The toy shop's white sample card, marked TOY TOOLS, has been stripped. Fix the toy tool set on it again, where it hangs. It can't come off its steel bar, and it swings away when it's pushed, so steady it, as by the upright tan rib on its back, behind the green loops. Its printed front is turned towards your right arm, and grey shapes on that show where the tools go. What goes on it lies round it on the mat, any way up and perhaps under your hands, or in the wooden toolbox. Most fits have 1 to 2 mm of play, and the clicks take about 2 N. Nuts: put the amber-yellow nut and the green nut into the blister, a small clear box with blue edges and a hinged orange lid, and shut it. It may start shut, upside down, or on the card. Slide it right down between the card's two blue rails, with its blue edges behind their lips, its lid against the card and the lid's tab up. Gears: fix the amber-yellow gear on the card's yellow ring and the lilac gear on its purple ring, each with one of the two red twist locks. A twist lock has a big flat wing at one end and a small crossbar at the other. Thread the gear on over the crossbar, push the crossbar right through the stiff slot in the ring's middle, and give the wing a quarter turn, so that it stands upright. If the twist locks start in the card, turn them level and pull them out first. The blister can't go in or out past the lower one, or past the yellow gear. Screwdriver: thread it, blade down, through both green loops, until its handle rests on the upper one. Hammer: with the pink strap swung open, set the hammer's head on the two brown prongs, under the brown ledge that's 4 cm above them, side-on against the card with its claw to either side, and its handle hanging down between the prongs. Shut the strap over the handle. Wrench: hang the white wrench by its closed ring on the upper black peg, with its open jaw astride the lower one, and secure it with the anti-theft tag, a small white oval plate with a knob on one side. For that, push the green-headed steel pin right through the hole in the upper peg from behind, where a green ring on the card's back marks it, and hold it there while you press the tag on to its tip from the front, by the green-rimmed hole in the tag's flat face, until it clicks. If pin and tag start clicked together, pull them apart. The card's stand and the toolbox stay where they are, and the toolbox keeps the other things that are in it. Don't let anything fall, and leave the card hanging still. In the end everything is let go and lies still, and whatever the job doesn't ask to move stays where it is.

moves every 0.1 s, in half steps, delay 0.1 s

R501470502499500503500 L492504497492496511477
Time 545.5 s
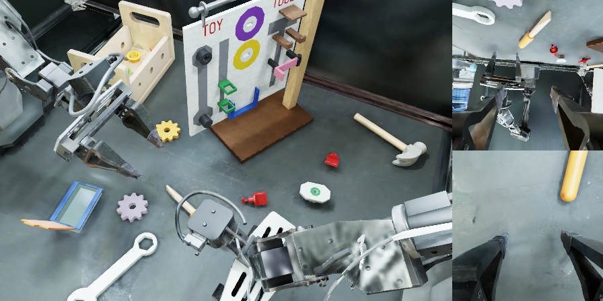C553 R508646297472593522553496585061 L476622333580544459542508591062

R502440504496500506500 L486506493484490523477
R498438505497502508500 L488502493484492518486
R498436510492502517500 L489494490483490519500
R500430513490500525500 L488488488480486523500
R506430522489502536500 L484490485478484528500
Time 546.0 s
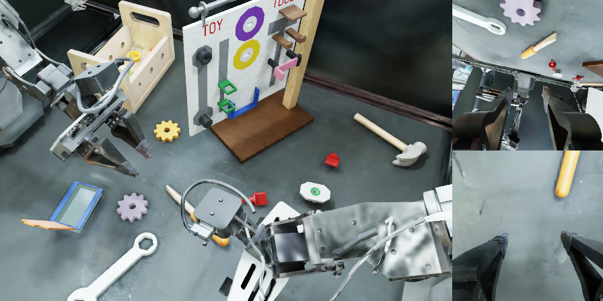C553 R510637297468593518551500586061 L472625333575553460532523592039

R512436525490504545500 L484490485478482528500
R515440526494504547500 L484490485479482530500
R516442528498506547500 L484488485479480530500
R516444528504508547500 L483490484481480529500
R516444528509508547500 L484490485481478529500
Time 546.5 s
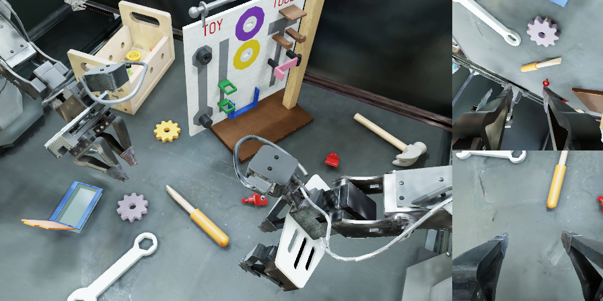C553 R513625301442580515548519586061 L467627331565566462510542590039

R516444528514508544500 L484490485482476528500
R517444532516512543500 L484490485485476529500
R519444531522512541500 L484490485489478528500
R520442533525512539500 L487490486489478528500
R523442534528514535500 L485490487491476528500
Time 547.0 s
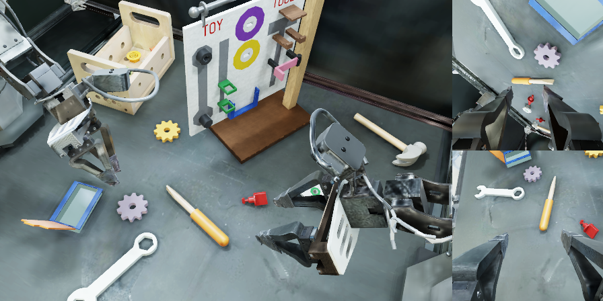C553 R518613307421555527545523586061 L461629329554577466481551584039

R523440534531514532500 L485494487492474530500
R520442533529516528500 L484496485494472529500
R516460524518518518500 L492494488495482518500
R518460525516520519500 L492494488497482517500
R524448528518522518500 L489496490498478523500
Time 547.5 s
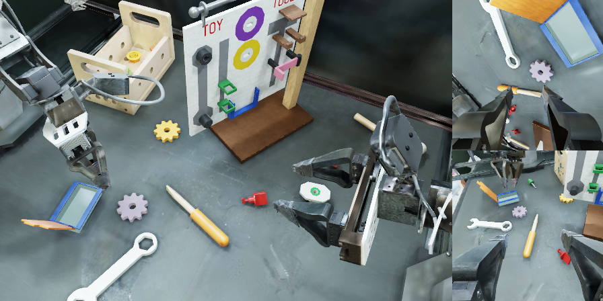C553 R523602313415531543549512587061 L456629327542586471455547576039

R531436536526526518500 L483498488498474528500
R535436537526530512500 L483500488500470529500
R539438539524534509500 L483500488502470528500
R525460526513524505500 L483500488504470527500
R510476515504512505500 L483498488506470526500
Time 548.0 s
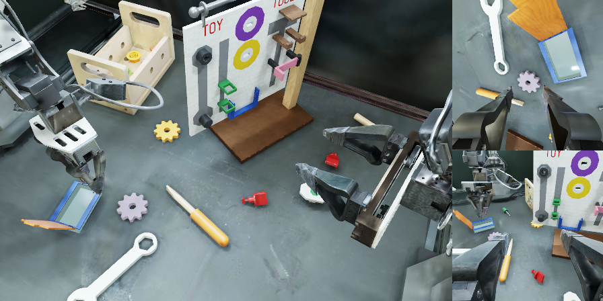C553 R530590319423513563564501577061 L451631326527594479430534563039

R498484505 L483498488508468527500
R495486504 L483498488510468526500
R495486503 L484498490511468523500
R493486503 L482498491513468523500
R495490503 L484506490512472521500
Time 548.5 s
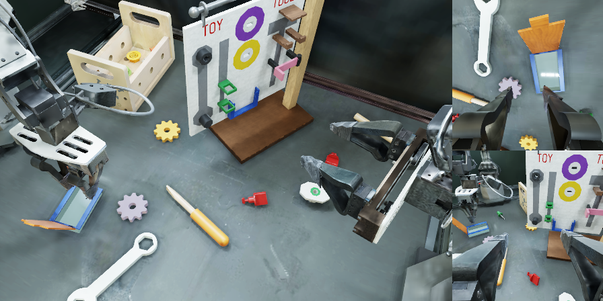C553 R531588320425512565566501575061 L446632324510599491411513544039

R497494504 L487512491513474518500
L492516493510482511500
L497514495505490506500
L502512495
L505510496
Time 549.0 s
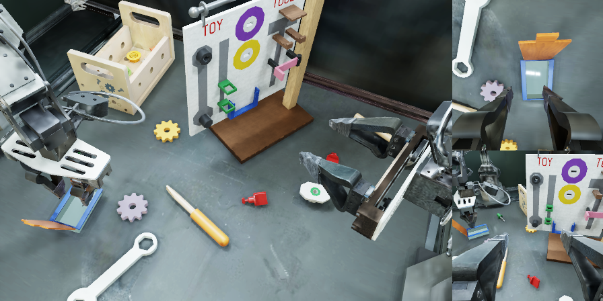C553 R531587321425511565566501575061 L443637323500600499405500532039

L505510496500496500500
L501510497
L499510498500494500500
L499510498
L498506501
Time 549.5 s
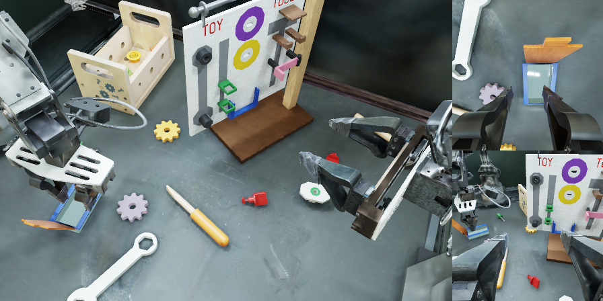C553 R531587321425511565566501575061 L444639322500600499405500530039

hold
hold
hold
L500506500503498501500
L503510501503496501500
L504510500
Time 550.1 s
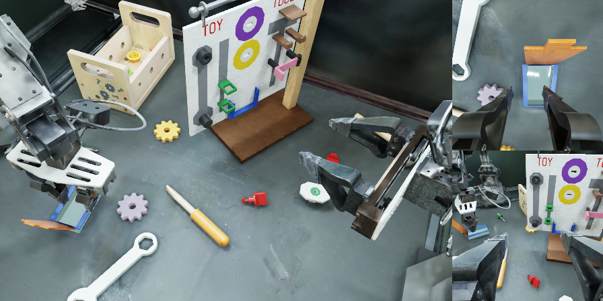C553 R531587321425511565566501575061 L444641322499600499404499529039

L508510498
L510512498500496500500
L511510499
L509510500
L511510499
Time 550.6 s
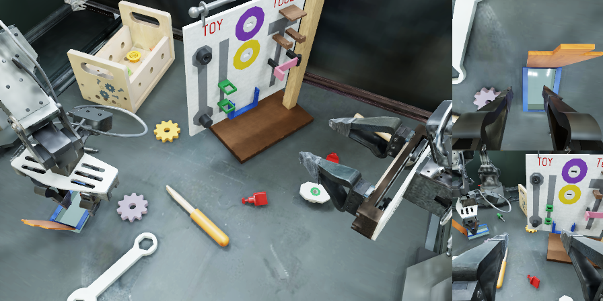C553 R531587321425511565566501575061 L444644322498600501404498528039

L510508498
L509508500499496498500
L507510501
L505512502
L504514505
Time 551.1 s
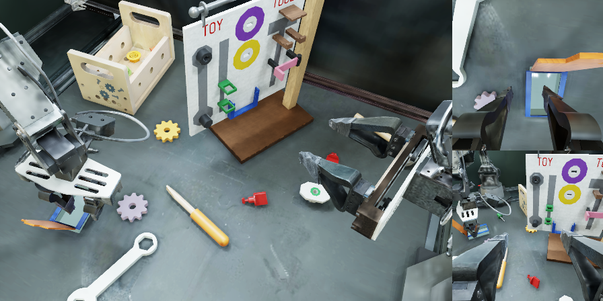C553 R531587321425511565566501575061 L445646321499600500404499527039

L503514505
L503512505
L503514505
L504514505
L504514505
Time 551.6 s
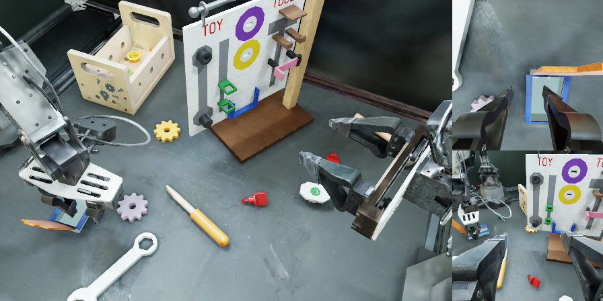C553 R531587321425511565566501575061 L445650321499600500404499527039

L503514505
L503514505
L501512506
L500500500500500500500
hold
L498498501
L501496502
L499496503
L501494502
L501492502
L503490501
L504488500
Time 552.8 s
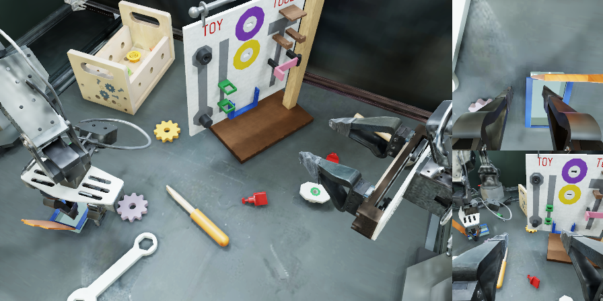C553 R531587321425511565566501575061 L445651321499600500404499527038

L504488500
L505488497
L505486497
L507486497498500496462
L507486497498500496462
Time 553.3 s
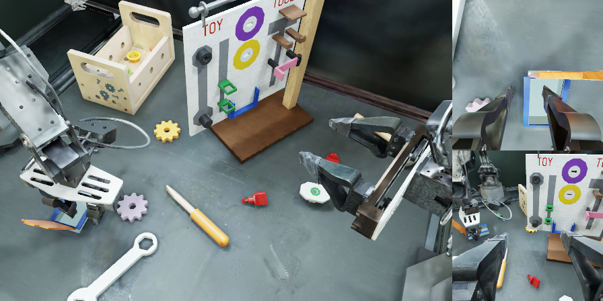C553 R531587321425511565566501575061 L444651322498600501404497527031

L507486497496500497476
L506486495496500497494
L507486497496500497494
L507488497498500496494
L507492497
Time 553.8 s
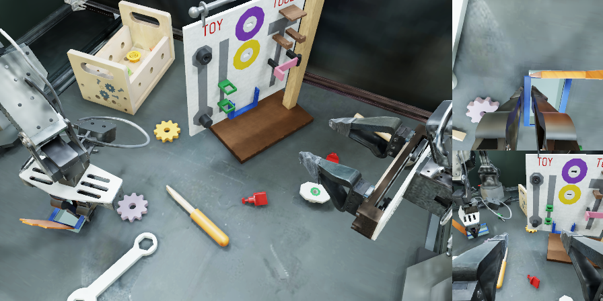C553 R531587321425511565566501575061 L445650322498600500404498527007

L505494497
L504476498
L502456499
L500442500
L500440500
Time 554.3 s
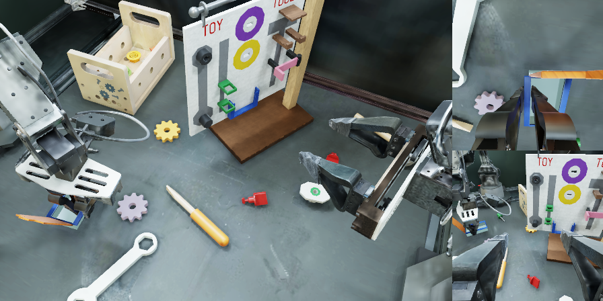C553 R531587321425511565566501575061 L445645321499600500404499527007

L500460500
L500482500
L500496500
hold
hold
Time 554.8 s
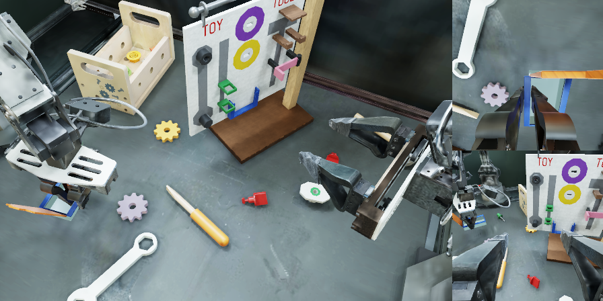C553 R531587321425511565566501575061 L445638322499600500404499527007

R481484516501502502500 L504494500503510496494
R463468533 L507486501503518492494
R451456546502504504500 L507482501504526489494
R463468535 L504486498503520492494
R463468533503502501500 L504486498505520491494
R454462539503502501500 L504484500505524491494
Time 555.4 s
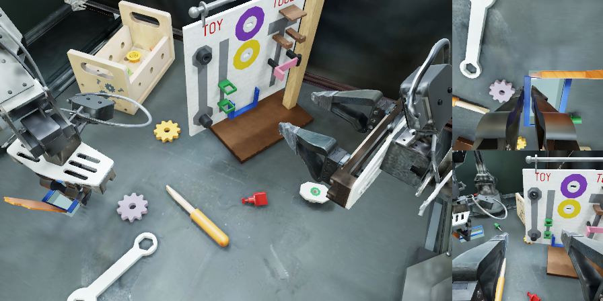C553 R524581327427510567568501574061 L446636322504600502407503538007

R449456551504504503500 L506480499506528488494
R466468536 L504486498503520492494
R464466532 L504484498503522492494
R456458538502502504500 L505482497505524491494
R451452550502504504500 L506480499506528488494
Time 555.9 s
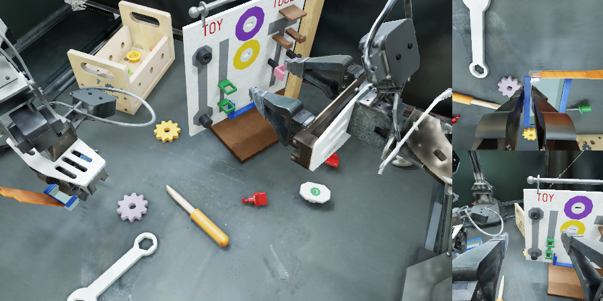C553 R514575336428508569569500573061 L447633323511599504415508552007

R466462536503504505500 L504486498505522491494
R466462536503504505500 L505486497505522491494
R459456539503502505500 L506486499504524489494
R452448549503504505500 L506482499505528487494
R468462535 L503488501505520491494
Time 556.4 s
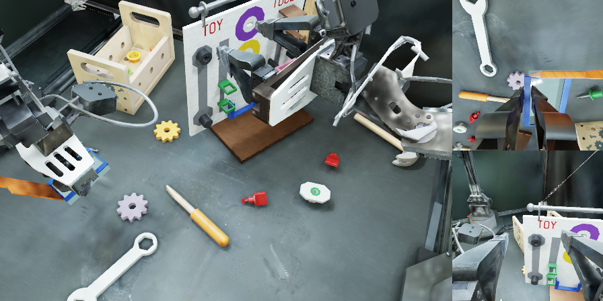C553 R505567345429506570571500571061 L449629323519598504426512566007

R467460533 L501490502506522493494
R461454539503502505500 L502490504507524492494
R454448548503504505500 L502488504506528490494
R468458535503504505500 L499494503506520493494
R467456533503504505500 L502492504506522493494
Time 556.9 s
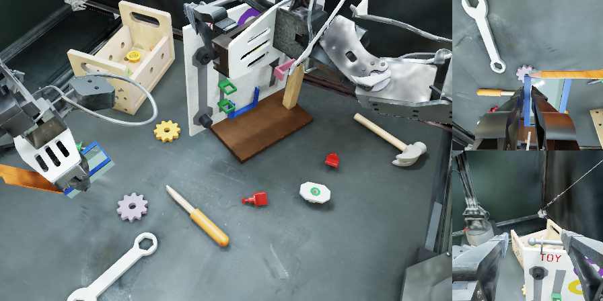C553 R495560355431504572572501569061 L451624323528596503439515578007

R461450539503502505500 L502492504506526490494
R455444546503504505500 L502488504508530489494
R472456533503502505500 L501494502506520493494
R488470512 L502490504506526490494
R500478500 L504484505509534487494
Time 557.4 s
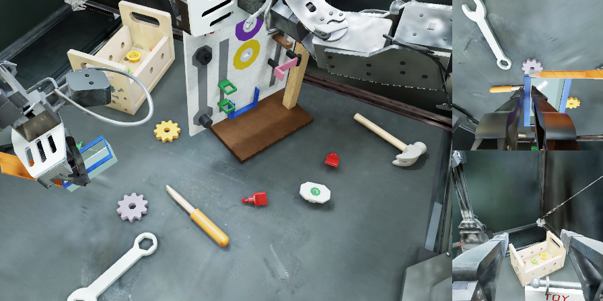C553 R487554362432503573573500568061 L452621323535594501454516587007

R503482496 L508478503510542484494
R505482497 L508476503509544482494
R505482497 L508476503509544482494
R505482497 L508478503509544482494
R505484497 L508478503511542481494
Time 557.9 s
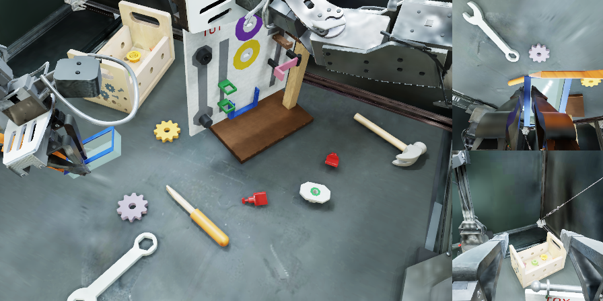C553 R487553362432503573573501568061 L454615324545589494482515597007

R505486497 L510476502509542482494
R504488498 L511478504509542482494
R502494499 L512478506509542482494
L511480504510538484494
L510484502507532488494
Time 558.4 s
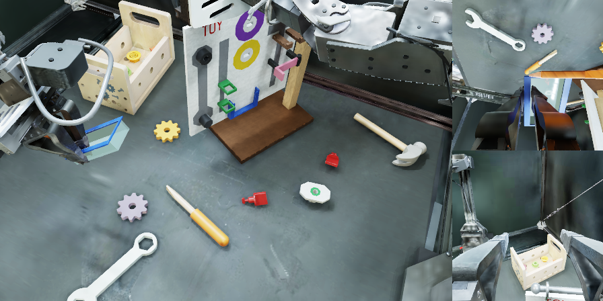C553 R487552362432501573573502568061 L456608324554583483517509598007

L508490503506526490494
L506498504504516494494
L504500503504514494494
L504500503504516494494
L505496502504518494494
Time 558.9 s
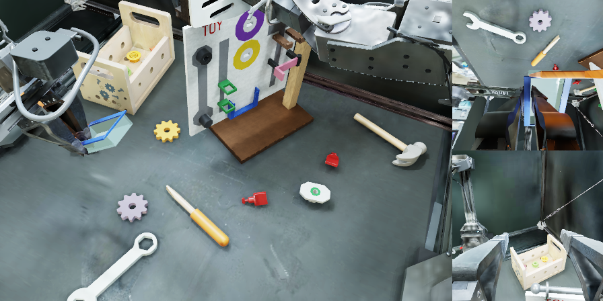C553 R487551362432501573573501568061 L458604324557579477534504594007

L505496502504518494494
L505498502504514494494
L505504502503508496494
L503508501
L501510502
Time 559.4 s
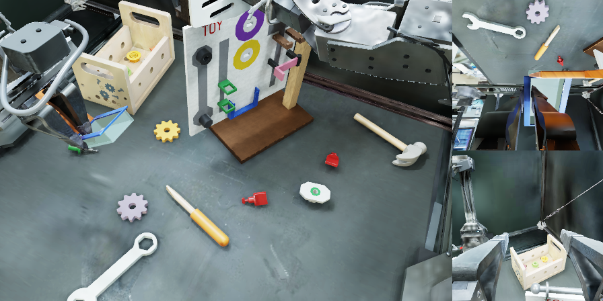C553 R487551362432501573573501568061 L459601325558577472543500590007

L500510500
L502510499
L502508499
L501508502
L501508502
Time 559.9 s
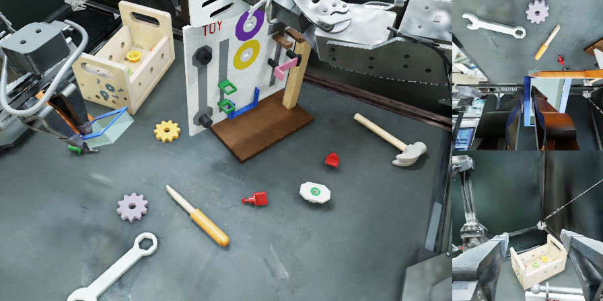C553 R487551362432501573573502568061 L459602325558577472544500590007

L500506500
L500504500
hold
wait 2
R507514472501498502500
R513528447502496504500
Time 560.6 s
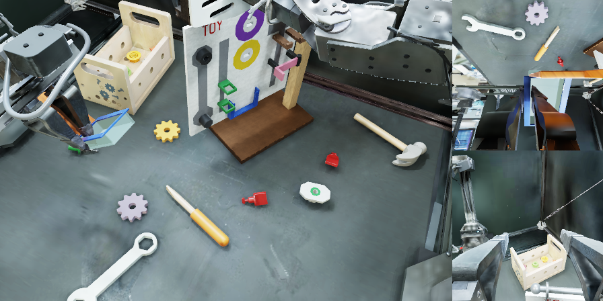C553 R488551362432501574574502568061 L459603325557577472544500590007

R513542425504494503500
R506538437504494500500
R506542437505492502500
R510552438506492504500
R509556434506490504500
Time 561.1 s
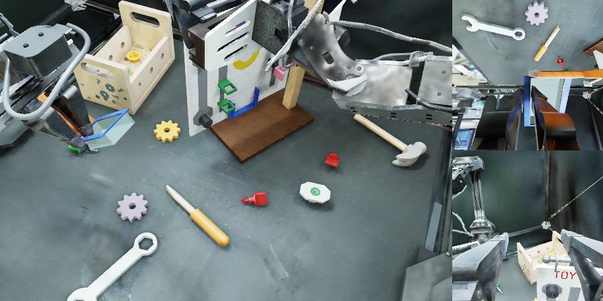C553 R491557351430496572572503570061 L459603325557577472544500590007

R501566437509486505500
R498576444510486506500
R495578452512486506500
R489586450512484506500
R488592451512482506500
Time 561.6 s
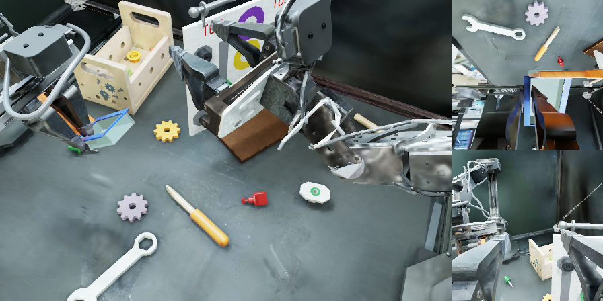C553 R492567340426485566566504575061 L459603325557577472544500590007

R487596449512480506500
R491574462507486501500
R492572460505486502500
R490582456507484506500
R490590451508482507500
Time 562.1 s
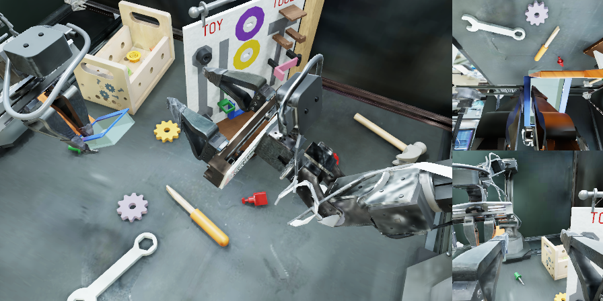C553 R490580333422475557558503581061 L459603325557577472544500590007

R482592453510480511500
R473590453510480513500
R481568465506486508500
R467544478508488512500
R457532489507490514500
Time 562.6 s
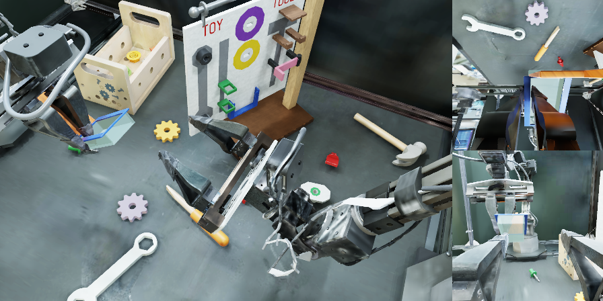C553 R486594326419463546549501587061 L459603325557577472544500590007

R455530493507492514500
R461526497506494513500
R468522498505496511500
R471520496503496507500
R479516497503496505500
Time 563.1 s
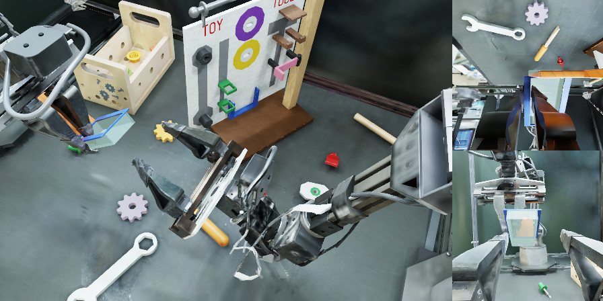C553 R477598326422451540546501589061 L459603325557577472544500590007

R483516497
R487516495500496504500
R488516497
R488514497502498504500
R487512495
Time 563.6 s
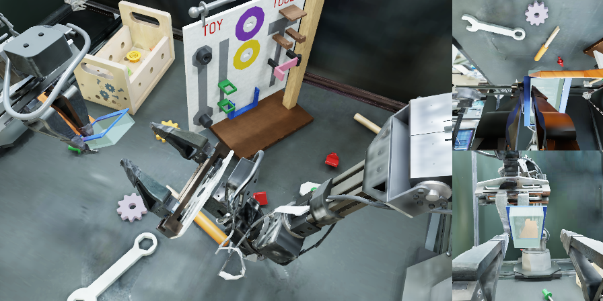C553 R473599327424447538544501590061 L459603325557577472544500590007

R493514494
R498512496
R499512494
R501512493
R501512493
R500512496
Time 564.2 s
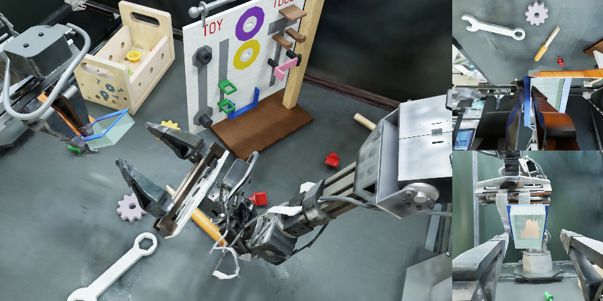C553 R472599327425446538544501590061 L459603325557577472544500590007

R500510496
R500508496
R500504496
R500504496
R500504496
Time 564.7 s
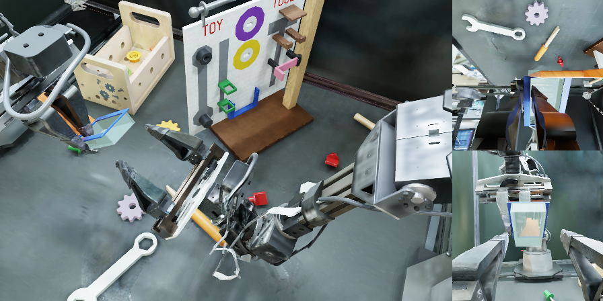C553 R472600327424446538544501590061 L459603325557577472544500590007

R501504497
hold
hold
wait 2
R487492502496502502500
R478482504494502501500
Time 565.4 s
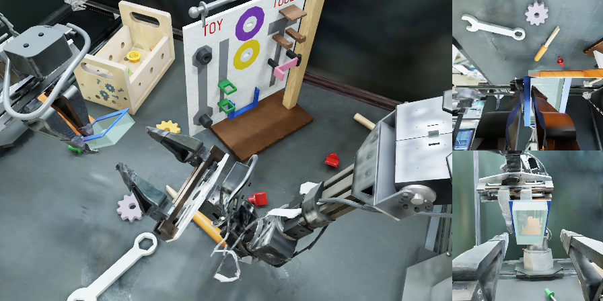C553 R472601326424447538544501590061 L459603325557577472544500590007

R469474504494502501500
R469464508
R472456511
R475456512501500506500
R485460510501500506500
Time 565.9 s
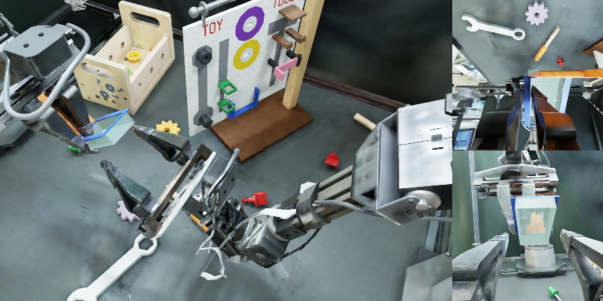C553 R466600327423451540545503589061 L459603325557577472544500590007

R493466508501502506500
R496468506501502506460
R498470505502502508460
R499470503503500507460
R499470503503500507471
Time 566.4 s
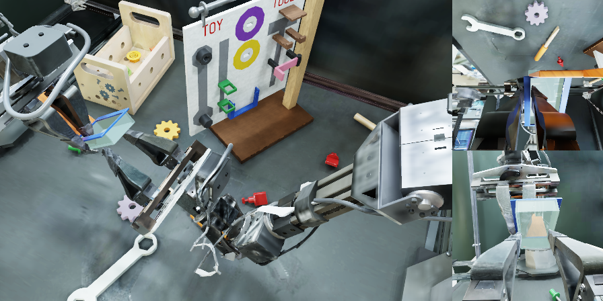C553 R465599327423451540544504590024 L459602325558577472543500590007

R501472506503502505483
R502474510501502506500 L498502496
R502476510501502506500 L500504496
R502480510 L500506496
R504482509 L499506494
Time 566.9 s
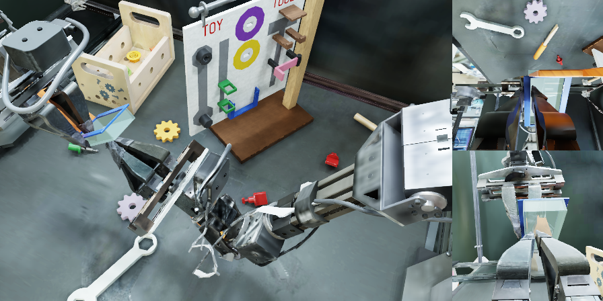C553 R464598327423451540544504590000 L459601326558576472543500590007

R504482509 L499506494
R504482509 L500506496
R504482509 L500506496
R504482509 L500506496
R502484510 L500506496
R502484510 L500508496
R504482509 L500508496
R503482507 L500508496
R502484508 L499508494
R502484508 L500508496
R503482507 L500508496
R511488504 L500508496
R516494501 L500508496
R520496500 L498508496
R521500497 L497508495
R518508496500500500540 L498508496
R517512494499500498540 L498508496
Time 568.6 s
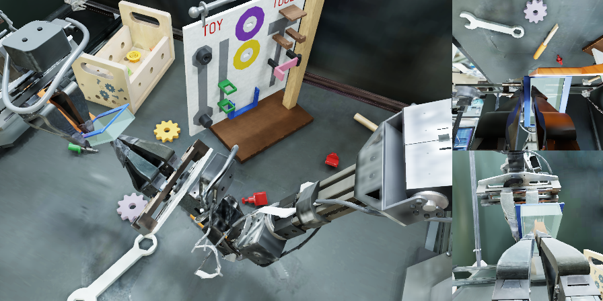C553 R467597327425448541545504589009 L459602325558576472543500590007

R517514490499498498540 L499504498
R512516483499498498533
R507516481498496496520
R501518484497496495509
R500520482497494495500
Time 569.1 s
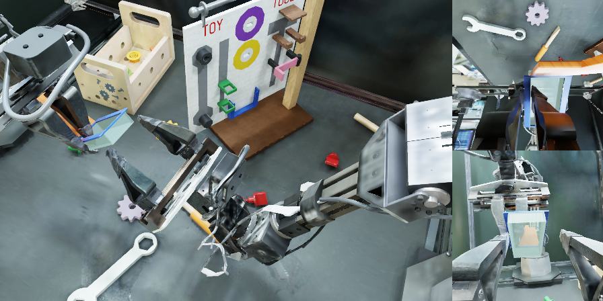C553 R469596328427447542547504588060 L458603325557577472544500590007

R499520483497494495500
R499520483497494495500
R498520487497496495500
R498518492
R498512496
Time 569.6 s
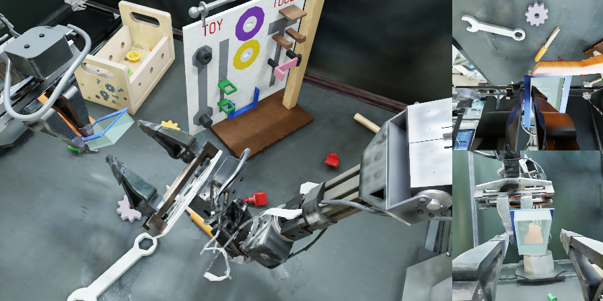C553 R469597326425448541545504589061 L459603325557577473543500590007

R499510498
R500508500
R498508501
R498506501
R498506501
R500504500
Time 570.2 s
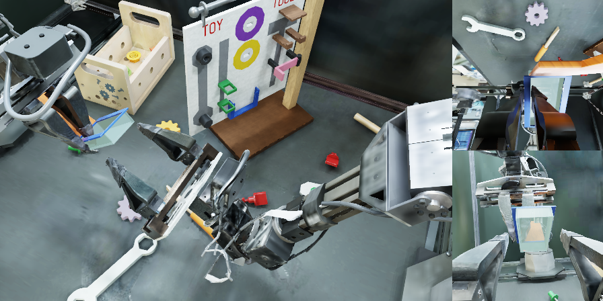C553 R469598326425448540545504589061 L459603325557577473544500590007

hold
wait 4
R496498502
R491494504
R488492508
R490490507
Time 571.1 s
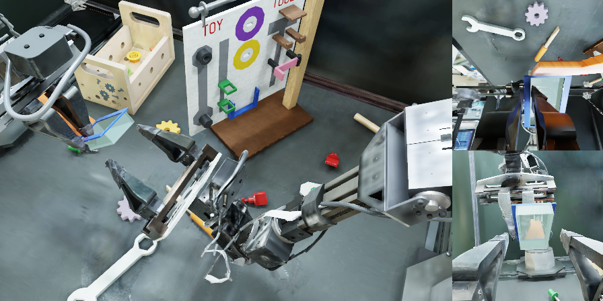C553 R469599326424449541545504589061 L459603325557577473544500590007

R490488507
R489486510
R487484510
R489484510
R490484511
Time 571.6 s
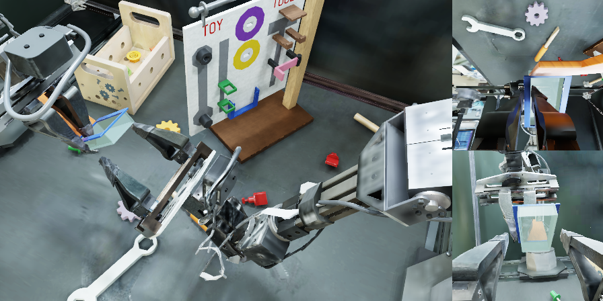C553 R466598326423450540544504590061 L459603325557577473544500590007

R489482510
R488482512
R490482511
R494484512
R498486510
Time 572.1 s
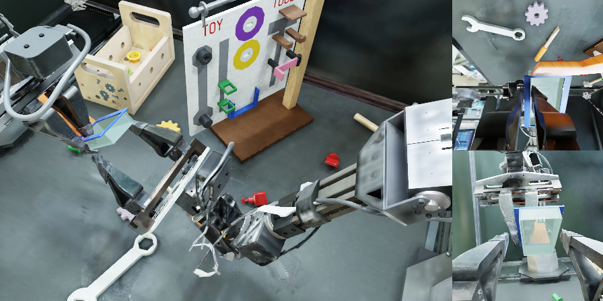C553 R465597327423450540544505590061 L459603325557577473544500590007

R500486509
R500488509
R499490507
R500492504
R500494500
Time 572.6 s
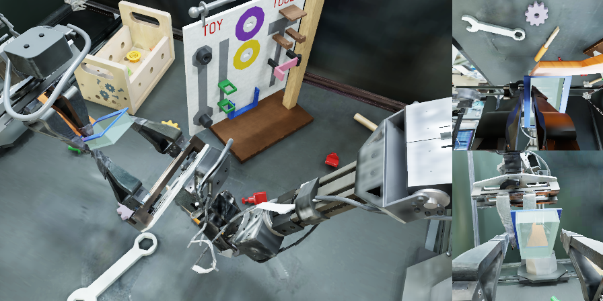C553 R464596328424449540545504589061 L459603325557577473544500590007

R500496500
R500496500
R500496500
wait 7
R503498501501500502460
R500500500500500500460
R500500500500500500460
R499500498500500500460
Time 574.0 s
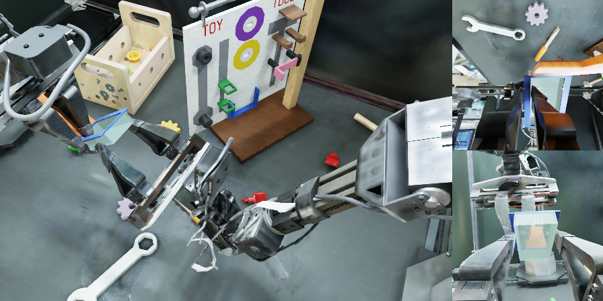C553 R465596328424449541545504589045 L459603325557577472544500590007

R499500498500500500460
R499500498500500500460
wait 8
L500500500500500500520
L499500498500500500520
L499500498500500500515
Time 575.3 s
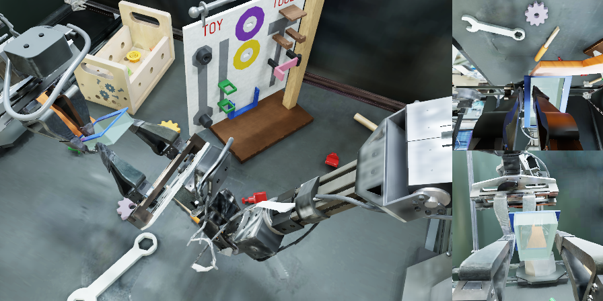C553 R465596329424449541545504589045 L459603325557577473544500590017

hold
hold
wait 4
L485480510
L468458522
L465444543503500505500
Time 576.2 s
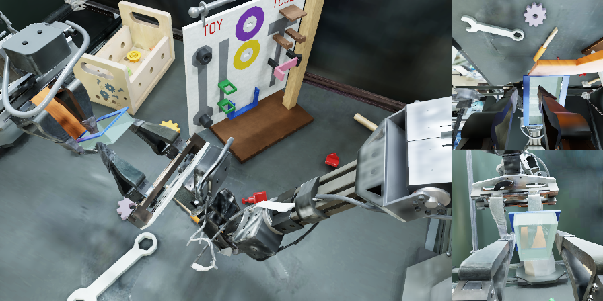C553 R465596329424449541545504589045 L457601326557577473543499590025

L468442559505498511500
L481456576507496514522
L488470583506496517522
L492480577506498517513
L494496576506498517500
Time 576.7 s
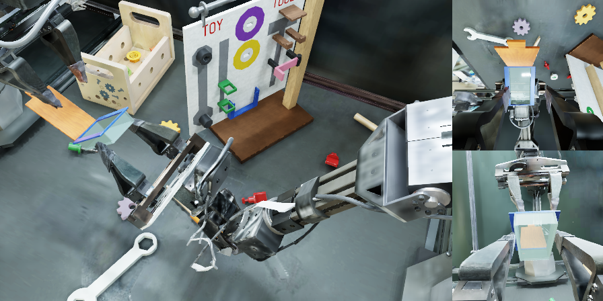C553 R465596329424449541545504589045 L452591341551583477542499591046

L492508577506498517500
L494516576504498518500
L495526573504496518500
L495534573504496518500
L495542573507498519500
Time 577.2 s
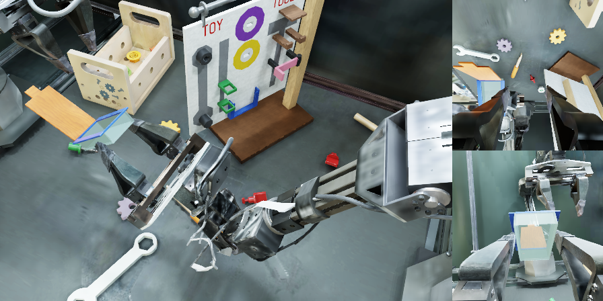C553 R465596329424449541545504589045 L452593359541589483541498591047

L493538550503498516500
L493542550503498516500
L491546555504500518500
L491554570506498522500
L493542550501498517500
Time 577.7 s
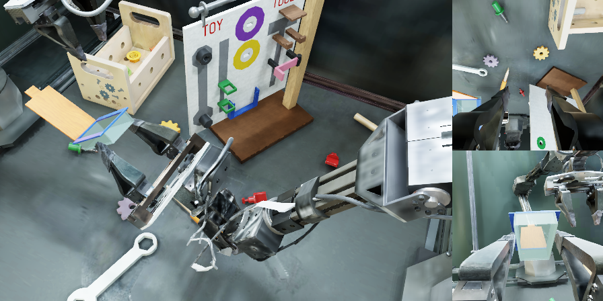C553 R465596329424449541545504589045 L451598372534593487540498591047

L492542548501498517500
L491546555502498519500
L490552571504496522500
L489540552503498516500
L490540549503498516500
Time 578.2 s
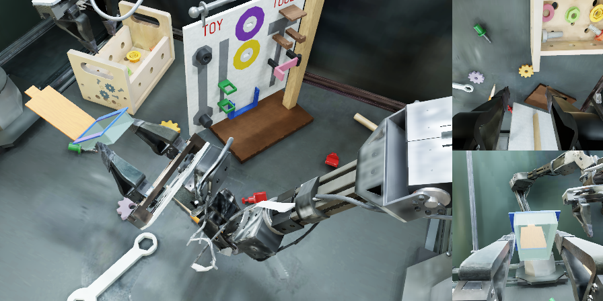C553 R465596329424449541545504589045 L451605385524597492538498592047

L491544555504500518500
L490550571503498521500
L491536551502498514500
L493534550502498513500
L496538557502500514500
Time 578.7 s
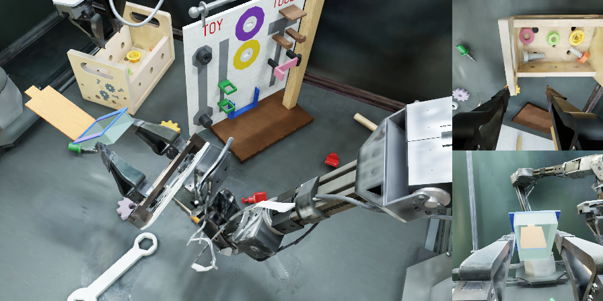C553 R465596329424449541545504589045 L449613398513599496537499593047

L497542572504498518500
L497530550503498512500
L497538541502500510500
L497552541502500510500
L496554542502500510500
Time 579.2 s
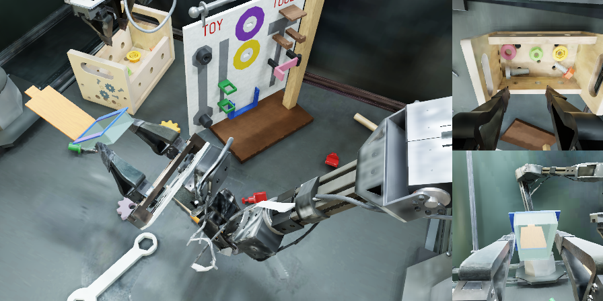C553 R465596329424449541545504589045 L449620410504600500537499593047

L493564528499498507500
L493568512
L491566504498500505500
L488550499
L487542495
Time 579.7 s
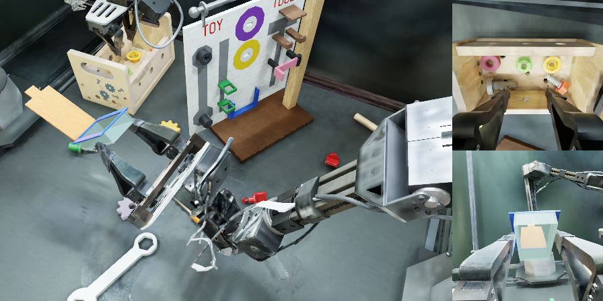C553 R465596329424449541545504589045 L450632415502600502536498593047

L488540493
L488538493
L488534493
L488530493
L488528493
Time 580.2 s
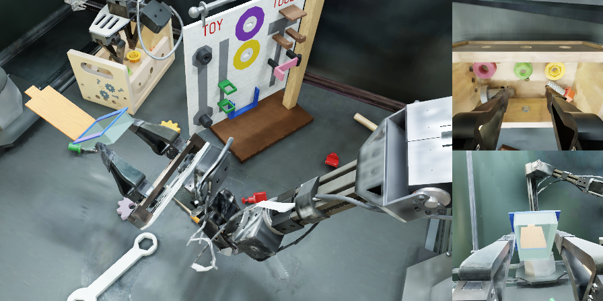C553 R465596329424449541545504589045 L450638416502600502536498593047

L488528493
L488528493
L488522493
L488516493
L488512493
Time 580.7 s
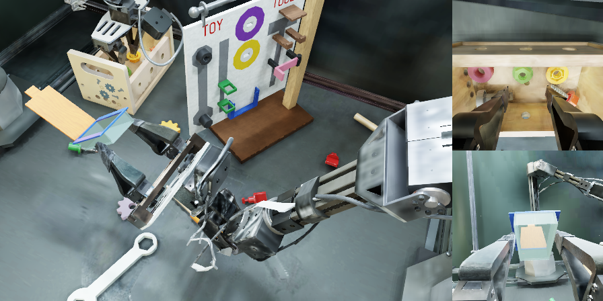C553 R465596329424449541545504589045 L450641416502600502536498593047

L488510493
L488510493
L486510493
L490508494
L494504496
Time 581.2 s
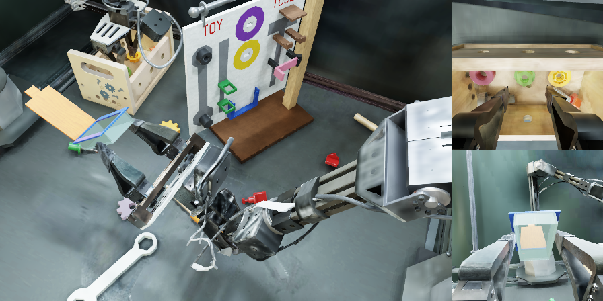C553 R465596329424449541545504589045 L449642415500600501536499593047

L496502497
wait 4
L500506500
L500512500
L500514500
L500514500
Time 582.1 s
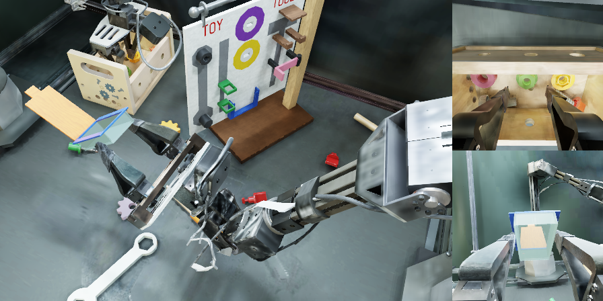C553 R465596329424449541545504589045 L448643415500600500536500593047

L500516500
L500514500
L500514500
L500516500
L500514500
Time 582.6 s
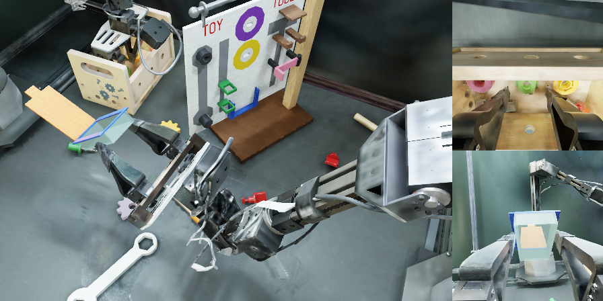C553 R465596329424449541545504589045 L448646415500600500536500593047

L501514502
L500516500
L500514500
L500500500
hold
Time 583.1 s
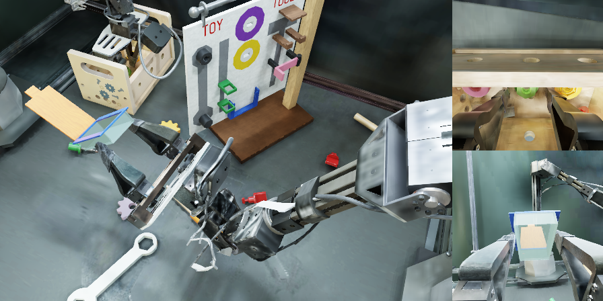C553 R465596329424449541545504589045 L448649415500600500536500593047

L500498500
L500496500
L500496500
L500494500
L500494500
L502490499
L503486501
L503488501501500497460
L505488502501500497460
L506490504501500497467
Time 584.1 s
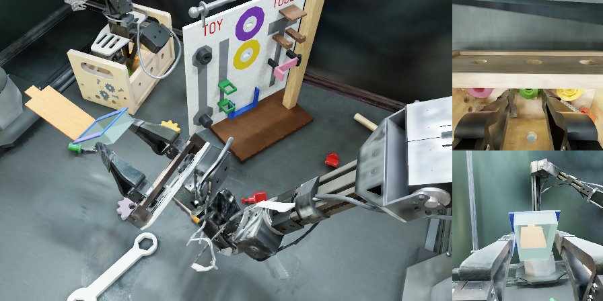C553 R465596329424449541545504589045 L447648414499600500536501593028

L506490504501500497478
L506492504503500496478
L508492503503500496478
L506492504
L505494502
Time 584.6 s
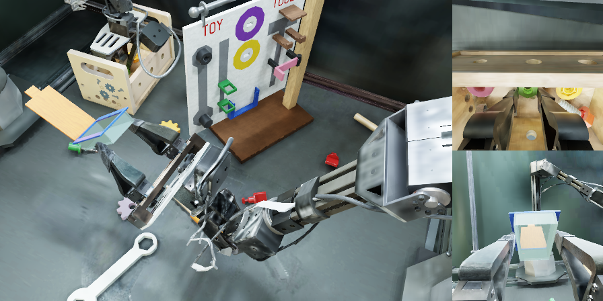C553 R465596329424449541545504589045 L447648414499600500537500593023

L505476502
L504462500
L503450501
L500448500
L502464499
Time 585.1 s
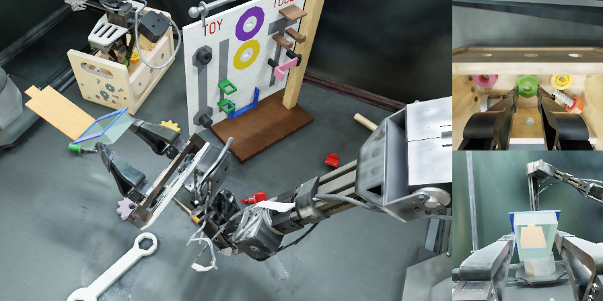C553 R465596329424449541545504589045 L448641415500600501537500593023

L502484499
L500496500
hold
hold
L501462497
L503426496
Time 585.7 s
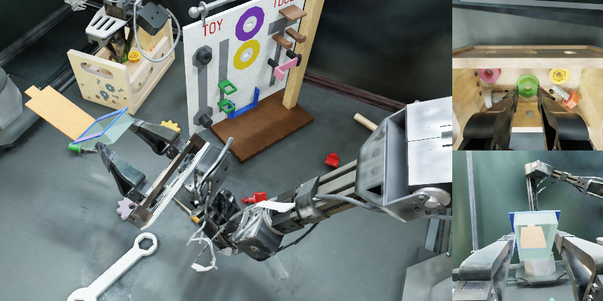C553 R465596329424449541545504589045 L448636415500600501537500593023

L505408478497498495490
L504410458494500492490
L505420427491502486490
L504428405491504480490
L505442403490504478490
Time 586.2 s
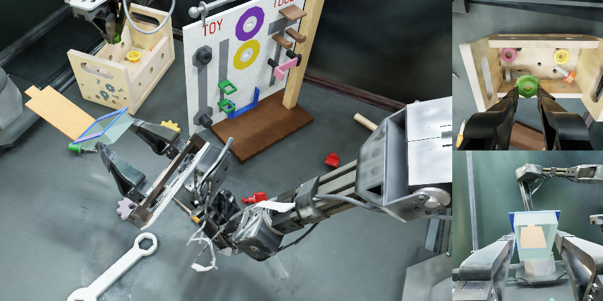C553 R465596329424449541545504589045 L448619407506600498536500593023

L499456410490504483490
L496468418490502487490
L497482446492502493490
L497484446492502493490
L497480437491502491490
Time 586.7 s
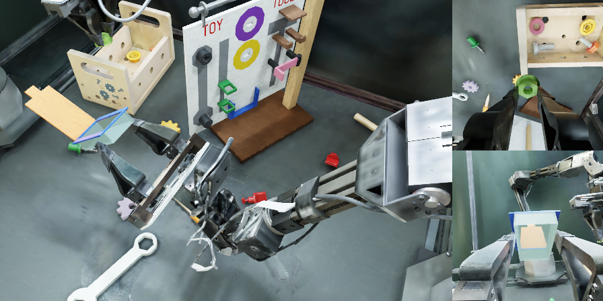C553 R465596329424449541545504589045 L449608390521597492538500593023

L498472421490504487490
L496470418491504486490
L497470419490504485490
L497472419490504485490
L497472419490504485490
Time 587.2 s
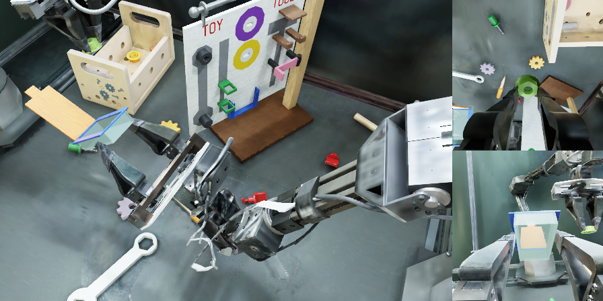C553 R465596329424449541545504589045 L449599373533593485540501592023

L495472420490504485490
L494472423491506482490
L496472422491506482490
L494474423491504482490
L495476425491504482490
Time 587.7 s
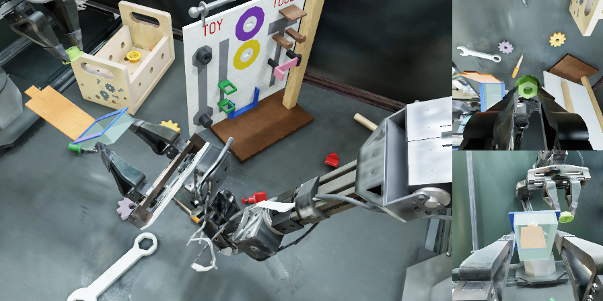C553 R465596329424449541545504589045 L448591357545587478542502591023

L499476423491506482490
L502478424493506481490
L502482435494504483490
L509494440495506485490
L519508451497504488490
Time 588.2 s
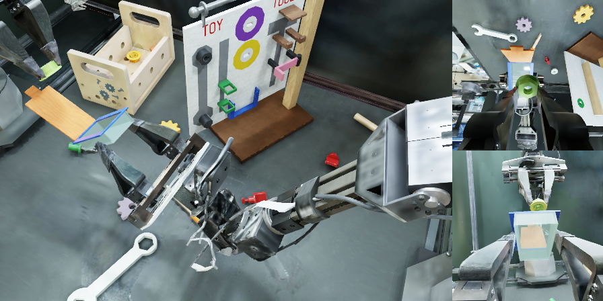C553 R465596329424449541545504589045 L446585342556577470544503590023

L521518459498504492490
L520528473
L521532483
L519534489
L518532491
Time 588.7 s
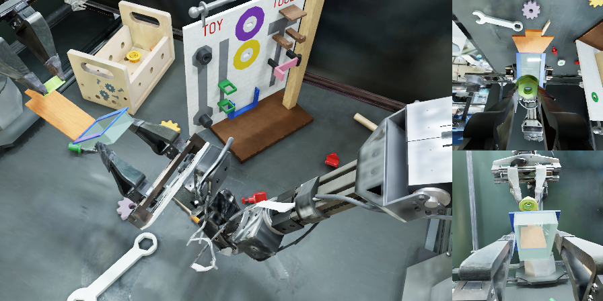C553 R465596329424449541545504589045 L450585335560573467546503589023

L517532494
L516530497
L516530497
L514530496
L512526497
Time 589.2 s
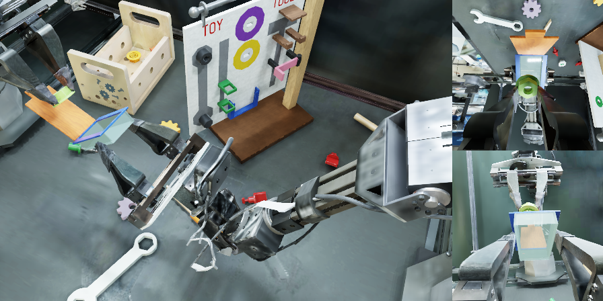C553 R465596329424449541545504589045 L452588334560573466546503589023

L508522498
L506518499
L504518500
L504518500
L504518500
L503514501
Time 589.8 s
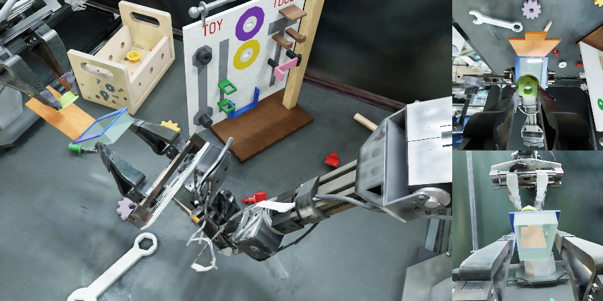C553 R465596329424449541545504589045 L453590333560573467546503589023

L503508501
hold
hold
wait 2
L504504500
L508508498
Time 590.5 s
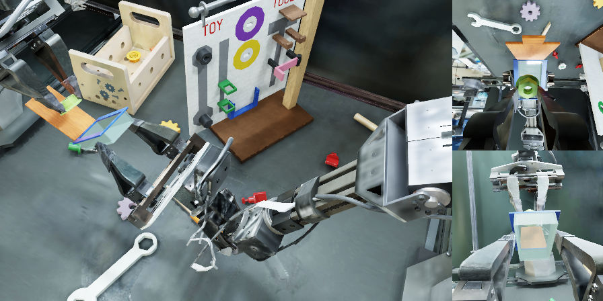C553 R465596329424449541545504589045 L453591334559574468546502589023

L508508498
L507510497
L510510498
L509508500
L508510498
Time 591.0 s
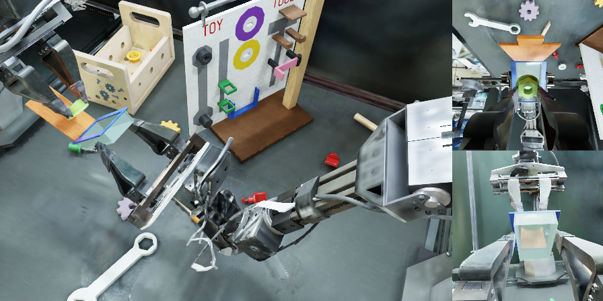C553 R465596329424449541545504589045 L455593333559574468546502589023

L510510498
L509508496
L507510497
L508510494
L506508495
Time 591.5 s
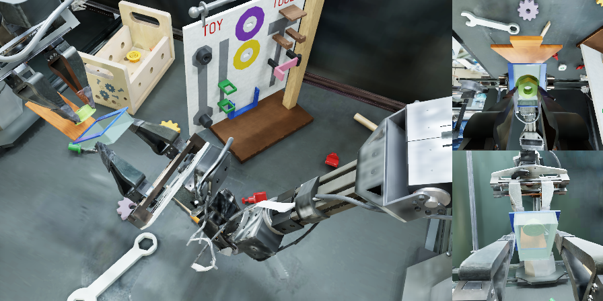C553 R465596329424449541545504589045 L457595333559574468546502589023

L507508497
L509510496
L507510497
L506508495
L508508494
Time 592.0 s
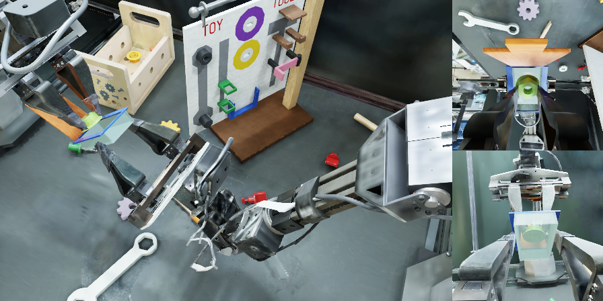C553 R465596329424449541545504589045 L459598332559574468546502589023

L507508497
L507510497
L509510496
L509508496
L504502498
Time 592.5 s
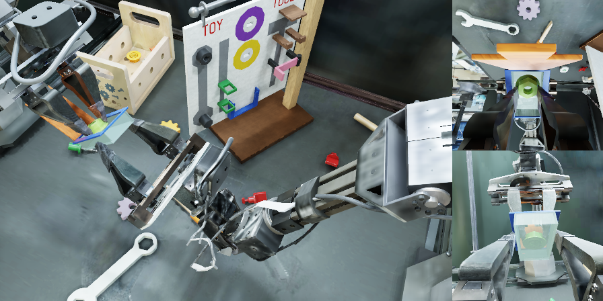C553 R465596329424449541545504589045 L461600331559574468546502589023

L500500500
hold
L498500501
L496498502
hold
L495498503
L493494503
L493494503500500500514
L495492503500500500508
L496494500500500500507
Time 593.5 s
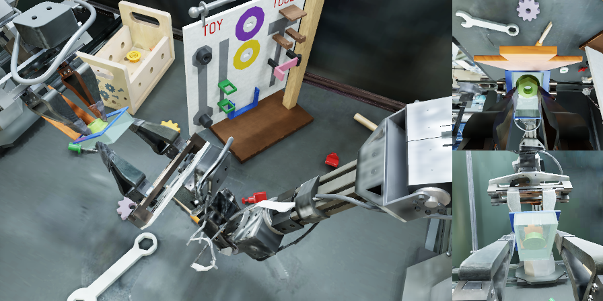C553 R465596329425449541545504589045 L460600331559574468546502589025

L497496499500500500505
L497494499500500500505
L497494499500500500505
L498496501498500501505
R498500496 L499496498
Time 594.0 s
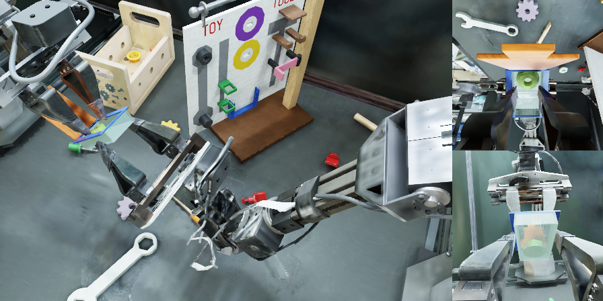C553 R465596329424449541546504589045 L460600331559574468546501589026

R500502496 L482474509
L467452518
L456434523
L451428523
L468450511
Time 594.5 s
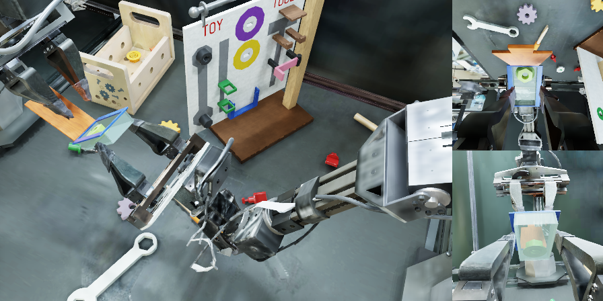C553 R465595328425448541545504589045 L454593335558575469545502589030

L486474502
L498488496
L500490496
L502492495
L502490495
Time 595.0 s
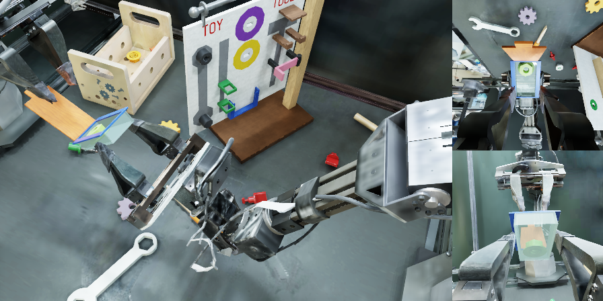C553 R465595328425448541545504589045 L451589337558575469545502589030

L502494495
L500496496
hold
hold
hold
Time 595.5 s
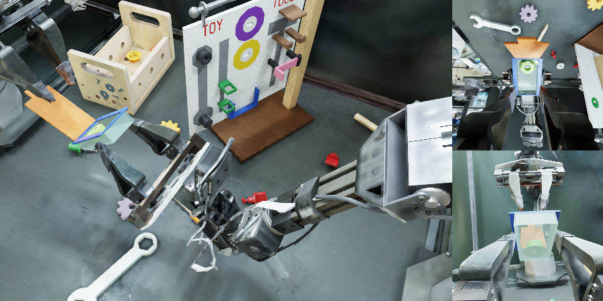C553 R465595328425448541545504589045 L451588336558574468546503589030

hold
L502510528501484502483
L502520556502468504483
L499532578503458507490
L499540587504454509500
L500542589502454510500
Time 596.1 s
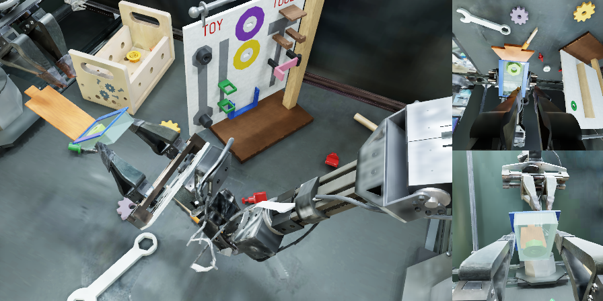C553 R465595328425448541545504589045 L451590346563575480526504596014

L498542589504454509500
L498540589504454509500
L496542588505454511500
R486500509508498512490 L496542590503454512500
R475500516515498522490 L496542590502452510500
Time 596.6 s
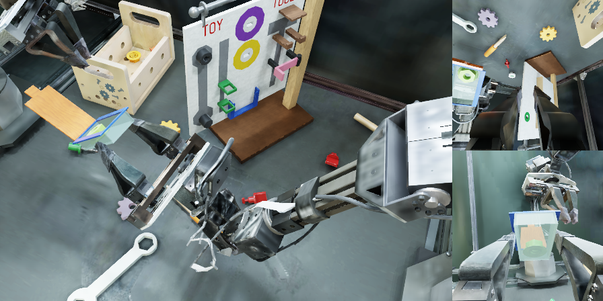C553 R464595328425448540545504589045 L452595361562578499496505600014

R468502522519496531490 L496542588502452510500
R471502527521498534490 L494544589505454511500
R481502520513498523490 L493544588503454512500
R492500511508498512490 L493544588503452512500
R497498504 L491544588504452514500
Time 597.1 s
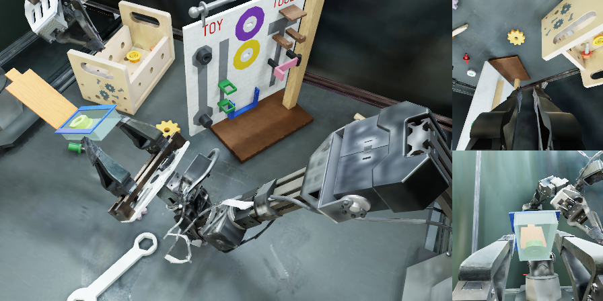C553 R459596331435431532543501590045 L452601379556581519462505592014

L491544588504454514500
R498498505 L488544587502454514500
R498500505 L488544587502454513500
R500498504 L489542585502452513500
L489538585502452510500
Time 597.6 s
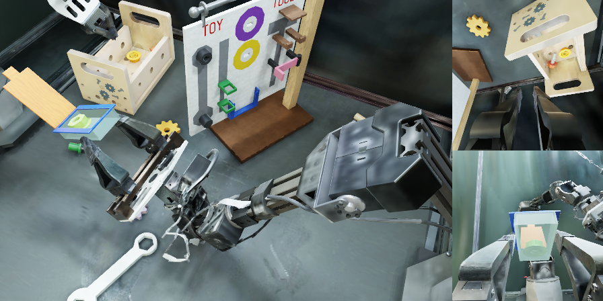C553 R459596331436430531543501591045 L452608396540584536432501574014

L491534584502454510500
L494530585502454510500
L494530585502454510500
L493530583502454508500
L490534582502456508500
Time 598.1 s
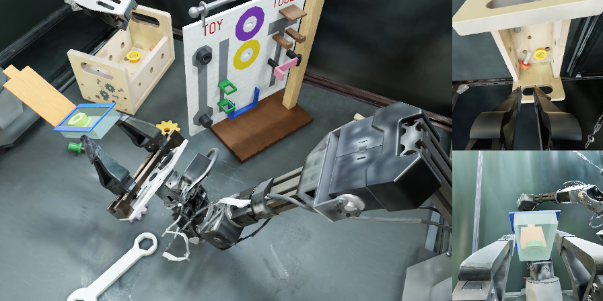C553 R459596332436430531542501591045 L452615413521586547411497546014

L491536579502456508500
L492550568502466508500
L492564557502474508500
L493548537502486504500
L491550527502492504500
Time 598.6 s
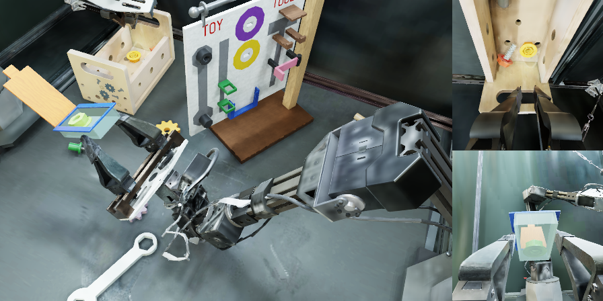C553 R459596332436430531542501591045 L452625427505586550403493522014

L488556521
L483562519
L480548514
L480540514
L481536511
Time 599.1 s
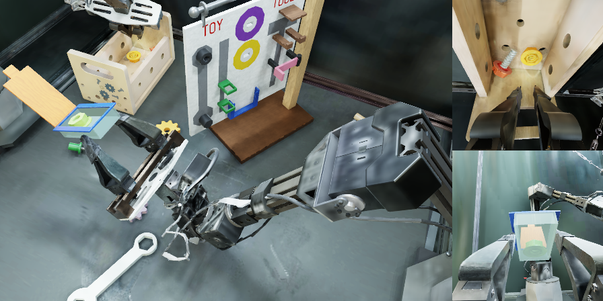C553 R459596332436430531542501591045 L453635431505586551402494520014

L479534512
L478530510
L478524510
L477522508
L479522508
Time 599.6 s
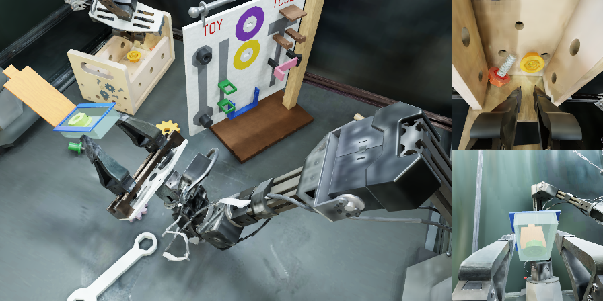C553 R459596332436430531542501591045 L454640433505586551402493521014

L479522508
L477522508
L478516506
L478512504
L479508501
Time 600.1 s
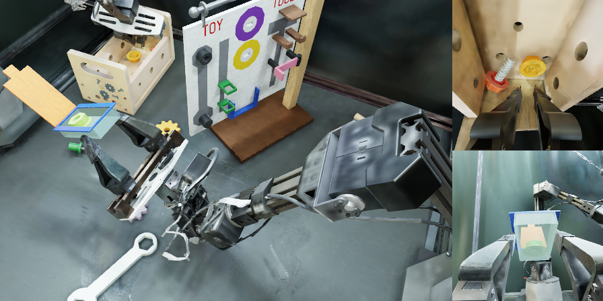C553 R459596332436430531542501591045 L454642434505586551402493521014

L479508501
L479508501
L479508501
L481506502
L489502501
L494500501
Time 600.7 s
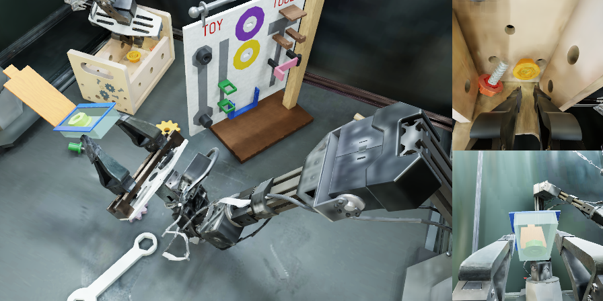C553 R459596332436430531543501591045 L451643434503586551402492520014

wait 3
L502502504
L503508505
L501510506
L501516506
L499518507
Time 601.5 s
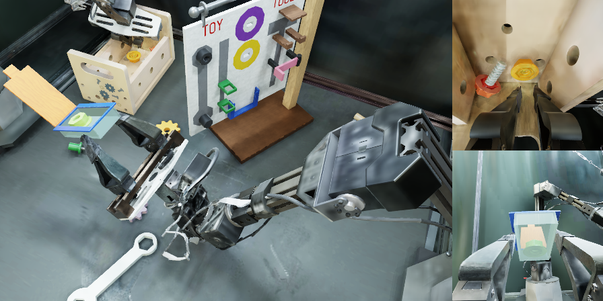C553 R459596332436430531543501591045 L451644435503586551402492519014

L500516504
L499514498
L496514495
L493512490
L492510484
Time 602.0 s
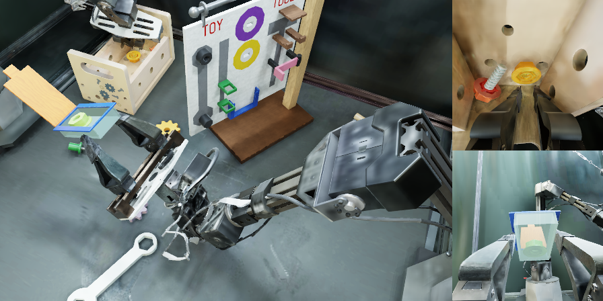C553 R459596332436430531543501591045 L452646435504586551402493519014

L493508486
L494506483
L494504483
L494502483
L496500482
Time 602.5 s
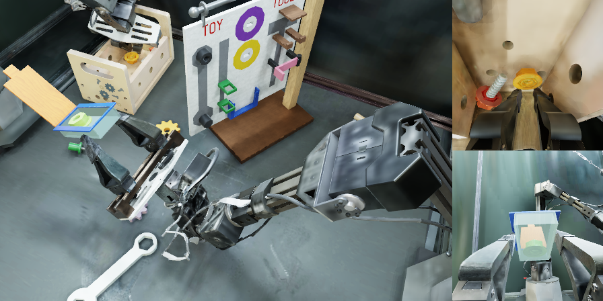C553 R459596332436430531543501591045 L450647433503586551402492519014

L497500479
L497500479
L498500481
L497500479
L500500480
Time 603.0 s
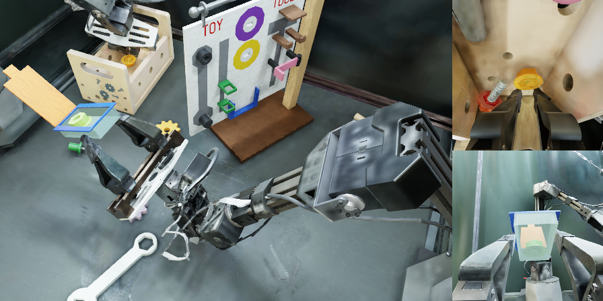C553 R459596332436430531543501591045 L449647430502586551402491519013

L500498480
L499500479
L500498482
L498498481
L498500481
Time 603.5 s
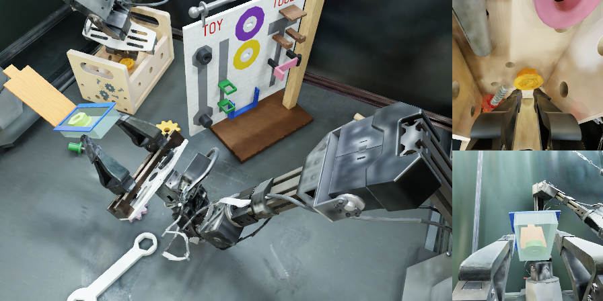C553 R459596332436430531543501591045 L449647427502586551402491519013

L498500481
L500498487
L500500491
L502500495
L502500495
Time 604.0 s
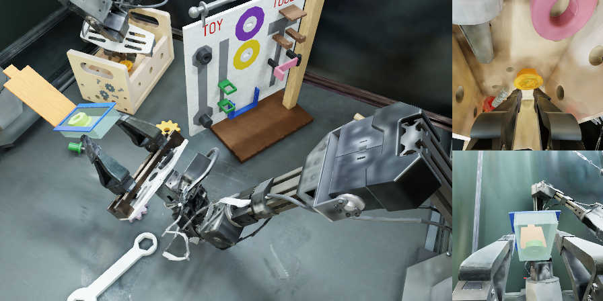C553 R459596332436430531543501591045 L448647425502586551402491519013

L502500495
L502500495
L500500496
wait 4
L501482502498504501500
L502464504496508502500
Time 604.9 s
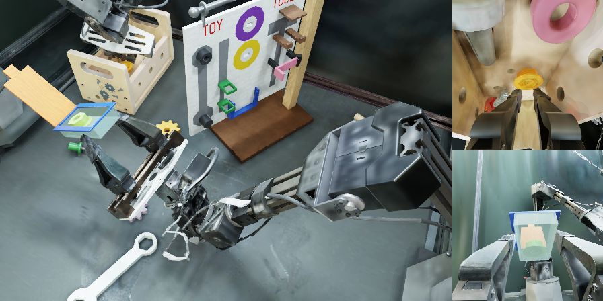C553 R459596332436430531543501591045 L448647424502586551402491520013

L502460504495518504500
L505462506496524506500
L506472504494530507500
L506478504493534508500
L508482503493538508500
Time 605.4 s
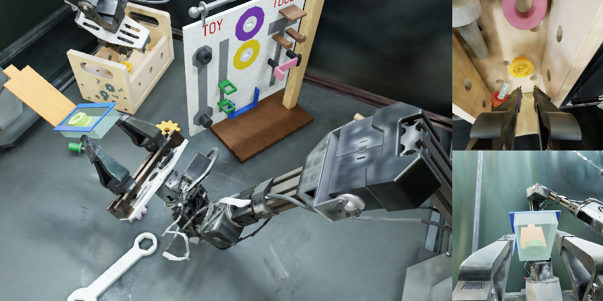C553 R459596332436430531543501591045 L447641423505589546409486538013

L508482503493538508500
L507482501494538510500
L507482501494538510500
L509482500493538508500
L508480503493536508500
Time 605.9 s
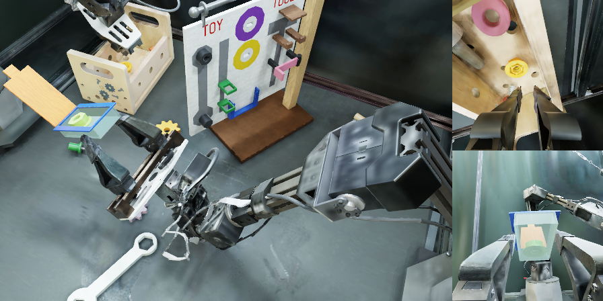C553 R459596332436430531543501591045 L447639422510592538428480566013

L508480503493536508500
L509480505493536508500
L508480503493538508500
L508480503493538508500
L508484503493538508540
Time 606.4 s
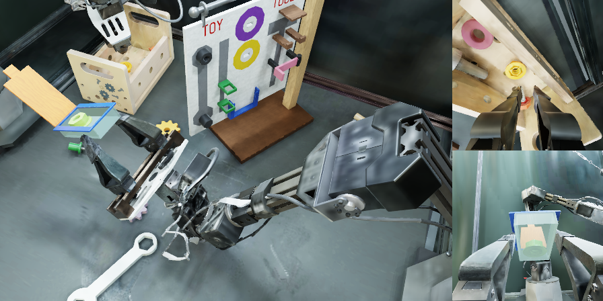C553 R459596332436430531543501591045 L447636421511595529454479587013

L511486504493536508540
L511488504493536508530
L508490503493538508510
L507494501494538510500
L505498502492538511500
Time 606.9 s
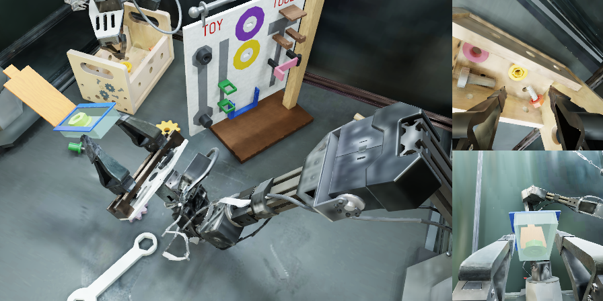C553 R459596332436430531543501591045 L447634419511597520486482597056

L506496504492538511500
L506498504492536511500
L508496503492536511500
L507498501492538511500
L506508504494532510500
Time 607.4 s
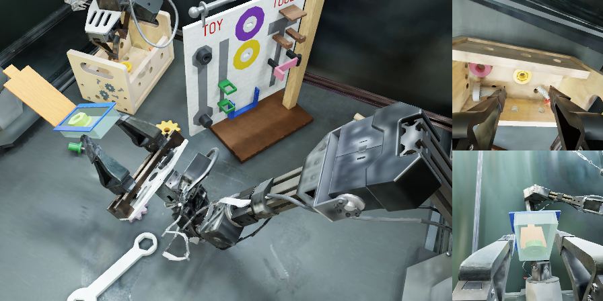C553 R459596332436430531543501591045 L446634418506599511519488597056

L506518504494528507500
L508524507495516504500
L508522507498508501500
L508520507
L505520506
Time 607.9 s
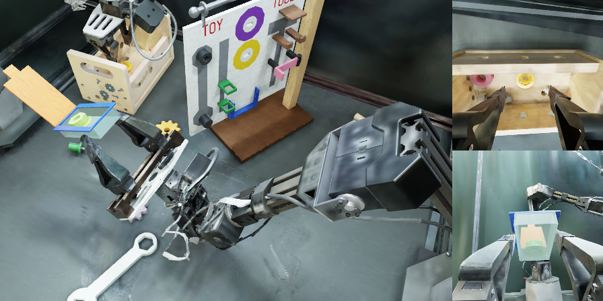C553 R459596332436430531543501591045 L447637418503600508535492593056

L502522504
L500522504498502501500
L500524504
L500518504
L500512504
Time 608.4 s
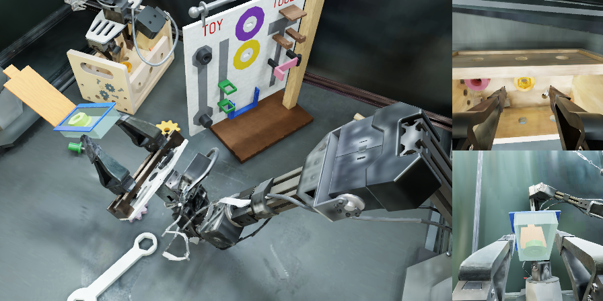C553 R459596332436430531543501591045 L447641418503600508536492593056

L500506504
L500506504
L500506504
L500506504
L499504503
hold
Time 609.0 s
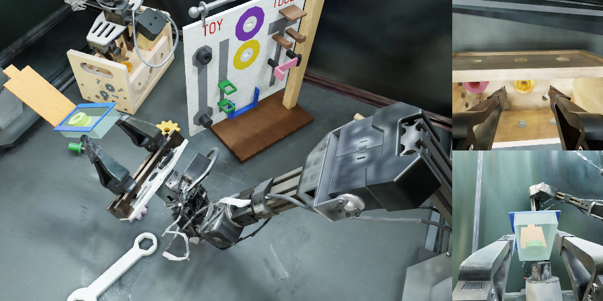C553 R459596332436430531543501591045 L447642419503600507536492593056

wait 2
L503506501
L501512502
L500512500
L497514499
L497516499
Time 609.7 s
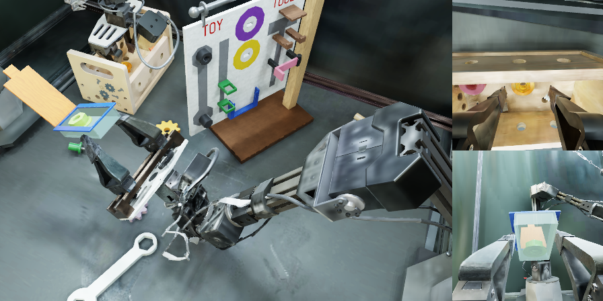C553 R459596332436430531543501591045 L447644419503600507536492593056

L499514498
L499514498
L498516501
L498514501
L500514500
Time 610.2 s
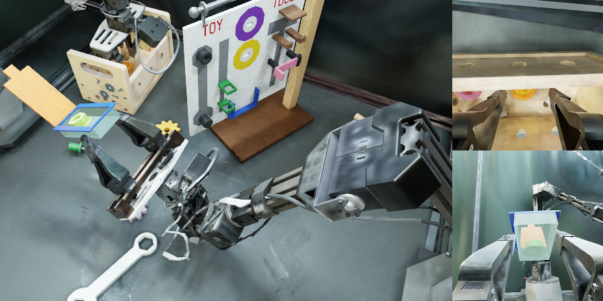C553 R459596332436430531543501591045 L448647419503600507536492593056

L497516499
L497514499
L500500500
hold
L500498500
L500496500
L502494499
L503492501
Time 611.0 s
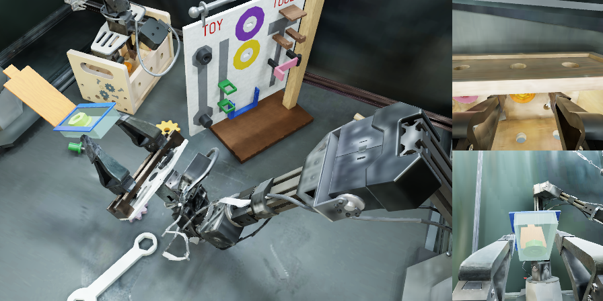C553 R459596332436430531543501591045 L448648419503600507536492593056

L503494501
L505492502
L505490502
L505490502501500497460
L508490503503500496460
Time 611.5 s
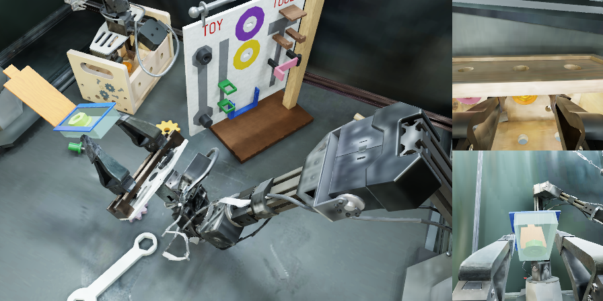C553 R459596332436430531543501591045 L447648418502600506536494593050

L508490503503500496460
L508490503503500496468
L508490503501500497468
L506490504501500497468
L505492502
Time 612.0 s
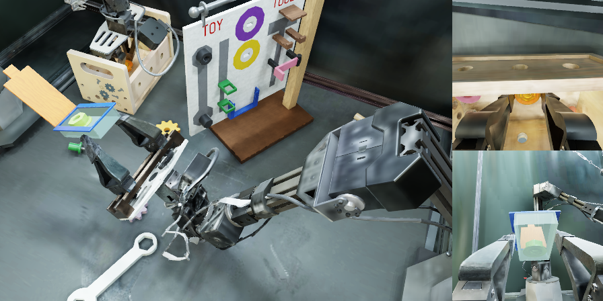C553 R459596332436430531543501591045 L447647419502600507536493593033

L504496500
L503480501
L500462500
L500448500
L499446498
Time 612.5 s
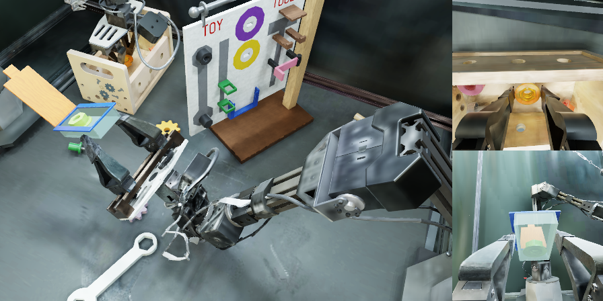C553 R459596332436430531543501591045 L448643419503600507535492593033

L500464500
L499484498
hold
hold
hold
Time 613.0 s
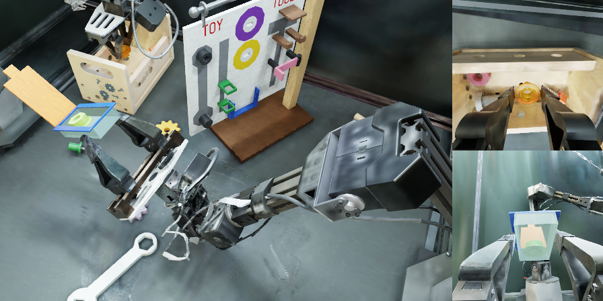C553 R459596332436430531543501591045 L447637419503600507535492593033

hold
L501460497
L500422496
L500402471497500495490
L500404449495502494490
L502416415492504488490
L503424394490504485490
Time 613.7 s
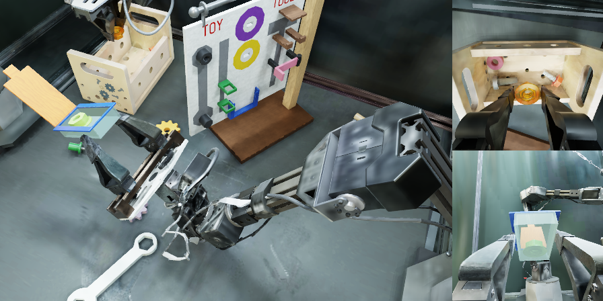C553 R459596332436430531543501591045 L447621413506600505536493593033

L502430382490504483490
L502432379488504484490
L500434378488506484490
L500434378488506484490
L502432379490506483490
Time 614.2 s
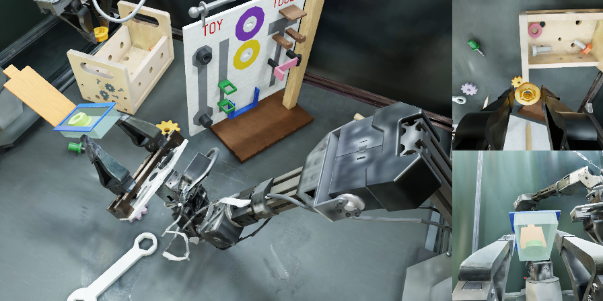C553 R459596332436430531543501591045 L447604388520598497538495592033

L502432379490506483490
L502432379490506485490
L503432381490506485490
L503432381490506485490
L503432381490506483490
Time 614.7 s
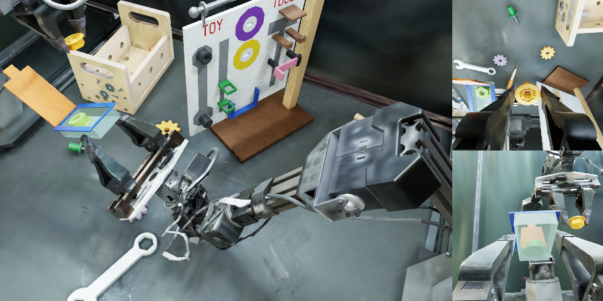C553 R459596332436430531543501591045 L447589361532594488540498591033

L506444395492506484490
L510458409494504487490
L511470426496502491490
L519494438497502493490
L527512450497502495490
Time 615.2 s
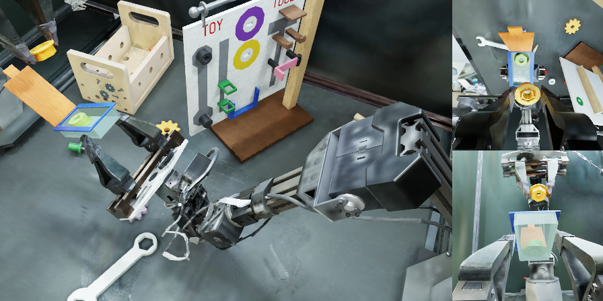C553 R459596332436430531543501591045 L447577341541589480543500590033

L525518464
L523526478
L521530488
L519534493
L516536497
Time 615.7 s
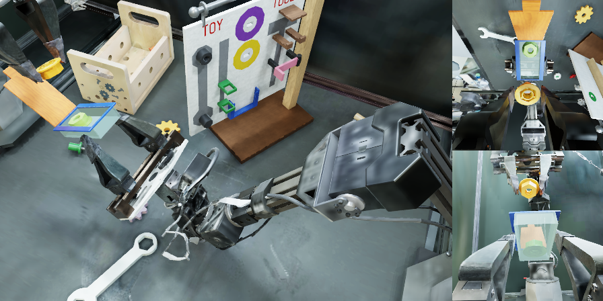C553 R459596332436430531543501591045 L451579335544587478544500590033

L514534498
L514534498
L515534499
L515534499
L512528501
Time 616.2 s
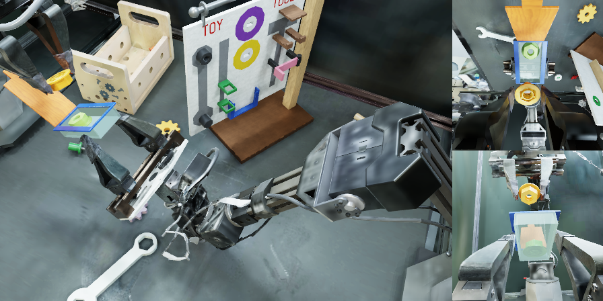C553 R459596332436430531543501591045 L453583334544587478544501590033

L507524501
L505520502
L505518502
L505518502
L505518502
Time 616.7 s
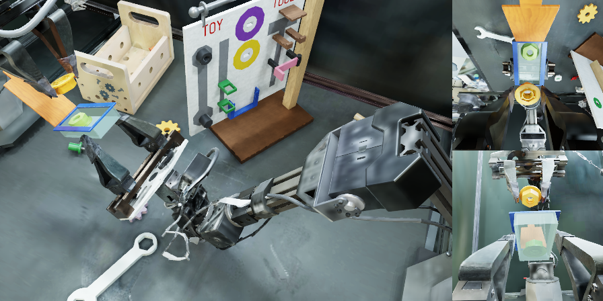C553 R459596332436430531543501591045 L453584334544587478544501590033

L504512500
L503508501
hold
hold
hold
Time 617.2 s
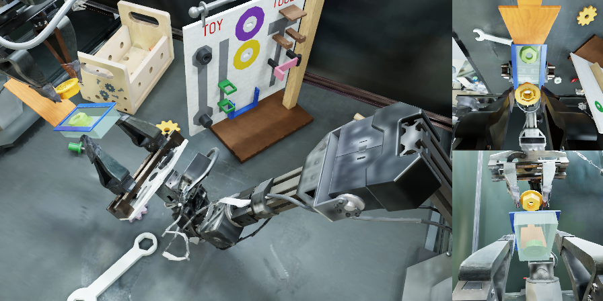C553 R459596332436430531542501591045 L454586334543588479544500590033

hold
L504504498
L505510497
L507512497
L508512498
L508512498
L508512498
L507512497
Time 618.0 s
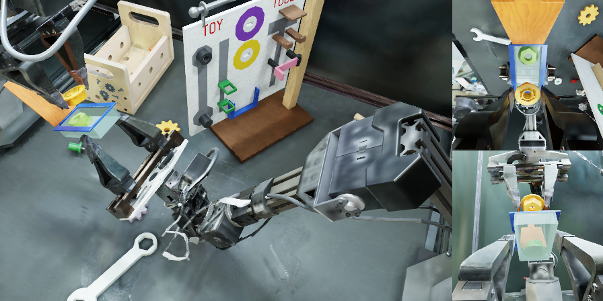C553 R459596332436430531543501591045 L456589334543588480543500590033

L507512497
L507512497
L507514497
L507514497
L505512497
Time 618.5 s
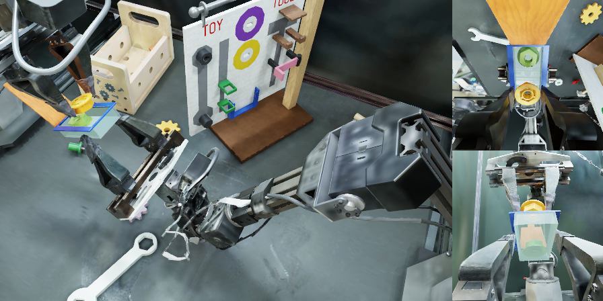C553 R459596332436430531543501591045 L457591333543588480543500590033

L505512497
L505512497
L505514497
L507514497
L507514497
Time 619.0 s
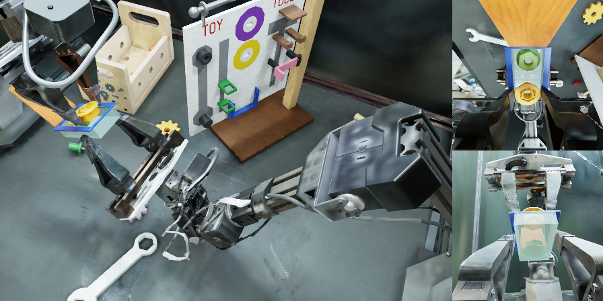C553 R459596332436430531543501591045 L459594332543588480544500590033

L500500500
L500500500
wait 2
L500500500
hold
L498498501500500500514
L500498500500500500508
L500500500500500500507
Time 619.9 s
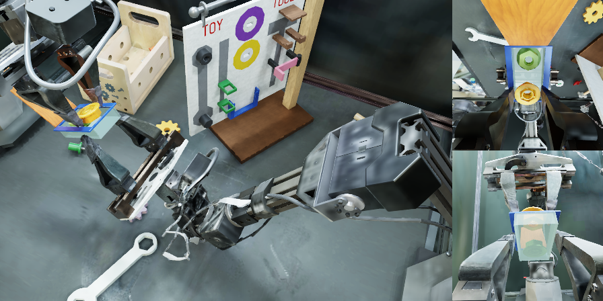C553 R459596332436430531543501590045 L459595332543588479544500590037

R497500495
R498500496
R498500496
R498500496
R498500496
R498500496 L487472506
R498500496 L475446512
L467420514
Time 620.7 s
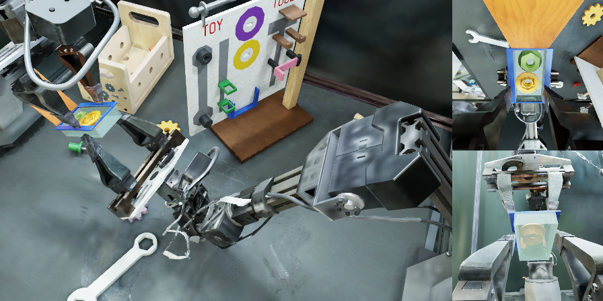C553 R459596332436430531543501590045 L458594333542589481543499590041

L463408515
R500500504 L472434507
R500500504 L485460501
R502502504 L494480496
R502502504 L498482496
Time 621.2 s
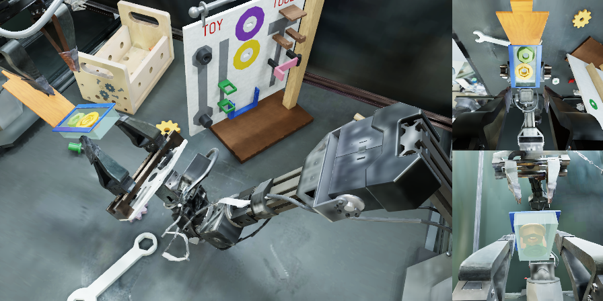C553 R459596332436429530542501591045 L453583336542589481543499590041

R502502504 L498484496
R502502504 L498486496
R502502504 L498492496
L499496498
hold
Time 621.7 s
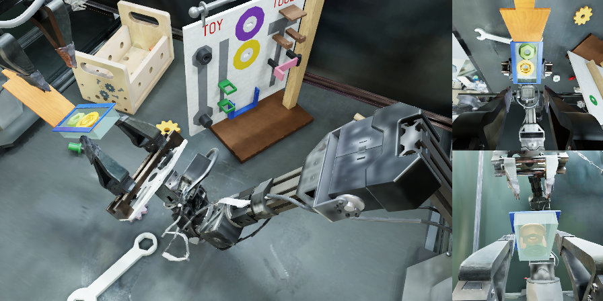C553 R459596332436429530542501591045 L452581335543588479544500590041

hold
hold
L475500512500500500460
L446496526500500500460
L437500530501500502474
L433508532502500504494
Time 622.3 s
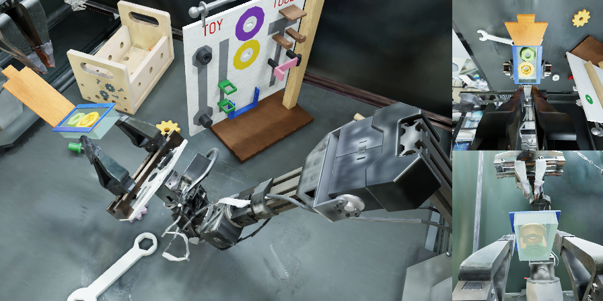C553 R459596332436430531542501591045 L447579338544587478544500590003

L429514536
L438516532
L435526531
L433536532504500505500
L444534527504500505500
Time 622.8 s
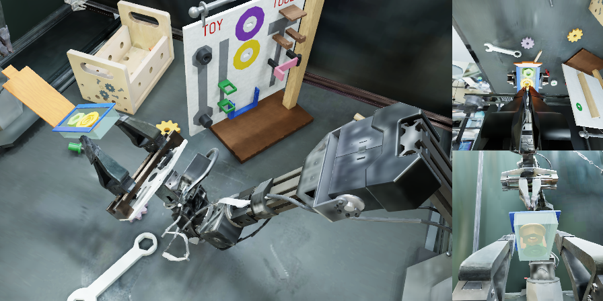C553 R459596332436430531542501591045 L433580344544587478543501590000

L459548522506500504500
L467564520506500504500
L488572508506502504500
L510572498
L532552489
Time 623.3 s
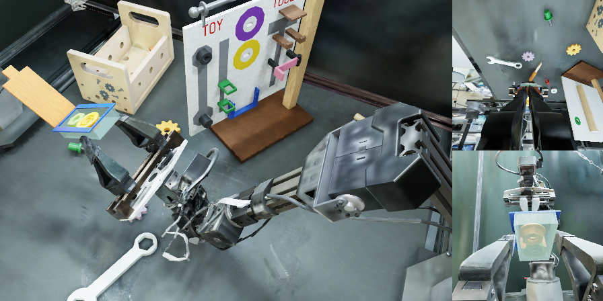C553 R459596332436430531542501591045 L425588348544587477544501590000

L543534484
L550506480504498505500
L556480478
L561466475
L565464474
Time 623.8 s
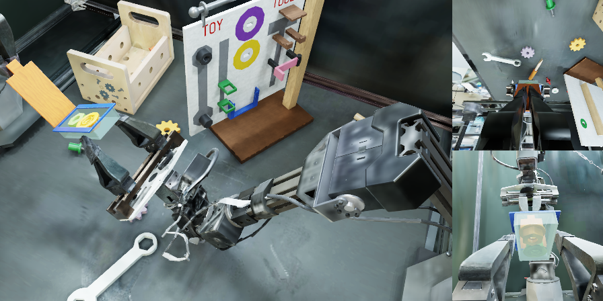C553 R459596332436430531542501591045 L434589343543587478544501590000

L569476472
L572486470
L570502471
L563510474
L552516480
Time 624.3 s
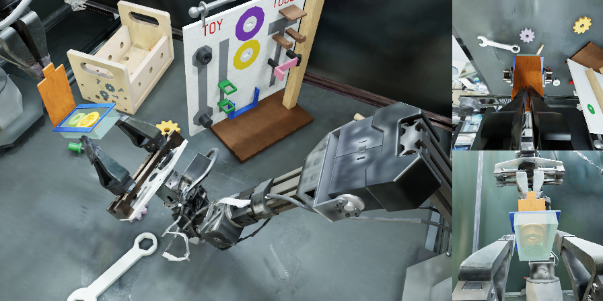C553 R459596332436430531542501591045 L448585337543588479543500590000

L532512489
L525514492
L525516492
L525518492
L524516495
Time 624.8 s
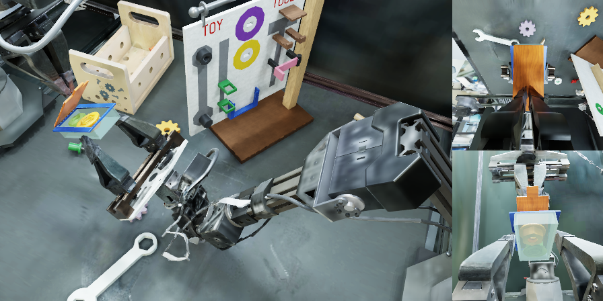C553 R459596332436430531542501591045 L454587334543588479543500590000

L521514497
L521512497
L519512498
L518514496
L513510498
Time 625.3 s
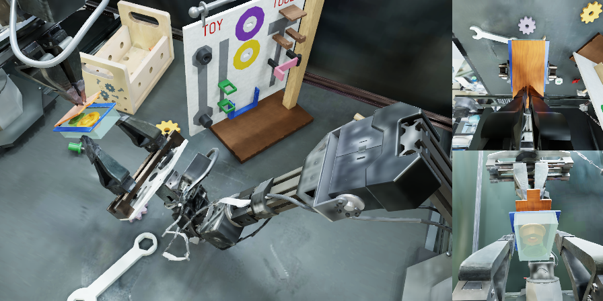C553 R459596332436430531542501591045 L458589332543588479543500590000

L509506500
L508502503
L506504504
L506504504
L506504504
L504504503
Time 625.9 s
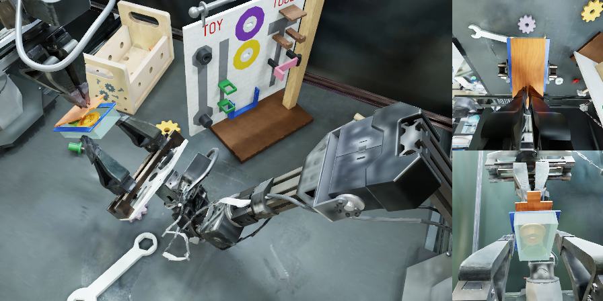C553 R459596332436430531542501591045 L459590332543588479543500590000

L503502501
hold
hold
L504506498
L505510497
L505514497
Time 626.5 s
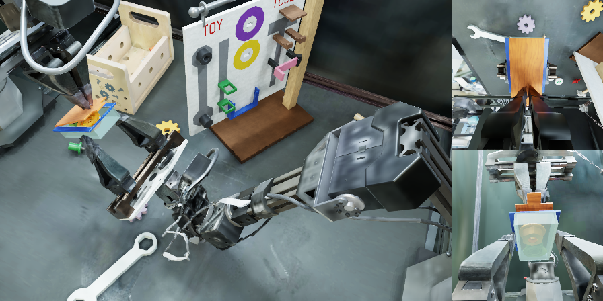C553 R459596332436430531542501591045 L459591332543588479543500590000

L504516500
L504520500
L503524501
L503526501
L502524499
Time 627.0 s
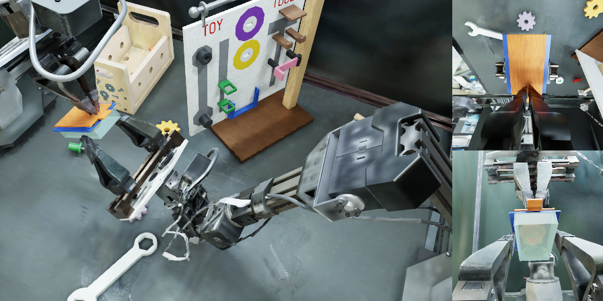C553 R459596332436430531542501591045 L461592331544587479543500590000

L503528501
L500500500500500500500
L500500500
hold
hold
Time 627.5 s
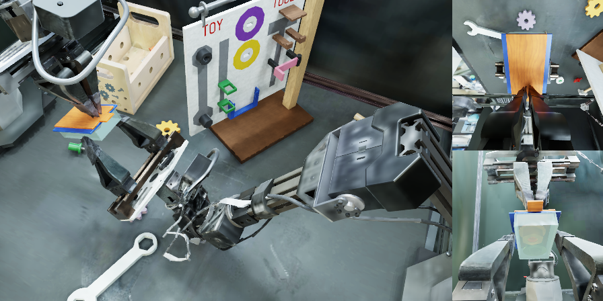C553 R459596332436430531542501591045 L462593331544587478543500590000

hold
R516498497491506491490 L489476510
R536498496482512480490 L478450519499502498500
R534494493482510482490 L478448519
R539494484482508480490 L491454528492506493532
R550502483476510474490 L503468539489510492532
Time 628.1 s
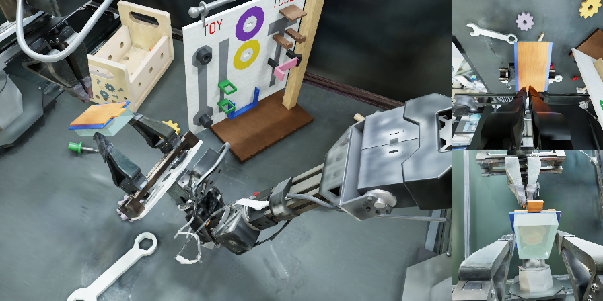C553 R464596333432439541548505588045 L459588333544587478545500589004

R560502482474514468490 L523482553487512486523
R563504483471514467490 L534500557483514484505
R564506485471514467490 L540512556483514484500
R566508486471516467490 L541516554482512484500
R566510486471516467490 L538516548482512484500
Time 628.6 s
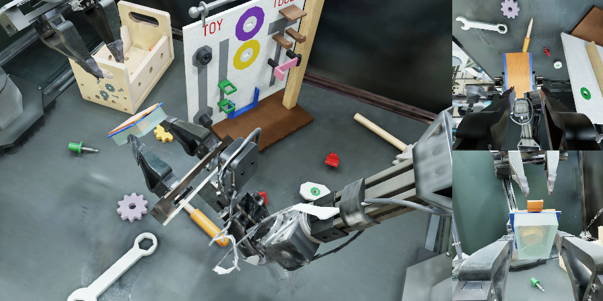C553 R477596331427465559559511580045 L467585345550579465556501583032

R566512484471514467490 L538516546482512484500
R566516484471514467490 L538520548481512487500
R566518486470514465490 L541522549479512488500
R567518497472512469490 L545522552479514488500
R567518510473510471490 L545522554478516486500
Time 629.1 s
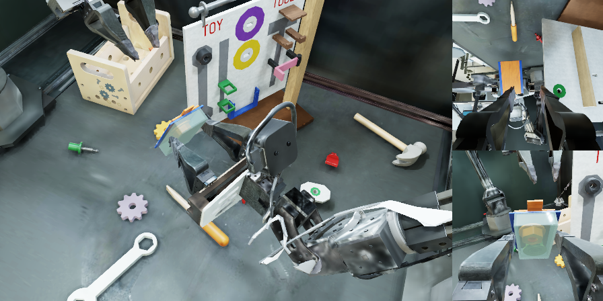C553 R491596330431496572571512569045 L477588357555567451567500575032

R545520510482506480490 L527514534483510492500
R544518528486504485490 L529510533482510491500
R548518546489504485490 L535506532482516486500
R553516555490504485490 L539504541481514487500
R552516557491504486490 L543502548480512485500
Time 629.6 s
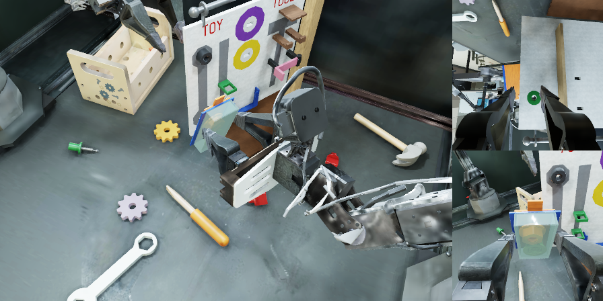C553 R502597336435513574576513564045 L485592367554557438575501566032

R549516556493502486490 L543502548480514481500
R552516562493502486490 L545504554479516479500
R533516542494502487490 L530496535484510485500
R533518542492502488490 L512492512490504494500
R534518548492500488490 L503488496494502496500
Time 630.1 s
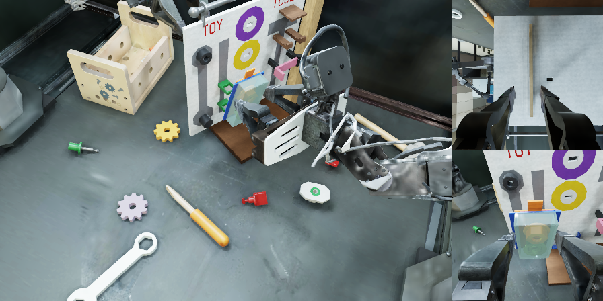C553 R512597348438522576578511561045 L494595378554544428580499559032

R543510562492502488490 L500488491
R533508569493504490490 L498488492
R515506559496502491490 L500488491
R506508550497502493490 L499490494
R494516543497500495490 L499492494
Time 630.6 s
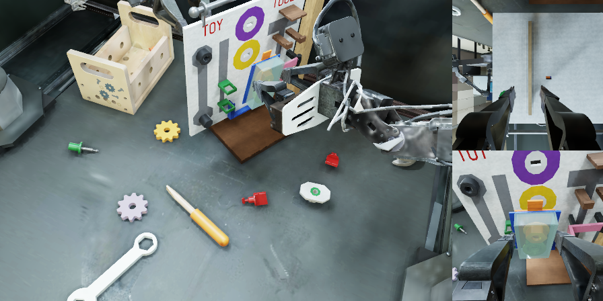C553 R519598360441529576580509559045 L494594378554542427581499559032

R486518535 L498494496
R483520530 L498494496
R484516523 L498496496
R486518518 L499496498
R487520515
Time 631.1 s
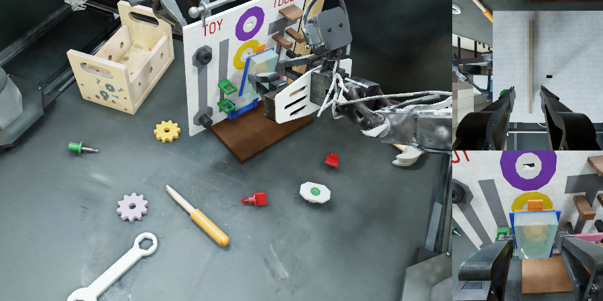C553 R518599365441530575580508559045 L494594378554541427581499559032

R489522514
R491522513
R491522513
R493516512
R494512510
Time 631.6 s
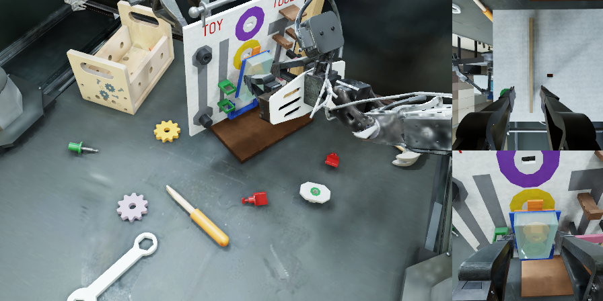C553 R516602367441530575580508559045 L494593378554541427581499559032

R494510507
R496510506
R496510506
R496510506
R498506505
R498504505
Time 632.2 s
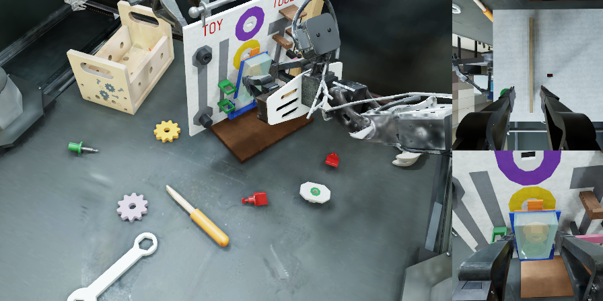C553 R516603367442530575580508559045 L494593378554541427581499559032

R499502503
hold
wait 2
R499502503
R496506506499502498490
R494508507
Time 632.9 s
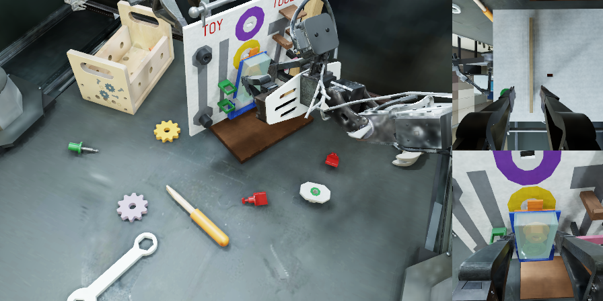C553 R516603368442531575580508559045 L494593378554541427581499559032

R494508507
R495508504
R496510502
R501506502
R501508502
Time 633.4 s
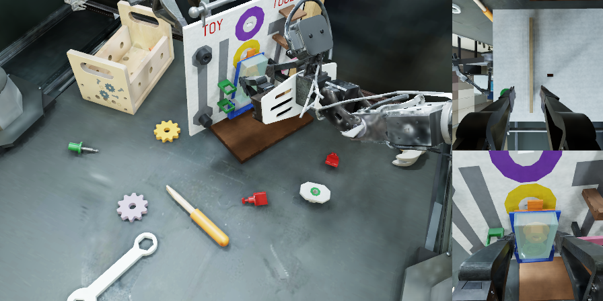C553 R515605369443531576581508558045 L494593378554541427581499559032

R503508501
R503510501499500498490
R501514497500500496490
R501518497501500493490
R500514496501500493490
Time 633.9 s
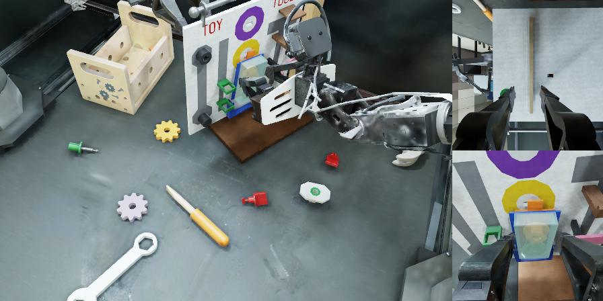C553 R515606370443531576581507558045 L494593378554541427581499559032

R499516494501500493490
R498516496501500493490
R498518496501500493490
R500518496
R500518496
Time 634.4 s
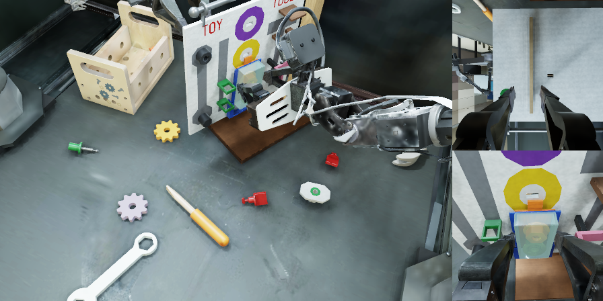C553 R514609370444533576581503558045 L494593378554541427581499559032

R500520496500500496490
R502522495
R503524492
R504526494
R505526491
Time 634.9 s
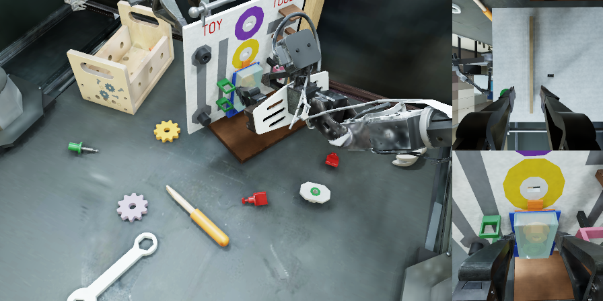C553 R514611370445533577582502558045 L494593378554541427581499559032

R506528490
R506526490
R506522490
R505518491
R505514491
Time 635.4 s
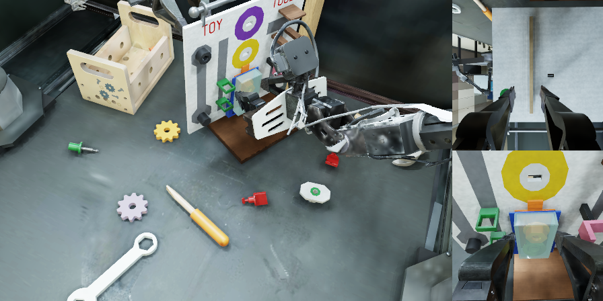C553 R514614370445533577582501558045 L494593377554541427581499559032

R505512491
R505512491
R505512491
R506510493
R505506496
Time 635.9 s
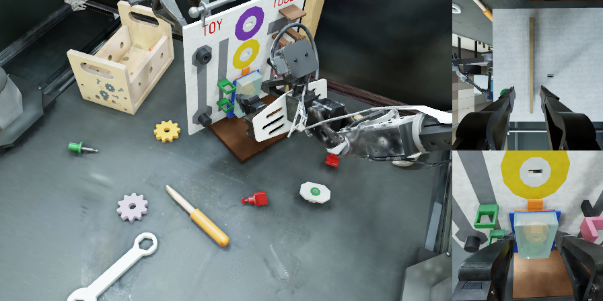C553 R514615369445534577581501558045 L494593377554541427581499559032

hold
hold
hold
R499500498499498498514 L512508483501500502523
R499500498499498498507 L524516471501500502523
R500500500499500498505 L530522461499500503513
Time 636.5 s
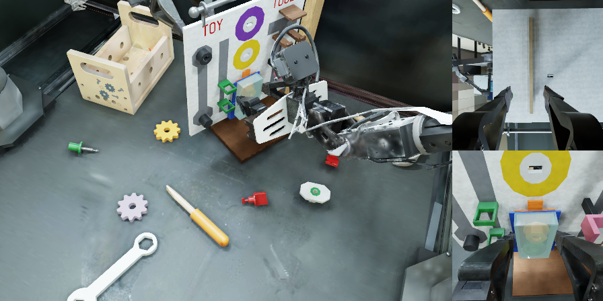C553 R514616369445534576581501558049 L495594376554542427581498559047

L531528463
R513494481 L531528468
R527494459 L529530468
R527496450495498504500 L520522482
R519498447490496507500 L512514492
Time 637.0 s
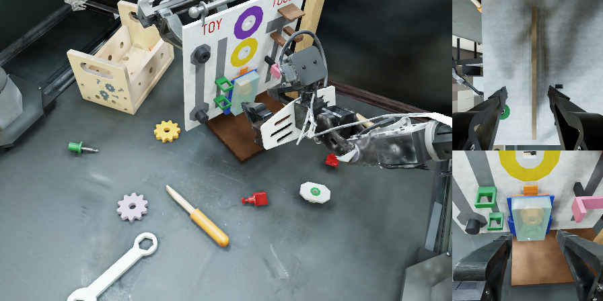C553 R518616365446535576582501557051 L500598368554542427581499559054

R500502453479494512492 L505510502
R486504456471492514492 L504508505
R474508459464494513495 L504508505
R469510462460494510500 L504508503
R460504463459496511500 L504506503
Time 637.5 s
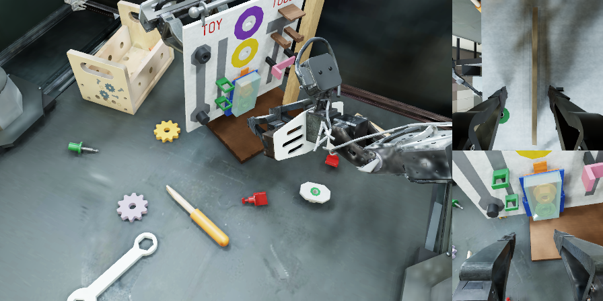C553 R518618356440545567579521557044 L501599367553542426581500559054

R457498465460496508500 L504504503
R453496462460500504500
R453498462459502497500
R452496461461502497500
R463498473473506495500 L501496502
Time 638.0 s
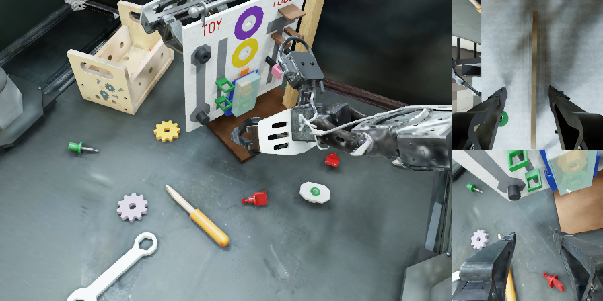C553 R511620347439562549579542545044 L501599367553542426581501559054

R463502473475508490500
R459504469476512483500
R452506461474516479500
R451506457480520476500
R452506459484524475500
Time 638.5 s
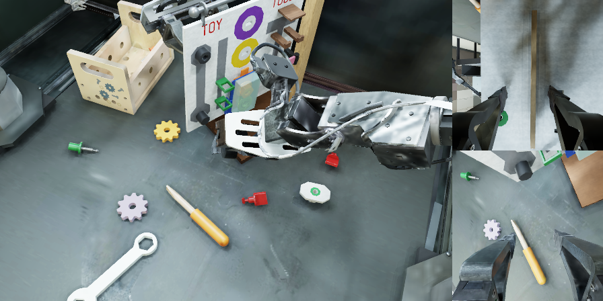C553 R504621340450577539587544523044 L501599367553542426581500559054

R452504461492530475500
R453502462500534476500
R454500464501532479500
R455500466501532484500
R454500469491530491500
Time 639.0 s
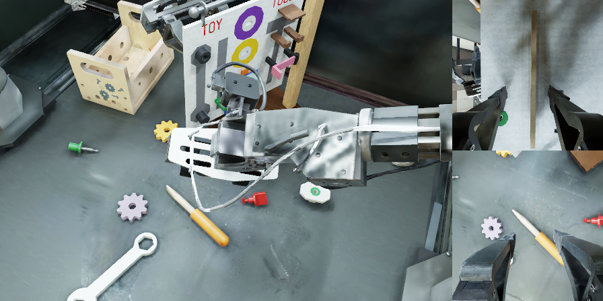C553 R495624330475587542596529496044 L501599367553542426581500559054

R454500469482528495500
R453502467471526500500
R452504465466526503500
R452504463463526502500
R453502467463528502500
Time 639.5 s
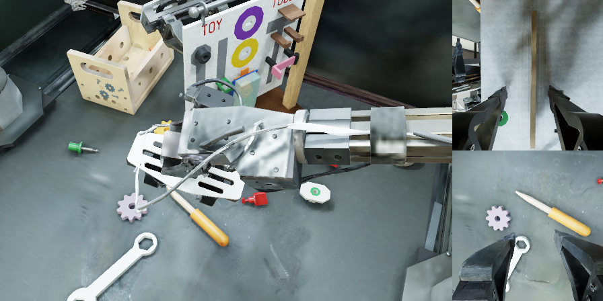C553 R487625322486594530593523472044 L501599367553542426581500559054

R454502469464528504500
R454502469462528505500
R453502467462528505500
R453500467462526505500
R454502469464526504500
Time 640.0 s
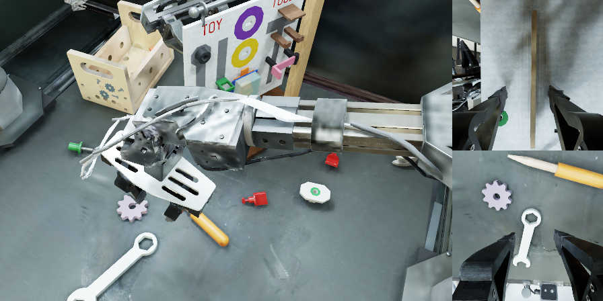C553 R478628314488599505584513448044 L501599367553542426581500559054

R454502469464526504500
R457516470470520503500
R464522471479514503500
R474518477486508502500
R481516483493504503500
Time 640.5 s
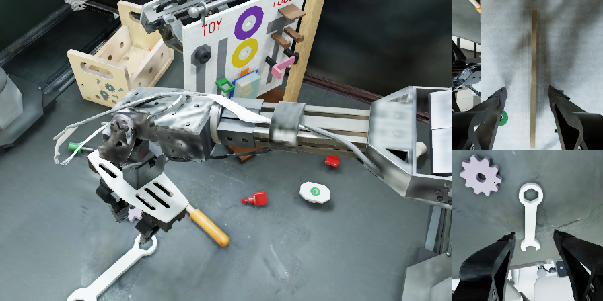C553 R470633308487598485575500434044 L501599367553542426581500559054

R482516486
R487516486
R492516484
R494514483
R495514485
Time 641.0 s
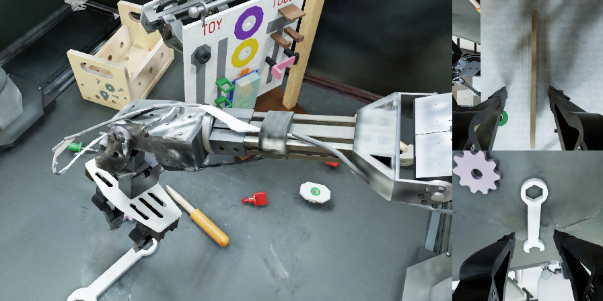C553 R468637306485598484574500432044 L501599367553542426581500559054

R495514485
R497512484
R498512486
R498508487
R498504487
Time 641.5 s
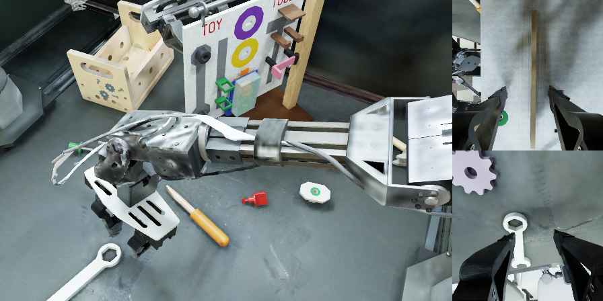C553 R467640305485598484574500432044 L501599367553542426581500559054

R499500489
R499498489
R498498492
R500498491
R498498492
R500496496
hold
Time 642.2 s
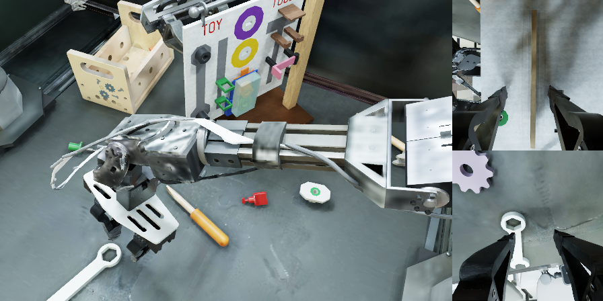C553 R467640304485598483574500433044 L501599367553542426581500559054

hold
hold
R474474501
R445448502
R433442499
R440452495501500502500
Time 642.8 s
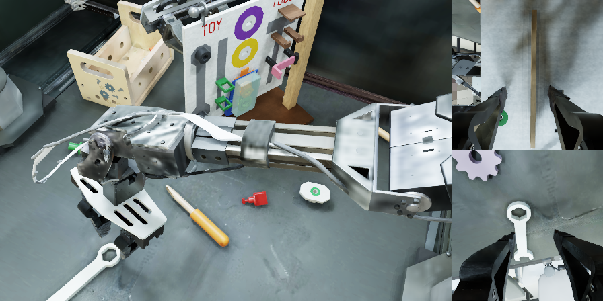C553 R462636304486597483574498432044 L501599367553542426581500559054

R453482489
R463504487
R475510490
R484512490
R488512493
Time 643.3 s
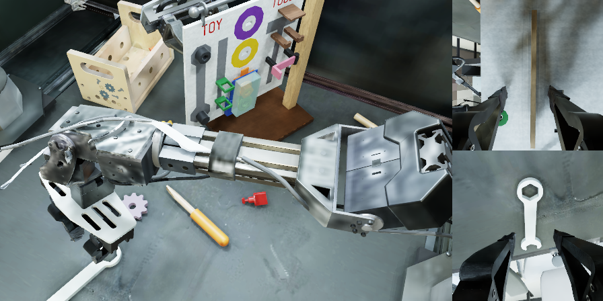C553 R455635301487598482574498432044 L501599367553542426581500559054

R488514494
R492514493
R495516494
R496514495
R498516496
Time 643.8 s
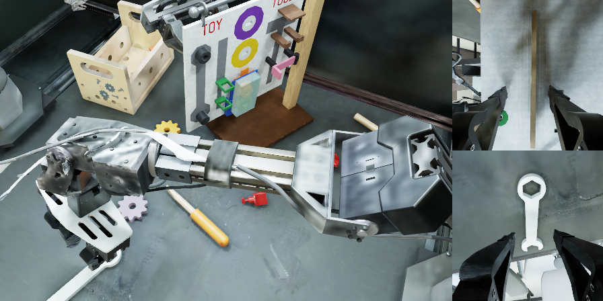C553 R453637299485597483574499432044 L501599367553542426581500559054

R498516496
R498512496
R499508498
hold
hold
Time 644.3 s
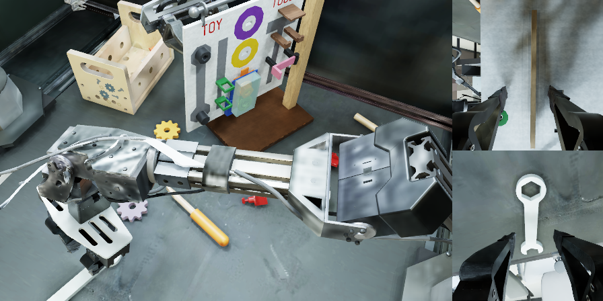C553 R453640299485597483574499432044 L501599367553542426581500559054

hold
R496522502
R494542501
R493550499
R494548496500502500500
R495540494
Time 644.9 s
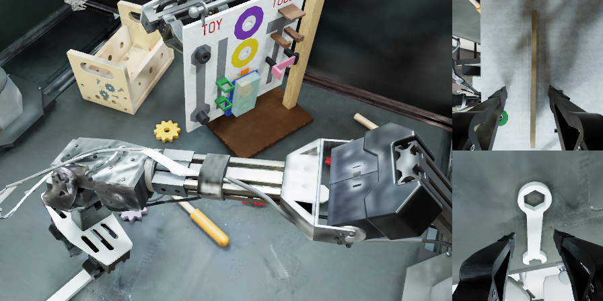C553 R452646299486597483573499432044 L501599367553542426581500559054

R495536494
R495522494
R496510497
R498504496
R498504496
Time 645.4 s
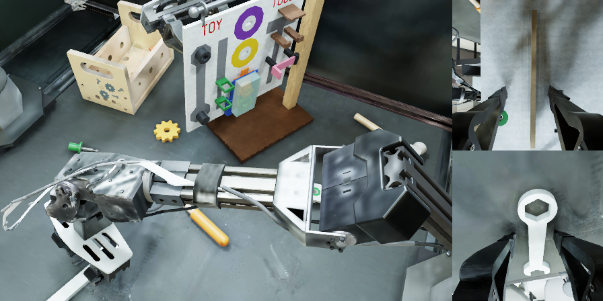C553 R451651298485597483573499431043 L501599367553542426581500559054

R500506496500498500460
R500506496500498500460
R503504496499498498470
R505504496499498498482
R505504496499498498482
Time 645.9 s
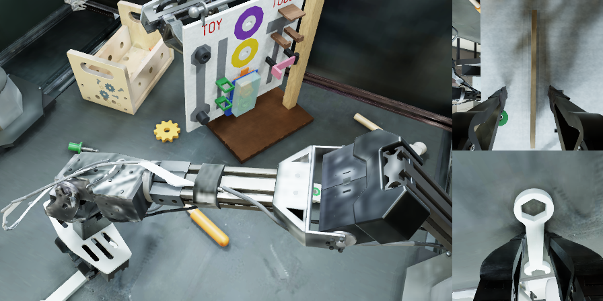C553 R450651299484597484572500431019 L501599367553542426581500559054

R505504496499498498482
R505504496
R503504496
R504484498
R504464498
R500446500
R493428503
R488432508502502508490
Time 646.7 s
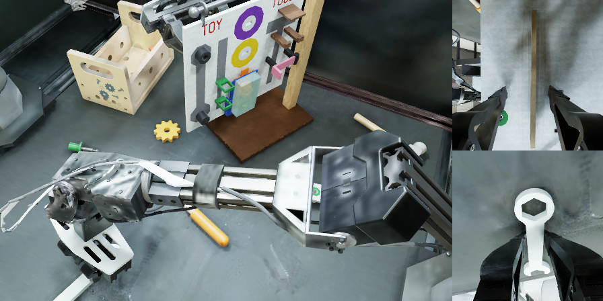C553 R453649297489598482574495432019 L501599367553542426581500559054

R485444511502502508490
R485452511502502510490
R485456511502502510490
R485458511502502510490
R485458511502502510490
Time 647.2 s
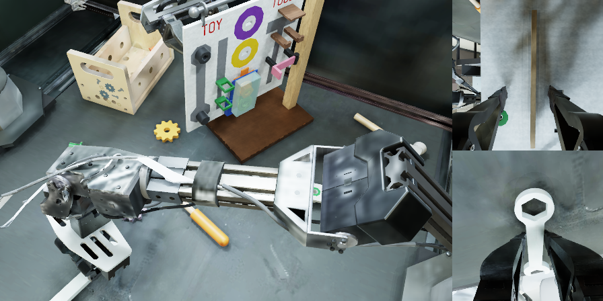C553 R453647297489598482574495433019 L501599367553542426581500559054

R488464508502502508490
R493476508503502505490
R496490506
R497494504
hold
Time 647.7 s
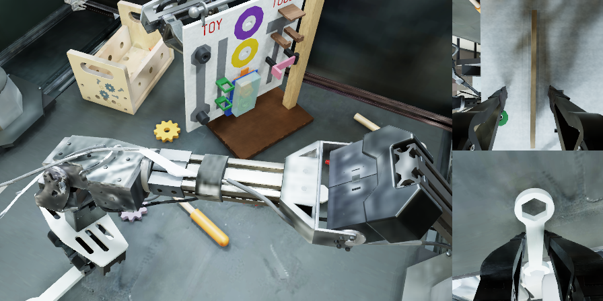C553 R451642297486598483573498432019 L501599367553542426581500559054

hold
hold
L500498500502500499460
L500500500500500500460
L500500500500500500460
L500500500500500500479
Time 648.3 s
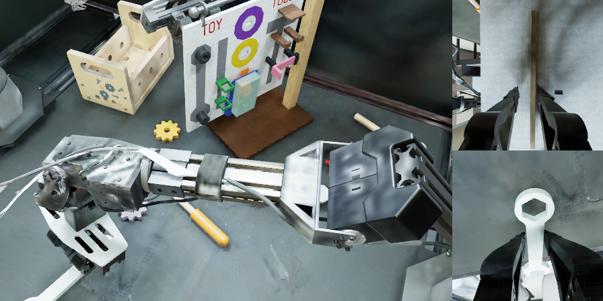C553 R451642297486598483573499432019 L502599368554542427580500560014

L498500490500504500494
L497502488500504500495
L497502488500504500495
L497502488500504500495
L511500495500510504495
L514500498501512506495
L516502501498510505495
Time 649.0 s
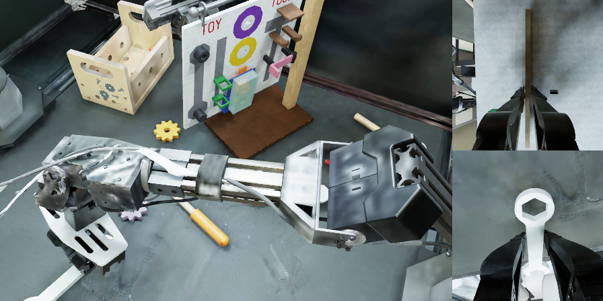C553 R451642297486598483573499432019 L502599369552543426581500558006

L513504505497500499495
L510502506
L510502506
L509500509
L509500509
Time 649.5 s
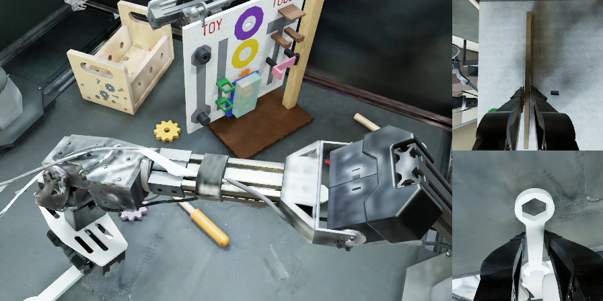C553 R451642298486598483573499432019 L503599368549543424583502555006

L509502509
L507500510
L506500508
L507500510
L504500509
L504500509
L504502509
R513488514499488512490 L504500509
R525476526500476522490 L504500509
R536470538503474530490 L504500509
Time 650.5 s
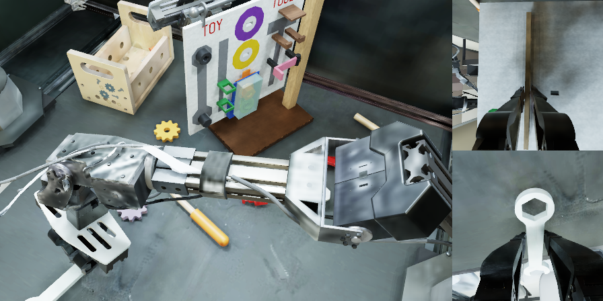C553 R452641298483597482577502436019 L503599367549542424583502555006

R542472542506474531490 L504500509
R543476535508476531490 L504500509
R542478529513476532490 L504500509
R541480529517478532490 L504500509
R541482531519480531490 L504500509
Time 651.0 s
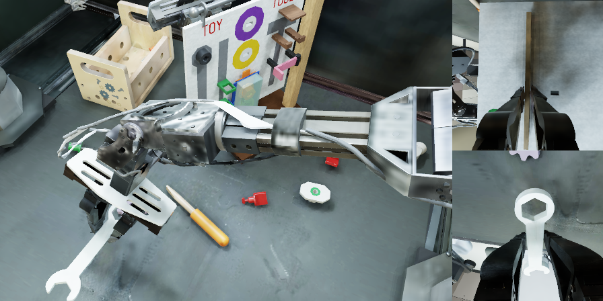C553 R460632307462591484584527454019 L503599367549542424583502555006

R541482531523482529490 L504500509
R540484532526484527490 L504500509
R539488530528486527490 L504500509
R539488530531486523490 L504500509
R539490530532488520490 L504500509
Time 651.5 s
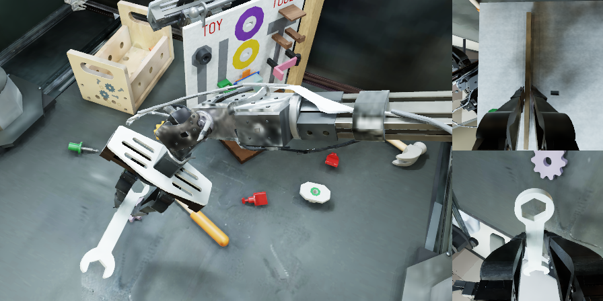C553 R468625315443582495580554474019 L503599367549542424583502555006

R537490531535488519490 L504500509
R537492531537490518490 L504500509
R537494531538492515490 L504500509
R538496533538494511490 L504500509
R537496531540496510490 L504500509
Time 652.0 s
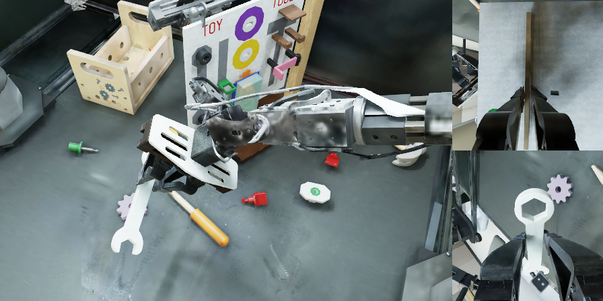C553 R475618322430570511571571500019 L503599367549542424583502555006

R538496533541496507490 L504500509
R537498531542496504490 L504500509
R537500531543498502490 L504500509
R537500531542500500490 L504500509
R535500532545500496490 L504500509
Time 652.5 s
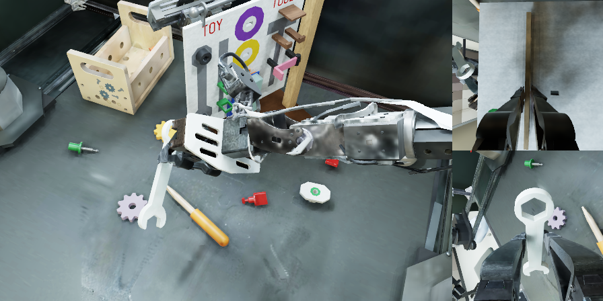C553 R483611329424557531564572525019 L503599367549542424583502555006

R534500530546500494490 L504500509
R534500530543504493490 L504500509
R536502529540506492490 L504500509
R534504526541506487490 L504500509
R532504525541504485490 L504500509
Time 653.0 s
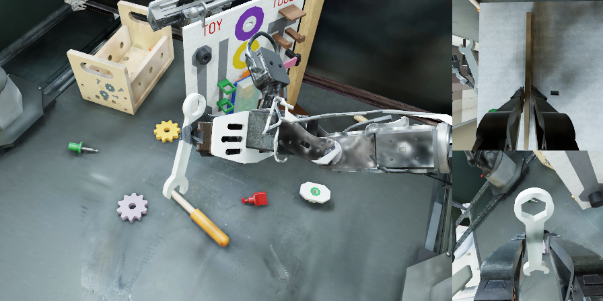C553 R490605337425543550566559548019 L503599367549542424583502555006

R530504521541506483490 L504500509
R533506522540508481490 L504500509
R531504523540508481490 L504500509
R532506525539510479490 L504500509
R530508526537512476490 L504500509
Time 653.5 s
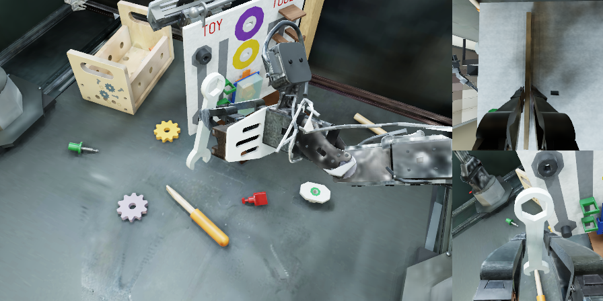C553 R497599343432530566573535559019 L503599367549542424583502555006

R528506522536512474490 L504500509
R517512527527510478490 L504500509
R505516529520508482490 L504500509
R500524522513506485490 L504500509
R491526522506502488490 L504500509
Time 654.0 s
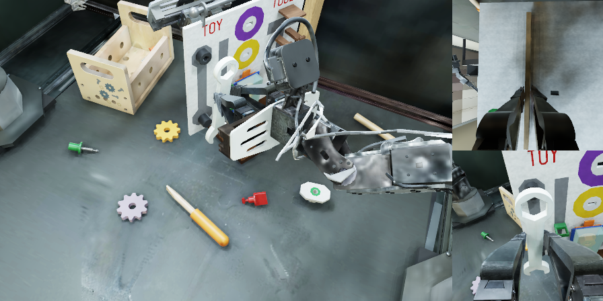C553 R502595348440521577580512559019 L503599367549542424583502555006

R486526522502502490490 L504500509
R484528523500500491490 L504500509
R484530518500500491490 L504500509
R484530517500500491490 L504500509
R484528517499500494490 L504500509
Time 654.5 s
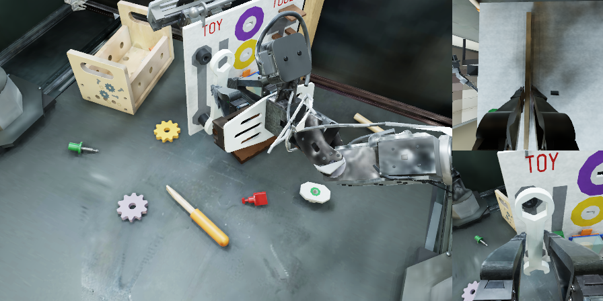C553 R501595351441520578581510558019 L503599367549542424583502555006

R484530517498500492490 L504500509
R487528515498500492490 L504500509
R489530510499500494490 L504500509
R492530506499500494490 L504500509
R493528503499500494490 L504500509
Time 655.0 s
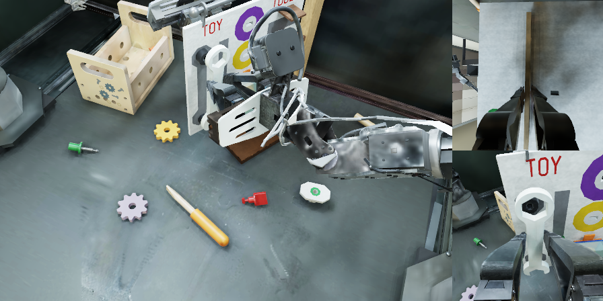C553 R499595353441520578581509559019 L503599367549542424583502555006

R494528505499502494490 L504500509
R494528505499502494490 L504500509
R495522503 L504500509
R496512500 L504500509
R497506499 L504500509
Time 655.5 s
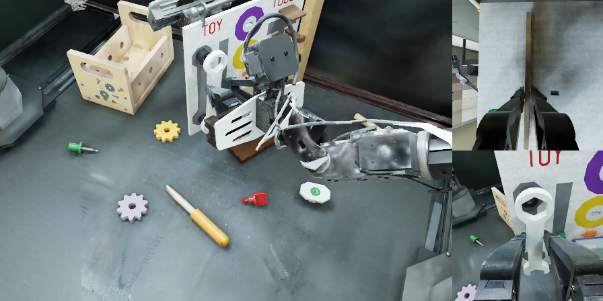C553 R499598354442522579581508558019 L503599367549542424583502555006

L504500509
L504500509
L504500509
R503500488 L504500509
R508500479501498497490 L504500509
R510498475 L504500509
R513500481 L504500509
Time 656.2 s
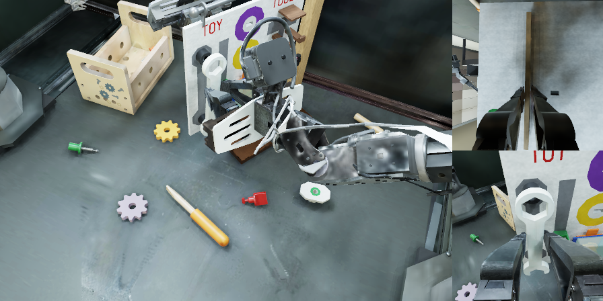C553 R499598353442522579581507558019 L503599367549542424583502555006

R509500491 L504500509
R504502503502500499490 L504500509
R501502506 L504500509
R498504510 L504500509
R495504513 L504500509
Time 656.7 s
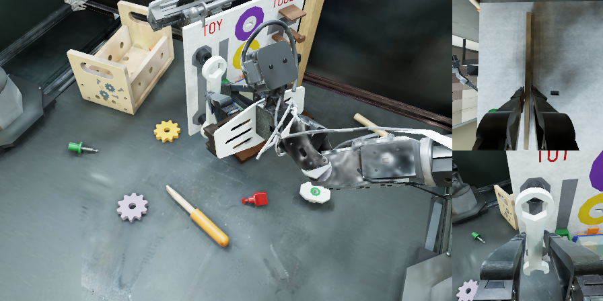C553 R498598352441521578581505559019 L503599367549542424583502555006

R497500512 L504500509
R500500509 L504500509
R503502505 L504500509
R502502504 L504500509
R503502505 L504500509
R503500505 L504500509
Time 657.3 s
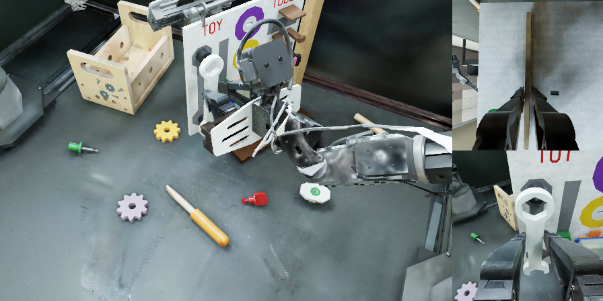C553 R498598353441521578581505559019 L503599367550542424583502555006

R502500504 L504500509
L504500509
L504500509
L504500509
R500500504 L504500509
R496500506 L504500509
R495500509 L504500509
R494498510 L504500509
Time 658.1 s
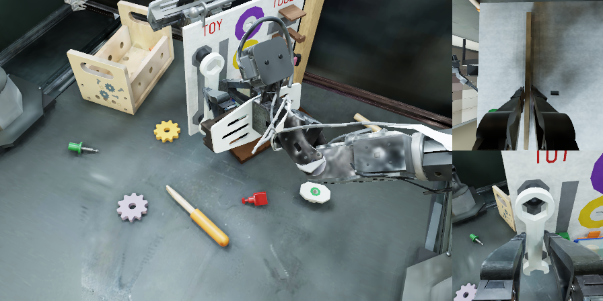C553 R498598354442521578581506558019 L503599367550542424583502555006

R493500508 L504500509
R493498508 L504500509
R494498507 L504500509
R496498506 L504500509
R494498505 L504500509
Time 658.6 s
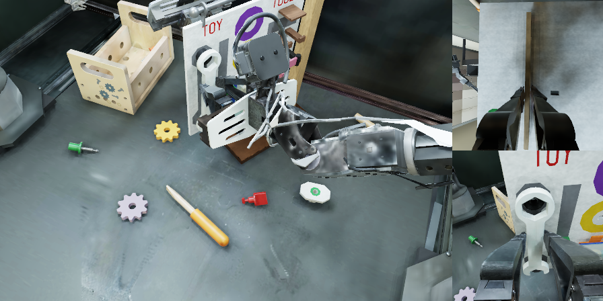C553 R497598356442522578581506558019 L503599367550542424583502555006

R494498505 L504500509
R493498508 L504500509
R494498510 L504500509
R494498510 L504500509
R492498511 L504500509
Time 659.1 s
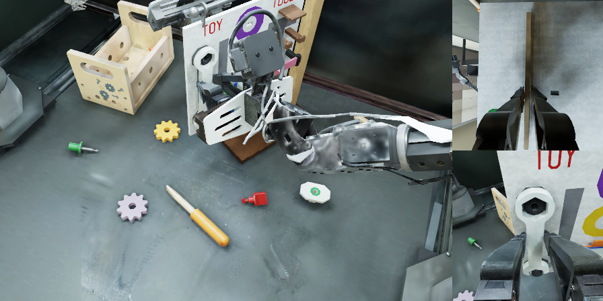C553 R495598357442521578581506558019 L503599367550542424583502555006

R494500507 L504500509
R497498504 L504500509
L504500509
L504500509
L504500509
L504500509
R500500500 L504500509
L504500509
L504500509
L504500509
R500500500500500500514 L504500509500496500529
R500500500500500500512 L504500509500496500529
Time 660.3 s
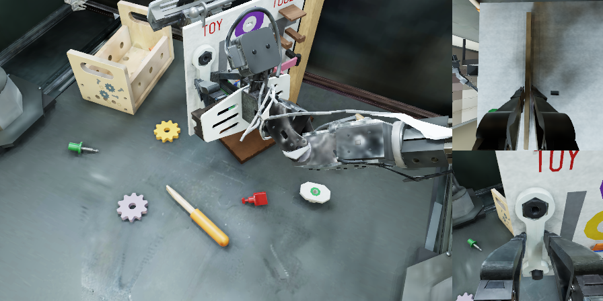C553 R494598358442521578581506559019 L503599367550542424583502556009

R500500500500500500510 L502502508500498500522
L498502505
L496502502
hold
hold
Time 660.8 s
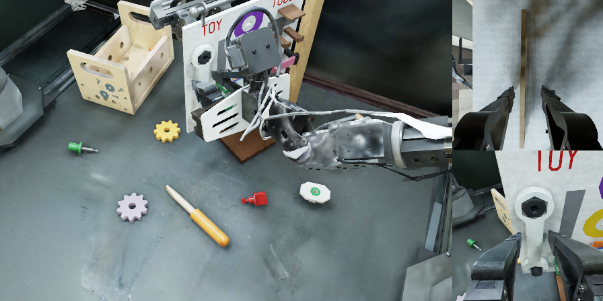C553 R495598359442521578581506558030 L504599369551542425582501557034

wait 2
R516500477
R531500454
R545504445506496495500 L490492516
R549508446512492492500 L478482533
R553518462521488483527 L467474547501498502500
R554524470527484478527 L461466549
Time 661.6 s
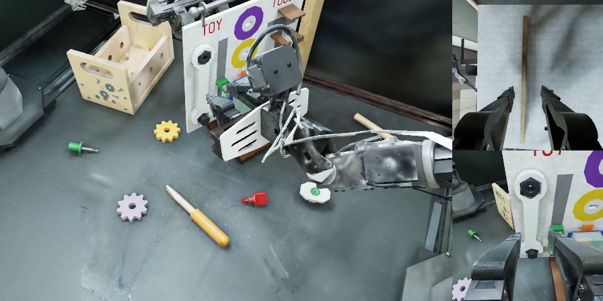C553 R501599351441520578580501560035 L502599372550543425582502557034

R555530476530480475517 L451476532505492506500
R561536480530478475500 L442488517509488514500
R565540483530476475500 L433508494513480523500
R568542481530476475500 L427522482516476528500
R548532484518484482500 L450518484511482519500
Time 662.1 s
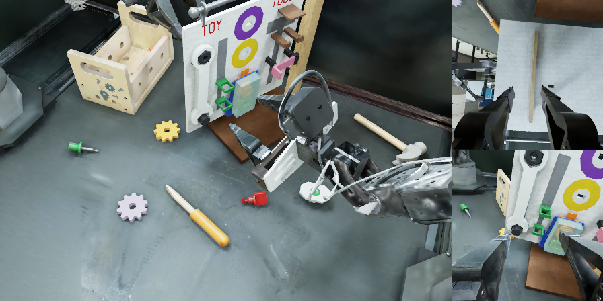C553 R512605347432514572567474569056 L490597378553552432576507565034

R548534480514482482500 L449522477511484519500
R556542473515478480500 L441530473512478525500
R552536484510484484500 L454524478511484519500
R555538481507484486500 L450526475514484520500
R557546471504480485500 L440534476515480526500
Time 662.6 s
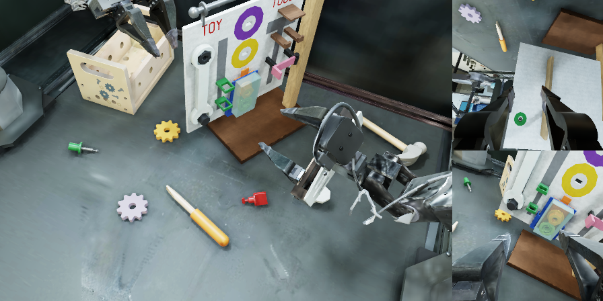C553 R522612344424515564553458573056 L479602375552566445564513576034

R550538479503488488500 L452524478511486519500
R553542477497488488500 L450528479511486519500
R556552469494484487500 L441534479514478524500
R552542480494490492500 L454526482511484519500
R553546477488492493500 L453528480514486520500
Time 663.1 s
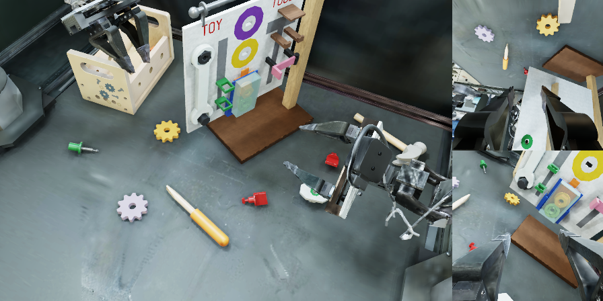C553 R532618341419520556541451577056 L467608371547578459549516586034

R554552465481488493500 L445532482516480524500
R550544474484494494500 L457526483512488516500
R551544472479494499500 L454526482513488518500
R554550464471490500500 L447532485516480524500
R546542471476496500500 L458526482510488517500
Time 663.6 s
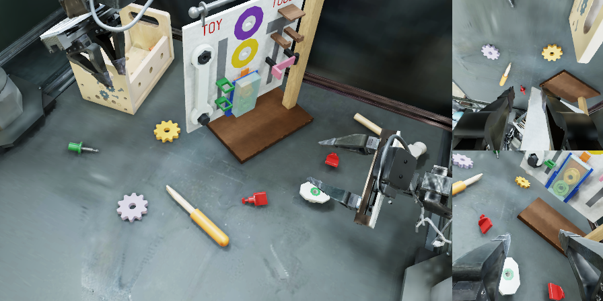C553 R544627338416528546533459585056 L455613367537589474530515594034

R546540471472496507500 L454528482513488518500
R546544461464490513500 L444534485516480524500
R560544467458492520500 L431538475518478529500
R557538471460490523500 L426542475519478531500
R540534472465484525500 L429544481521478530500
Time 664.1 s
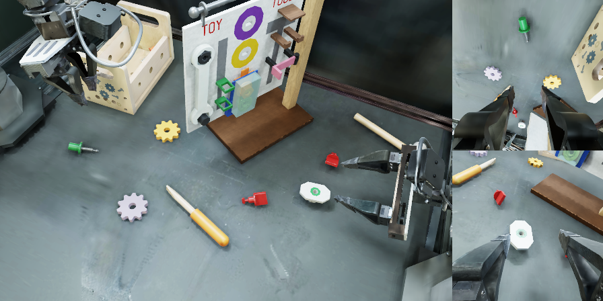C553 R555635334412531537531479593056 L444619363525596485514512598034

R526532476470482525500 L430544482521478530500
R494528487478486519500 L447556490518484525500
R472524498486490513500 L464560495513490518500
R464516499491492509500 L479552499510494511500
R473506495495496504500 L492546502507498506500
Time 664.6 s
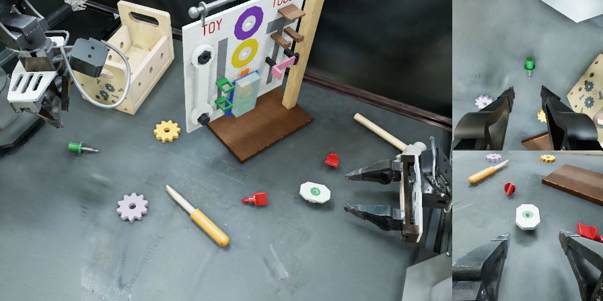C553 R557642334406525524524498597056 L432628359509600497498503600034

R488500493 L497542504505500502500
R493498490 L500538504
R495498489 L500532504
R495498489 L500528504
R495498489 L500526504
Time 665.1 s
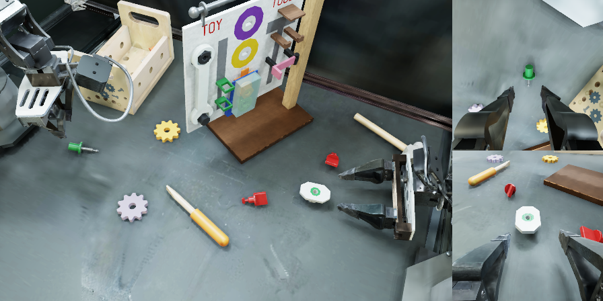C553 R556642335406524523523498597056 L431635359508600499497501600034

R495498489 L498524505
R495498489 L500522504
R497498493 L498524505
R498500496 L498520505
L498514505
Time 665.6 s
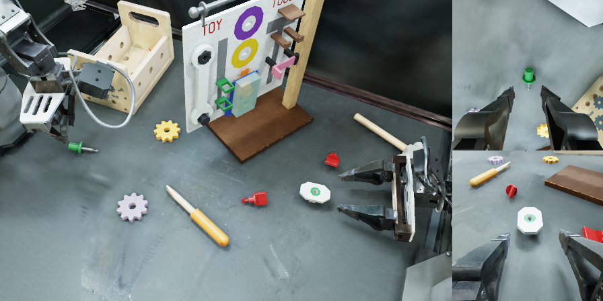C553 R555642334406524523523499597056 L432638359508600499497501600034

L498510505
L498508505
L498508505
L498508505
L499506503
L499504503
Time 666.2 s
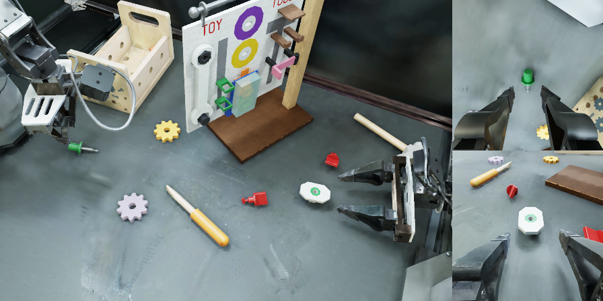C553 R555642334406524523523499597056 L431639360507600500498500600034

hold
hold
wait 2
R479504503 L497518499501500502500
R459510506498502501500 L499534498501502502500
R449512504 L499542498
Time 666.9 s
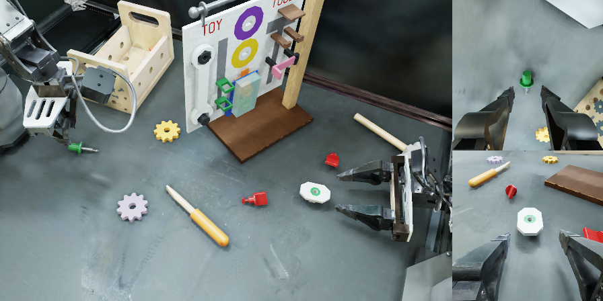C553 R552643334406524523524499597056 L431642360506600501497500600034

R453512504 L499540498
R461510507 L500536500
R467508509 L500534500
R479506508 L499520498
R491502504 L497508499
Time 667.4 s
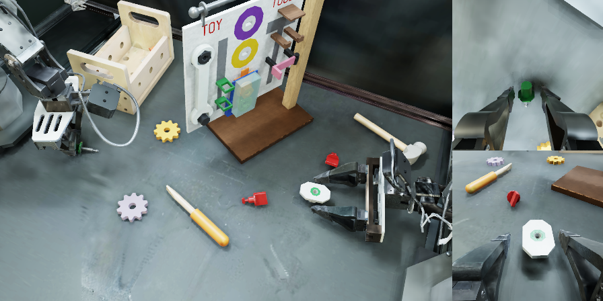C553 R544645334406524522523501597056 L431649360506600501498499600034

R499500507
R501498506
R501500506503502501460 L500500500500502500466
R501500506503502501460 L500500500500502500466
R500500504503502501460 L499500498500502500480
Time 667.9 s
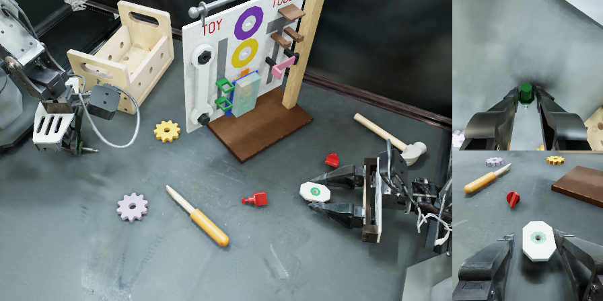C553 R544645335406524523524501597036 L431650360506600501498499600013

R499498503502500499466 L500500500500502500488
R499498503500500500466 L500500500500502500488
R500500500500500500466 L502500499500502500488
hold
hold
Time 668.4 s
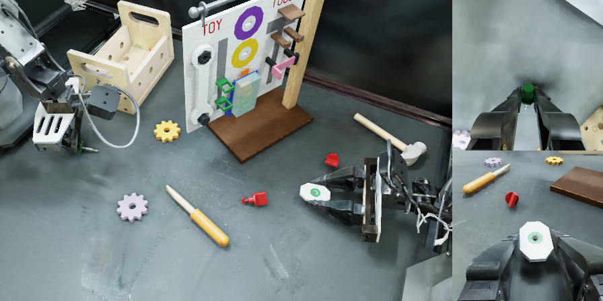C553 R544645335406523524525500597036 L431650360506600501498499600013

R498476501 L500480500
R499454503 L502460499
R499440498 L505442497
R501438493 L509436496
R501460493 L509456496
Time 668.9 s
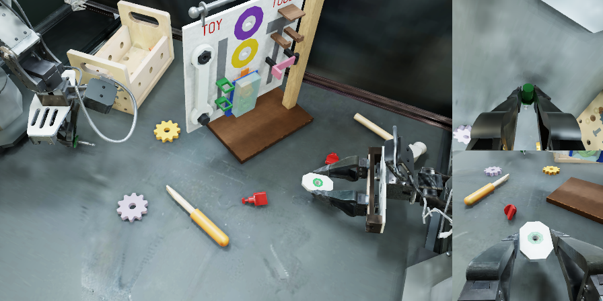C553 R543636336406523524525500597036 L430643361505600502499498600013

R501482493 L509474496
R502496495 L507486497
R503500496 L509488496
R503502496 L511490495
R503502496 L509492496
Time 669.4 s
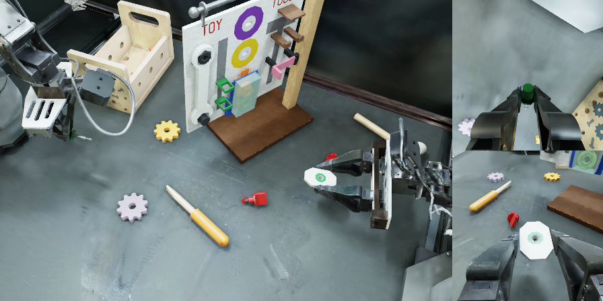C553 R543634336406523524524499597036 L430641361505600501499499600013

L507492497
L505494497
L504498498
hold
hold
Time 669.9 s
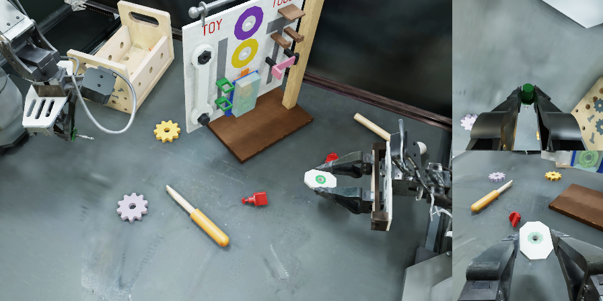C553 R543634335406523524524500597036 L431640360506600501499499600013

hold
R501500502512498488490
R500500500523496478490
R500502500530494470490
R498502496534492468490
R498502496534492468490
R499502498534492468490
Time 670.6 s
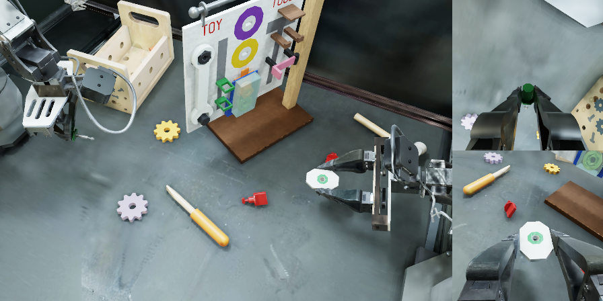C553 R544634335410535527520479596036 L431640360506600501499499600013

R499502498532492469490
R499502498532492469490
R500502500532490469490
R500502500532490469490
R499502503531490468490
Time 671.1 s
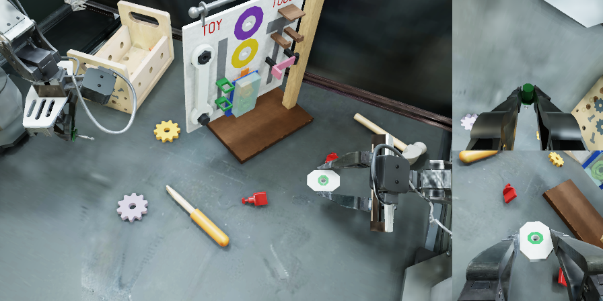C553 R544634334419548532506453588036 L431640360506600501499499600013

R498502501529490468490
R498502501529490468490
R500502500529488468490
R500502500529488468490
R500502500529488468490
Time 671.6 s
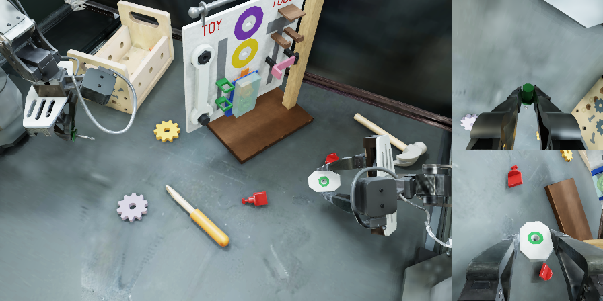C553 R545634334429559539486434574036 L431640360506600501499499600013

R498502501527488467490
R498500501527488467490
R499500503527486467490
R499500503526486466490
R500498504526488466490
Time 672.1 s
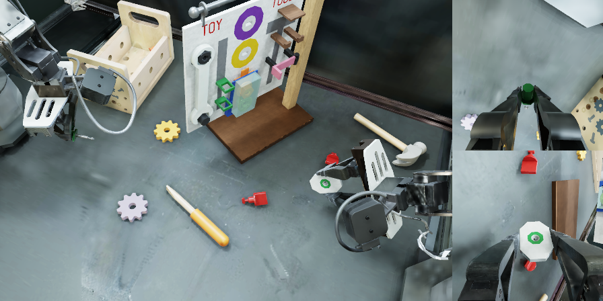C553 R546635333442567546459427555035 L431640360506600501499499600013

R496494506526486466490
R494492507521488466490
R495492509521488466490
R491490509523486465490
R491488509524486462490
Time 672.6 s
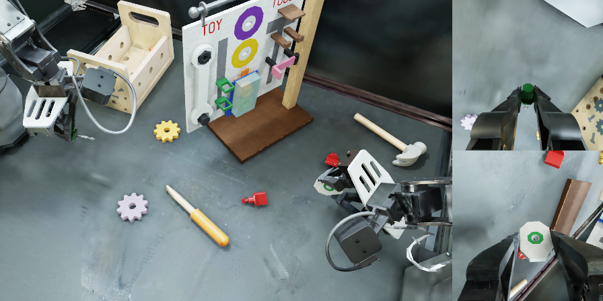C553 R548636332455573552437433540035 L431640360506600501499499600013

R491488509521486461490
R491490509521486459490
R493492508517488461490
R490492507517488461490
R489492505516488459490
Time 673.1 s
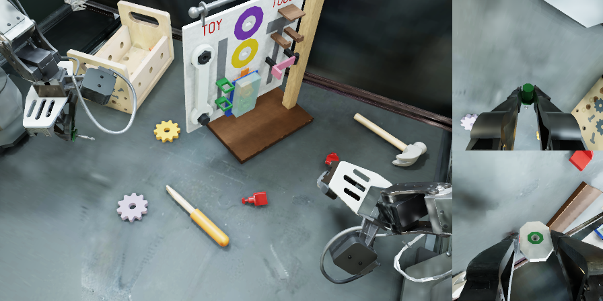C553 R549636332474576559415453523035 L431640360506600501499499600013

R489490505516490459490
R491490504515490457490
R489490505515490457490
R491492504515492457490
R490494502513492458490
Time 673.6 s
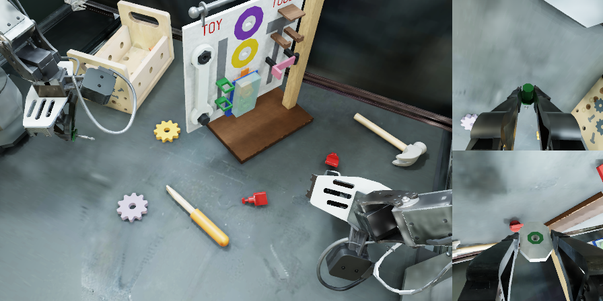C553 R550636332492575565404477514035 L431640360506600501499499600013

R490504502512494465490
R488514503510494471490
R488520503508496483490
R488518503505498491490
R488514503
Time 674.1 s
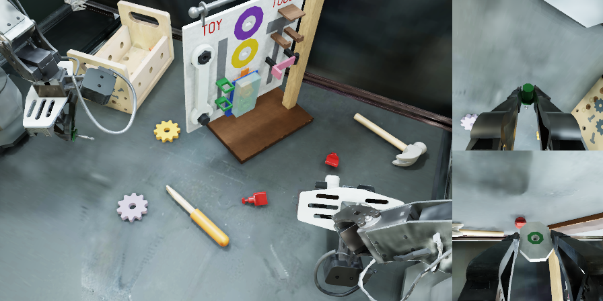C553 R551639332506572570401498511035 L431640360506600501499499600013

R486512502
R487512502
R489512501
R491512500
R495510498503496496490
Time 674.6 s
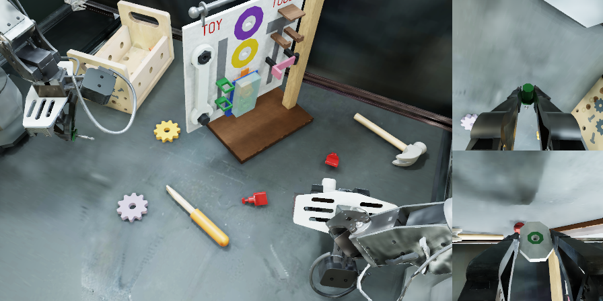C553 R550642333507571570401498512035 L431640360506600501499499600013

R495506498503496496490
R496504500502496495490
R494500501
R494500501
R496500500
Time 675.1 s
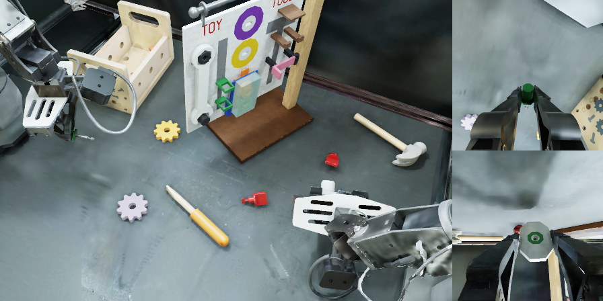C553 R550643333507571570401498512035 L431640360506600501499499600013

R494498501
R494498501
R494498501
R496498500
R496498502
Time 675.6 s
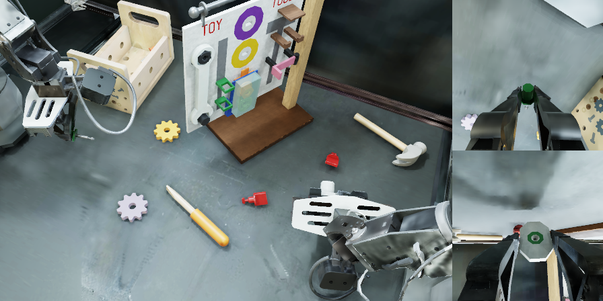C553 R550643332507570571401500511035 L431640360506600501499499600013

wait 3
R498504501
R498510501
R500510500
R502512499
R502514499
R502512499
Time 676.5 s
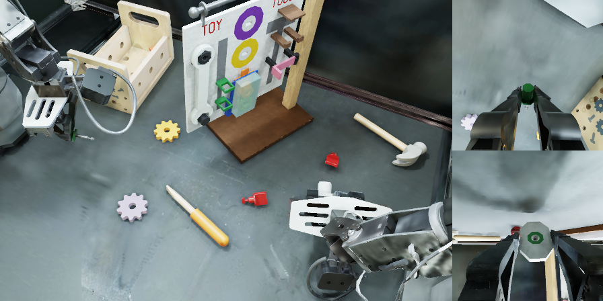C553 R549645333507570571400500510035 L431640360506600501499499600013

R504514498
R504514498
R506512499
R506514499
R508516498
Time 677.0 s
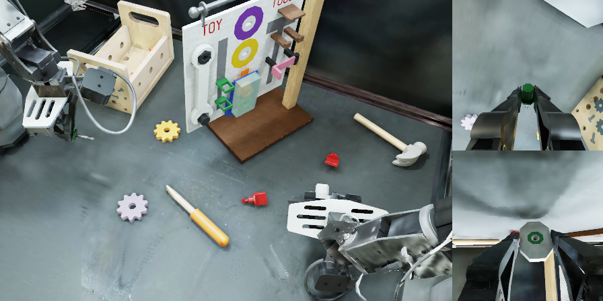C553 R548647333506570571400499510035 L431640360506600501499499600013

R508514498
R510510498
R500500500500500500490
hold
hold
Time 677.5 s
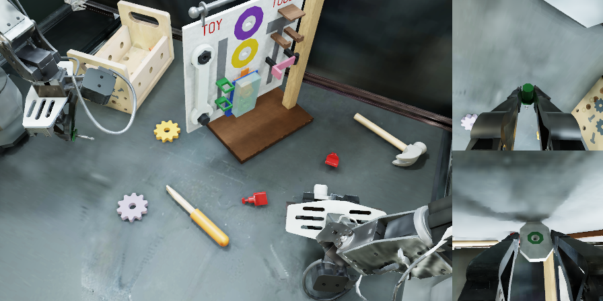C553 R548648333506569572400499509035 L431640360506600501499499600013

hold
hold
R500502500500500500516
R500502500500500500516
R500500500500500500514
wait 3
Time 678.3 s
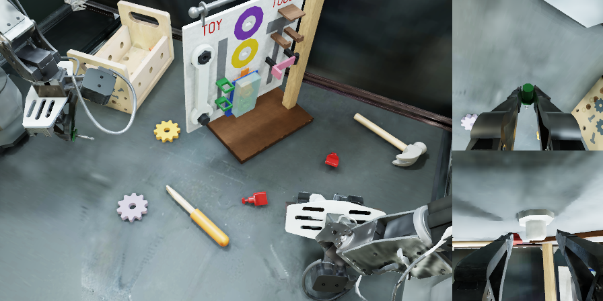C553 R548648333506570572400499509050 L431640360506600501499499600013

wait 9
R500476500498502501500
R500452500499506503500
R500446500495516509491
R502456499491526513491
R501470497488534517494
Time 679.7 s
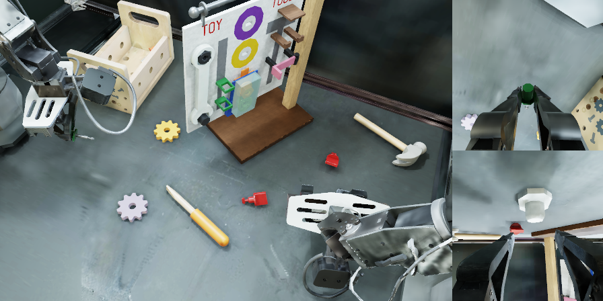C553 R548641333508571570401498514045 L431640360506600501499499600013

R501480497485540520500
R501486497485542520500
R499486498485542520500
R498486496485542520500
R498484496484542523500
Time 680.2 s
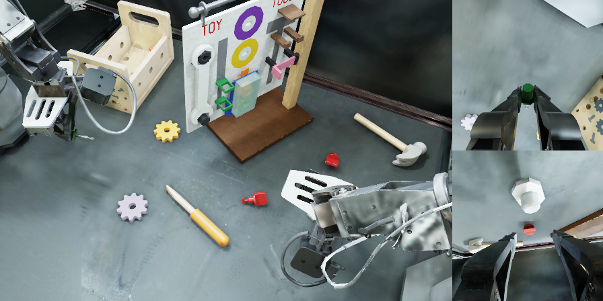C553 R548638331518580558410489542042 L431640360506600501499499600013

R498484496484542523500
R496484497486542522500
R496484497485542520500
R495484498486542522500
R495484498487544524500
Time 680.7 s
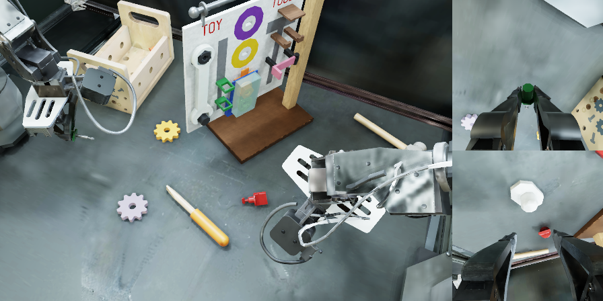C553 R548636330522589540431485571042 L431640360506600501499499600013

R495482498487544524500
R495482498484544523500
R495482498484544523500
R492482497487544524500
R492482497487544524500
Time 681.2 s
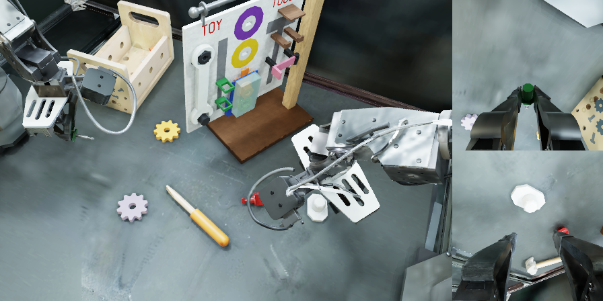C553 R548634329519595524456487589042 L431640360506600501499499600013

R490482498487544524500
R493480499487544524500
R491480500487544524500
R491480500487544524500
R489488501488540521500
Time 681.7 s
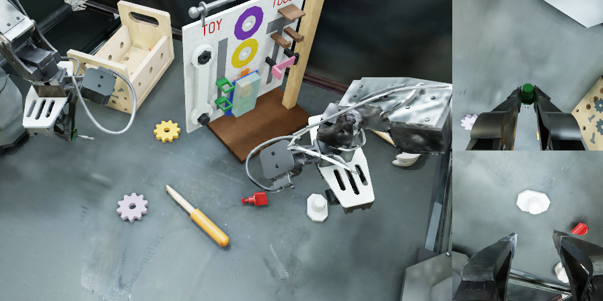C553 R548632328511599508487494599042 L431640360506600501499499600013

R490496502490536520500
R490506502494524516500
R492514506498516510500
R496518502498510505500
R500520500499506503500
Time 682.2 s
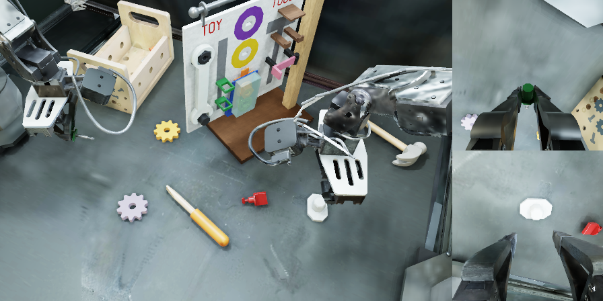C553 R546633328502600500506499600042 L431640360506600501499499600013

R502518499499506503500
R501518497499506503500
R501518497499506503500
R502518499499506503500
R502512499499506503500
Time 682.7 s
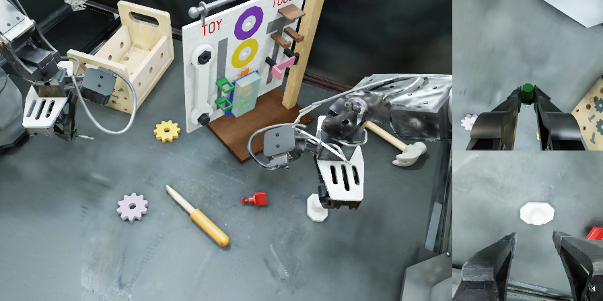C553 R546636328501600500508500600042 L431640360506600501499499600013

R502506499
R502504499
R502504499
R502504499
hold
hold
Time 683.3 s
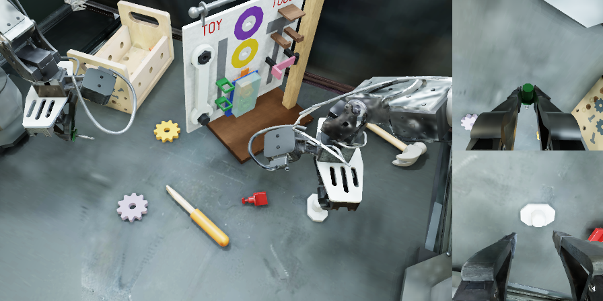C553 R546637328500600500509500600042 L431640360506600501499499600013

hold
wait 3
R503520505500502500500
R504542509500504500500
R503550512500506500500
R503548507
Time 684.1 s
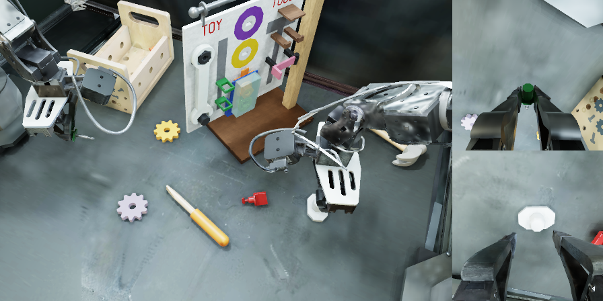C553 R547642329500600499512500599042 L431640360506600501499499600013

R502542504
R501538502
R501522502
R500510500
hold
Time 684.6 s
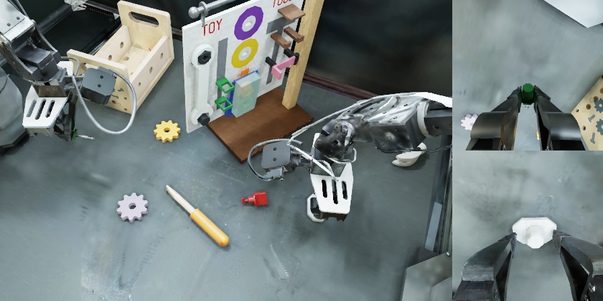C553 R547649330500600500513500599042 L431640360506600501499499600013

hold
R502500499500500500460
R502500499500500500460
R502500499500500500473
R501500497500500500480
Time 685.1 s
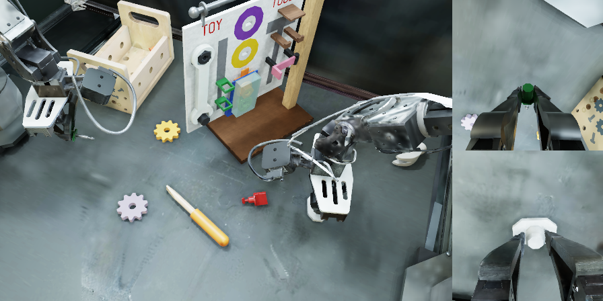C553 R547649330500600500513500599021 L431640360506600501499499600013

R500500500500500500480
R500500500500500500480
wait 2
R500480500
R500460500
R498442501
R493434508
R491452509
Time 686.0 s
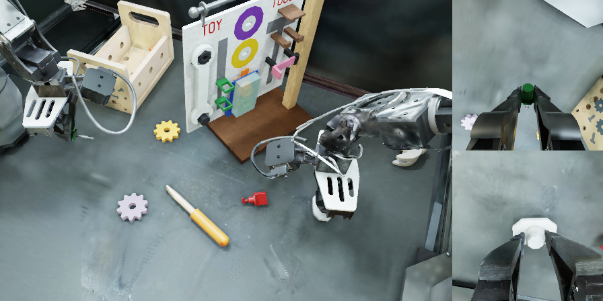C553 R548644328502600498513502599021 L431640360506600501499499600013

R490472511
R490484511
R490486511
R490488511
R490488511
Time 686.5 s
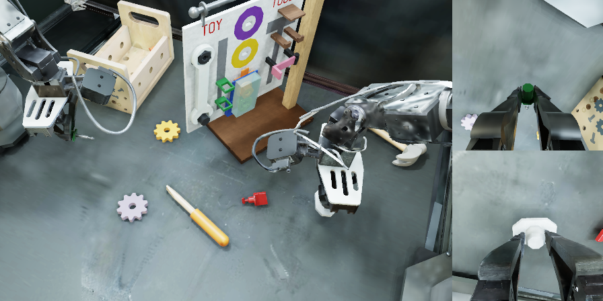C553 R548641328502600498513502599021 L431640360506600501499499600013

R493492508
R495494504
R497496504
hold
hold
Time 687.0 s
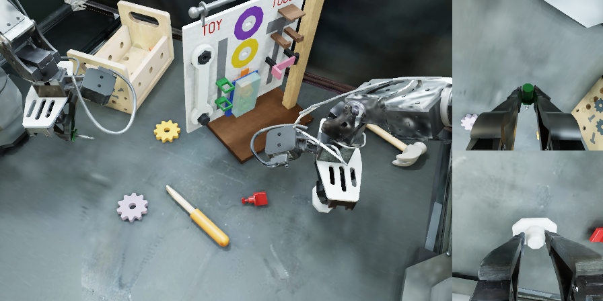C553 R547640330500600499513501599021 L431640360506600501499499600013

hold
R492492502507496510490 L517476503497512499490
R485484505515492522490 L536452505496526495490
R486486502515492522490 L542448504495524494490
R487488500515490522490 L547440506494524492490
R486486498517488523490 L552434506494528492490
R488488497514490520490 L546440505496524491490
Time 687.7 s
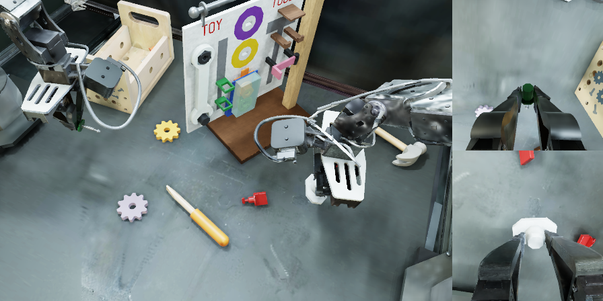C553 R543635332485598510509491599021 L437632361507600497519501598013

R487488500517490521490 L547438506496524491490
R485488501519490522490 L552432506494530492490
R487490500518492518490 L545440507494524492490
R485488501518490518490 L546440509494524492490
R481486498520488519490 L550434507494528492490
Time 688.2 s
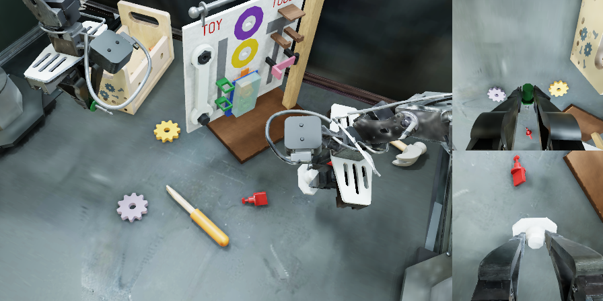C553 R539630333468592523504477597021 L446620362511599492540503592013

R486490498517490516490 L545442507495524494490
R484488499518490516490 L547440506495524494490
R479488499523488516490 L552434506494530492490
R480490496519490513490 L545442505494524492490
R479488497522490514490 L545440507494524492490
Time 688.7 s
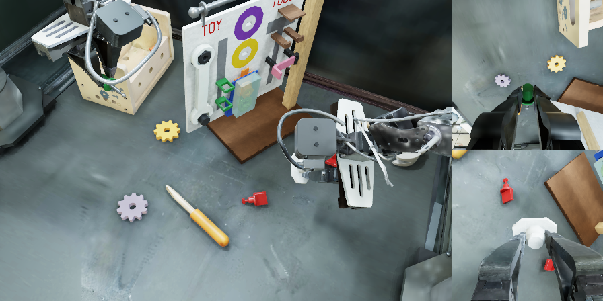C553 R535624335453581535501461592021 L455608364512598487560503580013

R478486500525488515490 L550434507494530492490
R479488499521490512490 L545438507496524491490
R478486500521490512490 L545438507494524492490
R476482500526490512490 L547432506494530492490
R479488499522492509490 L544440508494526492490
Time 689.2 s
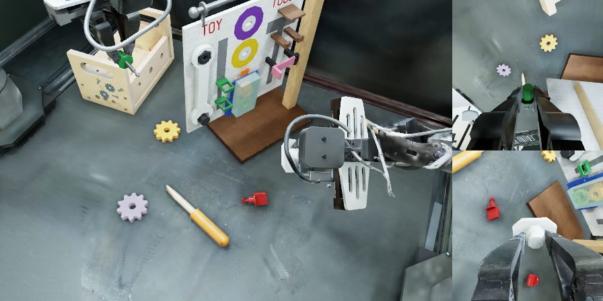C553 R529617336441565547500442581021 L465596365513597480578502562013

R476484500527492509490 L543446506494524492490
R470478503533490509490 L546450505494526492490
R465470506540490510490 L540478496494522492490
R462468505542492509490 L532508494497514493490
R462470505540496505490 L520510495497506495490
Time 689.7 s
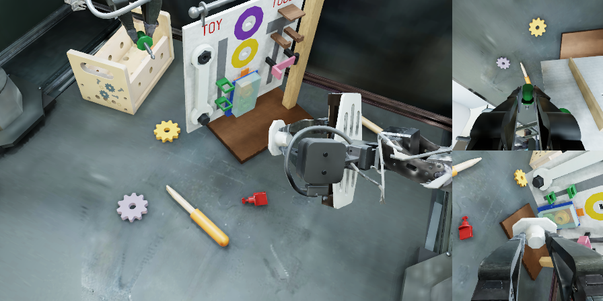C553 R522607338432544558501421562021 L474591365512596476588501548013

R463470506540498505490 L511502495
R464470508539502503490 L503498496
R463468511542504500490 L501496497
R462464509541508498490 L501496497
R459458511544510499490 L501496497
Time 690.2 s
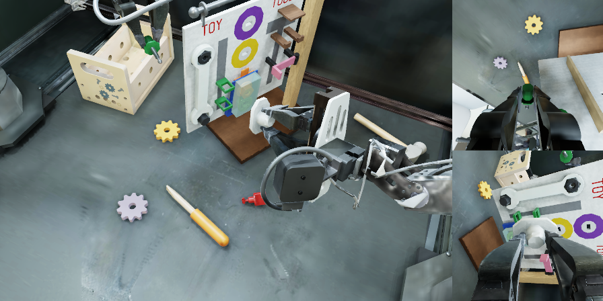C553 R516599340431524568503407536021 L475592365513596476588500547013

R459458511541514498490 L501496497
R459458513540516496490
R472474507525510497490
R474484510521508497490
R473486513518508496490
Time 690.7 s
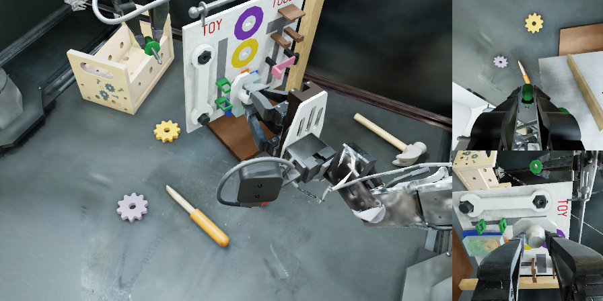C553 R509590342438505579504400509021 L475591365513596475588500547013

R473488513516508497490
R477494511510504498490
R479498512506502499490
R482502513
R484502512
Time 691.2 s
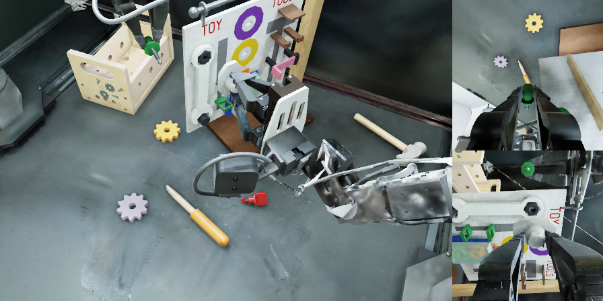C553 R504588345441499581503400501021 L475591365513596475588500547013

R489504514
R489504514503502496490
R488504512
R489504510
R494504505
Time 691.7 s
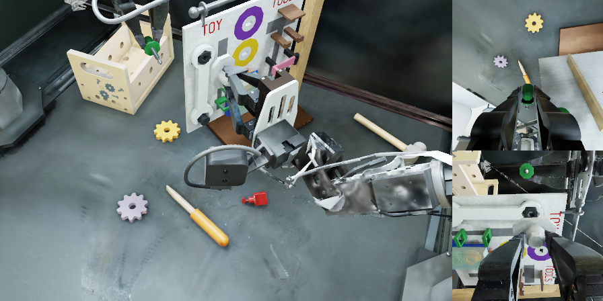C553 R502587348442499582502400500021 L475591365513596475588500547013

R497504504
R496504502
R496504500
R496504500
R498504501
hold
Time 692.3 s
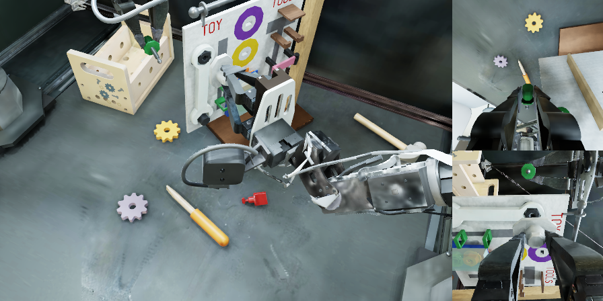C553 R501588348442499582501400500021 L475591365513596475588500547013

hold
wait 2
L516498525500492496490
L530496550503482492490
L532496553503480492490
L537496545504482494490
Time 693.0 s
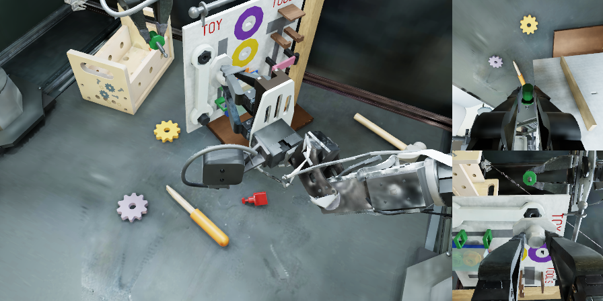C553 R501588348442499582501400499021 L477591369517596476586497551013

L541500536502484495490
L531500523503488496490
R494500507 L527502505501492497490
R488502512 L527504492500494500490
R490502511 L522502490
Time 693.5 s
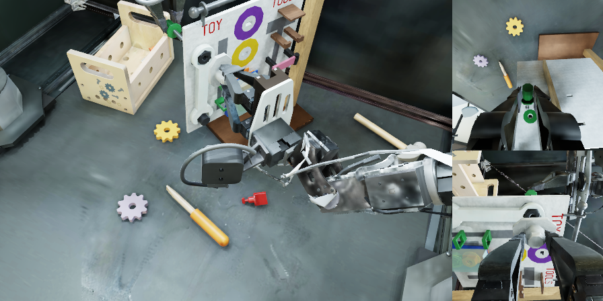C553 R501588349442499582501400499021 L483590374523595479581493558013

R488502512 L514502491
R488502512 L508502494
R488504512 L507502497
R493502508 L505504497
R492502506 L504502498
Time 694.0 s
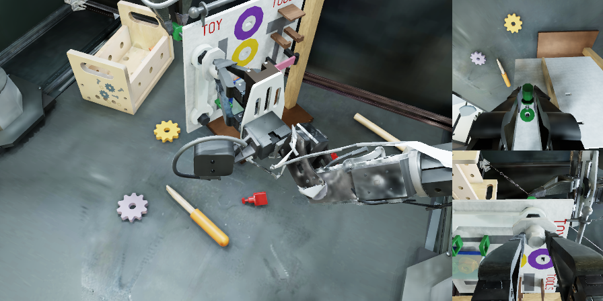C553 R499588352443498582500400498021 L485590373523595479581494559013

R491502509
R490502511
R492502511
R494502505
R496502502
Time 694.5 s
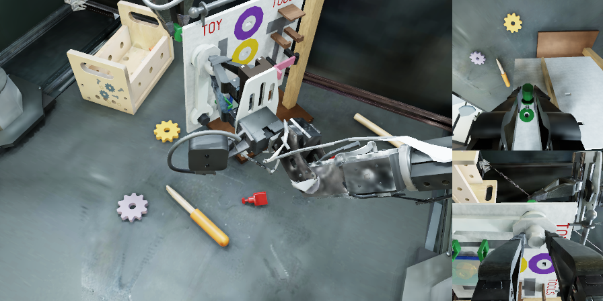C553 R497588354443498582500400498021 L485591373523595479580494559013

hold
hold
hold
L503498496
L506500493
L506500490
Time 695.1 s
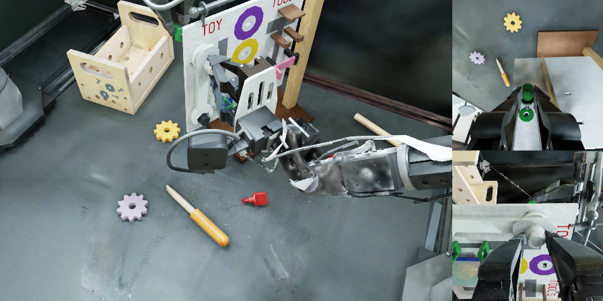C553 R497588354442499582501400499021 L485590372523595479580494559013

L506500490
L506500493
L503500492
L504500494
L505502496
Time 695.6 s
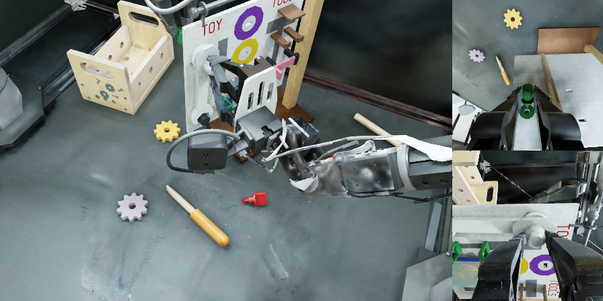C553 R497588354442499582501400499021 L487590370523595479580494559013

L506502495
L506502493
L506500490
L507500488
L509502487
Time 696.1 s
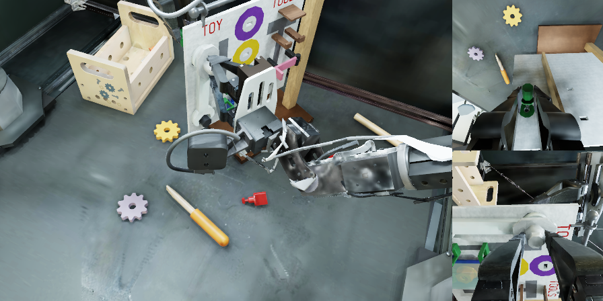C553 R497588354442499582501400499021 L488591369523595479580494559013

L508502485
L500500500
L500500500500500500490
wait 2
L493500512
L486500522
L481500529
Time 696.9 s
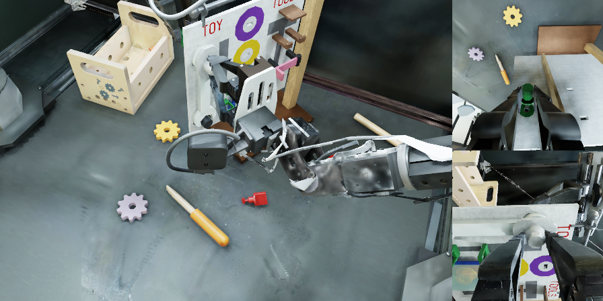C553 R497588354442499582501400499021 L488591369522595480580494559013

L477498531
L480494523
L483496519
L482496518
L489498510
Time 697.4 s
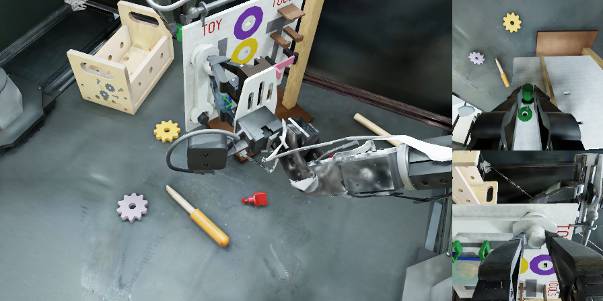C553 R497588354442499582501400499021 L486590373522595480580494559013

L494498501
L499498494
L499498494
L498500496
hold
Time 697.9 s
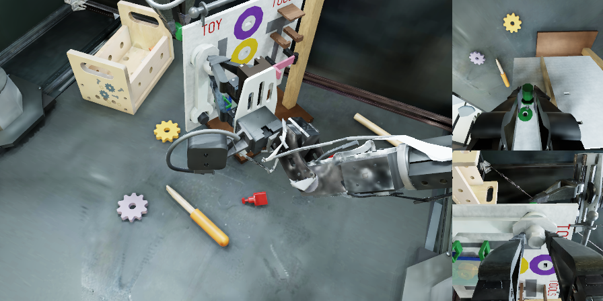C553 R497588354442499582501400499021 L486590373522595480580494559013

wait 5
L500500496
L503502492
L506502490
L508498489
L507500492
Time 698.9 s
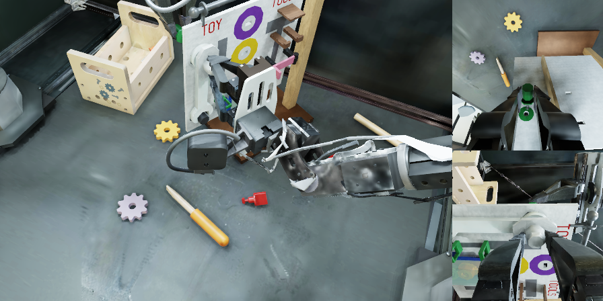C553 R497588354442499582501400499021 L486590372522596480580494559013

L506500493
L506500493
L507498492
L508500489
L510498489
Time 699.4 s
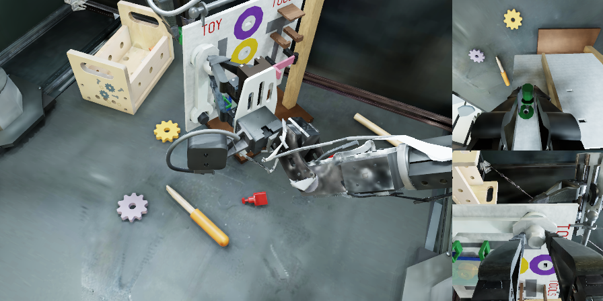C553 R497588354442499582501400499021 L487591370522596480580494559013

L511500486
L510500484
L509500487
L509498482
L511498477
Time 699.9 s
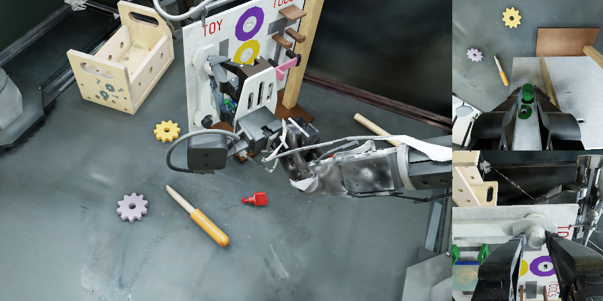C553 R497588354442499582501400499021 L489591370521596481580494560013

L511498472
L500500500500500500490
L500500500
L500498496
hold
L486498507
L476496516
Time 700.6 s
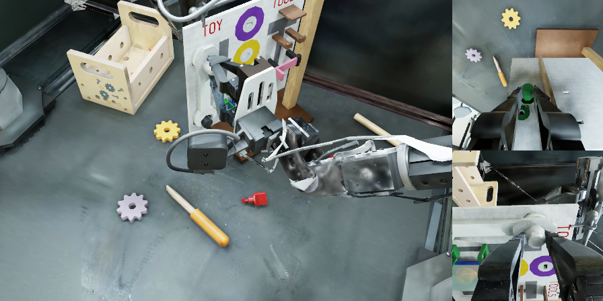C553 R497588354442499582501400499022 L489591370521596482579494561013

L468492522
L470490525
L478492519
L479492512
L477492508
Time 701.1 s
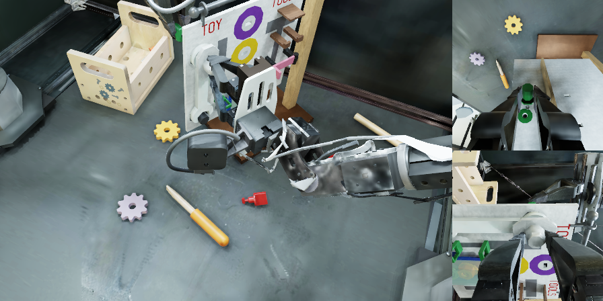C553 R497588354442499582501400499022 L485591373521596481579495561013

L485494501
L496496495
L500498491
L503498488
L502498490
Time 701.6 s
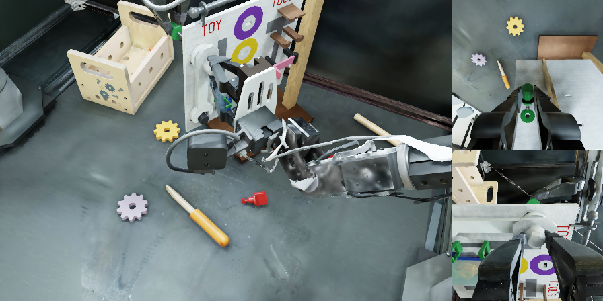C553 R497588354442499582501400499022 L484590372521596481579495561013

L502498495
hold
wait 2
L505500496
L507500492
L509502491
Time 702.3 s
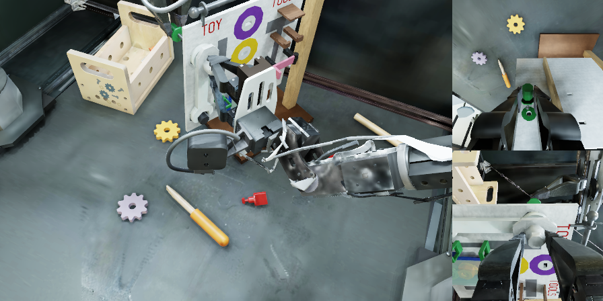C553 R497588354442499582501400499022 L484590371521596481579494561013

L509500491
L506500493
L506500493
L506500493
L506500495
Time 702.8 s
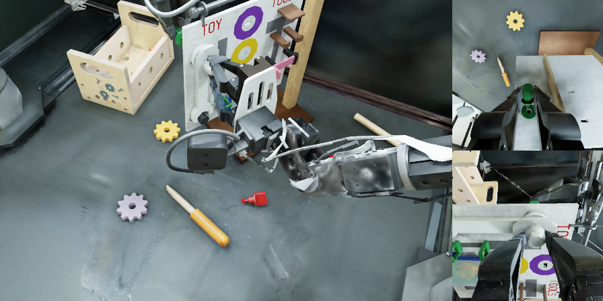C553 R497588354442499582501400499022 L486590370521596481579494561013

L506498493
L506500493
L506500490
L509500487
L509500487
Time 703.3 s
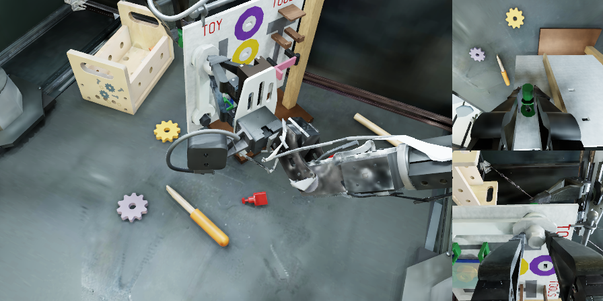C553 R497588354442499582501400499022 L487590368521596481579494561013

L510500484
L508502483
L506502484
L506504488
L505504487
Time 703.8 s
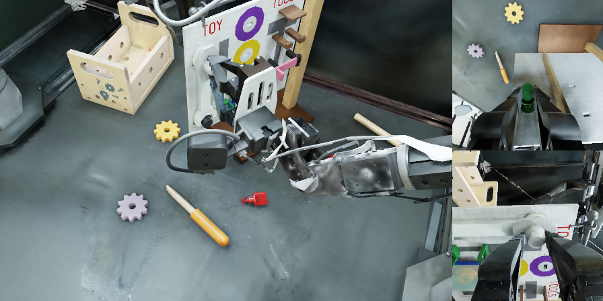C553 R497588354442499582501400499022 L489590366522596482579494561013

L507502486
L507504486
L508504483
L508504483
L507504481
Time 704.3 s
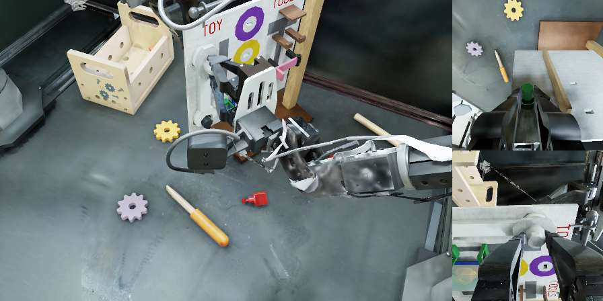C553 R497588354442498582501400499022 L490590364521596482579494561013

L500500500500500500490
L500500500
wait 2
R496502502
R495500504
R494498507
R493500508
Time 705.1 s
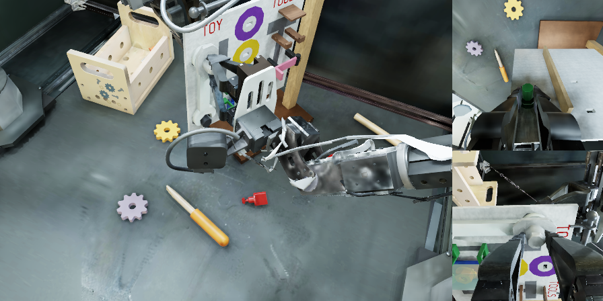C553 R497588354442499582501400499022 L491590364521596482579494561013

R494500510
R493500508
R494498505
R495500504
R497498504
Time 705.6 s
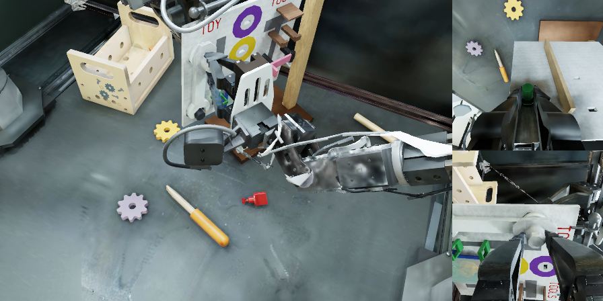C553 R496588356442499582501400499022 L491590364521596482579494561013

R497500504
R500500500
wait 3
L499500498500500500514
L499500498500500500514
L499500498500500500512
hold
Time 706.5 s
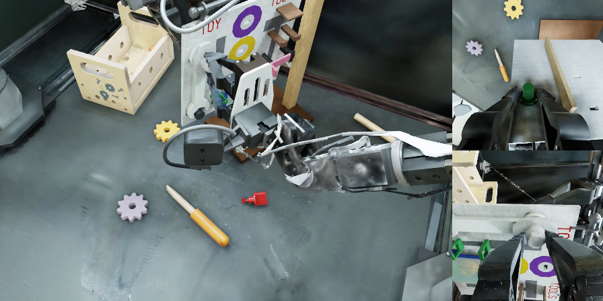C553 R496588356442499582501400499022 L491590363521596482579494561025

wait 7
R503500496
R506500490
R507500492
R507502492
R506502493
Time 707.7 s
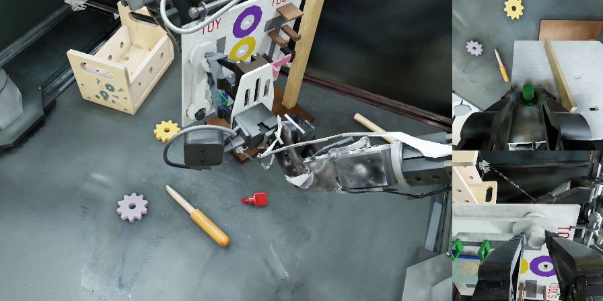C553 R496588356443498582501400499022 L491590363521596482579494561026

R506502493
R506502495
R506502495
R505502496
hold
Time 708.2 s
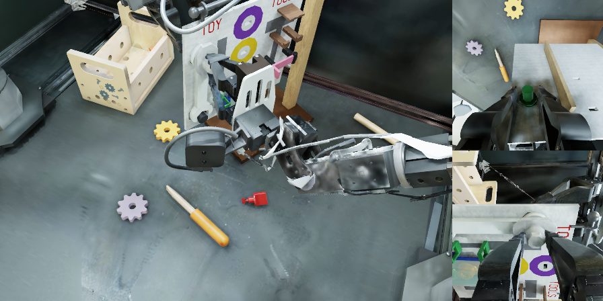C553 R496588355442498582501400499022 L491590363521596482579494561026

hold
hold
hold
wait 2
R503502496
R506502493
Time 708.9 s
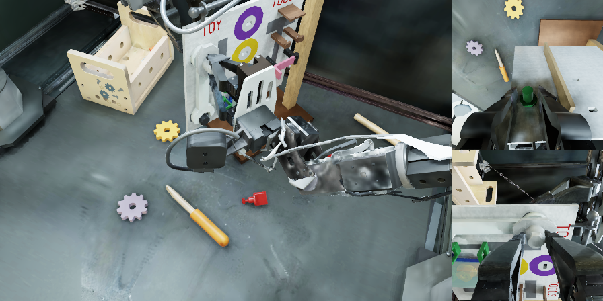C553 R497588354442498582501400499022 L491590363521596482579494561026

R505500496
hold
hold
hold
hold
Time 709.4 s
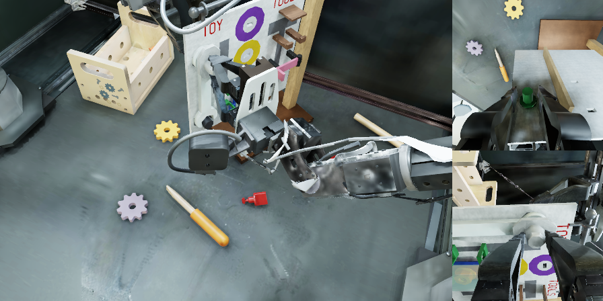C553 R497588354442498582501400499022 L491590363521596482579494561026

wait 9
R496500502 L488502521497500499500
R494502505 L474500539495502498500
R494502505500500500514 L476500547488502493506
R495500504500500500514 L481500540482502486506
R495502504500500500512 L494504525474502482500
R495494504 L504502514467502478500
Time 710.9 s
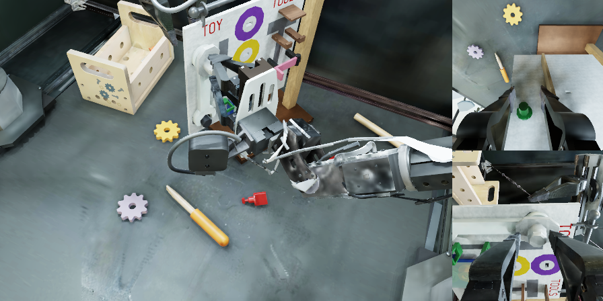C553 R497589354442500582501400500033 L488592370525593474580495560031

R513496485 L514502511465502477500
R530500466 L515504508462502476500
R551510467501504502500 L515504508462502476500
R561516475502506504500 L515502508462502476500
R569526501502510504494 L514502507466500479500
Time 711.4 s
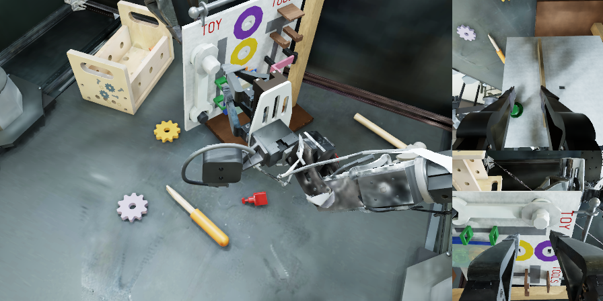C553 R503592350444500583500400500034 L491593373538578451581497559031

R569530516504510503494 L513502505469500481500
R569534525503510501500 L512506503471500485500
R569536529503512501500 L512508503473502486500
R567542528503512501500 L511510504473502486500
R567544528503510501500 L511510504473502486500
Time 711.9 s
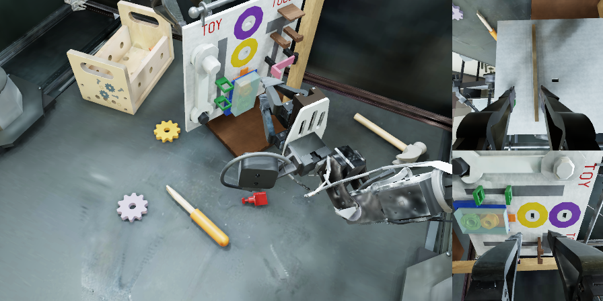C553 R518599354451499587502400499029 L494593375548561436581497558031

R559542536503510501500 L514512498474500488500
R548538537500508500500 L517514494477500489500
R533526528 L514512491483500492500
R514518529 L513514485489500496500
R497510530502500499500 L514514482493500499500
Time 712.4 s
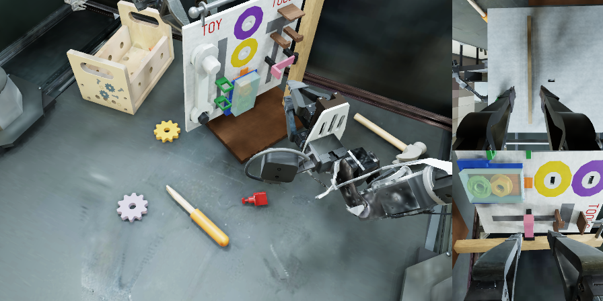C553 R529606361457498590502400499029 L498595375552547429581498558031

R493506532 L514516478
R490500525 L509514478
R492498515 L509512478
R493496508 L508510479
R493496503 L508510479
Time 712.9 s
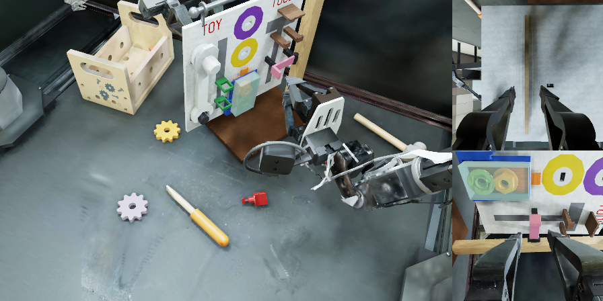C553 R529608366458498591500400498029 L500597372553546428581499559031

R495496503 L508510479
R495496503 L507512481
R496496502 L506510480
R498496501 L505510482
L502508486
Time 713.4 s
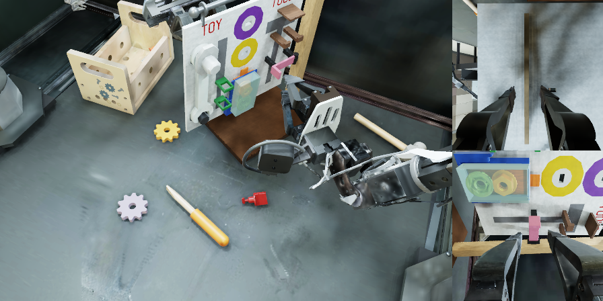C553 R528608366457498590501400498029 L502599370553546428581499559031

L500504491
L498504490
L498504492
L498504492
L499502494
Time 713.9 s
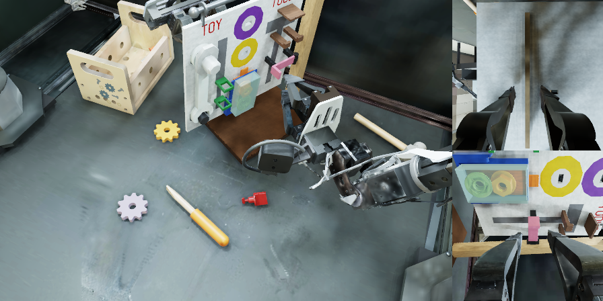C553 R528607366457497590502400498029 L502599369552545428581500559031

hold
hold
L500500500499500498469
L500500500499500498469
L500500500500500500482
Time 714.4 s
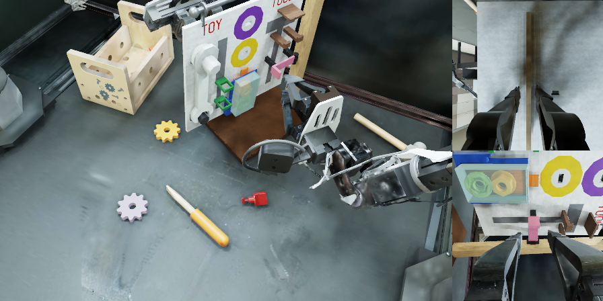C553 R528607366457497590502400498029 L503600368553545427581499558012

L497500499500500500495
L497500499500500500495
L497500499500500500495
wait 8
R493500512 L500500500
R486498522501500502500
R492500520
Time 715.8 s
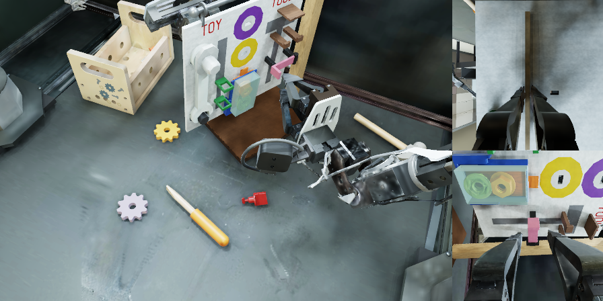C553 R527607367457497590502400498029 L503600368553544428581499559006

R494498520
R492500520501500502500
R492500520
R495498513
R497498512
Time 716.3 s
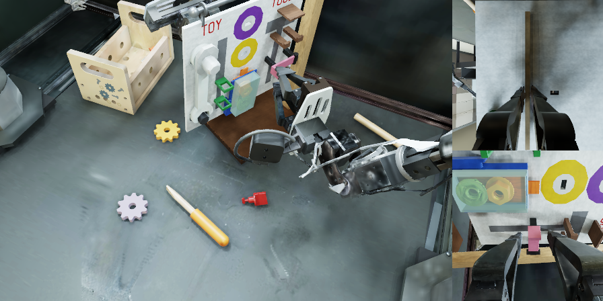C553 R525607371457496590503400497029 L503600368553544428581499559006

R495498513501500502500
R496498515
R495498513
R496498515501502502500
R498498510501502502485
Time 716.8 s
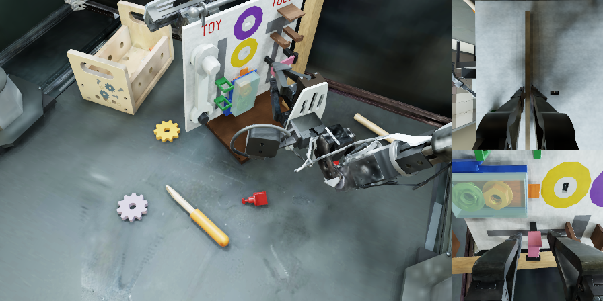C553 R524607374457495590503400496029 L503600368553544428581499559006

R501500506501500502485
R502498504501500502491
R504498503
hold
hold
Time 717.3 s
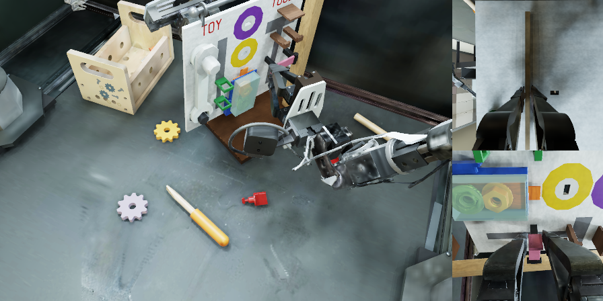C553 R523607374457495590504400496016 L503600368553544428581499559006

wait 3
R504498503
R504498503
R504498503
R504498503
hold
R511500495500496500500
R521500488500492500500
R533500482502486499500
R543500479502484499500
R550500483502482499500
R556502487501482497500
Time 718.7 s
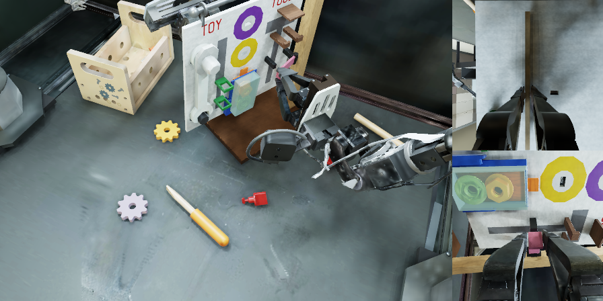C553 R527607372448494585505400496016 L503599368553544428581499559006

R557500493501482497500
R555500500502482499500
R553500508502482499500
R551500514502482499500
R546498522502480499500
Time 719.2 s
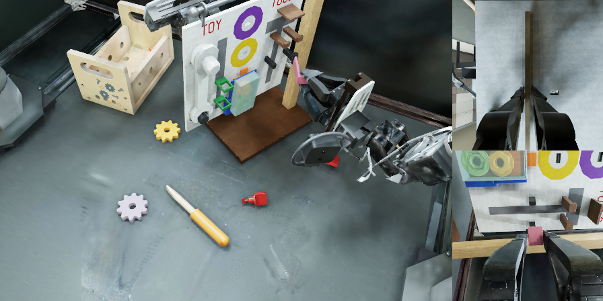C553 R538607372436494576504400496016 L503599368553544428581499559006

R535500523499478498500
R518500514499484498500
R504500505502492499500
R493500499
R493500499
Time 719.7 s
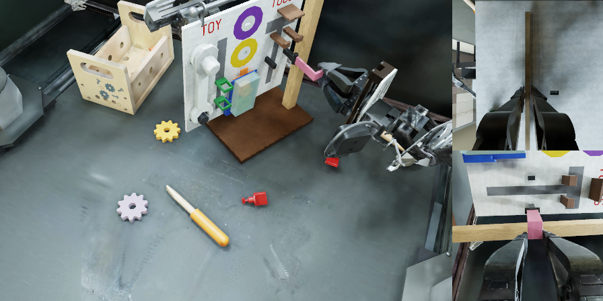C553 R544607376428494570504400496015 L503600368553544428581499559006

R493502499500498500512
R495500498500498500512
R494504496500498500507
R496504495
R496504495
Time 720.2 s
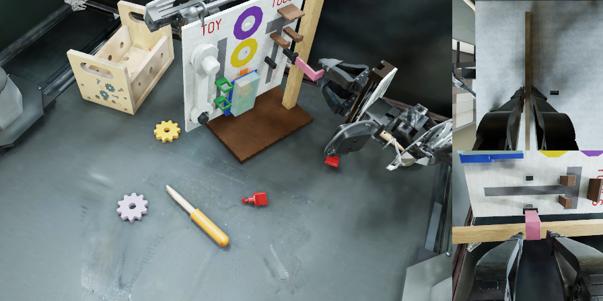C553 R544607376428493569505400495026 L503600368553544428581499559006

R496504497
R496502497
R499502498
R510502489
R518504482
R523504478
R522500485
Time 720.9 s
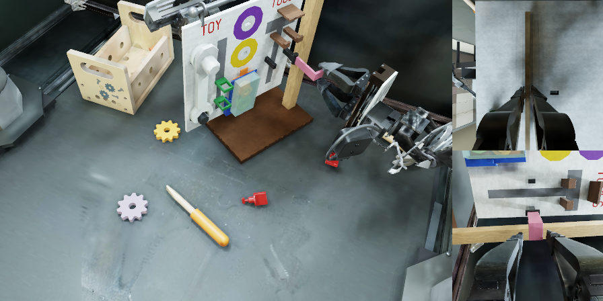C553 R545608374427494569504400496026 L503600368553544428581499559006

R517498485
R515496486
R517496485
R517496485
R517498485
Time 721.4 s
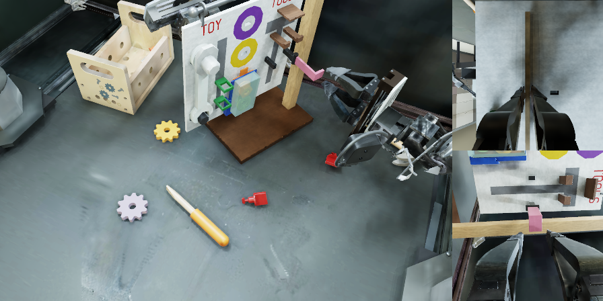C553 R547608372428494569504400496026 L503600368553544428581499559006

R515498486
R513498490
R509498491
R506496495
R505498496
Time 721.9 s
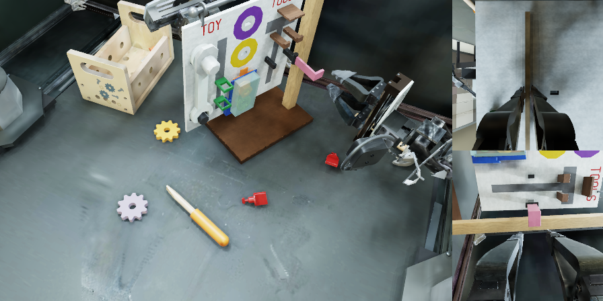C553 R549608370428494569504400496026 L503600368553544428581499559006

R505498496
R505498496
R505498496
hold
hold
hold
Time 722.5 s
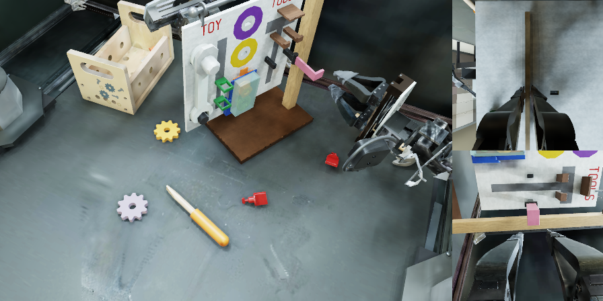C553 R550608370428494569504400496026 L503600368553544428581499559006

hold
R519510498488500488515
R536520496477498475515
R554526497469500468509
R557530495468502464500
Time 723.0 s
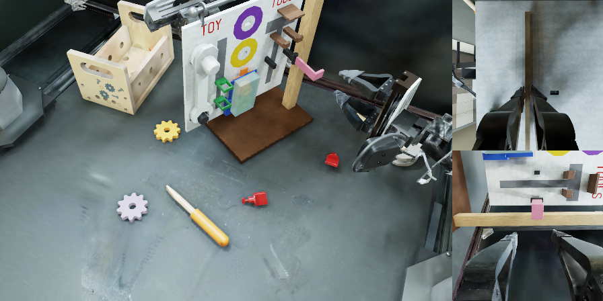C553 R553610369427506568496400504040 L503600368553544428581499559006

R558530497469500462500
R557526499470500461500
R561526502472500460500
R562524504472500460500
R563524503472500460500
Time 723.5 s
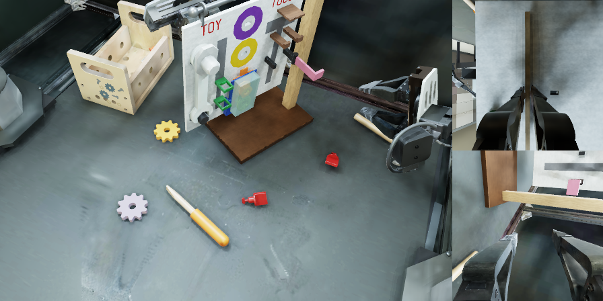C553 R565617366433541562470409529040 L503600368553544428581499559006

R566522504473500462500
R566520504473500462500
R567520506474500459500
R565518507474500459500
R567518506475500461500
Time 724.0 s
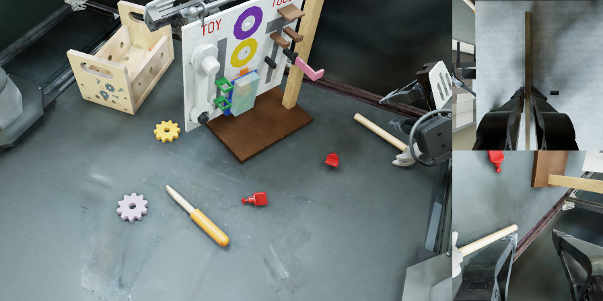C553 R579623364449571548448430549040 L503600368553544428581499559006

R564520505473500462500
R564522505471500463500
R564520505470498461500
R561520507473496462500
R540512510484496475500
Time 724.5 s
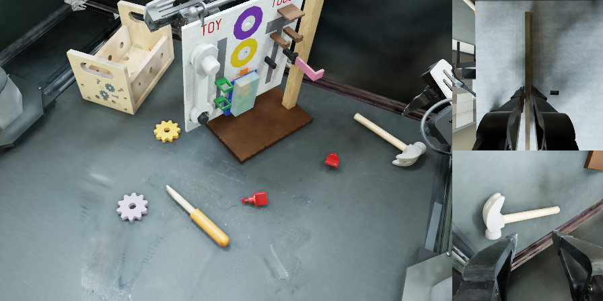C553 R593629363472591530434460563040 L503600368553544428581499559006

R519502511504458476500
R504496514517420476500
R501496515523398474500
R500496513525394473500
R501496515525394473500
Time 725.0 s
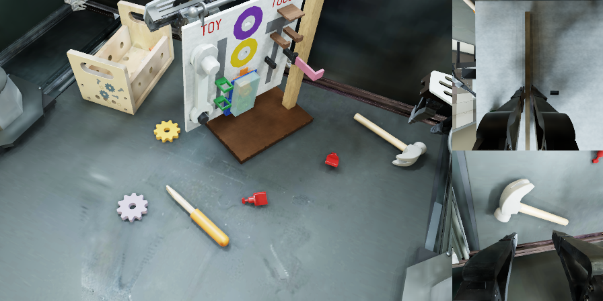C553 R596630362479595523406474521040 L503600368553544428581499559006

R502496514526394475500
R503496516526394475500
R504498514526394475500
R500510518516434483500
R499522521509474491500
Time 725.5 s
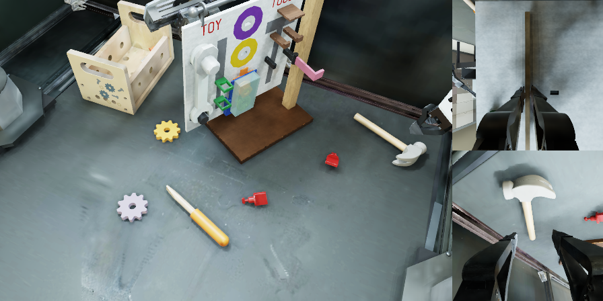C553 R596631362478595523419495441040 L503600368553544428581499559006

R498526523505494497500
R496526520
R493524514
R492520511
R492518511
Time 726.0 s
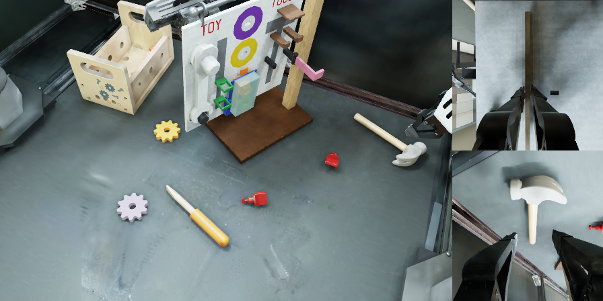C553 R597635364478595524423498437040 L503600368553544428581499559006

R493518508
R494518510
R494518510
R494514507
R494508507
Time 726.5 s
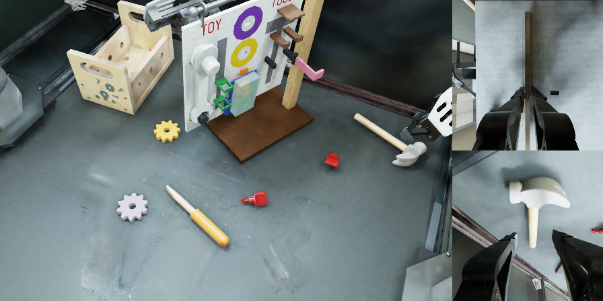C553 R596638365478595524423498437040 L503600368553544428581499559006

R496506506
R496504506
R496504506
R496504506
R498502505
R500500504
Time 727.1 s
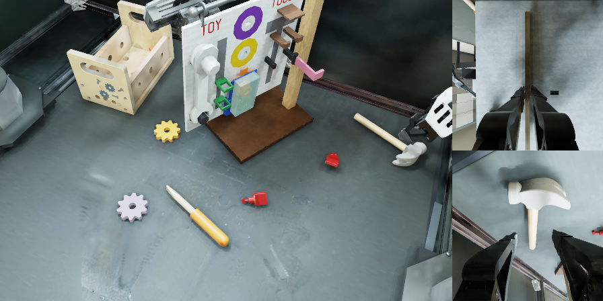C553 R595639365478595524423498436040 L503600368553544428581499559006

R500498504
hold
hold
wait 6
R495520504
R491540509
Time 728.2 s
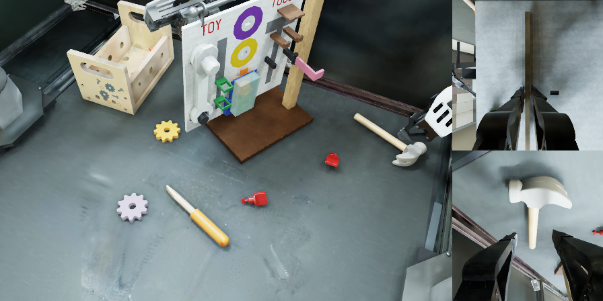C553 R595639366478595524424499436040 L503600368553544428581499559006

R486550509
R486550504
R488546499
R490542498497502499500
R495528494
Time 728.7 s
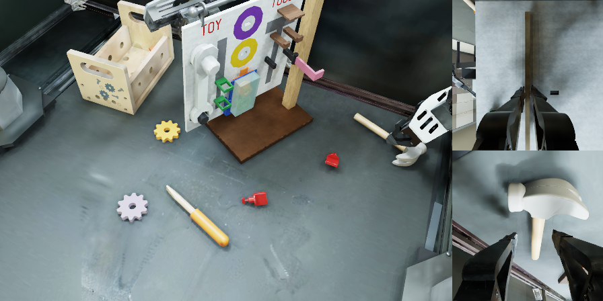C553 R593647370479594525423500436040 L503600368553544428581499559006

R496516491
R497510488
R498508487
R498508487496502502460
R498508487496502502460
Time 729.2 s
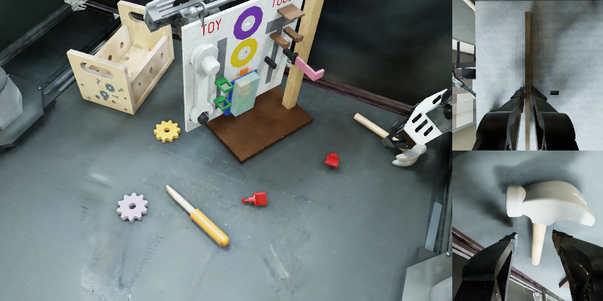C553 R593650370479595525424501436027 L503600368553544428581499559006

R498506490496502502474
R499504494498500501487
R499504494498500501487
R500504496498500501487
R500504496
R500504496
R500480496
R500458496
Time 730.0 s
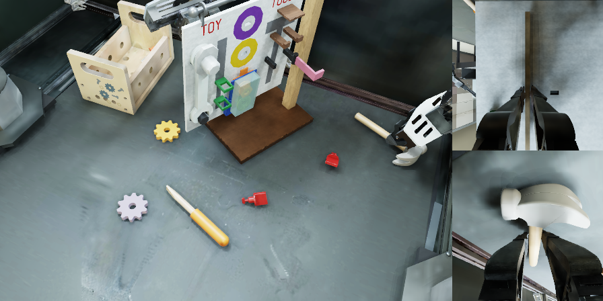C553 R592650369479595525423499436014 L503600368553544428581499559006

R500438500
R503424512
R504438518508500498490
R507460519508500498490
R505474520508500498490
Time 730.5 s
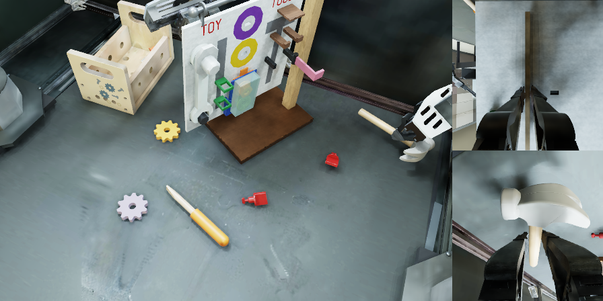C553 R592642366478595521424496436014 L503600368553544428581499559006

R505478520508502498490
R505478520508502498490
R505478520508502498490
R503484516506500499490
R502490510
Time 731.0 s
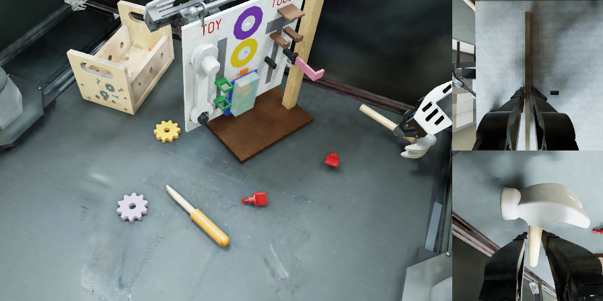C553 R592640368478595523423498436014 L503600368553544428581499559006

R503494505
R501496502
hold
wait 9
R485466496
R472430491
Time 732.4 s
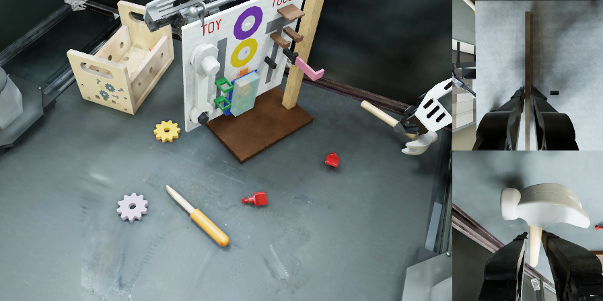C553 R592639368478595524423499436014 L503600368553544428581499559006

R476442491492544511490
R485472496481586520490
R495494498475612527490
R496500500473618528490
R496500500474618530490
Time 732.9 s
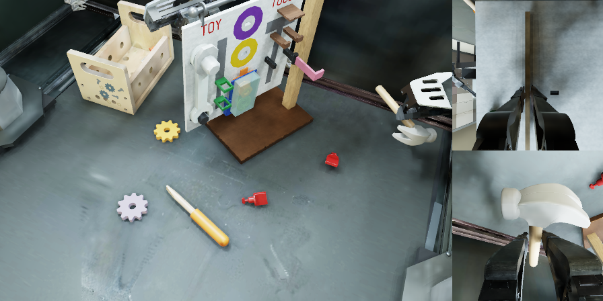C553 R589630367479595525403482487014 L503600368553544428581499559006

R494500501476618529490
R493500499476618529490
R493500499474618530490
R493500499474618530490
R494500501474618530490
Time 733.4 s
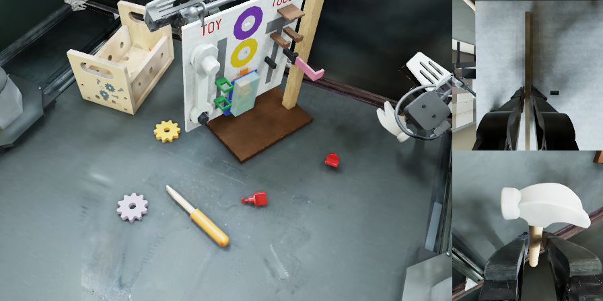C553 R589630368481595525450469581014 L503600368553544428581499559006

R469490499484582532490
R444478498495548536490
R425466496503530539490
R419466492503528539490
R420466489503528539490
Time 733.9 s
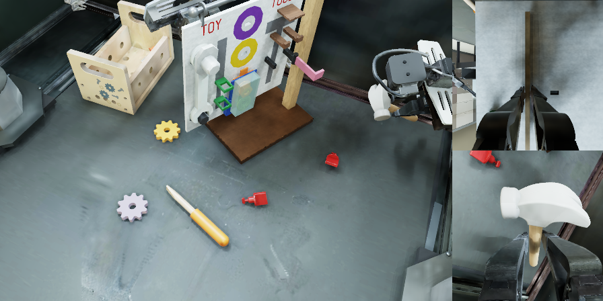C553 R581625369470591530494467594014 L503600368553544428581499559006

R419468488501526539490
R419468488501528539490
R420468489502528541490
R421468487502528541490
R422470489502528541490
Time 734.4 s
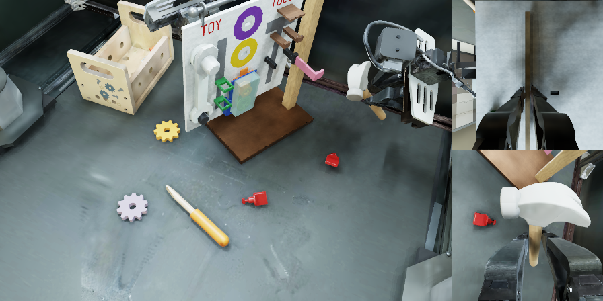C553 R565615368453578541522465591014 L503600368553544428581499559006

R422468489499528540490
R422468490499528540490
R422468490501526539490
R425470491502526541490
R430472491499526540490
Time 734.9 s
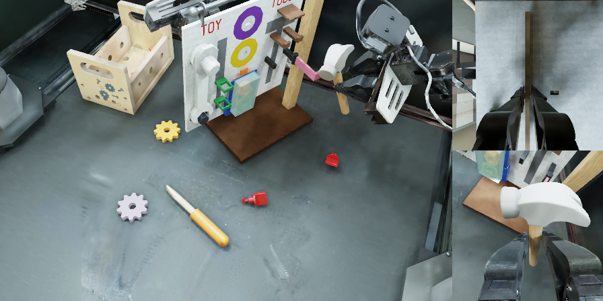C553 R548605367441558556551473582014 L503600368553544428581499559006

R436474491498526538490
R449484491498522532490
R462496494496520529490
R479506499496518524490
R489514501494516520490
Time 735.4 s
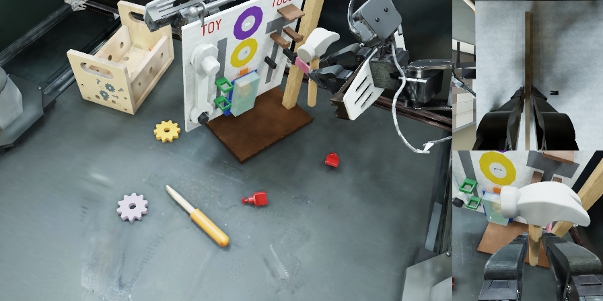C553 R538599366439543566566483573014 L503600368553544428581499559006

R494520501492514521490
R495524503492514520490
R493524503492512521490
R492524502493512523490
R487520510494512520490
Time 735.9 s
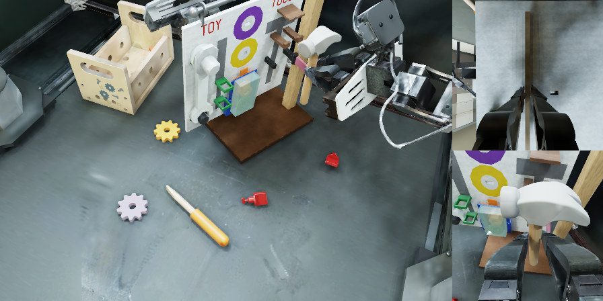C553 R538599368440535572575491566014 L503600368553544428581499559006

R484520517493512519490
R485520511493508512490
R485514511495504509490
R482508513
R480504514
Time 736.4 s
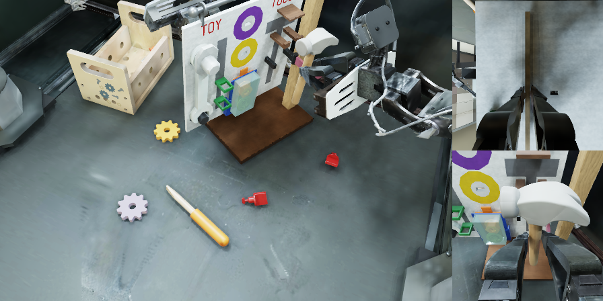C553 R537602371443531576579499561014 L503600368553544428581499559006

R479504512
R481504511
R481504511
R481502511
R484502508
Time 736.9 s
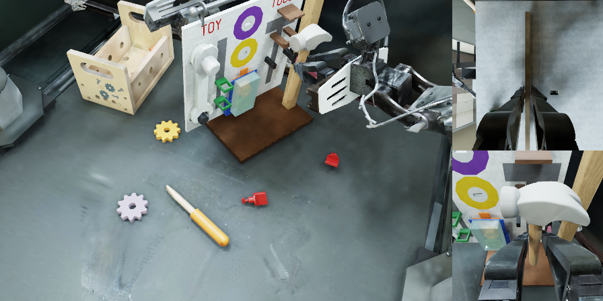C553 R535602374443531576580499561014 L503600368553544428581499559006

R486502504
R489502501
R489502501
R489504501
R489504501
R493502499
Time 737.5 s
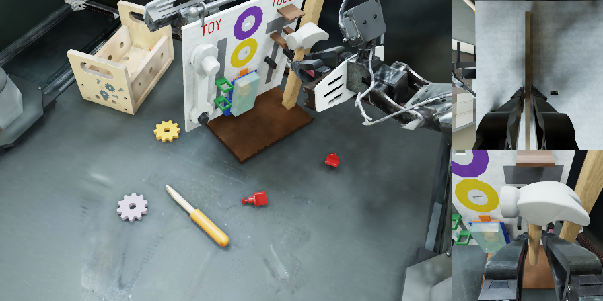C553 R533602375442531576579500561014 L503600368553544428581499559006

R496502500
hold
hold
hold
hold
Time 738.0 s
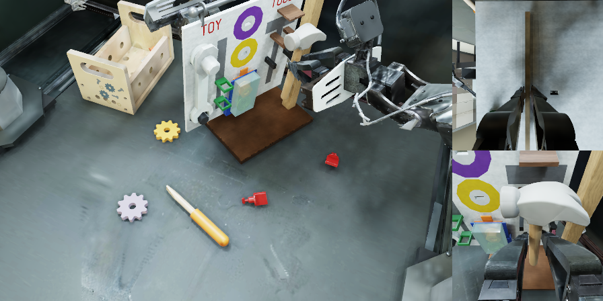C553 R533602375442531575579500561014 L503600368553544428581499559006

R497496504
R495496509
R495498509
R495500509
R495498509
R496500506
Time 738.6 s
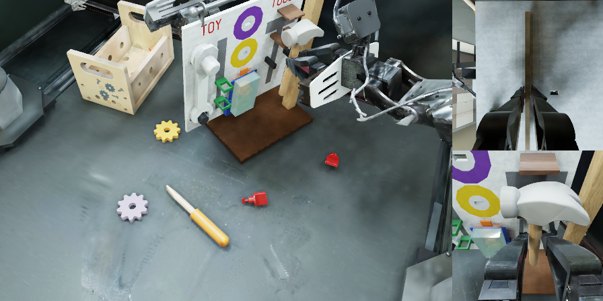C553 R532601376442530575579500561014 L503600368553544428581499559006

R494502507
R494502510
R492502511
R492502511
R494500510
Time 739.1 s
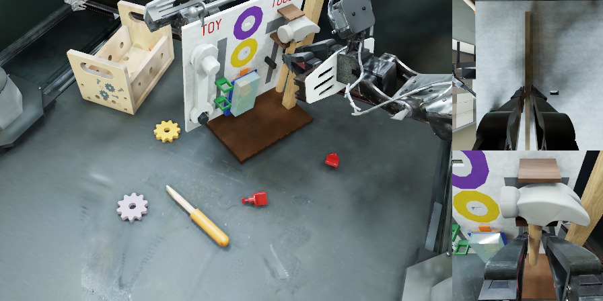C553 R530601378442530575579500561014 L503600368553544428581499559006

R495502509
R494502510
R492502511
R494504510
R494506510
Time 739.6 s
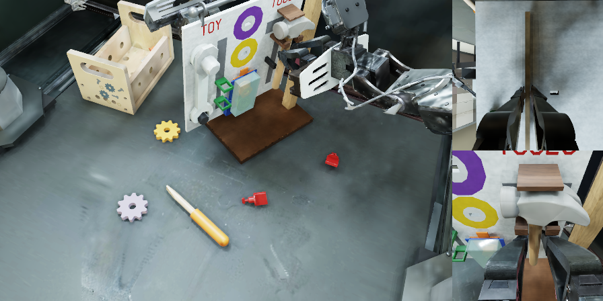C553 R528601381442530575579500561014 L503600368553544428581499559006

R494508507
R497510504
R498510501
R500514500
R502510499
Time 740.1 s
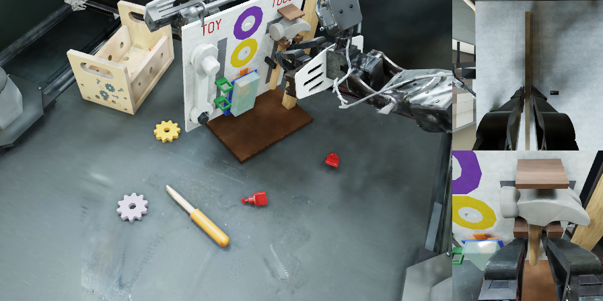C553 R527603382442530575579500561014 L503600368553544428581499559006

R501510497
R503512496
R503510496
R500500500500500500490
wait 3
R500500500500500500514
R500500500500500500511
R500500500500500500509
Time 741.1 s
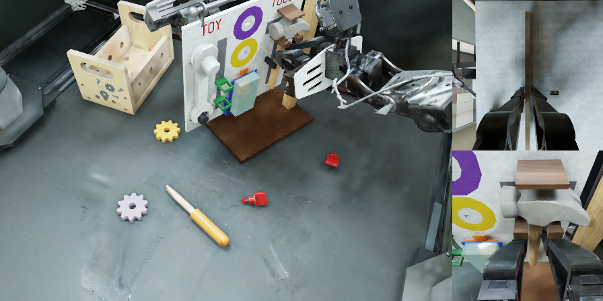C553 R527603382441529575579500561019 L503600368553544428581499559006

hold
hold
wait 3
R515500480
R529500459
R543500446
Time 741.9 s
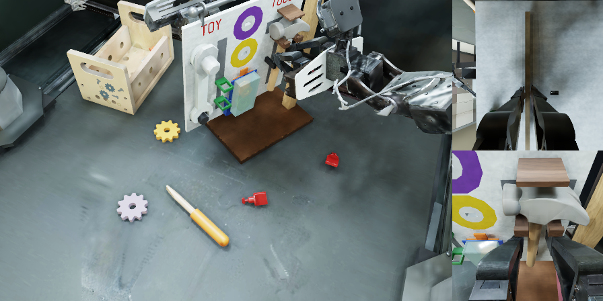C553 R528603380441529575579500562024 L503600368553544428581499559006

R550502441500502500500
R561500447504508505500
R569496450506514508500
R580494462510520511477
R588496471512524512477
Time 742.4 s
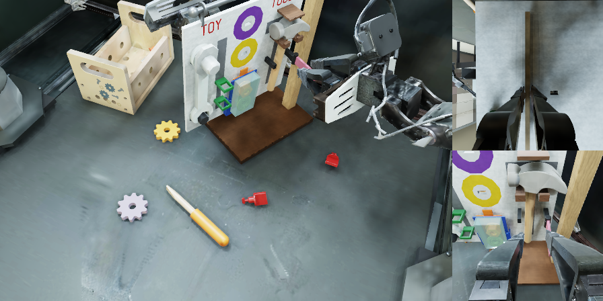C553 R538601370443524579581499559019 L503600368553544428581499559006

R582512496511522510488
R574528516509520509500
R544542537504512505500
R520552548498506501500
R490540553
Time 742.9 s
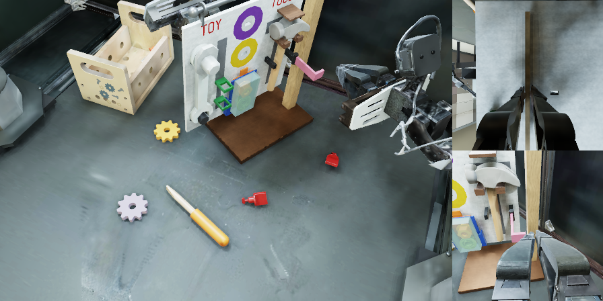C553 R552603372453513587588501548000 L503600368553544428581499559006

R474522561
R462510527
R454504491
R446506470
R445506468
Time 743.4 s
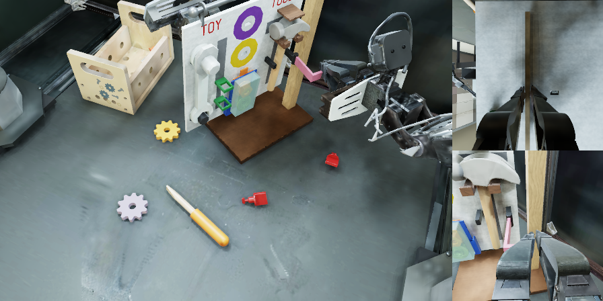C553 R546606378454514588589501546000 L503600368553544428581499559006

R444504476
R443504483
R446504494
R447506501
R459504506
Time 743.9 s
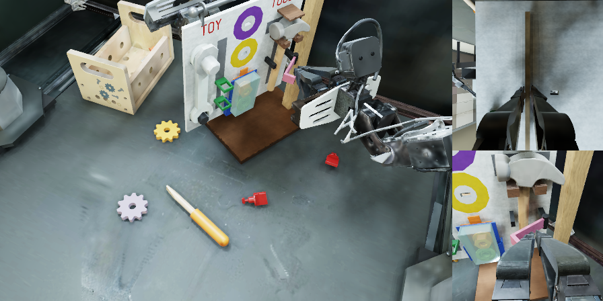C553 R534606375454514588588501547000 L503600368553544428581499559006

R465504510
R472502511
R479504512
R486504509
R488504503
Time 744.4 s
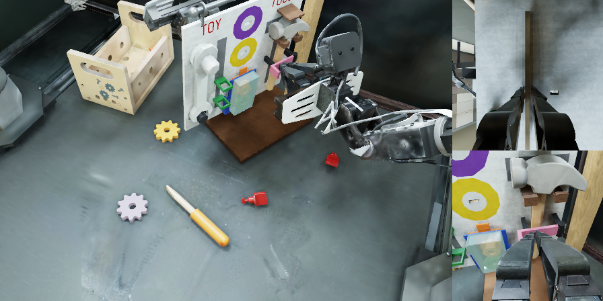C553 R529606377454514588589502546000 L502599369553544427581500559006

R502502486 L503502496
R512504474 L502502495
R518504467 L502502495
R514502473 L502502495
R516504477 L503502496
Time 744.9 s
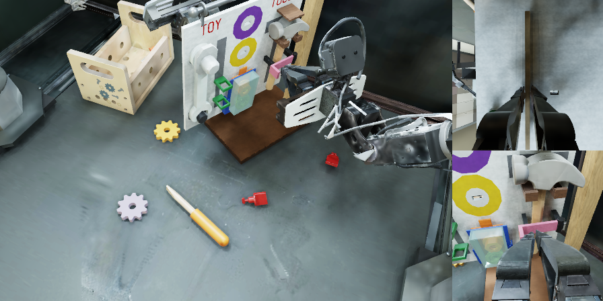C553 R530606374454514588589502546000 L502599369553544427581499559006

R514506478
R514504478
R515504480
R515506480
R513506481
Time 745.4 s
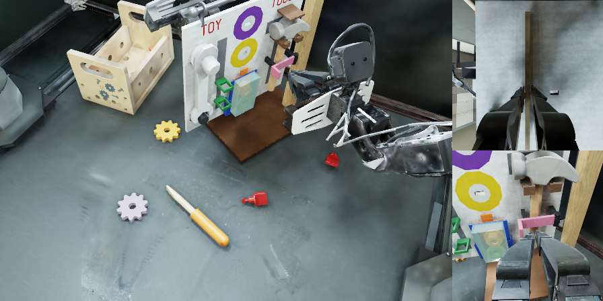C553 R532606371454514588589502546000 L503600368553544427581500559006

R511506481
R509508482
R507506488
R506506490
R505508491
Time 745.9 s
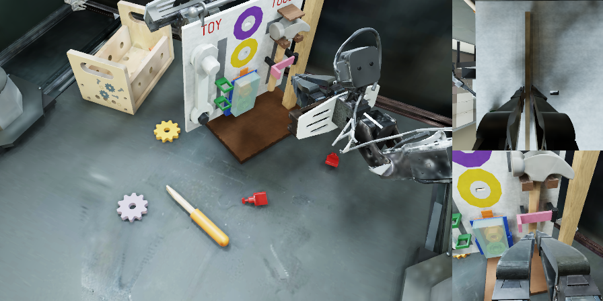C553 R533606369454514588589502547000 L503600368553544427581500559006

R503508492
R504506494
R503506492
R502504495
R503504496
hold
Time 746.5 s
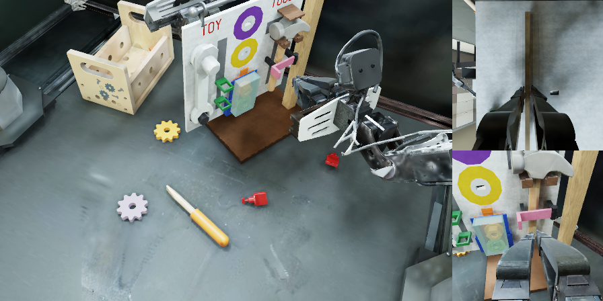C553 R534607369454515587588502547000 L503600368553544427581500559006

hold
hold
hold
R482510482491490491540
R467520463482480484540
R455520448479472479533
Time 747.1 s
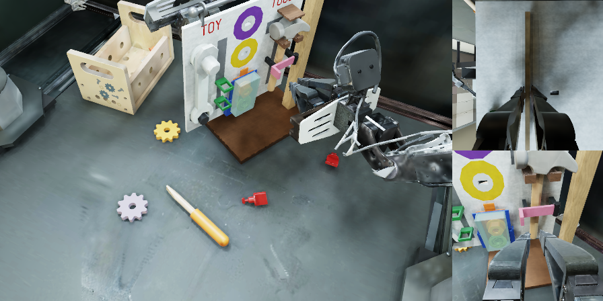C553 R533608367451519585587501549019 L503600368553544427581500559006

R450520446477468475513
R451516448481468474500
R449512449481468474500
R450512451483470473500
R451510452484470472500
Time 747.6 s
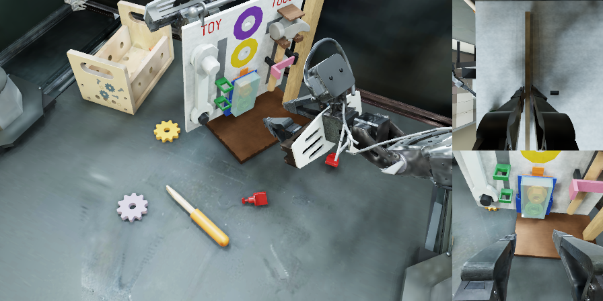C553 R524614354440544567573495568042 L503600368553544427581500559006

R454510453484470472500
R454508453486470471500
R455506457488470470500
R455508457488470470500
R455512457487472468500
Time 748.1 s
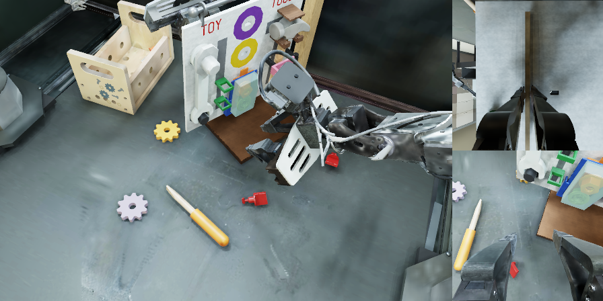C553 R514619342440567545551489585042 L503600368553544427581500559006

R458514458489472468500
R458514458490472465500
R458512458491472467500
R459512460491472467500
R459512460491474467500
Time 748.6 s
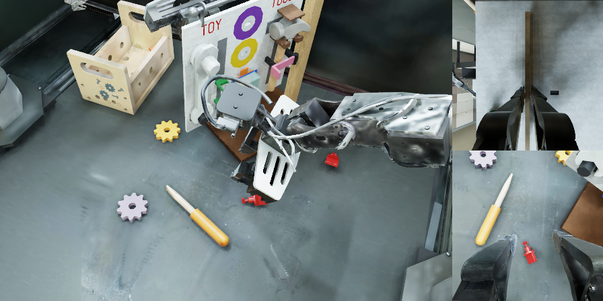C553 R508623333451583528531486594042 L503600368553544427581500559006

R459510460493474466500
R459510460494474465500
R459510460496472464500
R459510460496472464500
R461508459498474463500
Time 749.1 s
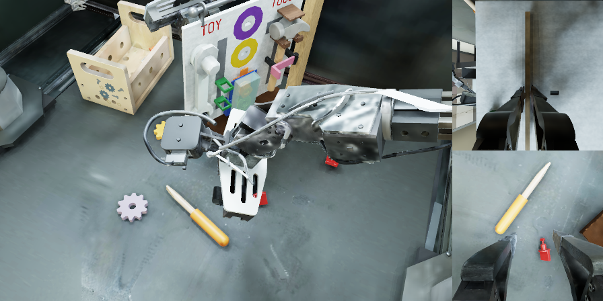C553 R501627324472595515507486599042 L503600368553544427581500559006

R461508459498476463500
R471502472507440472500
R481496487511406481500
R488492499514390487500
R490492502514388487500
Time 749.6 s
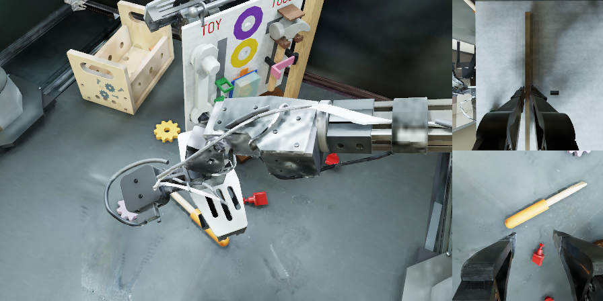C553 R496629317489599512458485589042 L503600368553544427581500559006

R491494500515386489500
R493494499515386489500
R494494496515386489500
R496492495514386487500
R497490495514386487500
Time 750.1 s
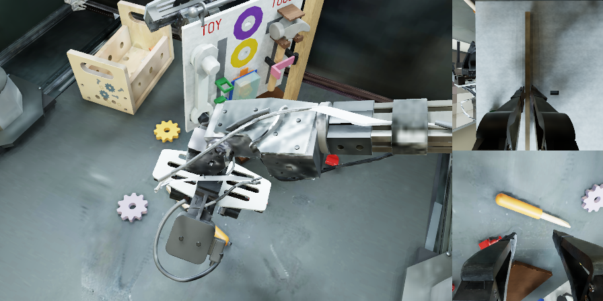C553 R496630317488598513403486518042 L503600368553544427581500559006

R498488496514386487500
R498490496512386488500
R500490496512386488500
R500508504508430494500
R500520509504472498500
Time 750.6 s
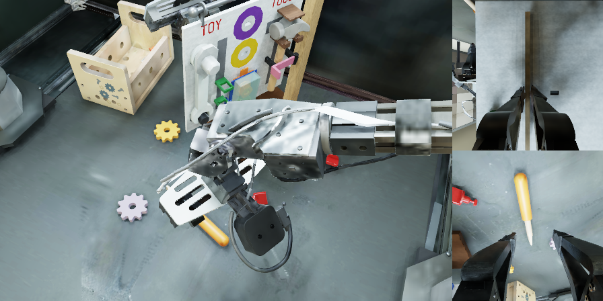C553 R496630316487598512425498434042 L503600368553544427581500559006

R500526513
R502524510
R502522508
R502522508
R504522509
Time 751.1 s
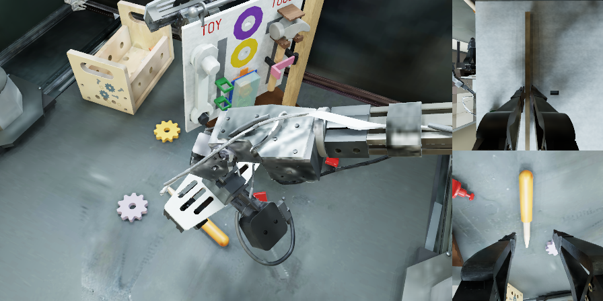C553 R495634318486598512430499428042 L503600368553544427581500559006

R504520509
R503518507
R503520507
R503518507
R505516506
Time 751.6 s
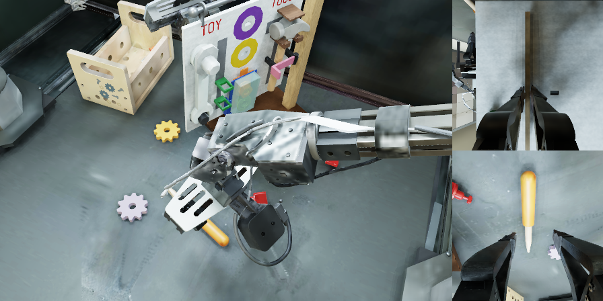C553 R495638319486598512430499428042 L503600368553544427581500559006

R504510505
R504504503
R504504503
R504504503
R504504503
hold
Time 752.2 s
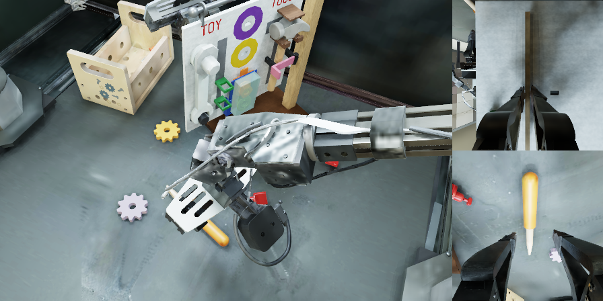C553 R495639319486598512430499428042 L503600368553544427581500559006

hold
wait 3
R500520504
R497540508500502500500
R495550509
R497550508
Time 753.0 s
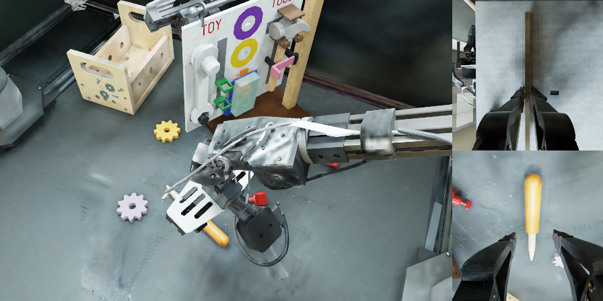C553 R495643320487598512430499429042 L503600368553544427581500559006

R498542505
R498538505
R499524503
R501510502
hold
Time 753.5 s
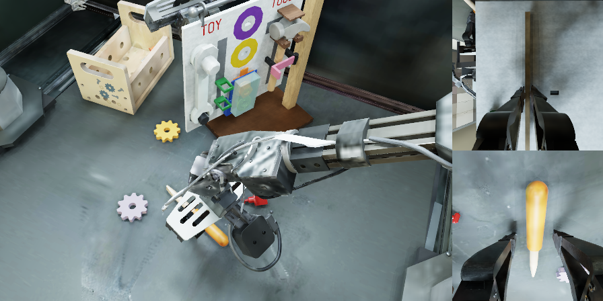C553 R494651322487598512430499429042 L503600368553544427581500559006

hold
R502502499500502500460
R502502499500502500460
R502500499501502502472
R502500499500502500483
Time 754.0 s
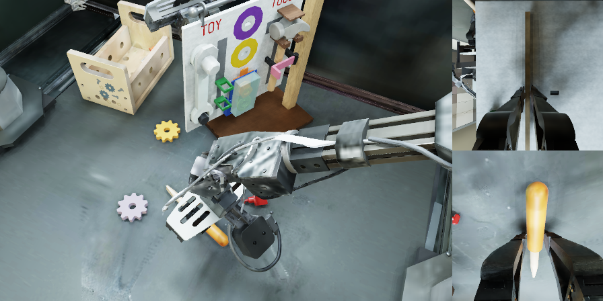C553 R494651322487598512429499429018 L503600368553544427581500559006

R502500499500500500483
R502500499500500500483
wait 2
R502480499
R502456499
R500434500
R490418502
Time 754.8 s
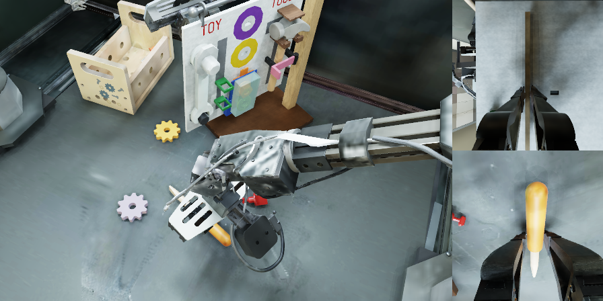C553 R496649321489599511429500430018 L503600368553544427581500559006

R486438504
R486460504503498505490
R488474503
R486476504501498506490
R486476502501498506490
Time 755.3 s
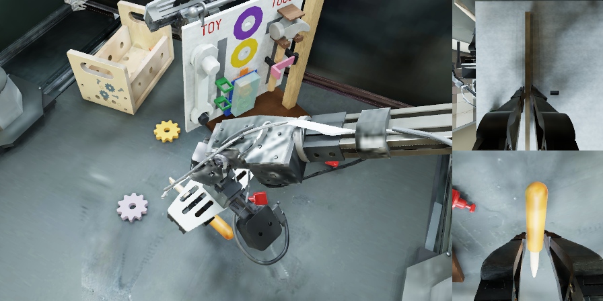C553 R496643321489599511429500430018 L503600368553544427581500559006

R486478504501500506490
R490482502
R495490503
R496494502
hold
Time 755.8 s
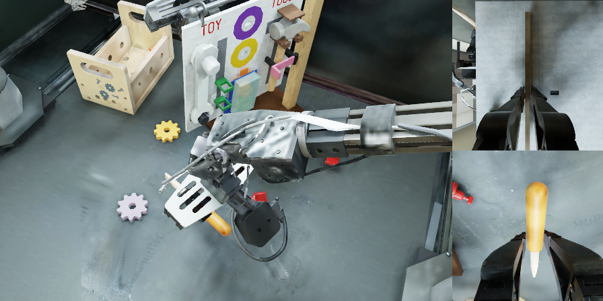C553 R495640321487598512429499430018 L503600368553544427581500559006

hold
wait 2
R500460500
R500420500
R500434500496546506490
R502468499490592511490
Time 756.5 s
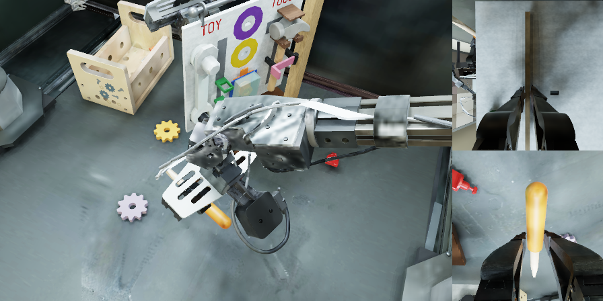C553 R494632322486598512426498433018 L503600368553544427581499559006

R501496497485618514490
R498500496485622514490
R497502495485622514490
R497506493485622514490
R497508493483620515490
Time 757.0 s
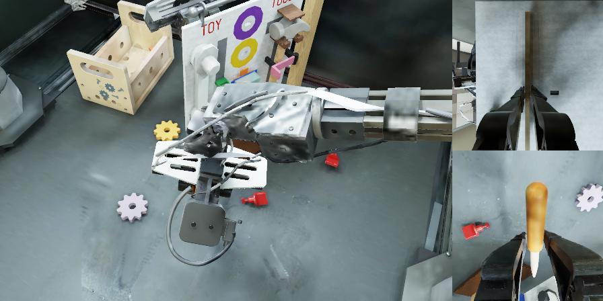C553 R494629323487598513403484520018 L503600368553544427581499559006

R497512493482620513490
R497514493482622513490
R499514494482624513490
R501500502486584522490
R505484511492544530490
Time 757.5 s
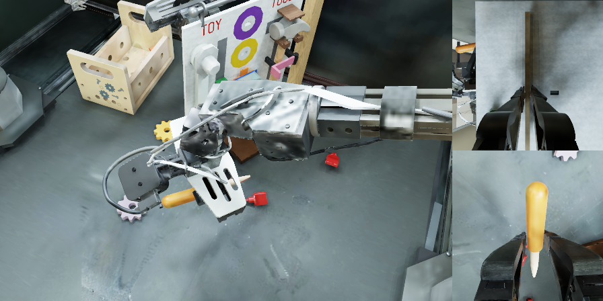C553 R494628323486598513468483593018 L503600368553544427581499559006

R512472516497526539490
R518466518498524543490
R517466516500524542490
R516468515499524540490
R517468516501524539490
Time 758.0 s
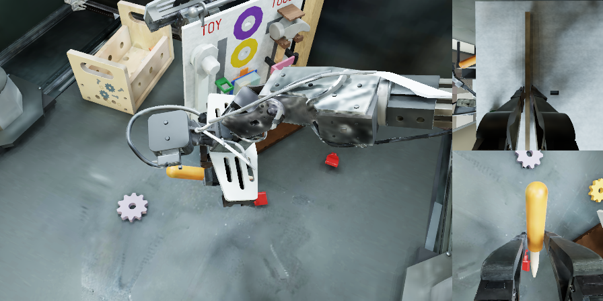C553 R496620327461591517488477597018 L503600368553544427581499559006

R517470516502524541490
R517468516502524541490
R516468519502526541490
R517470521503526539490
R517470521503526539490
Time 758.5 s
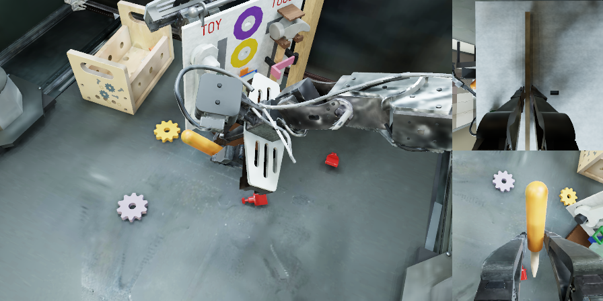C553 R499608332436571529515474595018 L503600368553544427581499559006

R518468520505526539490
R519468522505526539490
R519470522505524539490
R517470523505524538490
R521470525506526537490
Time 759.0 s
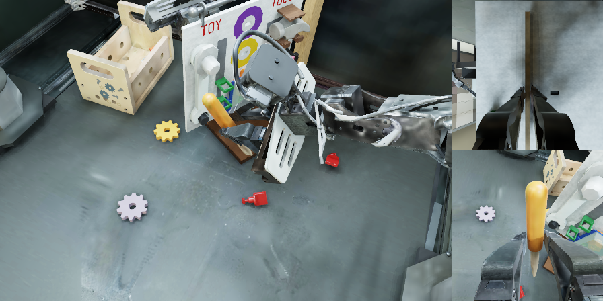C553 R503598336425550544537476590018 L503600368553544427581499559006

R521468525506526537490
R521466525506528537490
R521466525506528537490
R520466524508526536490
R519468522510526535490
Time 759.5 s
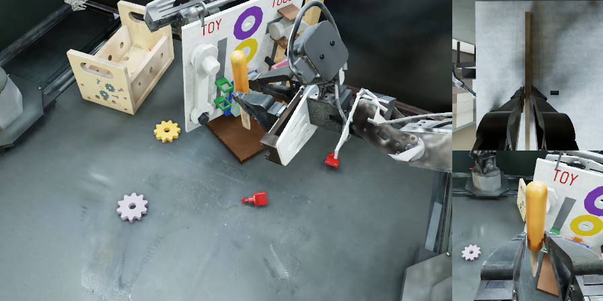C553 R508585343425520563562486577018 L503600368553544427581499559006

R519466522509526533490
R519468522509526533490
R513474527507524530490
R506484532507522523490
R494498529504514514490
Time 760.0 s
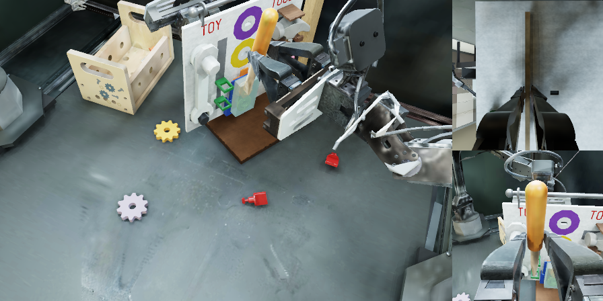C553 R513575349437496578578498563018 L503600368553544427581499559006

R483504526501508506490
R479510521
R482512518
R484512517500502500490
R484512517
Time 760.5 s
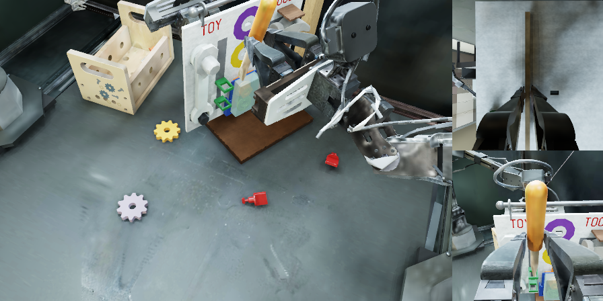C553 R511573352440493580580501560018 L503600368553544427581499559006

R485512516
R486512518500500500490
R488514512
R491514509
R493514503
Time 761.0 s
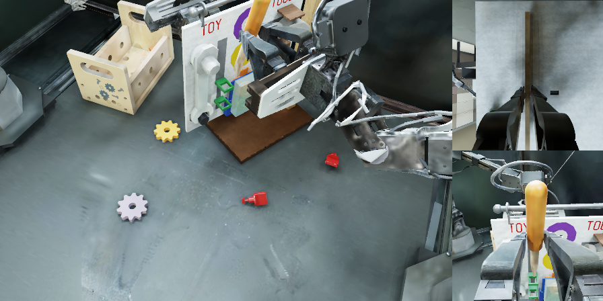C553 R510573355440492580580501560018 L503600368553544427581499559006

R494514505
R494514505
R494514505
R495510503
R496506502
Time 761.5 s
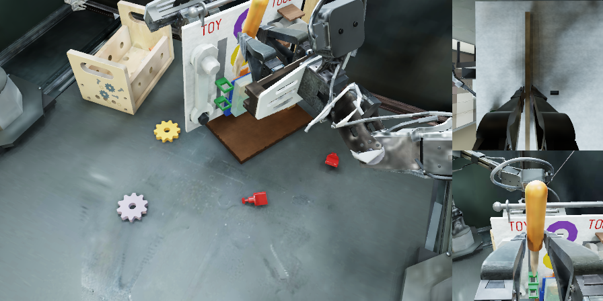C553 R509574355440493580580501560018 L503600368553544427581499559006

R497502499
hold
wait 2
R494512505
R490520511
R486522513
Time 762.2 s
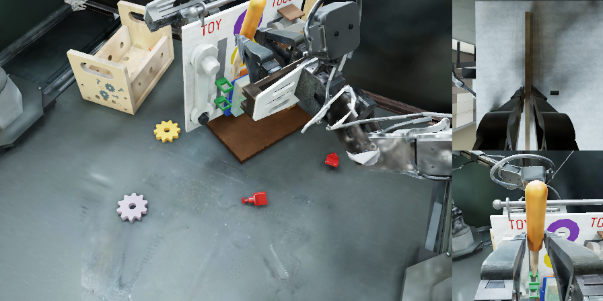C553 R508576356440493580580501560018 L503600368553544427581499559006

R492516511
R495514509
R499514507
R499514507
R501514506
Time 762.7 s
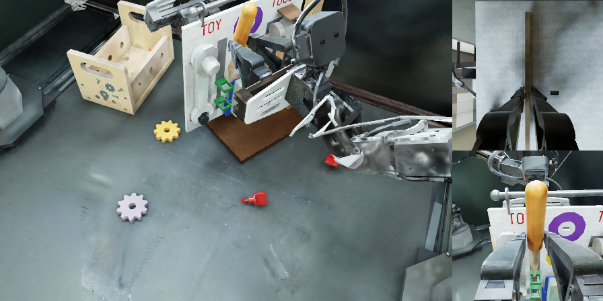C553 R507579358440493580580501560018 L503600368553544427581499559006

R501514506
R501514506
R502508504
R503504501
R503504501
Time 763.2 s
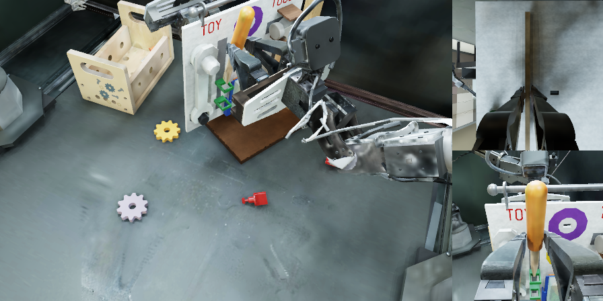C553 R506581359440493580580501560018 L503600368553544427581499559006

R503504501
R503504501
R502504499
R502504499
R502504499
R502504499
R502504499
R502504499
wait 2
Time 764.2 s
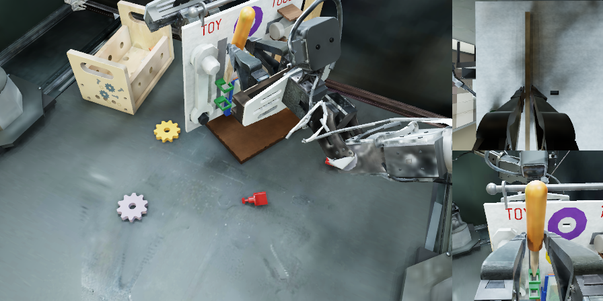C553 R506581359440493580580501560018 L503600368553544427581499559006

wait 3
R500504500
R501510502
R498510501
R498510501
R498512501
R497516504
R497516504
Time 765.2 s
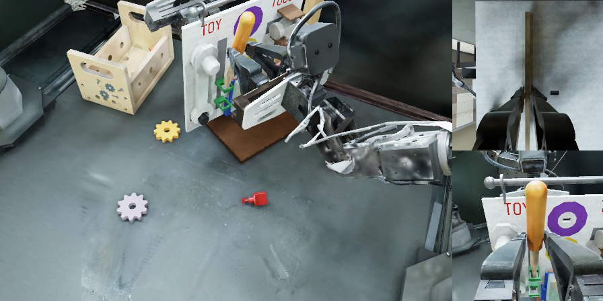C553 R506584359440493580580501560018 L503600368553544427581499559006

R495516504499500498490
R495516504498502496490
R497512504
R494510507496500495490
R493510508493500494490
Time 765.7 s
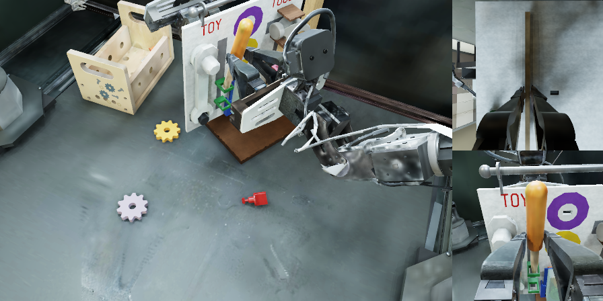C553 R506586360441494581581501559018 L503600368553544427581499559006

R491510509492500493490
R489506510490500494490
R489506510489498492490
R489506510489498492490
R491502509492500493490
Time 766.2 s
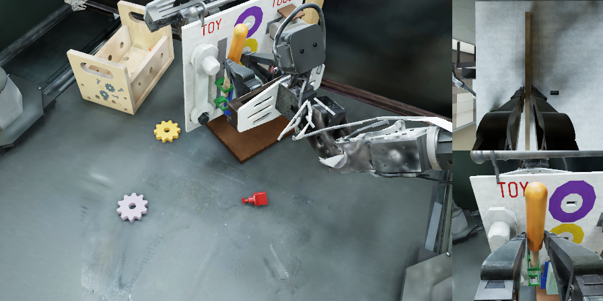C553 R505590361441504580581501559018 L503600368553544427581499559006

R491500509493500494490
R493500508493500494490
R492500506494500496490
R493502508495500498490
R494502505496498497490
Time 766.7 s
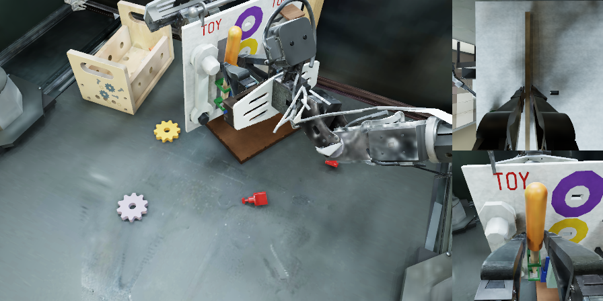C553 R504593363441512580581502559018 L503600368553544427581499559006

R494504505
R494506505
R495504503
R495504503
R495506503
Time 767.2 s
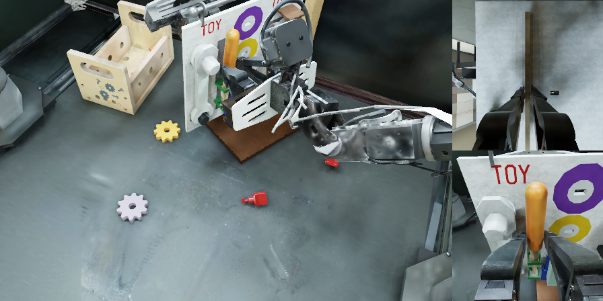C553 R504595363441514579580501560018 L503600368553544427581499559006

R496508502
R496512502
R496518502
R497522499
R497526499
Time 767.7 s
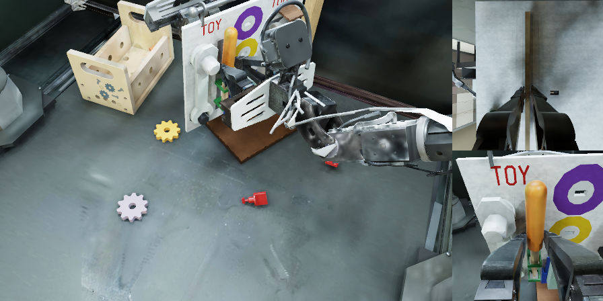C553 R503595364441512580580502560018 L503600368553544427581499559006

R497524499
R497518499
R497516499
R499516498
R499516498
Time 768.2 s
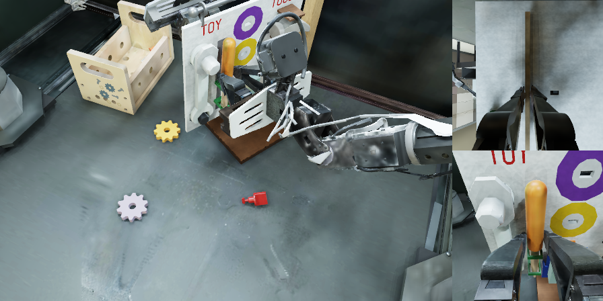C553 R503600364441514579580502559018 L503600368553544427581499559006

R499516498
R499516498
R497516499
R497510499
R499508498
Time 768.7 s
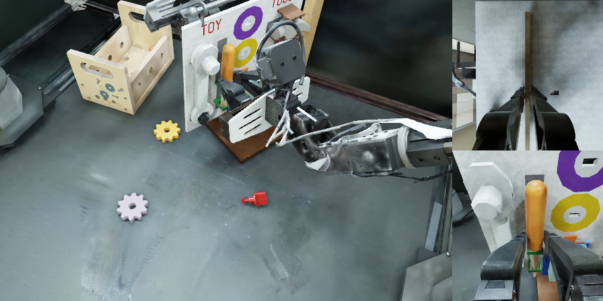C553 R503602364441513580580502559018 L503600368553544427581499559006

R499508498
R499508498
R499508498
R499508498
R499508498
R499508498
R499508498496500497514 L499498498500500500529
R499508498496500497513 L499498498500500500529
R499504498499500498511 L502496499499500498522
R500496500 L502494499
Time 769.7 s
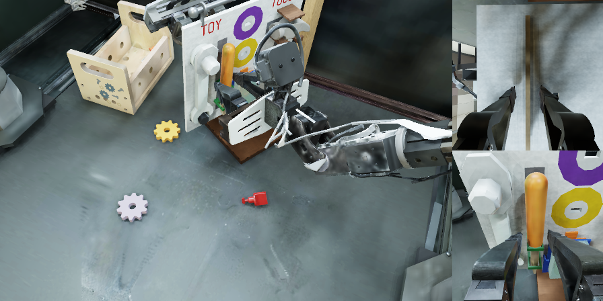C553 R503604364441515579580502559029 L502600368552545428581499558032

R500494500 L501494497
R500494500 L502494499
R500496500 L502496499
R500496500
R500496500
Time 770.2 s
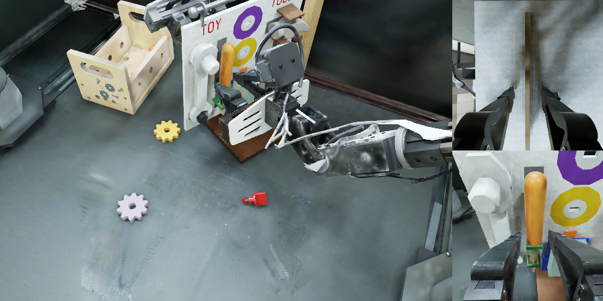C553 R503604364441514580581501559030 L503600368553544427581499558034

R514498478
R530498455
R539500446497498495500 L487490515
R538506449496496486500 L477480531
R537518462491494476494 L466472545
R534528468487490468494 L460466552503498501500
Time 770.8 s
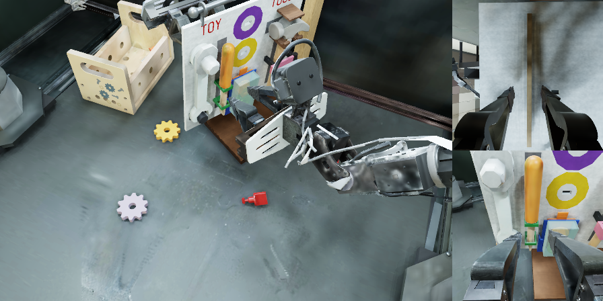C553 R511605355442521578579495561028 L500598371552544427582500557034

R532532474484486466500 L449482528510498506528
R534536477483486464500 L439496502514498511528
R532532483484486470500 L436514473519498513516
R527530483484486475500 L437526457520498515500
R525528484484486476500 L442532448523500516500
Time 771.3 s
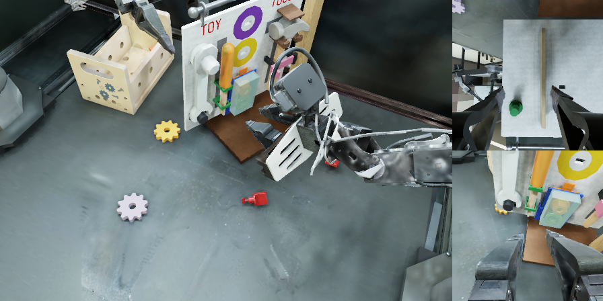C553 R516612350441542569569483570025 L489598373549553431581500558061

R524528484485486478500 L442534448523500516500
R522526485485486483500 L443536450523500516500
R523524487485484483500 L443536450523500516500
R516516492488490488500 L460526466516498510500
R515516490488488488500 L460526466516498510500
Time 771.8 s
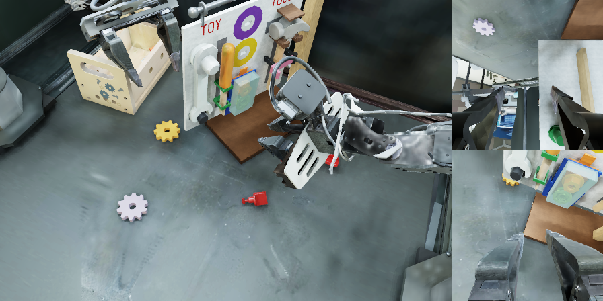C553 R520618346441557557557480579025 L477605361542569440582501558061

R516518488486484489500 L454532464519498513500
R521520488485482487500 L447536454523500516500
R513510494488490494500 L464526466516500510500
R511512490485486496500 L468528469519500511500
R515516486481478493500 L466538465525498515500
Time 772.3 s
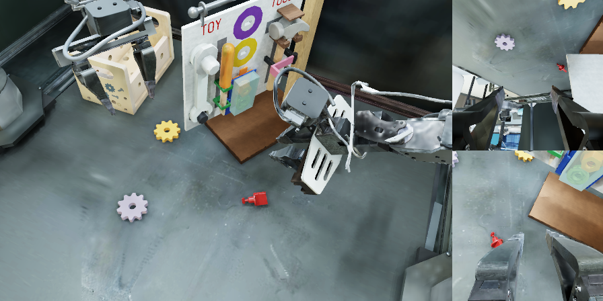C553 R525623343441568544545482587025 L467611352534579450581502559061

R517514490482482495500 L469534462522500514500
R521520488478480500500 L481540460527502514500
R522528481472474502500 L495550461531500519500
R525534479466472507500 L505558451537500522500
R526530481465474514500 L517556448539502521500
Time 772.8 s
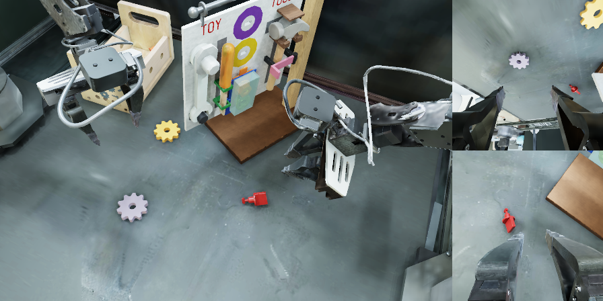C553 R530629338438575522526494596025 L461621343522591466580503560061

R524526480464478522500 L523554451539502521500
R522524481462482527500 L523556451539502521500
R511520486466488527500 L522556458533502518500
R501514493474494525500 L519552466526502512500
R494510496482496522500 L518542478520500508500
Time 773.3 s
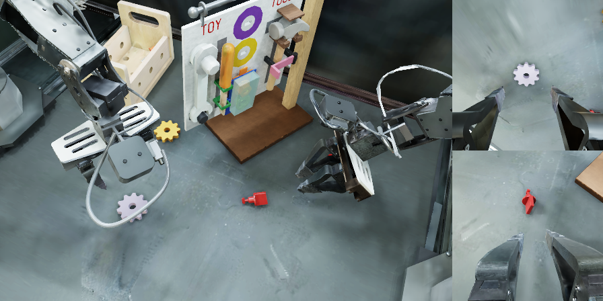C553 R536636334427568494510519598025 L462634332504600491580502560061

R485508501488498517500 L516534488512500503500
R480508505492502511500 L514528493506498499500
R478504506494502507500 L514524496
R480504505496500506500 L514518496503498496500
R479504503 L510516498
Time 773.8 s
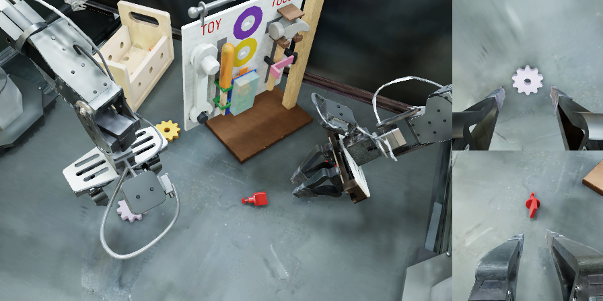C553 R533639333422562489507527596025 L463642330499600498580502561061

R484502503 L508514498
R484500503 L508512498
R484502503498500505500 L506514499503500496500
R484502503496500506500 L504516500
R486498504 L505510502
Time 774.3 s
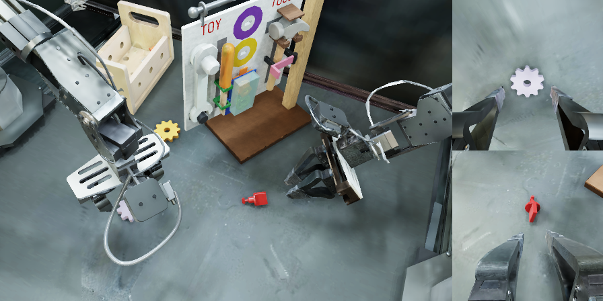C553 R531641334421561488507527596025 L464645329500600498580501560061

R490496502 L504506503
R492494502 L504504503
R492494502 L504504503
R492494502 L504502503
R493494499 L504500503
R496494500
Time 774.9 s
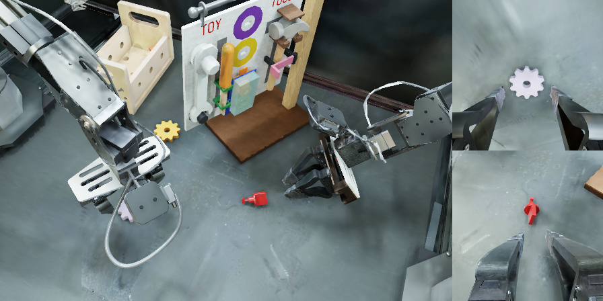C553 R530641334421560488507528596025 L464646329500600499580500560061

R496498502
hold
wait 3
L498506501
L498512501
L500514500
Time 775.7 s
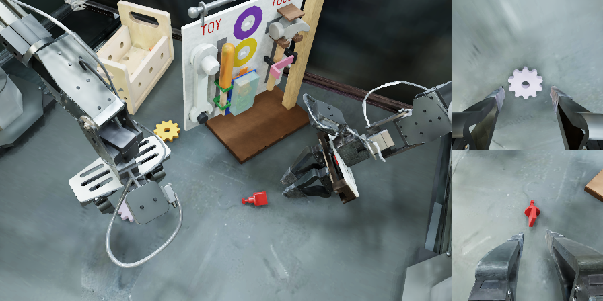C553 R530641334420559487506529596025 L464646329501600500580500561061

L500516500
L500516500
L500514500
L502514499
L500516500
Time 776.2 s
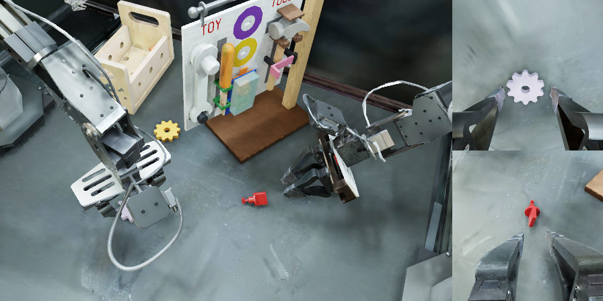C553 R530641334420559487506529596025 L464649329501600500580500561061

L500514500
L500514500
L500514500
L500512500
L500500500
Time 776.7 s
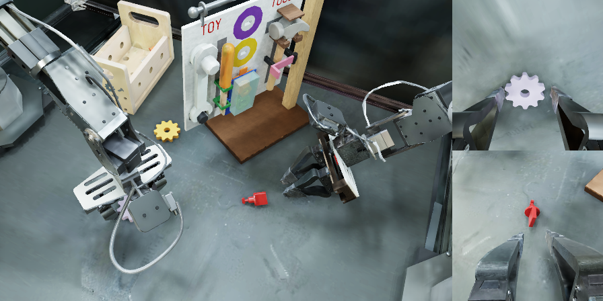C553 R530641334420559487506529596025 L465652329501600500580499561061

L500500500
L500498500
L500496500
L500494500
L502492499
L504492498
L505492497
L507492497
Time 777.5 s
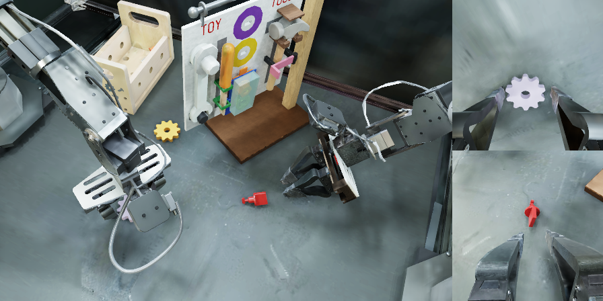C553 R530641334420559487506529596025 L464652329500600500580500561061

R483512497500502500500 L507492497
R465526492500506500500 L507490497
R458532487 L507490497498500496460
R462532485497504499500 L504494498499500498460
R470530488 L505494497499500498460
R472526489 L504494498499500498460
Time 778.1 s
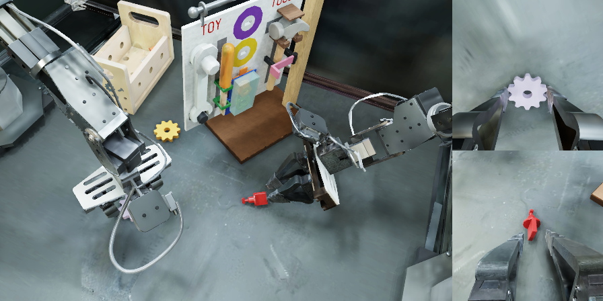C553 R523645333420559490508528596025 L464651329500600500580500561049

R483518492 L504474498499500498460
R491506495 L502452499
L500438500
L500436500
L500458500
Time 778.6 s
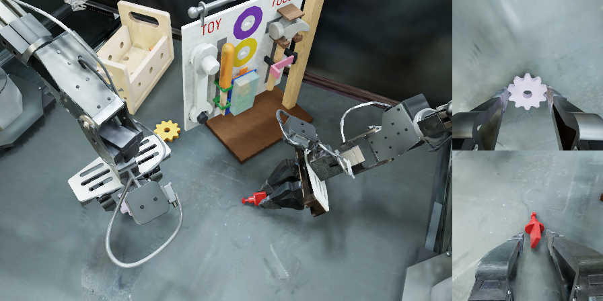C553 R520648332420559490509529595025 L465644329501600500580499561049

R499500498500500500476 L501478502
R499500498500500500476 L501492502
R499502498500500500488 L501496502
R501502497
hold
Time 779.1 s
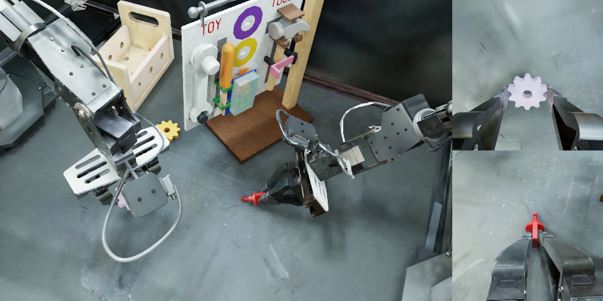C553 R520648332420559490509528595005 L465640329501600500580499560049

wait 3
R500484500
R500472500
R500462500
R499470503
R499474503
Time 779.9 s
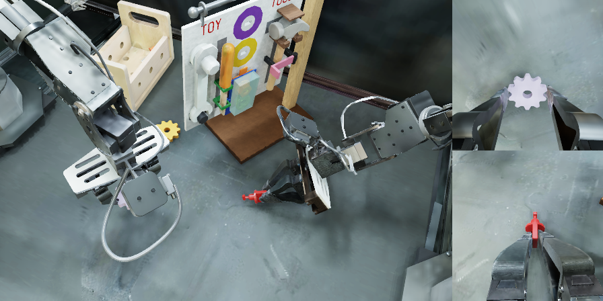C553 R520645332420559490509529595005 L465640329501600500580499560049

R499474503
R499474503
R497476504
R498476505
R498474505
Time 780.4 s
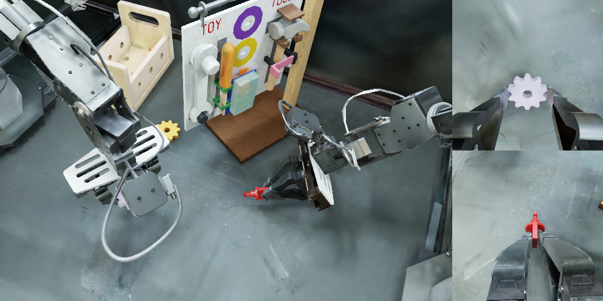C553 R520641331420559489509529595005 L465640329501600500580499560049

R498474505
R497478508
R497484508
R497488508
R497490508
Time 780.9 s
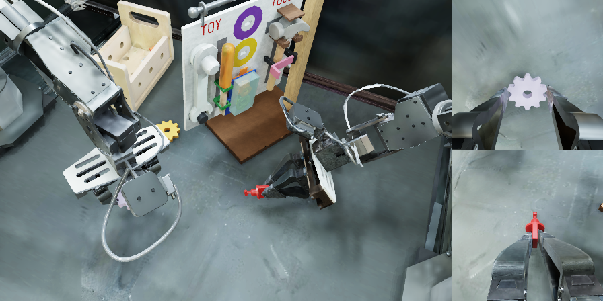C553 R520639331420559489509529595005 L465640329501600500580499560049

R497490508
R497490508
R496490506
R498494505
R500496504
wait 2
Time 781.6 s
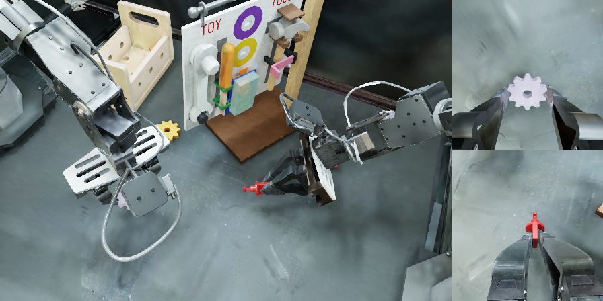C553 R520638332420559490509529595005 L465640329501600500580499560049

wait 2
R494494496514498493496 L503492501497500484490
R486488493530496488496 L507482506496500469490
R481484487539494484496 L506478508494502459490
R479488479541494483496 L504478505491504458490
R482488480542494482496 L504478503489506459490
R482488480543494484496 L504478505487504458490
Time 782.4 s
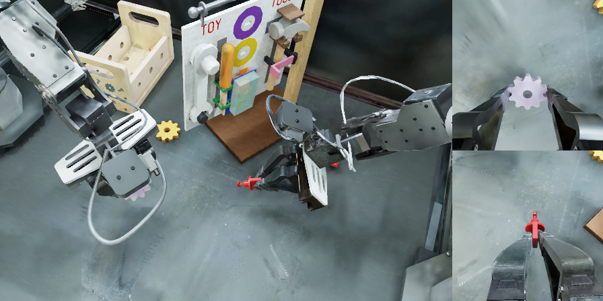C553 R516634332425566504509504600005 L468635331526596495577483562049

R482488482541496485496 L503476505483506459490
R482486482541496485496 L502476504481508460490
R481486483541496485496 L504476505480506463490
R481486483544496486496 L505478506478506464490
R481486483544498486496 L506478508476506467490
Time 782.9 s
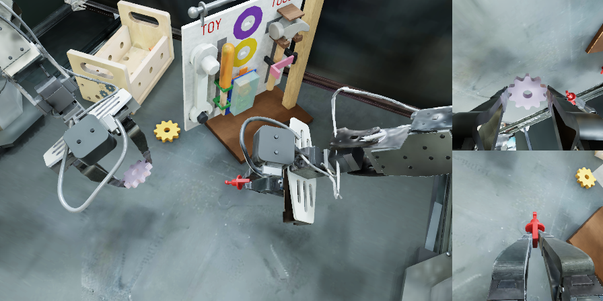C553 R511628329431568524504471596005 L470627332554582480571468563049

R481484483542500487496 L507478510474506468490
R479482483542500487496 L507476510470506470490
R478480486545500488496 L506476508469508473490
R474474488546502489496 L504476509468510475490
R470470488546504489496 L504476509466510479490
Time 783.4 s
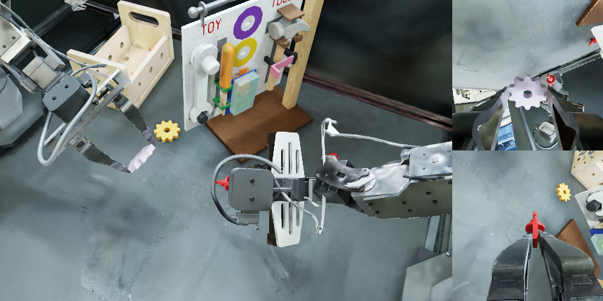C553 R506623325437563545501442581005 L473619333571558461565466568049

R470472488546506489496 L503474507463512482490
R470472488546508489496 L503474507463514487490
R470472488547510491496 L502474508461516492490
R469470490547510491496 L501476506460518495490
R470470488547512491496 L501482506462520500490
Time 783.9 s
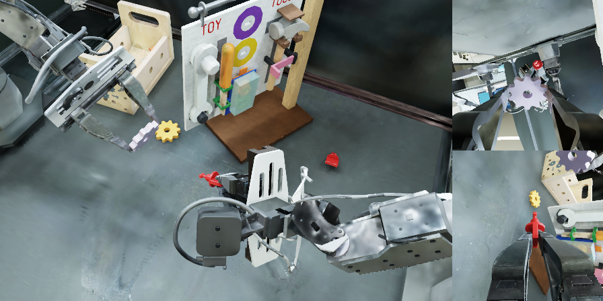C553 R500617322444548567500419558005 L475609336574533442566476571049

R470470488547514491496 L501482506461524503490
R471470485546516494496 L505484502465524506490
R472470487545518496496 L512482497468524506490
R474470488546520498496 L521492479477520507490
R475470485544520499496 L528500467483516506490
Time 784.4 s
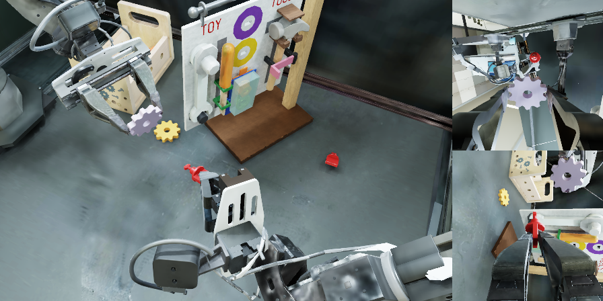C553 R495610320455526586501404529005 L476603336563515424577494563049

R474470483542522500496 L523508474489508505490
R474470483541524503496 L511510481494504505490
R474476492535522503496 L505510491
R474478501529518504496 L504510494
R481484502519510502496 L504508494
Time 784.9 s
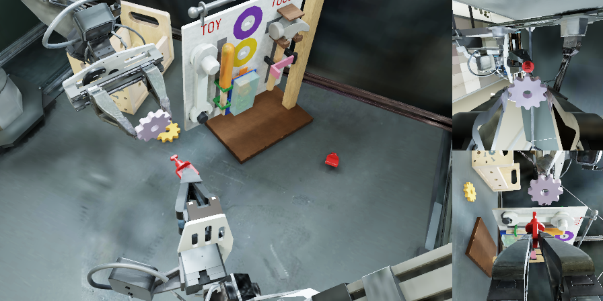C553 R489605319471501596505400503005 L479602333560512421580497560049

R486488507512506501496 L502510495
R487492510509502500496 L502508495
R487492515507502501496 L500504496
R489492514507502501496 L499502498
R488492512507502501496
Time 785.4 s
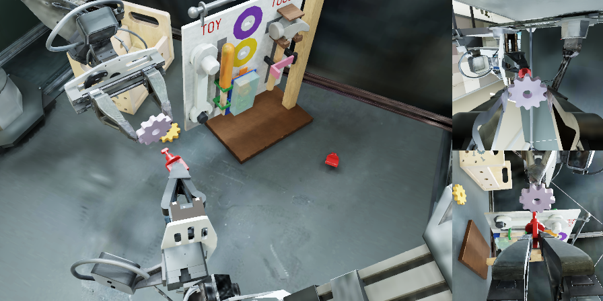C553 R486604320475496597506400497005 L480603333559512420580499560049

R487494510506500499496
R487492510
R493494508
R495496503
R497496499
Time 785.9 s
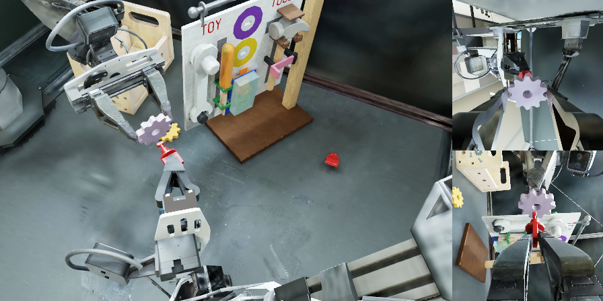C553 R485604323475495597506400496005 L479603332559512420580499559049

R497496499
R497496499
R497496499
R497494499
R500496500
hold
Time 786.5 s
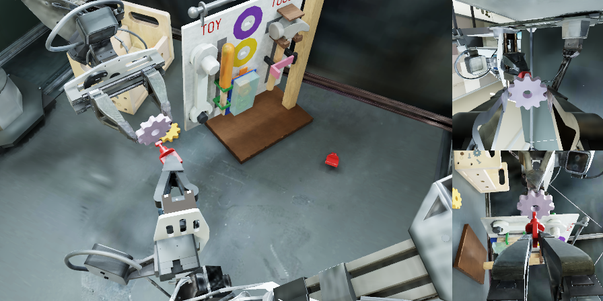C553 R484603323475494597506400495005 L479603332559512420581499559049

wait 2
R497500504 L499502498
R494500507 L496502495
R493498512 L493502494
R491500513 L490502494
R494500510 L490504494
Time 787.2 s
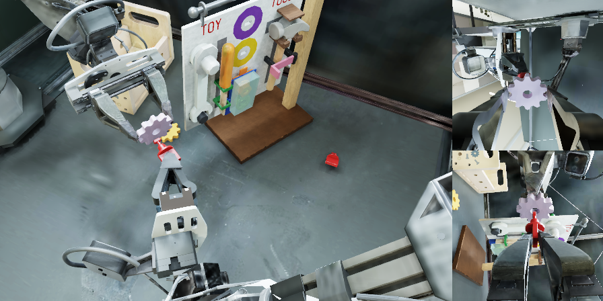C553 R483603324475493597506400494005 L480603332560512421580500560049

R495500504 L490502494
L491502495
L491502495
L491502495
L491502495
L494502496
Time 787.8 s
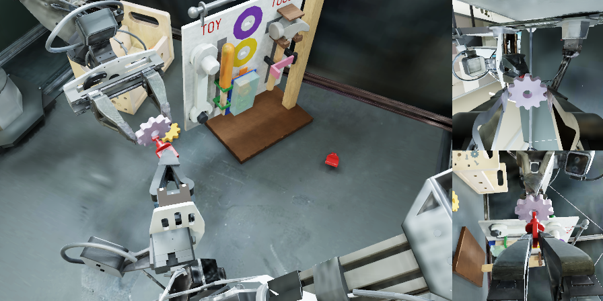C553 R483603325475493597505400494005 L479603332559512420580500560049

L496498497
hold
hold
hold
hold
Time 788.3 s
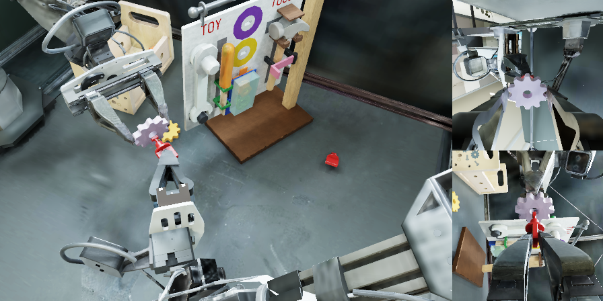C553 R483603325475493597506400494005 L478603332559512420580500560049

R499500503
R498500505
R497500508
R496500511
R496498511
R494498510
R494498510
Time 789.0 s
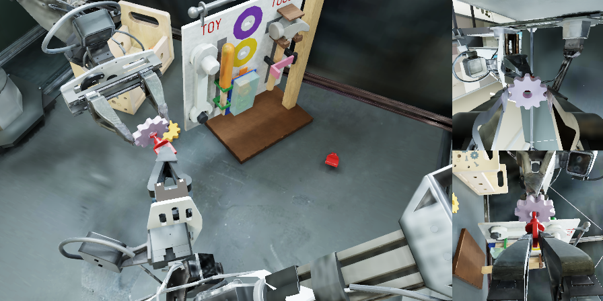C553 R482603326475493597506400495005 L478603332559512420580499560049

R492498511
R493498512
R491498513
R492498511
R493498512
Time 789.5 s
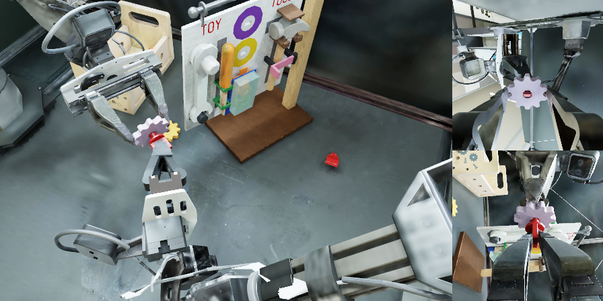C553 R480602328475493597505400495005 L478603332559512420580499560049

R493498512
R493498512
R495498509
R497498504
hold
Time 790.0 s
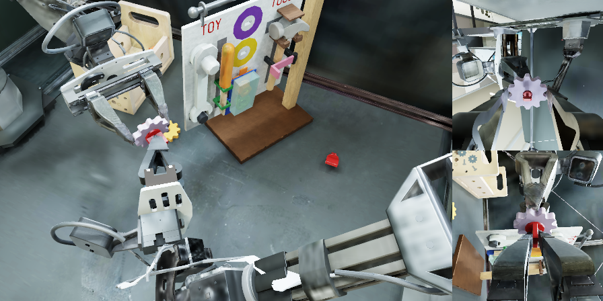C553 R479602330475493597505400495005 L478603332559512420580499560049

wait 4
R500500500
hold
hold
hold
L500500500500500500514
L500500500500500500513
L500500500500500500512
hold
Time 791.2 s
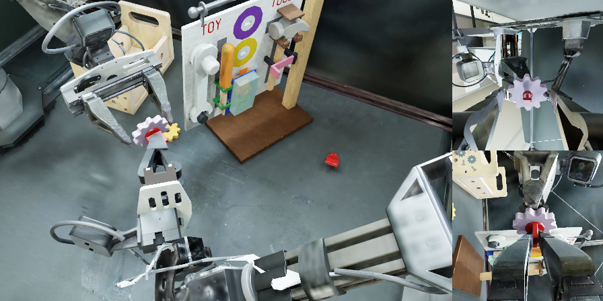C553 R479602330475493597506400494005 L478603332559512420580499560060

hold
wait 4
L486496527
L472494553
L477492549
R523500492 L485498558504498503471
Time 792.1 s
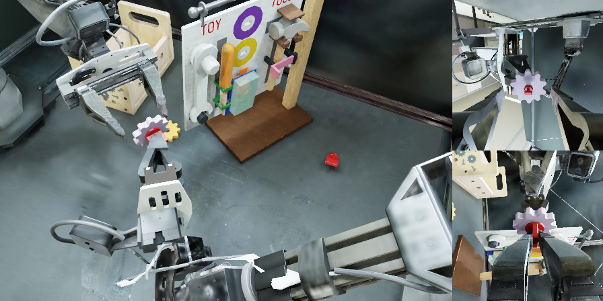C553 R479602331475493597506400494005 L476602336559512420581499559061

R545498483 L486500564507502506471
R546494480 L491500566507500506483
R547480491 L504498573512498506500
R551474505 L509498575512500507500
R554470512 L516496585515500508500
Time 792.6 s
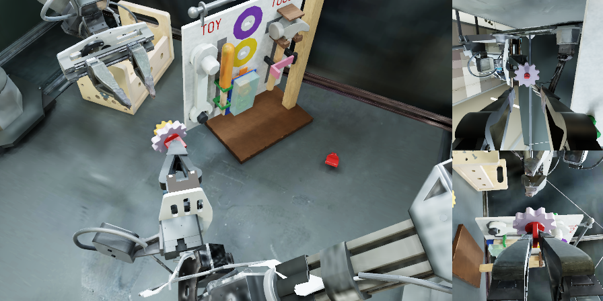C553 R486603329475494597504400494005 L473603349558519420581499559033

R558466524 L529492584516500510500
R561464535 L542490580515500513500
R559464541 L544488570514498511500
R559466541 L554482563513498509500
R556468538 L561476555512498507500
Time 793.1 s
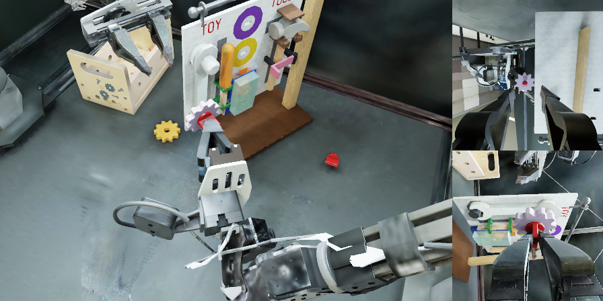C553 R498596335475493597505400494005 L480601365556532423581499558033

R557468537 L570470553512498507500
R541478525 L549480539509498505500
R544476528 L548484531509498505500
R552474535 L552486526507498506500
R556472538 L555484523506498504500
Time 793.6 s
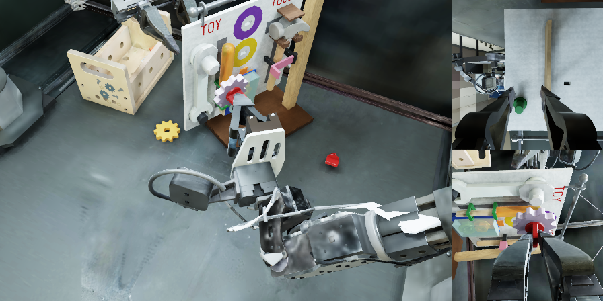C553 R508591342475493597506400495005 L491597372554540426581499559033

R555474547497502499496 L546494505505500502500
R553478546496500495496 L540502490
R547482544495500494496 L533504486503498501500
R534488544495500494496 L529508482
R521494539495498494496 L526510481
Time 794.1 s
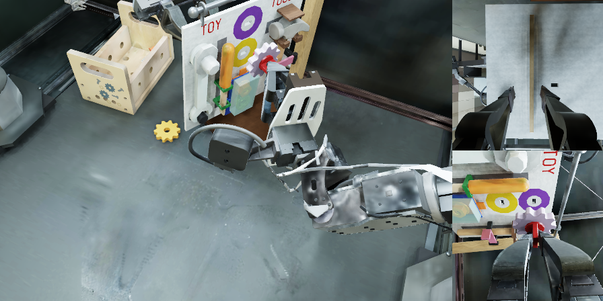C553 R519585352476496597506400497005 L498597372553543427581500558033

R515496537495500494496 L525508482
R511496528497500495496 L522504485
R501496521 L516498492
R492496517499498498496 L512494501
R491494518 L511492504
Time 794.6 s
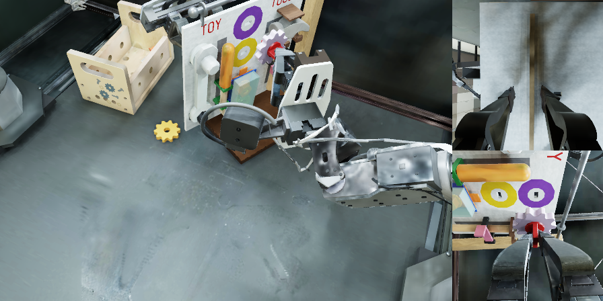C553 R521585358475499597503400500005 L501600368553544427581500558033

R490496516 L509492505
R490500516 L509492505
R488502517498500496496 L509494505
R490502516 L506496504
R492500511 L504498503
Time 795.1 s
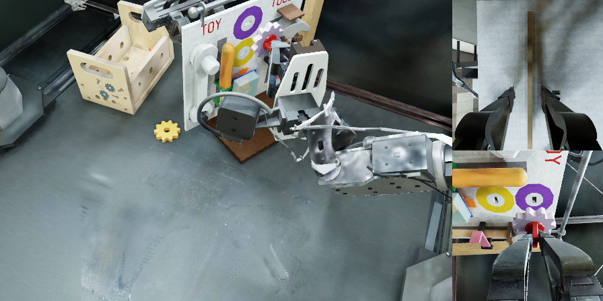C553 R520584361475500597503400501005 L502599368553544427581499559033

R494500507
R495502504
R495502504
R497502504
R497502504
hold
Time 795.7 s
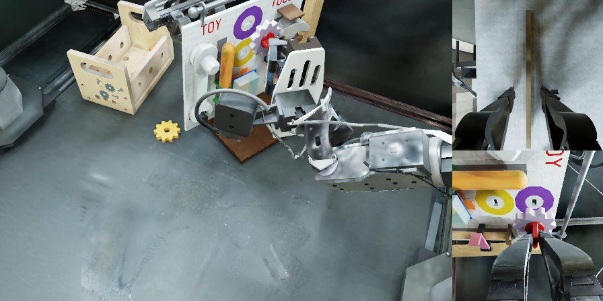C553 R519584362475500597502400501005 L502599368553543428581499559033

hold
hold
L500500500500500500467
L500500500500500500467
L500500500500500500481
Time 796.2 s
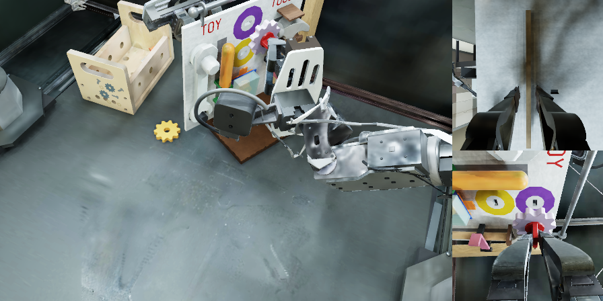C553 R519584362475500597502400501005 L502599369554543428581499559012

hold
L500498500500500500495
L500498500502500499495
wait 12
R495500503
R493500508
R491500509
R493500512
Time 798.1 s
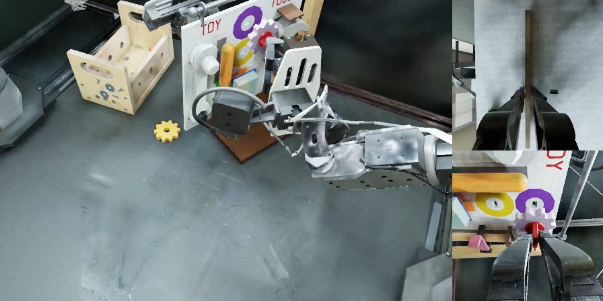C553 R518584363475500597502400501005 L502599369554544428580499559006

R491500513
R491500513
R493500508
R497500504
hold
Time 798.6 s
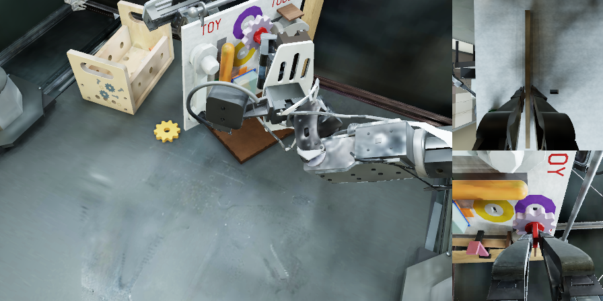C553 R516584365475500597502400501005 L502599369554544428580499559006

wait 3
R499500503
R497500504
R496500506
R496500506
R495498504
R496498506
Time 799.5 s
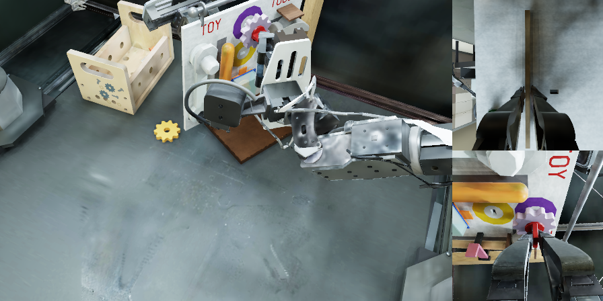C553 R516584366475500597502400501005 L502599369554544428580499559006

R494498507
R493498508
R500500500
R500500500 L500500496
hold
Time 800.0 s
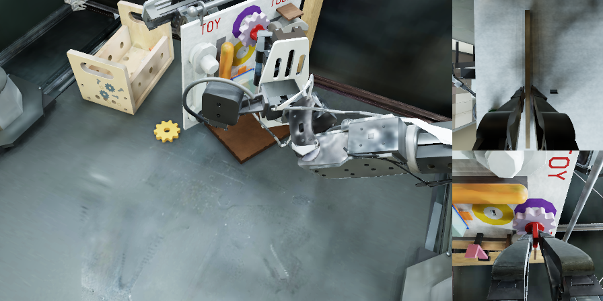C553 R515583366475500597502400501005 L502599369554544428580499559006

hold
R503500492 L500500496
R506500484 L503500496
R508498479
R510498480
R508498485
R506500490
R504500498
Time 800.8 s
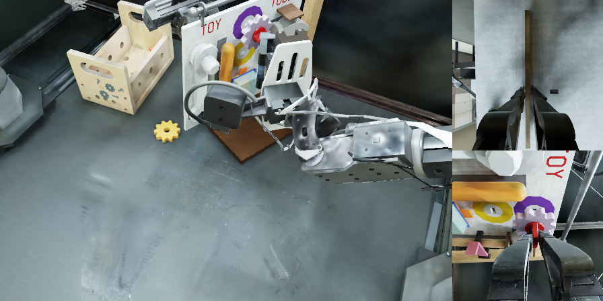C553 R516583364475500597502400501005 L502599369554544428580499560006

R502500504
R499500507
R498498505
R500498504
hold
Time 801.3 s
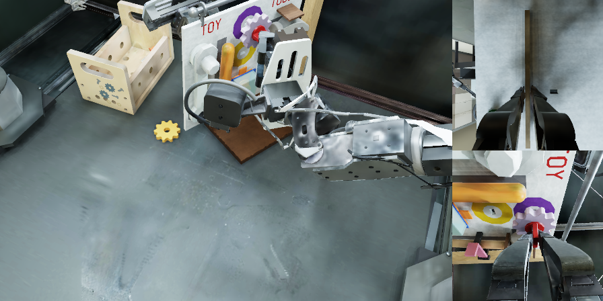C553 R516583365475500597502400501005 L502599369554544428580499560006

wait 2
R499500503
R497500504
R495500504
R495500504
R494498505
R493500508
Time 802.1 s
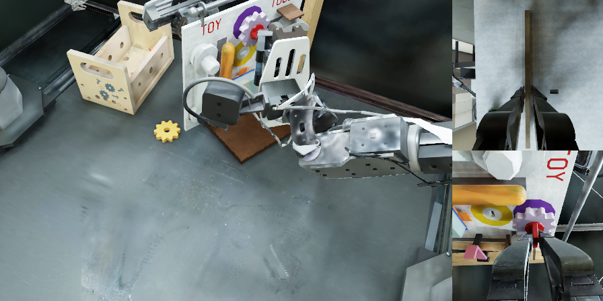C553 R515583366475500597502400501005 L502599369554544428580499559006

R491498509
R491498509
R493498508
R491498509
R491500509
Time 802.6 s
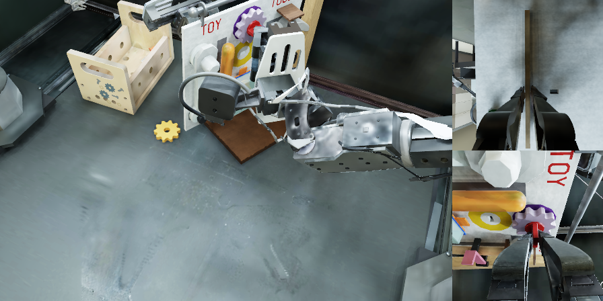C553 R514583368475501597502400501005 L502599369554544428580499559006

R491496509
R500500500
R500500500
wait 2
R500502500491498513496
R500502500482498526496
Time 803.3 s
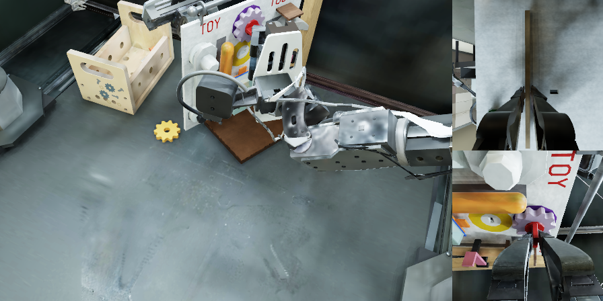C553 R514583368476501597503400501005 L502599369554544428580499559006

R500500500472498535496
R498500501470498539496
R499502503471498541496 L500500500500500500529
R499500503472498540496 L500500500500500500529
R499502503471498538496 L498500501498500501522
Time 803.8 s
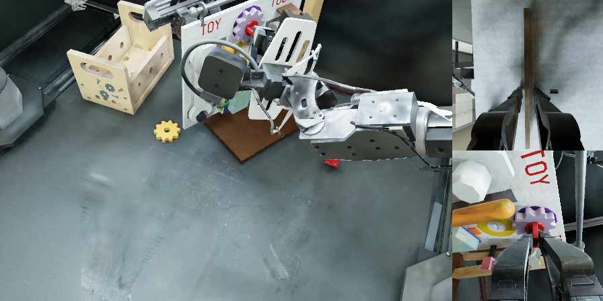C553 R514583368472513595530407521005 L503599369554543428580498560030

R501500502471498541496 L496502497499502503505
R500500500471498541496 L496502497
R498500501471498541496 L497504499
R501502502471498538496 L490496511
R498500501472498540496 L481490525
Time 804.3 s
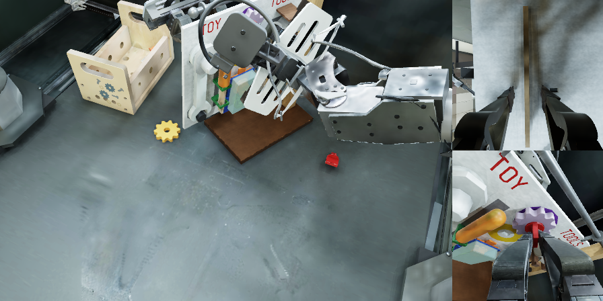C553 R513583368466523591552423538005 L502599369554543428581498559034

R500500500471498538496 L475482536
R500498500474498534496 L476476542
R500498500480498527496 L479476545501494497500
R502500499484500523496 L481476540501494497500
R501500497487500519496 L483480535
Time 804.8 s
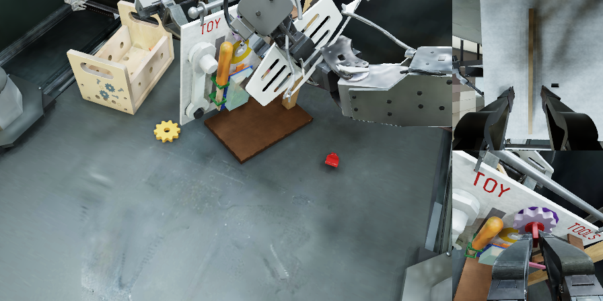C553 R513583369459529586567445551005 L498596372552543426582500557034

R501500497488500517496 L484484532
R501500497491500513496 L486486531
R501500497490500511496 L488488530
R501500497492500511496 L489486528
R501498497492500511496 L489486528
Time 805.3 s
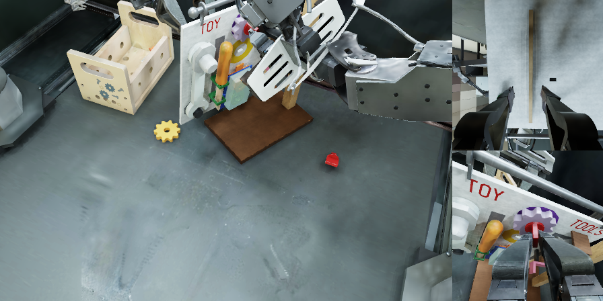C553 R513583369456531584571455554005 L496594376552543426582500557034

R501500497494500510496 L491486524
R501500497487498519496 L495490522
R501500497479498530496 L498492519
R500498496475496536496 L497492517
R502498495473498537496 L497492517
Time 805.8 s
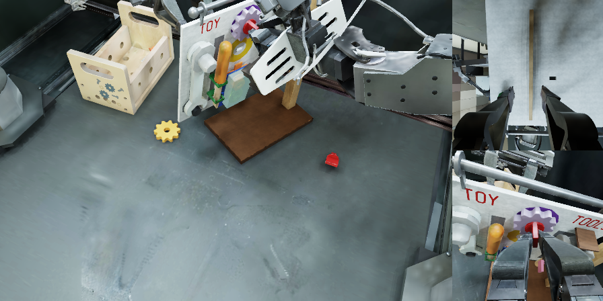C553 R513583369451532581576472558005 L495594377552543426582500557034

R502498495473498537496 L497492517
R502498495473496537496 L498494514
R505498496483496524496 L499496507
R505498496493498508496
R504498494
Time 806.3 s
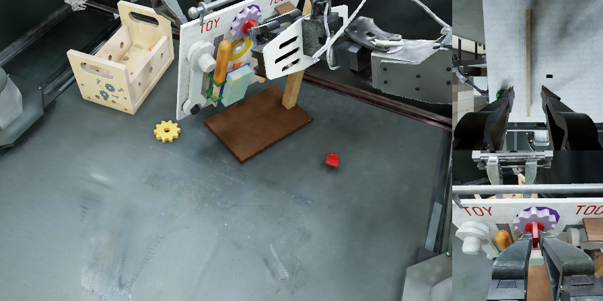C553 R513583369442533574579501562005 L495593379553543427581499559034

R504496494
R502496495
R502496495
R503496496
R501500497
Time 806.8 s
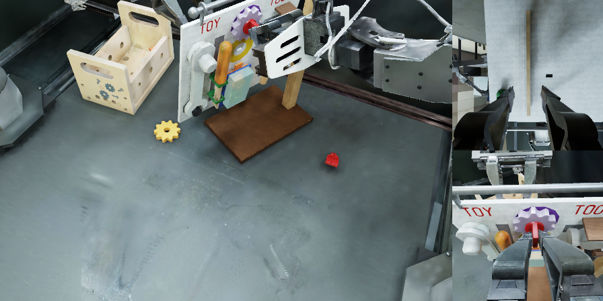C553 R513583369442534574579502561005 L495593379553543427581499559034

R501500497
hold
hold
hold
hold
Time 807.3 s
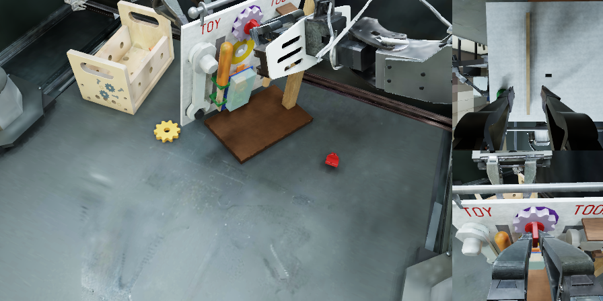C553 R513583369442534574579502561005 L495593379554543427581499559034

hold
R502500499
R504502500
R504500498
R506504499
R504502500
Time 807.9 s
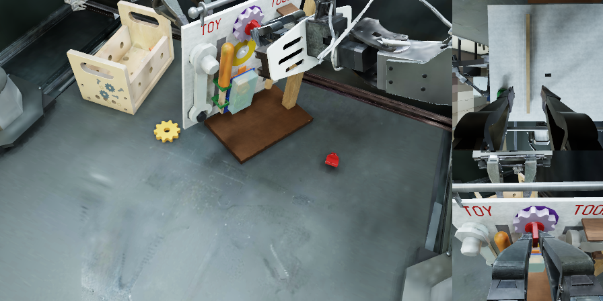C553 R514583368441533574579501562005 L495593379554543427581499559034

R504502500
hold
hold
hold
hold
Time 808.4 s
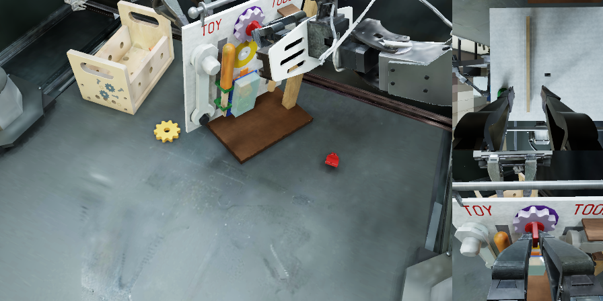C553 R514583368441533574578501562005 L495593379554543427581499559034

hold
R502502504
hold
hold
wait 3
R500500500500500500518 L500500500526522466500
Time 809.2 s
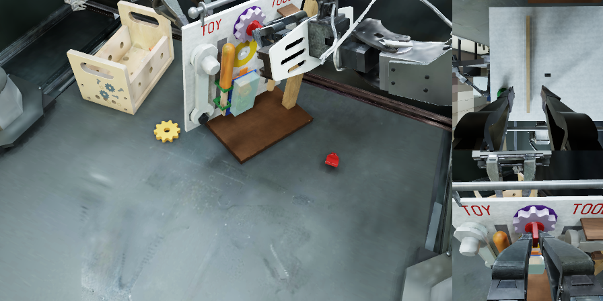C553 R514583368441533574579502562005 L495593379554543427581499559034

R500500500500500500518 L500498500550540432500
R500500500500500500514 L499500498563552415500
L497502499566554411500
R511504477 L496506497566554411500
R529506458 L495508498565554414500
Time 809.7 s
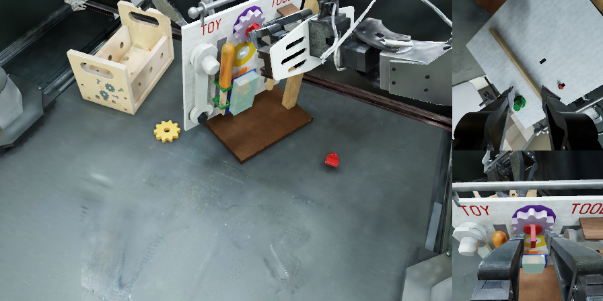C553 R515583368442533574579502561022 L496591379554543427574435516034

R540520450498508501500 L488526497551544449527
R537536447496514500500 L480544494540534486527
R536556454492524497520 L475554490536528505516
R538570458491532495520 L476556487537528509500
R540578463489538496513 L476558487536530510500
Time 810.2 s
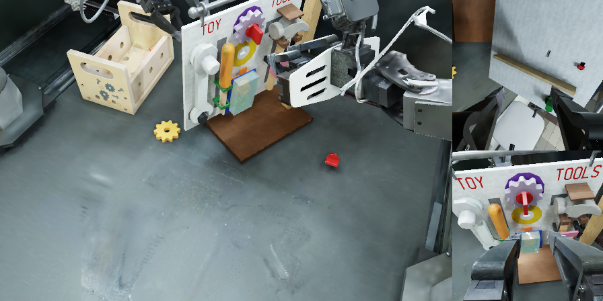C553 R523588359450535579586505552035 L492596379546555430550419470061

R541578465490540494500 L477560489536530510500
R526560476492526493500 L485544492524520509500
R528560476494526492500 L485546492524520509500
R534570473490532494500 L481552493530522508500
R525558477494524492500 L486542493523518507500
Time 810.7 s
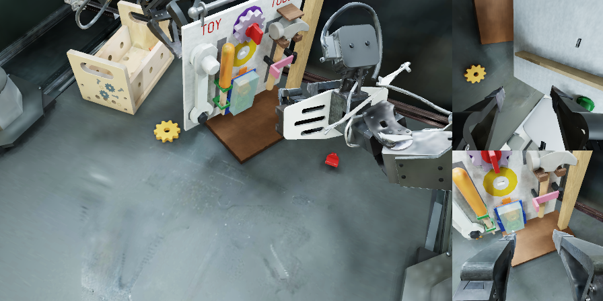C553 R531600354472540587596508527042 L488605378532572438546431444061

R526560475494524492500 L484542490524520509500
R534570473492530493500 L480548492528524509500
R526556476494522492500 L486540493523518507500
R530558475493524490500 L485544492526520508500
R535566472492532493500 L480552494531522510500
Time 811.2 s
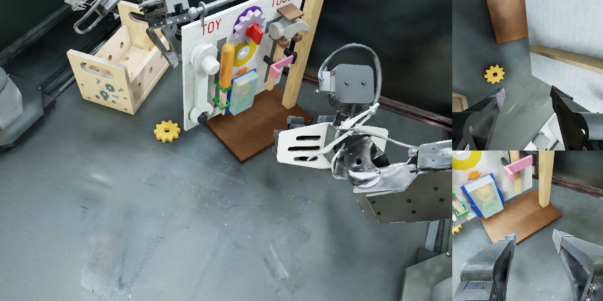C553 R537611349491546588600507506042 L485612377522583449540445427061

R528552476494524492500 L483544492524520509500
R527554474494524492500 L480546492525520510500
R535562472492532493500 L475556494528522511500
R527548478495524494500 L477548493523518511500
R525548477495524494500 L476550491525520510500
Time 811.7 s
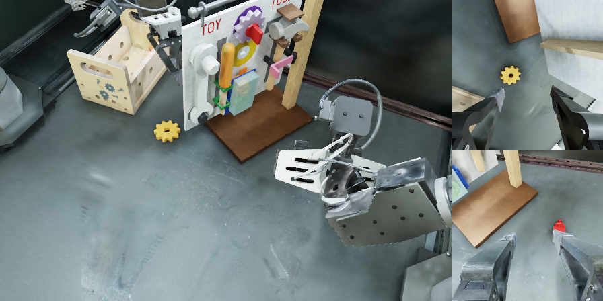C553 R544623343512551585598505483042 L482618376514592464529462412061

R530558475495530494500 L473558495530522512500
R523546478495522494500 L477550493523516511500
R523544489497520493500 L477552493525518510500
R528550498497520495500 L474560497528520511500
R535554517497518495500 L477572493528520511500
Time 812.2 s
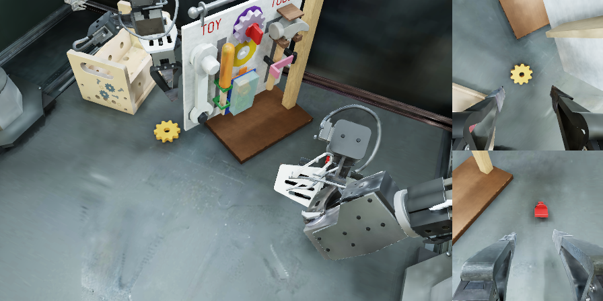C553 R550633340528554579594503465042 L479625375507598481519480404061

R536548529497510495500 L482572491520516510500
R529538533498506496500 L485566496515512508500
R521524517 L488560497508506507500
R513512505499498494500 L488554497505504506500
R511508499499498494500 L489548496503504507500
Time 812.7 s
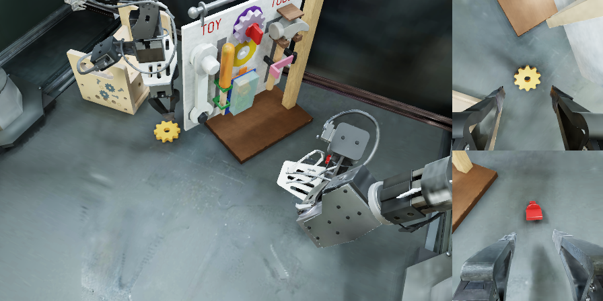C553 R554640344534555576591503458042 L478636374504600491512491401061

R512506497499498494500 L489542496503502505500
R512506497499498494500 L488538497503502505500
R510506498499498494500 L488536497503502505500
R508504498499498494500 L487534495503504507500
R506502499 L487534495503504507500
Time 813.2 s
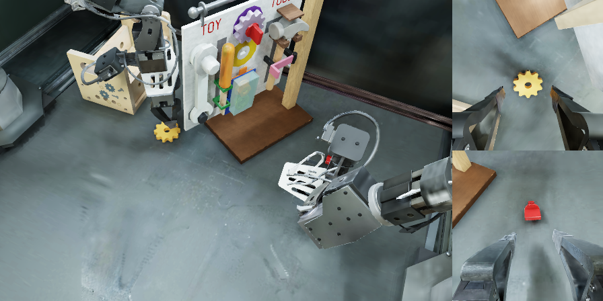C553 R555641344534555576591502458042 L479641374504600491512491401061

L487532495503504505500
L486528498501502506500
L484524499502502508500
L486520498503502507500
L487518500503502505500
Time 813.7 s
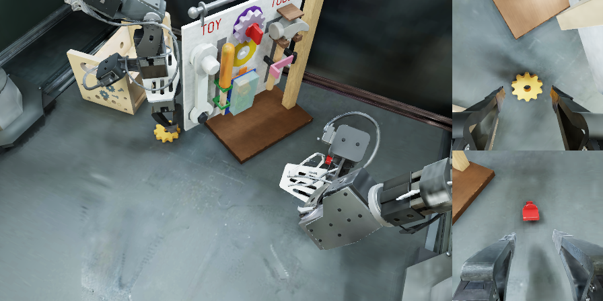C553 R555641344534555576591501459042 L479643373504600492512491401061

L486518498503504505500
L486518498501504506500
L488514499
L493508499
L496504500
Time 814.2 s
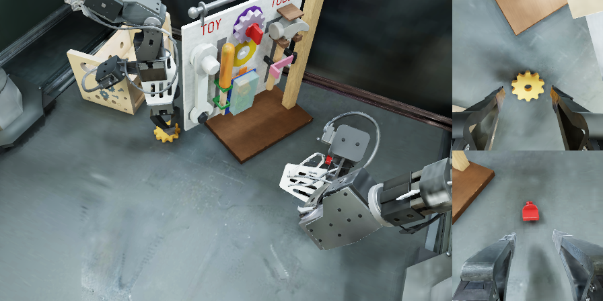C553 R555641344535555576591500459042 L478645373502600492511492401061

hold
hold
hold
R504510518 L495504498
R510518531502496499500 L492508497
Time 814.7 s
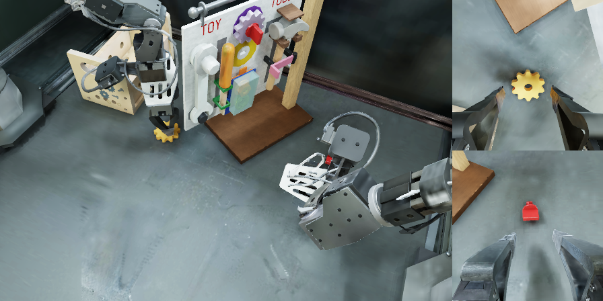C553 R555641344534555576591500459042 L477646373501600492511492401061

R514520533 L490510498
R512518530501498502500 L495510498
R509516524 L497510499
R508514523501498502500 L499510498
R510512517 L497510499
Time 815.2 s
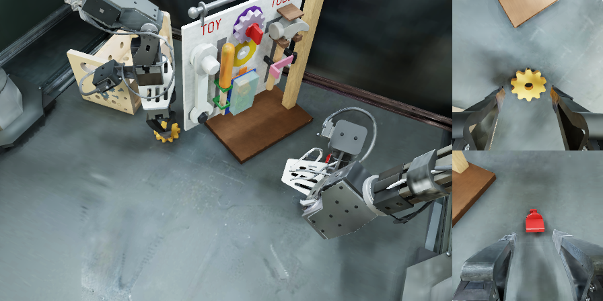C553 R557645351533554578592500461042 L476648373501600492511492401061

R507510514 L499506498
R506510513 L499504498
R505510511
R506510513
R506508513
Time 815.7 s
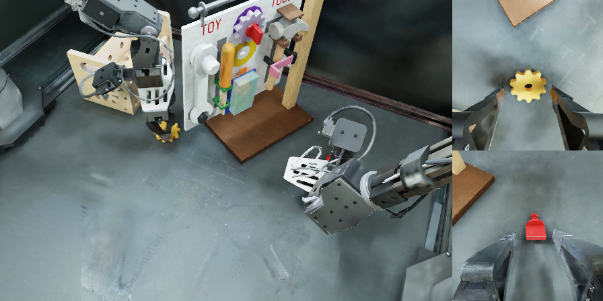C553 R558647354532554578593499462042 L475649373501600492510492401061

R503504507
R502502504
hold
hold
hold
hold
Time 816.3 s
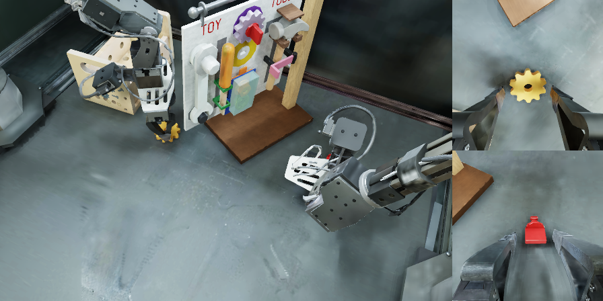C553 R559648355532554578593500462042 L475649373501600492511492401061

L501506502
L501512502
L501510502
L501512502
L500514500
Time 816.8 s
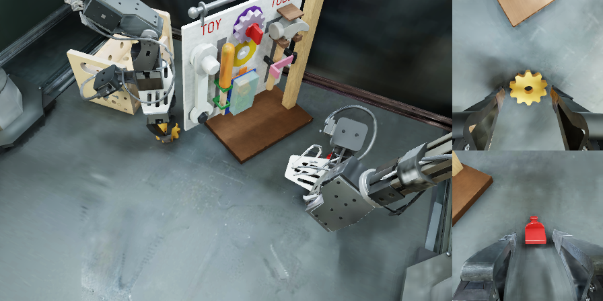C553 R559648355532554578592500462042 L475650373501600492511492401061

L498514501
L500500500
L500500500
L500498500
L500496500
L500494500
L500494500
L503494501
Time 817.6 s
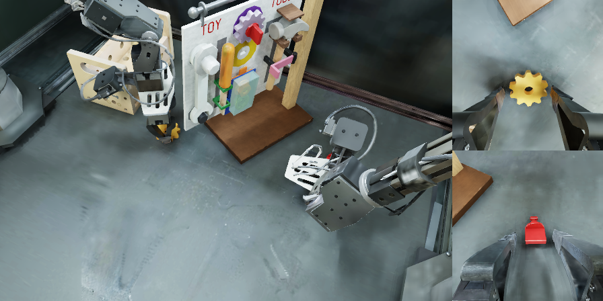C553 R559648355532554578592500462042 L475651373501600492511492401061

L504494500
L504494500
R498500501498500501460 L504496500504500498500
R500500500498500501460 L504496500
R500498500500500500471 L505496497504500498460
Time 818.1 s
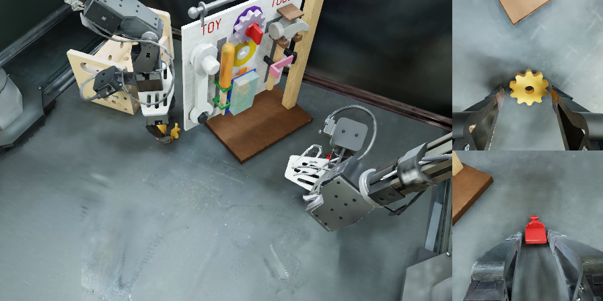C553 R559648355532554578592501462026 L475651373500600493510493401061

R501498502500500500478 L504496500504498498460
R501498502500500500478 L504496500502500499460
R501498502500500500478 L503498501502500499460
L503498501501500497460
hold
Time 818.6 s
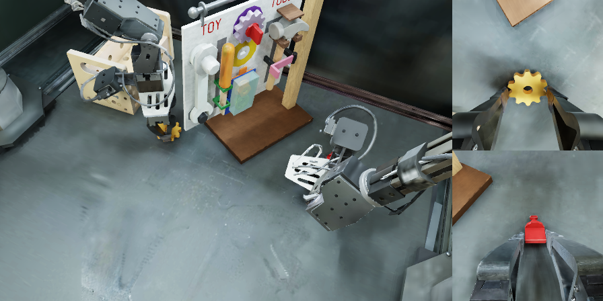C553 R559648355532554578592500462023 L476651373501600494510494401050

hold
R498478501 L496478502498500501490
R498458501 L495456503
R498446501 L495440504496500500490
R502442499 L499434507
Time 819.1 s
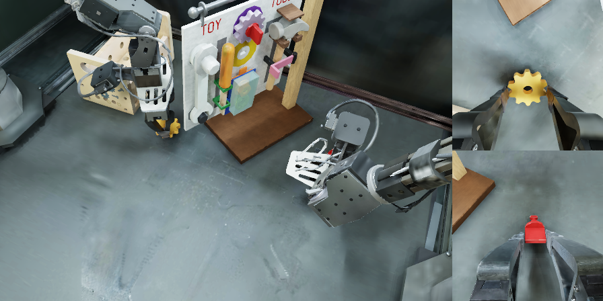C553 R559644355531555578593500463023 L475646372501600494510494401050

R500462500 L499456507
R498482501 L503478505
R498494501 L504492505
R496496502 L504496505
R496496502 L503498505
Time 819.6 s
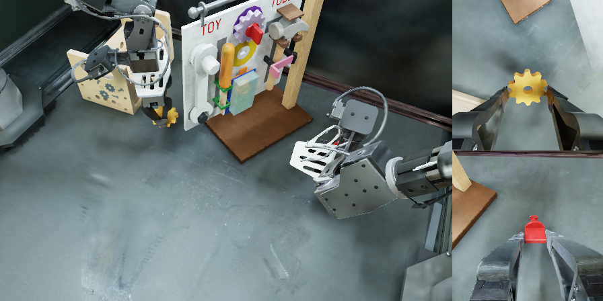C553 R559638354532555577593500462023 L474639373501600493510493401050

R496496502 L503498505
R496498502 L502498504
L504498503
hold
hold
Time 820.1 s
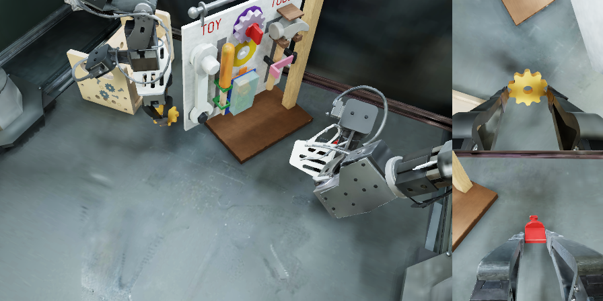C553 R559638355532554578592501462023 L475639373501600492510492401050

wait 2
R474488488505490502490 L496486486488494499490
R450478475512480501490 L493472470479488497490
R442474470512476501490 L494468468476486496490
R440474467513472500490 L490470465475486499490
R441472464514472502490 L486468462473484499490
R448476465513474500490 L486474467475486499490
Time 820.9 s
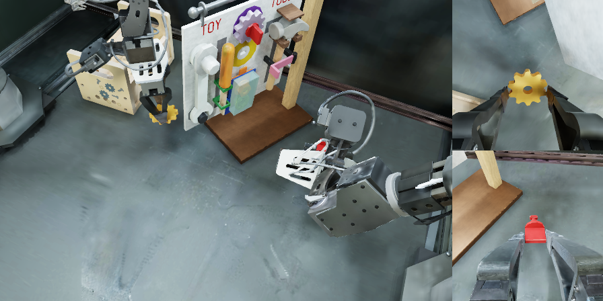C553 R548633351520548585597504475023 L475632368506597478518477404050

R445474464513474500490 L487476468475486499490
R443472465513472500490 L487476468472484498490
R449476467512476501490 L489480472473486499490
R445474464513474500490 L492484473473486499490
R439472465514472502490 L492484473471484500490
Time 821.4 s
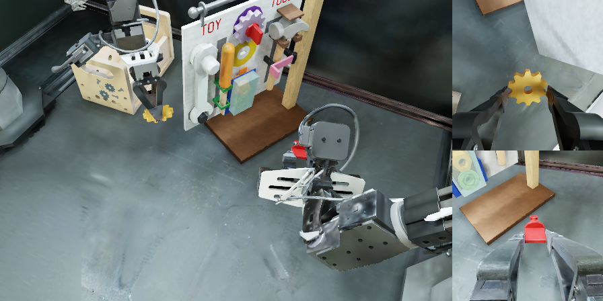C553 R536627343502540592600506495023 L474626361512591461526459413050

R443474468512474503490 L493488477473484499490
R440472467512474503490 L494488478473484499490
R435468465515472504490 L496486478471484500490
R437470466512474503490 L497488479473484499490
R435470465514474502490 L496488478473484499490
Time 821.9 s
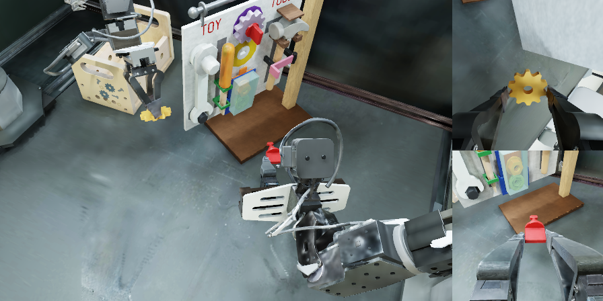C553 R523621337483530594599507515023 L474621357519582445533442425050

R434470463514472502490 L495486476471482499490
R439474465513474500490 L496488478473484499490
R436476464513472500490 L496488478471484500490
R432474464515472499490 L498486477471484500490
R437478466513474500490 L497488479474484501490
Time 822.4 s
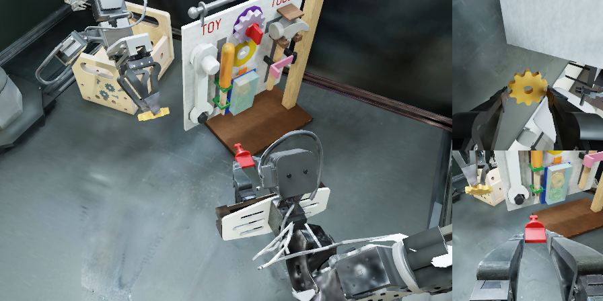C553 R510614330465520591594507534023 L474617353528569433538428442050

R435476462513472500490 L496488478471484500490
R433474461515470499490 L498486477469482499490
R438478463513474500490 L500488480471484500490
R438482472513476498490 L499486479470482501490
R433482481511478499490 L499482474465480501490
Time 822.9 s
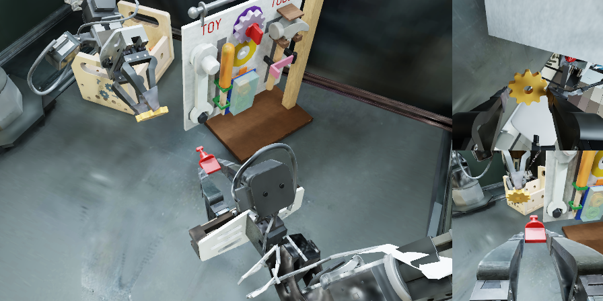C553 R497607323448510585585504552023 L475612349538554425541417461050

R439488502508482498490 L497480470460478499490
R447490523506490499490 L500478471458476500490
R470498525 L499478470458478500490
R485502514 L498476468458478500490
R492504502 L499482465460480499490
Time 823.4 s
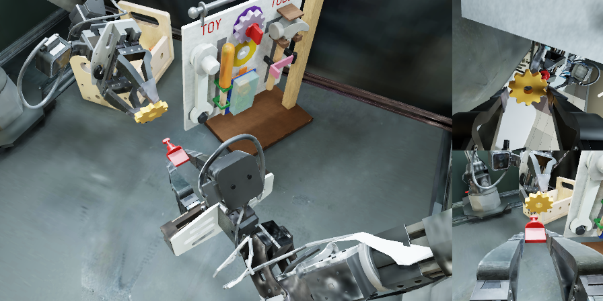C553 R487604325441506580581502559023 L476606344552531420540409491050

R496506500 L501484464463482502490
R497504499 L501494473473488504490
R497506499 L502506477485494505490
R497504499 L504512480490498507490
L506516480493498508490
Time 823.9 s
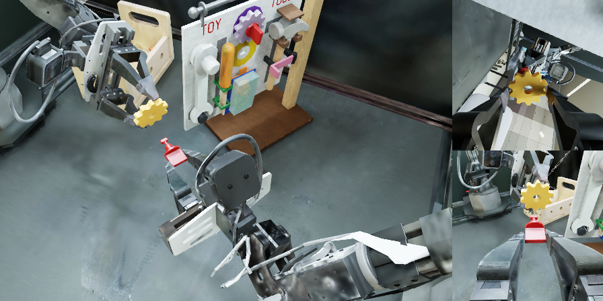C553 R486605325440506580580501560023 L477601339561513422537408513050

L506518480493498508490
L506516480494498507490
L505516482494498507490
L506514484494500505490
L505514487495500504490
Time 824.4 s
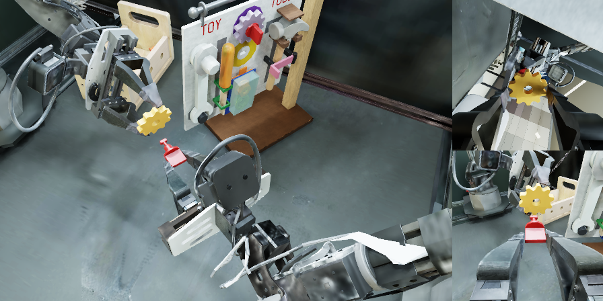C553 R486605325440506580580501560023 L479601336562512422537408516050

L502512490496500506490
L500510491498500505490
L499512494498500505490
L499510494498500505490
L499508494
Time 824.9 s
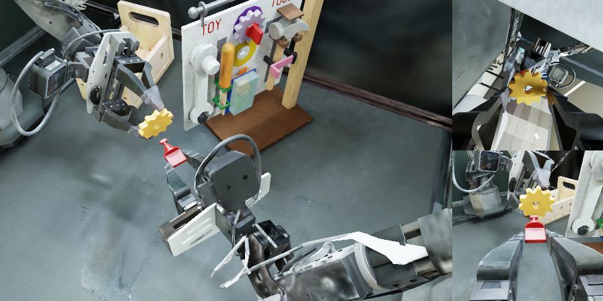C553 R486605325440506580580501560023 L479602335562512423537409516050

L497508495
L499506498
L500504500
hold
hold
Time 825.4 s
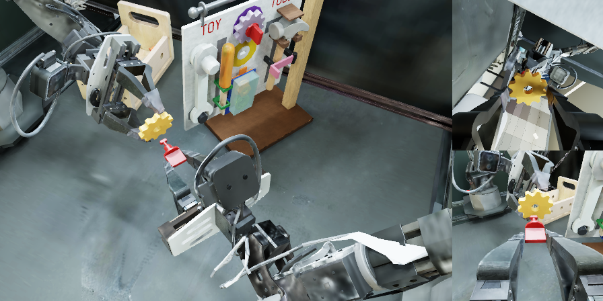C553 R486605325440506580580501560023 L479603335562512422539409517050

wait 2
R498498505
R496498511
R495498513
R494498516
R494500516
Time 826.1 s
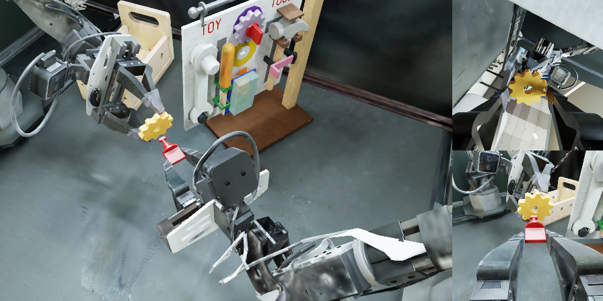C553 R485604326440506580580501560023 L479603335562512422539410517050

R493500514
R496500511
R499500507
hold
hold
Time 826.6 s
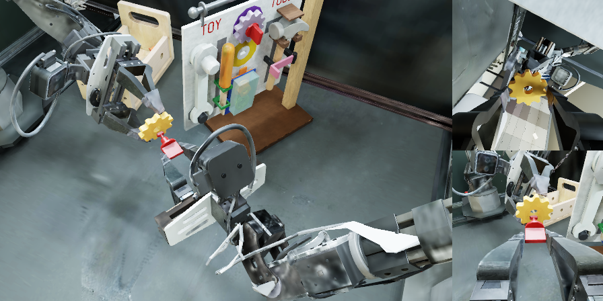C553 R484604328440506580580501560023 L479603335562512422539410517050

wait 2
R498500505
R497500508
R495498509
R495498509
R495498509
R495498509
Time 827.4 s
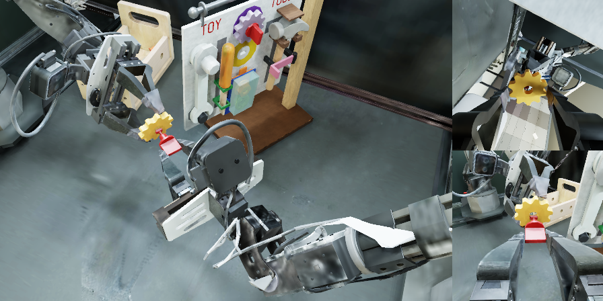C553 R484604329440506580580501560023 L479603335562512422539410517050

R494498510
R492498511
R492498511
R492498511
R492498511
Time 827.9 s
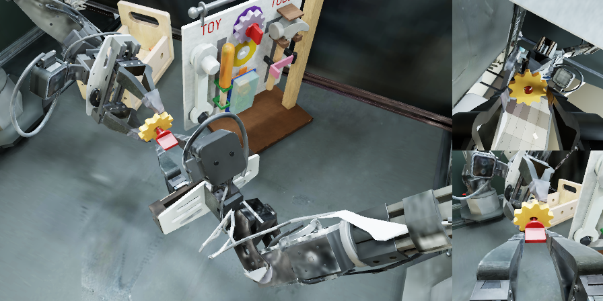C553 R482604331440506580580501560023 L479603335562512422539410517050

R492498511
R492498511
R490496511
R493496508
R497498504
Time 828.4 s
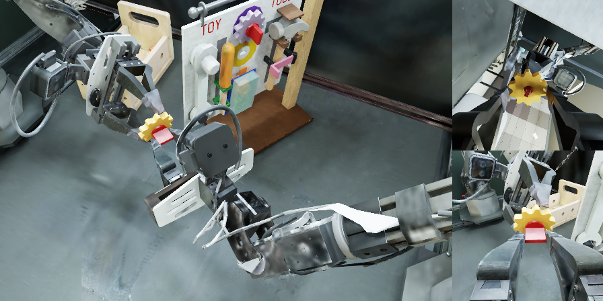C553 R481604333440506580580501560023 L479603335562512422539410517050

hold
hold
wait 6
L500500500498500501514
L500500500500500500512
L500500500500500500511
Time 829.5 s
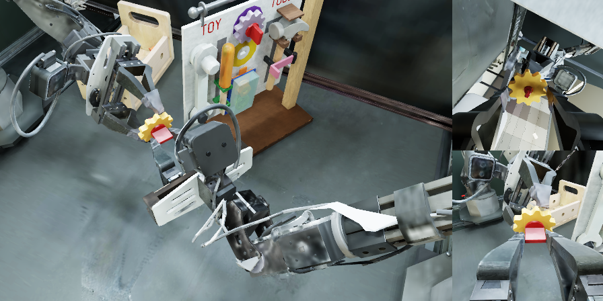C553 R480603334440506580580501560023 L479603335562512422539410517055

hold
hold
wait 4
L485494525
L470488549498500501500
L476484547
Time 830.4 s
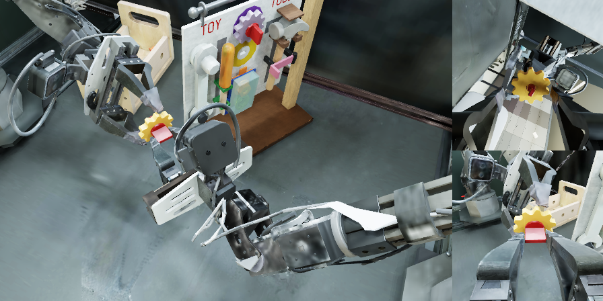C553 R480603334440506580580501560023 L477603336561513422541410517061

R521502488 L483476552495496504471
R543502475 L484470559494498512471
R542498476 L490474553495496509483
R545492488 L501468559497494512500
R554492501 L507462561494494520500
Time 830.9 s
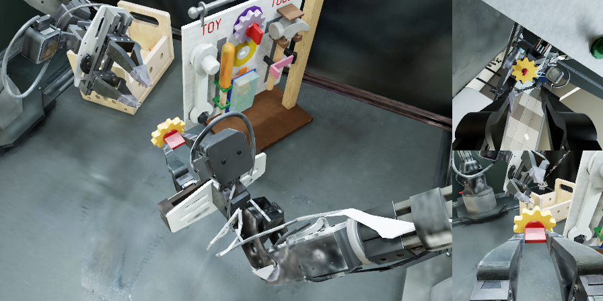C553 R486604332441507580580500560023 L474600348562515423548415522033

R553492508 L510460564495492518500
R559490525 L517466558495492518500
R565490540 L520472550493492523500
R559494541 L521476543496492520500
R560494542500498500490 L527482538494490520500
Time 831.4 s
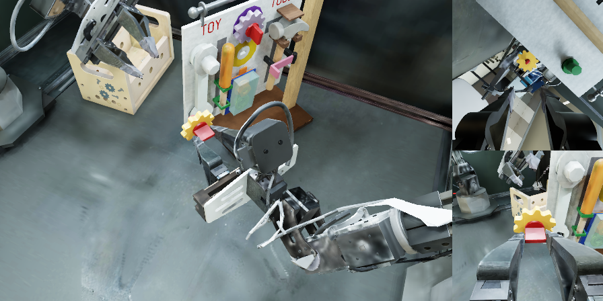C553 R498602337441506580580500559023 L476594360562523425563429531033

R562494542 L532488534491490524500
R558492539 L529492528493492523500
R562496542 L532492531493490523500
R564496541 L535492532492488526500
R557498537 L532492531494490520500
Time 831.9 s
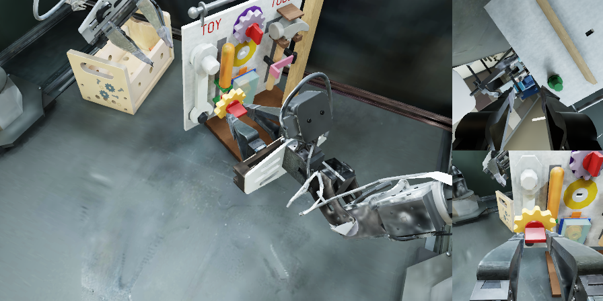C553 R508601345439505579579501561023 L481594364561529427574445540033

R557498546496500497490 L533492533493490523500
R555500551496498495490 L538492537491488528500
R545500543496498495490 L532492529494490520500
R532502544496500495490 L533490533495490522500
R518502547493498494490 L540490537491488528500
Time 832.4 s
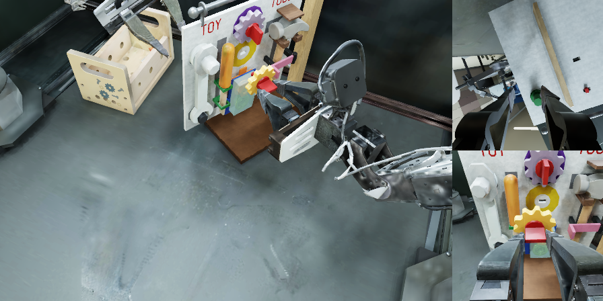C553 R519599356439507579579501561023 L486595369559537429580466549033

R503498554496500495490 L544490541488488535500
R492496557 L544488541488488535500
R488500535 L543492535492488530500
R490502516 L541496525494490525500
R497502508 L538500506497494512500
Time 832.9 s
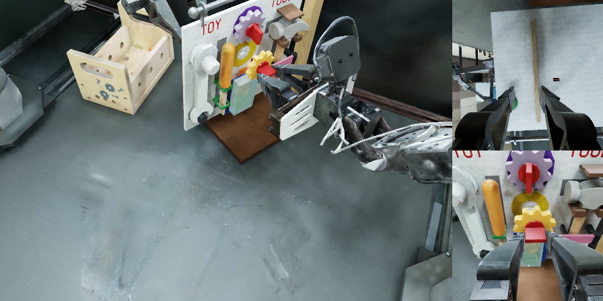C553 R519599364439510578579499562023 L494596375554546429581496559033

R498502505 L533502491
R500500504 L529500482504500498500
R500500504 L524498484
L520496486
L517494490
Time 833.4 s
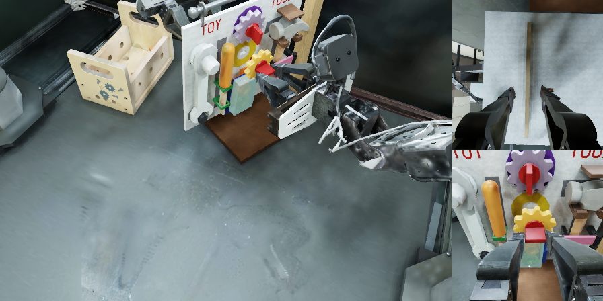C553 R519599365439510578579500562023 L499599373552549430580502560033

L515492490502500495500
L516492492501500493500
L516492492501500493500
L515492490502500495500
L513490494502500495500
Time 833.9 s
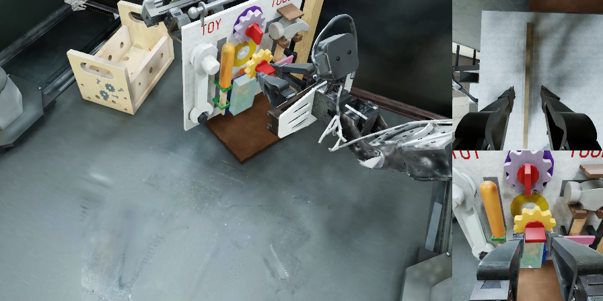C553 R519599365439511579579500561023 L501601371552549430580502560033

L510486498501500493500
L510484502501500493500
L508484503501500493500
L508484503504500494500
L508484503504500494500
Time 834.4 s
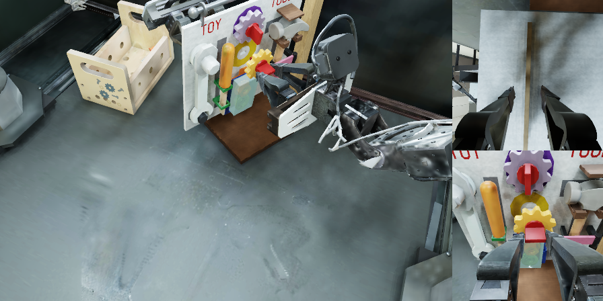C553 R519599365439511579579500561023 L501601370552549430580503560033

L505486502502500495500
L504488500
L502490499
L502492499
L499494498
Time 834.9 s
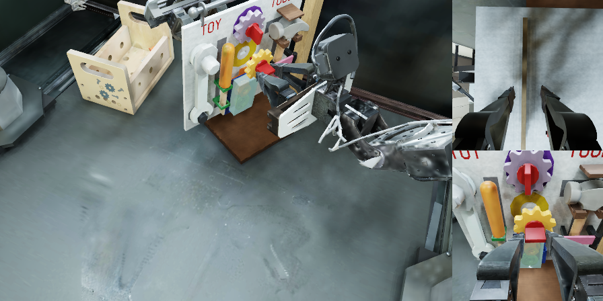C553 R519599365439510579579500561023 L502600371553548430580501560033

L499494498
L500496500
hold
hold
L500500500500500500468
L500500500500500500468
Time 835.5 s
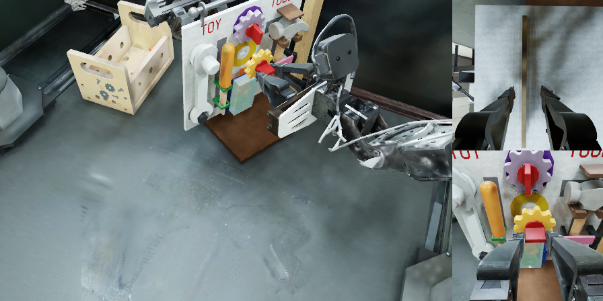C553 R519599365439510579579500561023 L502599370553548430580500560026

L500500500500500500481
L502500508500498500495
L501498506500498500495
L501498506500498500495
L501498506
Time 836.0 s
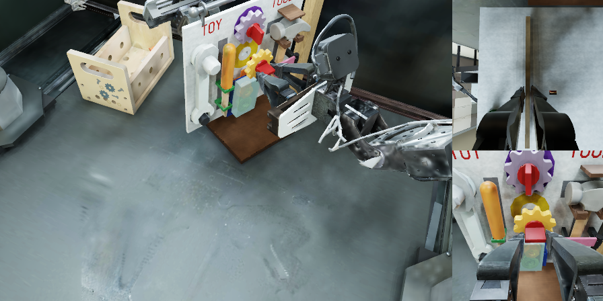C553 R519599365439510579579500561023 L502600369552548430581500559006

L501498506
L501498506
L501498506
L500498504
L501498506
L500498504
L501498506
L502500504
hold
L502500504
L502500504
R493500494 L501500502
R489498492
R486500489 L498500501
R487500491
R491500500
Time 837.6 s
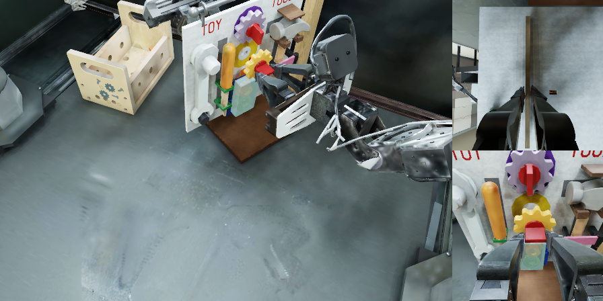C553 R518599364440511579580501561023 L502599369552549430581500559006

R492502506
R494502512
R494502512
R500504509
R499506503
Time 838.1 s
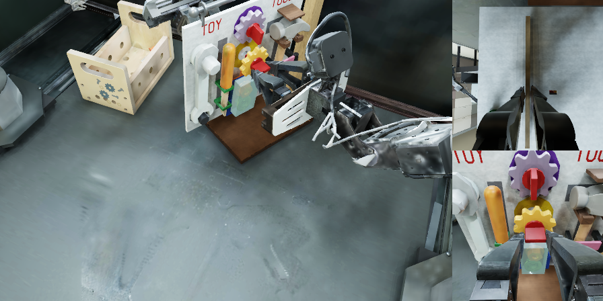C553 R517598365439510579579500561023 L502599369552549430581500559006

R498504501
R498504501
R498504501
hold
hold
hold
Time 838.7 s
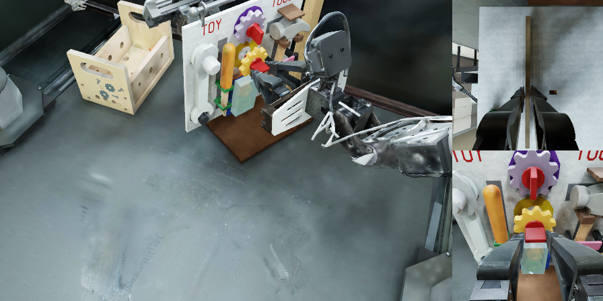C553 R517599366439510579579500561023 L502599369552549430581500559006

hold
R499500503
R497500504
R498500505
R496500506
R497500508
R497500508
R497500508
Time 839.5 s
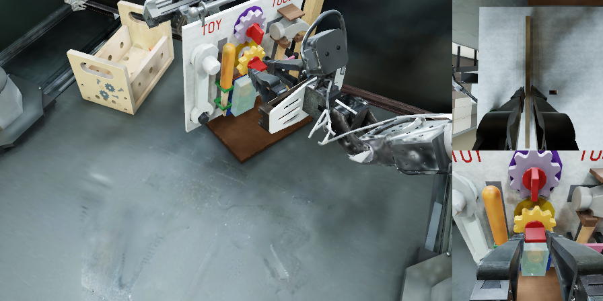C553 R516599367439511578579500561023 L502599369552549430581500559006

R497500508
R495500509
R494500512
R493500512 L501502493
R492500511 L501502493
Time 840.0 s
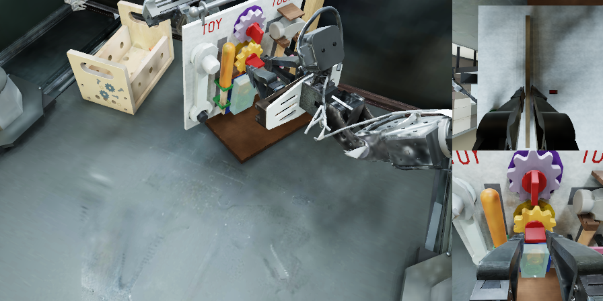C553 R515598369439510579579500561023 L502599370552549430580499559006

R492500511 L501502493
R494500510 L501502493
R496498506 L501502493
R497500504 L501502493
L500502491
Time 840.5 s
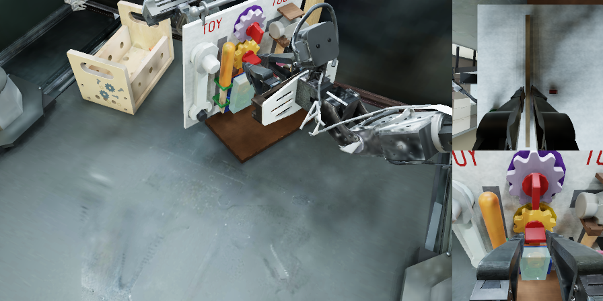C553 R514598370439511579579500561023 L502599371552549430580499560006

L500502491
L500504491
L500504491
L502502490
L502504490
R498500501489498514490 L502504490
R498500501480496527490 L502502490
R498500501473496533490 L502502490
R498498501474496534490 L501504488
R499500498474496534490 L501502488497500499529
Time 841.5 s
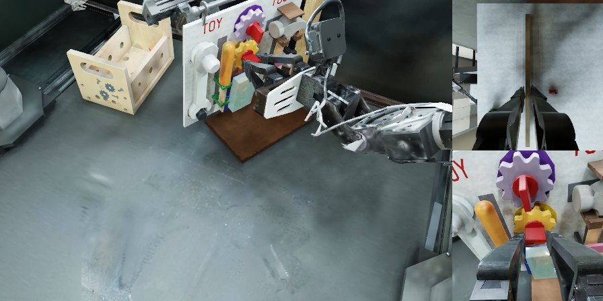C553 R513598370436510576576521561023 L502599371553549430580499560006

R499498498476494534490 L503504488497502499529
R499498498476494534490 L498506486498504501522
R501498497476494534490 L493512481499506503500
R502500499476496534490 L494512483
R503500496476496534490 L495512485
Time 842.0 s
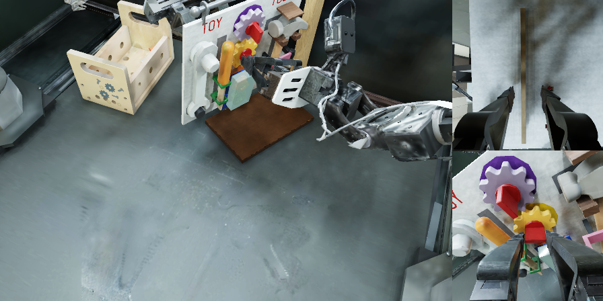C553 R513598371431507572564554555023 L503598372555547431579499562034

R503502496474496534490 L487502500
R505502496474496534490 L480490518
R505502496476496534490 L475482532
R505502496479496530490 L475476541
R505502497484496523490 L479478534
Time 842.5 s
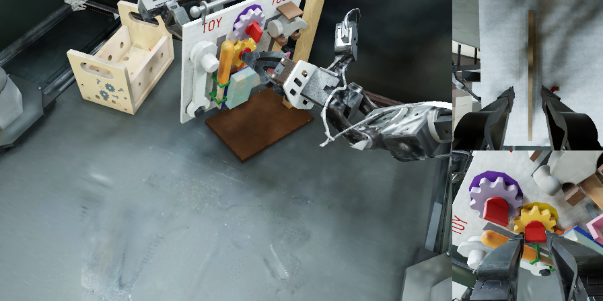C553 R512598371428502569544579543023 L499597373552548429581500559034

R505502497488498517490 L484482527
R507502497491498513490 L486482522
R507502497492498511490 L488484521
R507504497494500510490 L490484520
R507502497494500510490 L492486520
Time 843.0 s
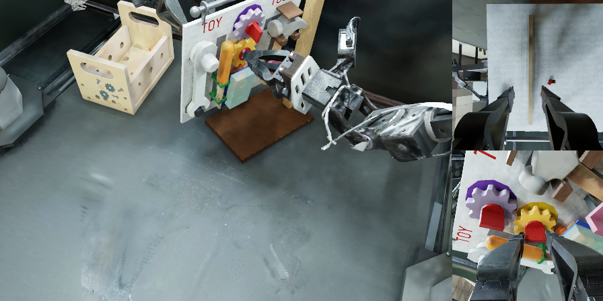C553 R512598371426499567532588536023 L496595377552548429581500559034

R506502495494500510490 L492484520
R507502497493500508490 L493484519
R507502497486498518490 L496486515
R506502495480496527490 L499488512
R506500495476496534490 L502488508
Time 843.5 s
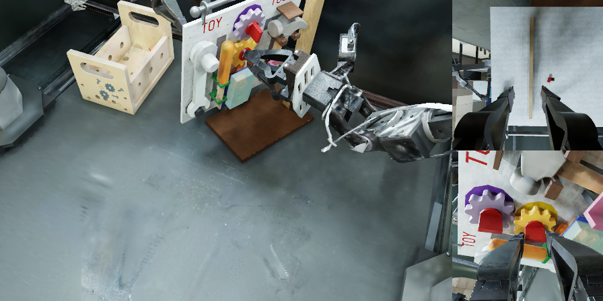C553 R512598371425497567522593528023 L494594379552548429581500559034

R506502495474496534490 L502490508
R507500497474496534490 L502490510
R507500497474496534490 L502492508
R506502495485498520490 L502494504
R506500495495500509490
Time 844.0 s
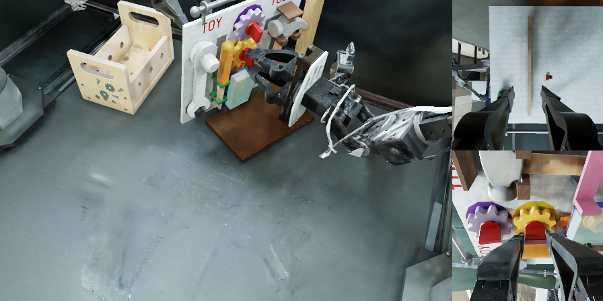C553 R512598371425491565495599509023 L494593380553548430580500560034

R506502495
R507500497
R506500495
R507502497
R505500497
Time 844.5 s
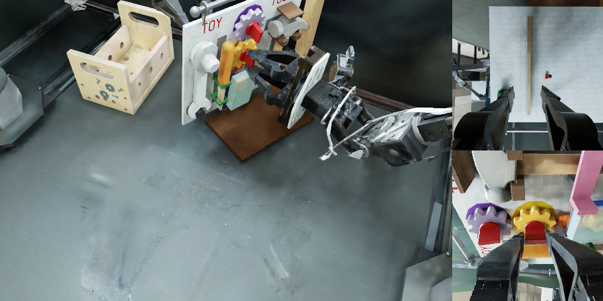C553 R512598370425490565493599507023 L494592380553548430580500560034

R504498498
hold
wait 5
R500498500500500500515
R500498500500500500515
R500498500500500500513
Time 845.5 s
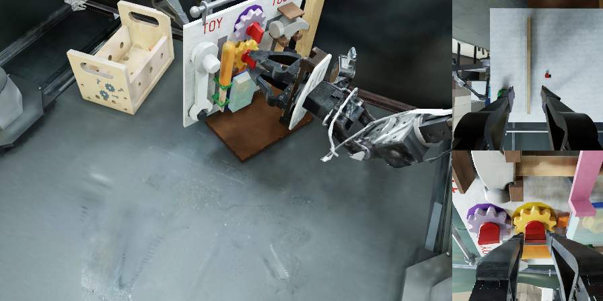C553 R513598370425489565493599508029 L494592380553548430580500560034

hold
hold
hold
hold
hold
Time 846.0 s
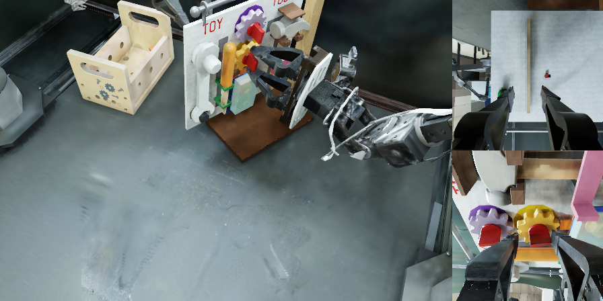C553 R513598370425489566493599508037 L494592380553548430580500560034

hold
R513504481
R527504463
R539502446
R547502440
R548500437503500501509
R545500445500502500509
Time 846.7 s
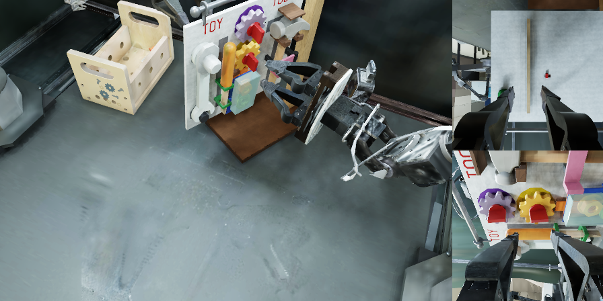C553 R520598361425489565493599508038 L494592380553548430580500560034

R538500453500502500505
R523502474
R517504476
R518508478
R518506478
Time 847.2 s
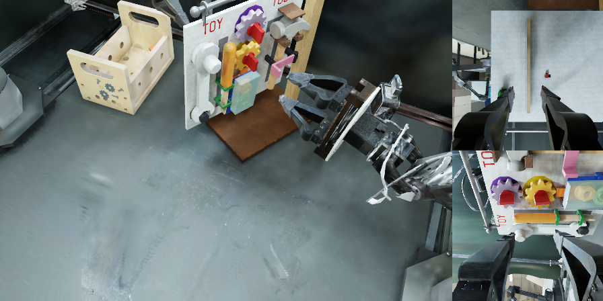C553 R526597353426489566492599508045 L494592380553548430580500560034

R517506479
R514506482
R511506486
R510506489
R510508489
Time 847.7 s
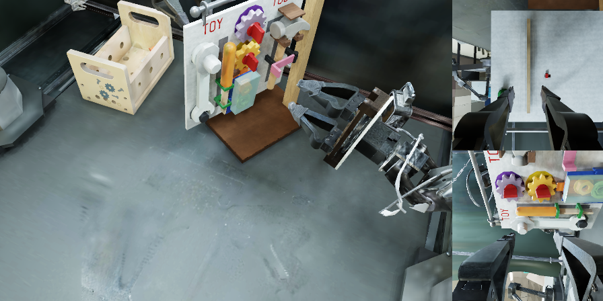C553 R529597349426488566492599509045 L494592380553548430580500560034

R510508489
R507508492
R505510496
R504510498
R502510499
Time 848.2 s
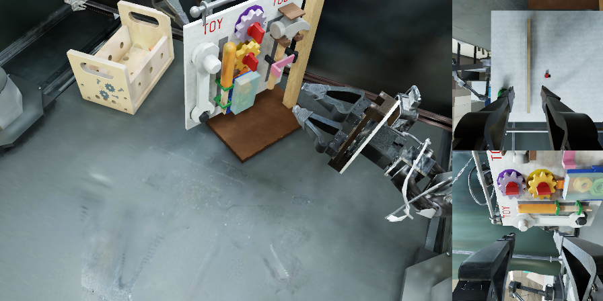C553 R531597347426488566492599509045 L494592380553548430580500560034

R503508501
R503508501
R503508501
R500508500
R500506500
R500504500
hold
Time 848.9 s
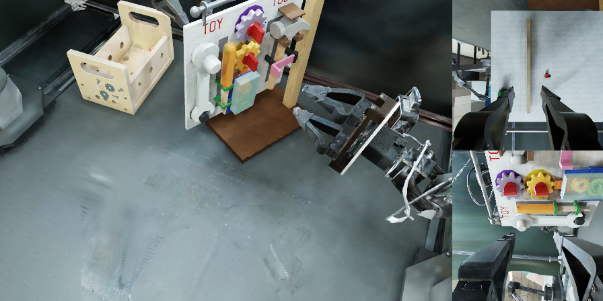C553 R531598347426489566492599508045 L494592380553548430580500560034

hold
hold
hold
hold
hold
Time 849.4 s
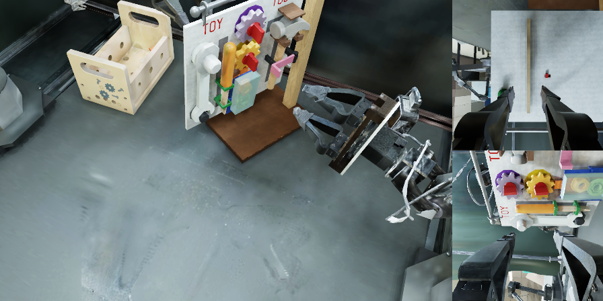C553 R531598347426489566492599508045 L494592380553548430580500560034

hold
hold
hold
hold
hold
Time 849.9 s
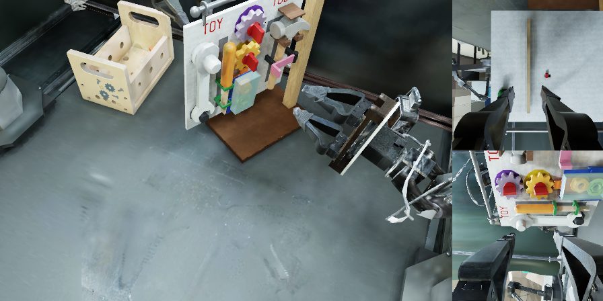C553 R531598347426489566493599508045 L494592380553548430580500560034

hold
hold
hold
hold
hold
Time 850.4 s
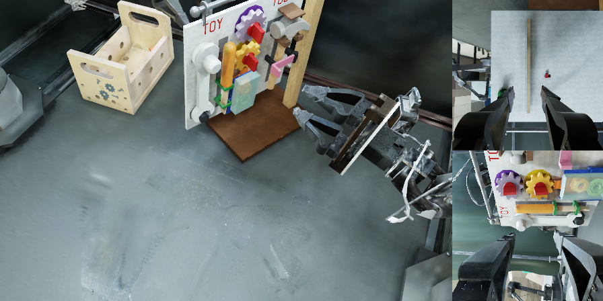C553 R531598347426489566493599508045 L494592380553548430580500560034

done
